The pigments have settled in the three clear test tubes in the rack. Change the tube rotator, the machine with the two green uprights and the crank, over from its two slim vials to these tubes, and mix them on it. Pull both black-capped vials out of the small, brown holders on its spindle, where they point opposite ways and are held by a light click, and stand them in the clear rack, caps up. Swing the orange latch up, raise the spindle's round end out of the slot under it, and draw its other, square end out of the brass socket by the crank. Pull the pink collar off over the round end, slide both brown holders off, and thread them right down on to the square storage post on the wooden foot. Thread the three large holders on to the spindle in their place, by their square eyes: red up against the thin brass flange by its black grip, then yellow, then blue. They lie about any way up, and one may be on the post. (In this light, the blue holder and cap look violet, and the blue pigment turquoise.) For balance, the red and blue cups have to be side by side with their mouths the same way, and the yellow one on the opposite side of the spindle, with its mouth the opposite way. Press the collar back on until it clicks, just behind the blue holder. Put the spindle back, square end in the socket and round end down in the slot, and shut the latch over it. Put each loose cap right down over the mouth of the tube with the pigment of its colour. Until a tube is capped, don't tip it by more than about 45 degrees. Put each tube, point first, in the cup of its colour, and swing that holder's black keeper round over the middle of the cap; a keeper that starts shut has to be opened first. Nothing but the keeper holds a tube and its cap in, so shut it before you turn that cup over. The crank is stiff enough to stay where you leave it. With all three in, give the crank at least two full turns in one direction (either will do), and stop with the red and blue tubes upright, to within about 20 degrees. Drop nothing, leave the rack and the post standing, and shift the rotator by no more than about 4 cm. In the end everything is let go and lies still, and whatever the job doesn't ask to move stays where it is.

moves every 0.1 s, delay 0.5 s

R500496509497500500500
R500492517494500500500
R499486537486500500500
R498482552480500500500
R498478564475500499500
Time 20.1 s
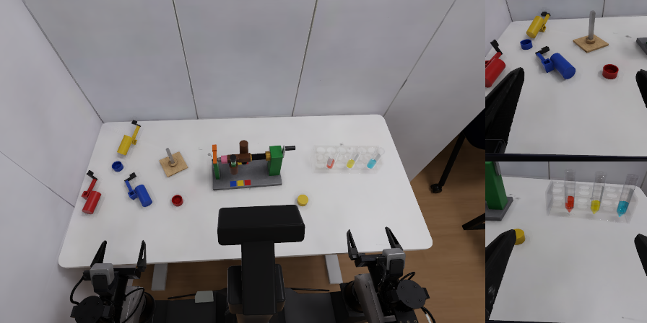C557 R582685316494505600600497506097 L418683309498505600600504502098

R497475574472499499500
R494477574473499499500
R492482571474498499500
R481494557480495498491
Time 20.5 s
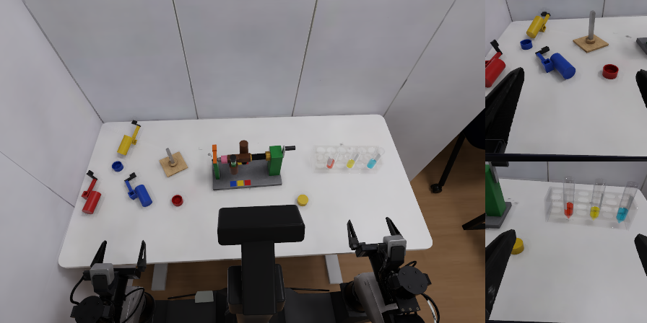C557 R582679323494510599600497506097 L418683309498505600600504502098

R471504540486493498491
R450515526489487497479
R436515520491483497483
R426515520492480496475
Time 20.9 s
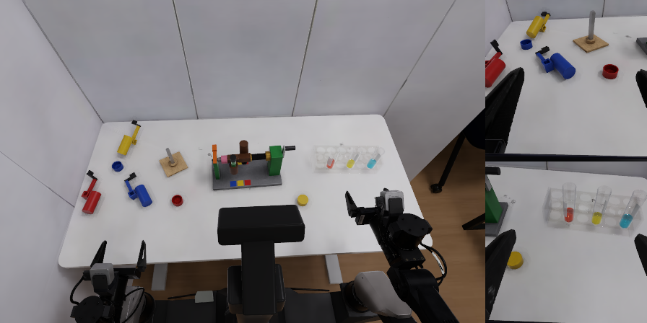C557 R580669341494531595600497508097 L418683309498505600600504502098

R425517521492480495482
R425518521491480495479
R426518521491481495487
R426519520492481495493
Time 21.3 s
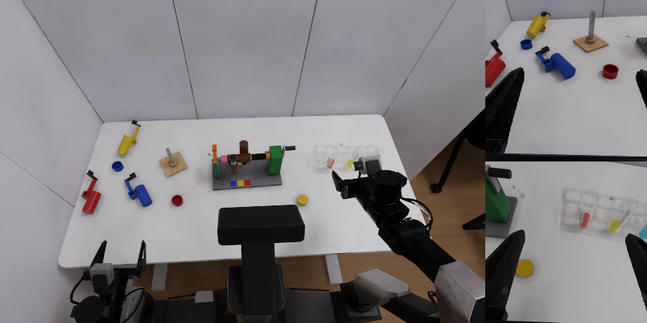C557 R565669355485546587598494520074 L418683309498505600600504502098

R426521520492481494500
R428522519491482494500
R429522520491482494500
R437521518493484495500
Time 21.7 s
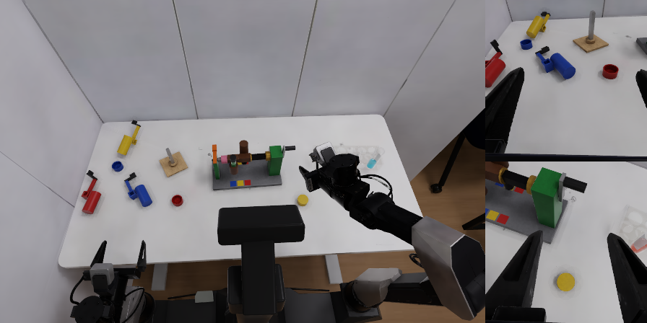C557 R538671362467553578590493544047 L418683309498505600600504502098

R445521516494487495500
R461519510495491496500
R472515507496494497500
R486511502497497498500
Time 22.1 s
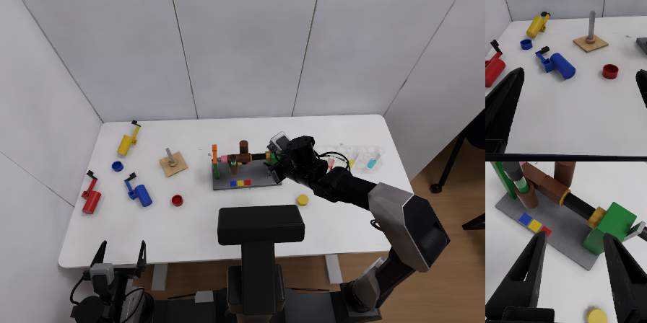C557 R512675368452561563576492565045 L418683309498505600600504502098

R493505501
R498503499
R498501499
R498501499
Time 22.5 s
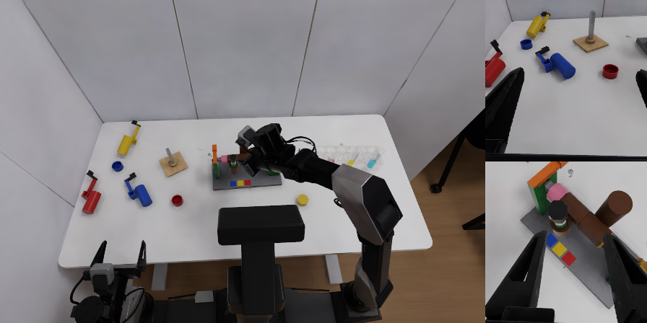C557 R496679373448567553566493575045 L418683309498505600600504502098

R498501499
hold
hold
hold
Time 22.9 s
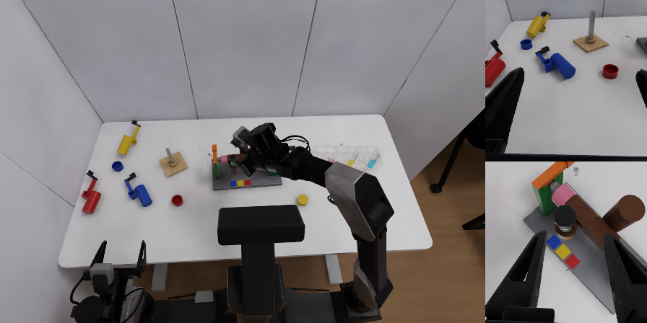C557 R495680373447567552566493575045 L418683309498505600600504502098

hold
R494508505501500499500
R487516509
R484522510501499499500
R485523510501499498500
R491514507
R496506503
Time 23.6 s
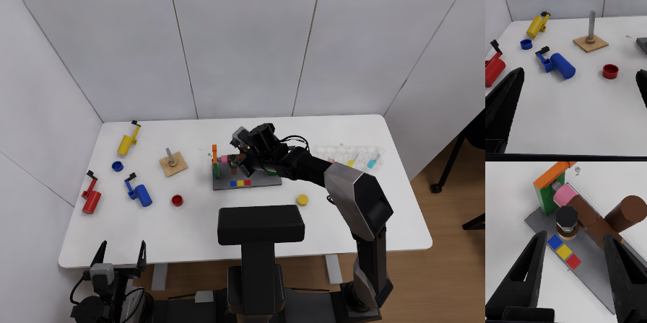C557 R494681373447567552565493576045 L418683309498505600600504502098

R499501501501500500460
R500498501501500500460
R500498501501501500469
R501499501501501500482
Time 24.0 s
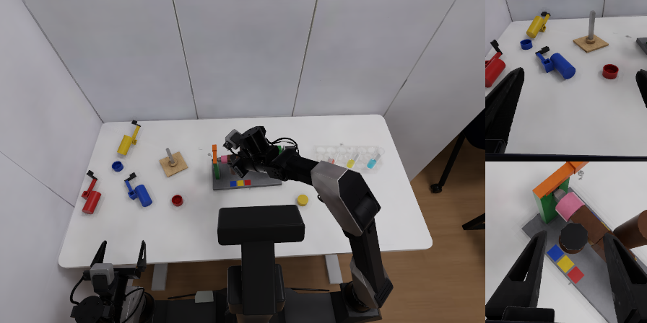C557 R488688376448568552564491576045 L418683309498505600600504502098

R501499501501500500482
R501499501500500500482
hold
hold
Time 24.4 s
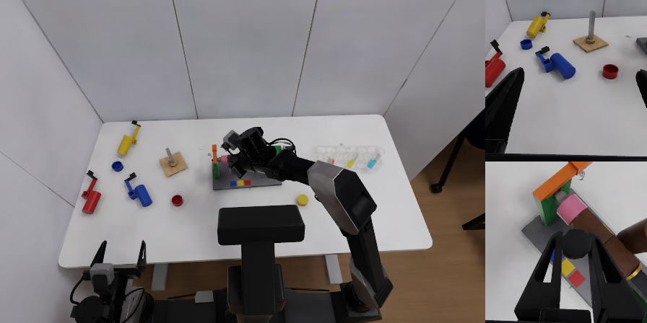C557 R488688376448567552564491576019 L418683309498505600600504502098

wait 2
R500494499
R499488498
R499476497
R499466497
R499459496
R500459496
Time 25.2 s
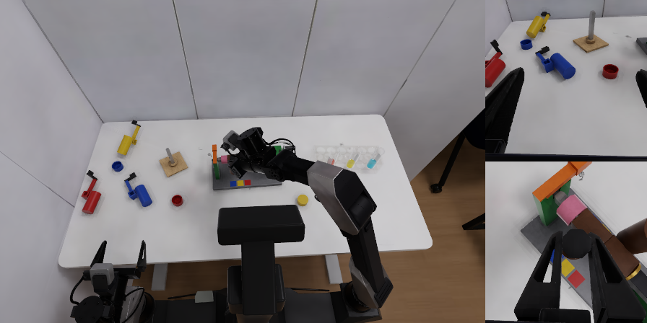C557 R488688376448568552564491576019 L418683309498505600600504502098

R513469501501504502490
R525478507501508502490
R545481513500513501490
R559475518500517501490
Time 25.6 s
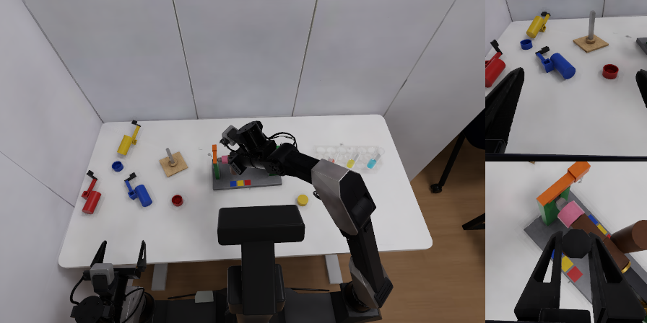C557 R488678375449569552564490576019 L418683309498505600600504502098

R567471520500519502490
R568470520500519502490
R569471520501520502490
R569473520501521502490
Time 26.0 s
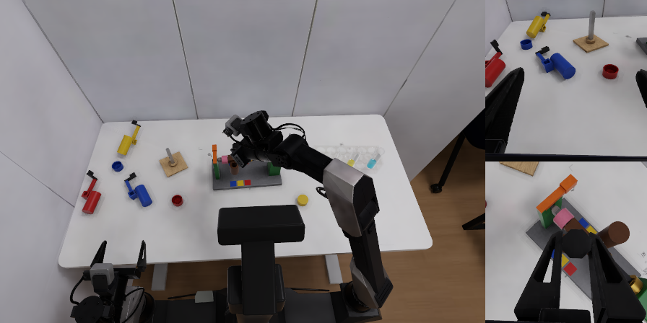C557 R493670376450567555568491573019 L418683309498505600600504502098

R570477519500522502490
R571478520500523502490
R572484520500525502490
R571490520500526502490
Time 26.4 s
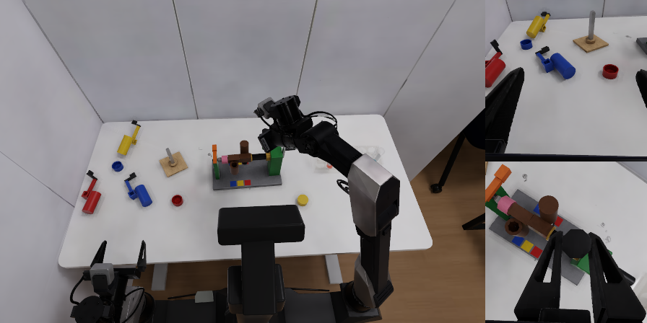C557 R519661385466568565585493552019 L418683309498505600600504502098

R570504518498529502490
R570512517497533502490
R562526511496534502490
R555536509497534502490
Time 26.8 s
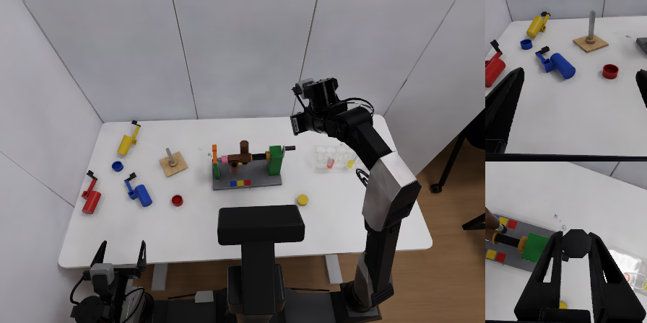C557 R545651392485567573597496524019 L418683309498505600600504502098

R543549503496533501490
R536555499496533501490
R524553497496527501490
R517547497496522501490
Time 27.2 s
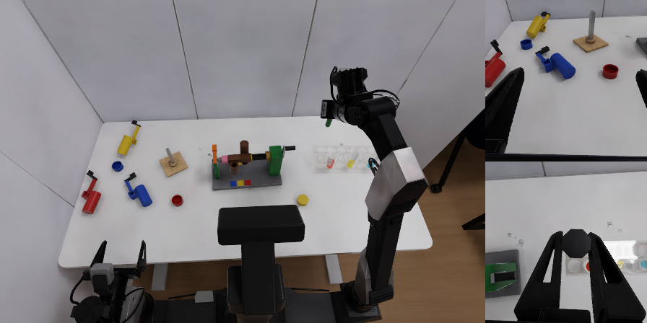C557 R567653398510568572599499487019 L418683309498505600600504502098

R510533498497515501490
R507524499497509500490
R504513499498504500490
R503507499
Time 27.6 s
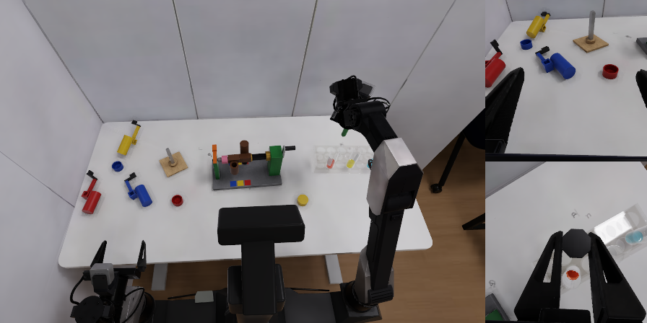C557 R585672400542571556580501439019 L418683309498505600600504502098

R502502499
hold
hold
hold
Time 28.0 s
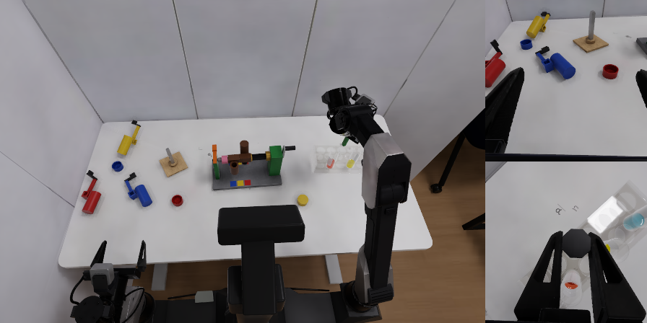C557 R587681400549573548570501429019 L418683309498505600600504502098

R500508499
R499514498499500499490
R499524497
R499527499
R499530499
R500530499
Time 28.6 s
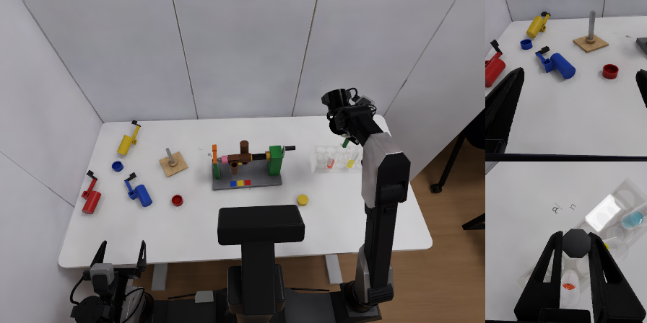C557 R588683400549573547570500428019 L418683309498505600600504502098

R500524499
R500519499
R500510500
R500505500
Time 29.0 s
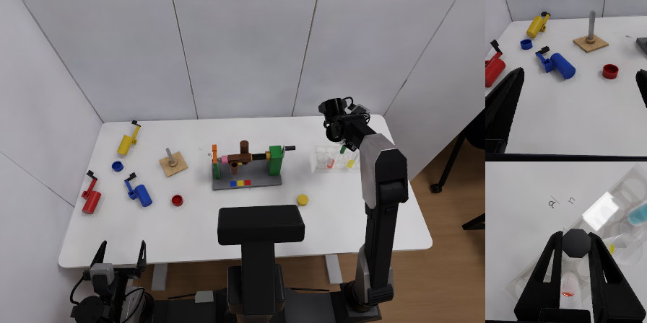C557 R588694399549573546569499428019 L418683309498505600600504502098

hold
hold
hold
R500501500500500500516
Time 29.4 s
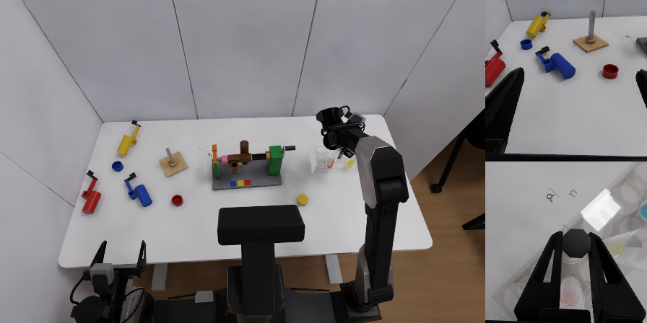C557 R588700399549573547569499428019 L418683309498505600600504502098

R500501500500500500515
R500500500500500500513
hold
hold
hold
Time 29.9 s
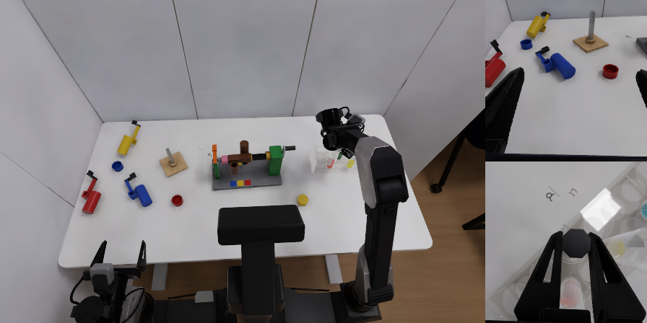C557 R588701399549573547569500428021 L418683309498505600600504502098

hold
R498489498
R496479496
R489470496501500503500
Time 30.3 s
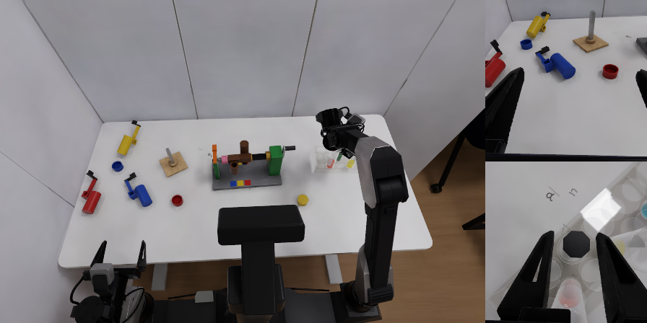C557 R588701399549573547569500428034 L418683309498505600600504502098

R483467495503502506500
R464470493504504516500
R449475490504506525500
R437477487504508532506
R432479485504510536506
R434484484504510537500
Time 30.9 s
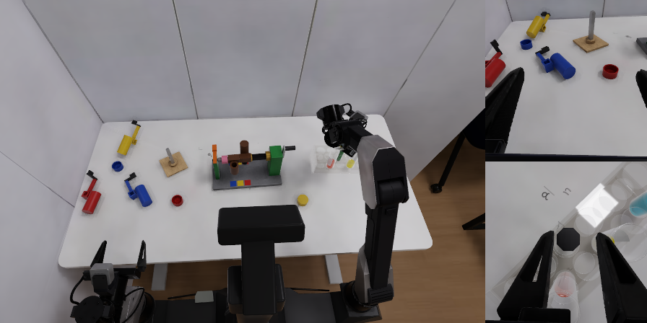C557 R587693397549575544567500426034 L418683309498505600600504502098

R438487484504510538500
R450490485504509534500
R460490486505508529500
R473492488504505520500
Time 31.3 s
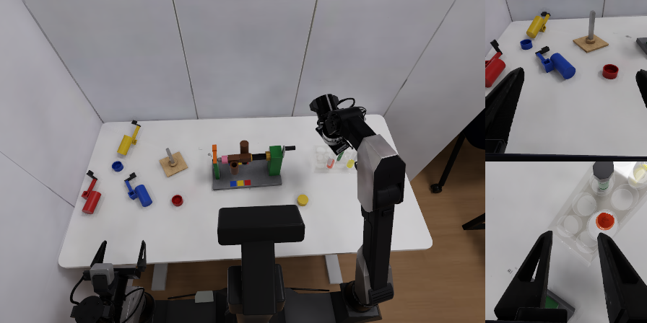C557 R564685391518589542548530417039 L418683309498505600600504502098

R482493490503502513500
R491494495502501507500
R496495497
R498496499
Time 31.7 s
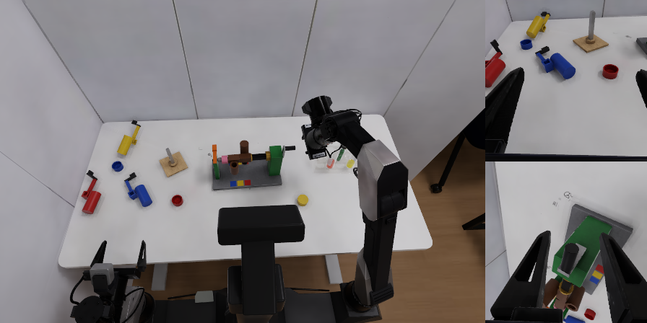C557 R544684386481588544515547413039 L418683309498505600600504502098

R498497499
R498497499
R498497499
R498497499
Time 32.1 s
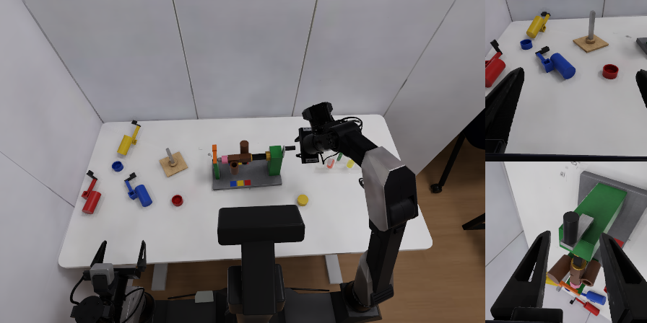C557 R540683383473584546508550414039 L418683309498505600600504502098

R499498500
R499499500
hold
hold
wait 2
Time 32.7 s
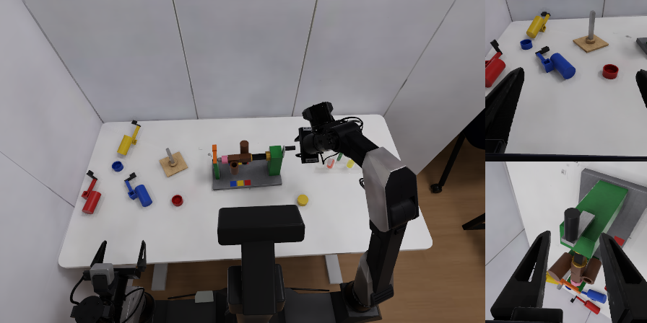C557 R539683383472584546508550414039 L418683309498505600600504502098

R496510506
R491519511499500501500
R490525513
R490529512496499500500
R494520507497499500500
R498511503
R500505501499500500461
R500502501499500500461
R500501501500500500475
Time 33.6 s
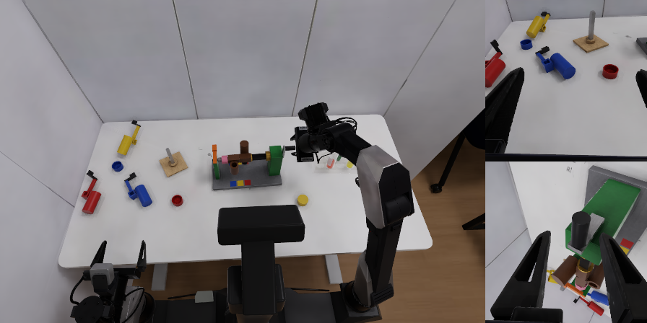C557 R536686387470583547507551414039 L418683309498505600600504502098

R500501501500500500487
R500501500500500500486
R500501500500500500486
hold
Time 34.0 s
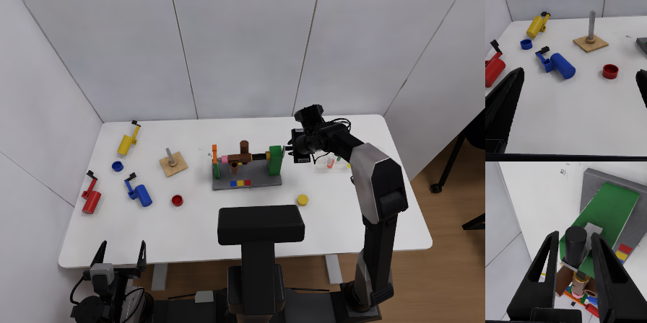C557 R535690388470584545507549413014 L418683309498505600600504502098

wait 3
R500501505
R500502510
R499505514
R498507517
R498511516
R498513514
R499516512
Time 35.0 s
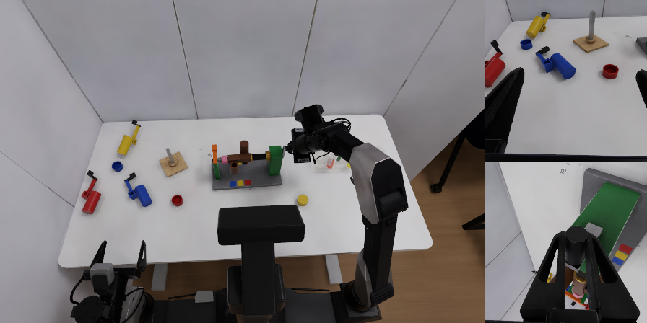C557 R535690389470584545507549413015 L418683309498505600600504502098

R499517510
R499519507
R499519505
R499520501
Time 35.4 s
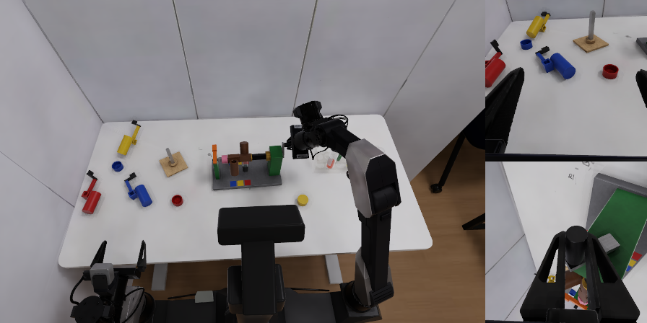C557 R535692394470584546507550414015 L418683309498505600600504502098

R499520499
R499521495
R500520492
R500518489
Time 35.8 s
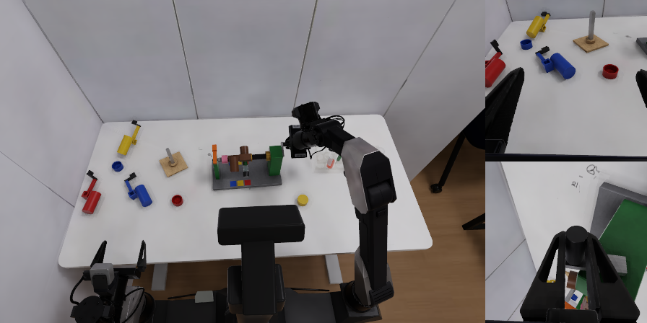C557 R535697397470583546507550414015 L418683309498505600600504502098

R501516488
R501514485
R501513482497500499490
R501510480496500499490
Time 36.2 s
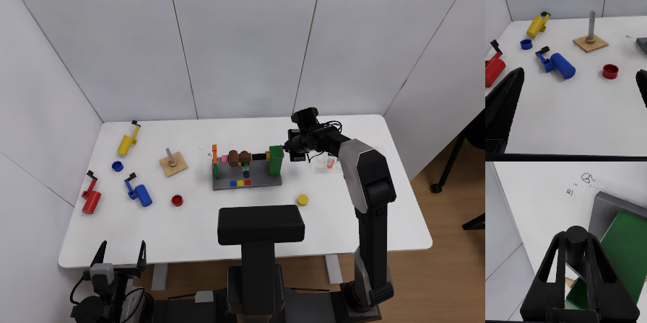C557 R535702397469583547507551414015 L418683309498505600600504502098

R501506479497500499490
R500503480
R500501480
R500500486
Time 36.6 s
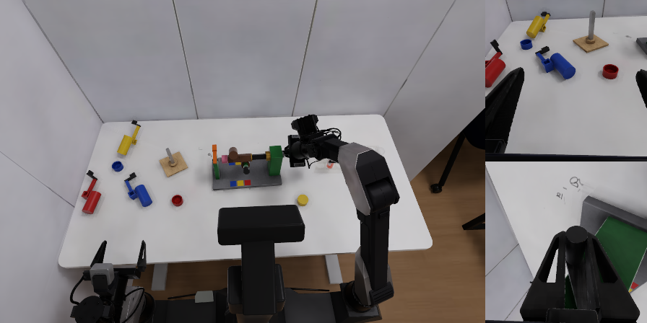C557 R535706393469582548507552415015 L418683309498505600600504502098

R500500491
R499500495
R499501496
R499501496
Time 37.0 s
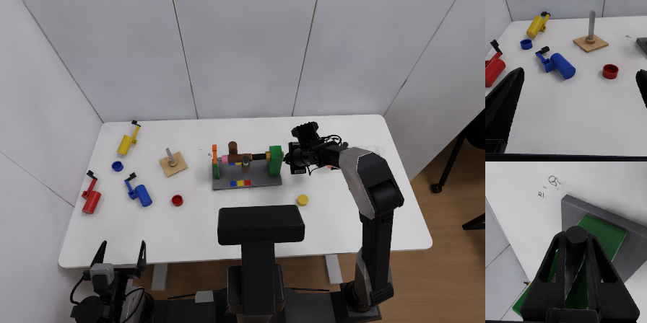C557 R535708388469583546507551414015 L418683309498505600600504502098

R499501496
R500500496
R500501497
R500501498
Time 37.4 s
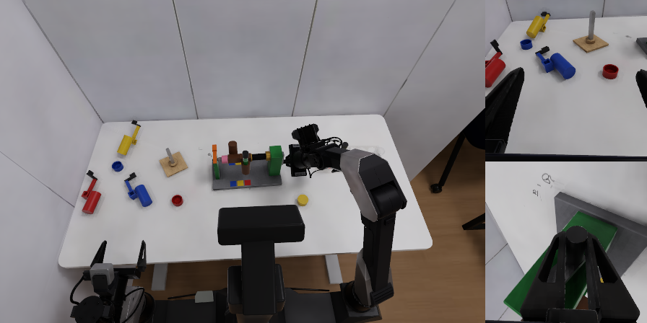C557 R535708387469583546507550414015 L418683309498505600600504502098

hold
hold
R500501499499500500522
R500501499499500500522
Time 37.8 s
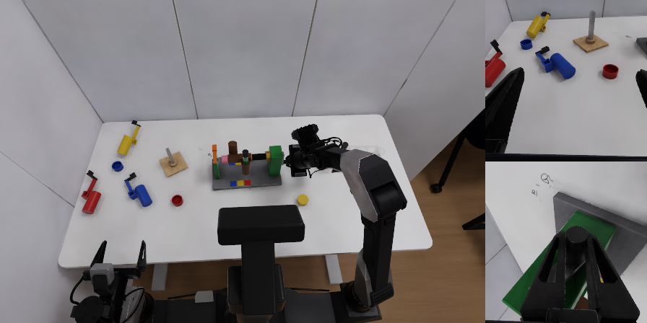C557 R535708386470584546507550414015 L418683309498505600600504502098

R500500500500500500517
R500498505
R500498504
R501499503
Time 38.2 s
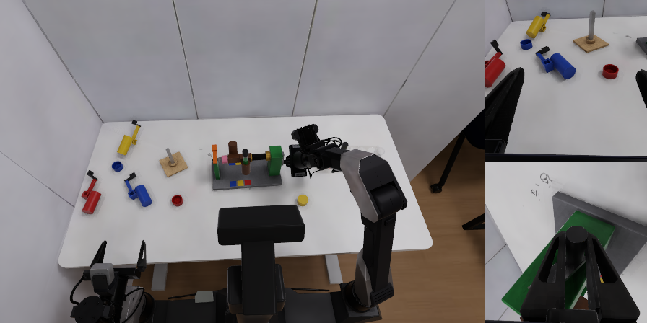C557 R536708386470584545507549413018 L418683309498505600600504502098

R501499502
R504490497
R506480491
R507471489503496498500
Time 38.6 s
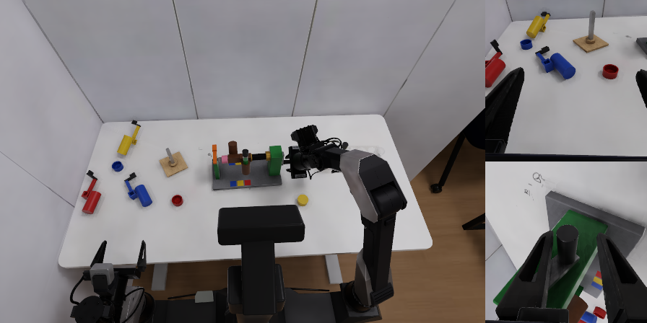C557 R535709385470585544508548413035 L418683309498505600600504502098

R507464493507493497500
R503458501514482492500
R500455508519472487500
R495453511524465484507
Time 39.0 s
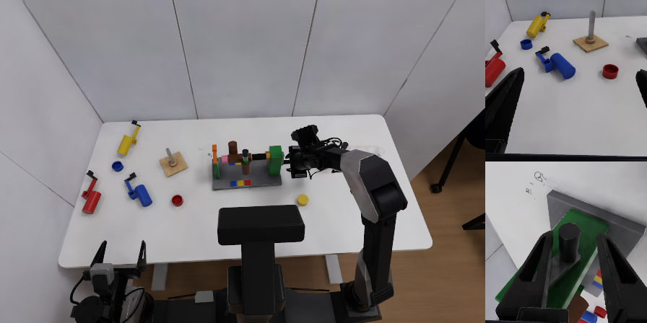C557 R536707383470585543508547412035 L418683309498505600600504502098

R492454510526462483507
R484460505526461482507
R479466502527461482500
R469479495526461482500
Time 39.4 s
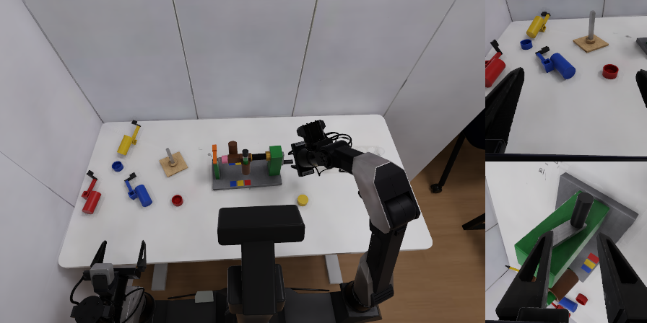C557 R537693383468581549536558427035 L418683309498505600600504502098

R461486491526460482500
R453497485524460482500
R449505482523462482500
R453510481519468485500
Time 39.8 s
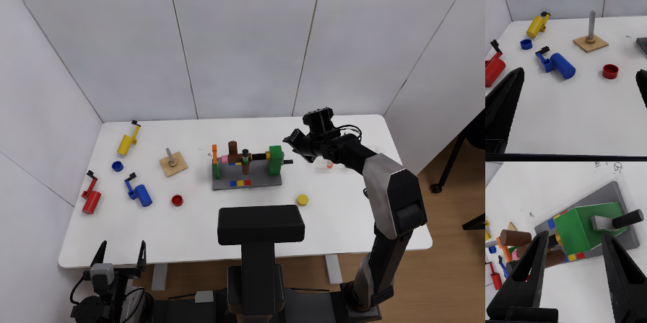C557 R532679385457571556579559485044 L418683309498505600600504502098

R458514483514473487500
R471512488509482491500
R479509492506488495500
R489504496503494498500
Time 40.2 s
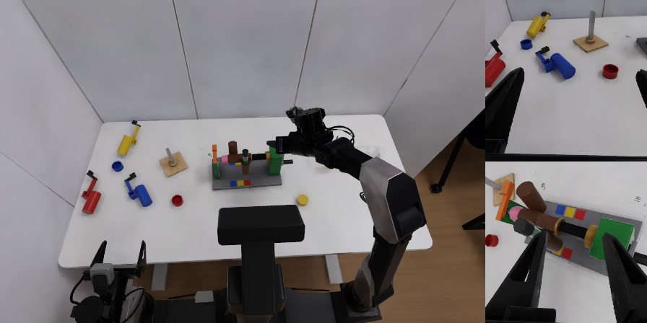C557 R516674381443562555581531550044 L418683309498505600600504502098

R495503498
R499503499
R499502499
R499502499
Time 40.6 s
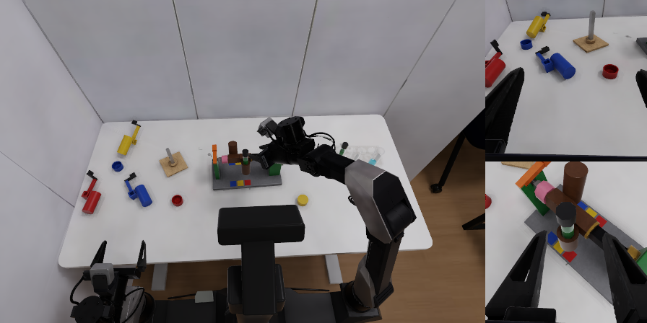C557 R506678376438561548568512572044 L418683309498505600600504502098

R499502499
R499502499
hold
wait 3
R497504504
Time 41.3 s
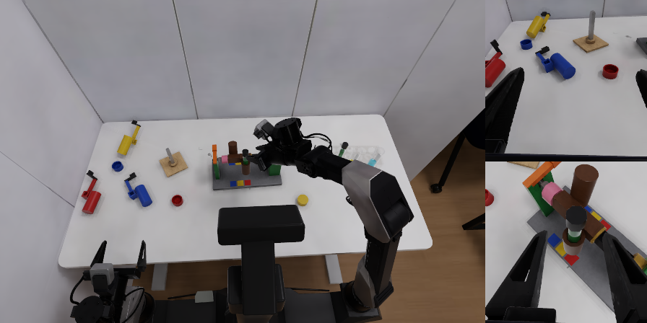C557 R504678375436561547566510575044 L418683309498505600600504502098

R493509507500500499500
R489515511499500498500
R486518513499501498500
R489517512
R491514508
R496507505
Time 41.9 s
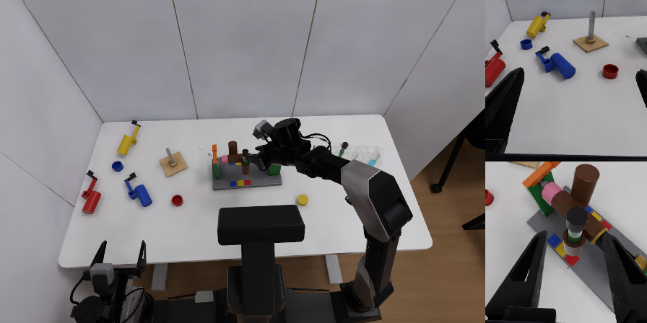C557 R503679376436561547565510575044 L418683309498505600600504502098

R498501503
R499498502500501500460
R500497502500501500460
R500498502500501500470
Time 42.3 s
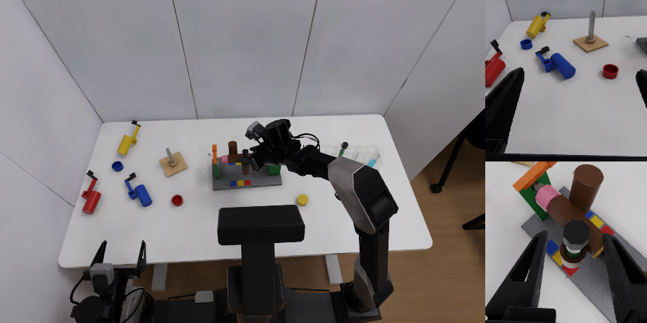C557 R498686379438563546566510575044 L418683309498505600600504502098

R500499501500500500482
R500499501500500500482
R501499501500500500482
hold
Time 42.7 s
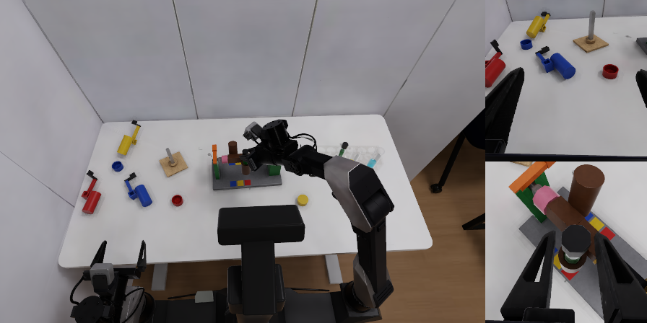C557 R498686380438563547566509575019 L418683309498505600600504502098

hold
hold
hold
R500494501
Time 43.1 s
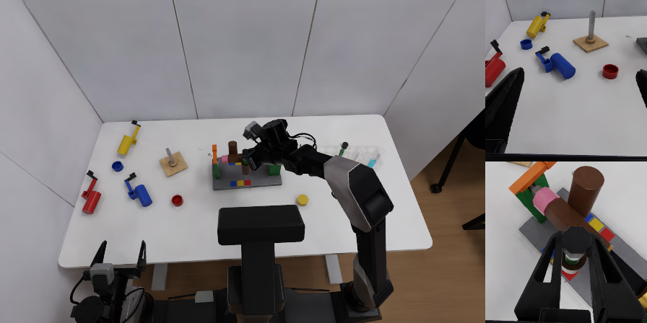C557 R498686380438563547566509575019 L418683309498505600600504502098

R500487502
R499475504
R499465505
R499459506502501501490
R501464505
R514475500502508500490
R526487497502515499490
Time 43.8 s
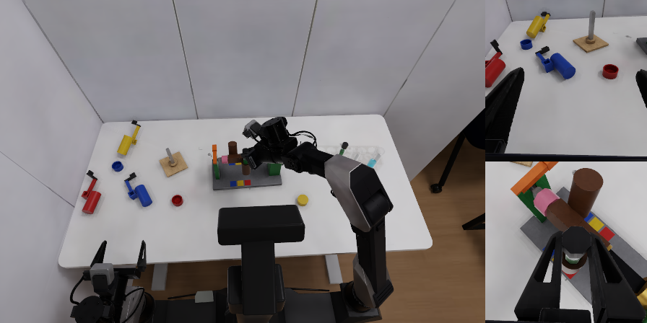C557 R498684380439565545566510575019 L418683309498505600600504502098

R545488489501524498490
R558476486504531499490
R566473486506534499490
R568476489506536499490
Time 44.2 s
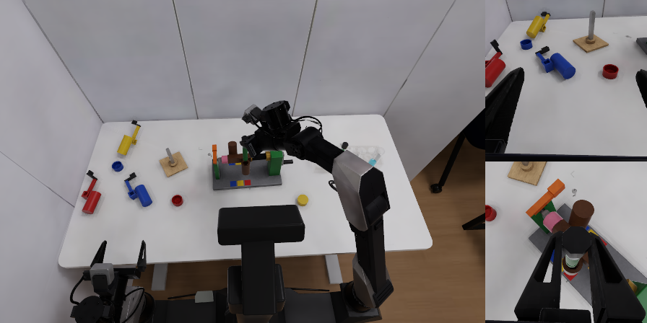C557 R499669383440563550569508572019 L418683309498505600600504502098

R566487497505537499490
R563498502504537498490
R560512512503538497490
R557522519502538496490
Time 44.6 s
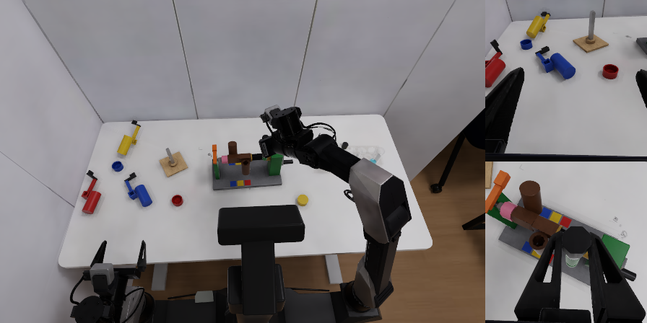C557 R520667381470564570593504537019 L418683309498505600600504502098

R552534527500536496490
R548539533500535496490
R540539531499530496490
R532537528498524496490
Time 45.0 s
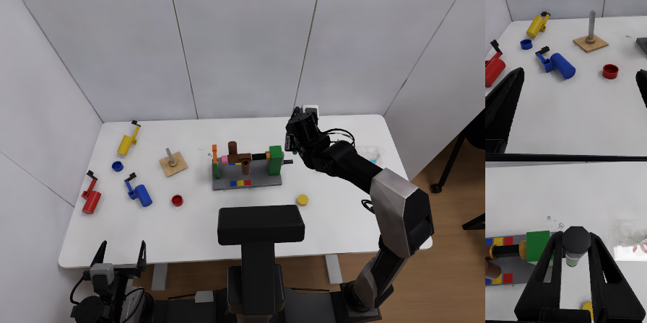C557 R545663383512558581599503484019 L418683309498505600600504502098

R522529520497516497490
R515522514498511498490
R508513507498505499490
R503506503
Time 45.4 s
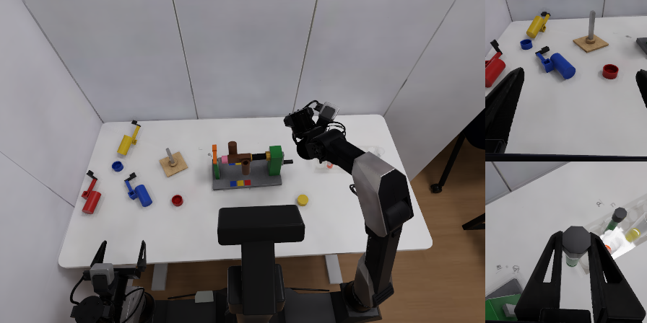C557 R563673394550554568580502440019 L418683309498505600600504502098

R502501500
R501500500
hold
R501508499499500501490
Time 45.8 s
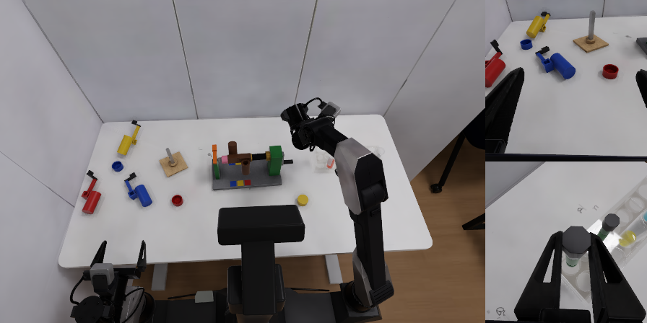C557 R569682399561554557569499427019 L418683309498505600600504502098

R500515498499500502490
R500527498
R500532499
R501535499
R501536499
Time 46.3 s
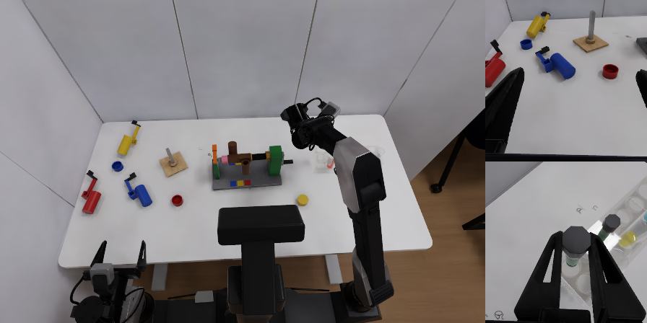C557 R569682400561555557569499427019 L418683309498505600600504502098

R501531499
R501526498
R500514499
R501506499
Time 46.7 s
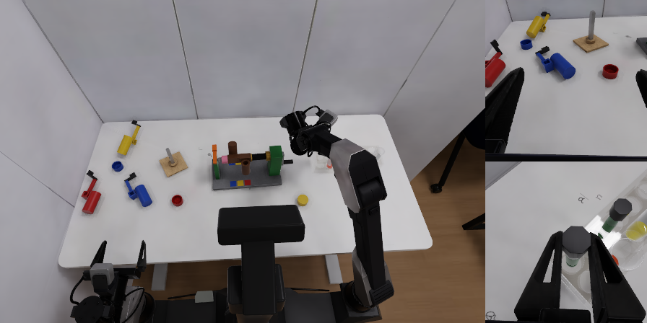C557 R569693399560555557569500427019 L418683309498505600600504502098

hold
hold
hold
R500501500500500500515 L500496509497500500500
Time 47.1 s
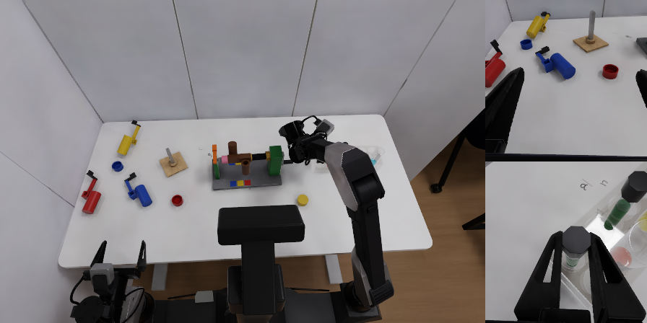C557 R569701399560556557569500427019 L418683309498505600600504502098

R500501500500500500515 L501491519494500500500
R498491498500500500513 L502485539487500501500
R497481496 L502480553481500501500
R489473495500497498500 L502475563478500501500
R483467495502494497500 L503472568478500501500
R467468490502486490500 L505478561482502501494
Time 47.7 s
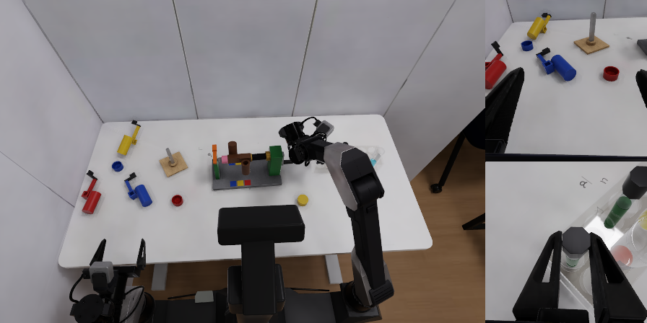C557 R569702399560556557569500427031 L418681312497507600600504502098

R454469486502479484500 L507485550486504500494
R441470481502472480500 L514498536493509499479
R435468478503468478500 L519508530499514499482
R436470476504467478500 L530523533501522497460
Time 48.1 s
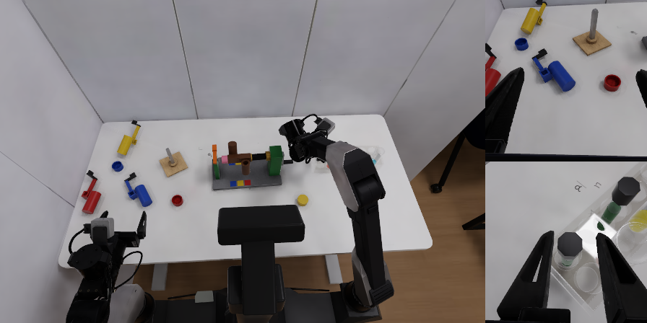C557 R568695398561555557570497429034 L418672332498531595600504501098

R438472476504466478500 L537534538501528496463
R446481478503467477500 L541542542500530496460
R452487481503467477500 L541543543501531496461
R461497484502467477500 L543542544501532496465
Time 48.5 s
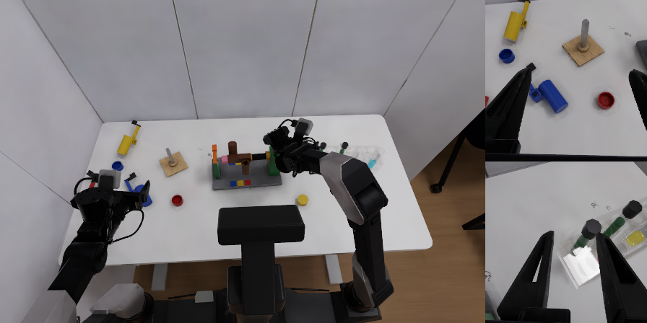C557 R549685392551537577586473456034 L424668349510540591599503487078

R467503486502467477500 L543543544501532496481
R476512489502468476500 L543538545502532496500
R482518492502469475500 L543538544502531496500
R490525495501470475500 L537532539502526496500
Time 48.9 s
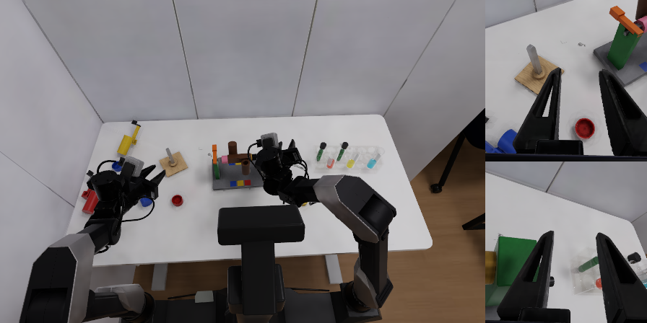C557 R528677385520521596582442496034 L440679365551533579584501446019

R496530499501471475500 L532528533501522497500
R502531502501475477500 L522519522501516498500
R504531504500479480500 L516510516502510498500
R505524504499486486500 L508504508501505499500
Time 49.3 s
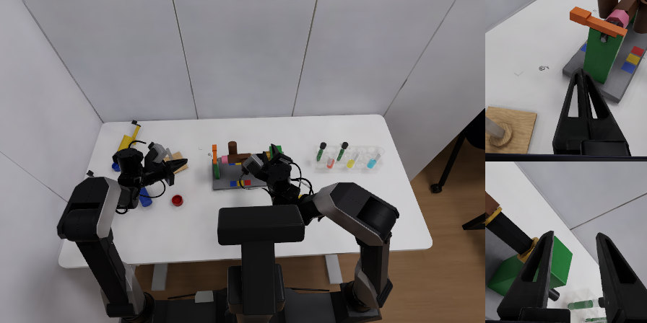C557 R516680380482517597555420524034 L454692379579528554557500418000

R505518503499491491500 L504502503
R503510502499496495500
R503506502
R500502500
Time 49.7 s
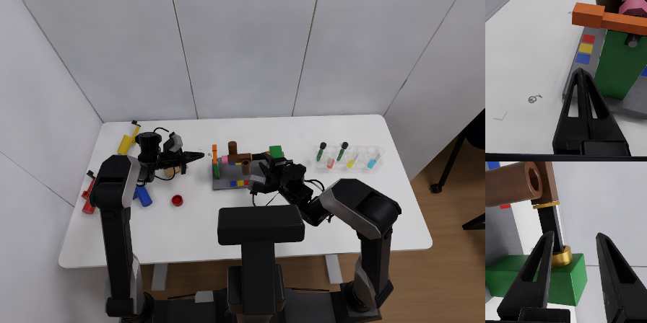C557 R512691378448525581508406534034 L465702392592524530531500405000

R500501500
hold
hold
hold
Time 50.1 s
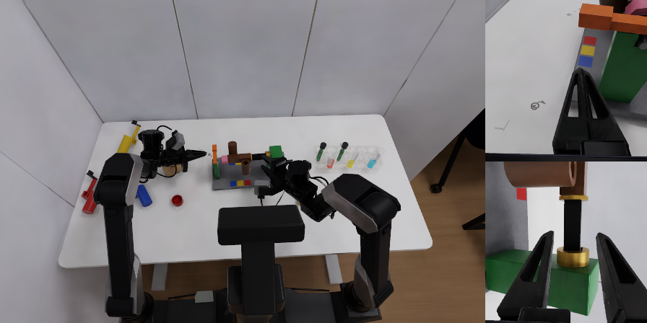C557 R513695379444530577498406535034 L465702392593523529529500404000

hold
hold
L510499500
L520499500499500501500
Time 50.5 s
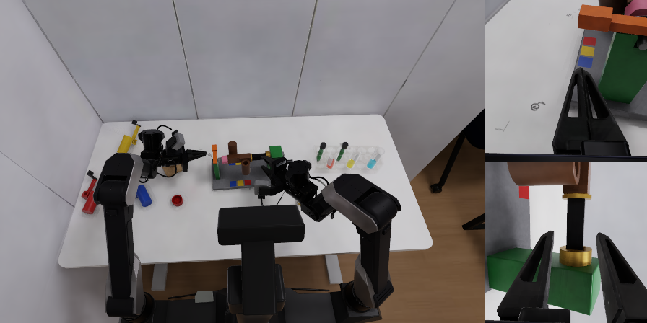C557 R513695379444530577497406535034 L465702392593523528529501404000

L526496500
L527493501
L516482501
L507473500
L500467497
L500463494
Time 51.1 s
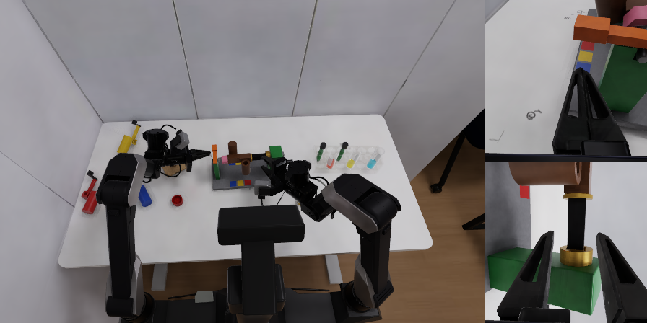C557 R513695379444531577497406535034 L470702392593524528529500404000

L500464488
L500467483
L500474476
L502481471
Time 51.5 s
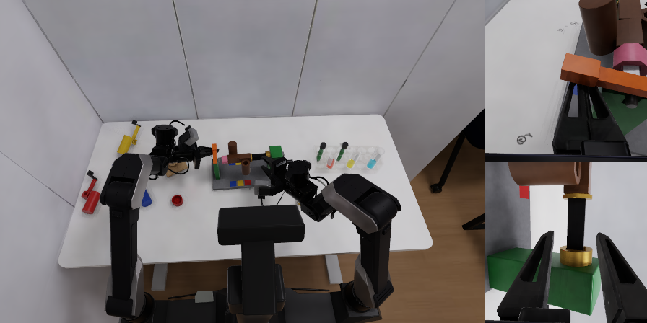C557 R513695379444531577497406535034 L476695392593525527528498404000

L502489473
L502493477
L501498487
L501500494
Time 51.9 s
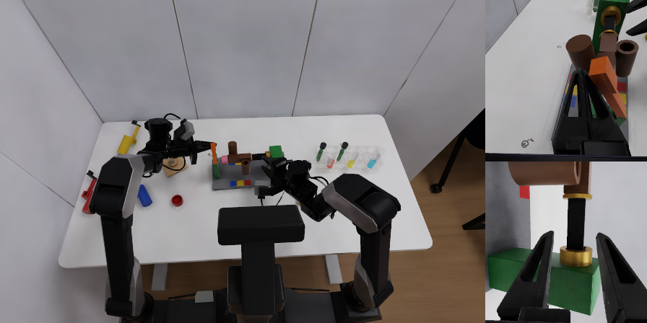C557 R513695379444531577497406535034 L476683387593524528529501404000

L499502503
L497503508
L487502506
L477502503
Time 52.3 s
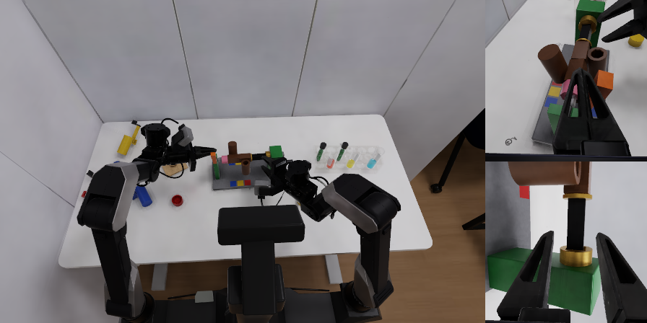C557 R513695379444531577497406535034 L477680379593524528529501404000

L475501502
L479500503
L489499502
L495499502
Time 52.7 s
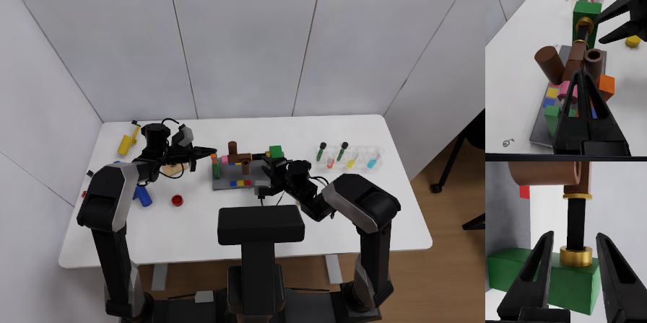C557 R513695379444531577497406535034 L477680379594524526527501404000

L498499501
L498499501
L498499501
L498499500
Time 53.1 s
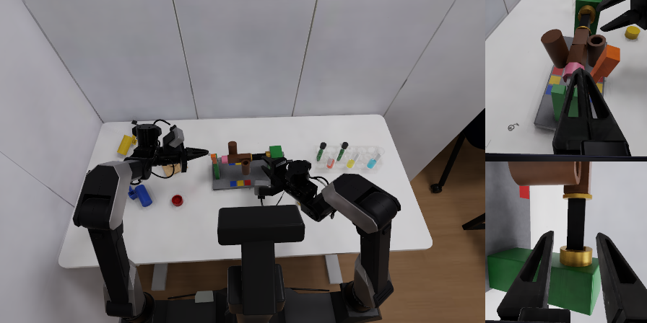C557 R513695379444531577497406535034 L469681379593524527528500404000

hold
hold
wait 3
R497502506502500501500
R493504512504500501500
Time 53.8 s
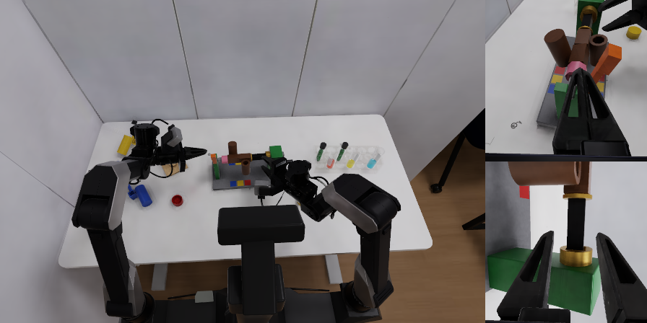C557 R513695379444531577497406535034 L469681379593524527528500404000

R490508519506500500500
R488511523507500500500
R490512520505500501500
R494513515503500500500
R498508508
R499504503
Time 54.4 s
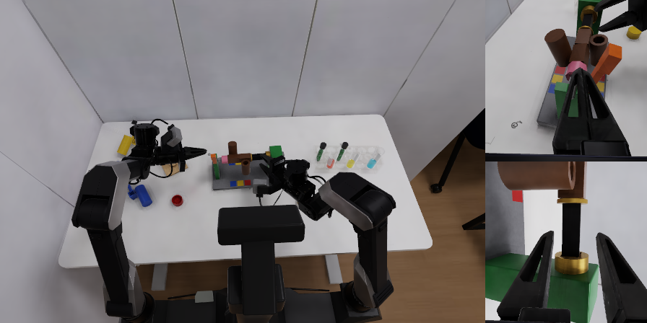C557 R511695381443527578498405531034 L469681379593524527528500404000

R500500501500500500466
R500499501500500500466
R500499501500500501480
R501500500500500501485
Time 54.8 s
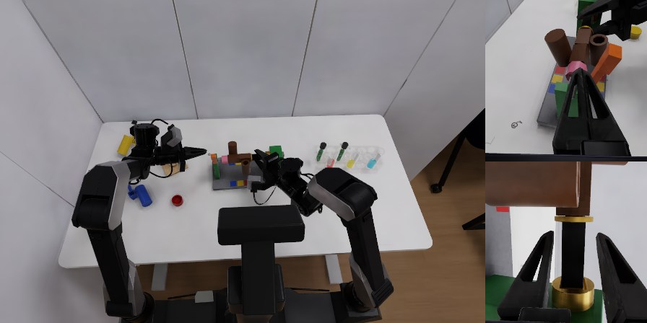C557 R507698388443521580499403524034 L469681379593524527528500404000

R501500500500500500485
R501500500500500500485
hold
hold
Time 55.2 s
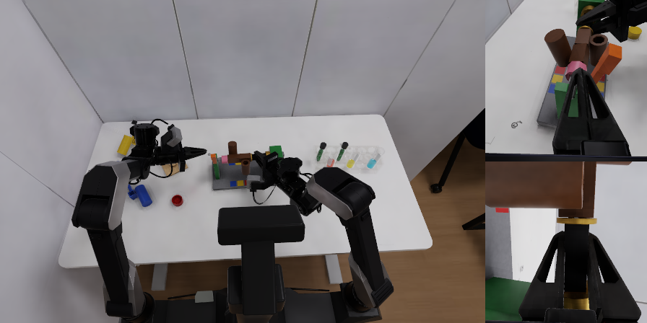C557 R507698388443520580499403524016 L469681379593524527528500404000

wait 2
R500499500500500503490 L499495503493498497514
R499497500500500506490 L497490505485497494509
R498496500500500509490 L496479509472495488526
R497495500500500510490 L496471513461492484520
R494496500500500509490 L504466510458491481529
R491496500500500507490 L513465506456491480519
R487496499500499504490 L527466496458492481511
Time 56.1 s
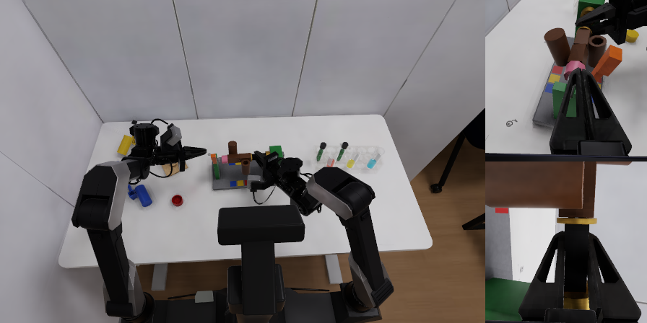C557 R507698388442519579502403524016 L468679380594523527530489405009

R485496500500499503490 L537467488459492482500
R487485500 L540471483467494484500
R491474500 L536476483474496487500
R496457500503500503490 L527485487482498492500
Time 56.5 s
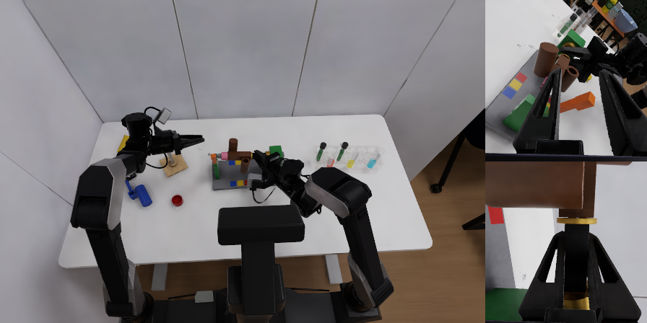C557 R507696388441513580513404525016 L468666385595512529528427438044

R497444500506500504490 L519491491489499495500
R511444504508501503490 L510495495494500497500
R523449506510502502490 L505499497
R539447508512504500490
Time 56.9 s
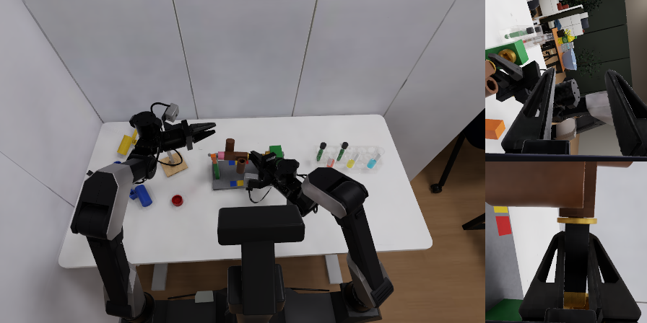C557 R504698389441518579511405530016 L481654381593504536510401486045

R552445510514507499490
R547441501515508499490
R539440492515508499490
R523443481514507498490
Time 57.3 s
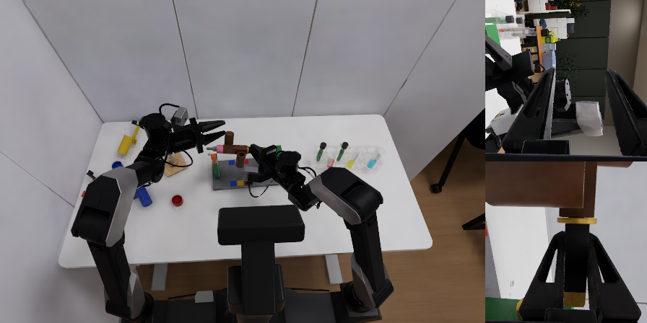C557 R505685389441515579511404526016 L486652379593503537505400496045

R512446473514506498490
R502456474512503499490
R497465478509501501490
R498476487506501502490
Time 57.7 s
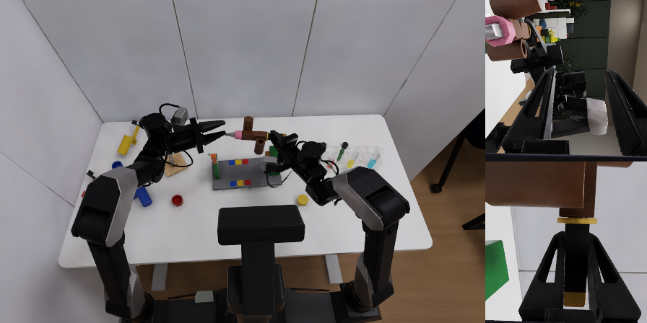C557 R521673392448508585508401514016 L486652379593503537505400496045

R498483492504500502490
R499487496503499502490
R499488497503499502490
R500488497504500502490
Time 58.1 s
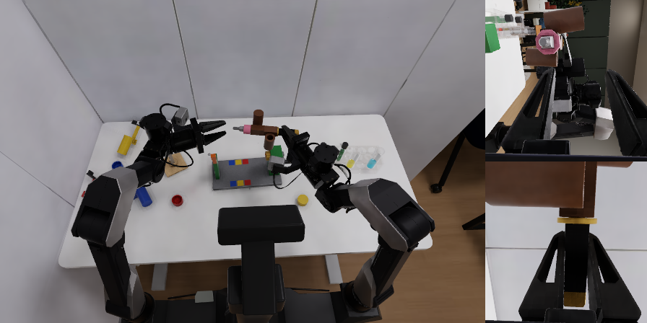C557 R527660385456499590503400501016 L486652379593503536505400496045

R499487497504500502490
R499490497
R500494499
R500496500
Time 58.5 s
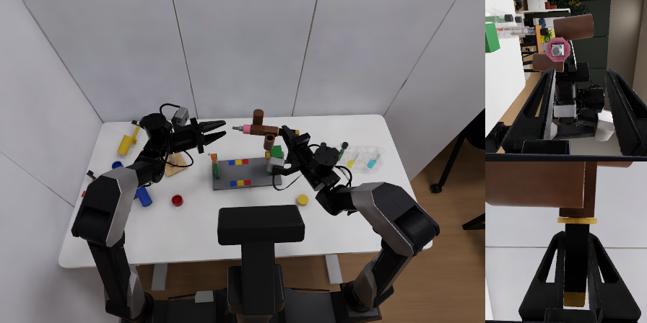C557 R526659384456499590504400500016 L486652379593503536505400496045

R500498500
hold
hold
hold
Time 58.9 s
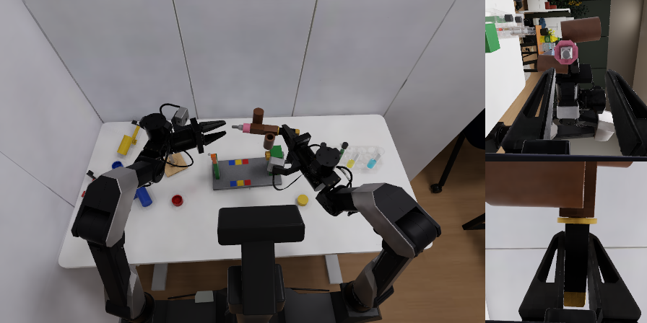C557 R526656383456496590505400498016 L486652379593503536505400496045

hold
L509501501
L519503503500501500500
L530505503500503500500
L535507505499503500500
L531506504
L525505503500502500500
L513503502
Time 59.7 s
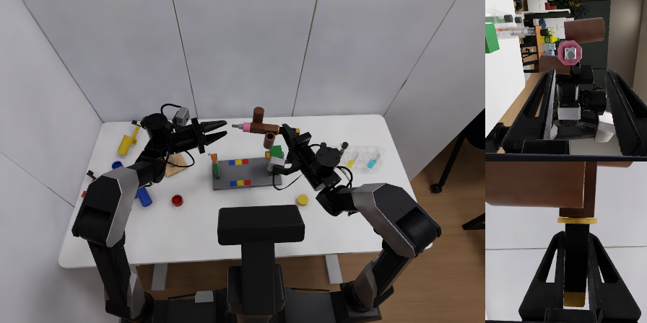C557 R526656383456495590506400497016 L489652379593503536505400495045

L505502501
L500501501500500501460
L499500501500500501460
L499500501500500500468
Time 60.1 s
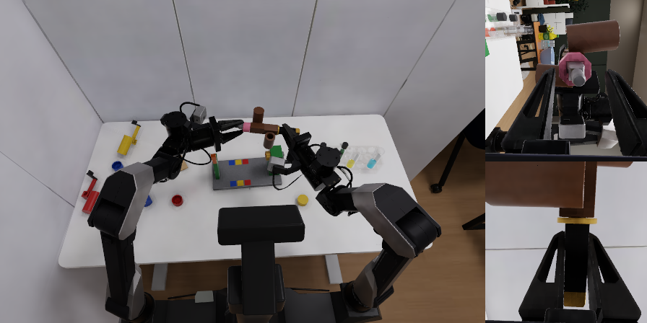C557 R526656383456495590506400497016 L499654381594502534504400495045

L499500501500500500474
L500500500500500500475
L500500500500500500475
hold
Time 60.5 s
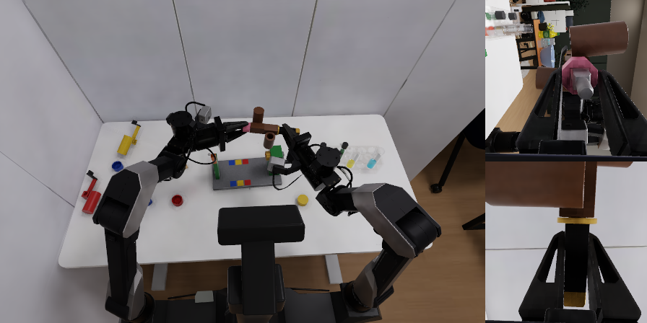C557 R526656383456495590505400497016 L502654381595503533504400496030

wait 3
L495500501
L490500502
L485499502
L480499504
L472499507
R502500501 L466499510500497500490
L463499510
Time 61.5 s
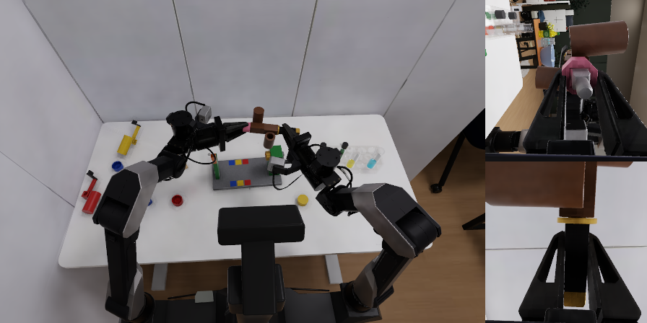C557 R526656383456495590505400497016 L501654381595503531504400496026

L464498508
L471501500501499504490
L478504493503500507490
L482514476505503516490
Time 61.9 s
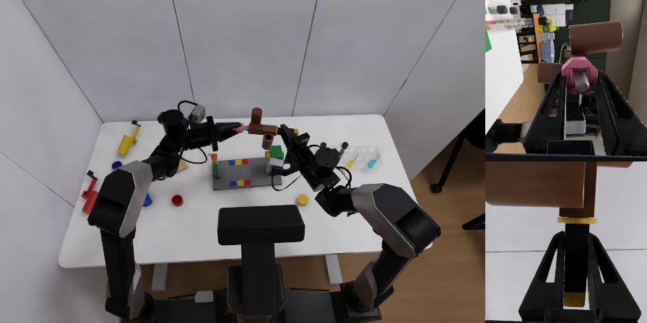C557 R526656383456495589505400497016 L493654382595503530504400496026

L482523463508504524490
L480530453509505531490
L480533449511506535490
L483542450510507536490
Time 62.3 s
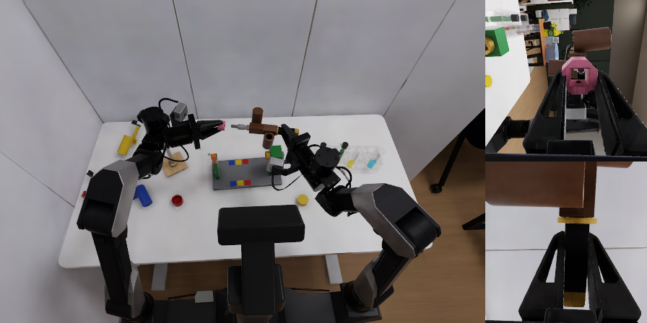C557 R526656383456495589505400497016 L482655382595507531509401494026

L487547451510508536490
L491555457510508536490
L495561460510508535490
L498564465509508534490
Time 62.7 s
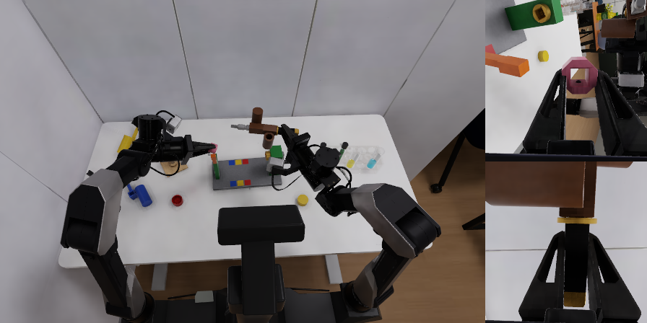C557 R526656383456495589505400497016 L474669366585544529550416480026

L500565468509509533490
L502556475507508526490
L503551478505507522490
L502540487503504513490
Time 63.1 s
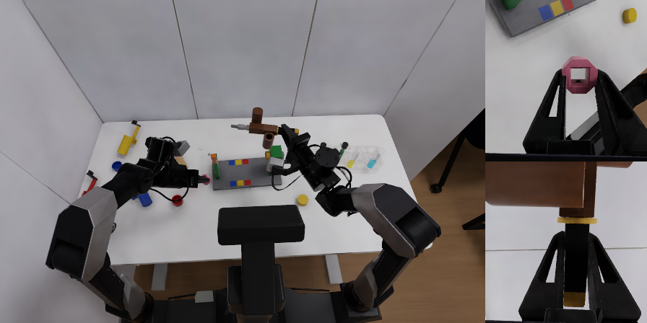C557 R526655383456495589505400497016 L469690351555577533583456465026

L502533491500503505490
L499525496
L498520498
L499512499
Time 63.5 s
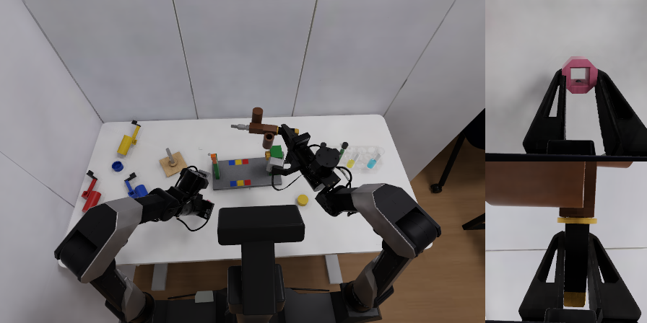C557 R526655383456495589505400497016 L469712343524589539589495455026

L498506499
L499501500500500501521
L499500500500500501521
L499500500500500501517
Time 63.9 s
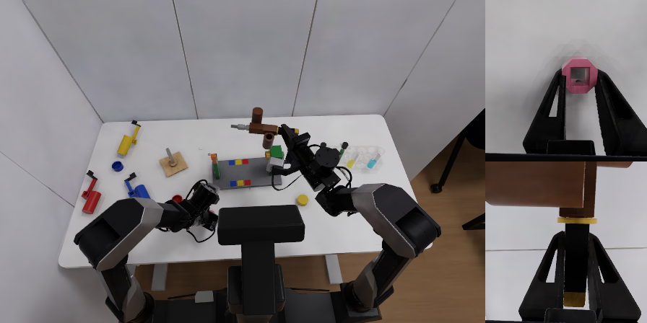C557 R526655383456495589505400497016 L470722341522590538588499453026

hold
hold
hold
hold
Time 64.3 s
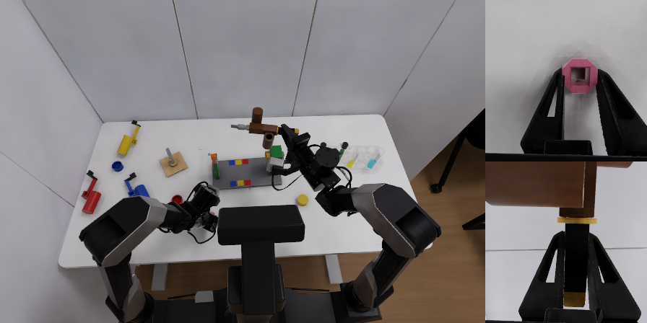C557 R526655383456495589505400497016 L470723341521590538588499453043

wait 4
L499490498
L498480496
L502468500501498495500
L505463504501497491500
L512460514499494481500
L518458524497490473500
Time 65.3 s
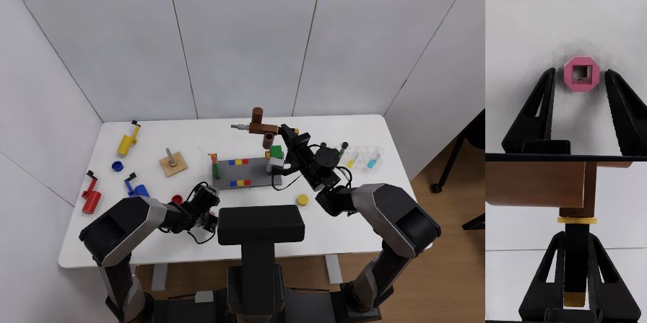C557 R526655383456495589505400497016 L469723340520591537588500453045

L520452533497487467500
L523447537497486464500
L522445539497485463500
L523446539496486462500
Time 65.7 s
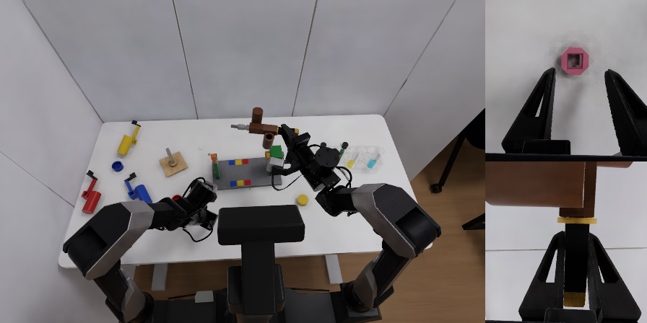C557 R526655383456495589505400497016 L471713339526590536589493454045

L523446538496486462500
L522448537496486463500
L522451534497487465500
L522453533497488466500
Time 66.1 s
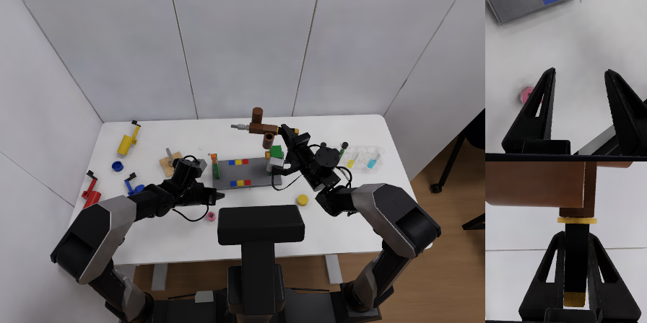C557 R526655383456495589505400497016 L481692353562568540579444474045

L519461527497491471500
L517468522498493476500
L513478514499495484500
L510485509500497490500
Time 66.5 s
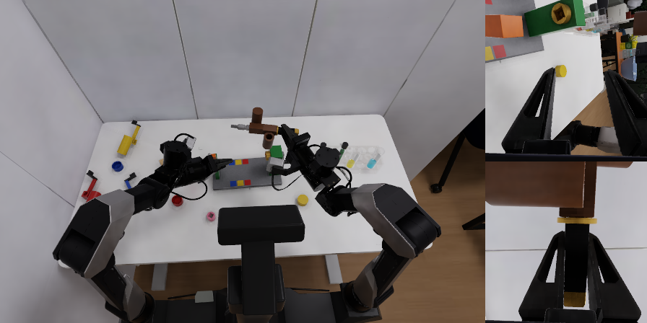C557 R526655383456495589505400497016 L489669367579531553541410490045

L505493504500499495500
L503497501
L502499499
hold
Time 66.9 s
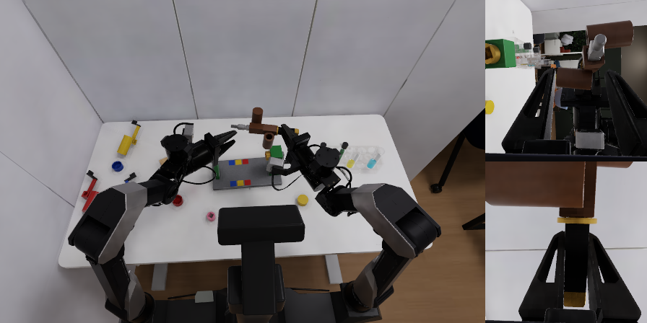C557 R526655383456495589505400497016 L494656377578504562509400495045

hold
hold
hold
hold
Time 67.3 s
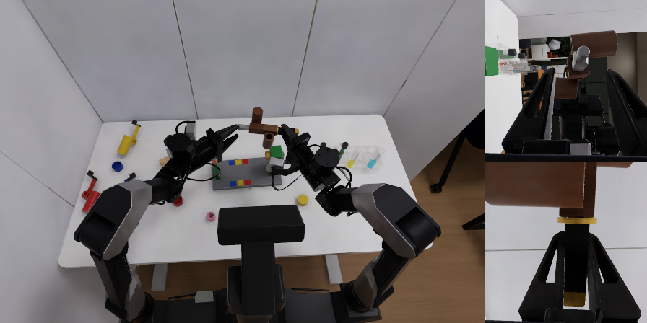C557 R526655383456495589505400497016 L495654378577501563505400496045

L508500502
L516500504
L526501506
L530502507
L527502506
L521502505
L510501503
L504500501
L500500500500500500460
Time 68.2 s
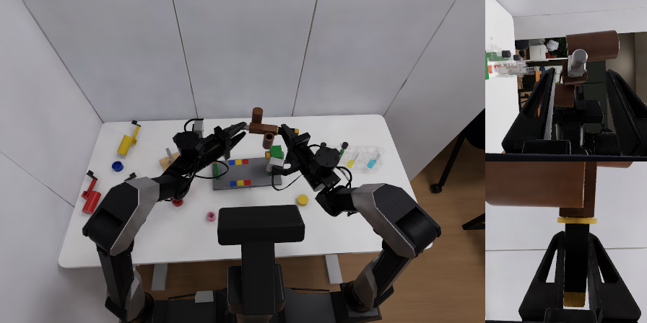C557 R526655383456495589505400497016 L502654380577500563504400495045

L500499500500500500460
L499500500500500500468
L499500500500500500479
L500500500500499500479
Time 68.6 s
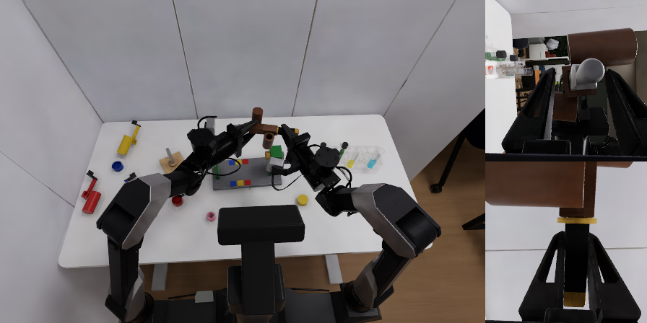C557 R526655383456495589505400497016 L508654382578500563504400495045

L500500500500500500479
hold
hold
hold
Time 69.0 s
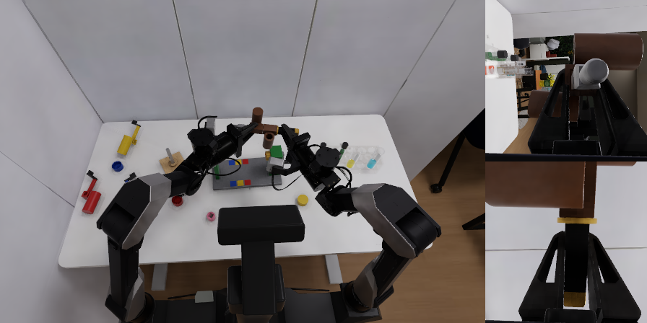C557 R526655383456495589505400497016 L508654382578501563505400496022

hold
L491499501
L483499502
L476499503
R502500501 L468498507
R503500502 L462497509
L464497506
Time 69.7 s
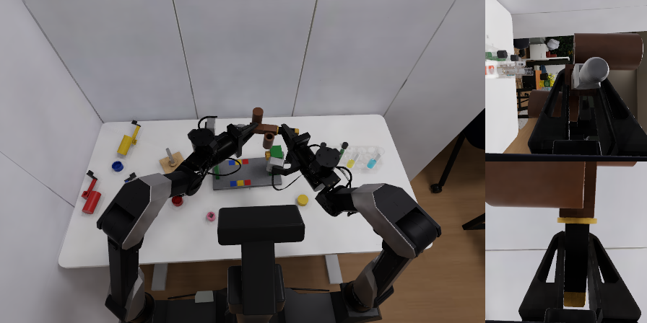C557 R526655383455495589505400497016 L508654382578501563504400496022

L464497506
L464498506
L466499507500498502490
L468500507500497503490
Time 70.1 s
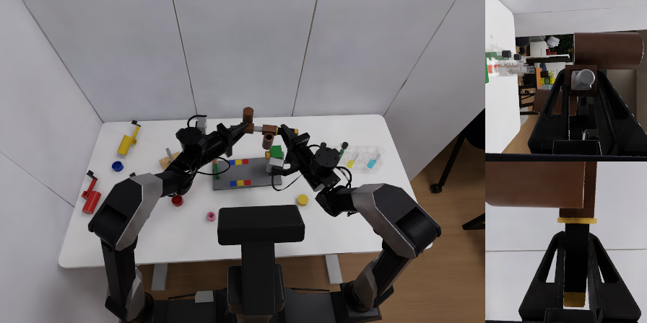C557 R525656383455495589505400497016 L500654383579501562504400496022

L470510508498494513490
L472520509496491524490
L470524510494489530490
L469522511495488533490
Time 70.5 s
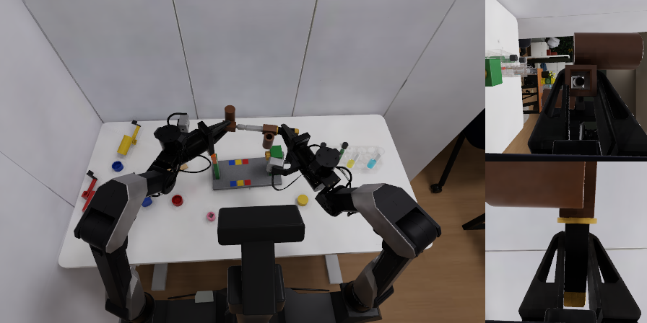C557 R525655383455495589505400496016 L486654384579501562505400496022

L468525511494487534490
L469526511493488534490
L470528512493489534490
L472531512492489535490
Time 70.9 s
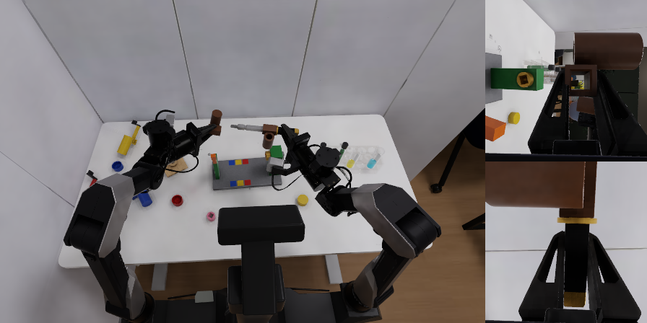C557 R525655383455495589505400496016 L475663387567529569534406506022

L473531511492489535490
L473531511492489535490
L476528510493490531490
L480527510494492528490
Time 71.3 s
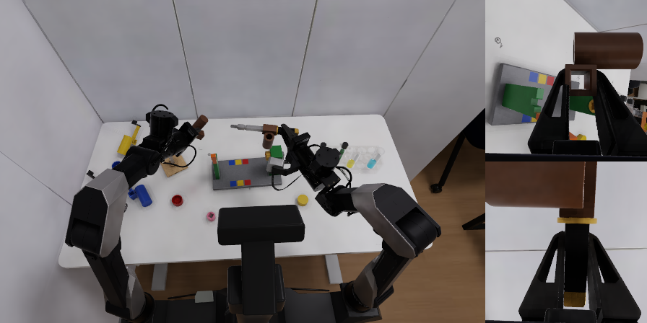C557 R525655383455495589505400496016 L461672391535557574568430522022

L486519507496494520490
L492513505497496513490
L497506502498499506490
hold
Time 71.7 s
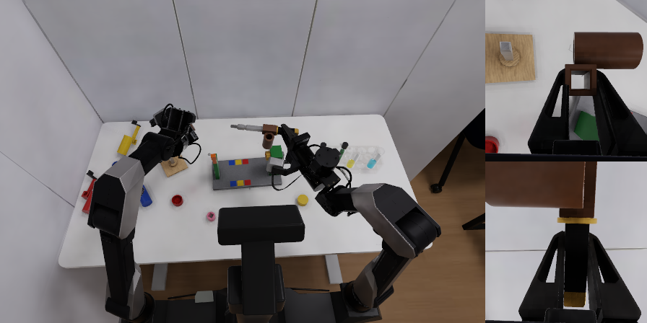C557 R525655383455495589505400497016 L448684395489573568586473543022

L501498501
L500498501
L500498500
hold
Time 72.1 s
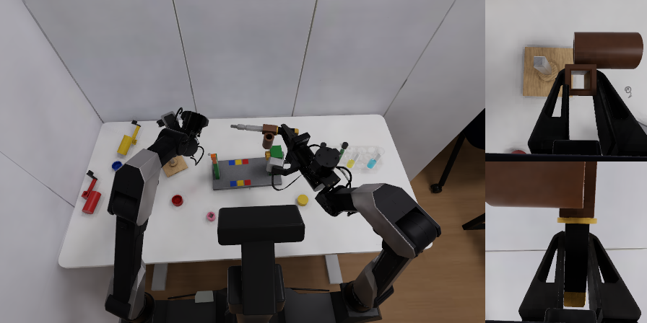C557 R525655383455495589505400497016 L442692396465572560586499552022

hold
hold
hold
hold
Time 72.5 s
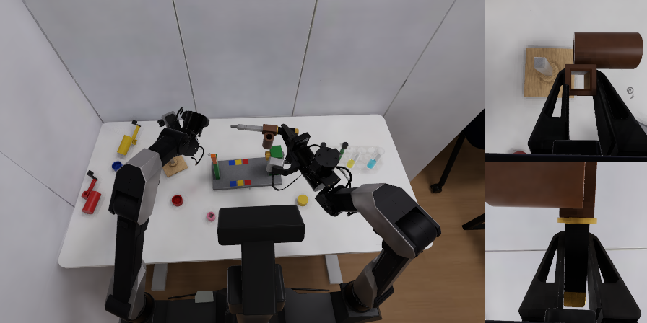C557 R525655383455495589505400497016 L441692397464572560586500551022

L493501500
L487501500
L478501499499500500490
L471502500498500499490
L474502500
L480501499499500500490
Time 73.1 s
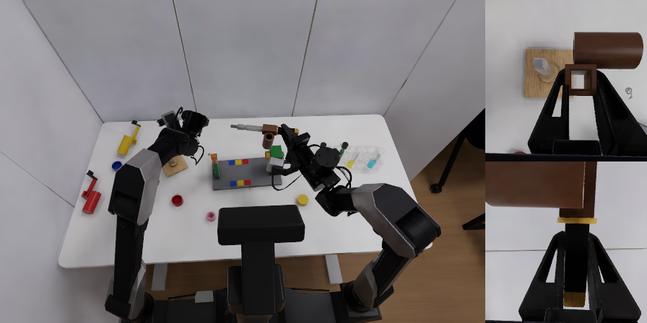C557 R525655383455495589505400497016 L442692397465571561587499550022

L490501499
L495501499
L498504500
L498508500
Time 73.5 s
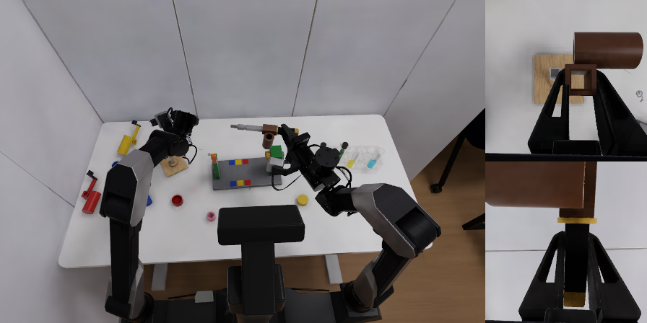C557 R525655383455495589505400497016 L434692397467572560587499549022

L498511499
L498513499
L498513499
L498511499
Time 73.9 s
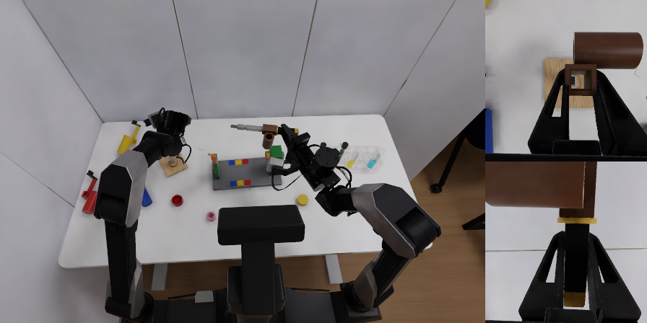C557 R525655383455495589505400497016 L432692397467573560588499548022

L498509499
L498508498
L498507498
L498508498
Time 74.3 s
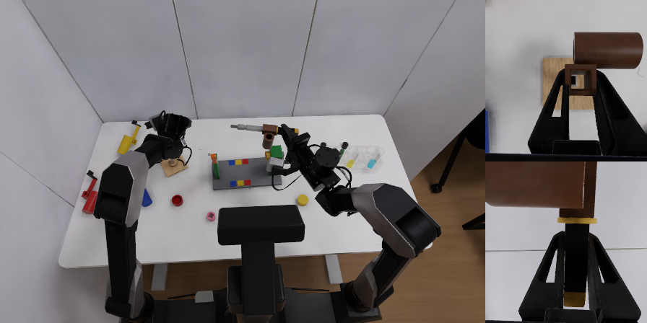C557 R525655383455495589505400497016 L432695397467572561588499548022

L498507498
L498507498
L498507498
L498507498
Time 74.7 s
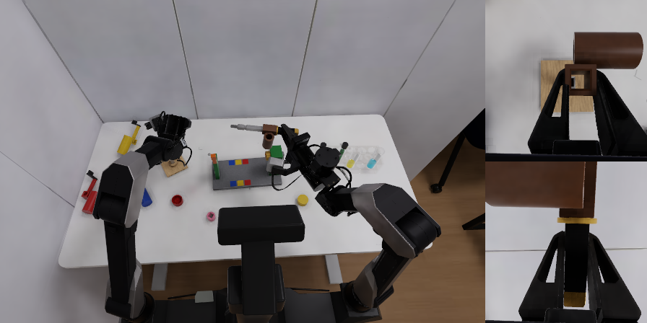C557 R525655383455495589505400497016 L432695397468571562588497548022

L498507498
L498502498
L498497498
L498494498
L498490500
L498488502
L499487504503500499490
L499489504504500499490
L500490503503500499490
L500490503503499499490
L501490503503500499490
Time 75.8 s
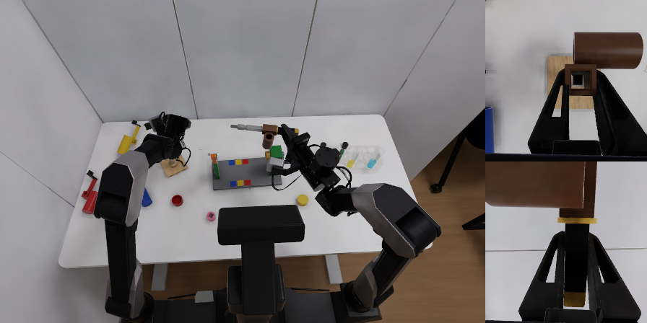C557 R525655383455495589505400497016 L431696395467574558587502548022

L501491502503500499490
L500492502
L500494501
L500497501
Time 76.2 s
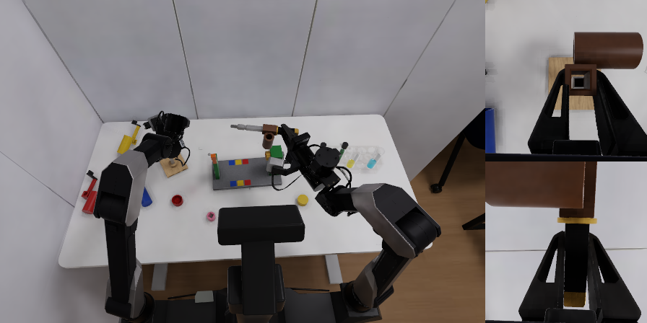C557 R525655383455495589505400497016 L430696396467574558587501548022

L501498501
hold
hold
hold
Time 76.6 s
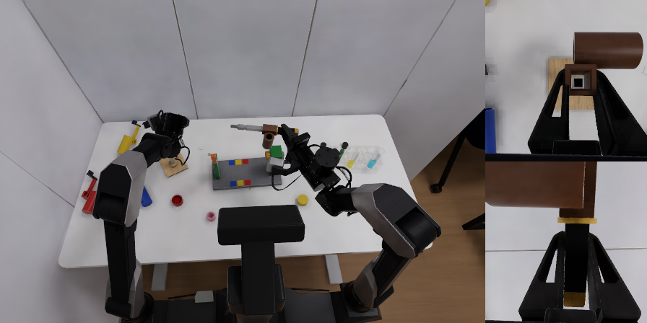C557 R525655383455495589505400497016 L430694396467574559587500548022

hold
L501505500
L501509499
L501512499
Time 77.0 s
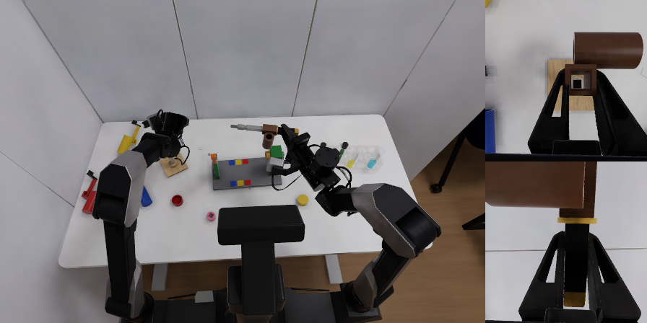C557 R525655383455495589505400497016 L430694396467573560587500548022

L500515498
L500510499
L500508498
L500507497
L499507497
L499507498
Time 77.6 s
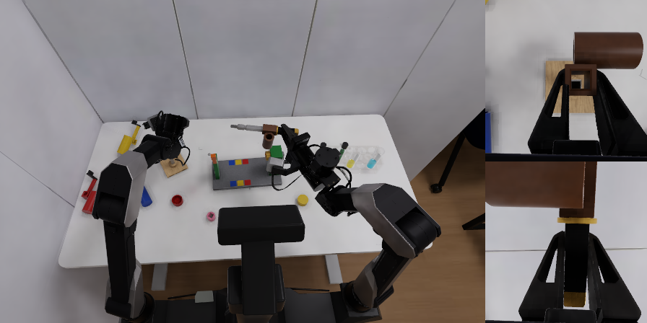C557 R525655383455495589505400497016 L430695397467572562587498548022

L499507497
L500507497
L500507498
L499506498
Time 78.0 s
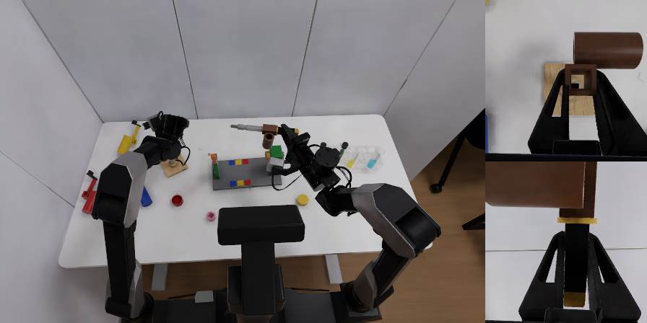C557 R525655383455495589505400497016 L430695397467571562587497549022

L499504497
L500502497
L500499496
L500497496
L500497497
L501494501
L501494503
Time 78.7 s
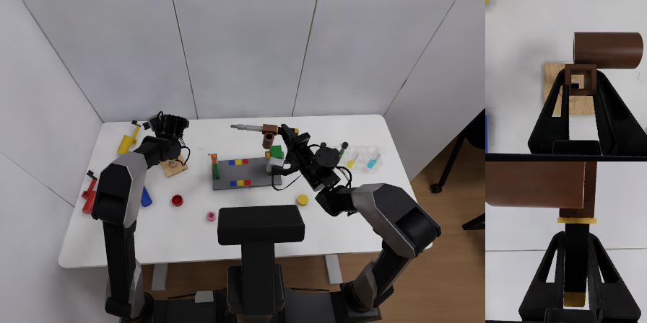C557 R525655383455495589505400497016 L430695397467571562587497549022

L500496503503500500490
L500498503
L500499503
L500496503
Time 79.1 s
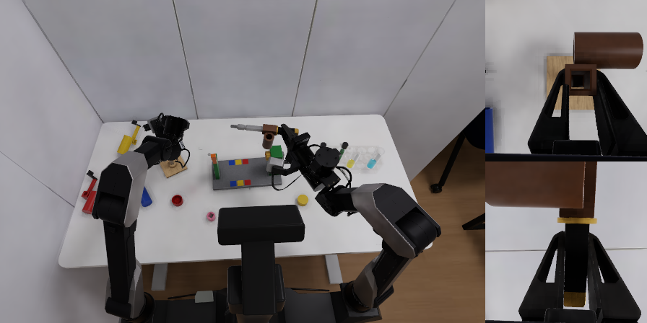C557 R525655383455495589505400497016 L430697395467574559587500549022

L501493504
L501491504503500499490
L501491504503500499490
L501491504503500499490
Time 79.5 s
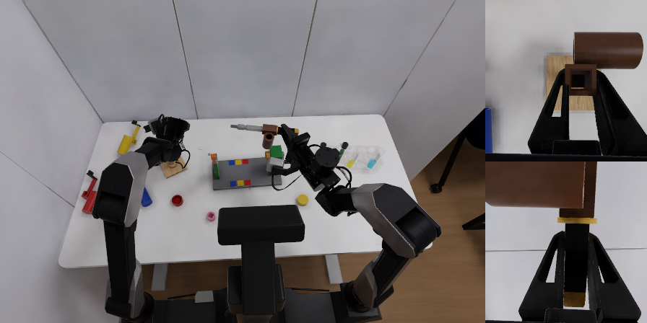C557 R525655383455495589505400497016 L430699395467574559587501549022

L501491504503500499490
L501493503
L500495502
L500496501
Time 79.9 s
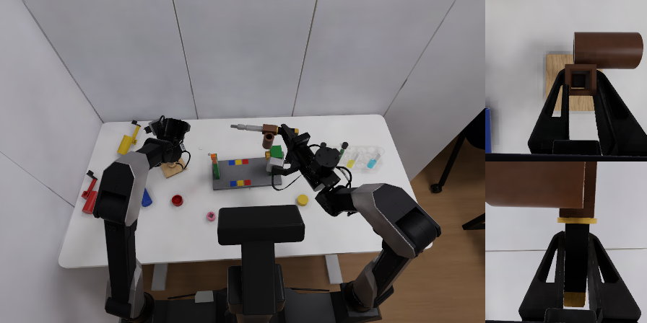C557 R525655383455495589505400497016 L430700395467574558587501549022

L500497501
L500497501
L500498501
hold
hold
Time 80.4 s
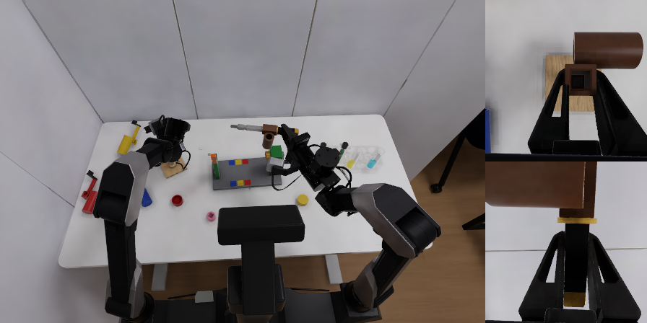C557 R525655383455495589505400497016 L430699395467574559587501549022

hold
L500508500
L501515500
L500525499
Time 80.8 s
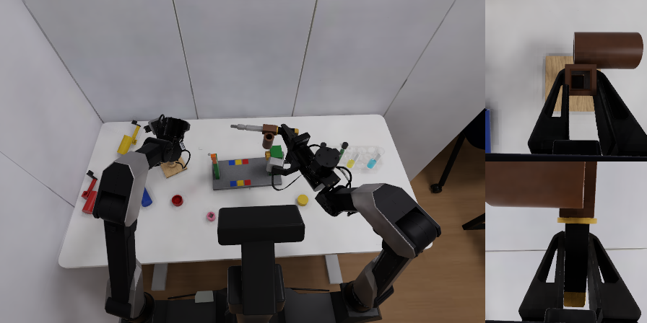C557 R525655383455495589505400497016 L430699395467574559587500549022

L499532497
L499536497
L500536497
L500530497
L499524497
L499515497499500501516
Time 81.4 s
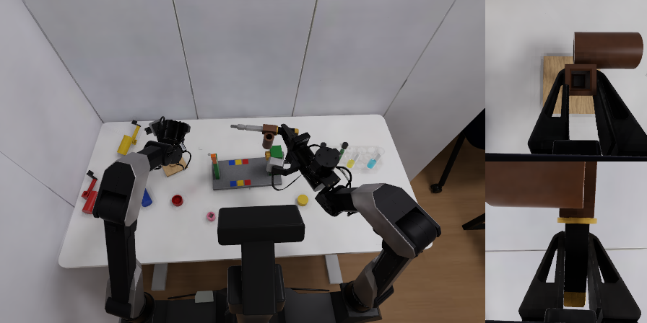C557 R525655383455495589505400497016 L430703397467572562587497549022

L499508497499500501516
L499504497499500501513
L499504497
L499504497
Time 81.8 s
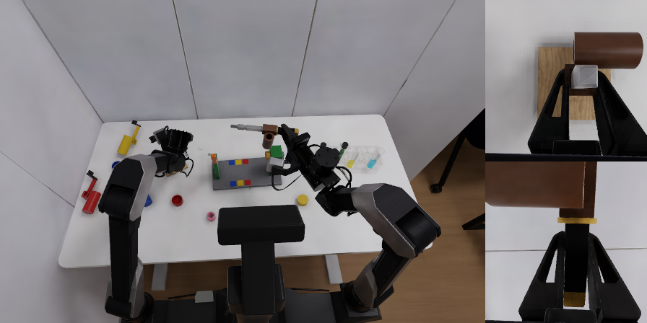C557 R525655383455495589505400497016 L430714397467572561587499549022

L499504497
L499503498
L500502499
hold
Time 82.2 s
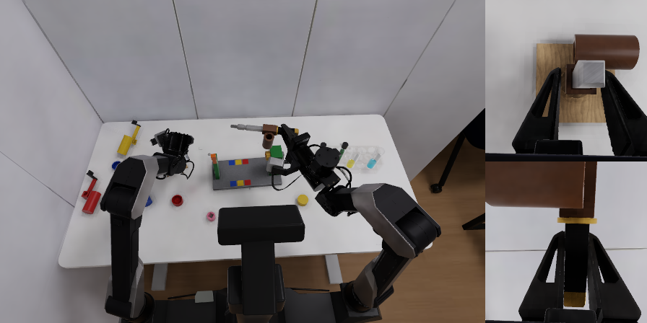C557 R525655383455495589505400497016 L430715397467572561587498549036

hold
hold
R496503496500494500490 L503491494
R492506493499488499490 L505482489
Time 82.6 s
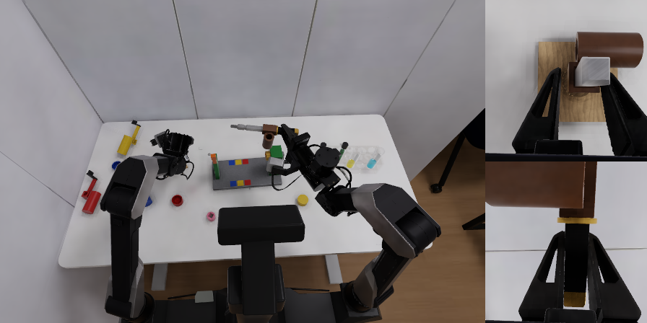C557 R525655383455495589505400497016 L430716396467572561587499549036

R488512488499478499490 L511469486503504502500
R486516484499471500490 L514461485507508504500
R486520484498470500490 L522454482514518508500
R486523486498470499490 L527448480520525512500
R485524486498469499490 L530446477522527513505
R484524487497469499490 L531447476523528514505
R485522489497472499490 L531451475523528514505
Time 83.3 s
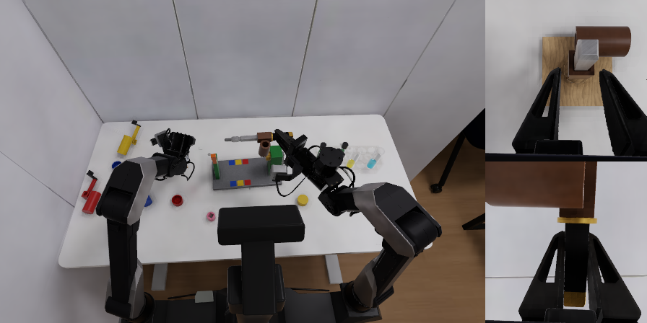C557 R518658376429494570506400498016 L433707391467569564589501545036

R486522490498474499490 L531455475522528513500
R489518494498481499490 L530461475522529514500
R492515498497488499490 L529464476523528514500
R496509500498495499490 L529472476522528514500
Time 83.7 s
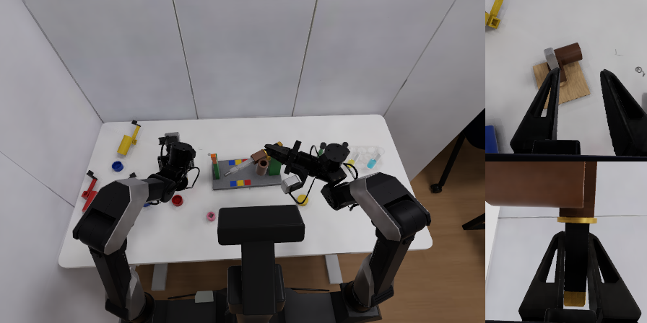C557 R511664367405495530506400501016 L445686385484541590598515511040

R499505501 L529476476522528514500
R500503500 L528484477522527515500
R500502500 L527488478522527515500
R500502500 L526496479521527515500
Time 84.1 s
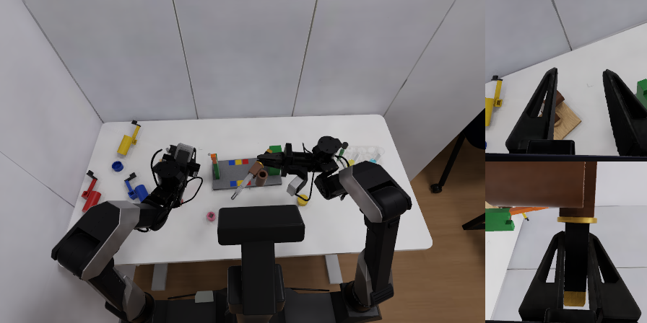C557 R507669363400496502504400504016 L458669376517511598590539480042

R500502500 L526502480521526515500
L526508480521526515500
L526511481521527515500
L526514482521527515500
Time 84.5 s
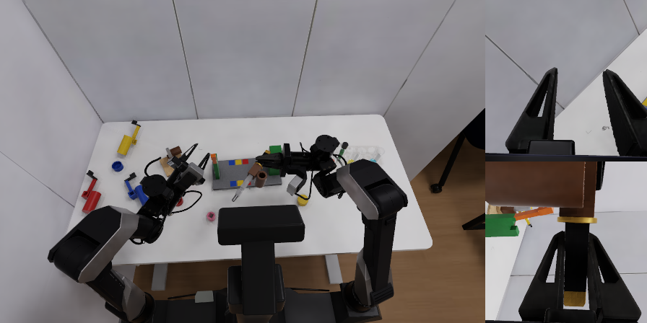C557 R507670363400496500504400504016 L471660367552492585568564464042

L527515482522526515500
L525516484519524513500
L523515485516522512500
L516510490512516508500
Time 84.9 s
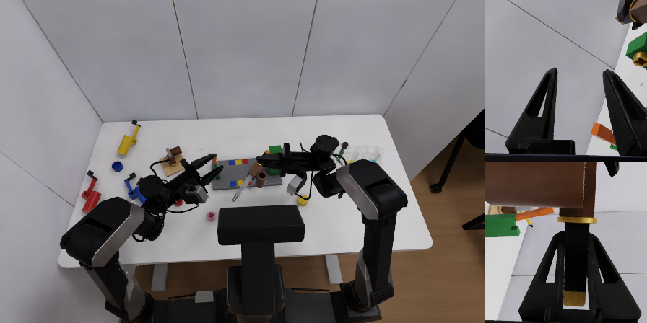C557 R507670363400496500504400505016 L484662355587488548530590468042

L511505493507510505500
L506502497504505502500
L503499499
hold
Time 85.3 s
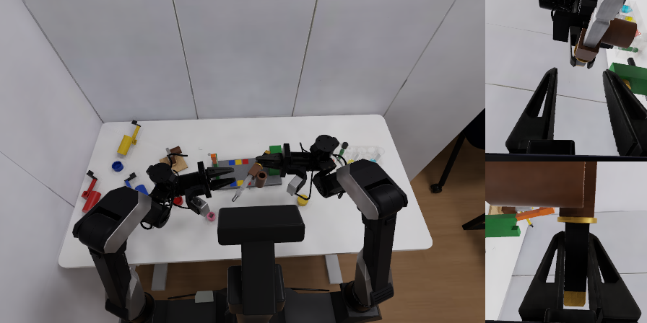C557 R507670363400497500504400505016 L493668349598497517505599487042

hold
hold
hold
hold
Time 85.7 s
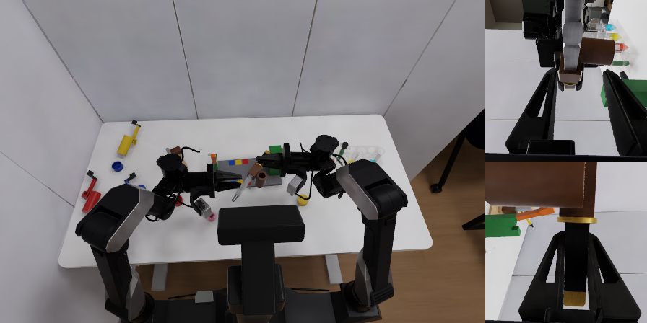C557 R507670363400497500503400505016 L497670347600503505497600496042

hold
L507500503
L514500506
L521500510499499501500
L525500512
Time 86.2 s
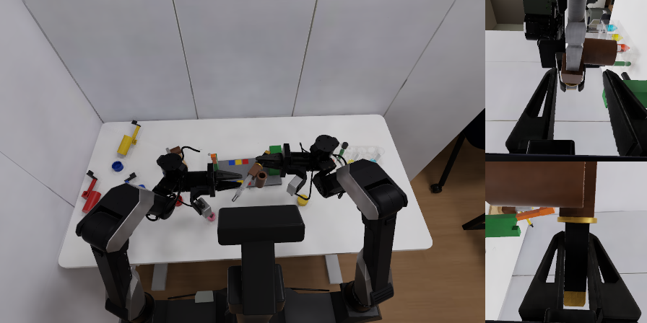C557 R507670363400497500503400505016 L497670347600503505497600496042

L522499509
L517500507
L508500504
L503500502
L500500501499500500460
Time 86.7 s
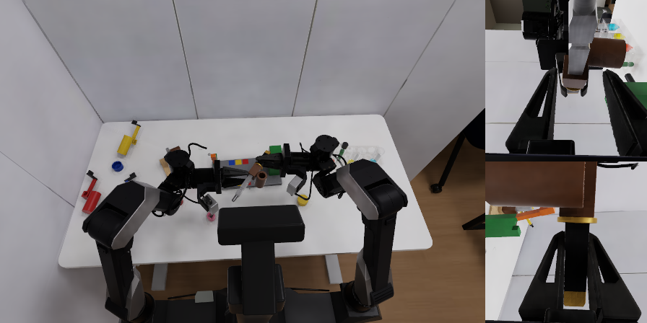C557 R507670363400497500503400505016 L503670350600503505497600496042

L500500501499500500460
L500500501499499500472
L500499500500499500479
L500499500500500500479
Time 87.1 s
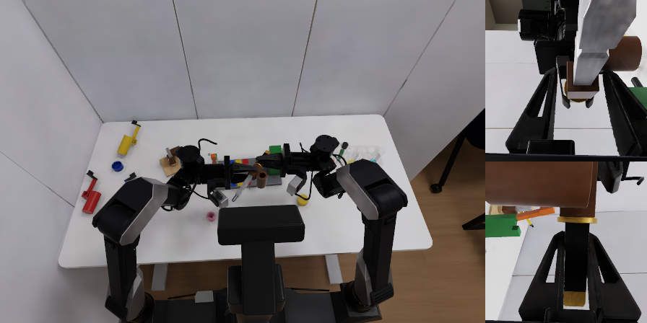C557 R507670363400497500503400505016 L508669353600503505497600496042

L500500500500500500479
hold
hold
hold
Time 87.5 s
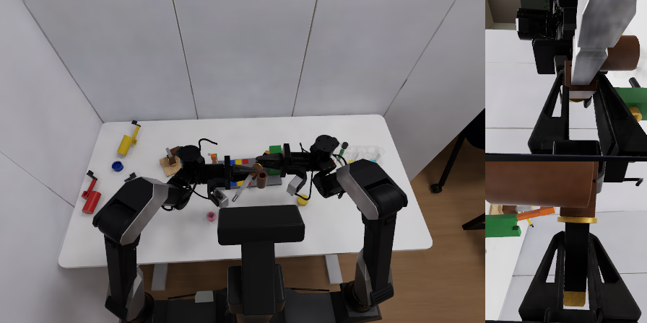C557 R507670363400497500503400505016 L508670353600504505496600495022

hold
L496500494
L491499487
L486498480
L484497477
L482497475
L481497473
L481497472
L481497472
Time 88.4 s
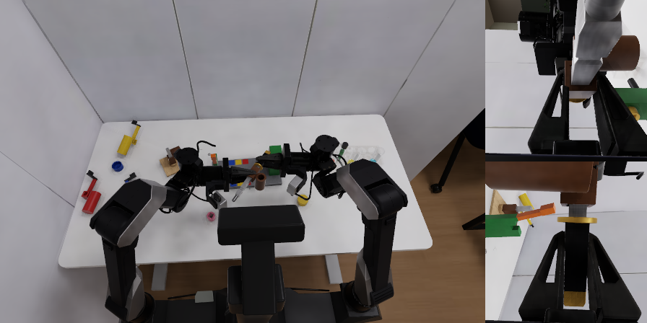C557 R507670363400497500503400505016 L506670350600504505496600495022

L480497472
L480497472
L480497472
L481497472
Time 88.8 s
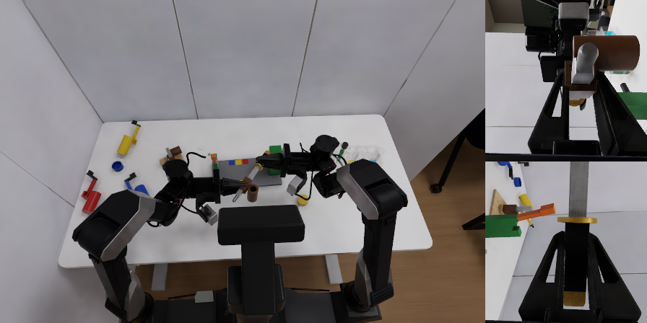C557 R507670363400497500503400505016 L500669339600504505496600495022

L482498480499499500490
L482499488497498500490
L478504508489493501490
L473507523482490501490
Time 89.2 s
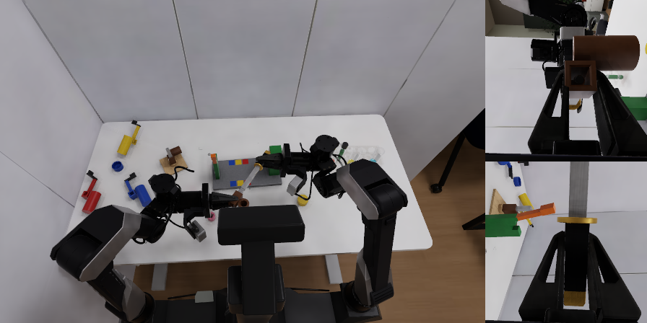C557 R507670363400497501503400505016 L494668329600504505496600495022

L464512539474485502490
L457516549469482503490
L454516555468480503490
L454514557468479502490
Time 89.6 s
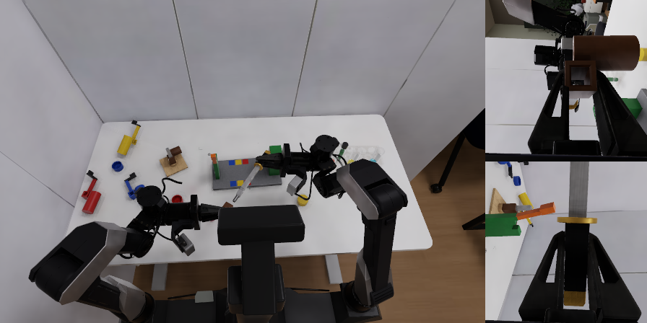C557 R507670363400497501503400505016 L487668323600504506497600491022

L457513558469480502490
L458513559469481502490
L460513561469482502490
L461513562469482502490
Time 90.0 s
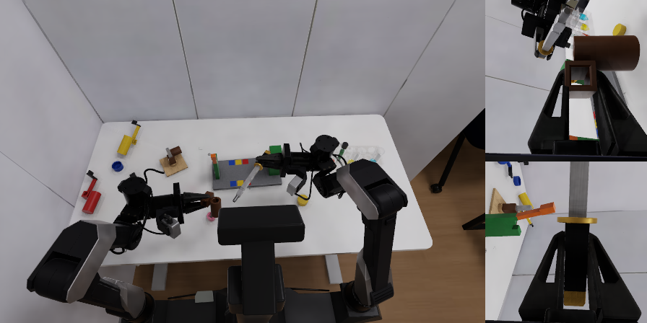C557 R507670363400497501503400505016 L471674339596513525501586449022

L464514562470482502490
L465514562471483502490
L469512557474485502490
L471511553476487502490
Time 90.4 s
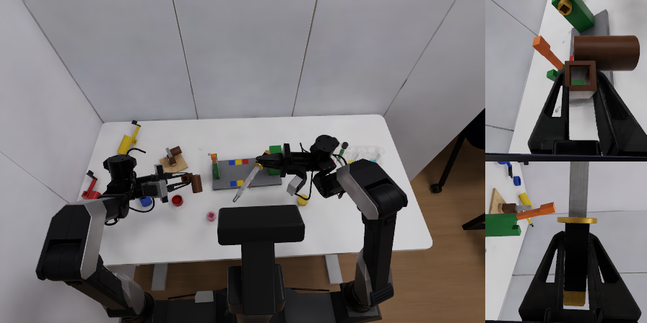C557 R507670363400497501503400505016 L455680360587530539518555418022

L478510541482490501490
L483510533488492501490
L490513518493496500490
L495513508
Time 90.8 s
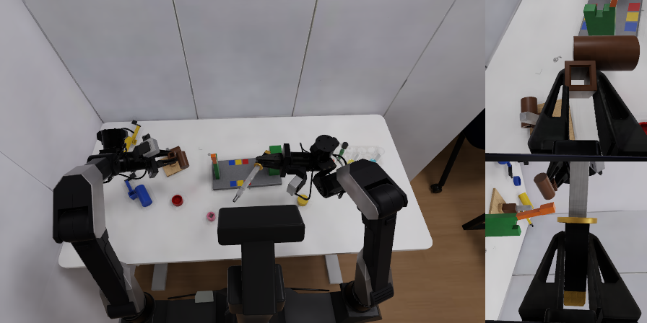C557 R507670363400497501503400505016 L442685380578546542535523409022

L497508501
L498502500
hold
hold
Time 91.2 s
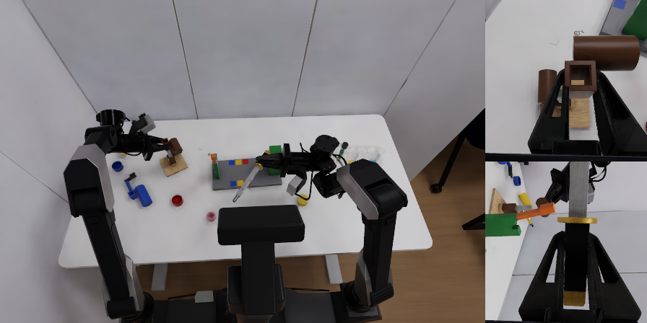C557 R507670363400497501503400505016 L434690395572557539547501412022

hold
hold
hold
hold
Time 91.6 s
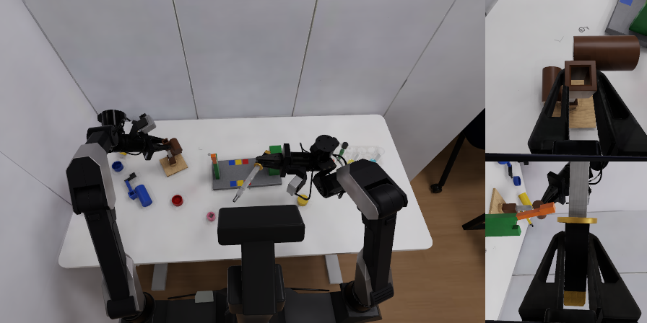C557 R507670363400497501503400505016 L434692395572557539547500412022

hold
L499501501
L498503502
L497504503
L497505503
L498505502
L499502501
hold
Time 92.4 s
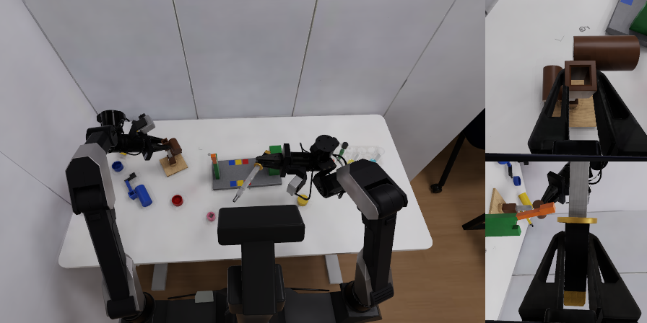C557 R507670363400497501503400505016 L433692395572557539548500412022

hold
hold
L500501502
L500501503
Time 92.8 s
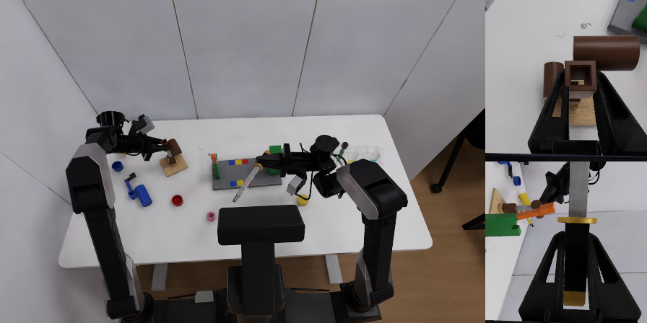C557 R507670363400497501503400505016 L432694395572557539548499412022

L500504503
L500507501
L500509500
L500509499
L500508499
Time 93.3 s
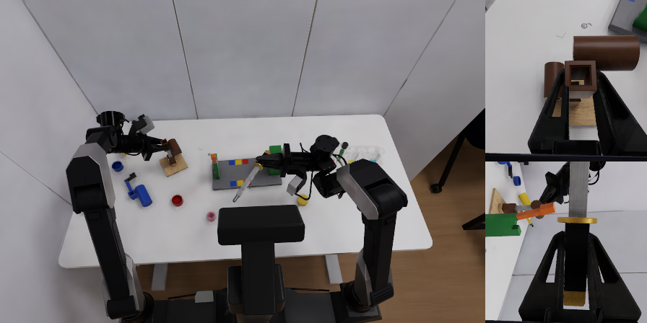C557 R507670363400497501503400505016 L432693396572557539548500412022

L500508500
L500506500
L500505500
L500503500
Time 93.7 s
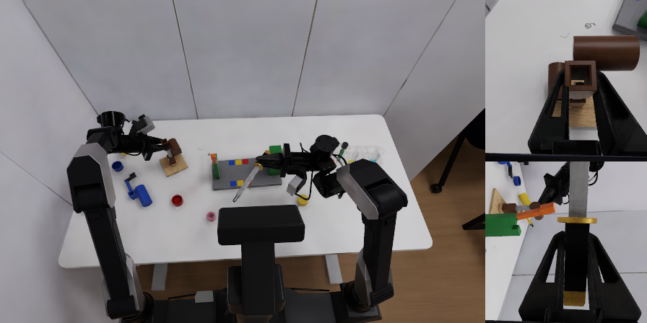C557 R507670363400497501503400505016 L432695397572557540548501412022

L500503500
L500502500
L500502500
L500502500
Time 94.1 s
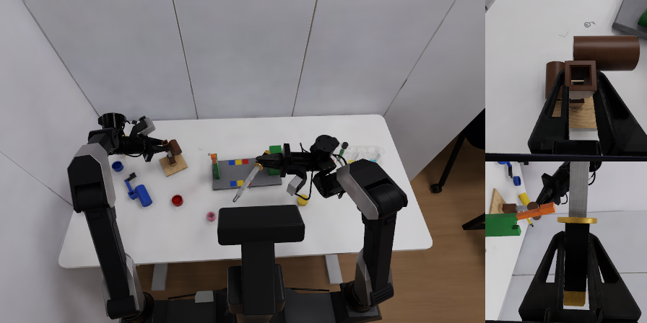C557 R507670363400497501503400505016 L432696397573556540547501412022

hold
L500510500
L500519500
L500524499
L501523499
L501513499499499500516
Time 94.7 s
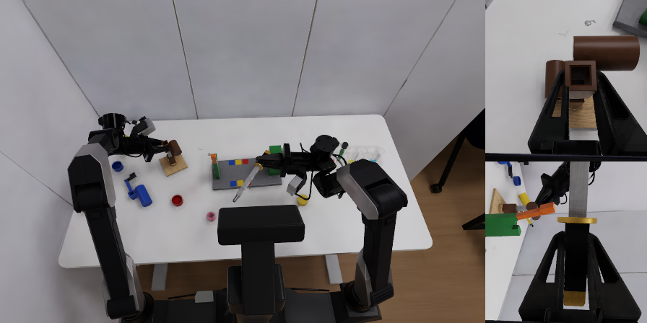C557 R507670363400497501503400505016 L432697397572557539548500412022

L501505499499500500516
L500501499500500500514
hold
hold
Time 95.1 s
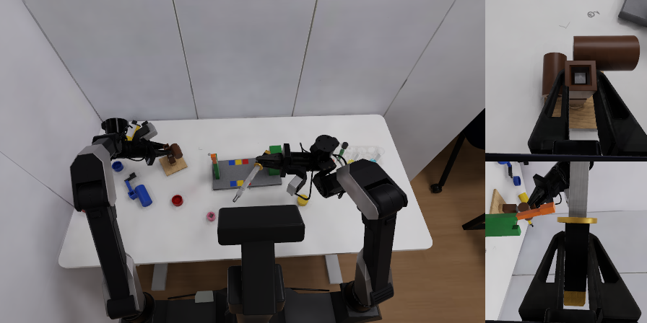C557 R507670363400497501503400505016 L432705397572557540548501412022

hold
hold
hold
hold
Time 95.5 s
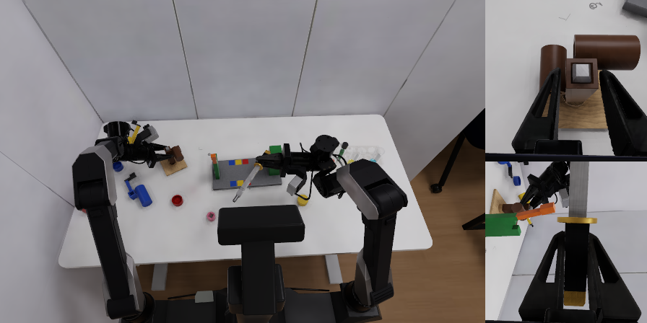C557 R507670363400497501503400505016 L432707397572557540548501412037

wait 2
L494491496
L487483493
L477481489498497502500
L471484488497493504500
L460495479493485510510
L450503471489479515510
L443507463486475517515
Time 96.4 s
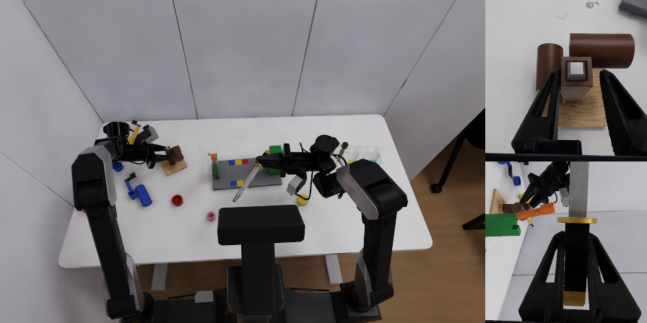C557 R507670363400497501503400505016 L431705395572558538548499412037

L439508460485474517510
L439508458484473517509
L438509458484472518505
L440509459484473518500
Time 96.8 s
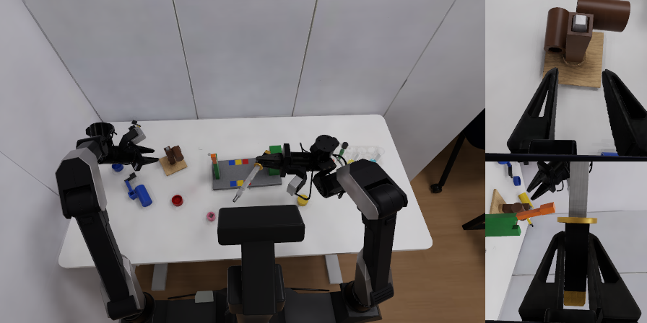C557 R507670363400497501503400505016 L419702388560568543560498420043

L441509459484474517500
L450508465487478514500
L458507470489481512500
L471505480492487508500
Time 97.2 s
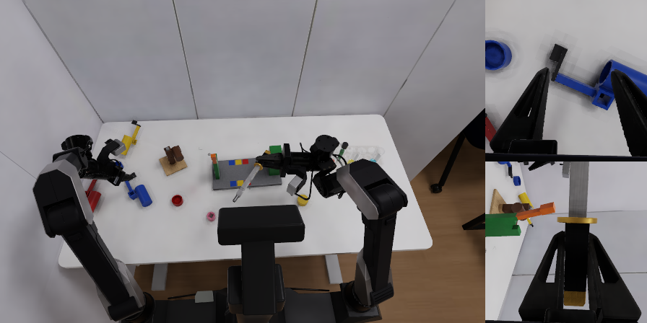C557 R507670363400497501503400505016 L392706370519590539588503452058

L481504487495492505500
L491502494498496502500
L496501498
hold
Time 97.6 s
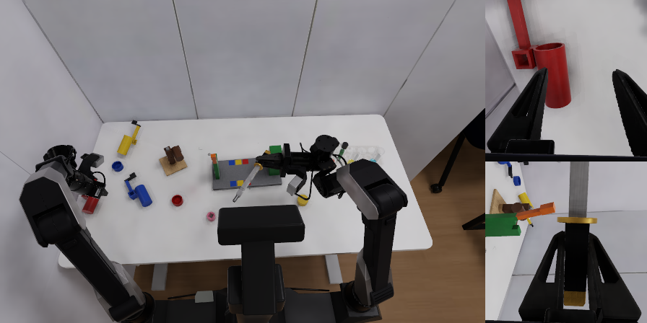C557 R507670363400497501503400505016 L372710355488597522597516480058

hold
hold
L498509501499499500495
L498516502499499500495
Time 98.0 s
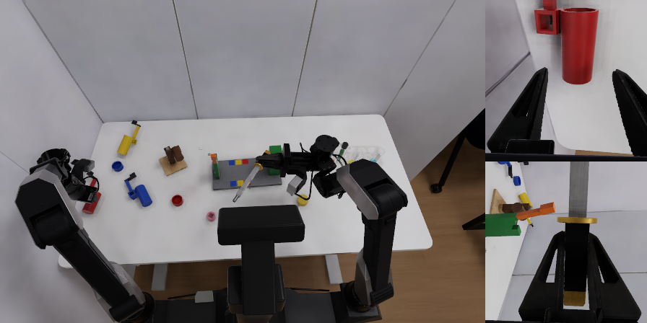C557 R507670363400497501503400505016 L367710352483597517597519486058

L498524502
L499529502
L499526501
L499520501498499500500
L500510500
L500503501
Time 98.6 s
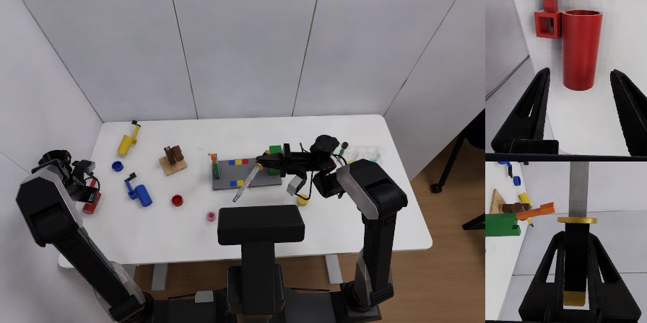C557 R507670363400497501503400505016 L367713353483597516597519487054

L500501500500500500460
L500500500500500501460
L500500501500500501460
L500500500500500500465
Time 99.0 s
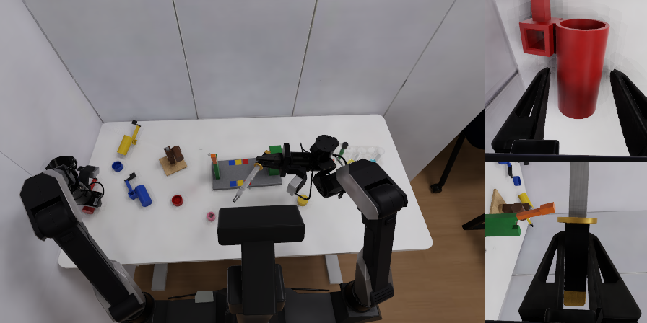C557 R507670363400497501503400505016 L366722353483597515597519488054

L500500500500500500465
L500499500500501500465
L501499500
L500500500
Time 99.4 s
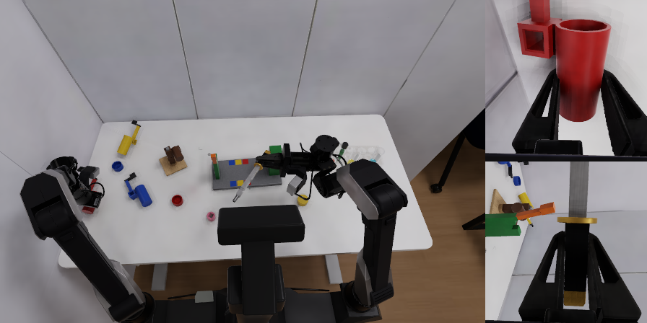C557 R507670363400497501503400505016 L365722353482597514597519488036

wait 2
R498503500494503500490 L500490500
R496506500489507499490 L501480500
R491512498481515498490 L507473501501501498490
R487516495473519497490 L511468503504502497490
R484517491470520497490 L528467502505504491490
R483516490470520497490 L543468500505506486490
R482514489471520497490 L553466499506508483490
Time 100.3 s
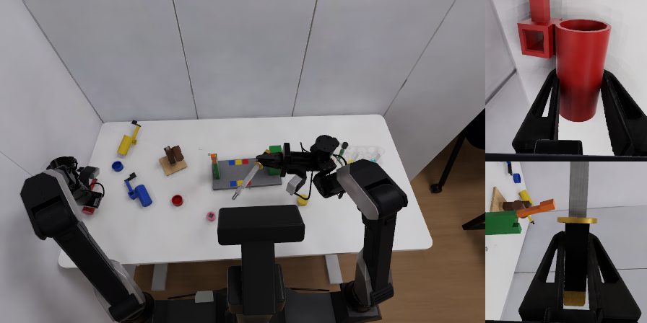C557 R507671365400497507504401511016 L366721351484598512598517488036

R482514489470520497490 L557464499507509482490
R482510490474517497490 L558462498507509482490
R483507492478515498490 L558463498507509481490
R487504494485510499490 L559463498507509481490
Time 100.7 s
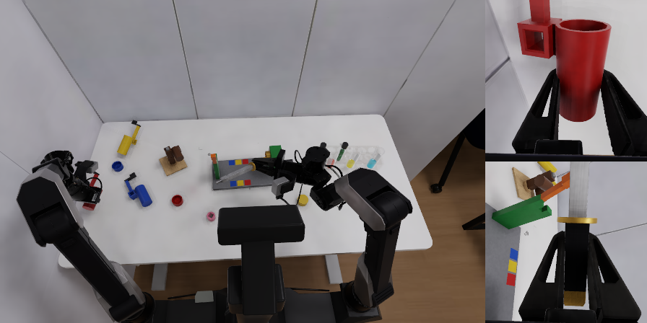C557 R503680366408513538508414550016 L377710352497598518598506484036

R490502495491505499490 L558464498507509481490
R494500497496502500490 L559464497507509481490
R496499498 L559464496507509482490
R498499499 L560464496507509481490
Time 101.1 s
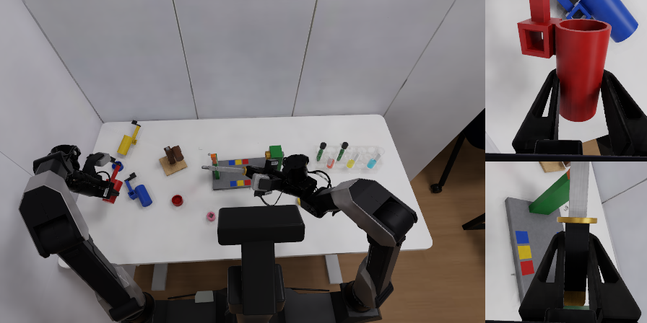C557 R499687364424537553523438575016 L400696352526593526594481471036

L560463496507510481490
L556466496506510483490
L553469496507509484490
L544477497506507487490
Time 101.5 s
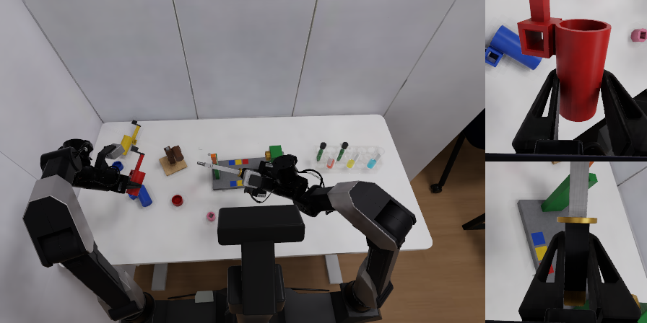C557 R496687363427542553525444579016 L423683352553579530582460459036

L537486495504506491490
L527497496502503496490
L521504497
L511503497
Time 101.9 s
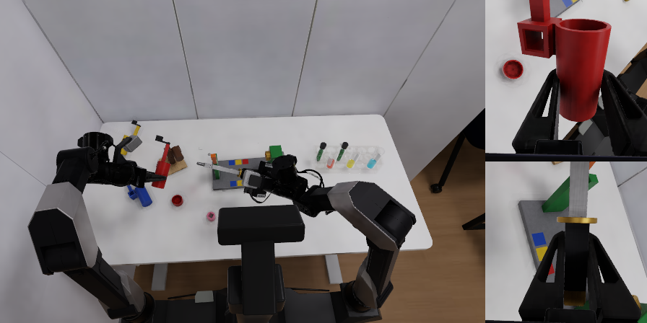C557 R496687363427542553525444579016 L443671352573562529567446448036

L505501498
hold
hold
hold
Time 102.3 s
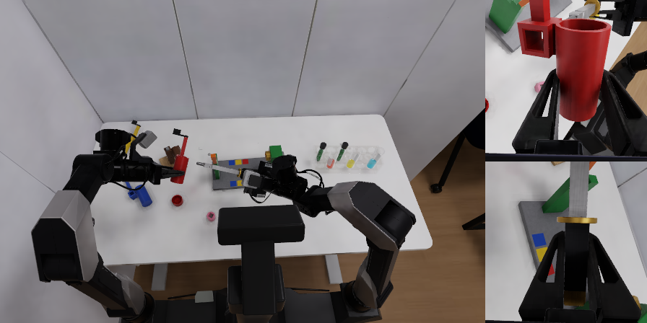C557 R496687363427542553525444579016 L456666352580553528558442442036

hold
L505499499501500502490
L510499498501500504490
L512500497501501503490
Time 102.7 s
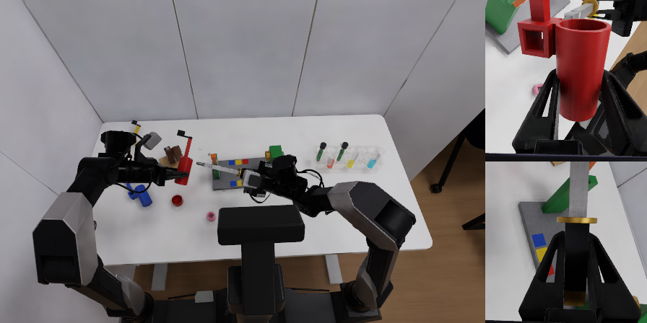C557 R496687363427542554526444579016 L458667351580553528557443441036

L510501498
L505501500
L502501500
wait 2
L502502500
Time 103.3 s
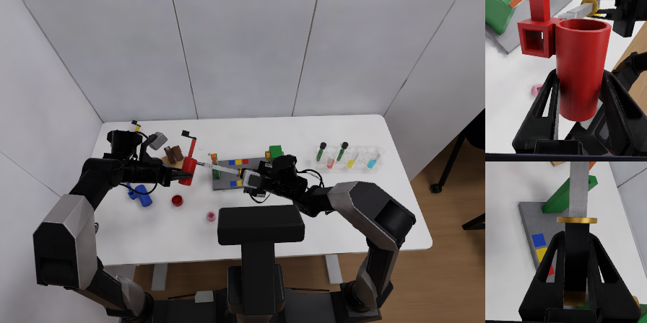C557 R496687363427542554526444579016 L461667351578556528560446441036

L504504500
L507505499
L510505499
L513505498
L514506498
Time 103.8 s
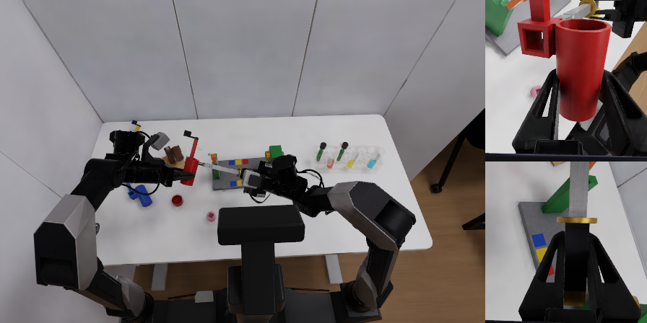C557 R496687363427542554526444579016 L462667351578556528560446441036

L513505498
L512505498
L508503499
L503501499
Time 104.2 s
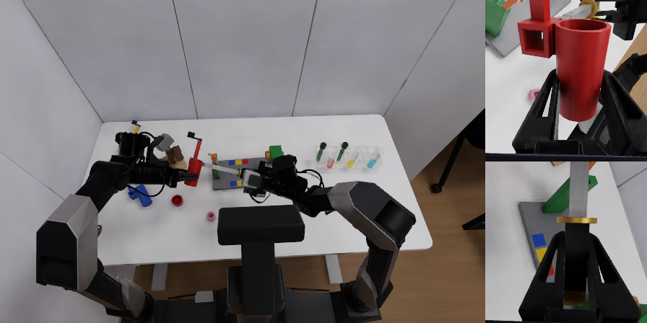C557 R496687363427542554526444579016 L465669351578556528560445442036

hold
hold
L508504499
L515507499
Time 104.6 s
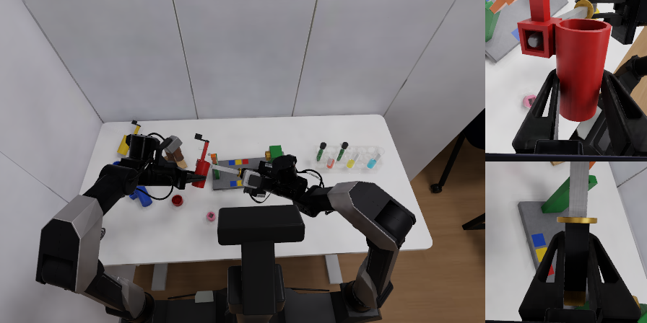C557 R496687363427542554526444579016 L470671351578556528560446441036

L523511497
L527512497
L529513496
L530513496
L529513497
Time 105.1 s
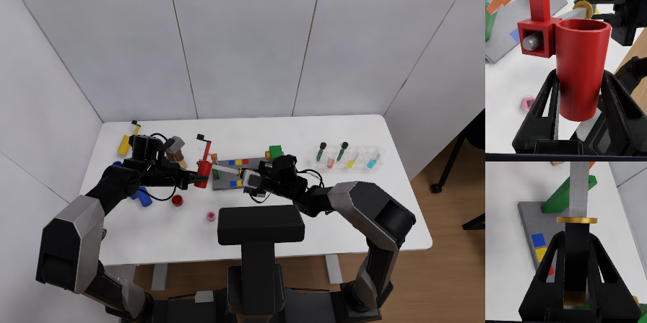C557 R496687363427542554526444579016 L472672351578556529560446442036

L529513497
L525511497
L520509497
L510506498500501499514
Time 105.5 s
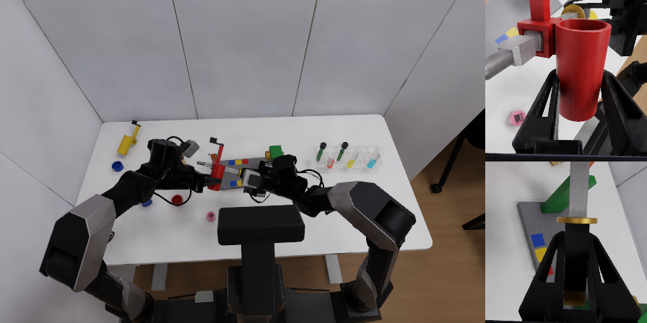C557 R496687363427542554526444579016 L482676351578555529560446442036

L504503499500500500511
L500501500500500500509
hold
hold
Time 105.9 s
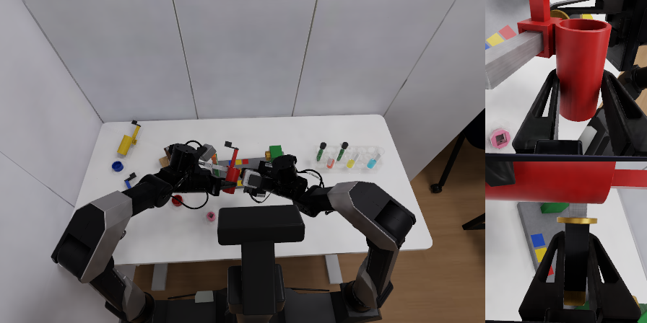C557 R496687363427542554526444579016 L491680350578555528560445441036

hold
hold
hold
hold
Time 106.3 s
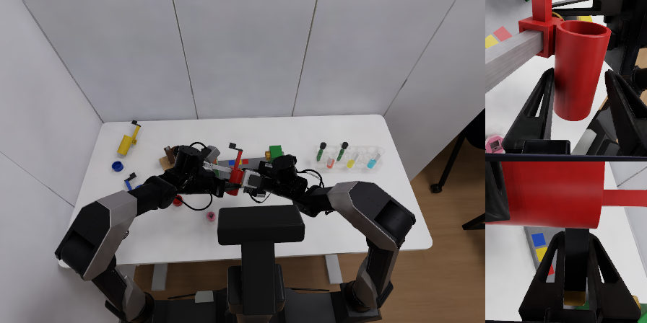C557 R496687363427542554526444579016 L493681350579555528559445441045

hold
L492495498500500500507
L483489495500500500507
L475484495500499501505
L471482497
L465494510502496504500
L460504523505494507500
L451514533505493510500
L445520538504492512500
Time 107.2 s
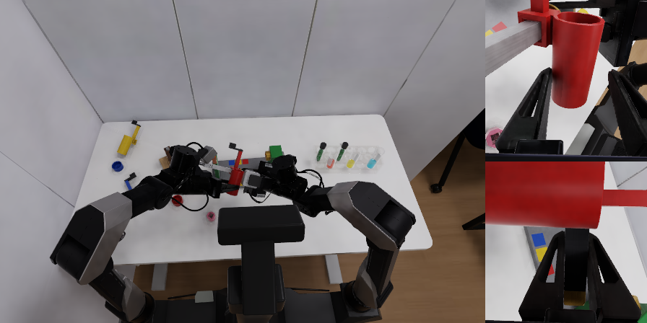C557 R496687363427542554526444579016 L488679347579556526559445441051

L441521541503491512500
L441520541504491512500
L440520541504490513506
L440520540504491513506
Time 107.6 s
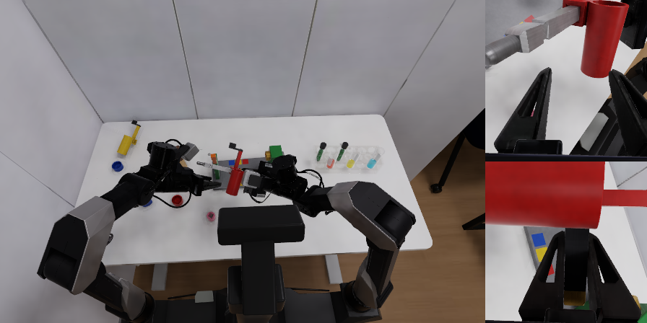C557 R496687363427542554526444579016 L473679353572561533566454440052

L441520540505491512505
L441521539505491512500
L440521539505492512500
L440520540505492512500
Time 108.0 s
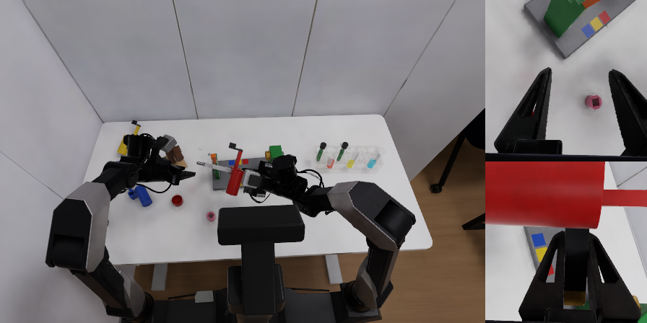C557 R496687363427542554526444579016 L450687367556570544579471446054

L440520540505491513500
L440521539505492513500
L441520539505492512500
L440521539505492512500
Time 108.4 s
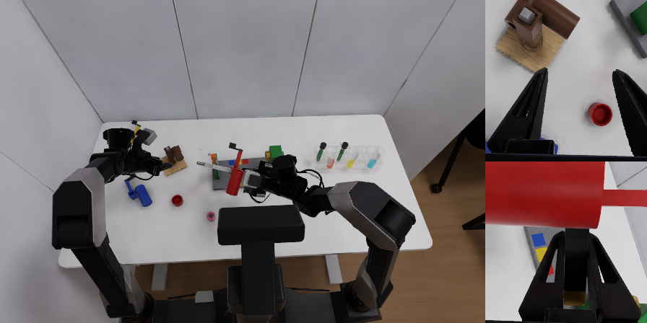C557 R496687363427542554526444579016 L427695381539575553587489453058

L447518534504493511500
L454516529503494509500
L468511521503496507500
L477507515503497505500
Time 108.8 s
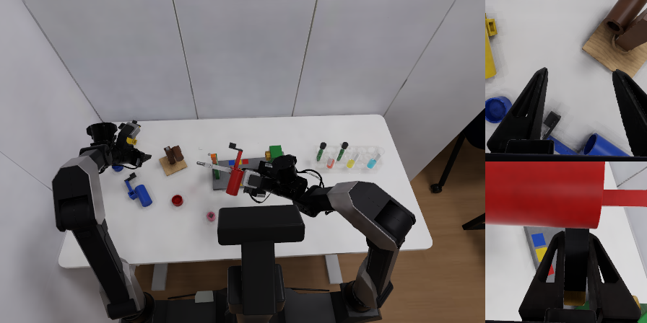C557 R496687363427542554526444579016 L404703395519577561592508462058

L488503507
L494500503
L497499501
L498498501
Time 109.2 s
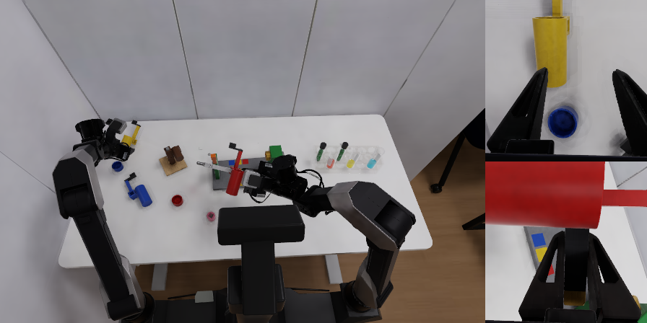C557 R496687363427542554526444579016 L387709406504576565593521470058

L498498501
L498499501
hold
hold
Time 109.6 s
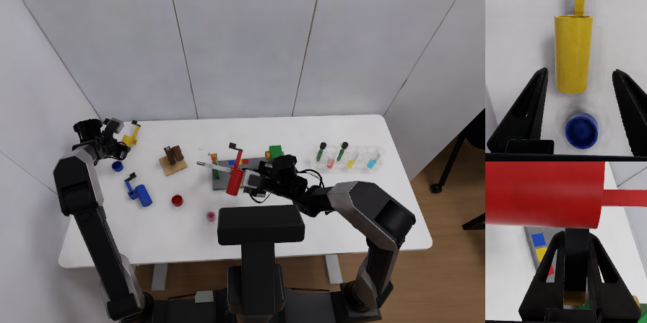C557 R496687363427542554526444579016 L384710408502575566593523471058

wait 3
L500505505499500500494
L501511510498500501494
L502519516497500502500
L503526518496499501500
L505522517
L506517513498501501500
L504509506
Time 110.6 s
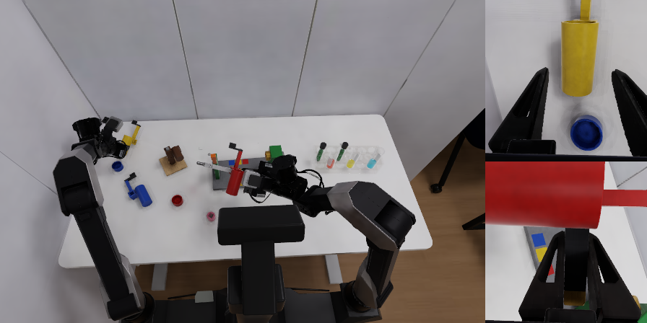C557 R496687363427542554526444579016 L382710410500574567593525472054

L504504503
L503500501500500499460
L503500500500500499460
L503500500500500500461
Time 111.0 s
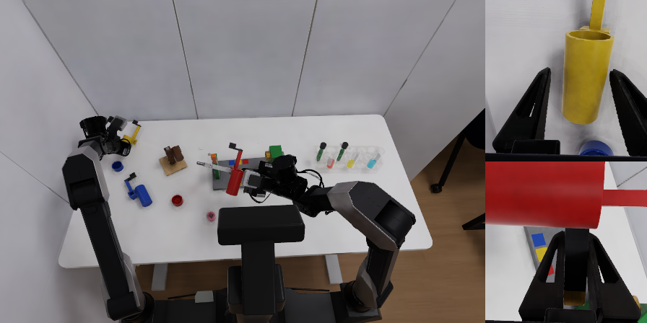C557 R496687363427542554526444579016 L382719415498577563593525472053

L502501500500500500465
L503500500500500500465
L502500500500500500465
hold
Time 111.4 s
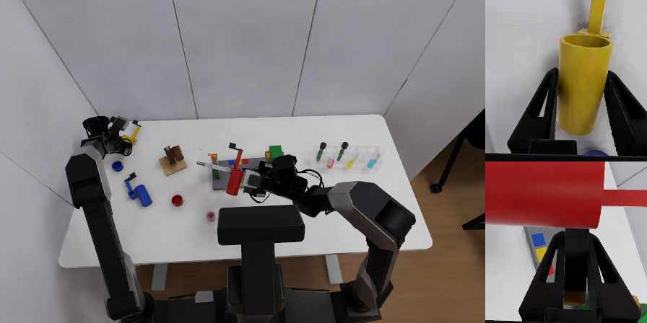C557 R496687363427542554526444579016 L382719416498578563592526472036

hold
hold
hold
R499496499495500504490 L500490500
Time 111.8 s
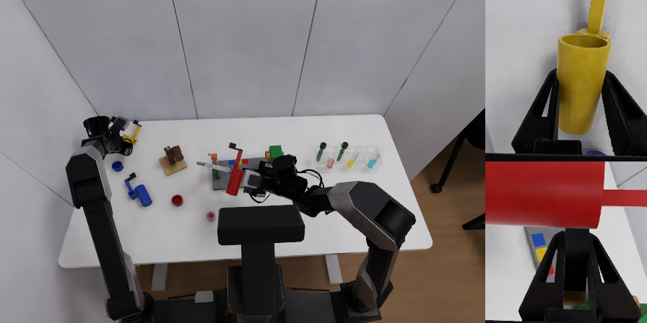C557 R496687363427542554526444579016 L383719416498578563592526471036

R498492499490500507490 L500479500
R496480499480500515490 L506469500502502498490
R495470499472500522490 L512462501505504497490
R496464502470500525490 L529458498508508494490
R497464502468500525490 L542456495511511492490
R497466502467500525490 L551454493513513491490
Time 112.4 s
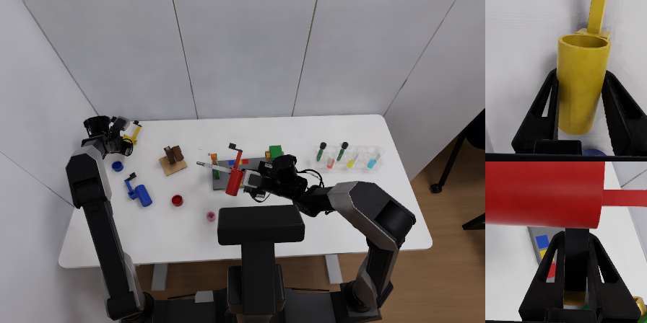C557 R495687362425543551527449582016 L383719415498579562592525471036

R497467502467500525490 L552454491513513490490
R496467501468500526490 L553454491512513490490
R495469501467499526490 L553453491512513490490
R495473501467499525490 L553453491513514490490
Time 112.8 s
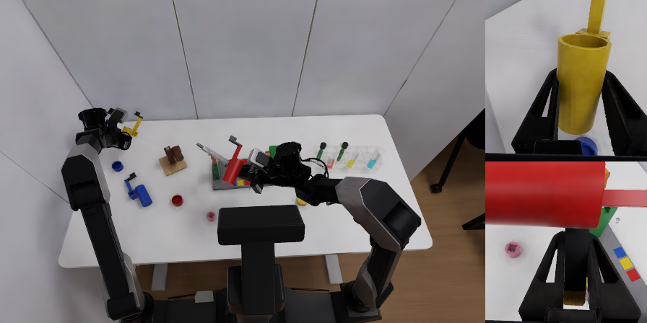C557 R491675359411535529533505594016 L393702415510572569591521465036

R495475501467499525490 L553454491513514490490
R494476500467499525490 L553454491513514490490
R493476499468498524490 L554454491513514490490
R493480499472498520490 L553454490513514490490
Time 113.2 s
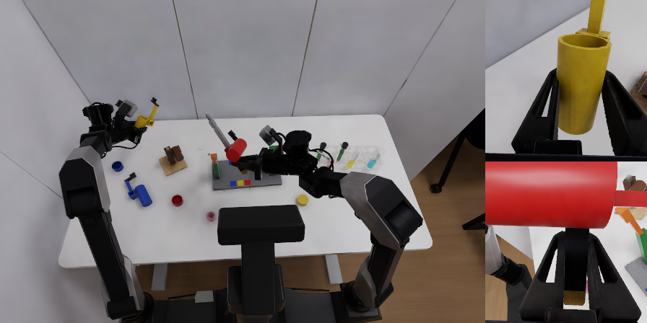C557 R489659357402511516520561577016 L414684413532556577586516452036

R492484498477498517490 L553454490513514490490
R494491498484499512490 L553454490513514490490
R495495499489500507490 L554454490513514490490
R496500500494500503490 L549458491513513490490
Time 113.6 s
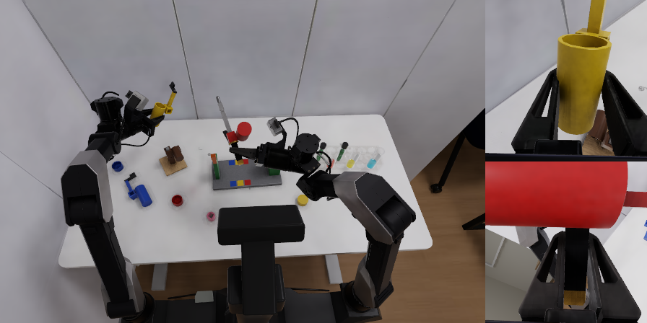C557 R488646358403484517491593536016 L434666411553536577578514439036

R498502500 L545461492512512491490
R499502501 L534473491509509494490
R499504502 L526484490506506496490
R499504502 L515494487503503498490
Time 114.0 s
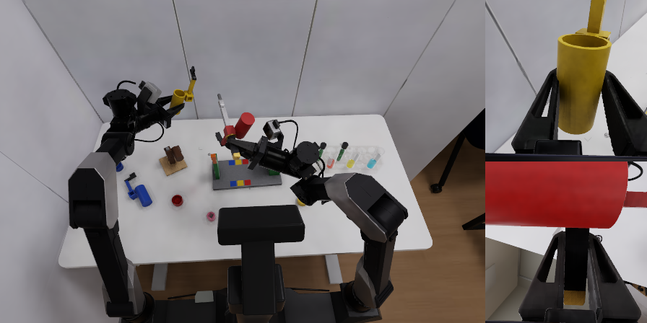C557 R487640357407472521474596512016 L455649408570515570568515428036

R499504502 L508500484
R499503502 L503501489
L501498495
hold
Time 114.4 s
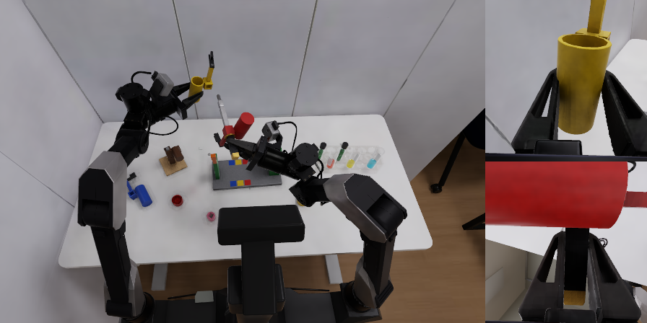C557 R487640357407471521473596511016 L469637405579498561560520423036

hold
hold
L503502498499501500490
L506504495
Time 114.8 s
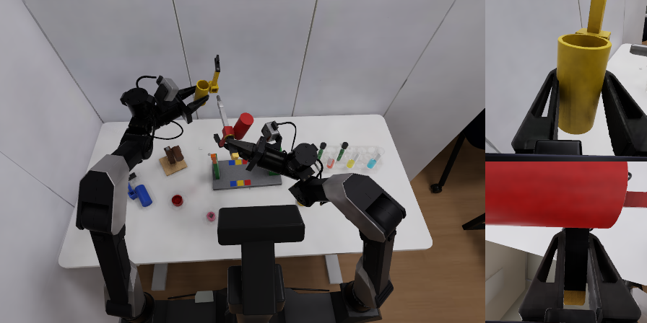C557 R486641357407471522473596510016 L471637401580497560560520422036

L506503493
L504501491499501500490
L502499494
L501498497
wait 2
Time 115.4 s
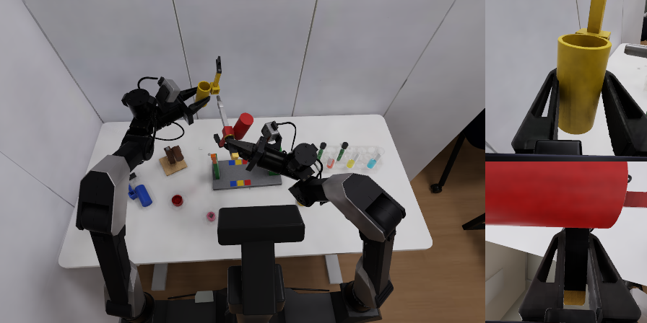C557 R486641357407471522473596510016 L473638400580498560559519421036

hold
L501500497
L502501495
L503501491
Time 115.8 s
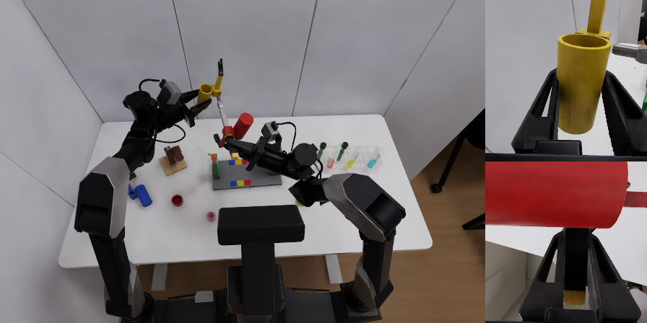C557 R486641357407471522473596510016 L474638398580498559559519421036

L503501489
L503501486
L503501485
L503501486
L503501487
L502501492
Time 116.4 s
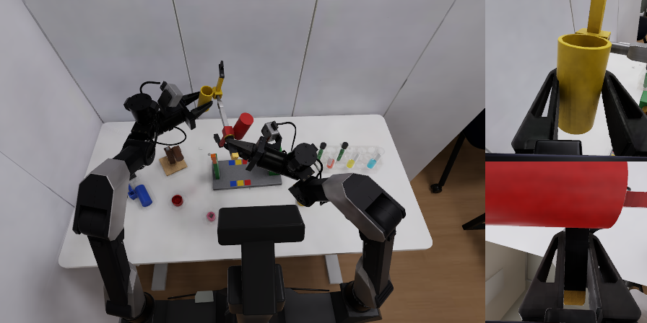C557 R486641357407471522473596510016 L474639396580499559559518421036

L501500497
hold
hold
hold
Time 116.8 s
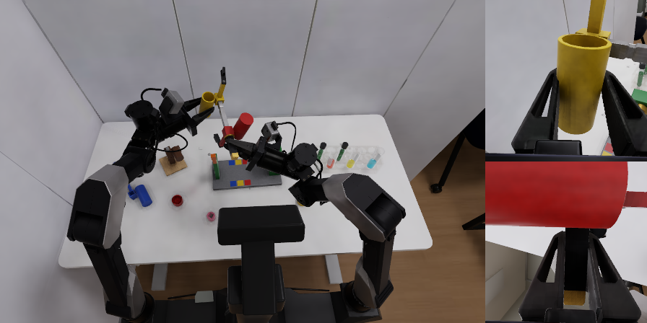C557 R486641357407471522473596510016 L476640390580499559559518421036

L502501492
L504502485
L506503476
L507503471
L508503469
L507503469
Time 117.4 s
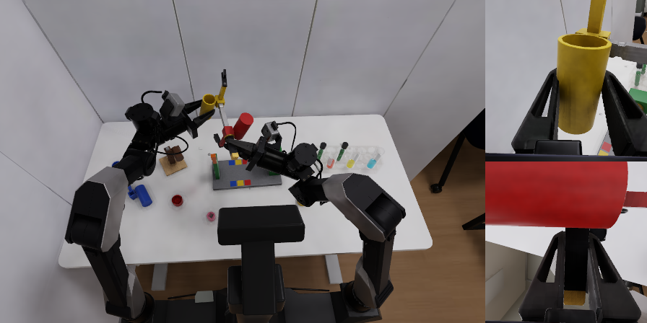C557 R486641357407471522473596510016 L476640389580499559559518421036

L506503475
L505502480
L503501489500501500514
L502500495500501500511
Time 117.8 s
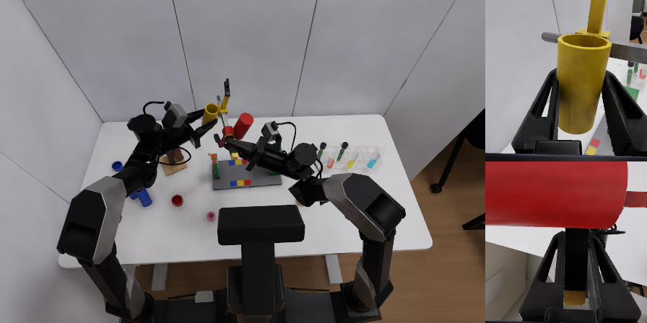C557 R486641357407471522473596510016 L479642380580499560559518421036

L501499499500501500509
hold
hold
hold
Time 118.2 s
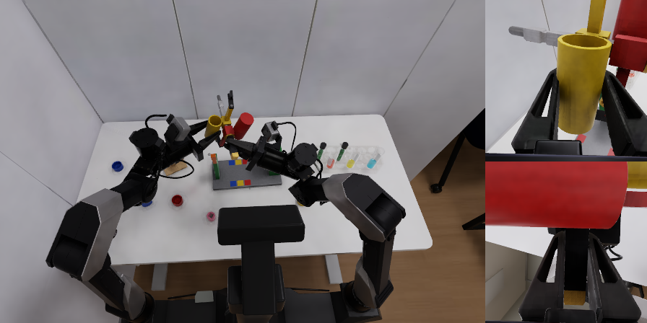C557 R486641357407471522473596510016 L481643372580499560559518421037

hold
hold
hold
hold
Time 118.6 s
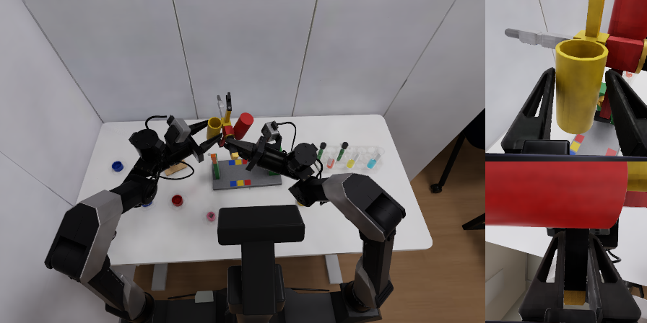C557 R486641357407471522473596510016 L481642372581498559558518421046

L491501494
L482501488
L473501484499498500505
L470503484498496500505
L469514490489490501500
L468526496481485503500
L464536498474480504500
L460541499470477504500
L458542498469476505506
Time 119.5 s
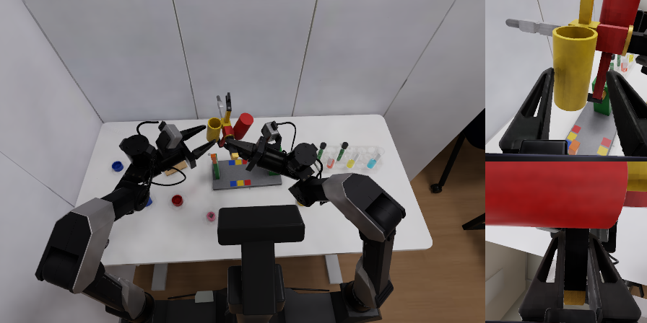C557 R486641357407471522473596510016 L475643367581500559558517420049

L458542498468476505506
L459539499469476504506
L458539500470476505500
L458543500469476505500
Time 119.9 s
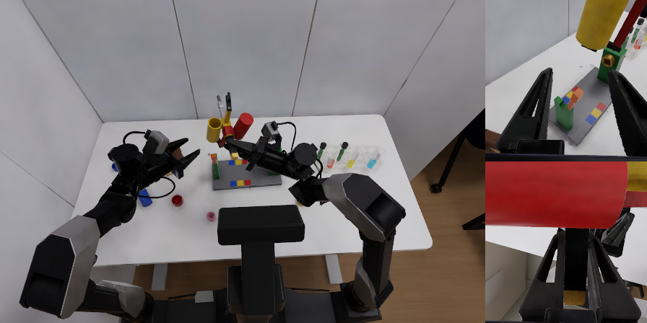C557 R486641357407471522473596510016 L460657365563526574577494437050

L459543500468476505500
L458543500468476505500
L458544501468476505500
L458544500468476505500
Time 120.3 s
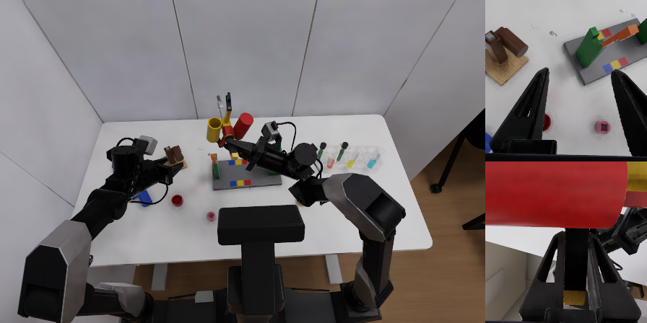C557 R486641357407471522473596510016 L446672363539557572592478468057

L459544500468477505500
L465538500473480504500
L470533501477482504500
L478522501484488503500
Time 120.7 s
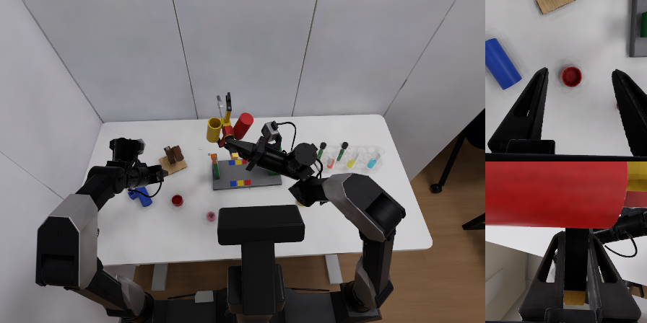C557 R486641357407471522473596510016 L428691361512589544596479516057

L485514502490492501500
L492506501496496501500
L496502501
hold
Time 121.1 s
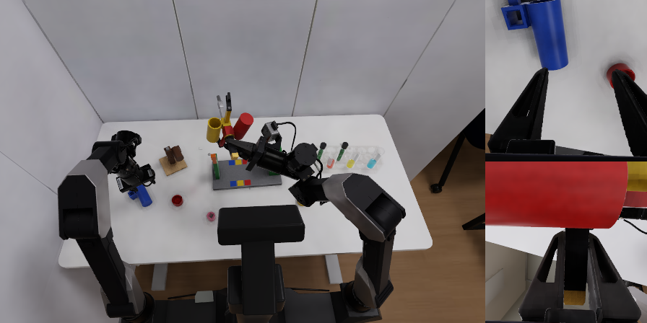C557 R486641357407471522473596510016 L414707359500600507587496548057

hold
hold
L499507500500499500495
L499514500500499500495
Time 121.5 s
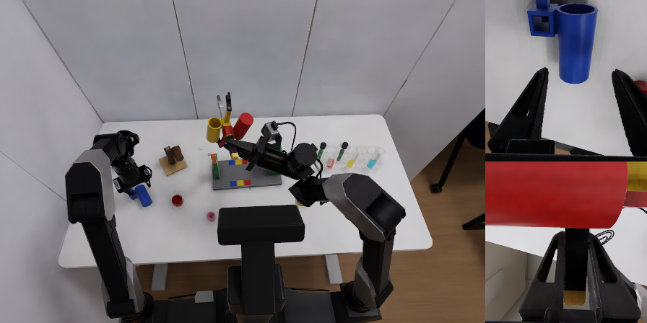C557 R486641357407471522473596510016 L411711360500600498584501554057

L500522499
L500527498
L500524497
L500519497
L500510498
L500504499
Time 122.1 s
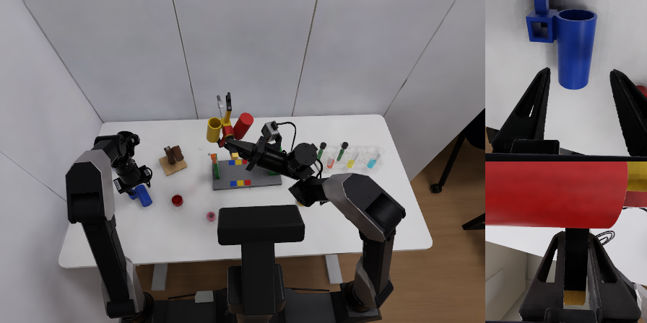C557 R486641357407471522473596510016 L411714360499600500584501554054

L500501499500500500460
L500501500501500500460
L500501499500500500460
L500501499500500499465
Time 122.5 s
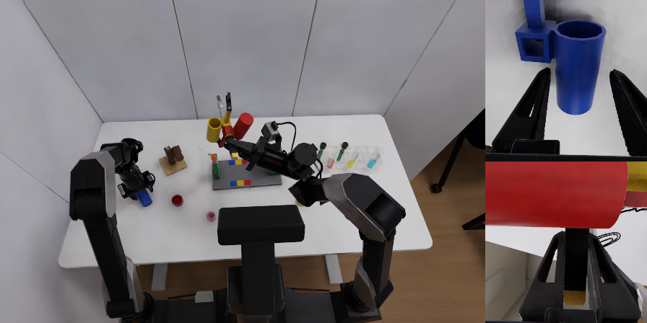C557 R486641357407471522473596510016 L411721360499600499584501554054

L500501500500500499465
L500501500500500500465
hold
hold
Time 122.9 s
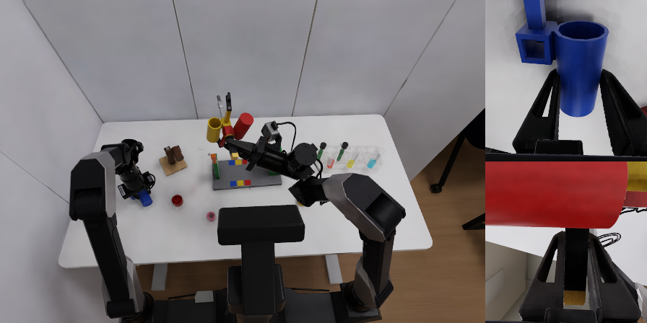C557 R486641357407471522473596510016 L411721360499600500584501554036

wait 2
R501504500505501496490 L500492500
R503509501511501493490 L500484500
R506519502521503486490 L504476499501502499490
R509526505529505480490 L507472501504504497490
R511532508531506477490 L515468500507509494490
R512532507533505477490 L521468498509513493490
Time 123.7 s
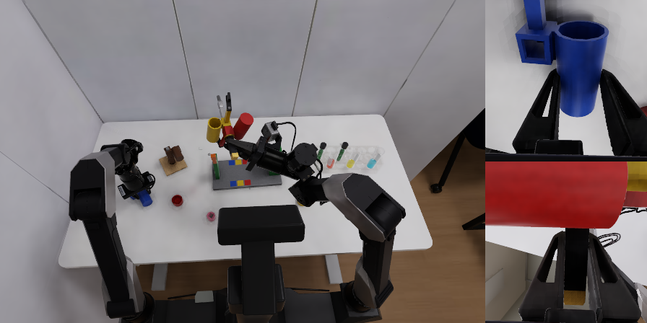C557 R486641357406472522474596513016 L411721360499600500584501554036

R512533506533505477490 L530465495512518490490
R512536506532505477490 L536463493513522488490
R512539505533505477490 L539461491515524487490
R511541505533506477490 L542460491515525486490
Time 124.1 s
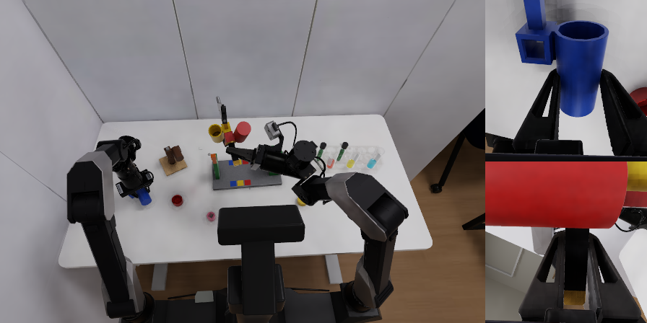C557 R488652358402488518499586551016 L413713359504600501587496550036

R511545505532506477490 L543459490515525485490
R510548504532505476490 L543460490515525485490
R508552504530504477490 L542460489515525485490
R507554503529504478490 L542459490516525486490
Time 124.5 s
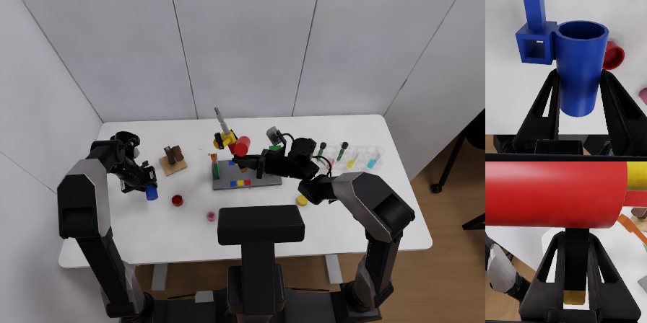C557 R492666360403508524525544586016 L426700357522597514595475521036

R505550501524503481490 L538462491515522487490
R503545499518502484490 L535465491513521488490
R501533499512501489490 L530472493510518490490
R500524499507501492490 L527477494509514492490
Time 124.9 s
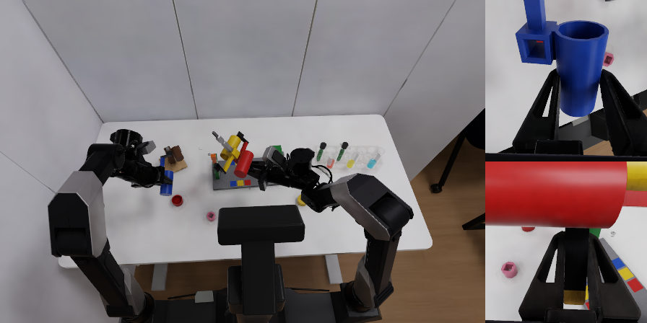C557 R497680364410519539539493592016 L441688354545587520589458485036

R499514499503500496490 L523486496507510494490
R498507498 L520491496505508495490
R498503498 L517498498503505497490
R498502498 L515503498502502499490
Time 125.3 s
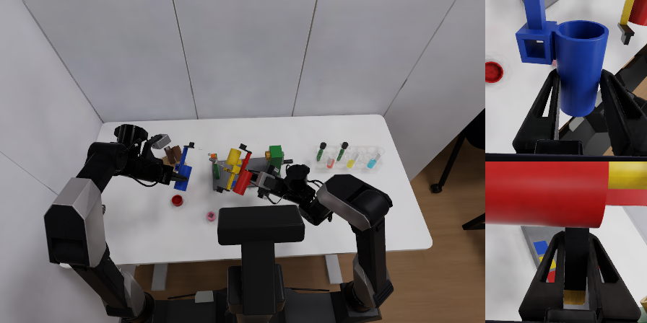C557 R500697366418523552536451579016 L457673351567572518569450448036

R498502498 L509503498
R499502498 L503500497
L501498499
L501497499
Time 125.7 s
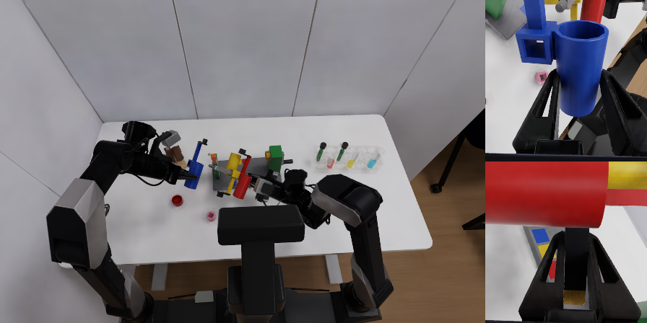C557 R500700366419524554536447577016 L464670351572567516560449438036

L501497499
L500497499
L500498499
hold
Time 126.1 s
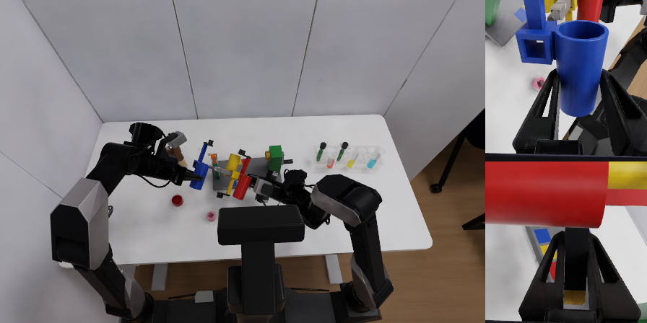C557 R500700365419524553535447577016 L467672351573567515559449437036

hold
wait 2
L503501501499501501490
L506504503498502501490
L508505503
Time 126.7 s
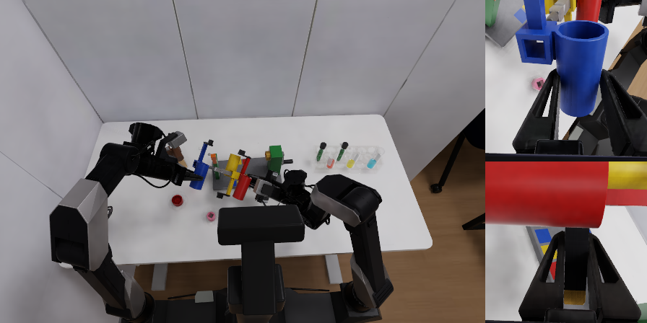C557 R500700365419524553535447577016 L467671351573566516559450437036

L507507503
L504503501
L502501500
hold
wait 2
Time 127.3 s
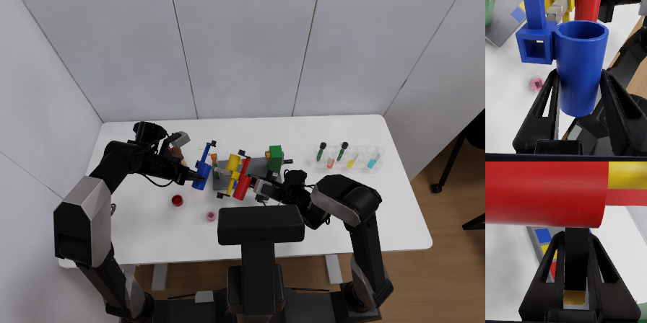C557 R500700365419524553535447577016 L469672351573567513559449437036

hold
L502503501
L504504501
L506506500
L508507500
L511509500
L513510500
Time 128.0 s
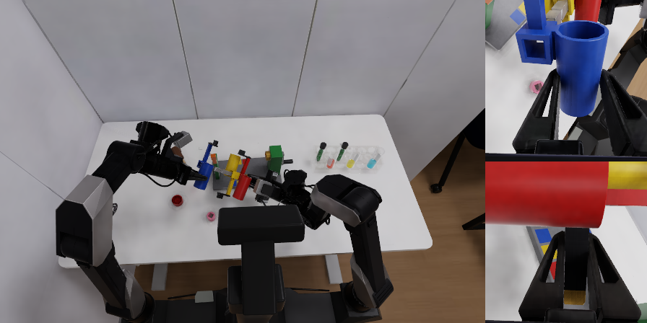C557 R500700365419524553535447577016 L470673351573567513559449437036

L512509499
L511509499
L507506500
L504503500
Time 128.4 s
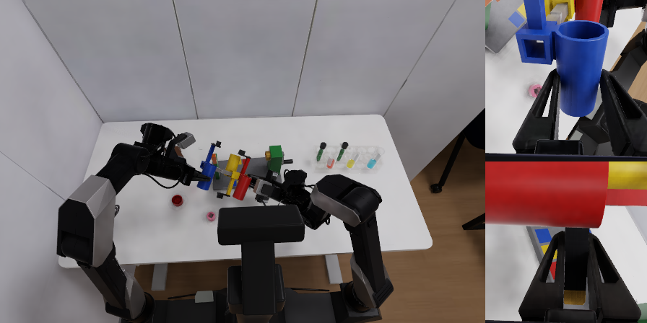C557 R500700365419524553535447577016 L473675352573567514559449437036

hold
hold
hold
L506505500
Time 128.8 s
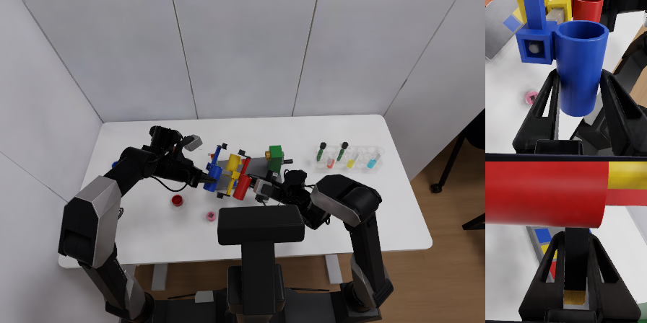C557 R500700365419524553535447577016 L477678352573567514559450437036

L512509500
L519513500
L522516500
L519514499
L515511499
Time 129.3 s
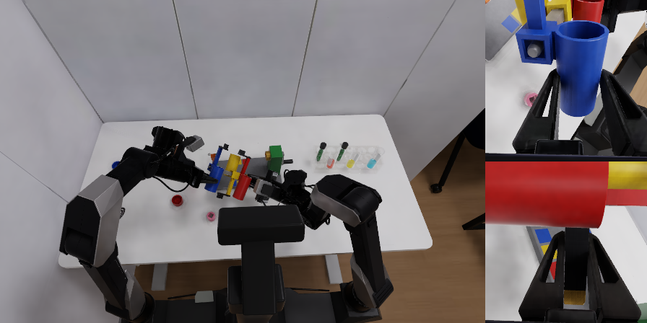C557 R500700365419524553535447577016 L477678352573567514559449437036

L508506500500501500514
L503503500500501500511
L500501501500500500509
hold
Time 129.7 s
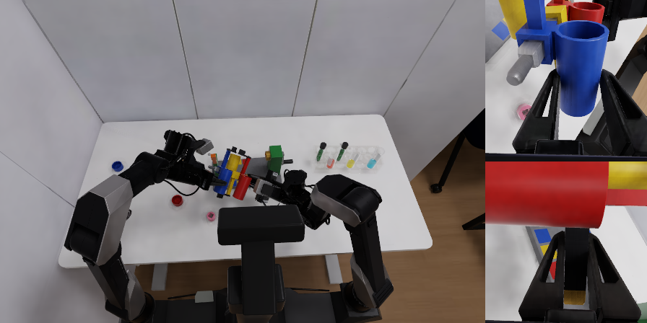C557 R500700365419524553535447577016 L485684352573567514559449437036

hold
hold
hold
hold
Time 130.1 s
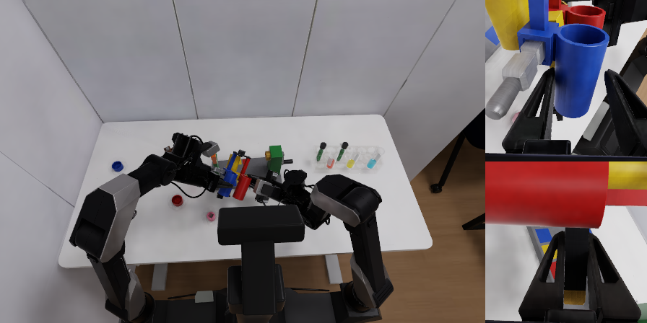C557 R500700365419524553535447577016 L487685352573567513558449437045

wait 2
L493493499500500500505
L486487498500500500505
L480482497
L477479498502499500500
L479495492504496504500
L482511487506494507500
L480533476507492512500
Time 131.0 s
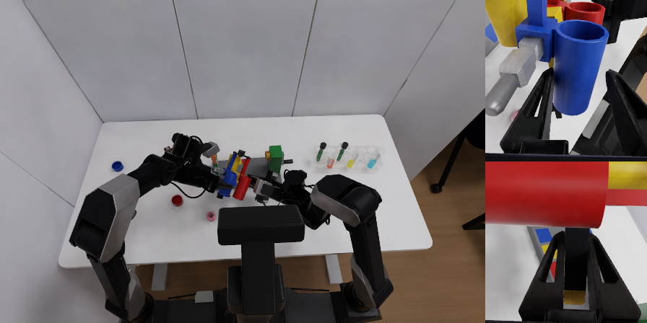C557 R500700365419524553535447577016 L486685351573568512558448437048

L479546470509490516500
L482554469511488518500
L486557472512488519500
L493551478509491517500
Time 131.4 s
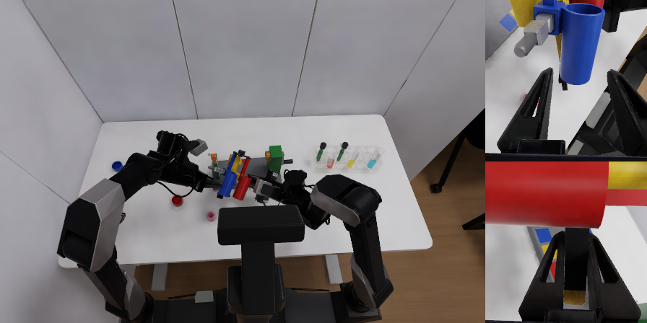C557 R500700365419524553535447577016 L476682349568570519564456437049

L497546484506493515500
L500533491505496510500
L501524493503498507500
L501512496501499504500
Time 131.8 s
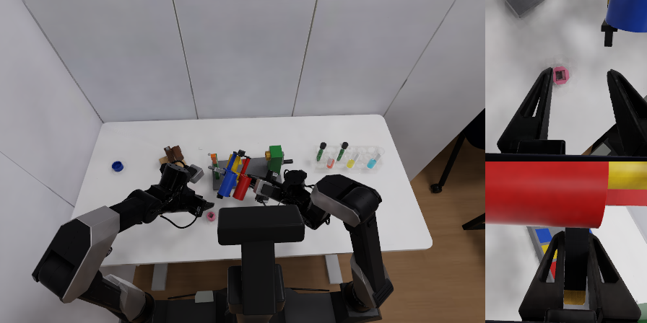C557 R500700365419524553535447577016 L469700341543579543584484448049

L501504498
hold
hold
hold
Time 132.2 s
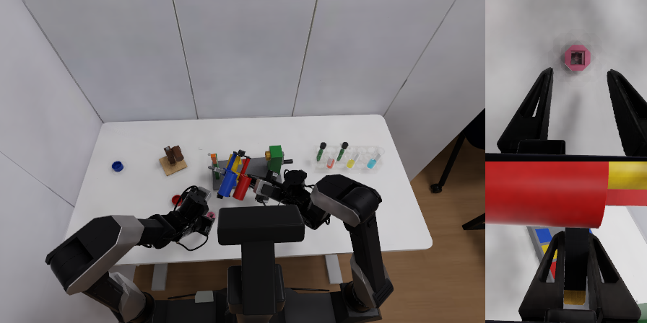C557 R500700365419524553535447577016 L468713337527582551589500454049

R507497501503500498490 L503509505
R514494502506499496490 L506518510
R530487505513498491490 L506524511
R545481509519498488490 L504524509498501501500
R555477511521499487490 L501514506
R558475512522500486490 L498507502
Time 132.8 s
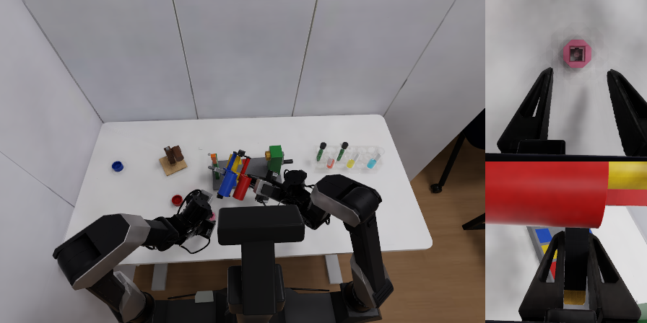C557 R500701365419525553534446577016 L469715338526581553589501454049

R552478511519500488490 L499502499500500501460
R544480509516501491490 L500500500500500500460
R531487506510501494490 L499501500500500500464
R522492504506501496490 L499500500500500500475
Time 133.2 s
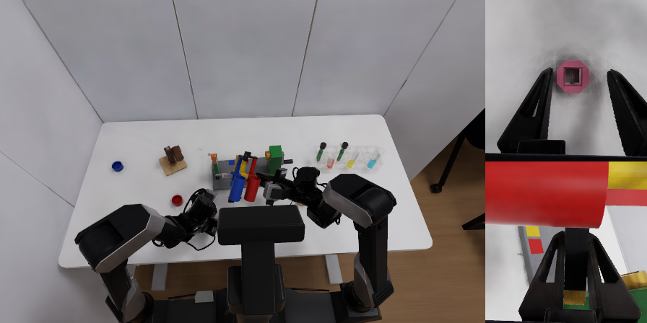C557 R512696367419524553518424562016 L472723341526582551589501454049

R511496502502501498490 L500500499500500500475
R506499501 L500500500500500500475
R502500501
hold
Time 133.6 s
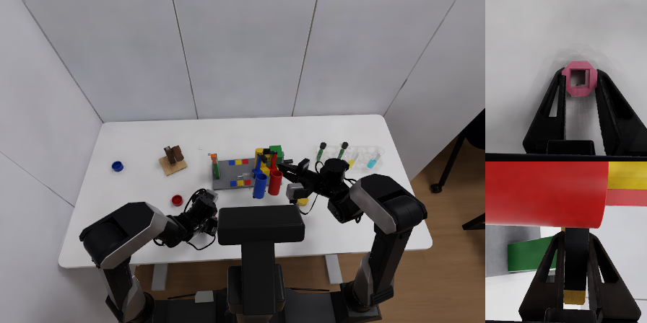C557 R528689370421521557506409542016 L471723341526582551589501454027

hold
hold
hold
hold
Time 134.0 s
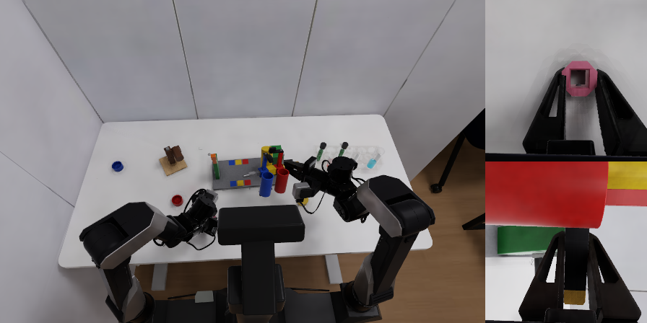C557 R530688371421521558505408540016 L471723341526582551589501454027

hold
hold
L500491499
L500481500
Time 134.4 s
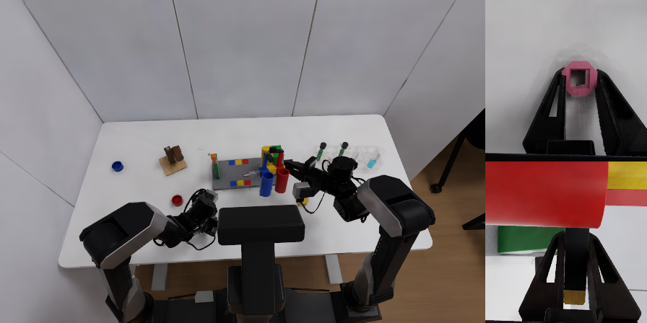C557 R530688371422522558505409540016 L471723341526582551589501454027

L504473503499497494490
L508469506498493488490
L511468508495485478490
L514465511493479470490
L515463513491476466490
L516461514491474464490
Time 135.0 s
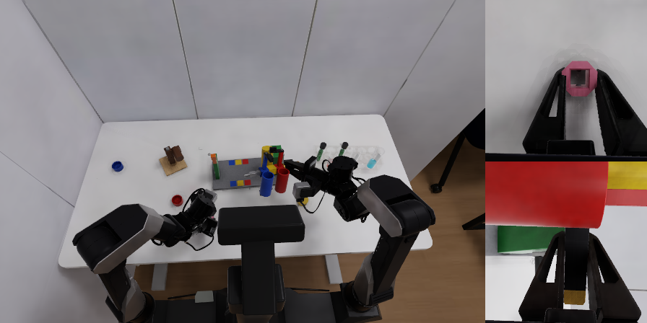C557 R530688371422522558505409540016 L470720340525583550589501454027

L515461514492474464490
L516461512492475463490
L516461511491476463490
L516463510490476464490
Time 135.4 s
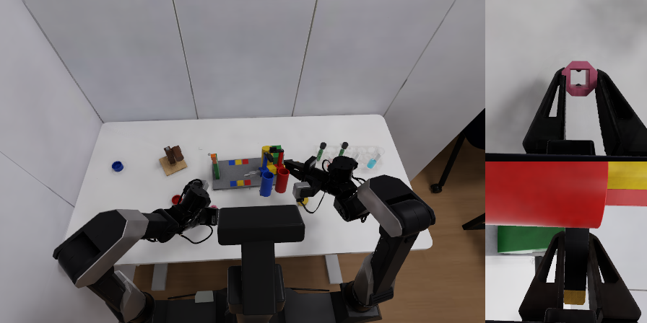C557 R530688371422522558505409540016 L475708342540576550591467477027

L514467509492478468490
L514470507494481472490
L515478506495487479490
L517486505497492485490
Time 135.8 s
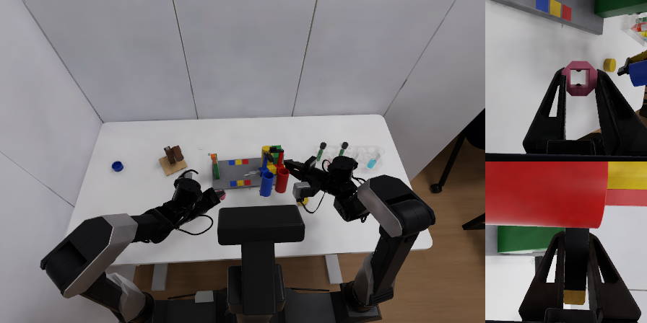C557 R530688371422522558505409540016 L481693348555556561562423515027

L518493506499496492490
L519501505
L512501503
L506500501
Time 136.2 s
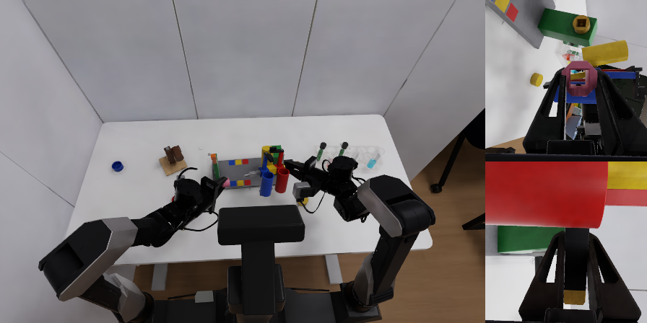C557 R530688371422522558505409540016 L486681352555539574515408537027

L502499501
L502498500
L501498500
L501498500
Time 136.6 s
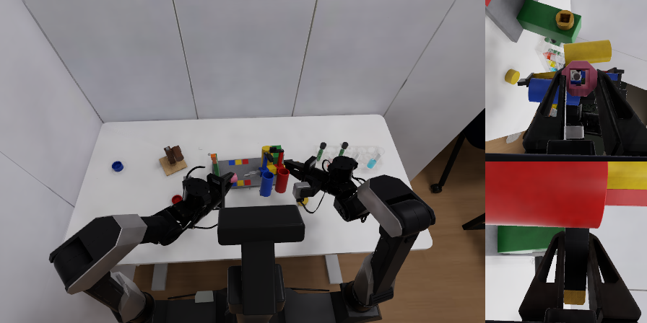C557 R530688371422522558505409540016 L492679354555535576505408539026

hold
hold
hold
hold
L504498501500499501490
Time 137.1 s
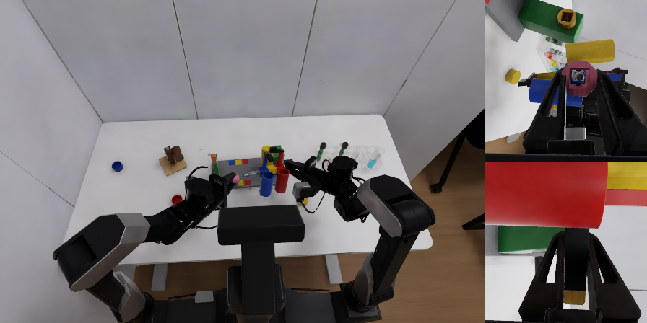C557 R530688371422522558505409540016 L492679354555535576505408539026

L507497501
L509498501499500501490
L508502501
L505502501
L502502500
L500502500
L500502500
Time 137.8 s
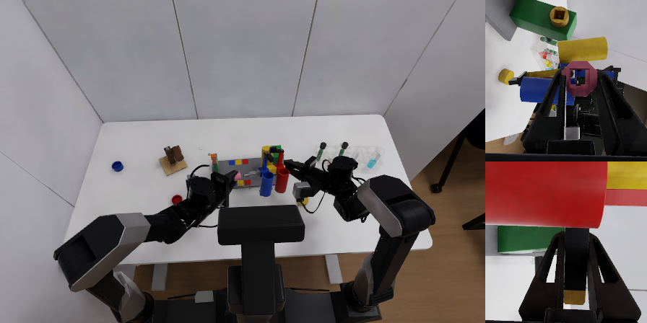C557 R530688371422522558505409540016 L494677355554534577504408539026

hold
hold
hold
hold
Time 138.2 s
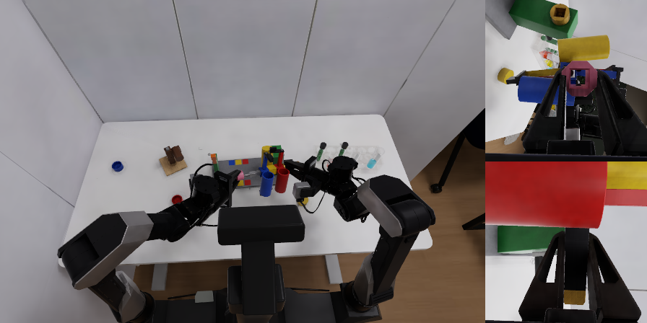C557 R530688371422522558505409540016 L496677355554535576504408539026

L501499502
L503498503
L502498503
hold
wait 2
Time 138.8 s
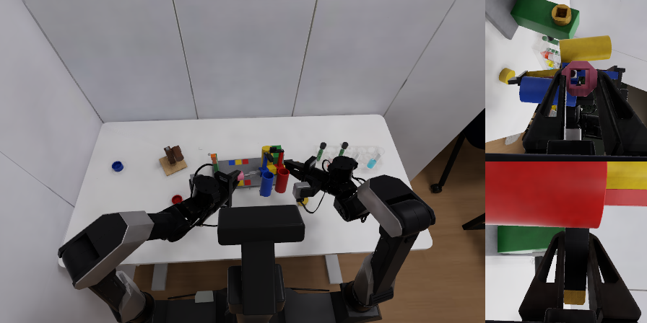C557 R530688371422522558505409540016 L496677355554535576505408539026

L500501500
L500502499
L499504499
L499504499
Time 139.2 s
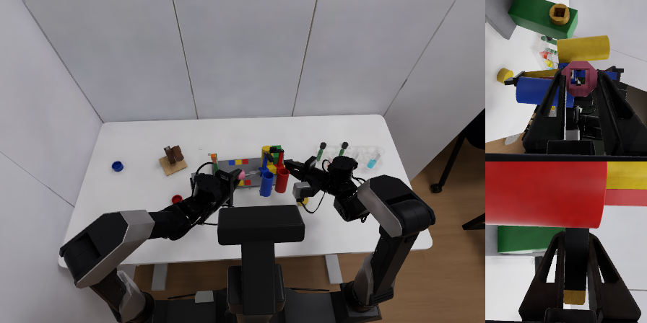C557 R530688371422522558505409540016 L496677356554536576505408539026

L499503499
L499502499
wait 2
L499503499
L500505498
L500504498
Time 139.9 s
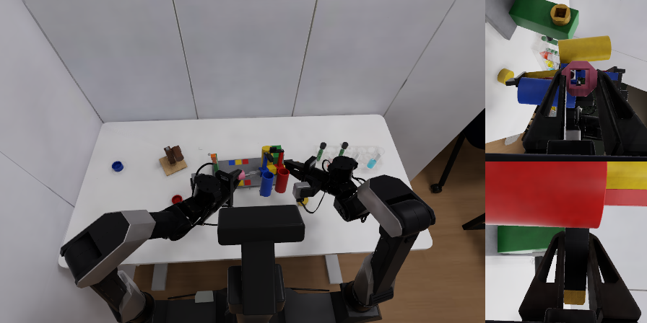C557 R530688371422522558505409540016 L496678356554535576504408539026

L500503498
hold
hold
hold
hold
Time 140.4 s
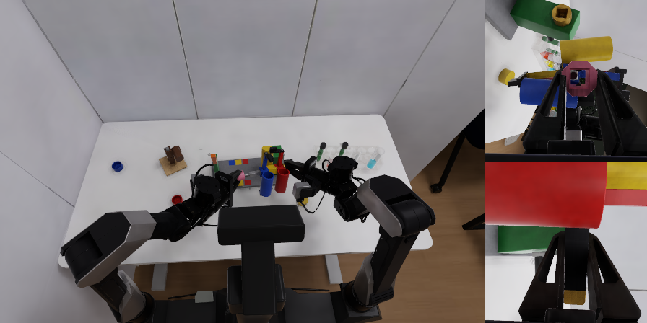C557 R530688371422522558505409540016 L496679356554535576504408539026

L503500501
L506501503
L510503504
L513503505
L515503504
L515503504
L509502503
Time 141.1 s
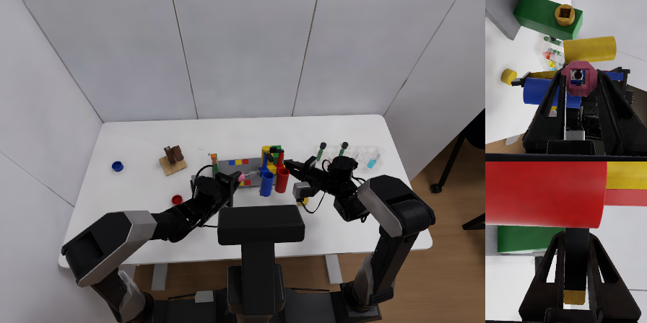C557 R530688371422522558505409540016 L496679355554536576505408540026

L504501501
hold
hold
L506501502
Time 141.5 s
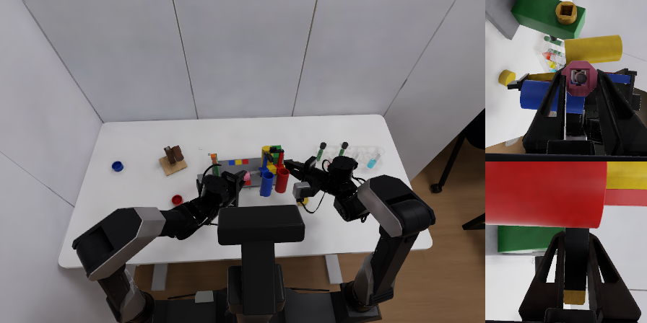C557 R530688371422522558505409540016 L501681357554536576505408540026

L510502503499501499490
L513503504
L515503505499501498490
L518504504
L518505504499502499490
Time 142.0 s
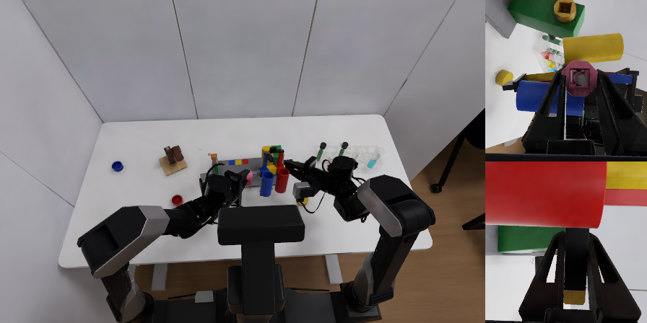C557 R530688371422522558505409540016 L502681358554535576504408539026

L516504504499502499490
L514503504499502499490
R498500498 L511503501
R496500496 L508503499
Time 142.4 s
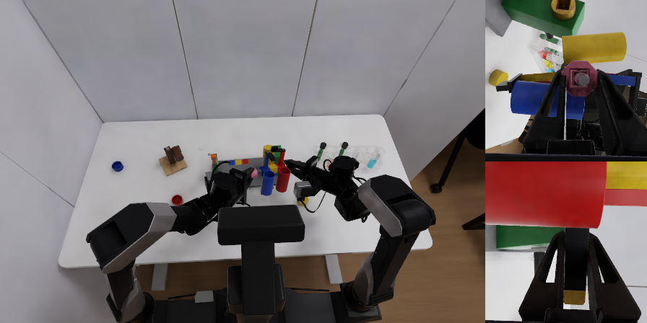C557 R531688372422522559505409540016 L507681360555535576502408540026

R494499495500497500490 L503502495499500500490
R494499496500497500490 L498500494500499500490
R494499496500497500490 L495498492500498501490
R496499497 L493495493501497501490
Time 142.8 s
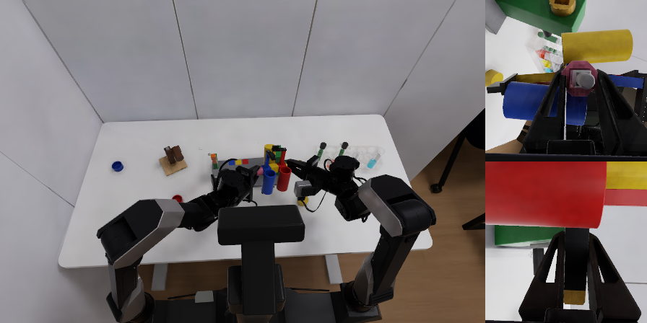C557 R533688373424522561506409540016 L511682362555535576502409541026

L496497496
L499498498
R502502501
R502501502
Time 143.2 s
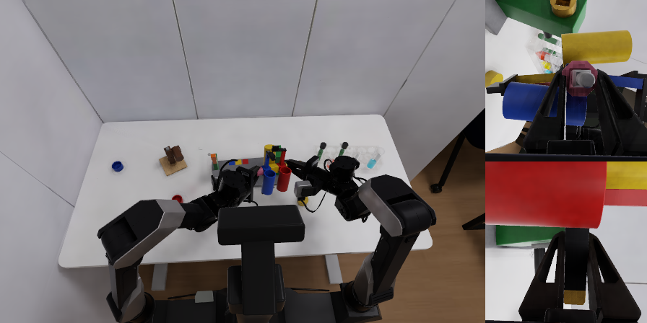C557 R532688372423522559505409540016 L510682361553535577501409541026

R502501502
R502501502
R502501501
R502501501
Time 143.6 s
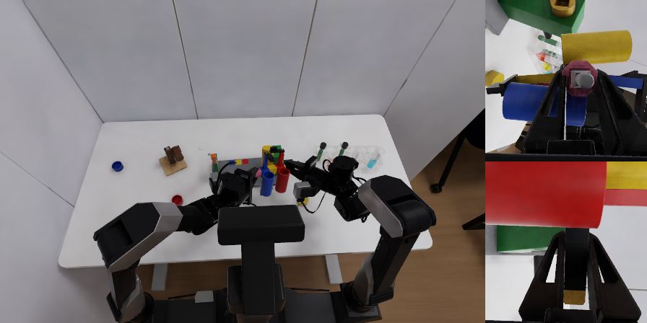C557 R531688371422522558505409540016 L509681360552535578501408540026

hold
L500500500500500499517
L500500500500500499517
L500500500500500500514
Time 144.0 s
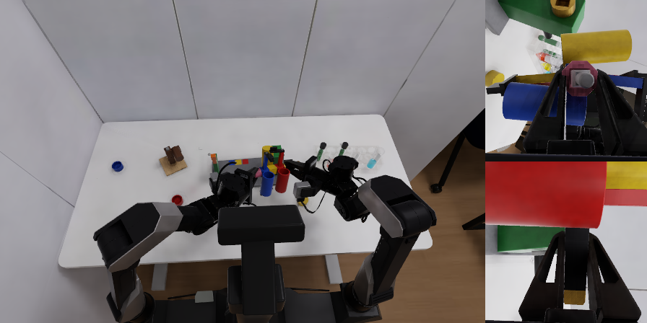C557 R531688371422522558505409541016 L509681360551535578501408540027

hold
hold
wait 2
L492497494
L485494488
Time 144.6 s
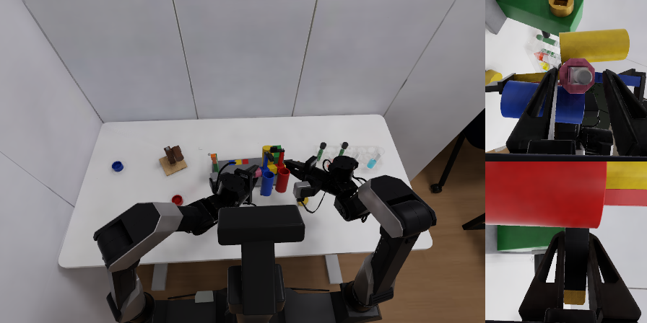C557 R531688371422522559505409541016 L509681360552534578500408540041

R497494508501502500490 L472487480
R495489517502504500490 L464484474
R487483528504507499490 L465486481503501502500
R478482533505509499490 L471491491506503503500
R464492530505510499490 L472499507515508508488
R453504523504509499490 L469504519522512513488
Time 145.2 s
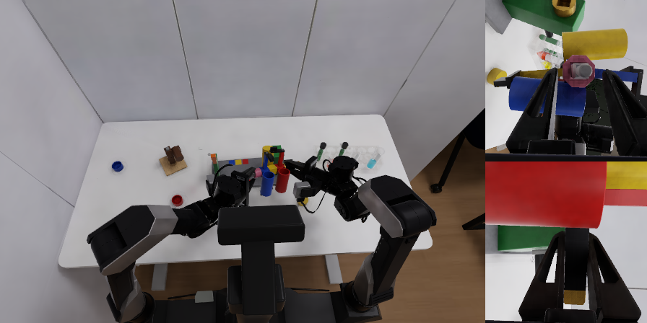C557 R531688372423522559505409541016 L504680356552535578501409540041

R447518513502506498490 L463508528529514517478
R446523508502505499490 L459510532533516520484
R458520504501503499490 L460513531534516521482
R469515501501501500490 L462513529534515520489
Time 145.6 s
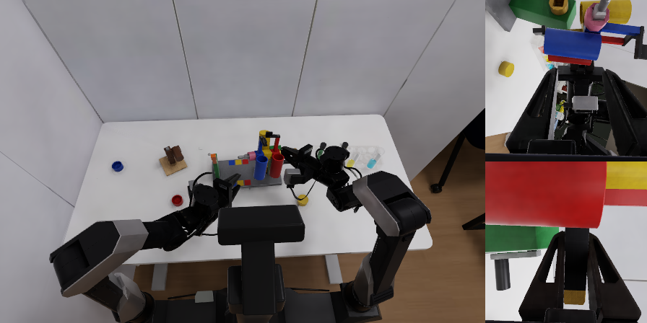C557 R525681385433519572509406532016 L493675350556529577510405529037

R484506500 L469512524534516520490
R493500501 L473512521533516521500
R498496501 L480510516534517521500
R499494501 L485507514535517520500
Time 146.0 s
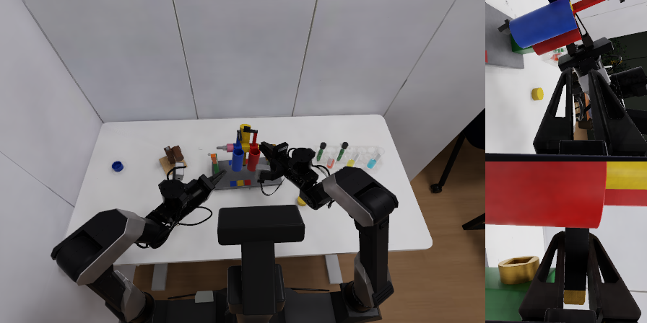C557 R508688389441518579509404528016 L481676359571512569538411476011

R499494501 L491507510531516517500
R499494501 L494506507527514515500
R499495501 L496504505518510511500
R500497501 L497501504512506507500
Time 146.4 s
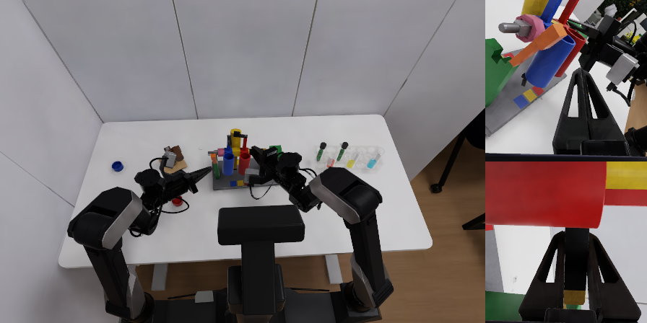C557 R505691388441518579508404528016 L472681364585507552548451427000

R500498500 L497499503506503503500
L498499502
L498499502
L499499501
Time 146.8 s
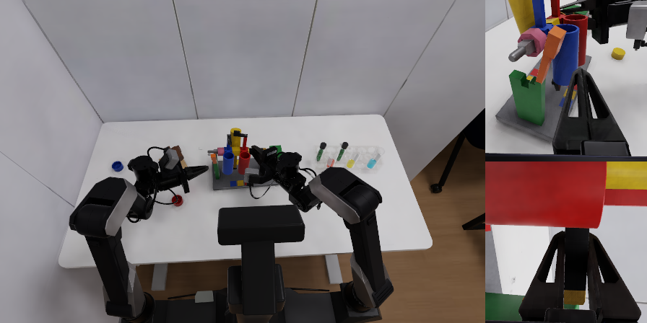C557 R504690388441517579509404528016 L471684366593511536537494407000

hold
L498499501
L499500501
hold
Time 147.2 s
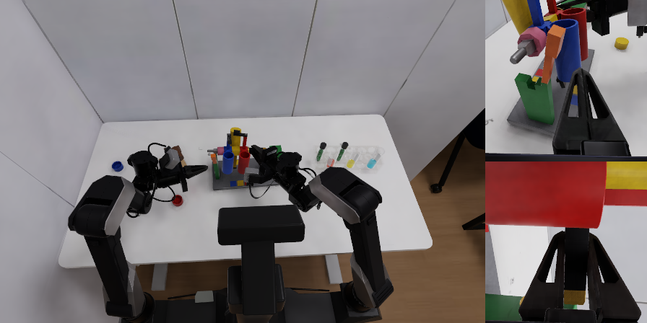C557 R504690388441517579510404527016 L470684366593512534534499406000

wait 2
R498507500
R496514500500500502490
R495521500500500502490
R495529500498500501490
R497523500
R499515500
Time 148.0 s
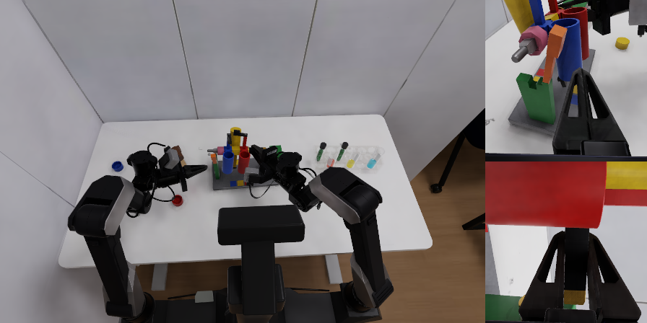C557 R504689389441515580511404526016 L470684367593512534535499406000

R500508500
R500505500
R500505499
R500505500
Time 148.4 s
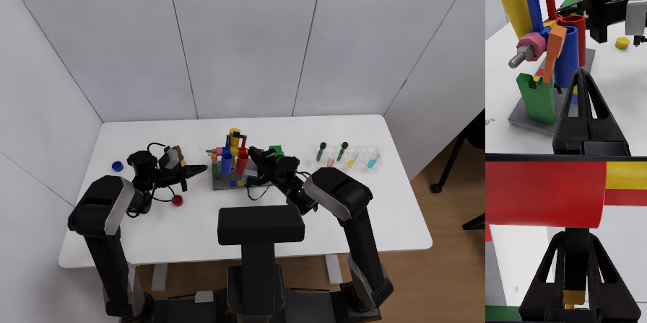C557 R503694389441512580515404525016 L470684367593512534535499406000

R500505500
R500503500
hold
hold
hold
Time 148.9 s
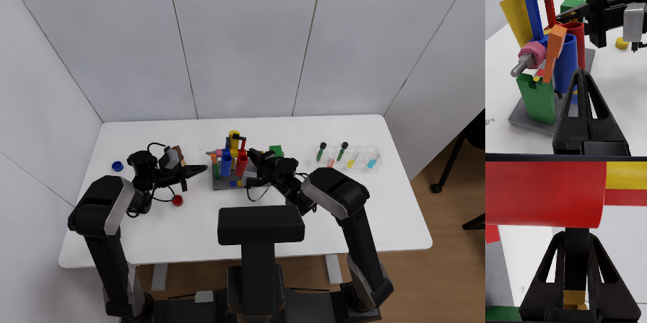C557 R503695389441513580514404526016 L470684367593512534535499406000

R502501499
R505502499
R507501500
R507500501501500499490
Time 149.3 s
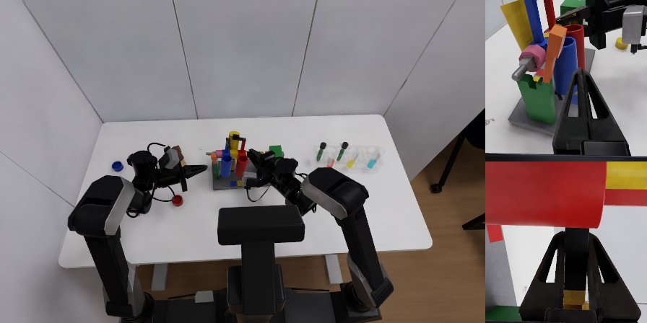C557 R502695389441514580514405526016 L470684367593512534535499406000

R507500501501500498490
R509500501501501497490
R508500500501501495490
R507500499501500493490
R507499500501501496490
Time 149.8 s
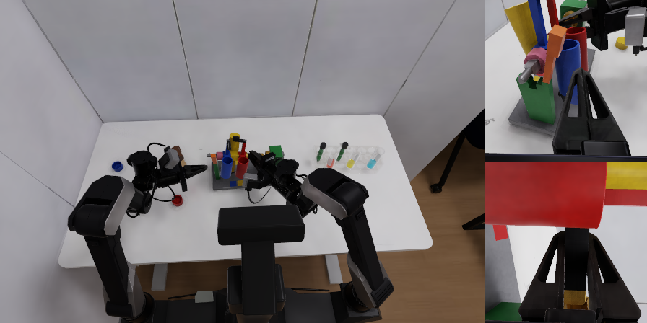C557 R503697387440514579513405527016 L470684367593512534535499406000

R507498502
R506497503
R506497503
R506498503
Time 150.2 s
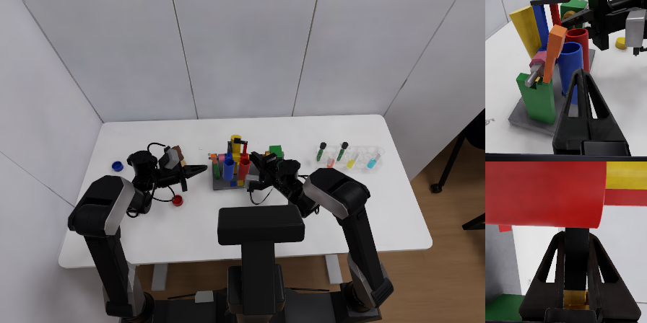C557 R504698387440517578508404527016 L470684367593512534535499406000

R506498503
R506498503
R506498502
R505497503
R504496504
R503496505501502501490
R502495505
R503495505
R502496504
R503498503
R504498502
R506499502
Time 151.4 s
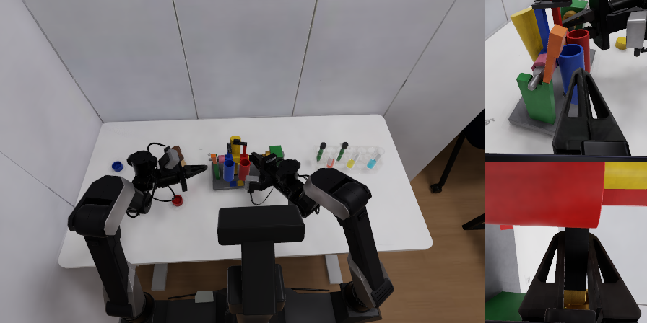C557 R505697387441517579507404526016 L470684367593512534535499406000

R507500502501501499490
R507500502
R506501501500501498490
R505501501
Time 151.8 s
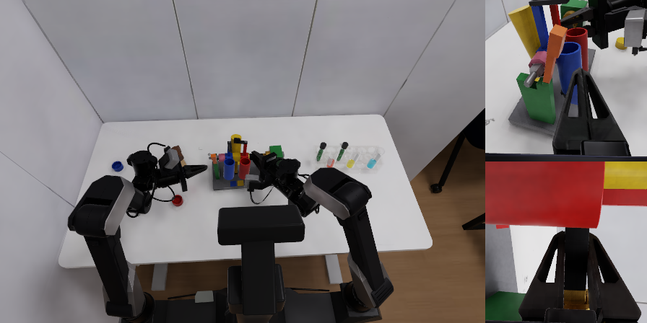C557 R505697388441517579507404526016 L470684367593512534535499406000

R504501501
R503501501
R503500501
R503501501
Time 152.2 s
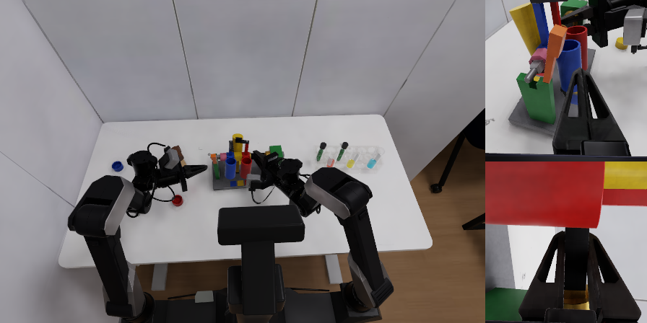C557 R506697388442516580507403525016 L470684367593512534535499406000

R503500501
R502500501
hold
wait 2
R501501500500500497490
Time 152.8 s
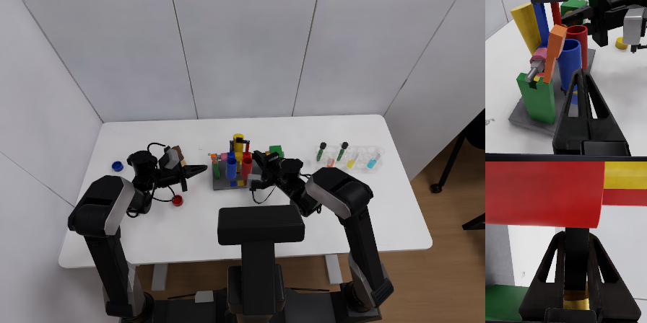C557 R507697388442517580506403525016 L470684367593512534535499406000

R501502500500500495490
R501503500499500494490
R500503500499500494490
R500502500499500497490
hold
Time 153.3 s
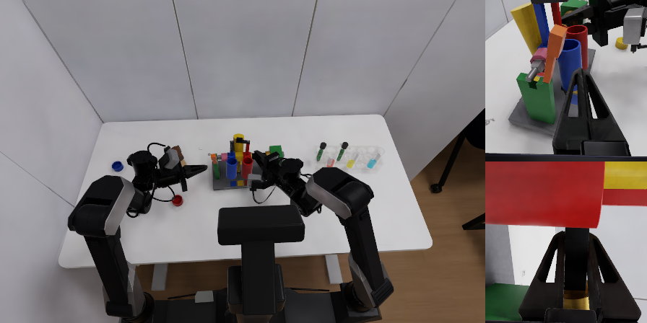C557 R507697388442518580505403525016 L470684367593512534535499406000

hold
hold
R500501500500501499521 L509500501500499500500
R500501500500501500521 L519500502
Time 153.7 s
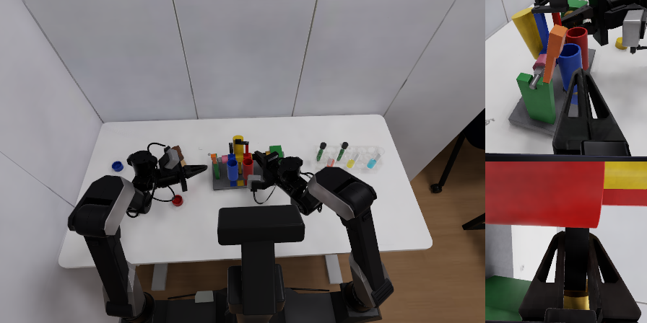C557 R508698388443522579498403525016 L470684367593512534535499406000

R504499493496499500517 L522497506
R508501484491498499500 L520494511500500500500
R518494476489500501500 L510491521
R524487471487501504500 L504490527
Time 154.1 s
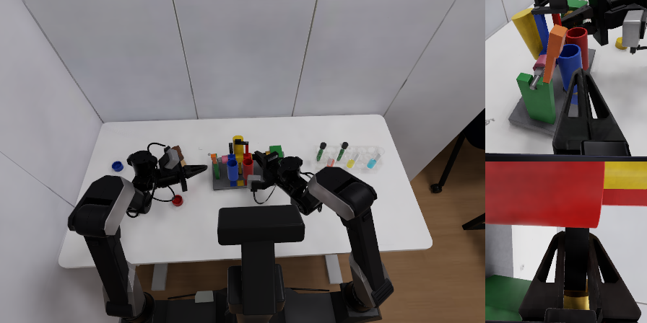C557 R508698388444522580498403525019 L470684367592513536536500407000

R536482471489506511500 L499495533
R544477474492512517500 L497500535
R555479474491517522508 L496510534
R560479474490520525508 L496516532
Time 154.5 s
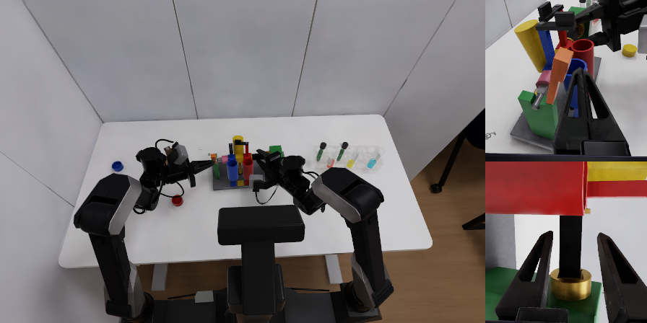C557 R511696384443527578499406533036 L477681372592512536536500407000

R566484479490523528508 L497525527
R568488483490524530505 L497529523
R568504494488525530500 L497528515
R565513503487526530500 L498524509
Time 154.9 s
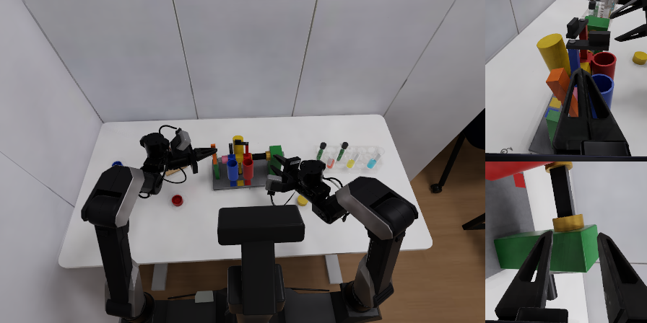C557 R524691376446529579520413546037 L477680382593512535535500406000

R560528513486525528500 L498514505
R555537518486523527500 L499507502
R544543519486519522500 L497501500
R535542517487516517500 L496496499
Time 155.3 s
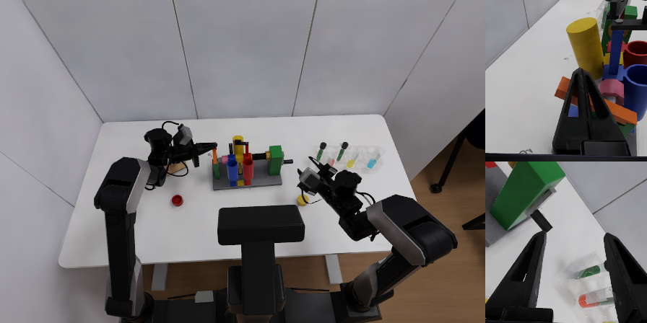C557 R548685370461524589566441546047 L476688391593512536536500407000

R523533512490510511500 L486496499
R515524509493506507500 L476498499
R507516504495503504500 L475499500
R502511501497501501500 L480500500
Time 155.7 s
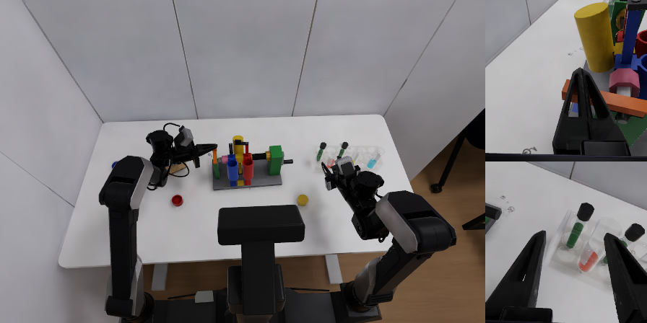C557 R571692377481527594596485523047 L476691392593511536536501407000

R500508499 L490500499
R500507499 L496500499
R500507499
R499507499
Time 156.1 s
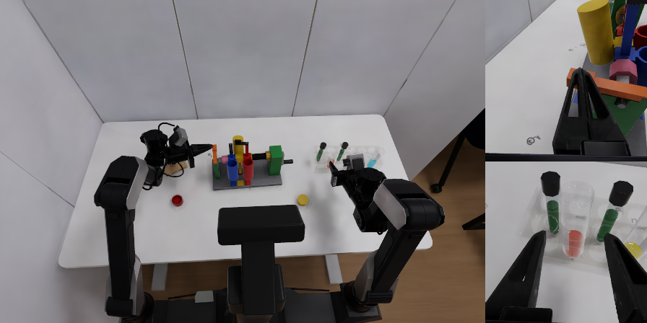C557 R578699381487533594599498514047 L469691392593512536536500407000

R499506499
R499504499
R499503499
hold
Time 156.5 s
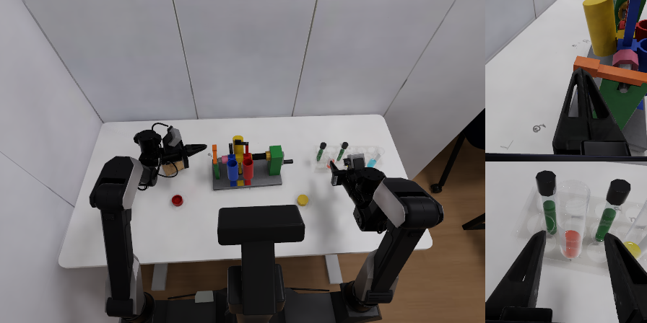C557 R578699381487533594599498514047 L467691392592512536536500407000

hold
hold
hold
hold
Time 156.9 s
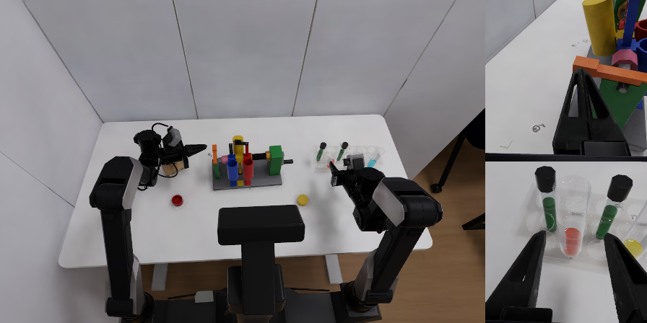C557 R578700381487534593599499514047 L467691392592512536536500407000

L502498492497496501500
L505496483495493503500
L512490462490486505500
L518486445486479507500
L526481442487478507500
L529478450489478507500
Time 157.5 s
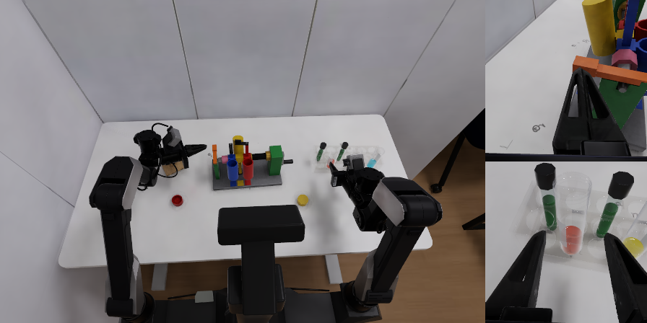C557 R578701381487534593599499514047 L467691391592513537538500407000

L536478470492478507500
L543477484494478507500
L546473502498480506500
L545471510501483505500
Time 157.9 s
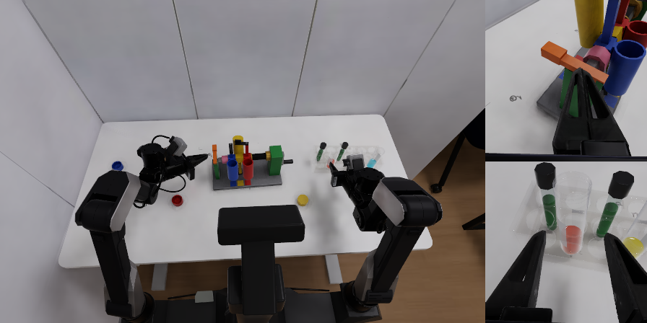C557 R578701381487534593599499514047 L470689379577527557562489422000

L535479512502488503500
L526487508501493502500
L513493504500496500500
L507496502
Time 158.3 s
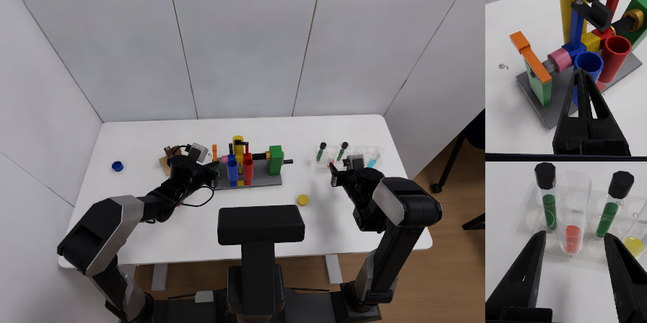C557 R578701381487534593599499514047 L483680371545543578588489455000

L503499500
L502499500
L502499500
L502499500
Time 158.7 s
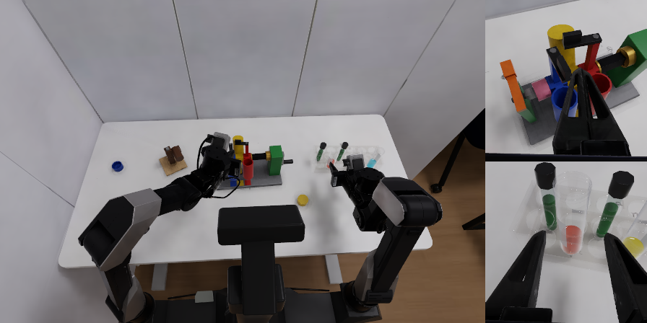C557 R578701381487534593599499514047 L492674375533544584594493467000

hold
hold
hold
hold
hold
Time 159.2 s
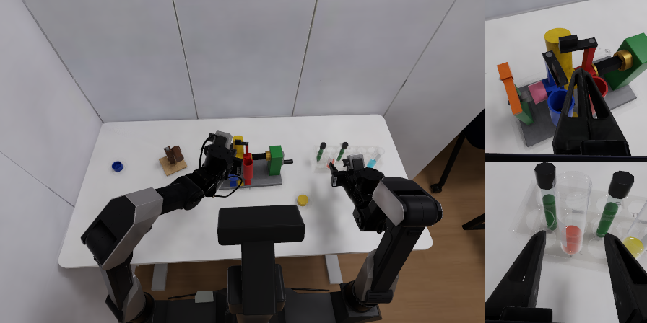C557 R578701381487534593599499514047 L492674375533543584594492467000

L504505505
L508510511500500501500
L507514513
L505514513
L494507507
L485502502
L479499504
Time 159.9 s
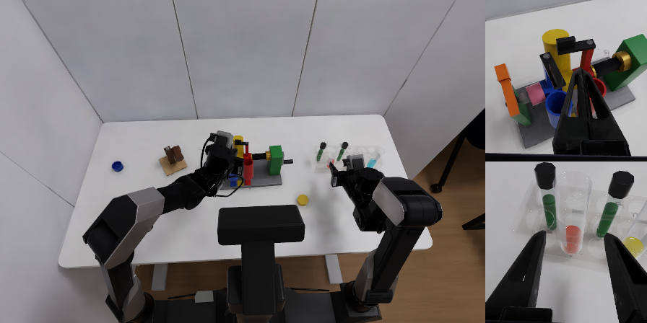C557 R578701381487534593599499514047 L494675377533544584594492467000

L479497508
L479499512
L480501513
L482503515
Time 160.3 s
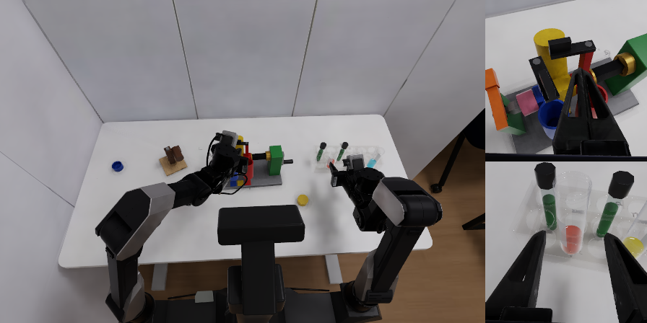C557 R578701381487534593599499514047 L494679379533544583594493467000

L483505516
L486505516
L489507515
L493506510
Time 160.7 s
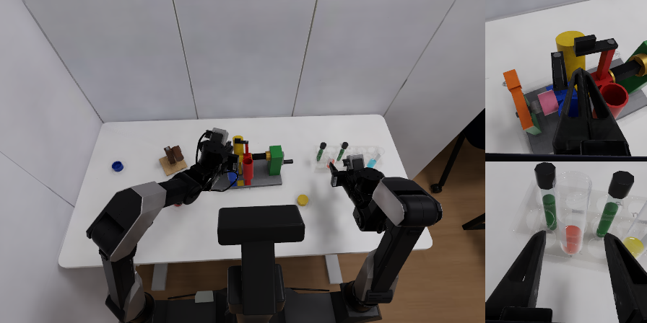C557 R578701381487534593599499514047 L487678382534544583594492466000

L495505505
L496501496
L494498490
L492491483
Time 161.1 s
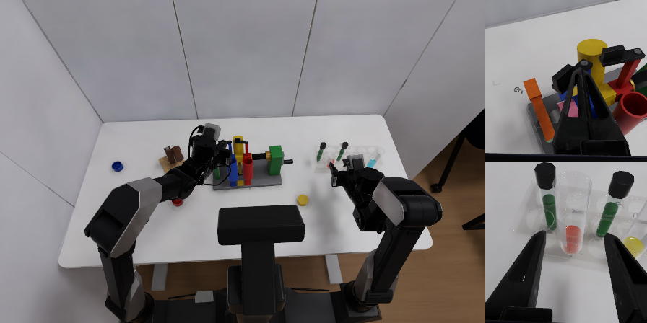C557 R578701381487534593599499514047 L483679387534543584594492466000

L489486478
L491486482
L494490486
L496496493
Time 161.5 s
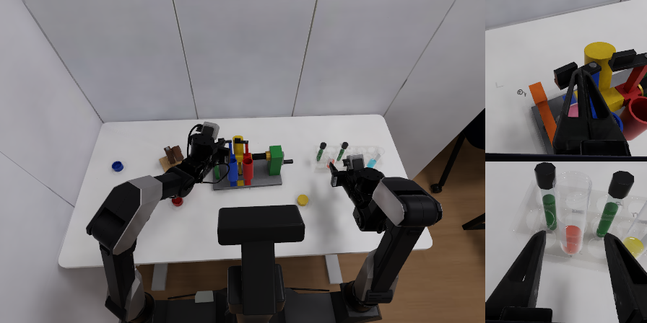C557 R578701381487534593599499514047 L482679388533543584594492467000

L498501496
L499502498
L499502499
L499502499
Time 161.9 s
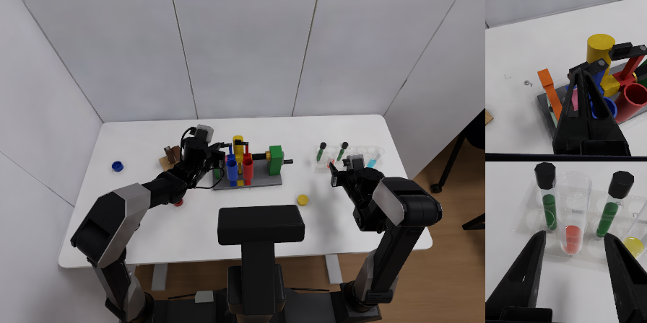C557 R578701381487534593599499514047 L479673381533542585594493467000

hold
hold
hold
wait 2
L494506497501504501514
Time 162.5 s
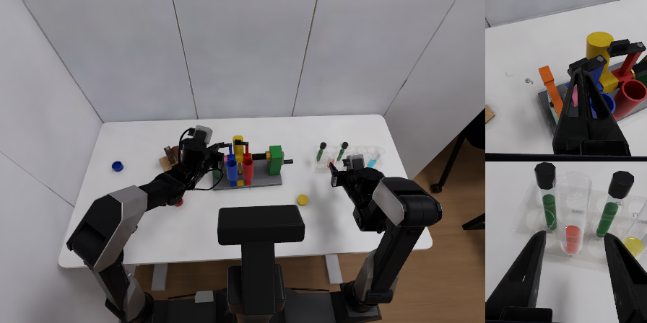C557 R578701381487534593599499514047 L478674380532543584594493467000

L487511494501508501509
L471525487501514501526
L459532483502519500520
L448542479501520500536
L446545479501521501526
L444546479501521501522
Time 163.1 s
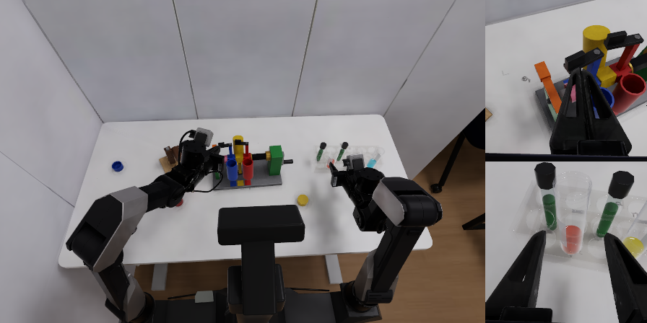C557 R578701381487534593599499514047 L478677378538544581592494461009

L444548480500520501510
L444548481499519501505
L446547481499520500500
L454539485498516499500
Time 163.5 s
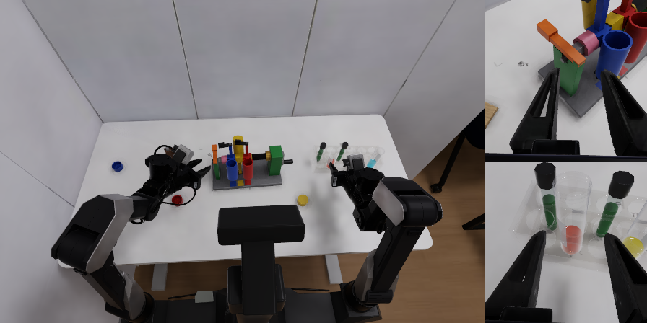C557 R578701381487534593599499514047 L466688370561540568576496435044

L460531489498513499500
L471521493498510499500
L479515496498507498500
L488508500498502499500
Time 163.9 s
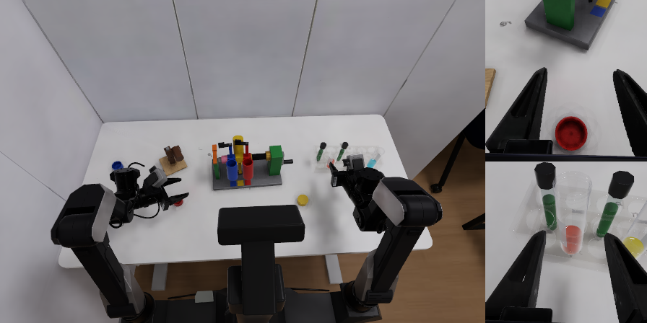C557 R578701381487534593599499514047 L445708357582541541544502410059

L495503502
L498499502
L499499502
L499499502
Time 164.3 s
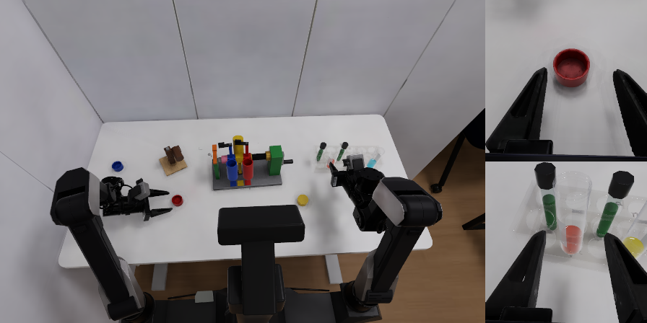C557 R578701381487534593599499514047 L434718352587541527529501404059

L499499501
hold
hold
hold
hold
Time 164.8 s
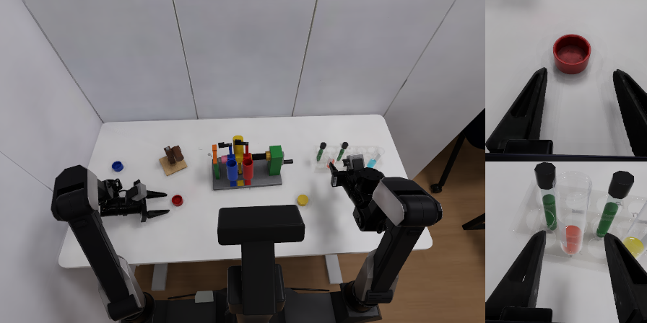C557 R578701381487534593599499514047 L433719353587541526529500404059

R498502510 L506502502
R496505520500500501500 L512505504
R496508525 L518507505
R496511523 L523509504
R497509514 L521508502
R498505505 L518507500
R499502501500500501460 L510505499
R500500501500500501460 L505503498
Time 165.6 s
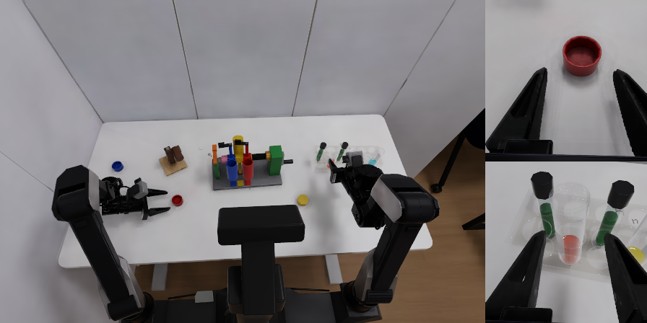C557 R577701387488533594599499513047 L435720356587541529531501405059

R500501501500500500467 L502501498
R500500501500501500473 L502501497
R500500500500500500473 L502501497
R499500500500500500473 L502502498
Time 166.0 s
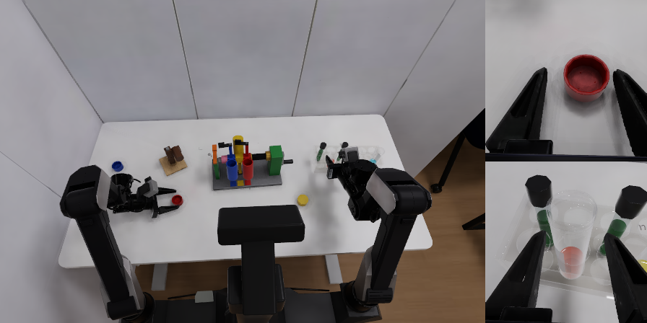C557 R577704390487534593599500513034 L441722358587541528530502405059

L501501499500501500460
L501501499500501500460
L500500500500500499460
L500500500500500499465
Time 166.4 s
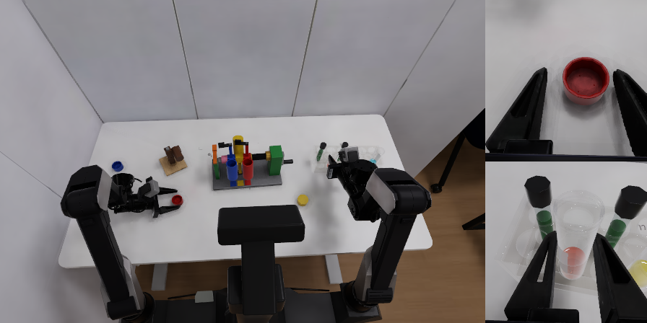C557 R577704390488534593599500513028 L441722358587541528530502405059

L500501500500500500465
L500500500500500500465
hold
hold
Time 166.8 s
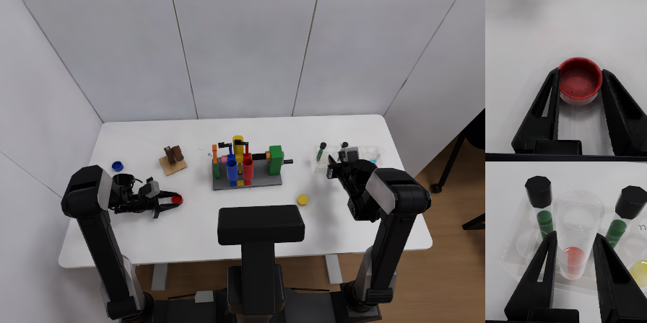C557 R577704390488534593599500513028 L441722357587541528530501404036

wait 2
R500489500 L500490500
R500479500 L500479500
R501463499 L504466504508501501490
R501447501503500500490 L508456510517501502490
R500441501505500500490 L517445514527503502490
R500442500506500500490 L523438516535504502490
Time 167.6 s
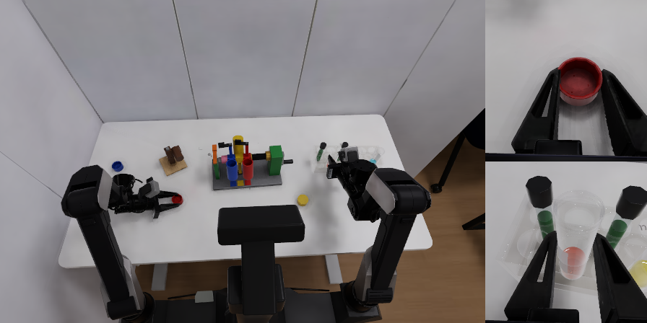C557 R576704390488535593599500513028 L441722357587540527530500404036

R487455495504494502490 L528434515539505502490
R475464491502489505490 L530434513540505503490
R457467485500482507490 L533436512541505503490
R446464482499477509490 L536438511541505503490
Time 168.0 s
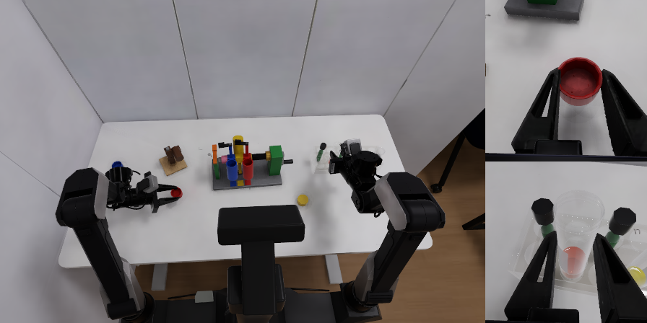C557 R576692390488538592599500513028 L444707361587537533528518406036

R438460479500473510490 L541441509541505503490
R437460478500473510490 L544442508542505502490
R437462478499473510490 L549444505544506502490
R436463478498473510490 L553449503544506502490
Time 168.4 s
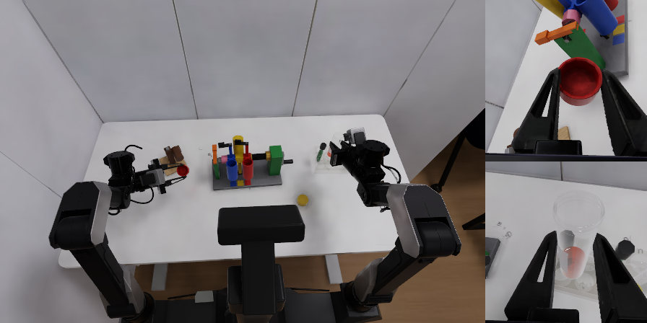C557 R570681388477538590597505524028 L453685367587523543521561424036

R437464478498473510490 L558456500543506502490
R437467479498473510490 L560459498543506502490
R446475482497477508490 L563463496542506502490
R453481485497480506490 L564466495541505502490
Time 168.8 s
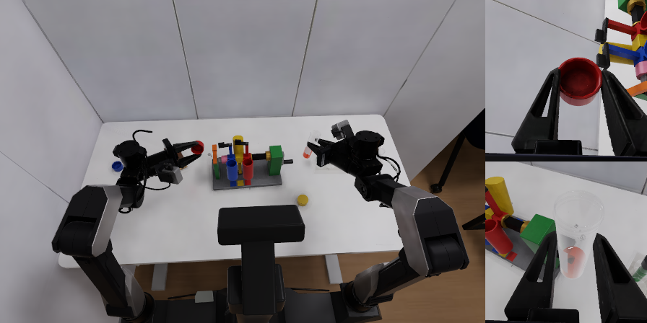C557 R543667378438535570578521559028 L471659372589500546512597477036

R467488490498486504490 L558473493536505502490
R477493494499491503490 L552477493531505501490
R489498497499495501490 L539483495523504501490
R496499499 L530489495517503501490
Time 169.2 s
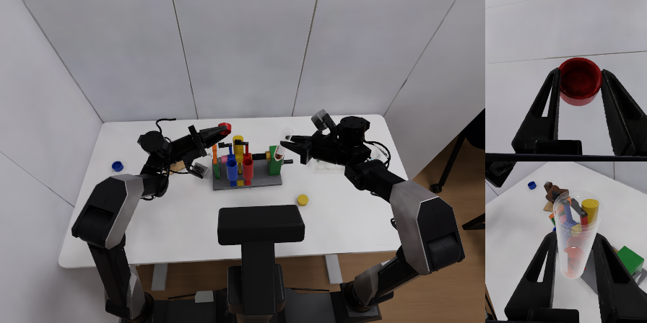C557 R523654370415527546553531579028 L490645373592483536505595530036

L515499495510501500490
L504507493504501499490
L499506496
L500504499
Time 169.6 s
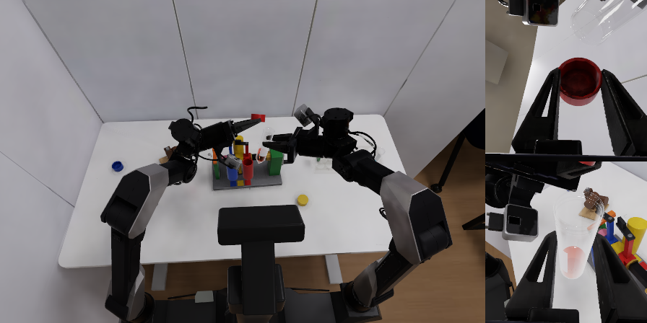C557 R512650365407523530537535586028 L511635372594474520504570571036

hold
L500498499
L500498498
L500498499
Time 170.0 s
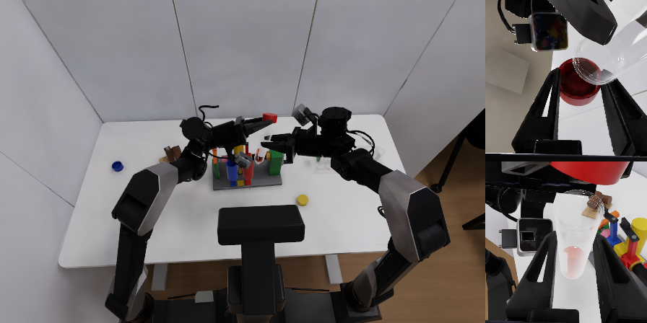C557 R511650365407524528536536586028 L517634371595472515505560580036

L500498499
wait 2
L498506499
L497512498
L497514497
L497511496
L498506495
L500502494
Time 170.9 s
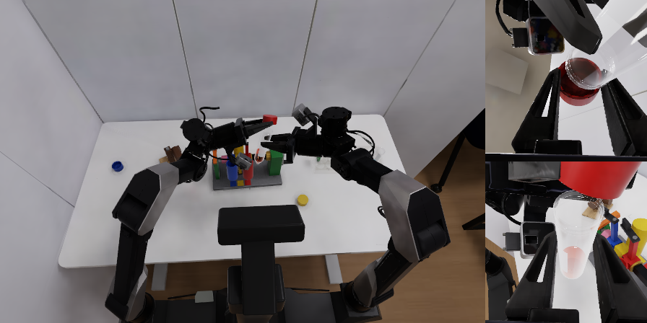C557 R511650365407523528535536586028 L517635371595472515505561579036

L501500495
L501499497
L500502497502501501490
L499505496504502501490
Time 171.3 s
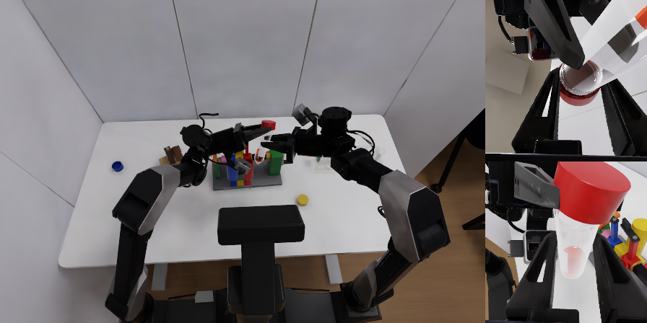C557 R511650365407524528535536586028 L516640369595473515505561579036

L499506496508503502490
L499506497512504502490
L499505497514505502490
L500505498515505502490
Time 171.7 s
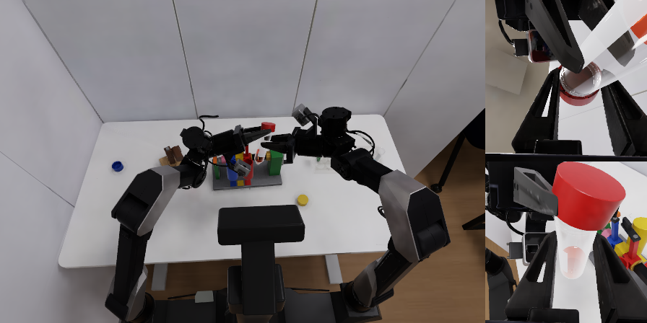C557 R511650365407524528535536586028 L516640369595473516504560580036

L500504499513504502490
L500502500511504501490
L500501500506502500490
hold
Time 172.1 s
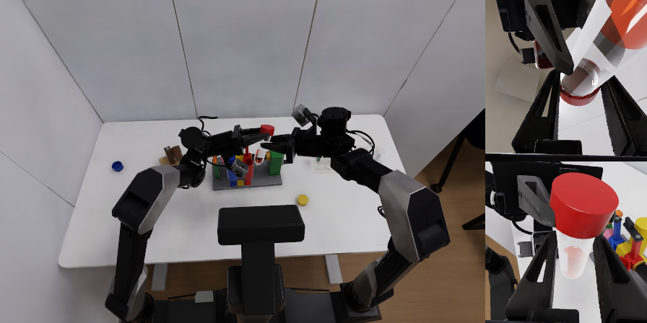C557 R511650365407524527534537587028 L515642367596474508506548587036

hold
hold
hold
L500501500500500500514
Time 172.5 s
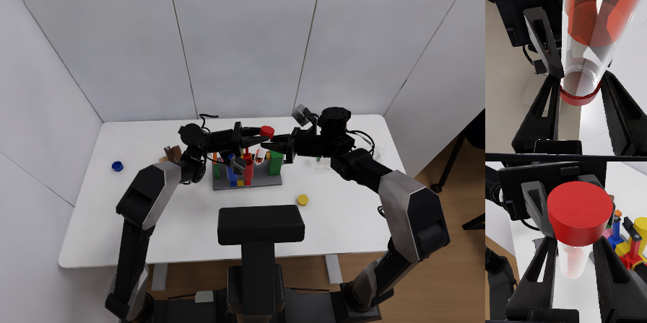C557 R511650365407524527535536586028 L515643367597476500509536593036

L500501500500500500514
L500500500500500500512
hold
hold
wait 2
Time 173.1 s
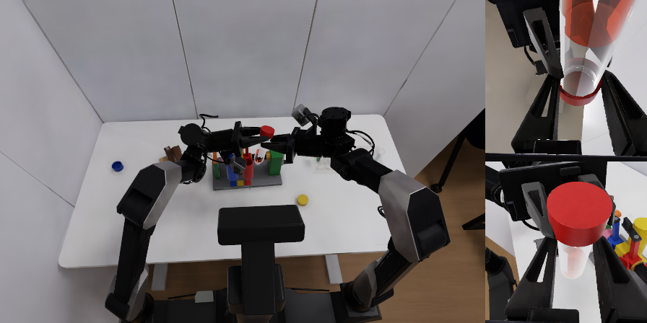C557 R511650365407524528535536586028 L515643367597476499509535593047

L489503500
L478505501
L474507503
L474505505
L484502502
L493500502
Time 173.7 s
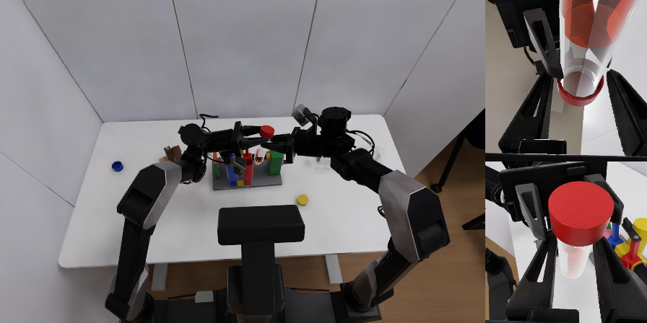C557 R511650365407524528535536586028 L515643366597476498510533594048

L498499501
hold
L498499500
L498499500
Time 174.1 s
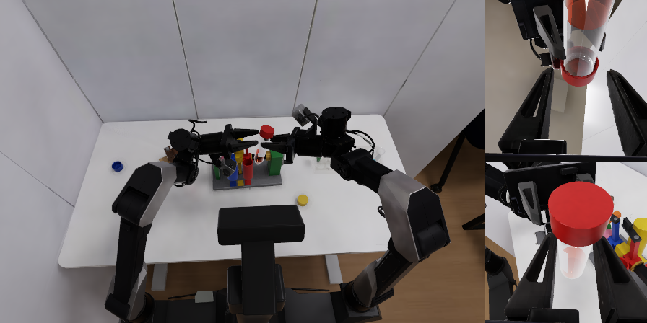C557 R511650365407524528535536586028 L507646366597476498510534594048

hold
hold
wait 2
L498502503493499499500
L497504505486498498500
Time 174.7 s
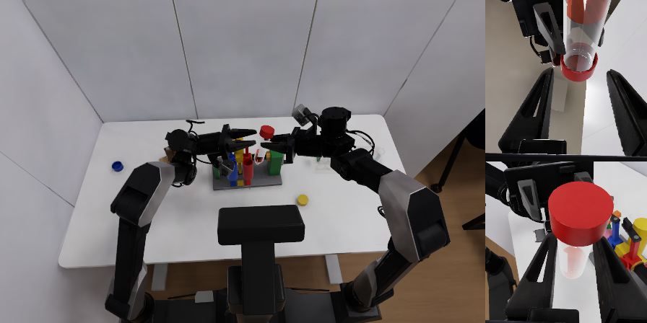C557 R511650365407524528535536586028 L507646366597476499510534593048

L495510510473494496487
L493513513463492494487
L492516512459492493481
L492515512458492493488
L492515511457491494482
L493515510457492494488
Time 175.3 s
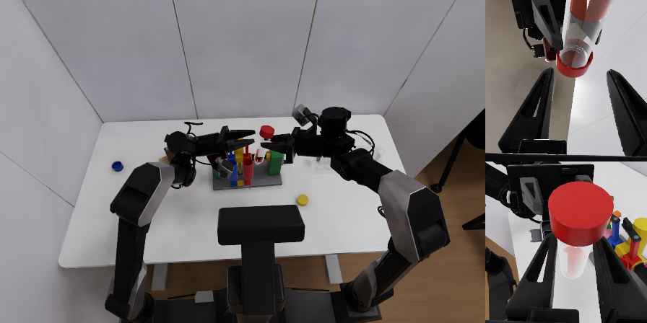C557 R511650365407524528535536586028 L505647369596472508508554584044

R497505504501504498490 L493514509458492493486
R494510508502508495490 L493515511458492493492
R487520513505514489490 L494515510458492494489
R481530518507519485490 L493513511458492494494
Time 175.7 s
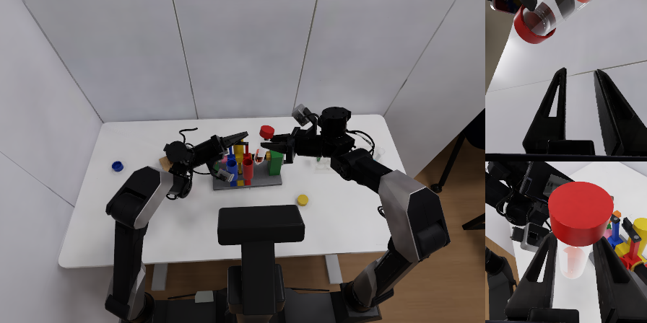C557 R511650365407524528535536586028 L501652375590473534509588546024

R476535517507520484490 L493511511459491493500
R473537516506519483490 L492509512459491493500
R476534512504513487490 L492511513458491493500
R479531508502508491490 L492510514459491493500
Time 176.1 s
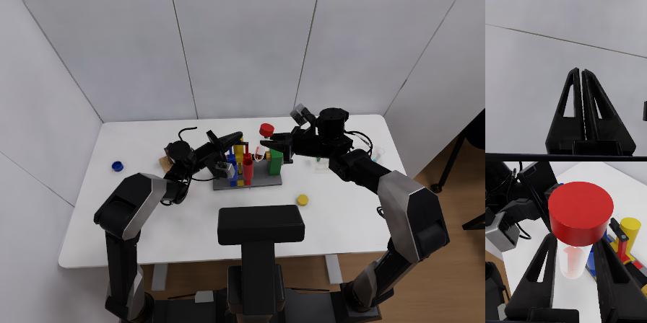C557 R510653370414529543550529582028 L496661381581494558522595479000

R489525506501504495490 L491510515459491494500
R493522503 L491512515458492494500
R498515501 L492513515463492495500
R499508500 L492512514467492495500
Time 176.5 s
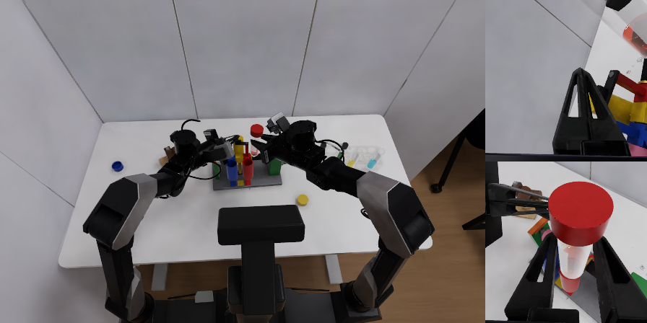C557 R504665378438539568576508565028 L494667384575523562538562431000

R500502500 L495508510477495496500
L497505509486497498500
L499503505494499499500
L500501503
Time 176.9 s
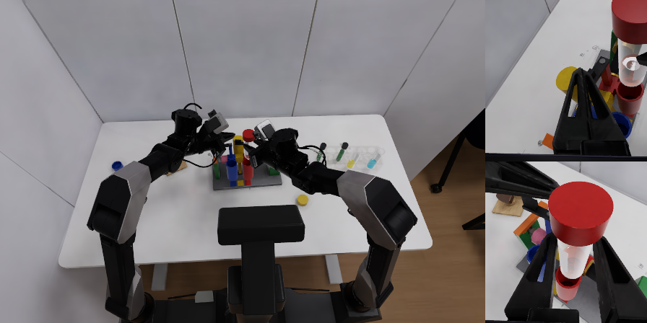C557 R501672380442540571578504562028 L490671388572548550552510415000

hold
hold
hold
R499503498
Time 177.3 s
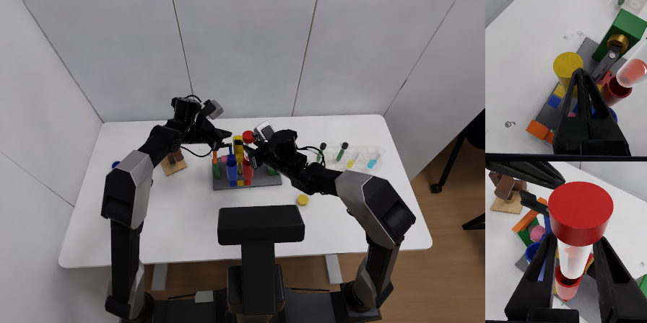C557 R501672380442540571578504562028 L489674391573555541556488418000

R497506496501500500490
R497511495
R498514495
R499517497
R499517498
R499516499
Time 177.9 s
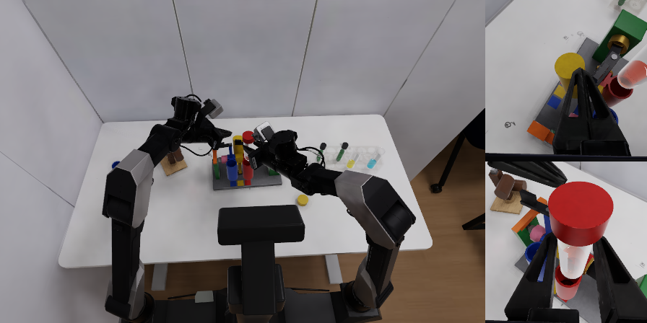C557 R501673379442540571578504562028 L489674391573555541556488418000

R499515499
R499510499
R500505499
hold
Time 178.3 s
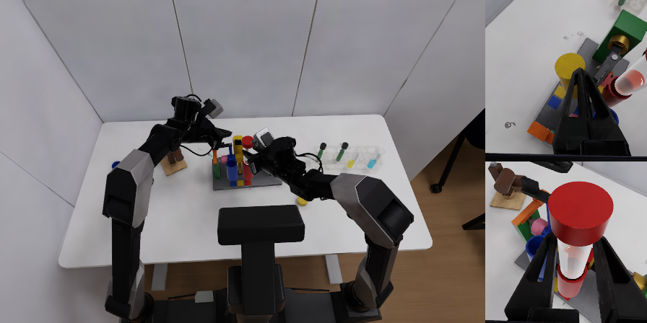C557 R500678378441539571578504562028 L489674391573555541556488418000

hold
hold
R500506500499500500490
R500511500497500500490
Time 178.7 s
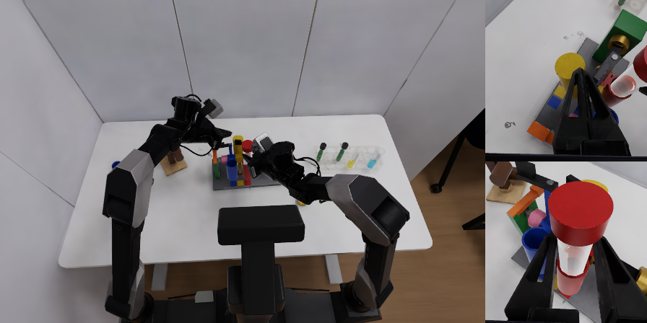C557 R500681378442540571578504562028 L489674391573555541556488418000

R500518499496500499490
R500522499496500499490
R500522499496500500490
R500521499496500500490
R500514499497500500514
R500507499498500500513
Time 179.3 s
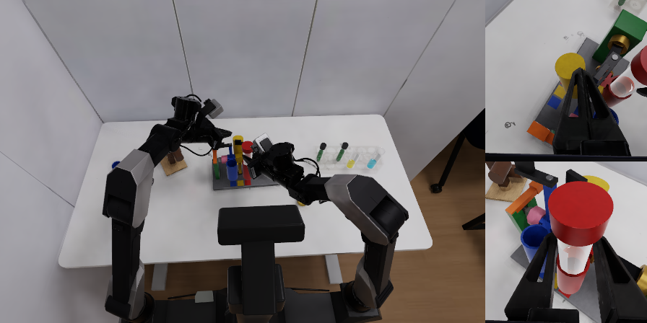C557 R500684378442541570578504562028 L489674391573555541556488418000

R500502500499500500511
hold
hold
hold
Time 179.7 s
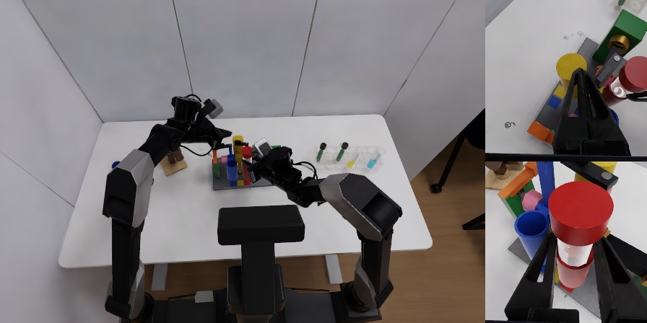C557 R500690377442544569578506562028 L489674391573555541556488418000

hold
R506496493
R511492485
R514488482
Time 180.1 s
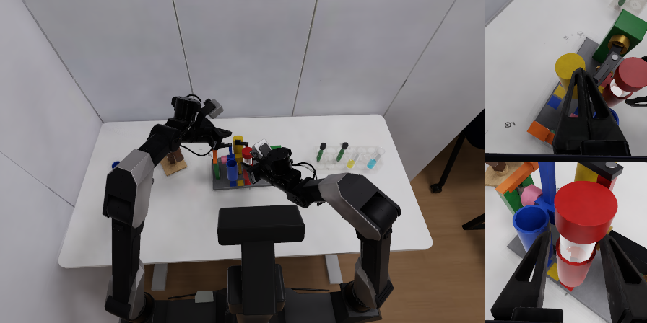C557 R500691377442544569578506562039 L489674391573555541556488418000

R513483484
R508488490
R504493496
R501497498
hold
R501498499
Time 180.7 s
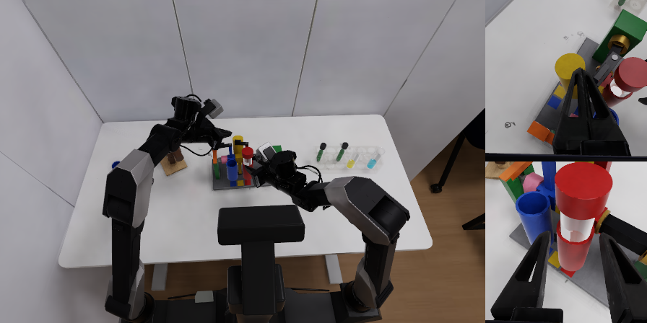C557 R504689372442545568578506562039 L489674391573555541556488418000

hold
hold
hold
hold
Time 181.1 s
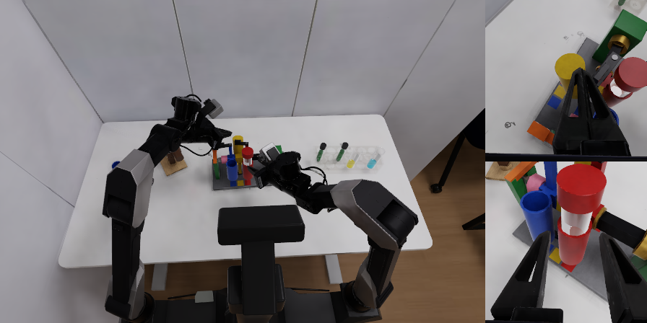C557 R505688371442544568578506562039 L489674391573555541556488418000

hold
R509501496500502500500 L506505504500499501500
R518502493501505500500 L512511507500498501500
R538503486502510500500 L518517509
R553502481502513500500 L522519509
R563502478503516499505 L514513499
R568499480504518500505 L505505489
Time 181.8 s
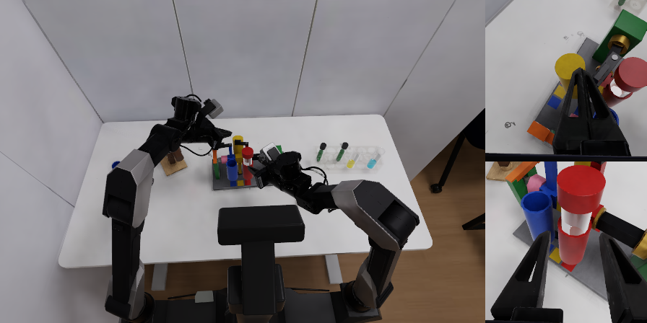C557 R506688371442545568578506562039 L489674392573555542556488418000

R569500482504518500505 L499498481
R571501485504518500500 L498493480
R572502491504520500500 L499495479
R574503496504521499500 L501498478
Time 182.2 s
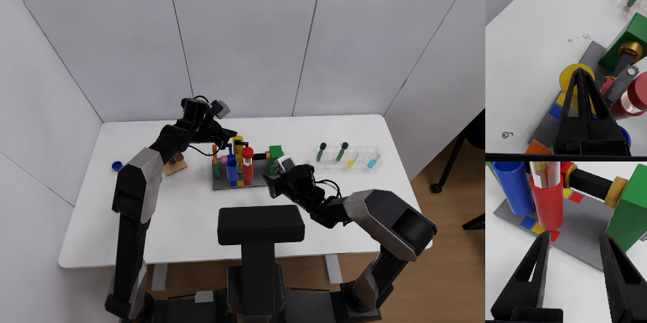C557 R524692364455545577587504549041 L494681396571556543558488419000

R575505504503522499500 L504498477
R576507509503522499500 L507498477
R576509517503523498500 L512498480
R575514521501524498500 L516498483
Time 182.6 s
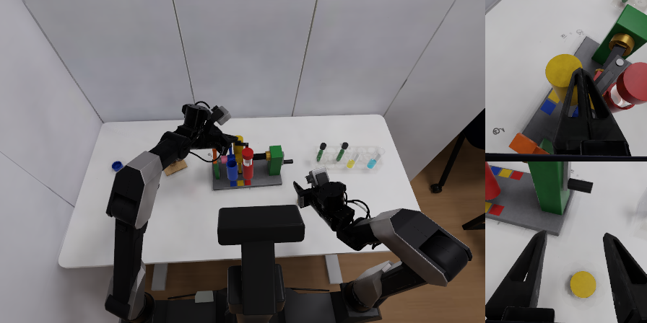C557 R550694359475543587596502527046 L493680389571555543558488420000

R573517527499523498500 L518498487
R570518530498522498500 L518499490
R560515530499519499500 L512499495
R552514527499516499500 L506499497
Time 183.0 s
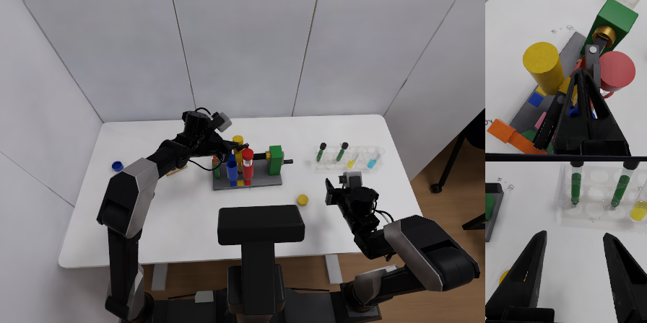C557 R576694363499536593600501501046 L495679382571555544559488420000

R537511520499512499500 L499498497
R526509514500508500500 L493496496
R513506507500504500500 L485489493
R506504503 L480482490
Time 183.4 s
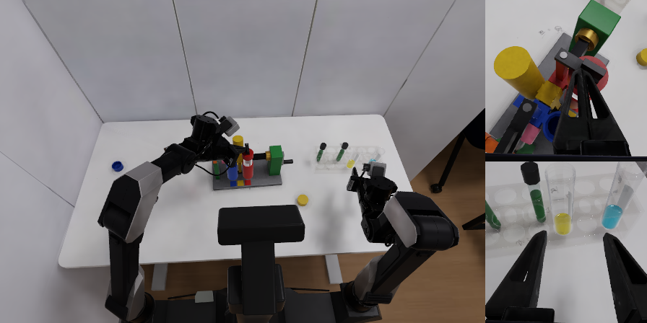C557 R600698374525535590597499474046 L499679380570556544559488420000

R503501502 L482481492
R502500502 L487486494
R502500502 L494494496
R502499502 L497499499
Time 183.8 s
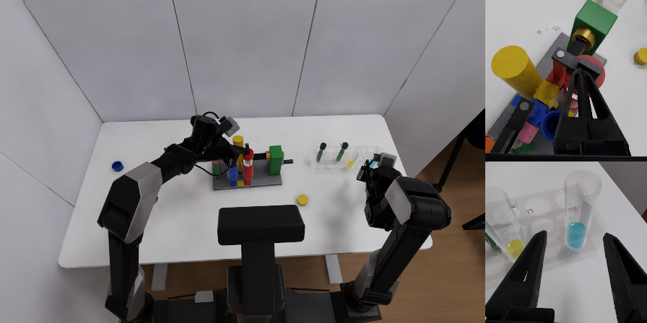C557 R609700380534535587593499464046 L499678378572556542558487419000

hold
hold
hold
hold
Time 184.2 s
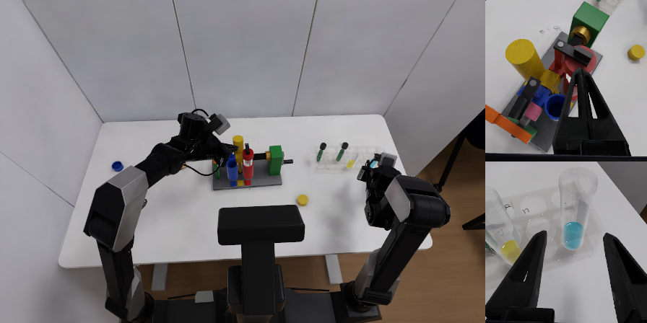C557 R610701380535535587593498463046 L493671375572554543558488419000

hold
L493495499501494501514
L486489499502489501511
L470483498505482500531
L457478499507476499524
L444492499506476500534
L435504502506477500522
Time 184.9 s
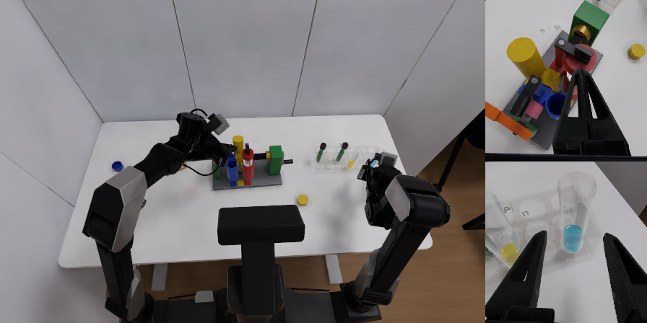C557 R611701381536535587593498463046 L492672376570556545560488421003

L430519505504479500518
L431527505503482500508
L431532507503484501505
L432535507503485501500
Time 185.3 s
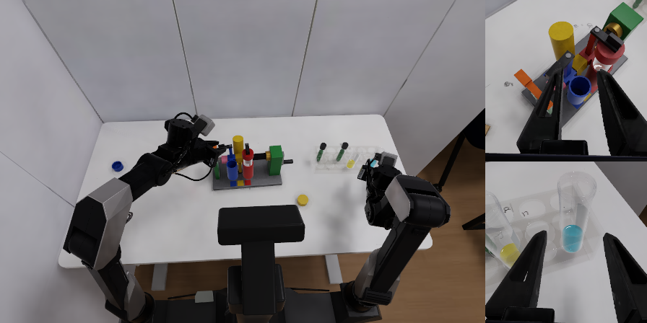C557 R611701381536535587593498463046 L477666375553552567580494440042

L433537507502486500500
L434538506501487500500
L435541507501488501500
L435542507501489501500
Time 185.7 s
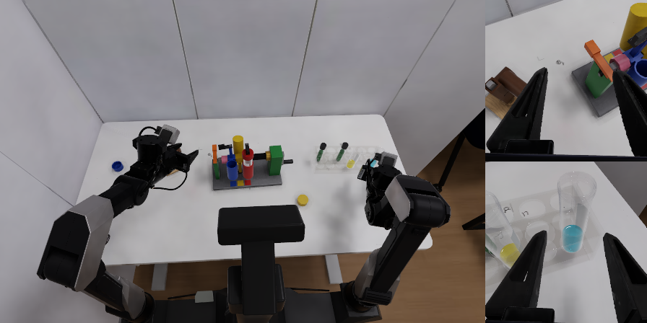C557 R611701381536535587593498463046 L450675377534548581593497462059

L435544507500489500500
L435545507500488500500
L435545507500489500500
L437545506500490499500
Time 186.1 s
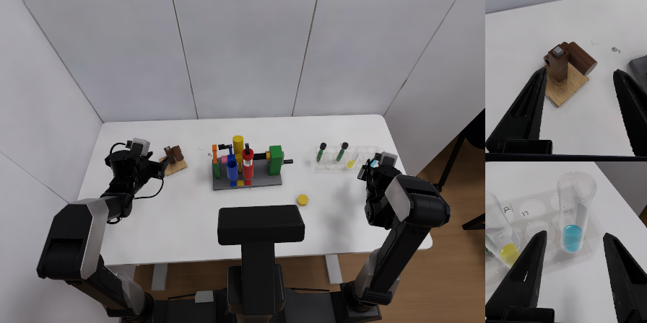C557 R611701381536535587593498463046 L425688379520543588597499478060

L442540505500490499500
L449536505500491500500
L464525504501494500500
L475516504501496500500
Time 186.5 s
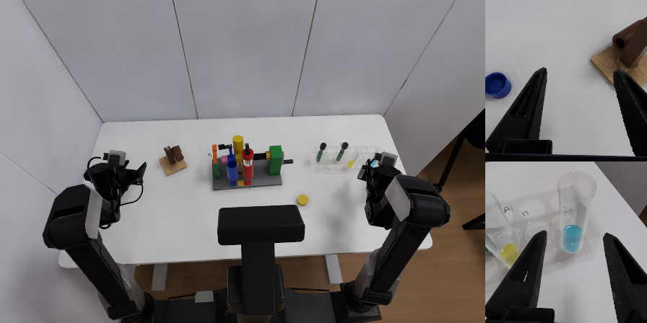C557 R611701381536535587593498463046 L401703382508541591600501491060

L488506503
L495500502
L499498501
L500498501
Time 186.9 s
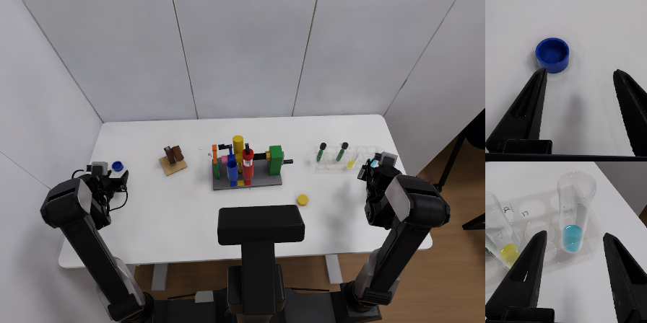C557 R611701381536535587593498463046 L382718382499542591600499502060

L500498501
L500498501
hold
hold
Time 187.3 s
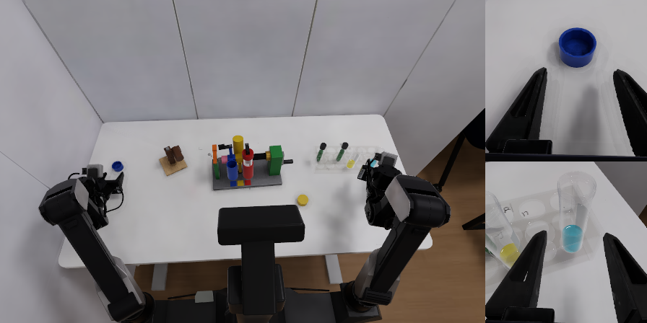C557 R611701381536535587593498463046 L379719383497541591600499503060

R505503509501499501500 L500502508
R510505519 L500504514
R513509523 L500507520
R511512522 L503512523
R506511512 L504510520
R502508504 L503508516
R500504500499499501460 L502505509
R499502500500499501460 L501504503
R500501500500500500468 L501503500
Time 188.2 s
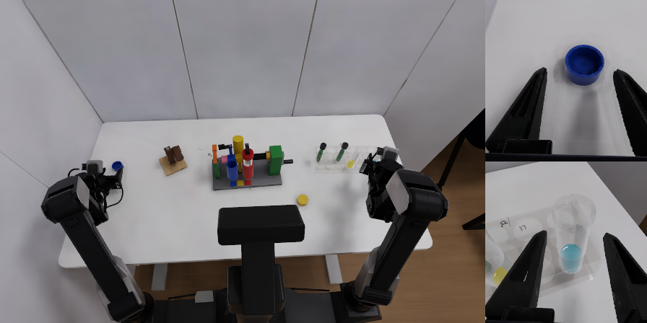C557 R614701389535532588593500463046 L377720390496539592600501504060

R500502499499500500473 L501502500
R499502499499500500473 L501502500
R499501500500500500473 L501502500
L501502500500500500460
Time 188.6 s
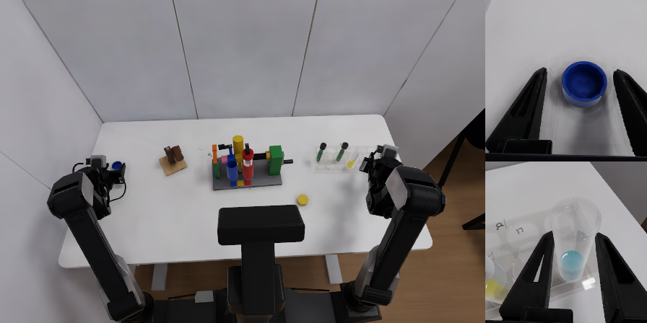C557 R615703390534534588593500463028 L378721394496539592600501503060

L501502500500500500460
L501502500500500500460
L500500500500500500465
L500501500500500500465
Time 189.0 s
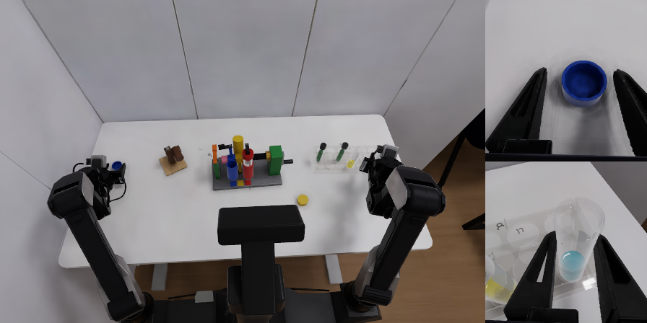C557 R615703390534534588593500463028 L378721394496540592600501504060

L500500500500500500465
hold
hold
hold
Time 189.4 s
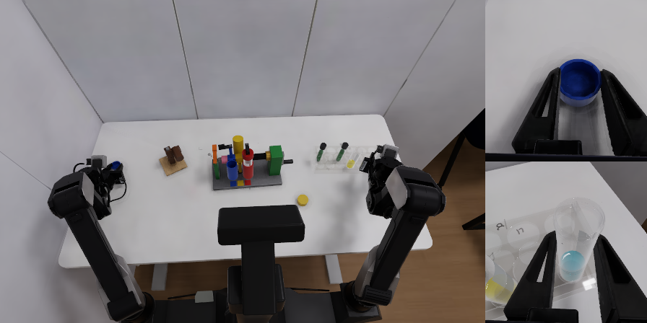C557 R615703390534533588593500463028 L378722394496540592600501504036

hold
R500489500 L501490500
R500478500 L501479500
R500463498 L510473498502504504490
R500446500503500499490 L518468498505508508490
R499439501505499499490 L538469493508515514490
R498440501506499499490 L552470489510520519490
R485452495503492499490 L563468487513522521490
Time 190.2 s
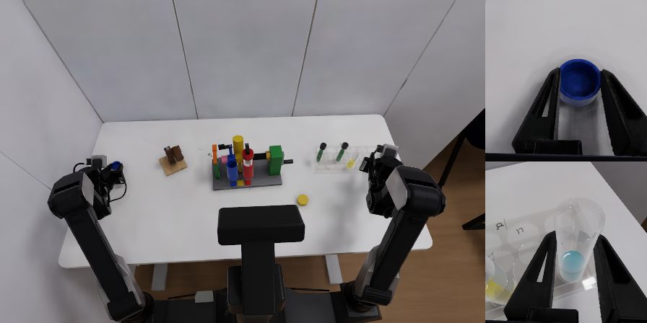C557 R615703390535537586593500463028 L378721393497542591600499504036

R473462491501484499490 L565466486514523521490
R456462484499475498490 L567466485516523522490
R445457481498469498490 L566465485517522522490
R438452479499466498490 L567466485518522521490
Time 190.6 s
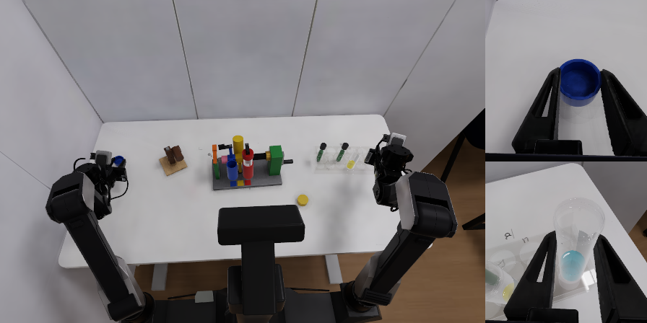C557 R615690390535538586593499463028 L388710392504535594598515490036

R436451479501465499490 L567465485520522520490
R433456480502463500490 L567465485522521520490
R433460481502463501490 L567465485522520519490
R431465483502463502490 L566464485524519518490
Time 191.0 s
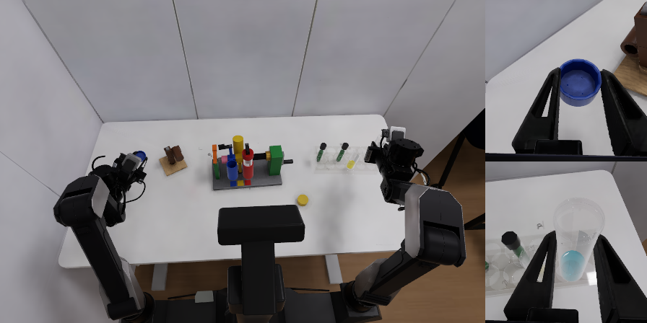C557 R600678384506545589600497494028 L416696388527520594577554467036

R429468485503462503490 L566462485526519517490
R429473488503462504490 L566461486528519516490
R430480491502463505490 L565461486529518515490
R440485494501469505490 L565461486530517513490
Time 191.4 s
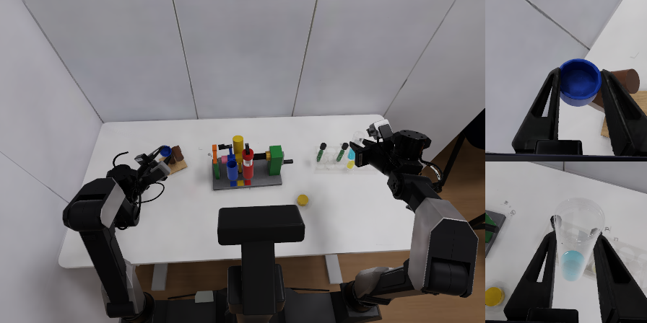C557 R578666377468546583593498538028 L438685384546509588550579466036

R448489496501474505490 L565461485531516512490
R463493497501482504490 L565461486532515510490
R474496498501487503490 L564463486532515509490
R487498498500493502490 L564463487533514507490
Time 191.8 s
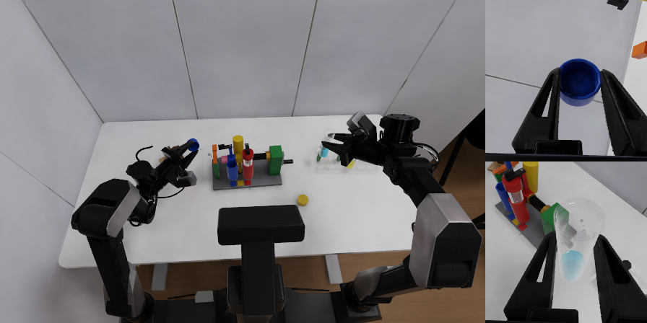C557 R548652369425540553557498582028 L467670379569493573516598493036

R494498499 L563462487534513505490
R498498498 L563462487535512502490
R498497498 L563462487535511500490
R499496498 L558466488532510499490
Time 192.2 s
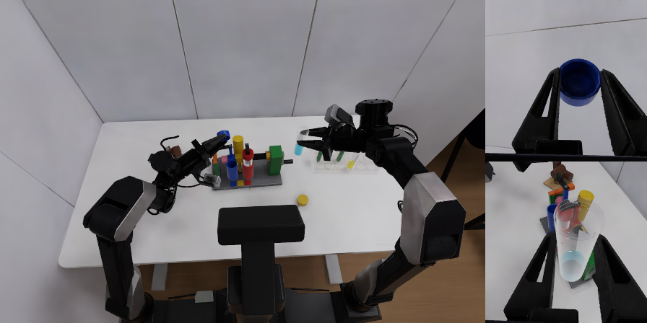C557 R534649368412535532534500594028 L492655375584480550501593536036

R499497498 L552469489529508498490
R499497498 L539476492523506497490
R499498498 L530482493517505496490
L516497497510503498490
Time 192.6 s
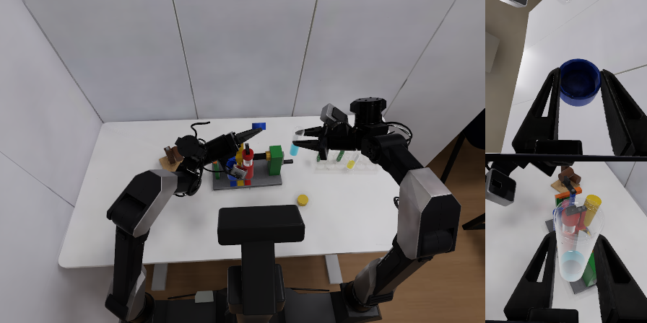C557 R532650368411535530532500595028 L516640371592468523503566575036

L507509498505501499490
L502508500
L501504500
hold
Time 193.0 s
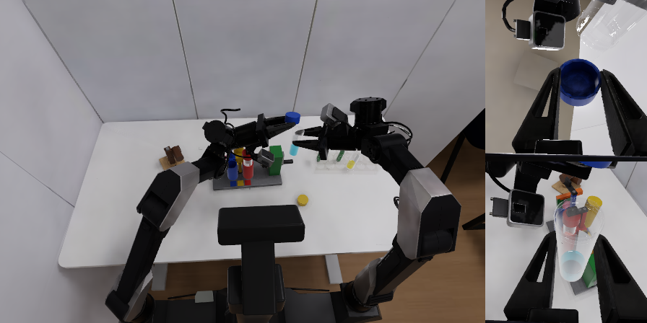C557 R532649368411535530532500595028 L532631369593463505511540591036

hold
L499498499
L499498499
hold
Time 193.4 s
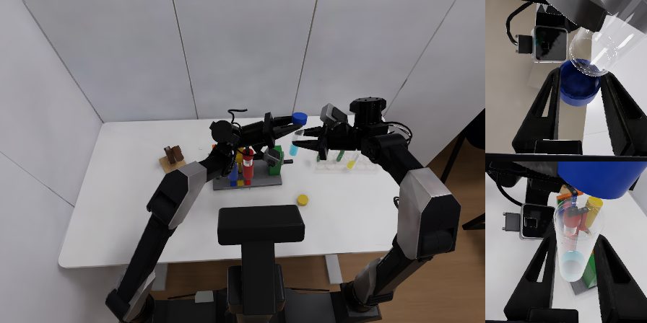C557 R532649367411534529531500595028 L535633368592462501513534593036

hold
L501505500499500501490
L502511500
L502513499499501502490
L501513499
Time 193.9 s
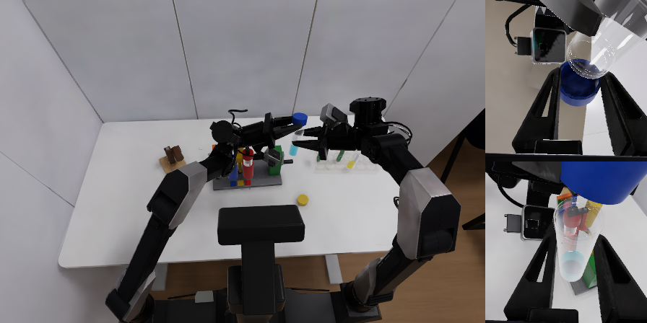C557 R532649367411534529531500595028 L535633368592462501513534593036

L500510498
L500509498
L500506496
L500503494
L500501496
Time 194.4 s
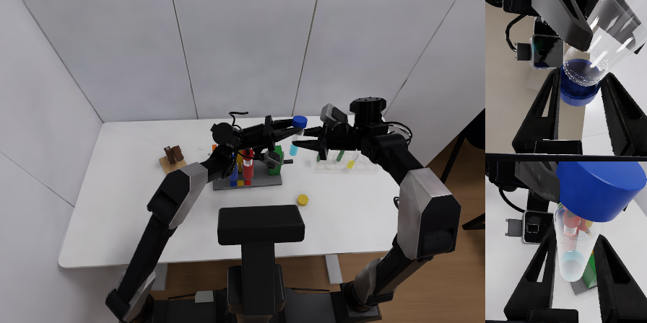C557 R532649367411534529531500595028 L535636368593463501513535593036

L499498498
L500500498502500500490
L500504498503500499490
L500505499508500498490
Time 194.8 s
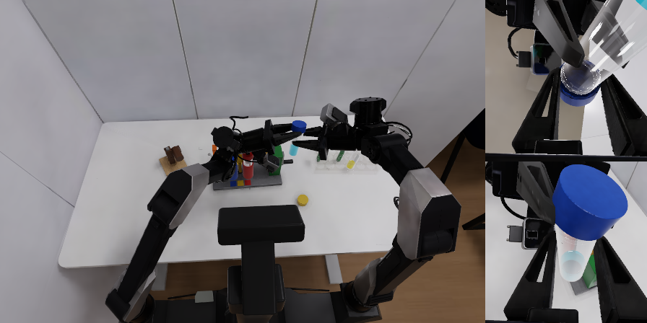C557 R532649367411534529531500595028 L536640367593464501512535593036

L500505499512501498490
R501501502 L501506501514501498490
L501506502515501498490
L501505502513501498490
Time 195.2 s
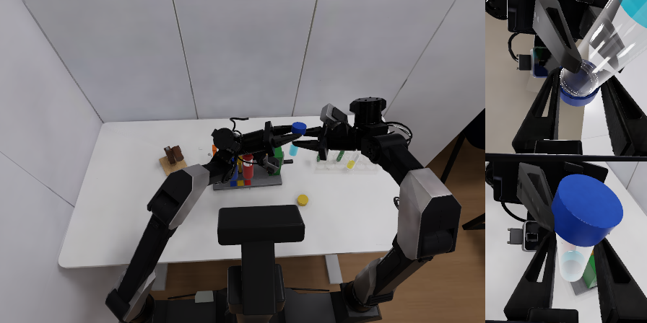C557 R532649367410534529531500595028 L535640367593463501512533593036

L500505502511500498490
L500503501506500499490
L500502501
hold
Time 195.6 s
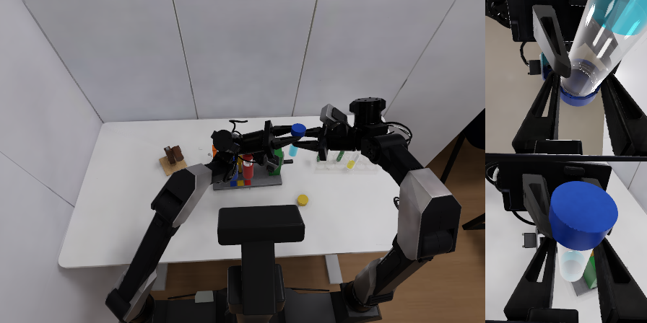C557 R532649367411534529531501595028 L535642366592462493513514598036

hold
L500501501500500501514
L500500501500500500514
L500500501499500500512
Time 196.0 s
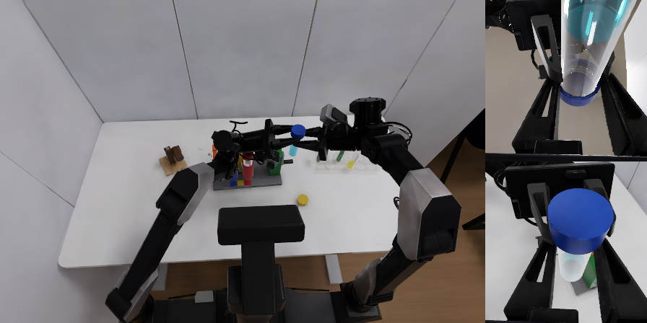C557 R532649367411534529531500595028 L535643366591461489513504599036

hold
hold
hold
hold
L490503502500500502500
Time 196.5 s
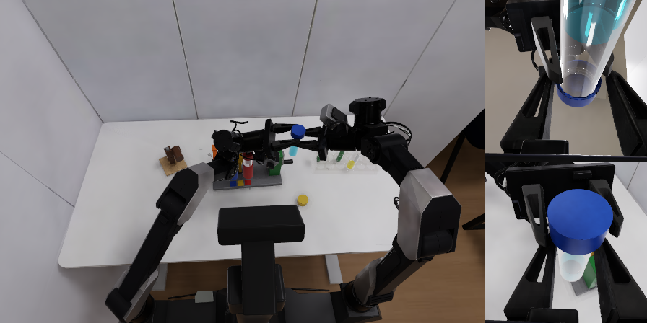C557 R532649367411534529531500595028 L536643366592461489513504599048

L479507503501500503500
L475508505501500504500
L475506507501499503500
L486503503
L495501501
hold
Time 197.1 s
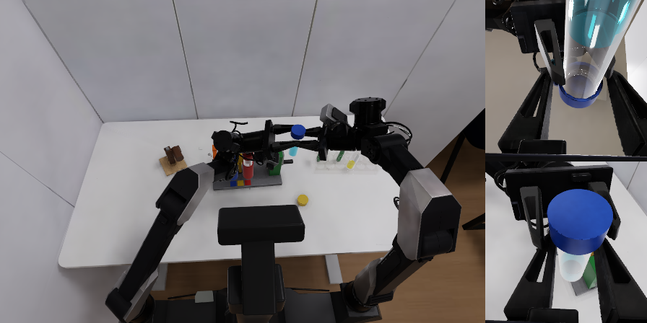C557 R532649367411534529531500595028 L534645366592464488515504599048

hold
hold
L495500501493501502500
L491500503485501504500
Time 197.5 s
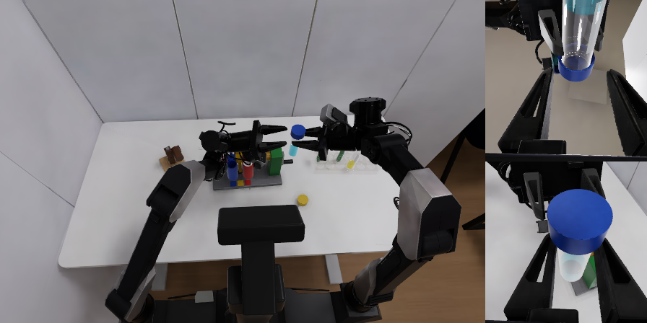C557 R532649367411534529531500595028 L527646367593466489513504599048

L482501506472500507487
L474503509461500509487
L469504510456499508481
L468506511454498507487
R492498498500504500490 L468509511452497506482
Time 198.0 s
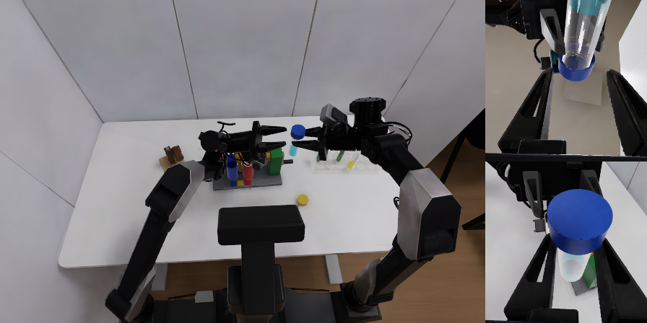C557 R532649367411534529531500595028 L526647367594467490515514598048

R484497497500508500490 L468510511452496505488
R467494491502514500490 L468510511453494502486
R455490487503519500490 L468511510453493501492
R445491483503519500490 L468515510453492500490
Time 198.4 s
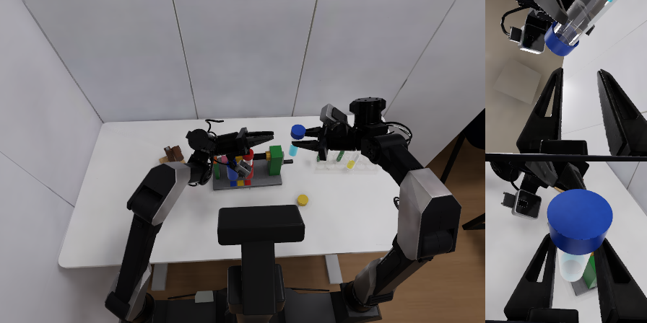C557 R532649367411534529531500595028 L516649370597475507513570570026

R442494484503519501490 L467515511453491498495
R442504488502520501490 L467516510454490496500
R444513493501521500490 L467518510454488496500
R447528501499521498490 L468519510454487495500
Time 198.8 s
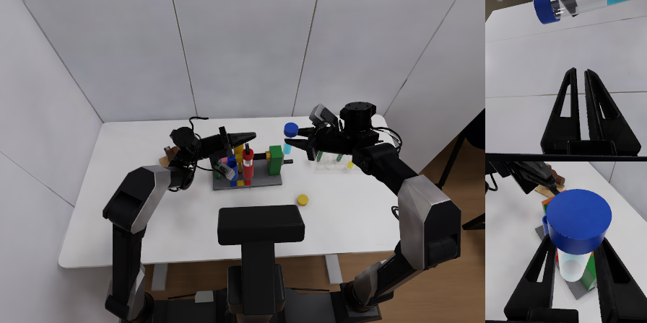C557 R524650369422536550554501584028 L504653374596489525510599508006

R449534507499521498490 L468519511455486494500
R456542513499522498490 L468521511456484493500
R459547516498521498490 L468522511458483492500
R468547516498517497490 L472519509465484493500
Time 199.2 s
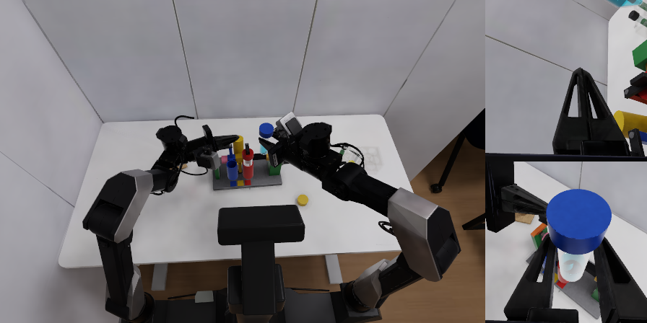C557 R508648367445533577581499558028 L492660378592505540520581445000

R475544515498513497490 L476517508471486494500
R486536511499507497490 L484510506481490495500
R493528507 L489507505488493497500
R498514503 L494503503494497499500
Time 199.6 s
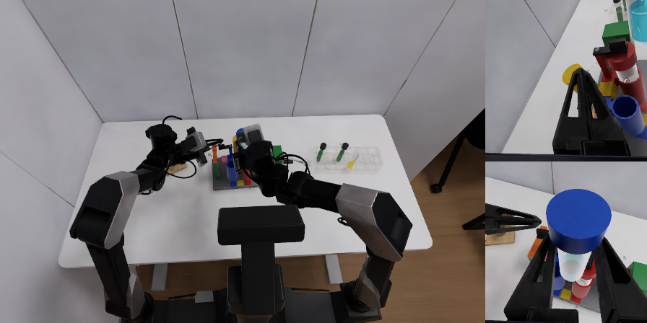C557 R495657371470532590595500531028 L481669380585521548540535415000

R501506501 L497501502
L499499502
hold
hold
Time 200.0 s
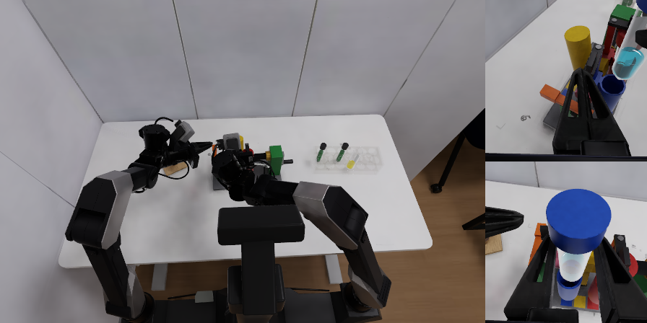C557 R487672376485534593599499517028 L473675382579532552556497417000

hold
hold
R501503500
R501506500
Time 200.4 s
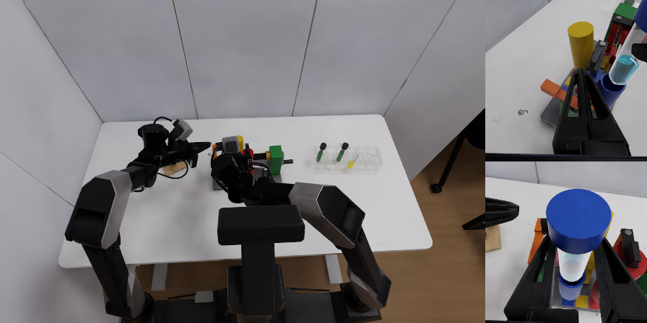C557 R487673376485534593599498517028 L473675383579533552557496418000

R501510500
R501512500
R501514500
R500514500
R500514500
R500513500
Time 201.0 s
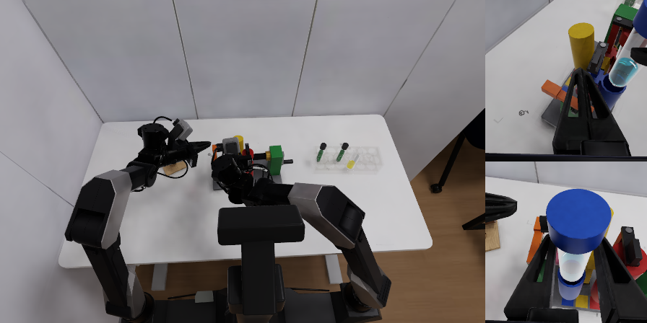C557 R487675376485533593599499516028 L472675383579533552557496418000

R500510500
R499508500
R499504500
R500503500
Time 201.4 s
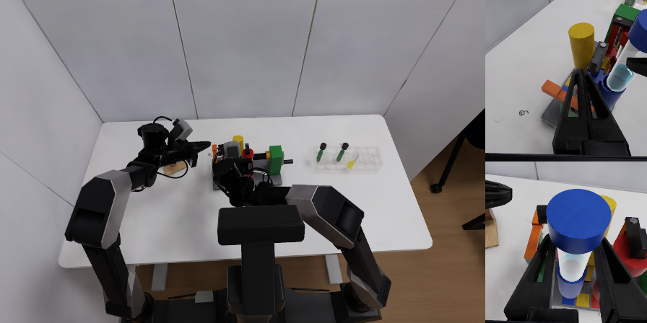C557 R487678376485532593599500516028 L472675383579533553557496418000

R500502500
R499502500
R499502500
hold
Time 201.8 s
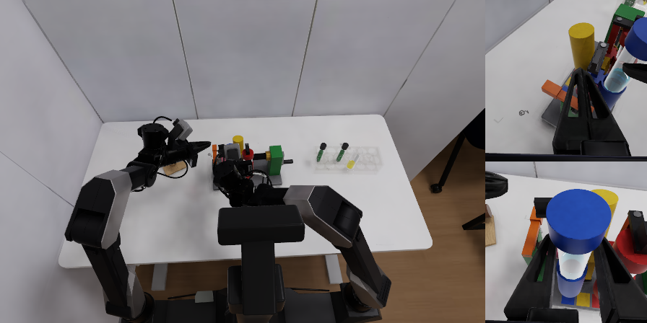C557 R488680376485533593599499516028 L472675383579533553557496418000

hold
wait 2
R500506501498500501490
R500512502495500501490
R501518501495500500490
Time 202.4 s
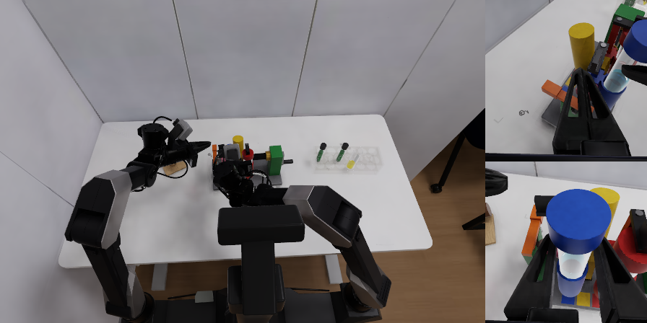C557 R487680376485533593599499516028 L472675383579533553557496418000

R501520501497501499490
R501521501497501500490
R501522500497500500490
R501514500498500500514
R501506500499501500513
R500501500500501500511
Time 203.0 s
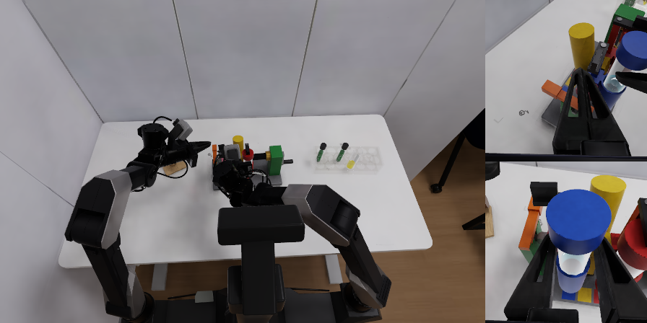C557 R487685376485537591599499517028 L472675383579533553557496418000

hold
hold
hold
hold
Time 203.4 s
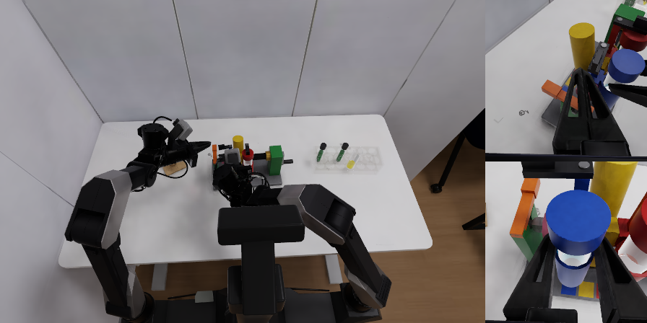C557 R487691376485540590599499517038 L472675383579533553557496418000

R502495491
R503491482
R503489478
R500485477
R500490486
R500494493
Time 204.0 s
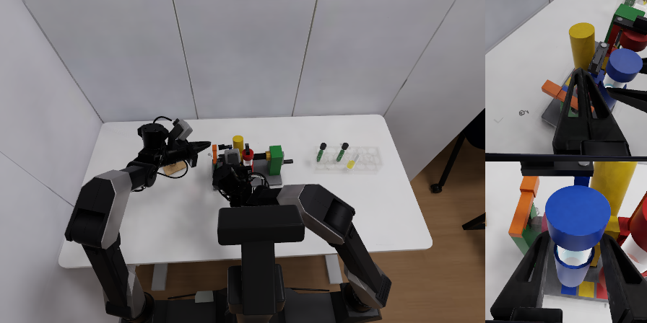C557 R488692377486540590599499515039 L472675383579533553557496418000

R501498498
R501499499
R501499499
R501499499
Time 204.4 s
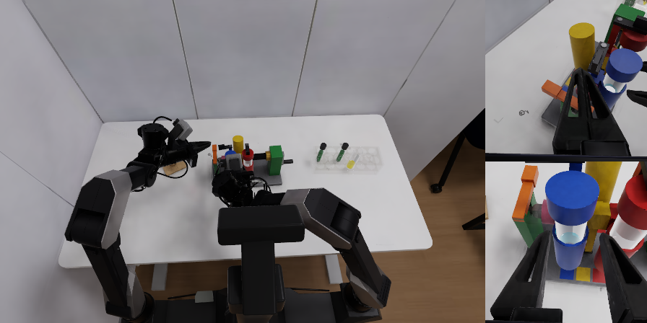C557 R489689370486540590599499516040 L472675383579533553557496418000

R500498499
hold
hold
hold
hold
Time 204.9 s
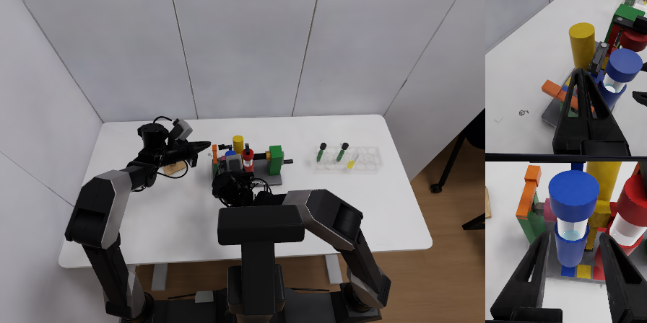C557 R489688369486540590599499516040 L472675383579533553557496418000

R507501497498502504500 L507503505
R514502494497503507500 L514505510
R531504488494507513500 L521510514500500501500
R543505483492511520500 L525513513
R555503481490515526500 L519510502
R562502482488517530500 L512506492
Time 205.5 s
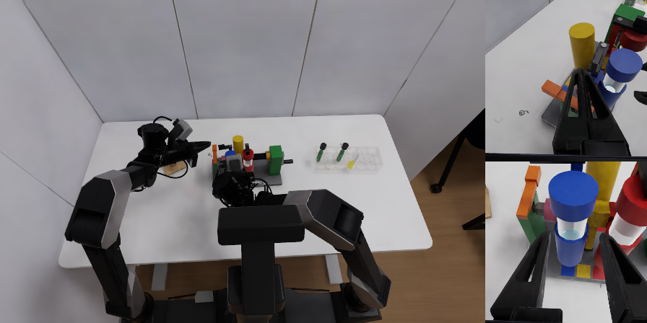C557 R490688369486541590599502514040 L472675384578533553557496418000

R564502490487519532500 L507501484
R563502496486521534500 L504499480
R556504509486522535500 L505499478
R550504519487522534500 L507499478
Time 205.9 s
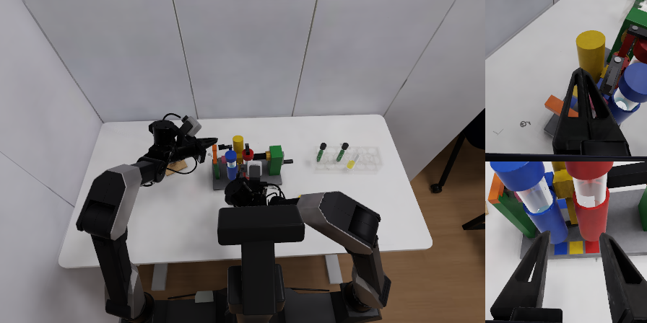C557 R501692363487548587597523502040 L478678388577534554558497419000

R542506531487523533500 L512500480
R537509537486522532500 L515501482
R529509537488519526500 L517501486
R524509535490516520500 L518501489
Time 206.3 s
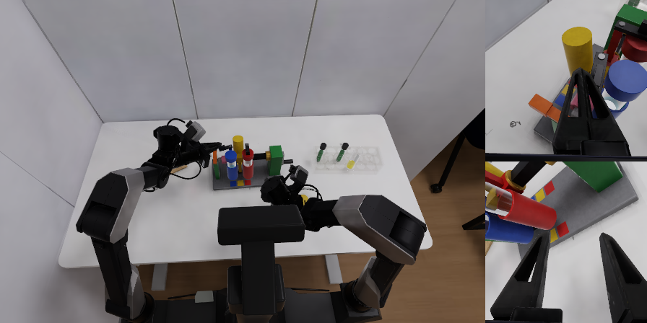C557 R524696360481562576569564465040 L480679383577533554559497419000

R515509526493510513500 L512501493
R511508518495507509500 L507501496
R506506509497504504500 L499500496
R504504505 L493498495
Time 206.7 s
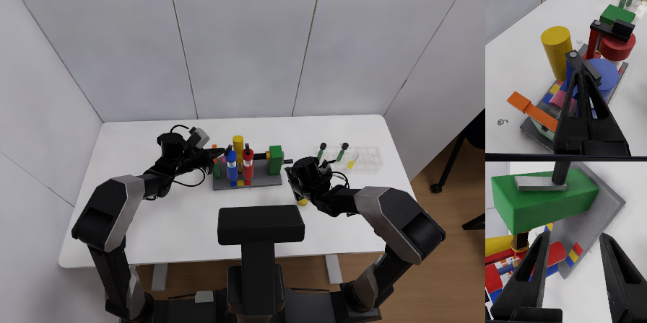C557 R534698369472567569529575440040 L484678378577533555559497419000

R502502503 L484493490
R501502502 L479488486
R501501502 L480488489
R501501502 L486492492
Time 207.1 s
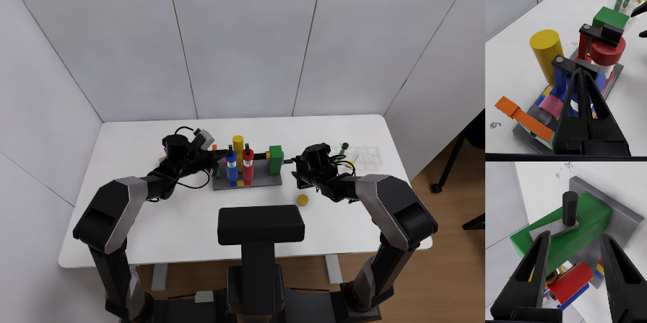C557 R539700378469568567506572431040 L487678377577533555559497419000

R501501502 L493497495
L497501497
L500502498
L500502499
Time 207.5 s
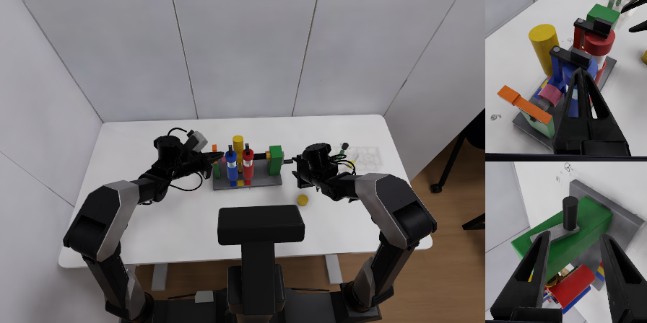C557 R539700378469568567506572431040 L481674373578532553557496418000

L500502499
hold
hold
hold
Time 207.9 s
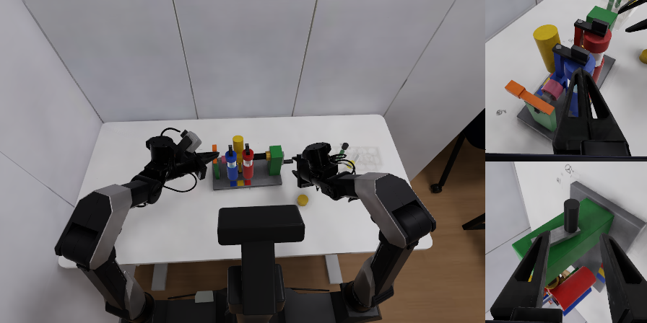C557 R539700379469568567506571430040 L479673371578533553557496418000

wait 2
R498505505
R496510510
R494517515498499500500
R492521519497499500500
R494519517
R495516512
R497509506
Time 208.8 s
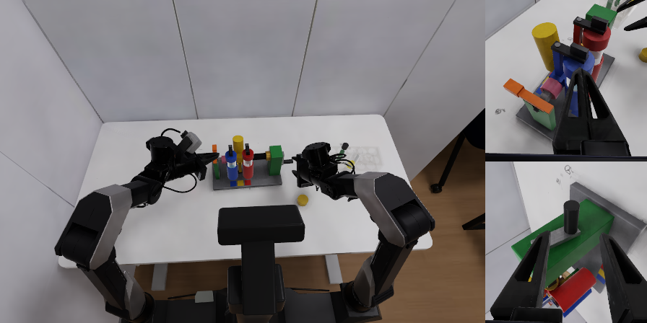C557 R539702380469568567506571430040 L479674371578533553557496418000

R498504503
R499500501500500501460
R499499501500500501460
R500499501500500500475
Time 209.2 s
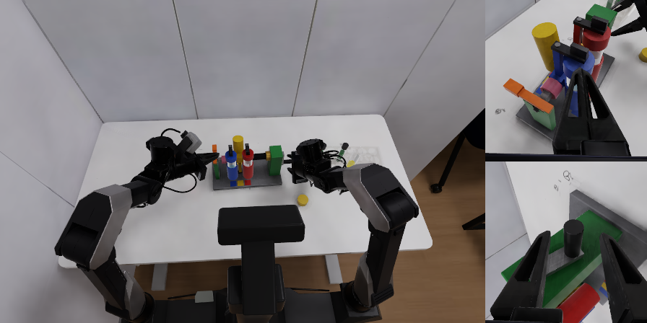C557 R536708386469569565506570428040 L479674371578533553557496418000

R500501499499499500487
R500501498499500500486
R500501498499500500486
hold
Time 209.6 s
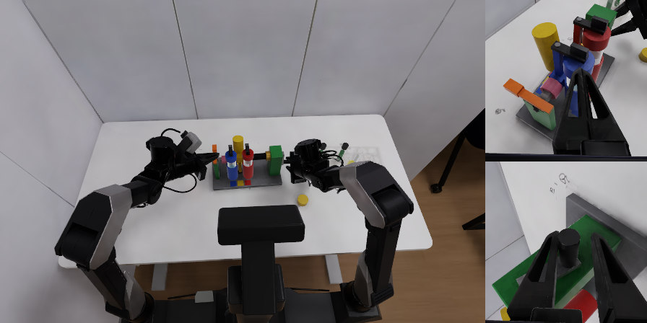C557 R536708387469569565506570428020 L479674371578533553557496418000

hold
hold
hold
R500499495
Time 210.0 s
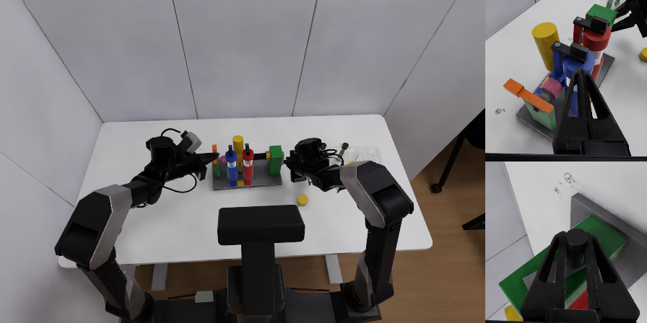C557 R536708387468569565506570429015 L479674371578533553557496418000

R501497490
R502496486
R502494485
R502491487
R502489488
R502487490
R503485492
R503484495
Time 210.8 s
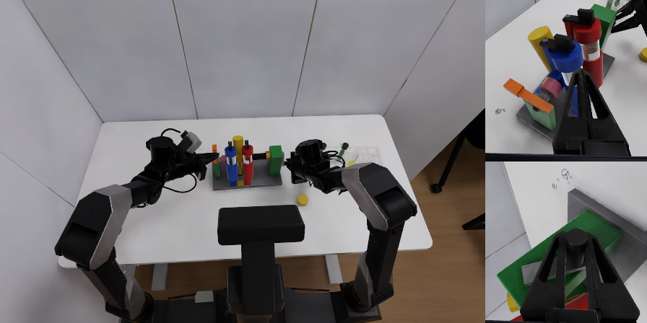C557 R536707384468569565506570429015 L479674371578533553557496418000

R502483497
R501482501
R501481504
R501481506
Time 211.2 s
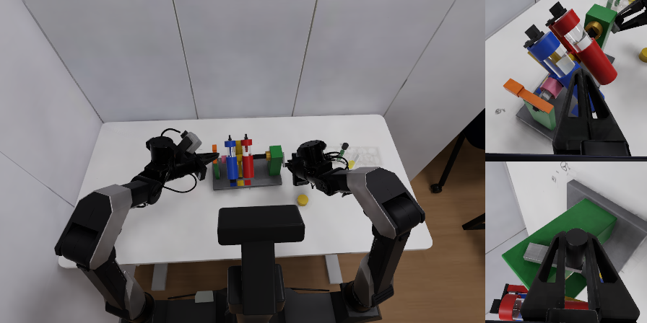C557 R536703381468570564506569428015 L479674371578533553557496418000

R501480509
R500480513504500501490
R499480515504500501490
R500482520505500501490
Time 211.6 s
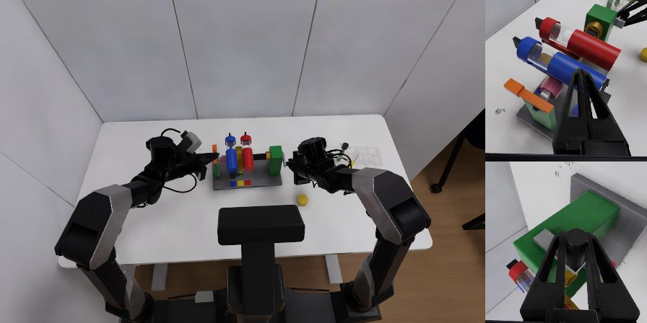C557 R536699380468572562506567426015 L479674371578533553557496418000

R499485522505501501490
R500491521503501500490
R500497519
R500499514
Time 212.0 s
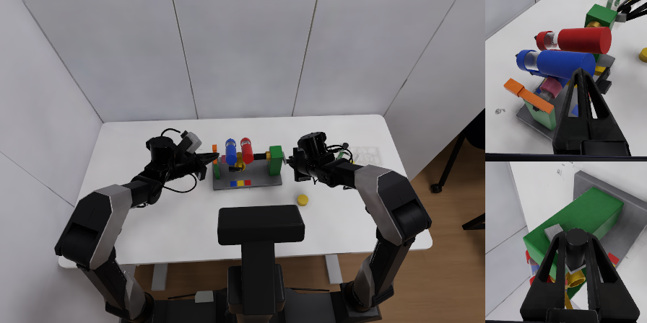C557 R536695381469573561507566425015 L479674371578533553557496418000

R500501508
R500502504
R500502504
R500502504
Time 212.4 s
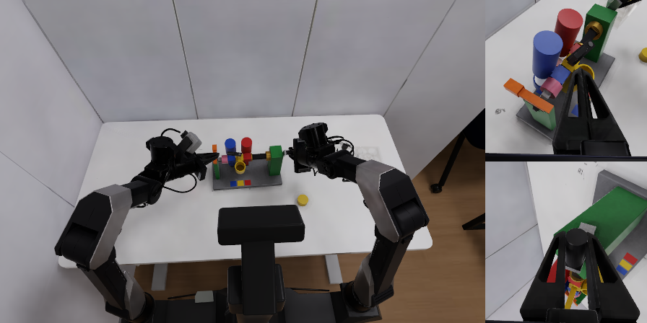C557 R536691386468571563507568427015 L479674371578533553557496418000

R500501504
R500502503
R500502502
R500502501
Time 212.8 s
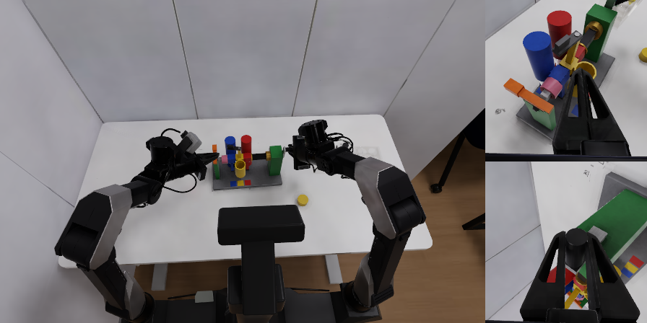C557 R536690388468570564507568427015 L479674371578533553557496418000

hold
hold
hold
hold
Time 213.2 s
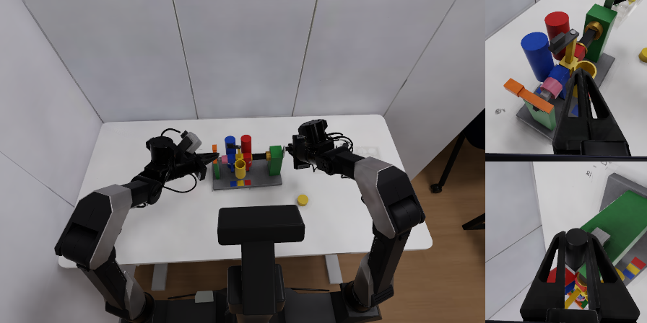C557 R535690389468570564506569428015 L479674371578533553557496418000

hold
R500500500500500500522 L506503494500502500514
R500500500500500500522 L513506488500504500509
R500500500500500500518 L527514477500509501527
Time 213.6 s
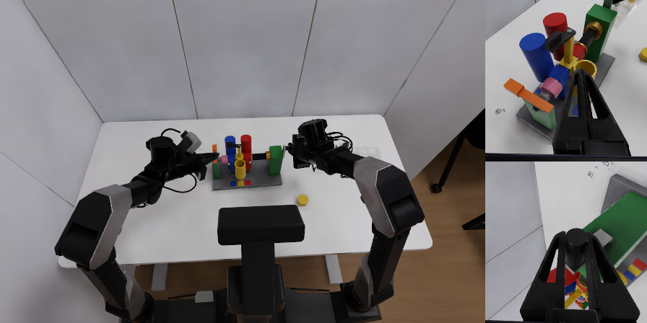C557 R535690389468570565506569428015 L479674371578533553557496418000

R500496499 L540520468500514502521
R503488492 L549528466500516503535
R506481485 L553533469500517503525
R512478481503499498500 L555538476499516503521
R516477481504498495500 L555541482499515503510
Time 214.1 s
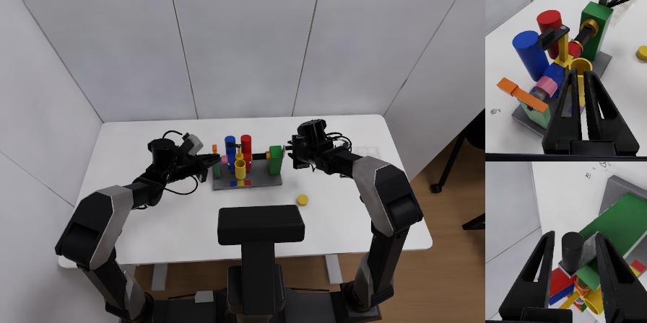C557 R535691389469570564507569428035 L483675368580533550553497416017

R529490481507494485500 L555541488500514502505
R539500484510491476505 L555542491500513502500
R553510484512489466510 L554544495500513502500
R561512484514486460508 L554544497500512502500
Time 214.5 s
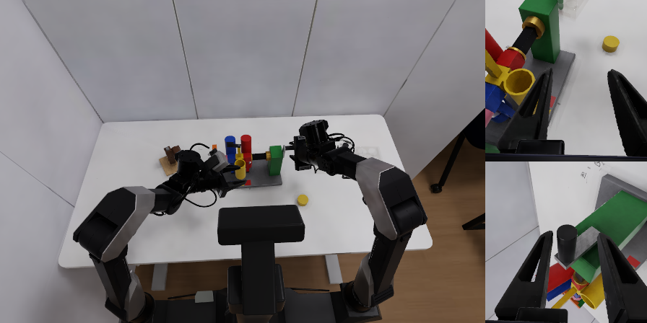C557 R537688385469571564508569428036 L503688357588536532534498406055

R565514487515486459506 L547538500500510501500
R565514491515487459500 L540534500500509501500
R564515497515488460500 L528523501501506501500
R563517500514488460500 L520515500501504501500
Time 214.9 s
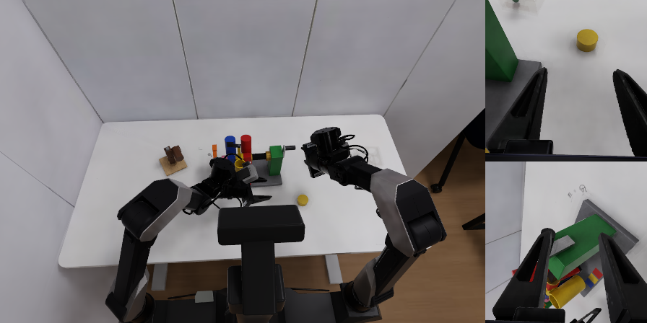C557 R551690380484570570542568441042 L523703355591538516517500401059

R554518503510491467500 L511505499
R547523503506494473500 L506500499
R533519503504496482500 L502499499
R525518501501499489500 L502499499
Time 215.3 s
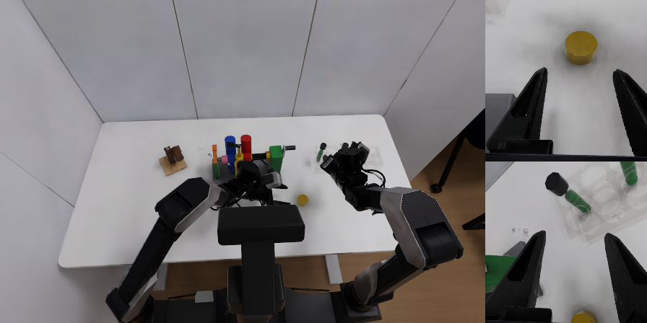C557 R575694378504553585588539472048 L538717356591541505506500400059

R513512500499499495500 L502499499
R506506499 L502499499
R502502499 L502499498
hold
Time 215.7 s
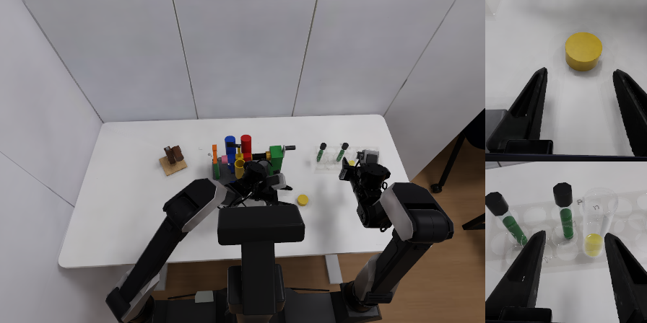C557 R591698381510535593599504488048 L540718357591541504505500400059

hold
hold
hold
R501503509501501500500 L506502498
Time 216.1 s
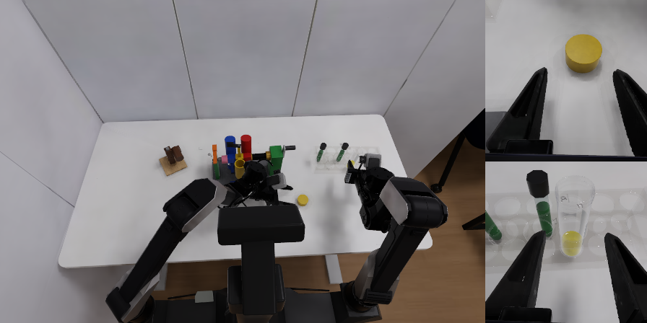C557 R595701381511535593599500488048 L541718356591541504504500400059

R502506519 L512505496
R502510523 L519509495
R503511522 L523513496
R502508513 L520512498
R500504506 L516510499
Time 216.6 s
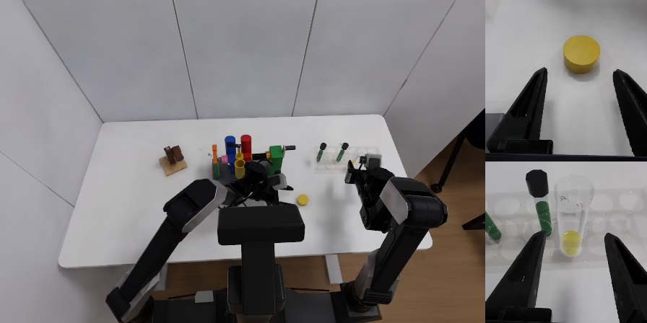C557 R595701382511534593599499488048 L542717356591540504504501400059

R499501502500500501460 L508505501
R500499501500500501460 L503502501
R500500501500500501466
R500499501500500500473
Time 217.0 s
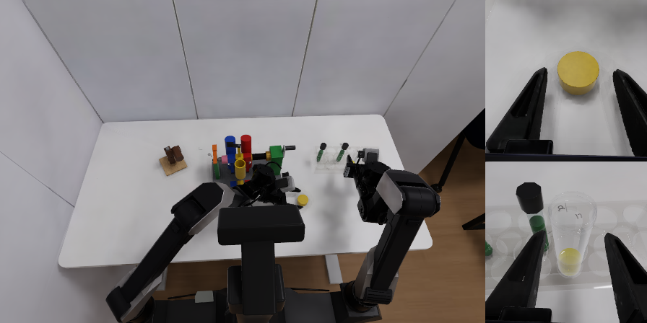C557 R596704389512533593599499488048 L549721355592540504503502400059

R499499501500500500473
R500499501500500500473
L499501500499500500460
L499501500499500500460
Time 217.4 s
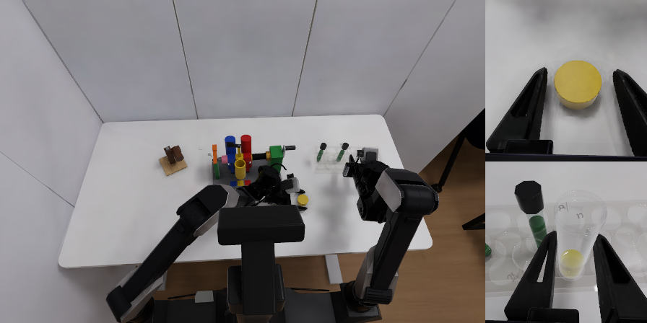C557 R596704389511534593599499488028 L552722355592540503503502400059

L500500500500500500460
L500500500500500500465
L500500500500500500465
L500501500500500500465
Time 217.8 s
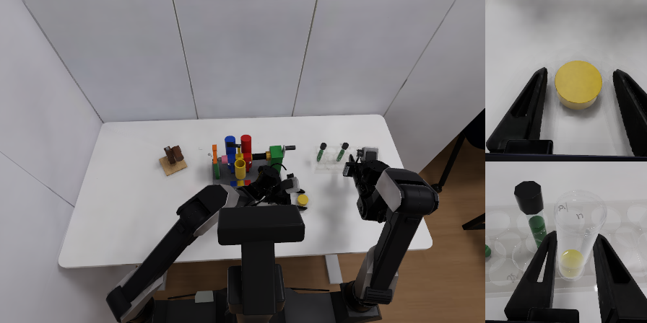C557 R596704390511534593599499488028 L552722355591540504503501400053

hold
hold
hold
hold
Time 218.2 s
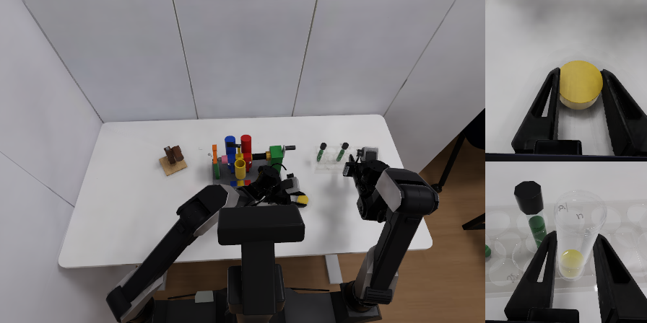C557 R596704390511534593599499488028 L552722355591540504504501400036

R500490499 L499493500
R499480499 L499484500
R500464500 L493475499501499500490
R500449501504500500490 L489466499503498499490
R500442501506501500490 L481459498504496499490
R499443501506500499490 L476458497504495500490
R489457497504497499490 L469456496505495500490
R478470494504495500490 L465454497506494500490
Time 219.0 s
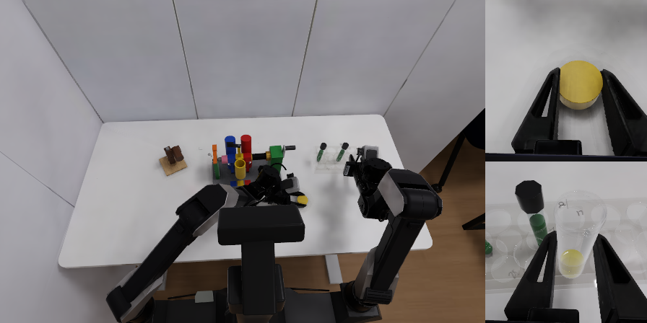C557 R596701389511539591599499488028 L551719355591542503504500400036

R457478489503490500490 L463453499506493500490
R441479485502486500490 L464452498506494500490
R431478482502484500490 L465452501506493500490
R428477481503483500490 L467451503506493500490
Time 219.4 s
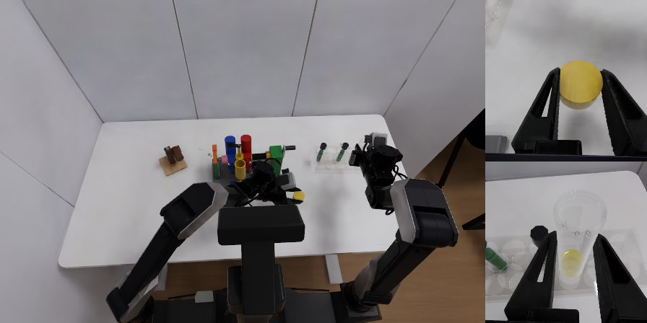C557 R595685389511536592599500488028 L543705352590541510509505401036

R425480483503482501490 L468450505507493500490
R425481485503481501490 L469449507507492500490
R424486487502481501490 L472449509507492500490
R424489487501482501490 L474448510508492500490
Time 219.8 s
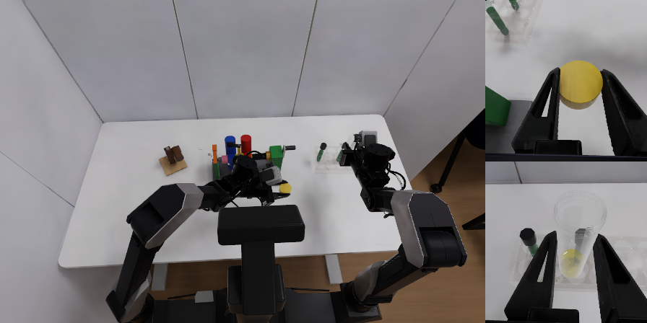C557 R577679384498537593600499502028 L529688351589541521518512402036

R424493489501482500490 L479452512508493499490
R423497490500481500490 L482456513507493499490
R432500492499483500490 L493466516506493500490
R441501493499486499490 L501474518506494500490
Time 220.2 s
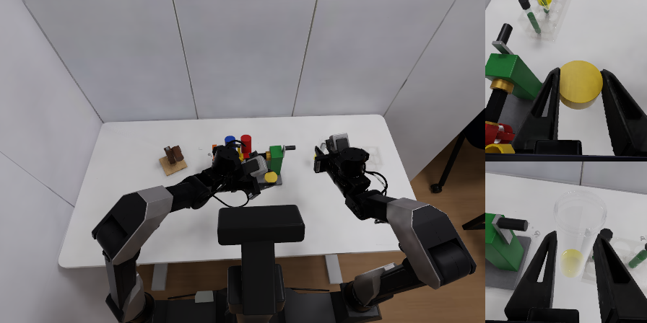C557 R551673377477535591597500524028 L518671353585542533527519406036

R458502495500490499490 L510483519505495500490
R470502496500493500490 L513490520504495501490
R485502498500496500490 L514495517504496501490
R493501499 L514498514503497500490
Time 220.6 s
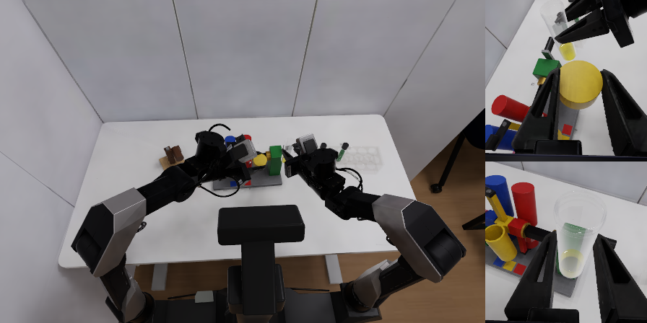C557 R528670373460533585591500542028 L511657357581539544536527410036

R497500500 L509504507
R498500500 L505508503
R498500500 L502505500
L500502499
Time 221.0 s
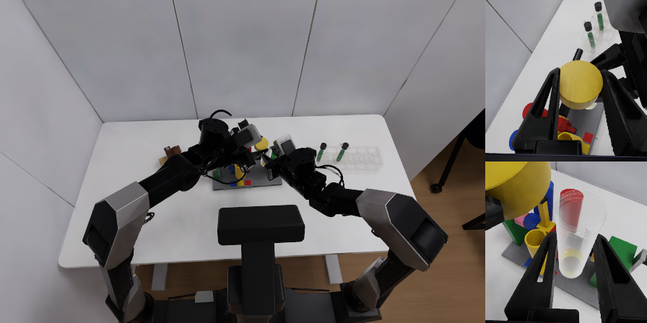C557 R513670371450534580585501553028 L514650366576536554544533416036

hold
L500498499
hold
hold
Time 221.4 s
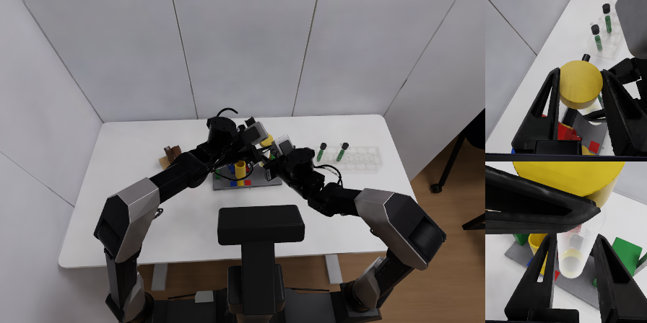C557 R513670371450534579585501553028 L516653369575536555545534417036

hold
L502504500502500502490
L504509501502500503490
L504511501
L503511502500500502490
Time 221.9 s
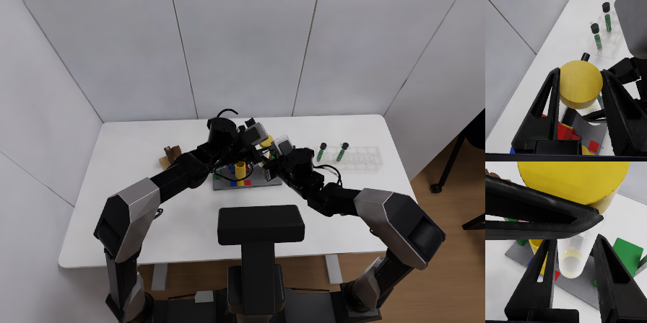C557 R513670371450534579584500554028 L516653369575536555544534417036

L500510503
L499506503
L498504504
L497503505
L498502504
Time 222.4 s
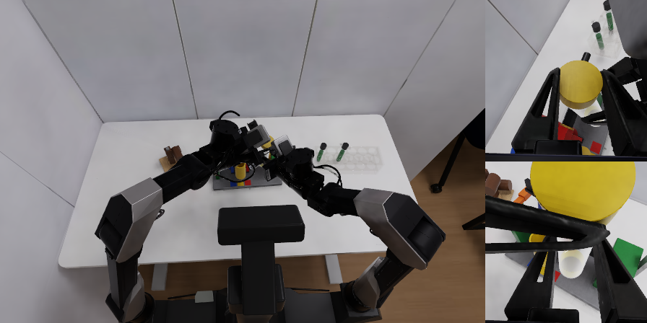C557 R513670371450534579584500554028 L517655369574536556544536418036

L498501503
L499503502499500500490
L499506502498500499490
L499507502493500497490
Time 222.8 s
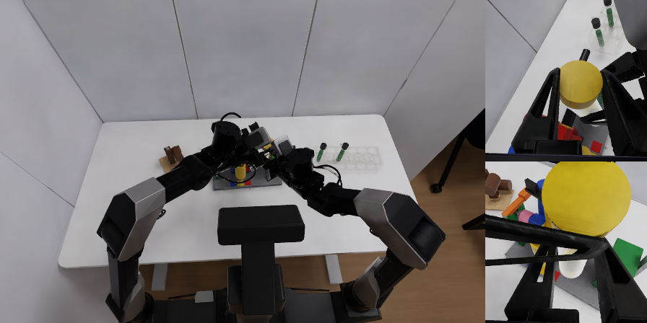C557 R513670371450534579584500554028 L517657369574537556543537418036

L498508502488499495490
L498507503486499494490
L498508503485500494490
R500498500 L499508503487500496490
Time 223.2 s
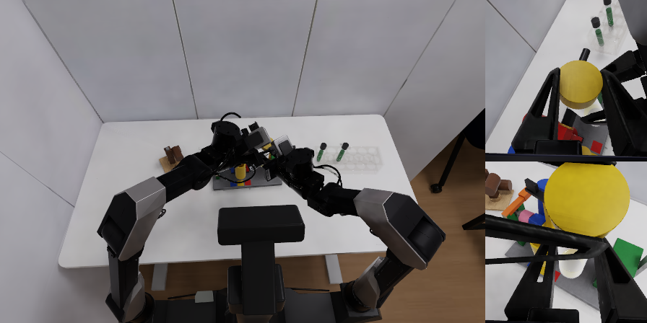C557 R513670371450534579585500553028 L517657370575537555543536417036

R500498500 L499509503489500497490
R500498500 L499508503493500499490
L499507503497500500490
R500498500 L499507503
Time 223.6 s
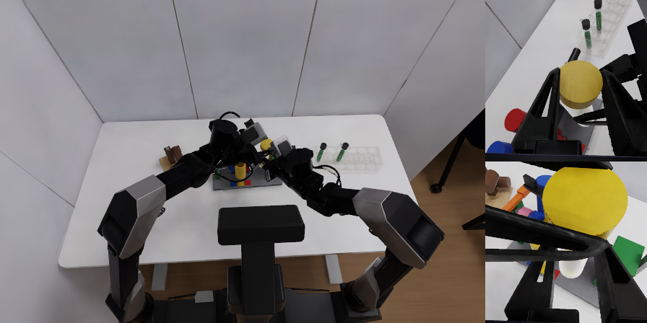C557 R513672371450535579585500553028 L517659370579538549546517413036

L499507503
L499507502
L499507502
L499506502
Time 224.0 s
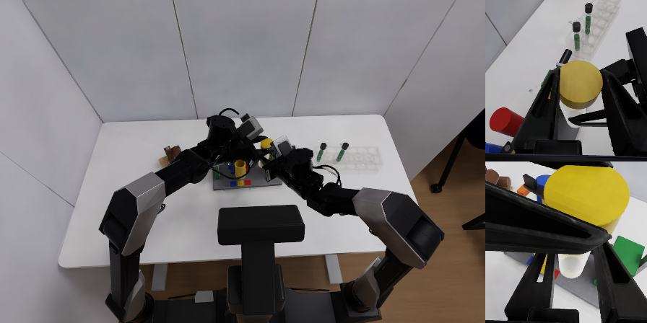C557 R513672371450535579585500553028 L517658370581538545546508411036

L499506502
R499498500 L499506502
R499498500 L499505501
R499497500 L500504501
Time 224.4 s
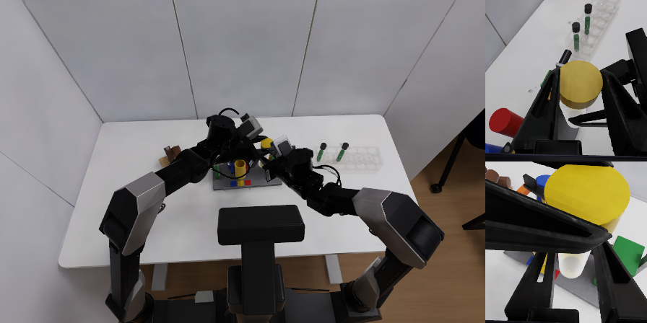C557 R513672371450535579585500553028 L517658370581538545546508411036

R499497500 L500504500
R499497500 L500501500504500503490
R499498500 L500498499508500506490
R499498500 L502494497513500507490
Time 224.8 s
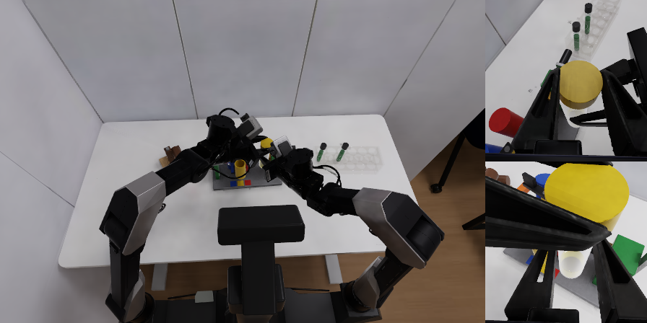C557 R513672371450536579585500553028 L517659370581538545546508411036

R501503499 L503485496517501506490
R501504499 L502484498514501504490
R500504499 L502484499510501502490
R500505499 L500485501507501500490
R500504499 L499487503505500499490
R500504499 L499487503504500498490
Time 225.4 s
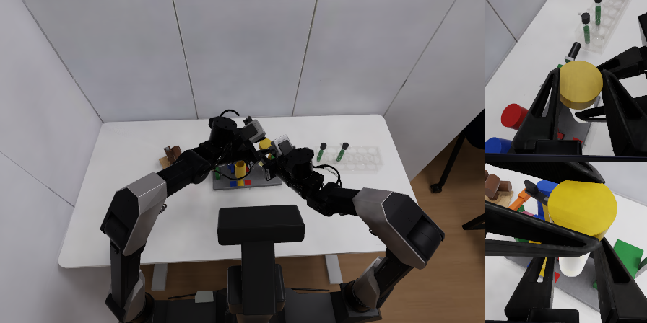C557 R512670371450533580585500553028 L516660371576541551545524414036

R500504499 L498488503504500498490
R499504499 L498488503504500498490
R499503500 L499487503504500498490
R499502500 L499486503504500498490
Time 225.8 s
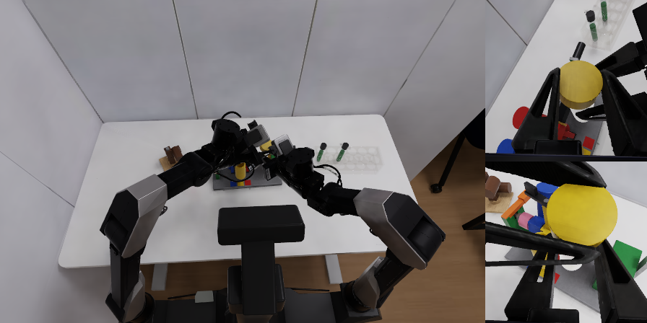C557 R513670371450533580585500553028 L517660370575541552543530415036

L498487503504499498490
L498488503503499498490
L499489503503499498490
L499490503502499498490
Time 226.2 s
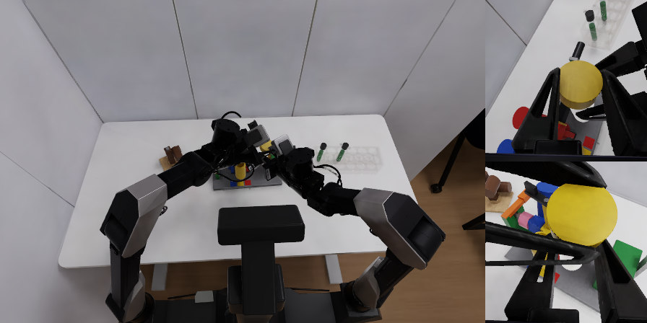C557 R513670371450533580585500553028 L517660370575541552542530415036

L499492503
L499492502
R500502499 L499492502
R500502499 L499492503
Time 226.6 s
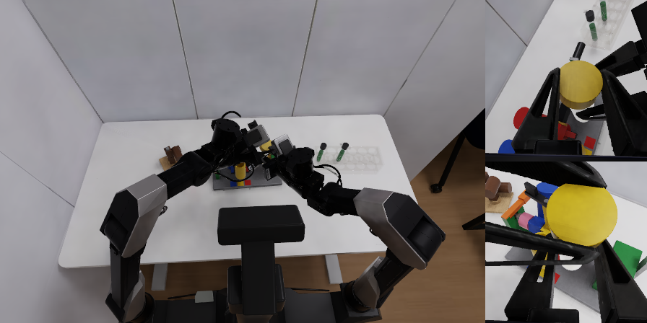C557 R513669371450533580585501553028 L517660370575541552542531415036

R500502499 L500496501499499497490
R500502499 L500498500497499496490
R500502499 L501501498495499495490
R500502499 L502504496493500495490
L502506496493500496490
L502506495494501497490
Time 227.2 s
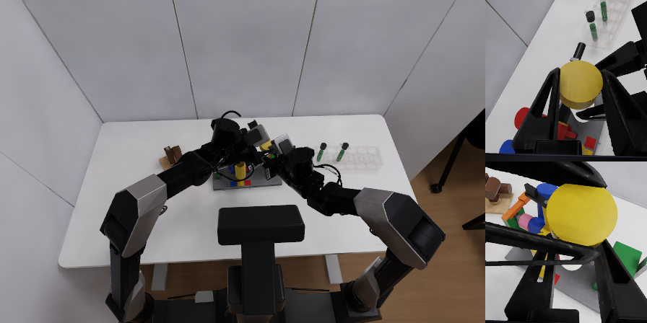C557 R512669371450533580585501553028 L517660370575541552542531415036

L502504495496501498490
L502502496
L503502496
L502501496
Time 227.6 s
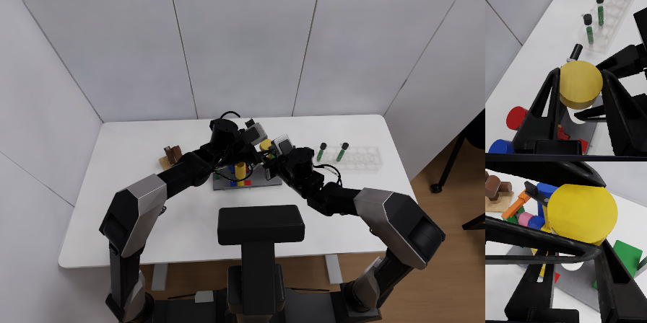C557 R512670371450534580585500553028 L517660371577540550546522414036

L502501496
L503502496
L502502496
L502501496
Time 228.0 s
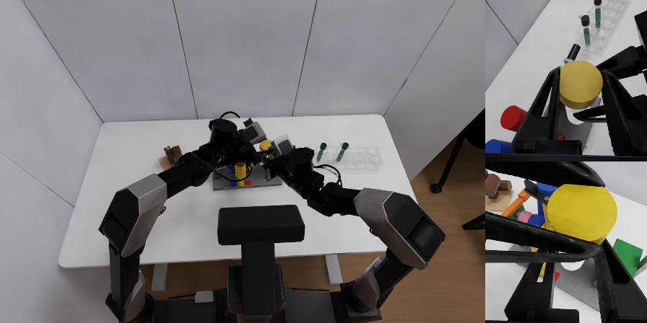C557 R513670371450534579585500553028 L517661371577539550546519413036

L502501497
L501500498
hold
L500500499500500500514
L500500499500500500514
L500500500500500500512
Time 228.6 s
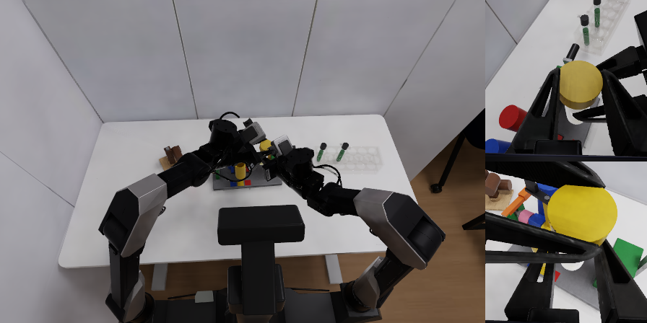C557 R512670371450534579584500553028 L517661370577539550546519413036

R504500503
R504500503
R503500502
R502500501
L491495494
L482491489
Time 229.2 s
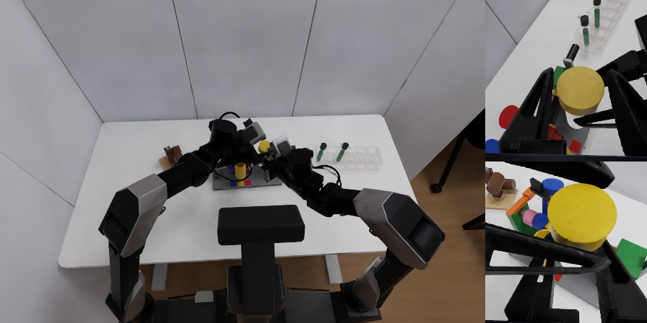C557 R511670370448534578584501555028 L517661370578539550546518413048

L479487487
L479486489
L487494495
L494499499
hold
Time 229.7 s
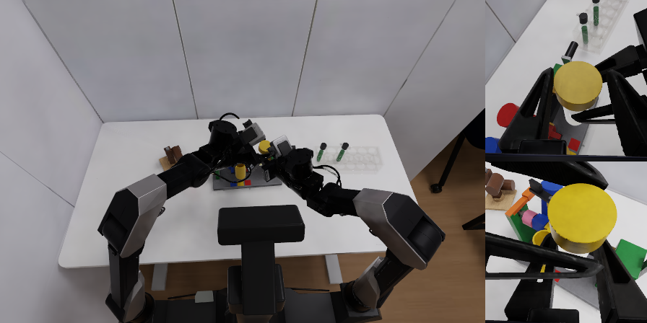C557 R512670370449534579584501555028 L515661368578540548545518413048

L499502500
hold
hold
hold
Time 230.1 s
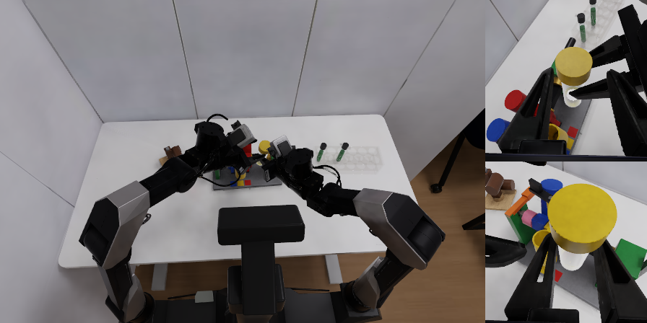C557 R512670370449534579584501554028 L510656365578538549546518413048

hold
L491500504499500499491
L481501507499499498491
R491499503499500499490 L463505519497496496466
R482499505497500497490 L451507526496495493470
R467497509496499495490 L447517536495493492471
R455498511494498493490 L452528541493493492486
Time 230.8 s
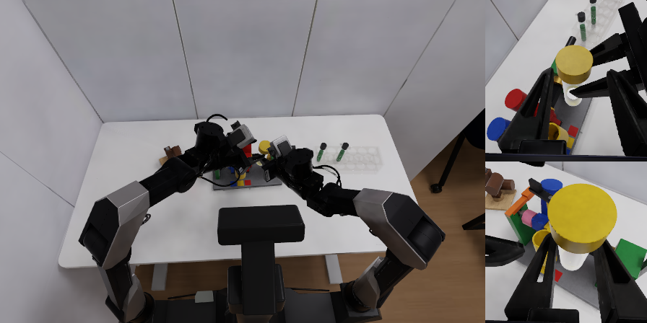C557 R512670370449534579584501554028 L509657365578539549546517413047

R458504511494498495490 L464532539494494493500
R467510509495498496490 L474536537494495495500
R482517507497499497490 L485527526496497496500
R491518506 L491518518497498497500
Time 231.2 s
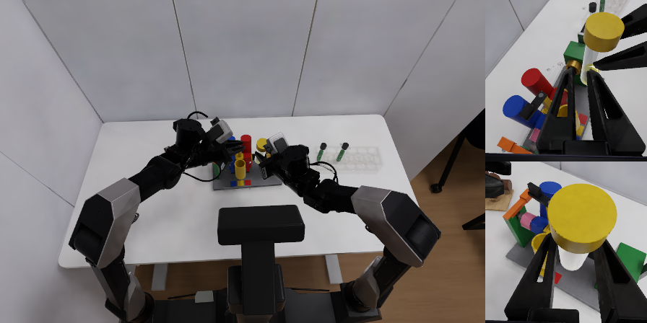C557 R507669372452538579585498553028 L493661373580535549549509414004

R497512504 L496508508
R499506501 L498500504
L500497501
L500498501
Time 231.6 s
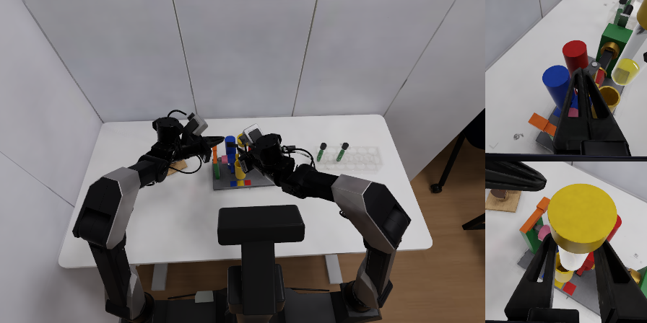C557 R496670376452545575583496555028 L482673386579532552555499416000

L501498500
L501497500
L501498500
hold
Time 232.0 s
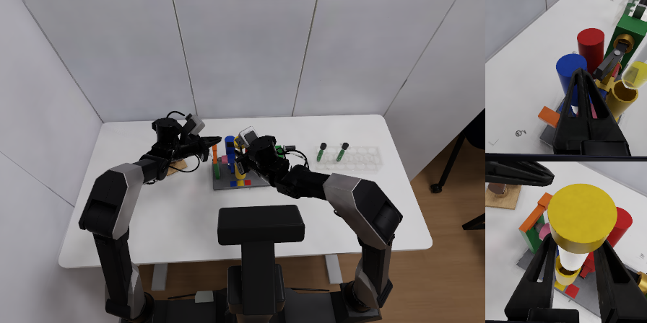C557 R495673376453546575583496555028 L481676388580532551555497417000

R499503499
R498507497
R498513497
R498516497
R499518499
R499518499
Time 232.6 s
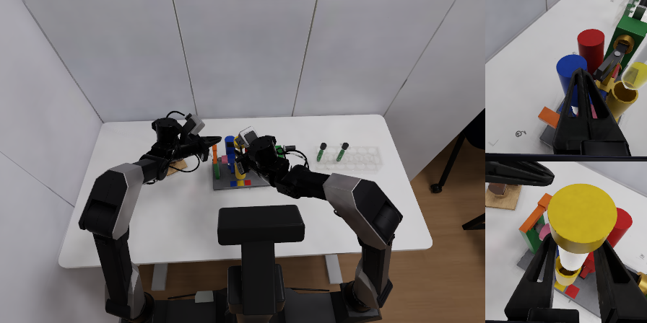C557 R494673376452545576583496555028 L481675388580532551555497417000

R499516500
R500516500
R500510500
R500506500
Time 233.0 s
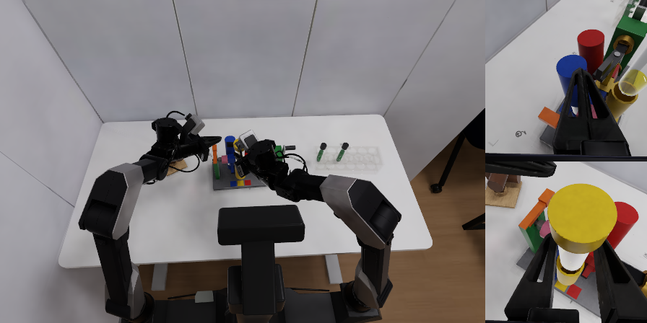C557 R494677376452545576583496555028 L481675388580532552555497417000

hold
hold
hold
R500506500498500500490
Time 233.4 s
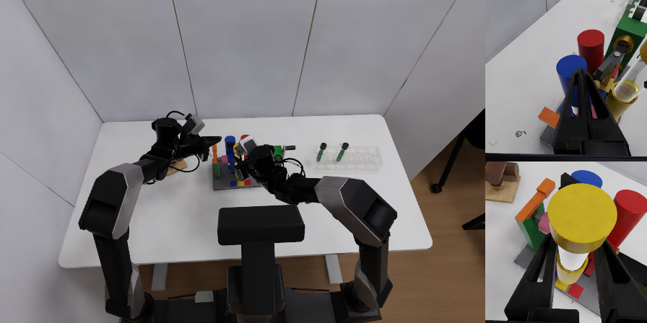C557 R494682376452545576583496555028 L481675388580532552555497417000

R500511501496500500490
R500518501496500499490
R499522501496500499490
R500523500497500499490
R500522500497499499490
R500514499497499500514
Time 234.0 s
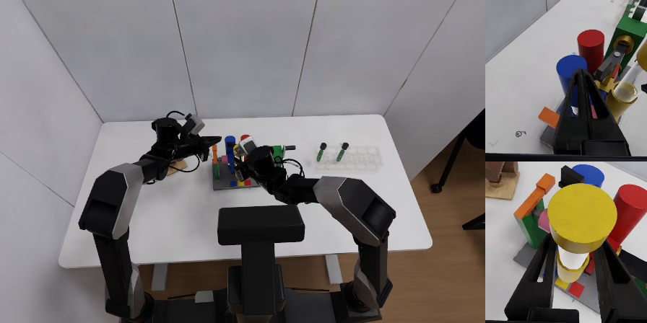C557 R494683376452546575583497555028 L481675388580532552555497417000

R500508499498500500513
R500503499499500500511
hold
R500502500
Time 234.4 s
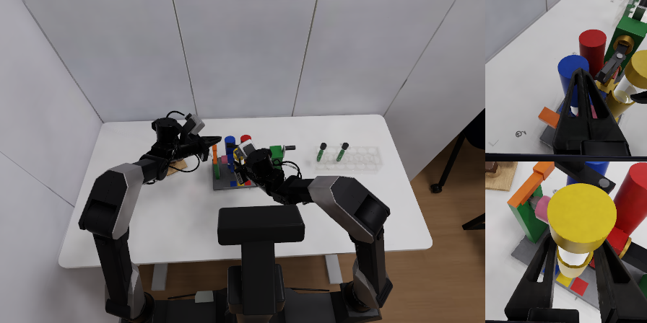C557 R494690376453549573583498555028 L481675388580532552555497417000

R500502500
hold
R505496492
R509490485
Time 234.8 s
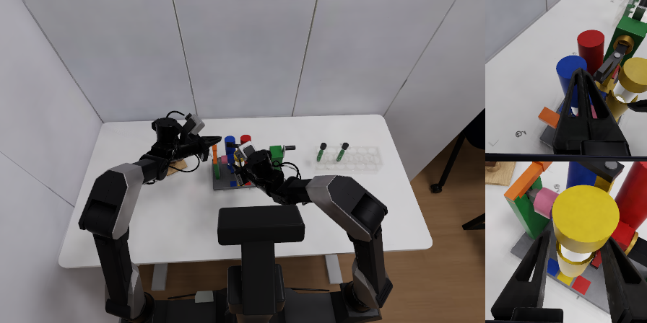C557 R493692376452550572583499555039 L481675388580532552555497417000

R511486482
R509480483
R506486489
R502491495
R501496498
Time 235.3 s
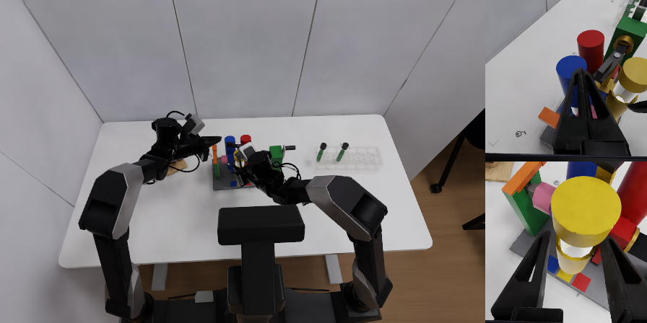C557 R495693375453551572583499555039 L481675388580532552555497417000

R501498498
R500498498
R500497499
R500498499
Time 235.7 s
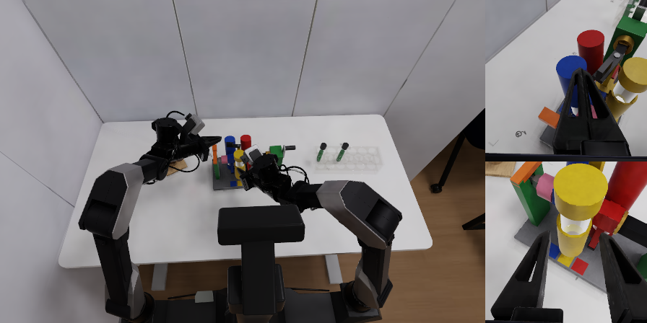C557 R498689370452550572583499555039 L481675388580532552555497417000

hold
hold
hold
hold
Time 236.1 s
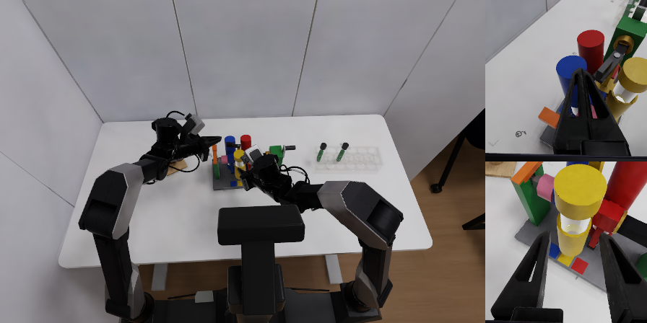C557 R498689370453550572583499555039 L481675388580532552555497417000

R508494500503495498500 L507502504500499501500
R515489499505491497500 L516505508
R529478501508484497500 L523508511500499500500
R541470505511479496500 L526515513
R551469512514479496500 L517512503
R554472515514479496500 L507507493
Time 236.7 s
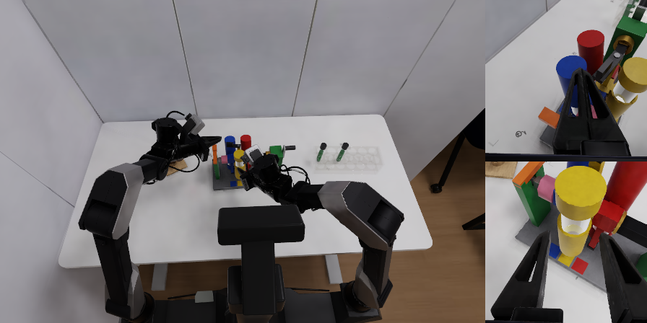C557 R498689369451551571581498558039 L480675389579532553557497418000

R555485518513479495500 L500501485
R555494521512479495500 L497499481
R555504526512480494500 L498500479
R554513530511480494500 L500501478
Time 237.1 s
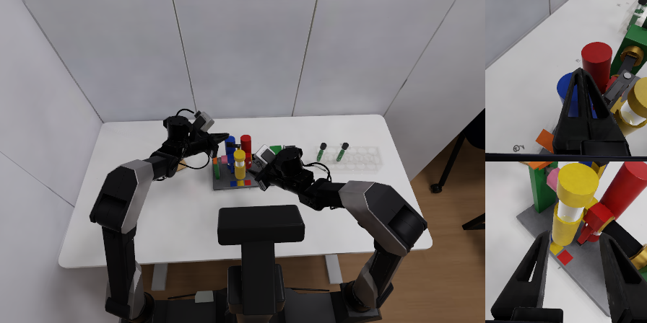C557 R508680368432545558557483580039 L488678393578532554557497418000

R550522531507482494500 L504501478
R546526531506484495500 L507501478
R534524526502489497500 L511500480
R524521520499494498500 L514500482
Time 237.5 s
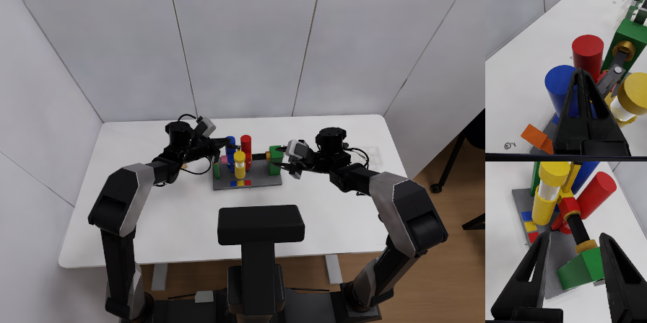C557 R525676372417540538522461590039 L487678387578532554558497418000

R512514512 L516500487
R506508507 L518500491
R502504503 L512500494
R502501502 L507501496
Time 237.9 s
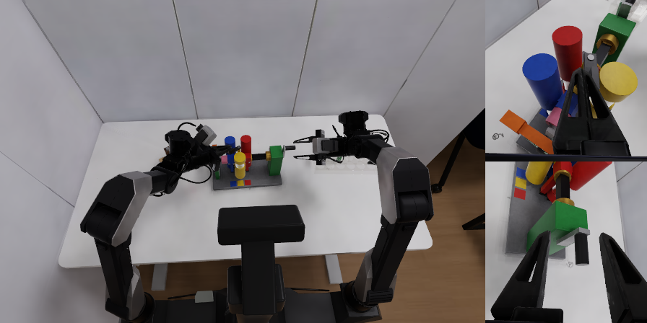C557 R540681382412543521496449586039 L489678380578532554558497419000

R502501502 L498499496
R502501502 L492498496
R501501502 L485493492
L478489488
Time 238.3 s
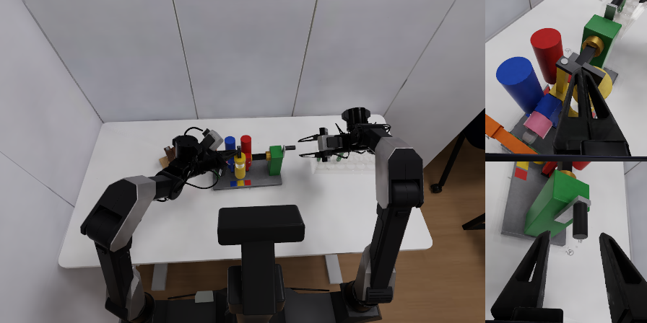C557 R543685384412544518493450586039 L493678377577532555558497419000

L480489489
L485492492
L492498496
L496502499
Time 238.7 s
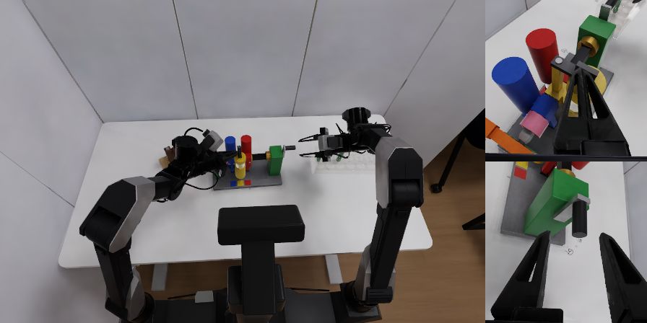C557 R543685384412544519493450586039 L493678375579532553557496418000

L499503500
L499503500
L499502500
L499502500
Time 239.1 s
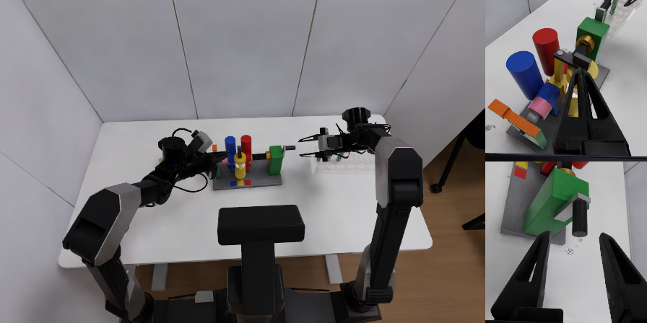C557 R543685384412544518493450586039 L487672371579530554557497418000

hold
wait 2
L503502494497494500500
L506503488495488500500
L518506476491480499500
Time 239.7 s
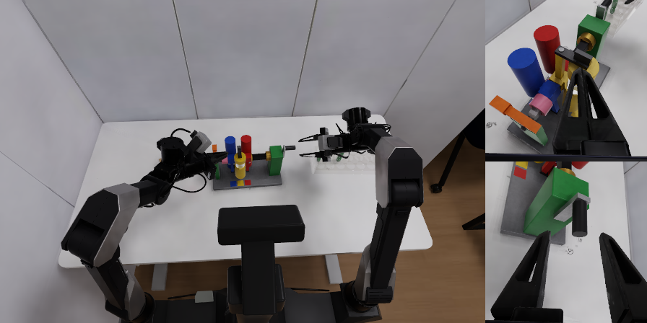C557 R543685384412544518493450586039 L486673371579531553557497418000

L525507469488472498500
L539521470487472498500
L546533477486474499500
L553547490487476499500
L555552498488478500500
L554555505489481500500
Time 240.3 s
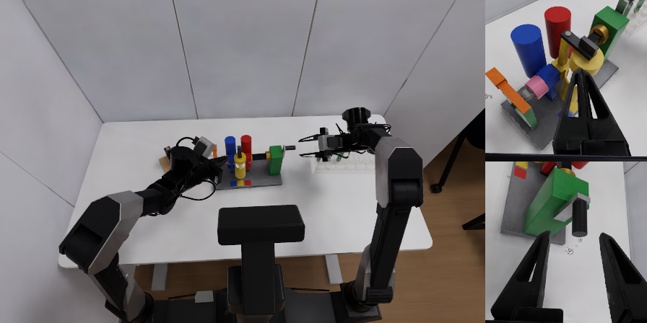C557 R543685384412544518493450586039 L489677368557539572581486443000

L552554509491482500500
L545547510493484500500
L540541509494487500500
L529528507496492500500
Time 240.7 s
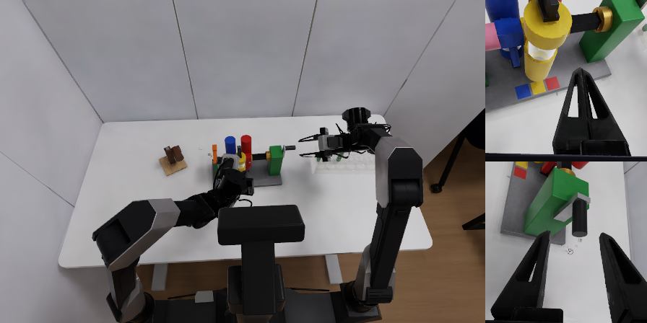C557 R543685384412544518493450586039 L502690364532550581594476478000

L521517505498495500500
L511504502500497499500
L507499500
L503497499
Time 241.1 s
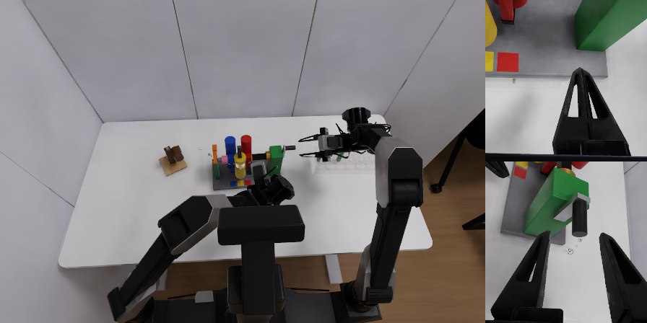C557 R543685384412544518493450586039 L521712369510561578596474509000

L503497499
L502497499
L502497499
L502498499
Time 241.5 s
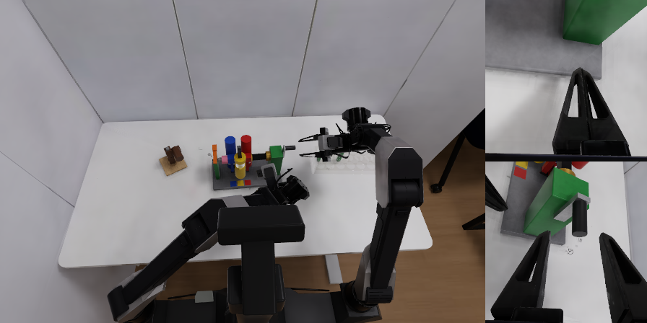C557 R543685384412544518493450586039 L525717370506563577596475513000

hold
hold
hold
hold
R491505504 L502503506
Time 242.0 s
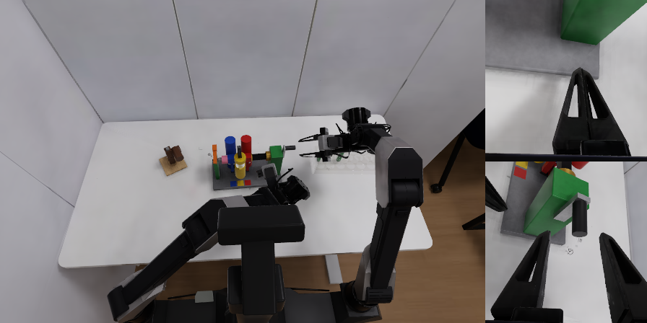C557 R543685384412544518493450586039 L526716370506563578596474513000

R481510509501500501500 L505507512501500499500
R476514509 L505511513
R475516506499499501500 L503516511500500499500
R484511502 L499515507499500500500
R493506499 L497512502499501502500
R498502498499500500461 L496513499498501503500
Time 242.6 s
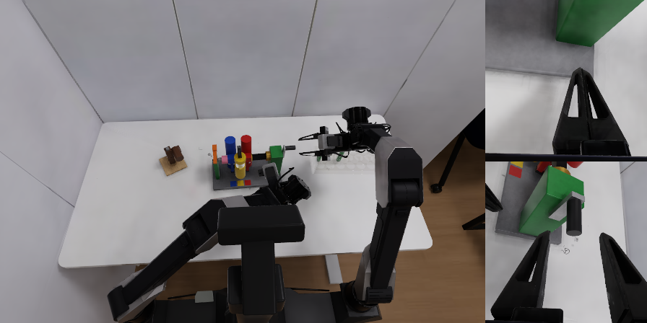C557 R542685387412543521495448585039 L527716371507562578595473513000

R498501499500500500461 L495516498497501504500
R498501499500500500475 L494518497496501505500
R499499500500500500486 L493521496495501505500
R498499500500500500486 L493520496496501505500
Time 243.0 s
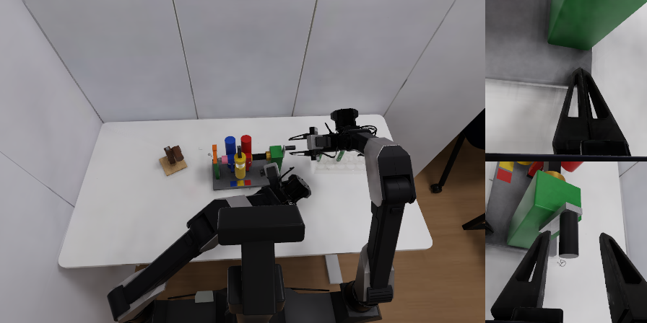C557 R536689389411542520495448585039 L529720374508561579595471512000

R498500499500500500486 L493520496496501505500
L493520497496501505500
L493520497496501505500
L493520497496501505500
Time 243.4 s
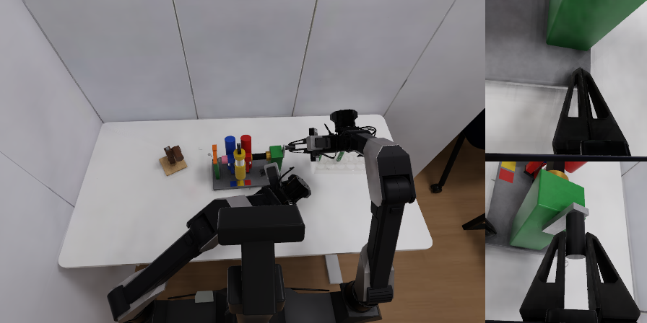C557 R536689389411542520495449586015 L529720374508561579595471512000

L493520496496501505500
L494520497496501505500
L493520497496501505500
R500502506 L493520496496501505500
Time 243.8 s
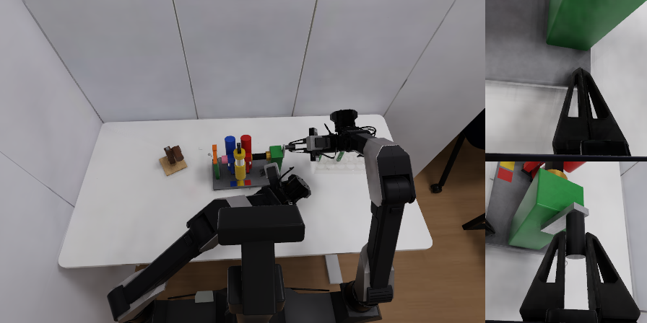C557 R536690389411542521495448585015 L529720374509561579595471512000

R501503514 L494519497496501505500
R501508519 L494519497496500505500
R502513521 L494519497496500505500
R502519517 L494519497496501505500
R502523514 L494519497496501504500
R502525507 L494519497496500504500
R502527502 L494519497496500504500
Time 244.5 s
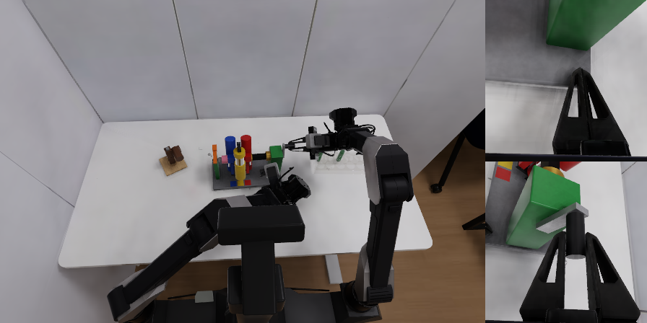C557 R535691392412542520495450586015 L529720374509561578595472512000

R502526496 L493520497496501505500
R502527490 L494520497497501505500
R502525483 L494519497497500504500
R502522478497500500490 L494519497496500504500
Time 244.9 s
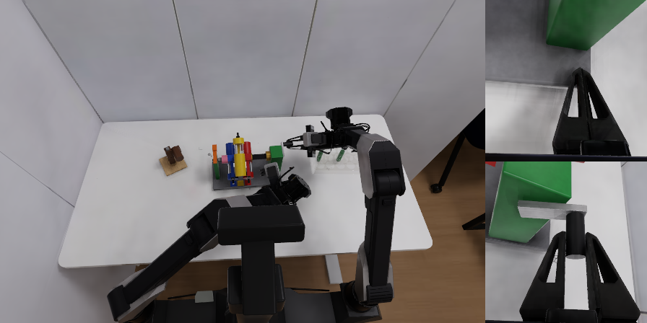C557 R535696396412542520495449586015 L529720374509562578595472512000

R502513474497500500490 L494520497496501505500
R502506473 L494519497496501505500
R502499473 L494519497496500504500
R502494474 L493519497497500504500
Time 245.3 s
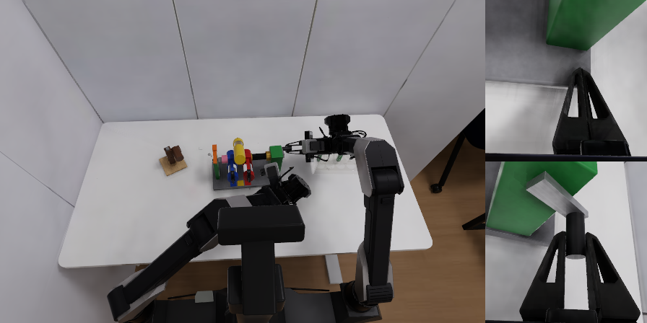C557 R535703396411540522495445583015 L529720374509562578595472512000

R502488477 L494520497497501505500
R502484480 L494519497497500505500
R502479485 L494519497496500505500
R501475488 L494520496496500505500
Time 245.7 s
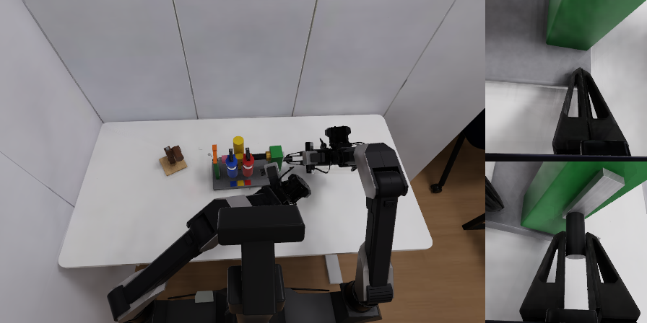C557 R536707388411541521495446584015 L529720374509562578595472512000

R501473495 L494519497497501504500
R501472501 L494520497497501504500
R501473508 L494519497496500504500
R501474513 L494519497496500505500
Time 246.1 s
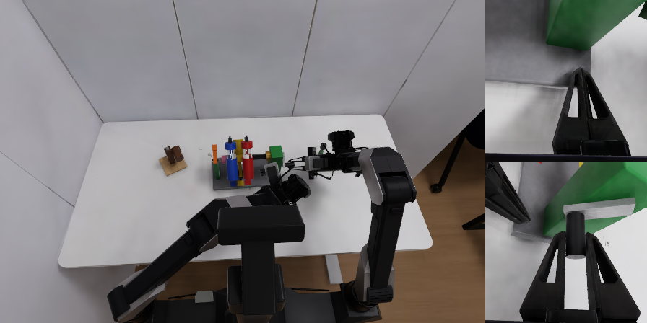C557 R536703380412542521495448585015 L529720374508562578595472512000

R501478520503499501490 L494519497496501505500
R501483525504499501490 L494519496497501504500
R501493524 L494519497497500504500
R501500524 L494519497496500505500
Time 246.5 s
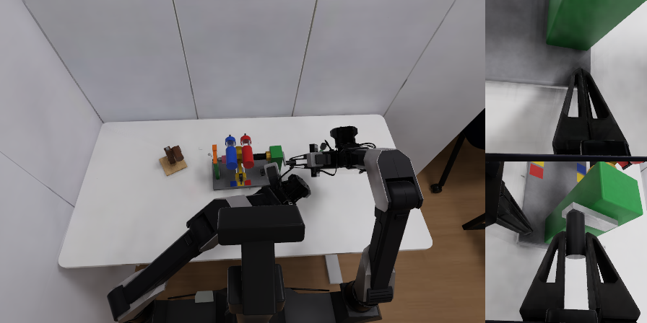C557 R536697379412543519495451587015 L529720374509561578595472512000

R501506522 L494520497496501505500
R501509519 L493520497497501505500
R502507511 L494519497497500504500
R502504505 L494519497496500504500
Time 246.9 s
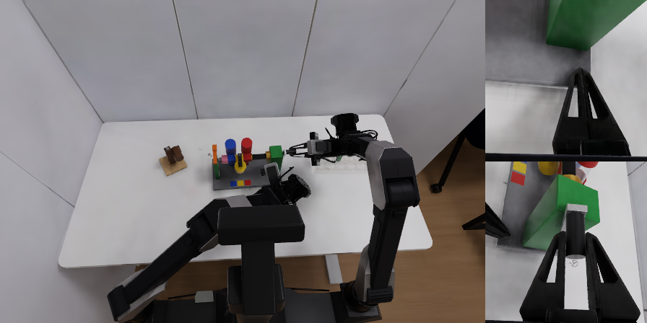C557 R536690387412543520495450586015 L529720374509561578595471512000

R502502502 L494520497496500505500
R502502501 L494520497496501505500
R503502501 L494519497497501505500
R502502501 L493520497497500504500
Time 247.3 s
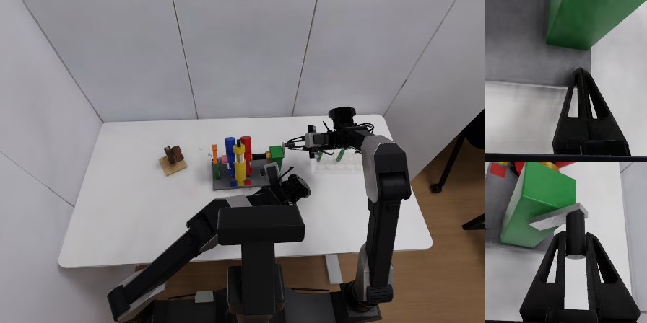C557 R535691393411542520495449586015 L529720374509561578595472512000

R502502501 L494519497497500504500
R502502501 L494519497496500505500
R501501501 L494519497496500505500
R501501500 L494519497497501505500
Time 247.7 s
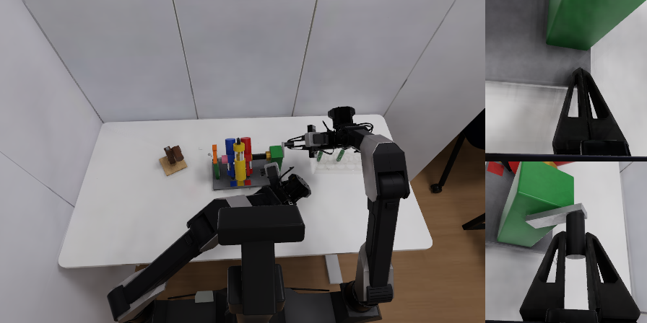C557 R535691393411542520495449586015 L529720374509562578595472512000

L494519497497501504500
L494519497497500504500
L494519497496500504500
L494519496496500505500
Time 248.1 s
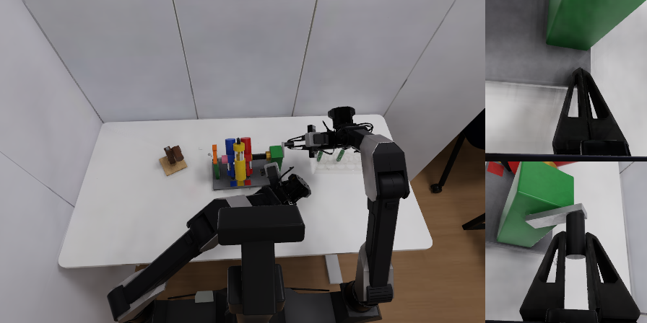C557 R535691393411541519495448586015 L529720374508562578595472512000

R500505505 L494520497496501505500
R499510510 L494519497497501504500
R499518511 L494519497497500504500
R499522510 L493520497496500504500
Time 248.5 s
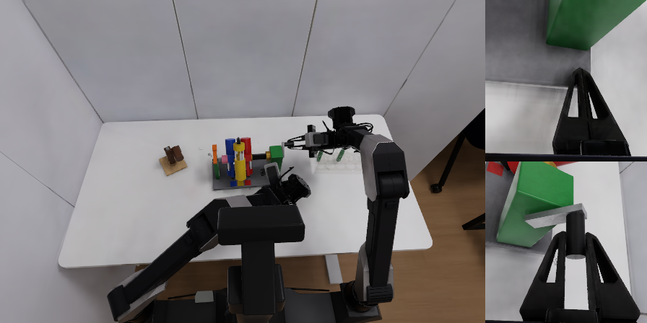C557 R535691393411541519495448586015 L529720374509562578595472512000

R500524504 L494519497496501505500
R500525500 L494519497496501505500
R501523494 L494519497496500505500
R501523489 L494519496497500505500
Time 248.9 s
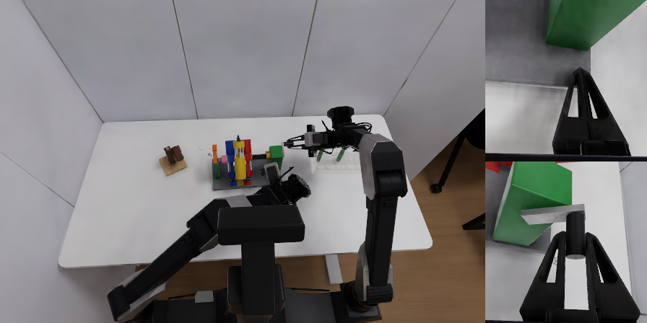C557 R535694396411541519495448585015 L529720374509561578595472512000

R501520483 L494519497497501505500
R501516480 L494520497497500504500
R501510477497501499490 L494519497496500504500
R502505475497501499490 L494519497496501505500
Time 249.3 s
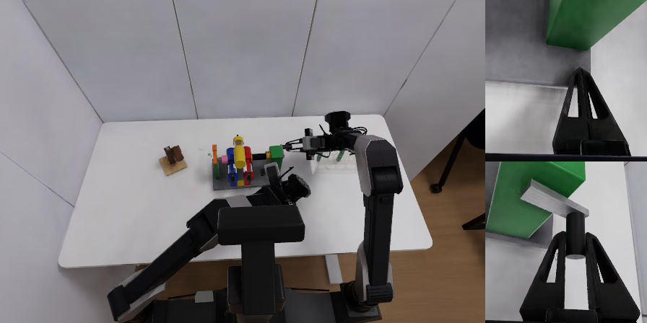C557 R535701396411540520495447584015 L529720374509562578595472512000

R502498475497501499490 L494519497496501505500
R502493475 L494519497497500504500
R502487478 L494520497497500504500
R501482480 L494520497497501504500
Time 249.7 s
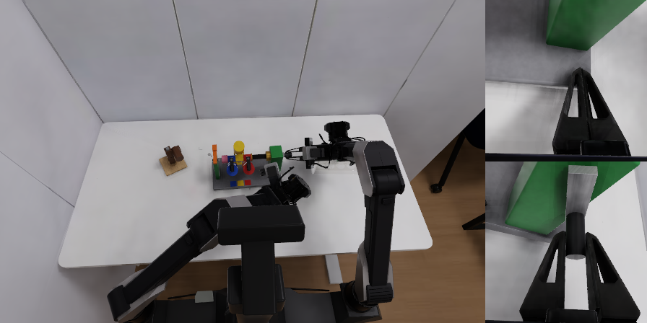C557 R535707391411540520495446584015 L529720374509562578595472512000

R501478485 L494519497496501504500
R501475488 L493519497496500505500
R501473495 L493519497496500505500
R500471500 L494520497496500505500
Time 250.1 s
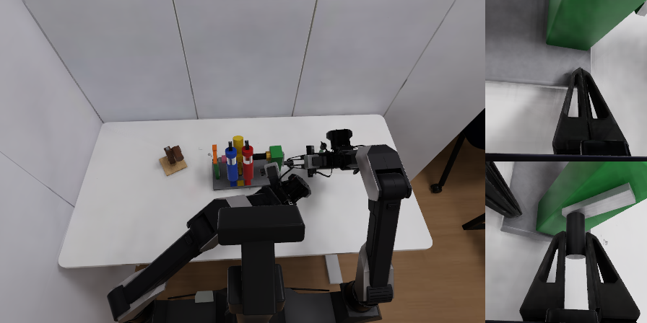C557 R536706383411541520494447584015 L529720374508561578595472512000

R500472506 L494520497496501505500
R499471512503500501490 L494519497497501505500
R499474519504500501490 L494519497497500504500
R499476525506500501490 L494519496496500504500
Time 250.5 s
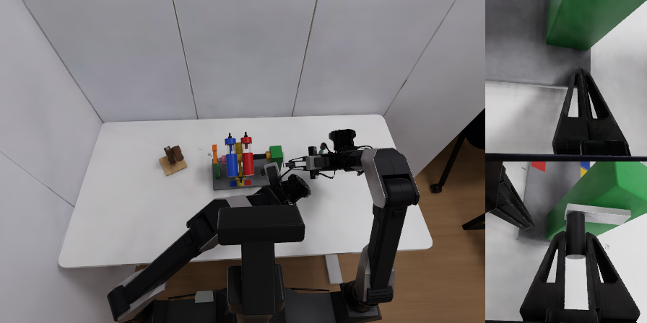C557 R536700379412543519494449586015 L529720374509562578595472512000

R499485527505501500490 L494519496496501504500
R499496523 L494519496496501505500
R499502523 L494519496496501505500
R499507523 L494519496496500505500
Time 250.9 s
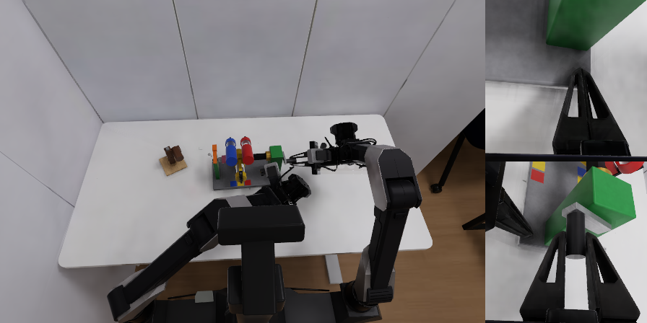C557 R536693381411543517494452588015 L529720374508561578595472512000

R499513520 L494519496496500504500
R500517517 L494520496497501505500
R500520512 L494519496497501505500
R500523508 L494519496496500504500
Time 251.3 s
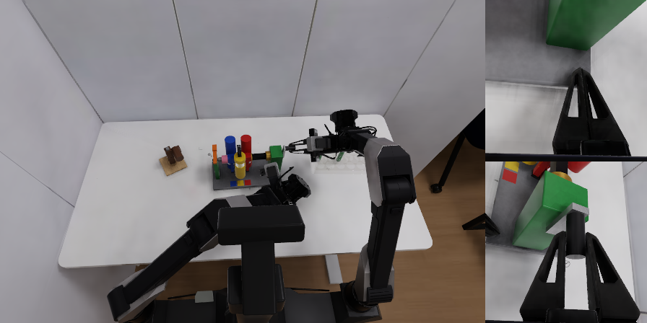C557 R535690390411542519494448585015 L529720374509562578595472512000

R500524502 L494519496496500504500
R500525498 L494520496496501505500
R500524491 L494520496496501505500
R501523486 L494519496496501505500
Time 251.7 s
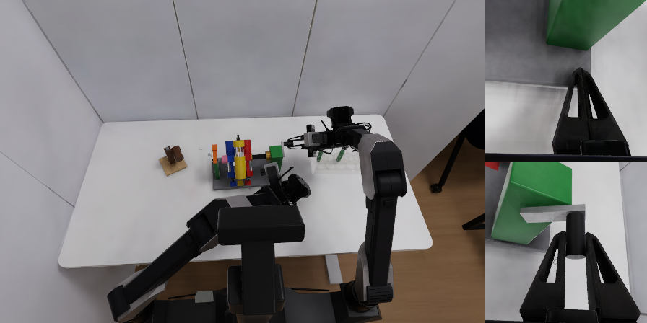C557 R535695396411542520494448585015 L529720374509561578595472512000

R501518481 L494519496496501505500
R501512479 L494520496496500505500
R501506478 L494520496496500504500
R502501479 L494519496497501505500
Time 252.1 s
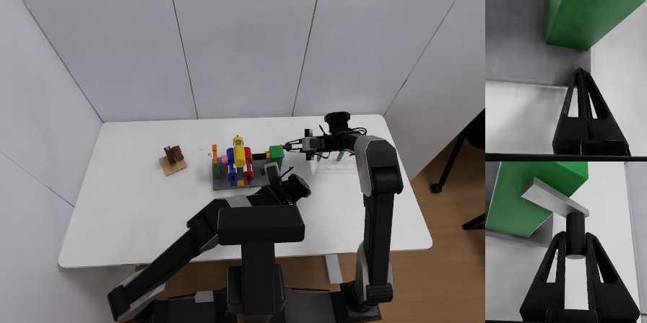C557 R535702396411541521495446584015 L529720374509561578595472512000

R502499486 L494519496497501505500
R501498493 L494519496496501504500
R500498497 L494519496496500504500
R501499497 L494519496496500505500
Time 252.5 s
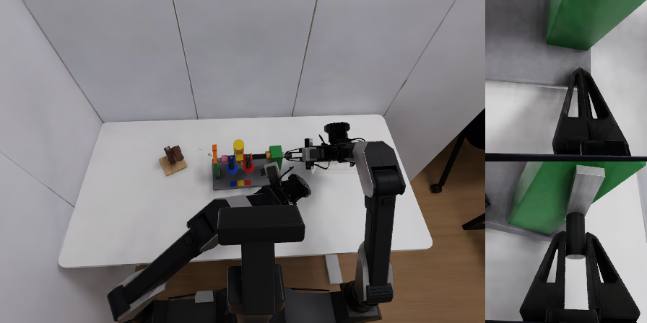C557 R535707391411541521495445584015 L529720374508562578595472512000

R501500497 L494519496496501505500
R501500497 L494519496497501505500
R500500498 L494519496497501505500
L494520496496500504500
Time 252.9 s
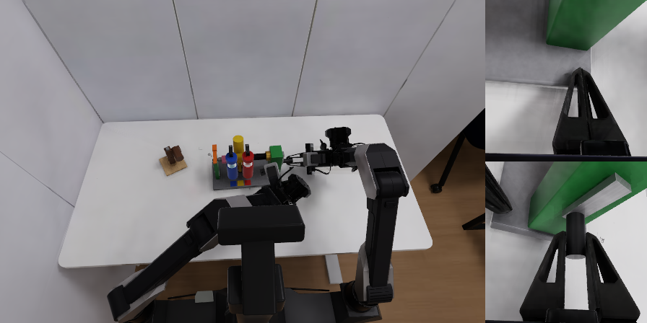C557 R536707387411541520495447584015 L529720374509561578595471512000

L494519496496500504500
L494519496496501505500
L494519496496501505500
L494520496496501505500
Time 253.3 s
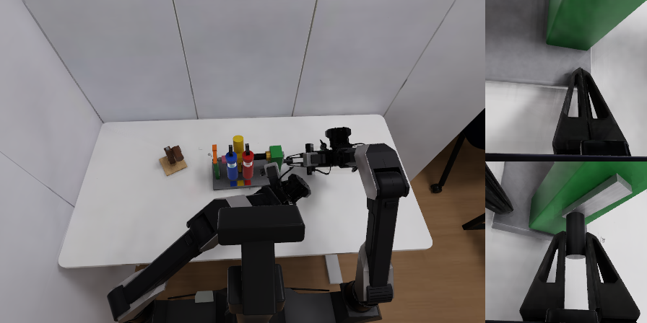C557 R536707387411541521495447585015 L529720374509562578595472512000

R500500499500500500522 L494520496496501505500
R500500499500500500522 L494519496496500505500
R500500500501499500517 L494519496496500505500
R500497504503499500500 L494519496497501505500
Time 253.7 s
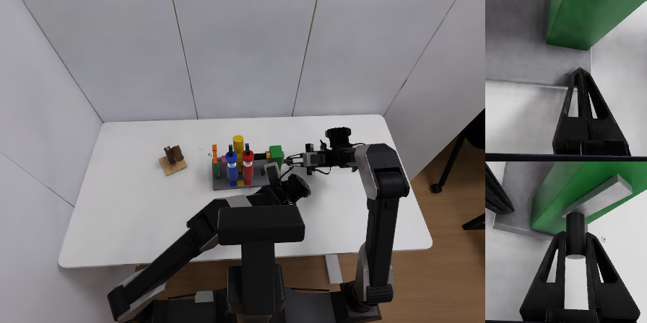C557 R536707387411542520495448585015 L529720374509561578595472512000

R500497503 L494520496497501504500
R500498502 L494519496496500504500
R500499502 L494519496496500505500
L495513497497501504500
L496506498498500503500
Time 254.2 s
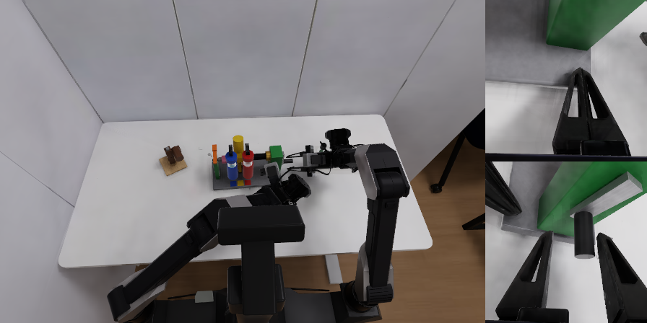C557 R536708386412542519495450587035 L529720374508562578595472512000

R508496498 L498498499499500501500
R516492496 L501490500500500500500
R526483494500501501506 L501480493
R532473495500502501506 L500473485
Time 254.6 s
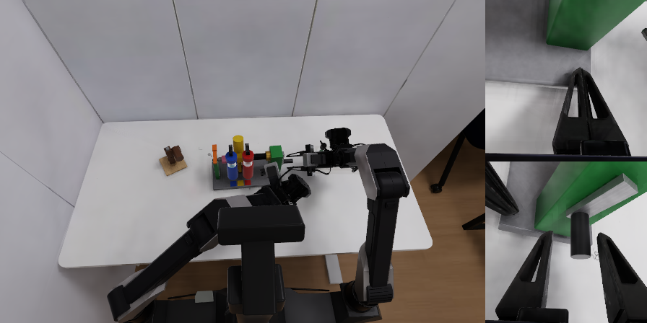C557 R536708386412542520495449586035 L529720374508562578595472512000

R530464496501502500517 L493467476502500498522
R526459498501502500514 L488461469502500497522
R518466498501501500513 L480466469501500497540
R513476499501501500507 L476471472502500498529
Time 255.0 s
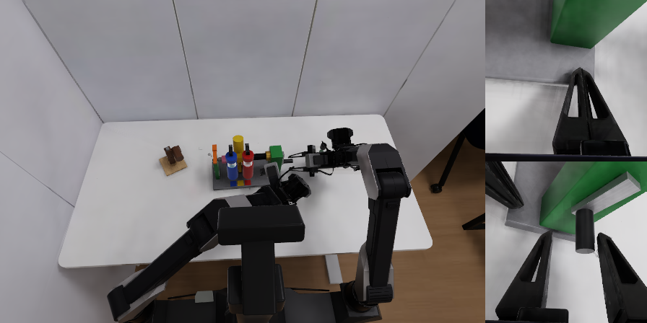C557 R540706384411542517493450586038 L527720373506564577596475513000

R506489500 L479479480502500498529
R503496501 L486485486501500498516
L494489494501500498508
L499493498
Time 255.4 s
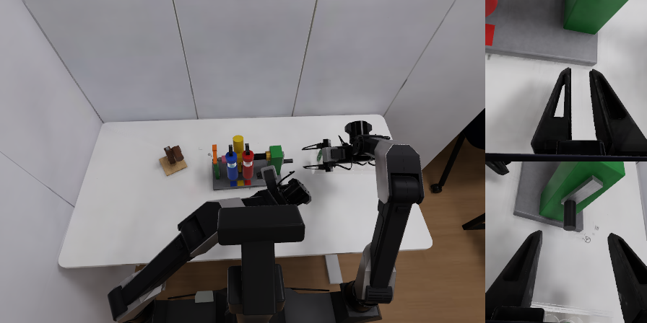C557 R549693383411542519494449586056 L523709362506564577596475513031

L502494500
L502494501
L502494501
L502495501
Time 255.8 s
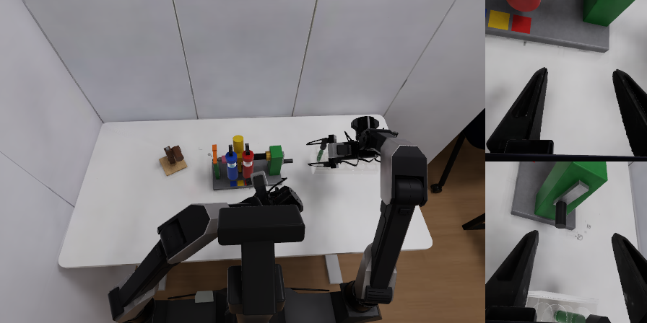C557 R551691383411542519494449586059 L517705356507563577596474513059

L501497501
hold
hold
hold
hold
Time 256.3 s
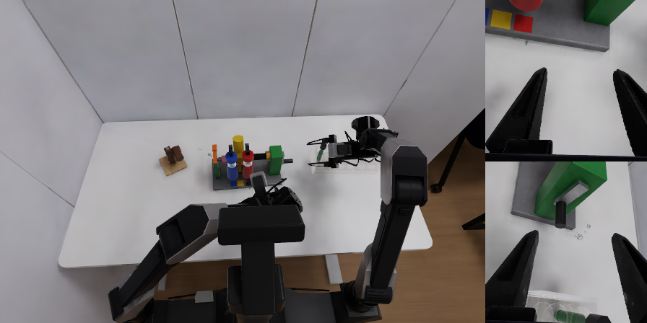C557 R551691383411542519494449586059 L517704356507563577596474513059

hold
hold
hold
hold
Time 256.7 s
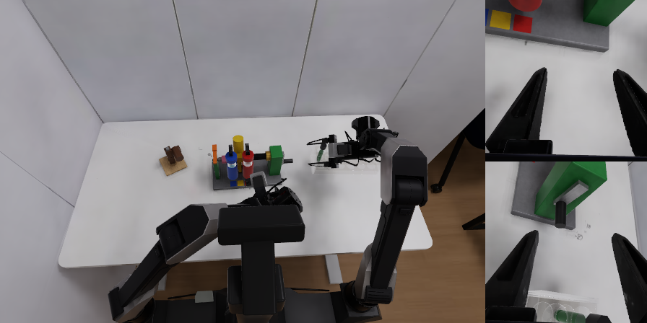C557 R551691383411542519494449586059 L517704356507563577596473513059

hold
hold
hold
hold
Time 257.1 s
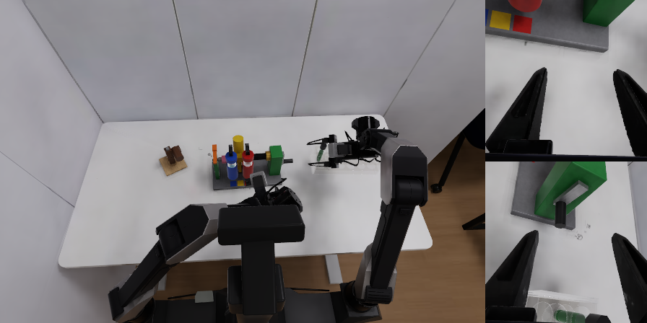C557 R551691383411542519494449586059 L517704356507563577595473513059

done
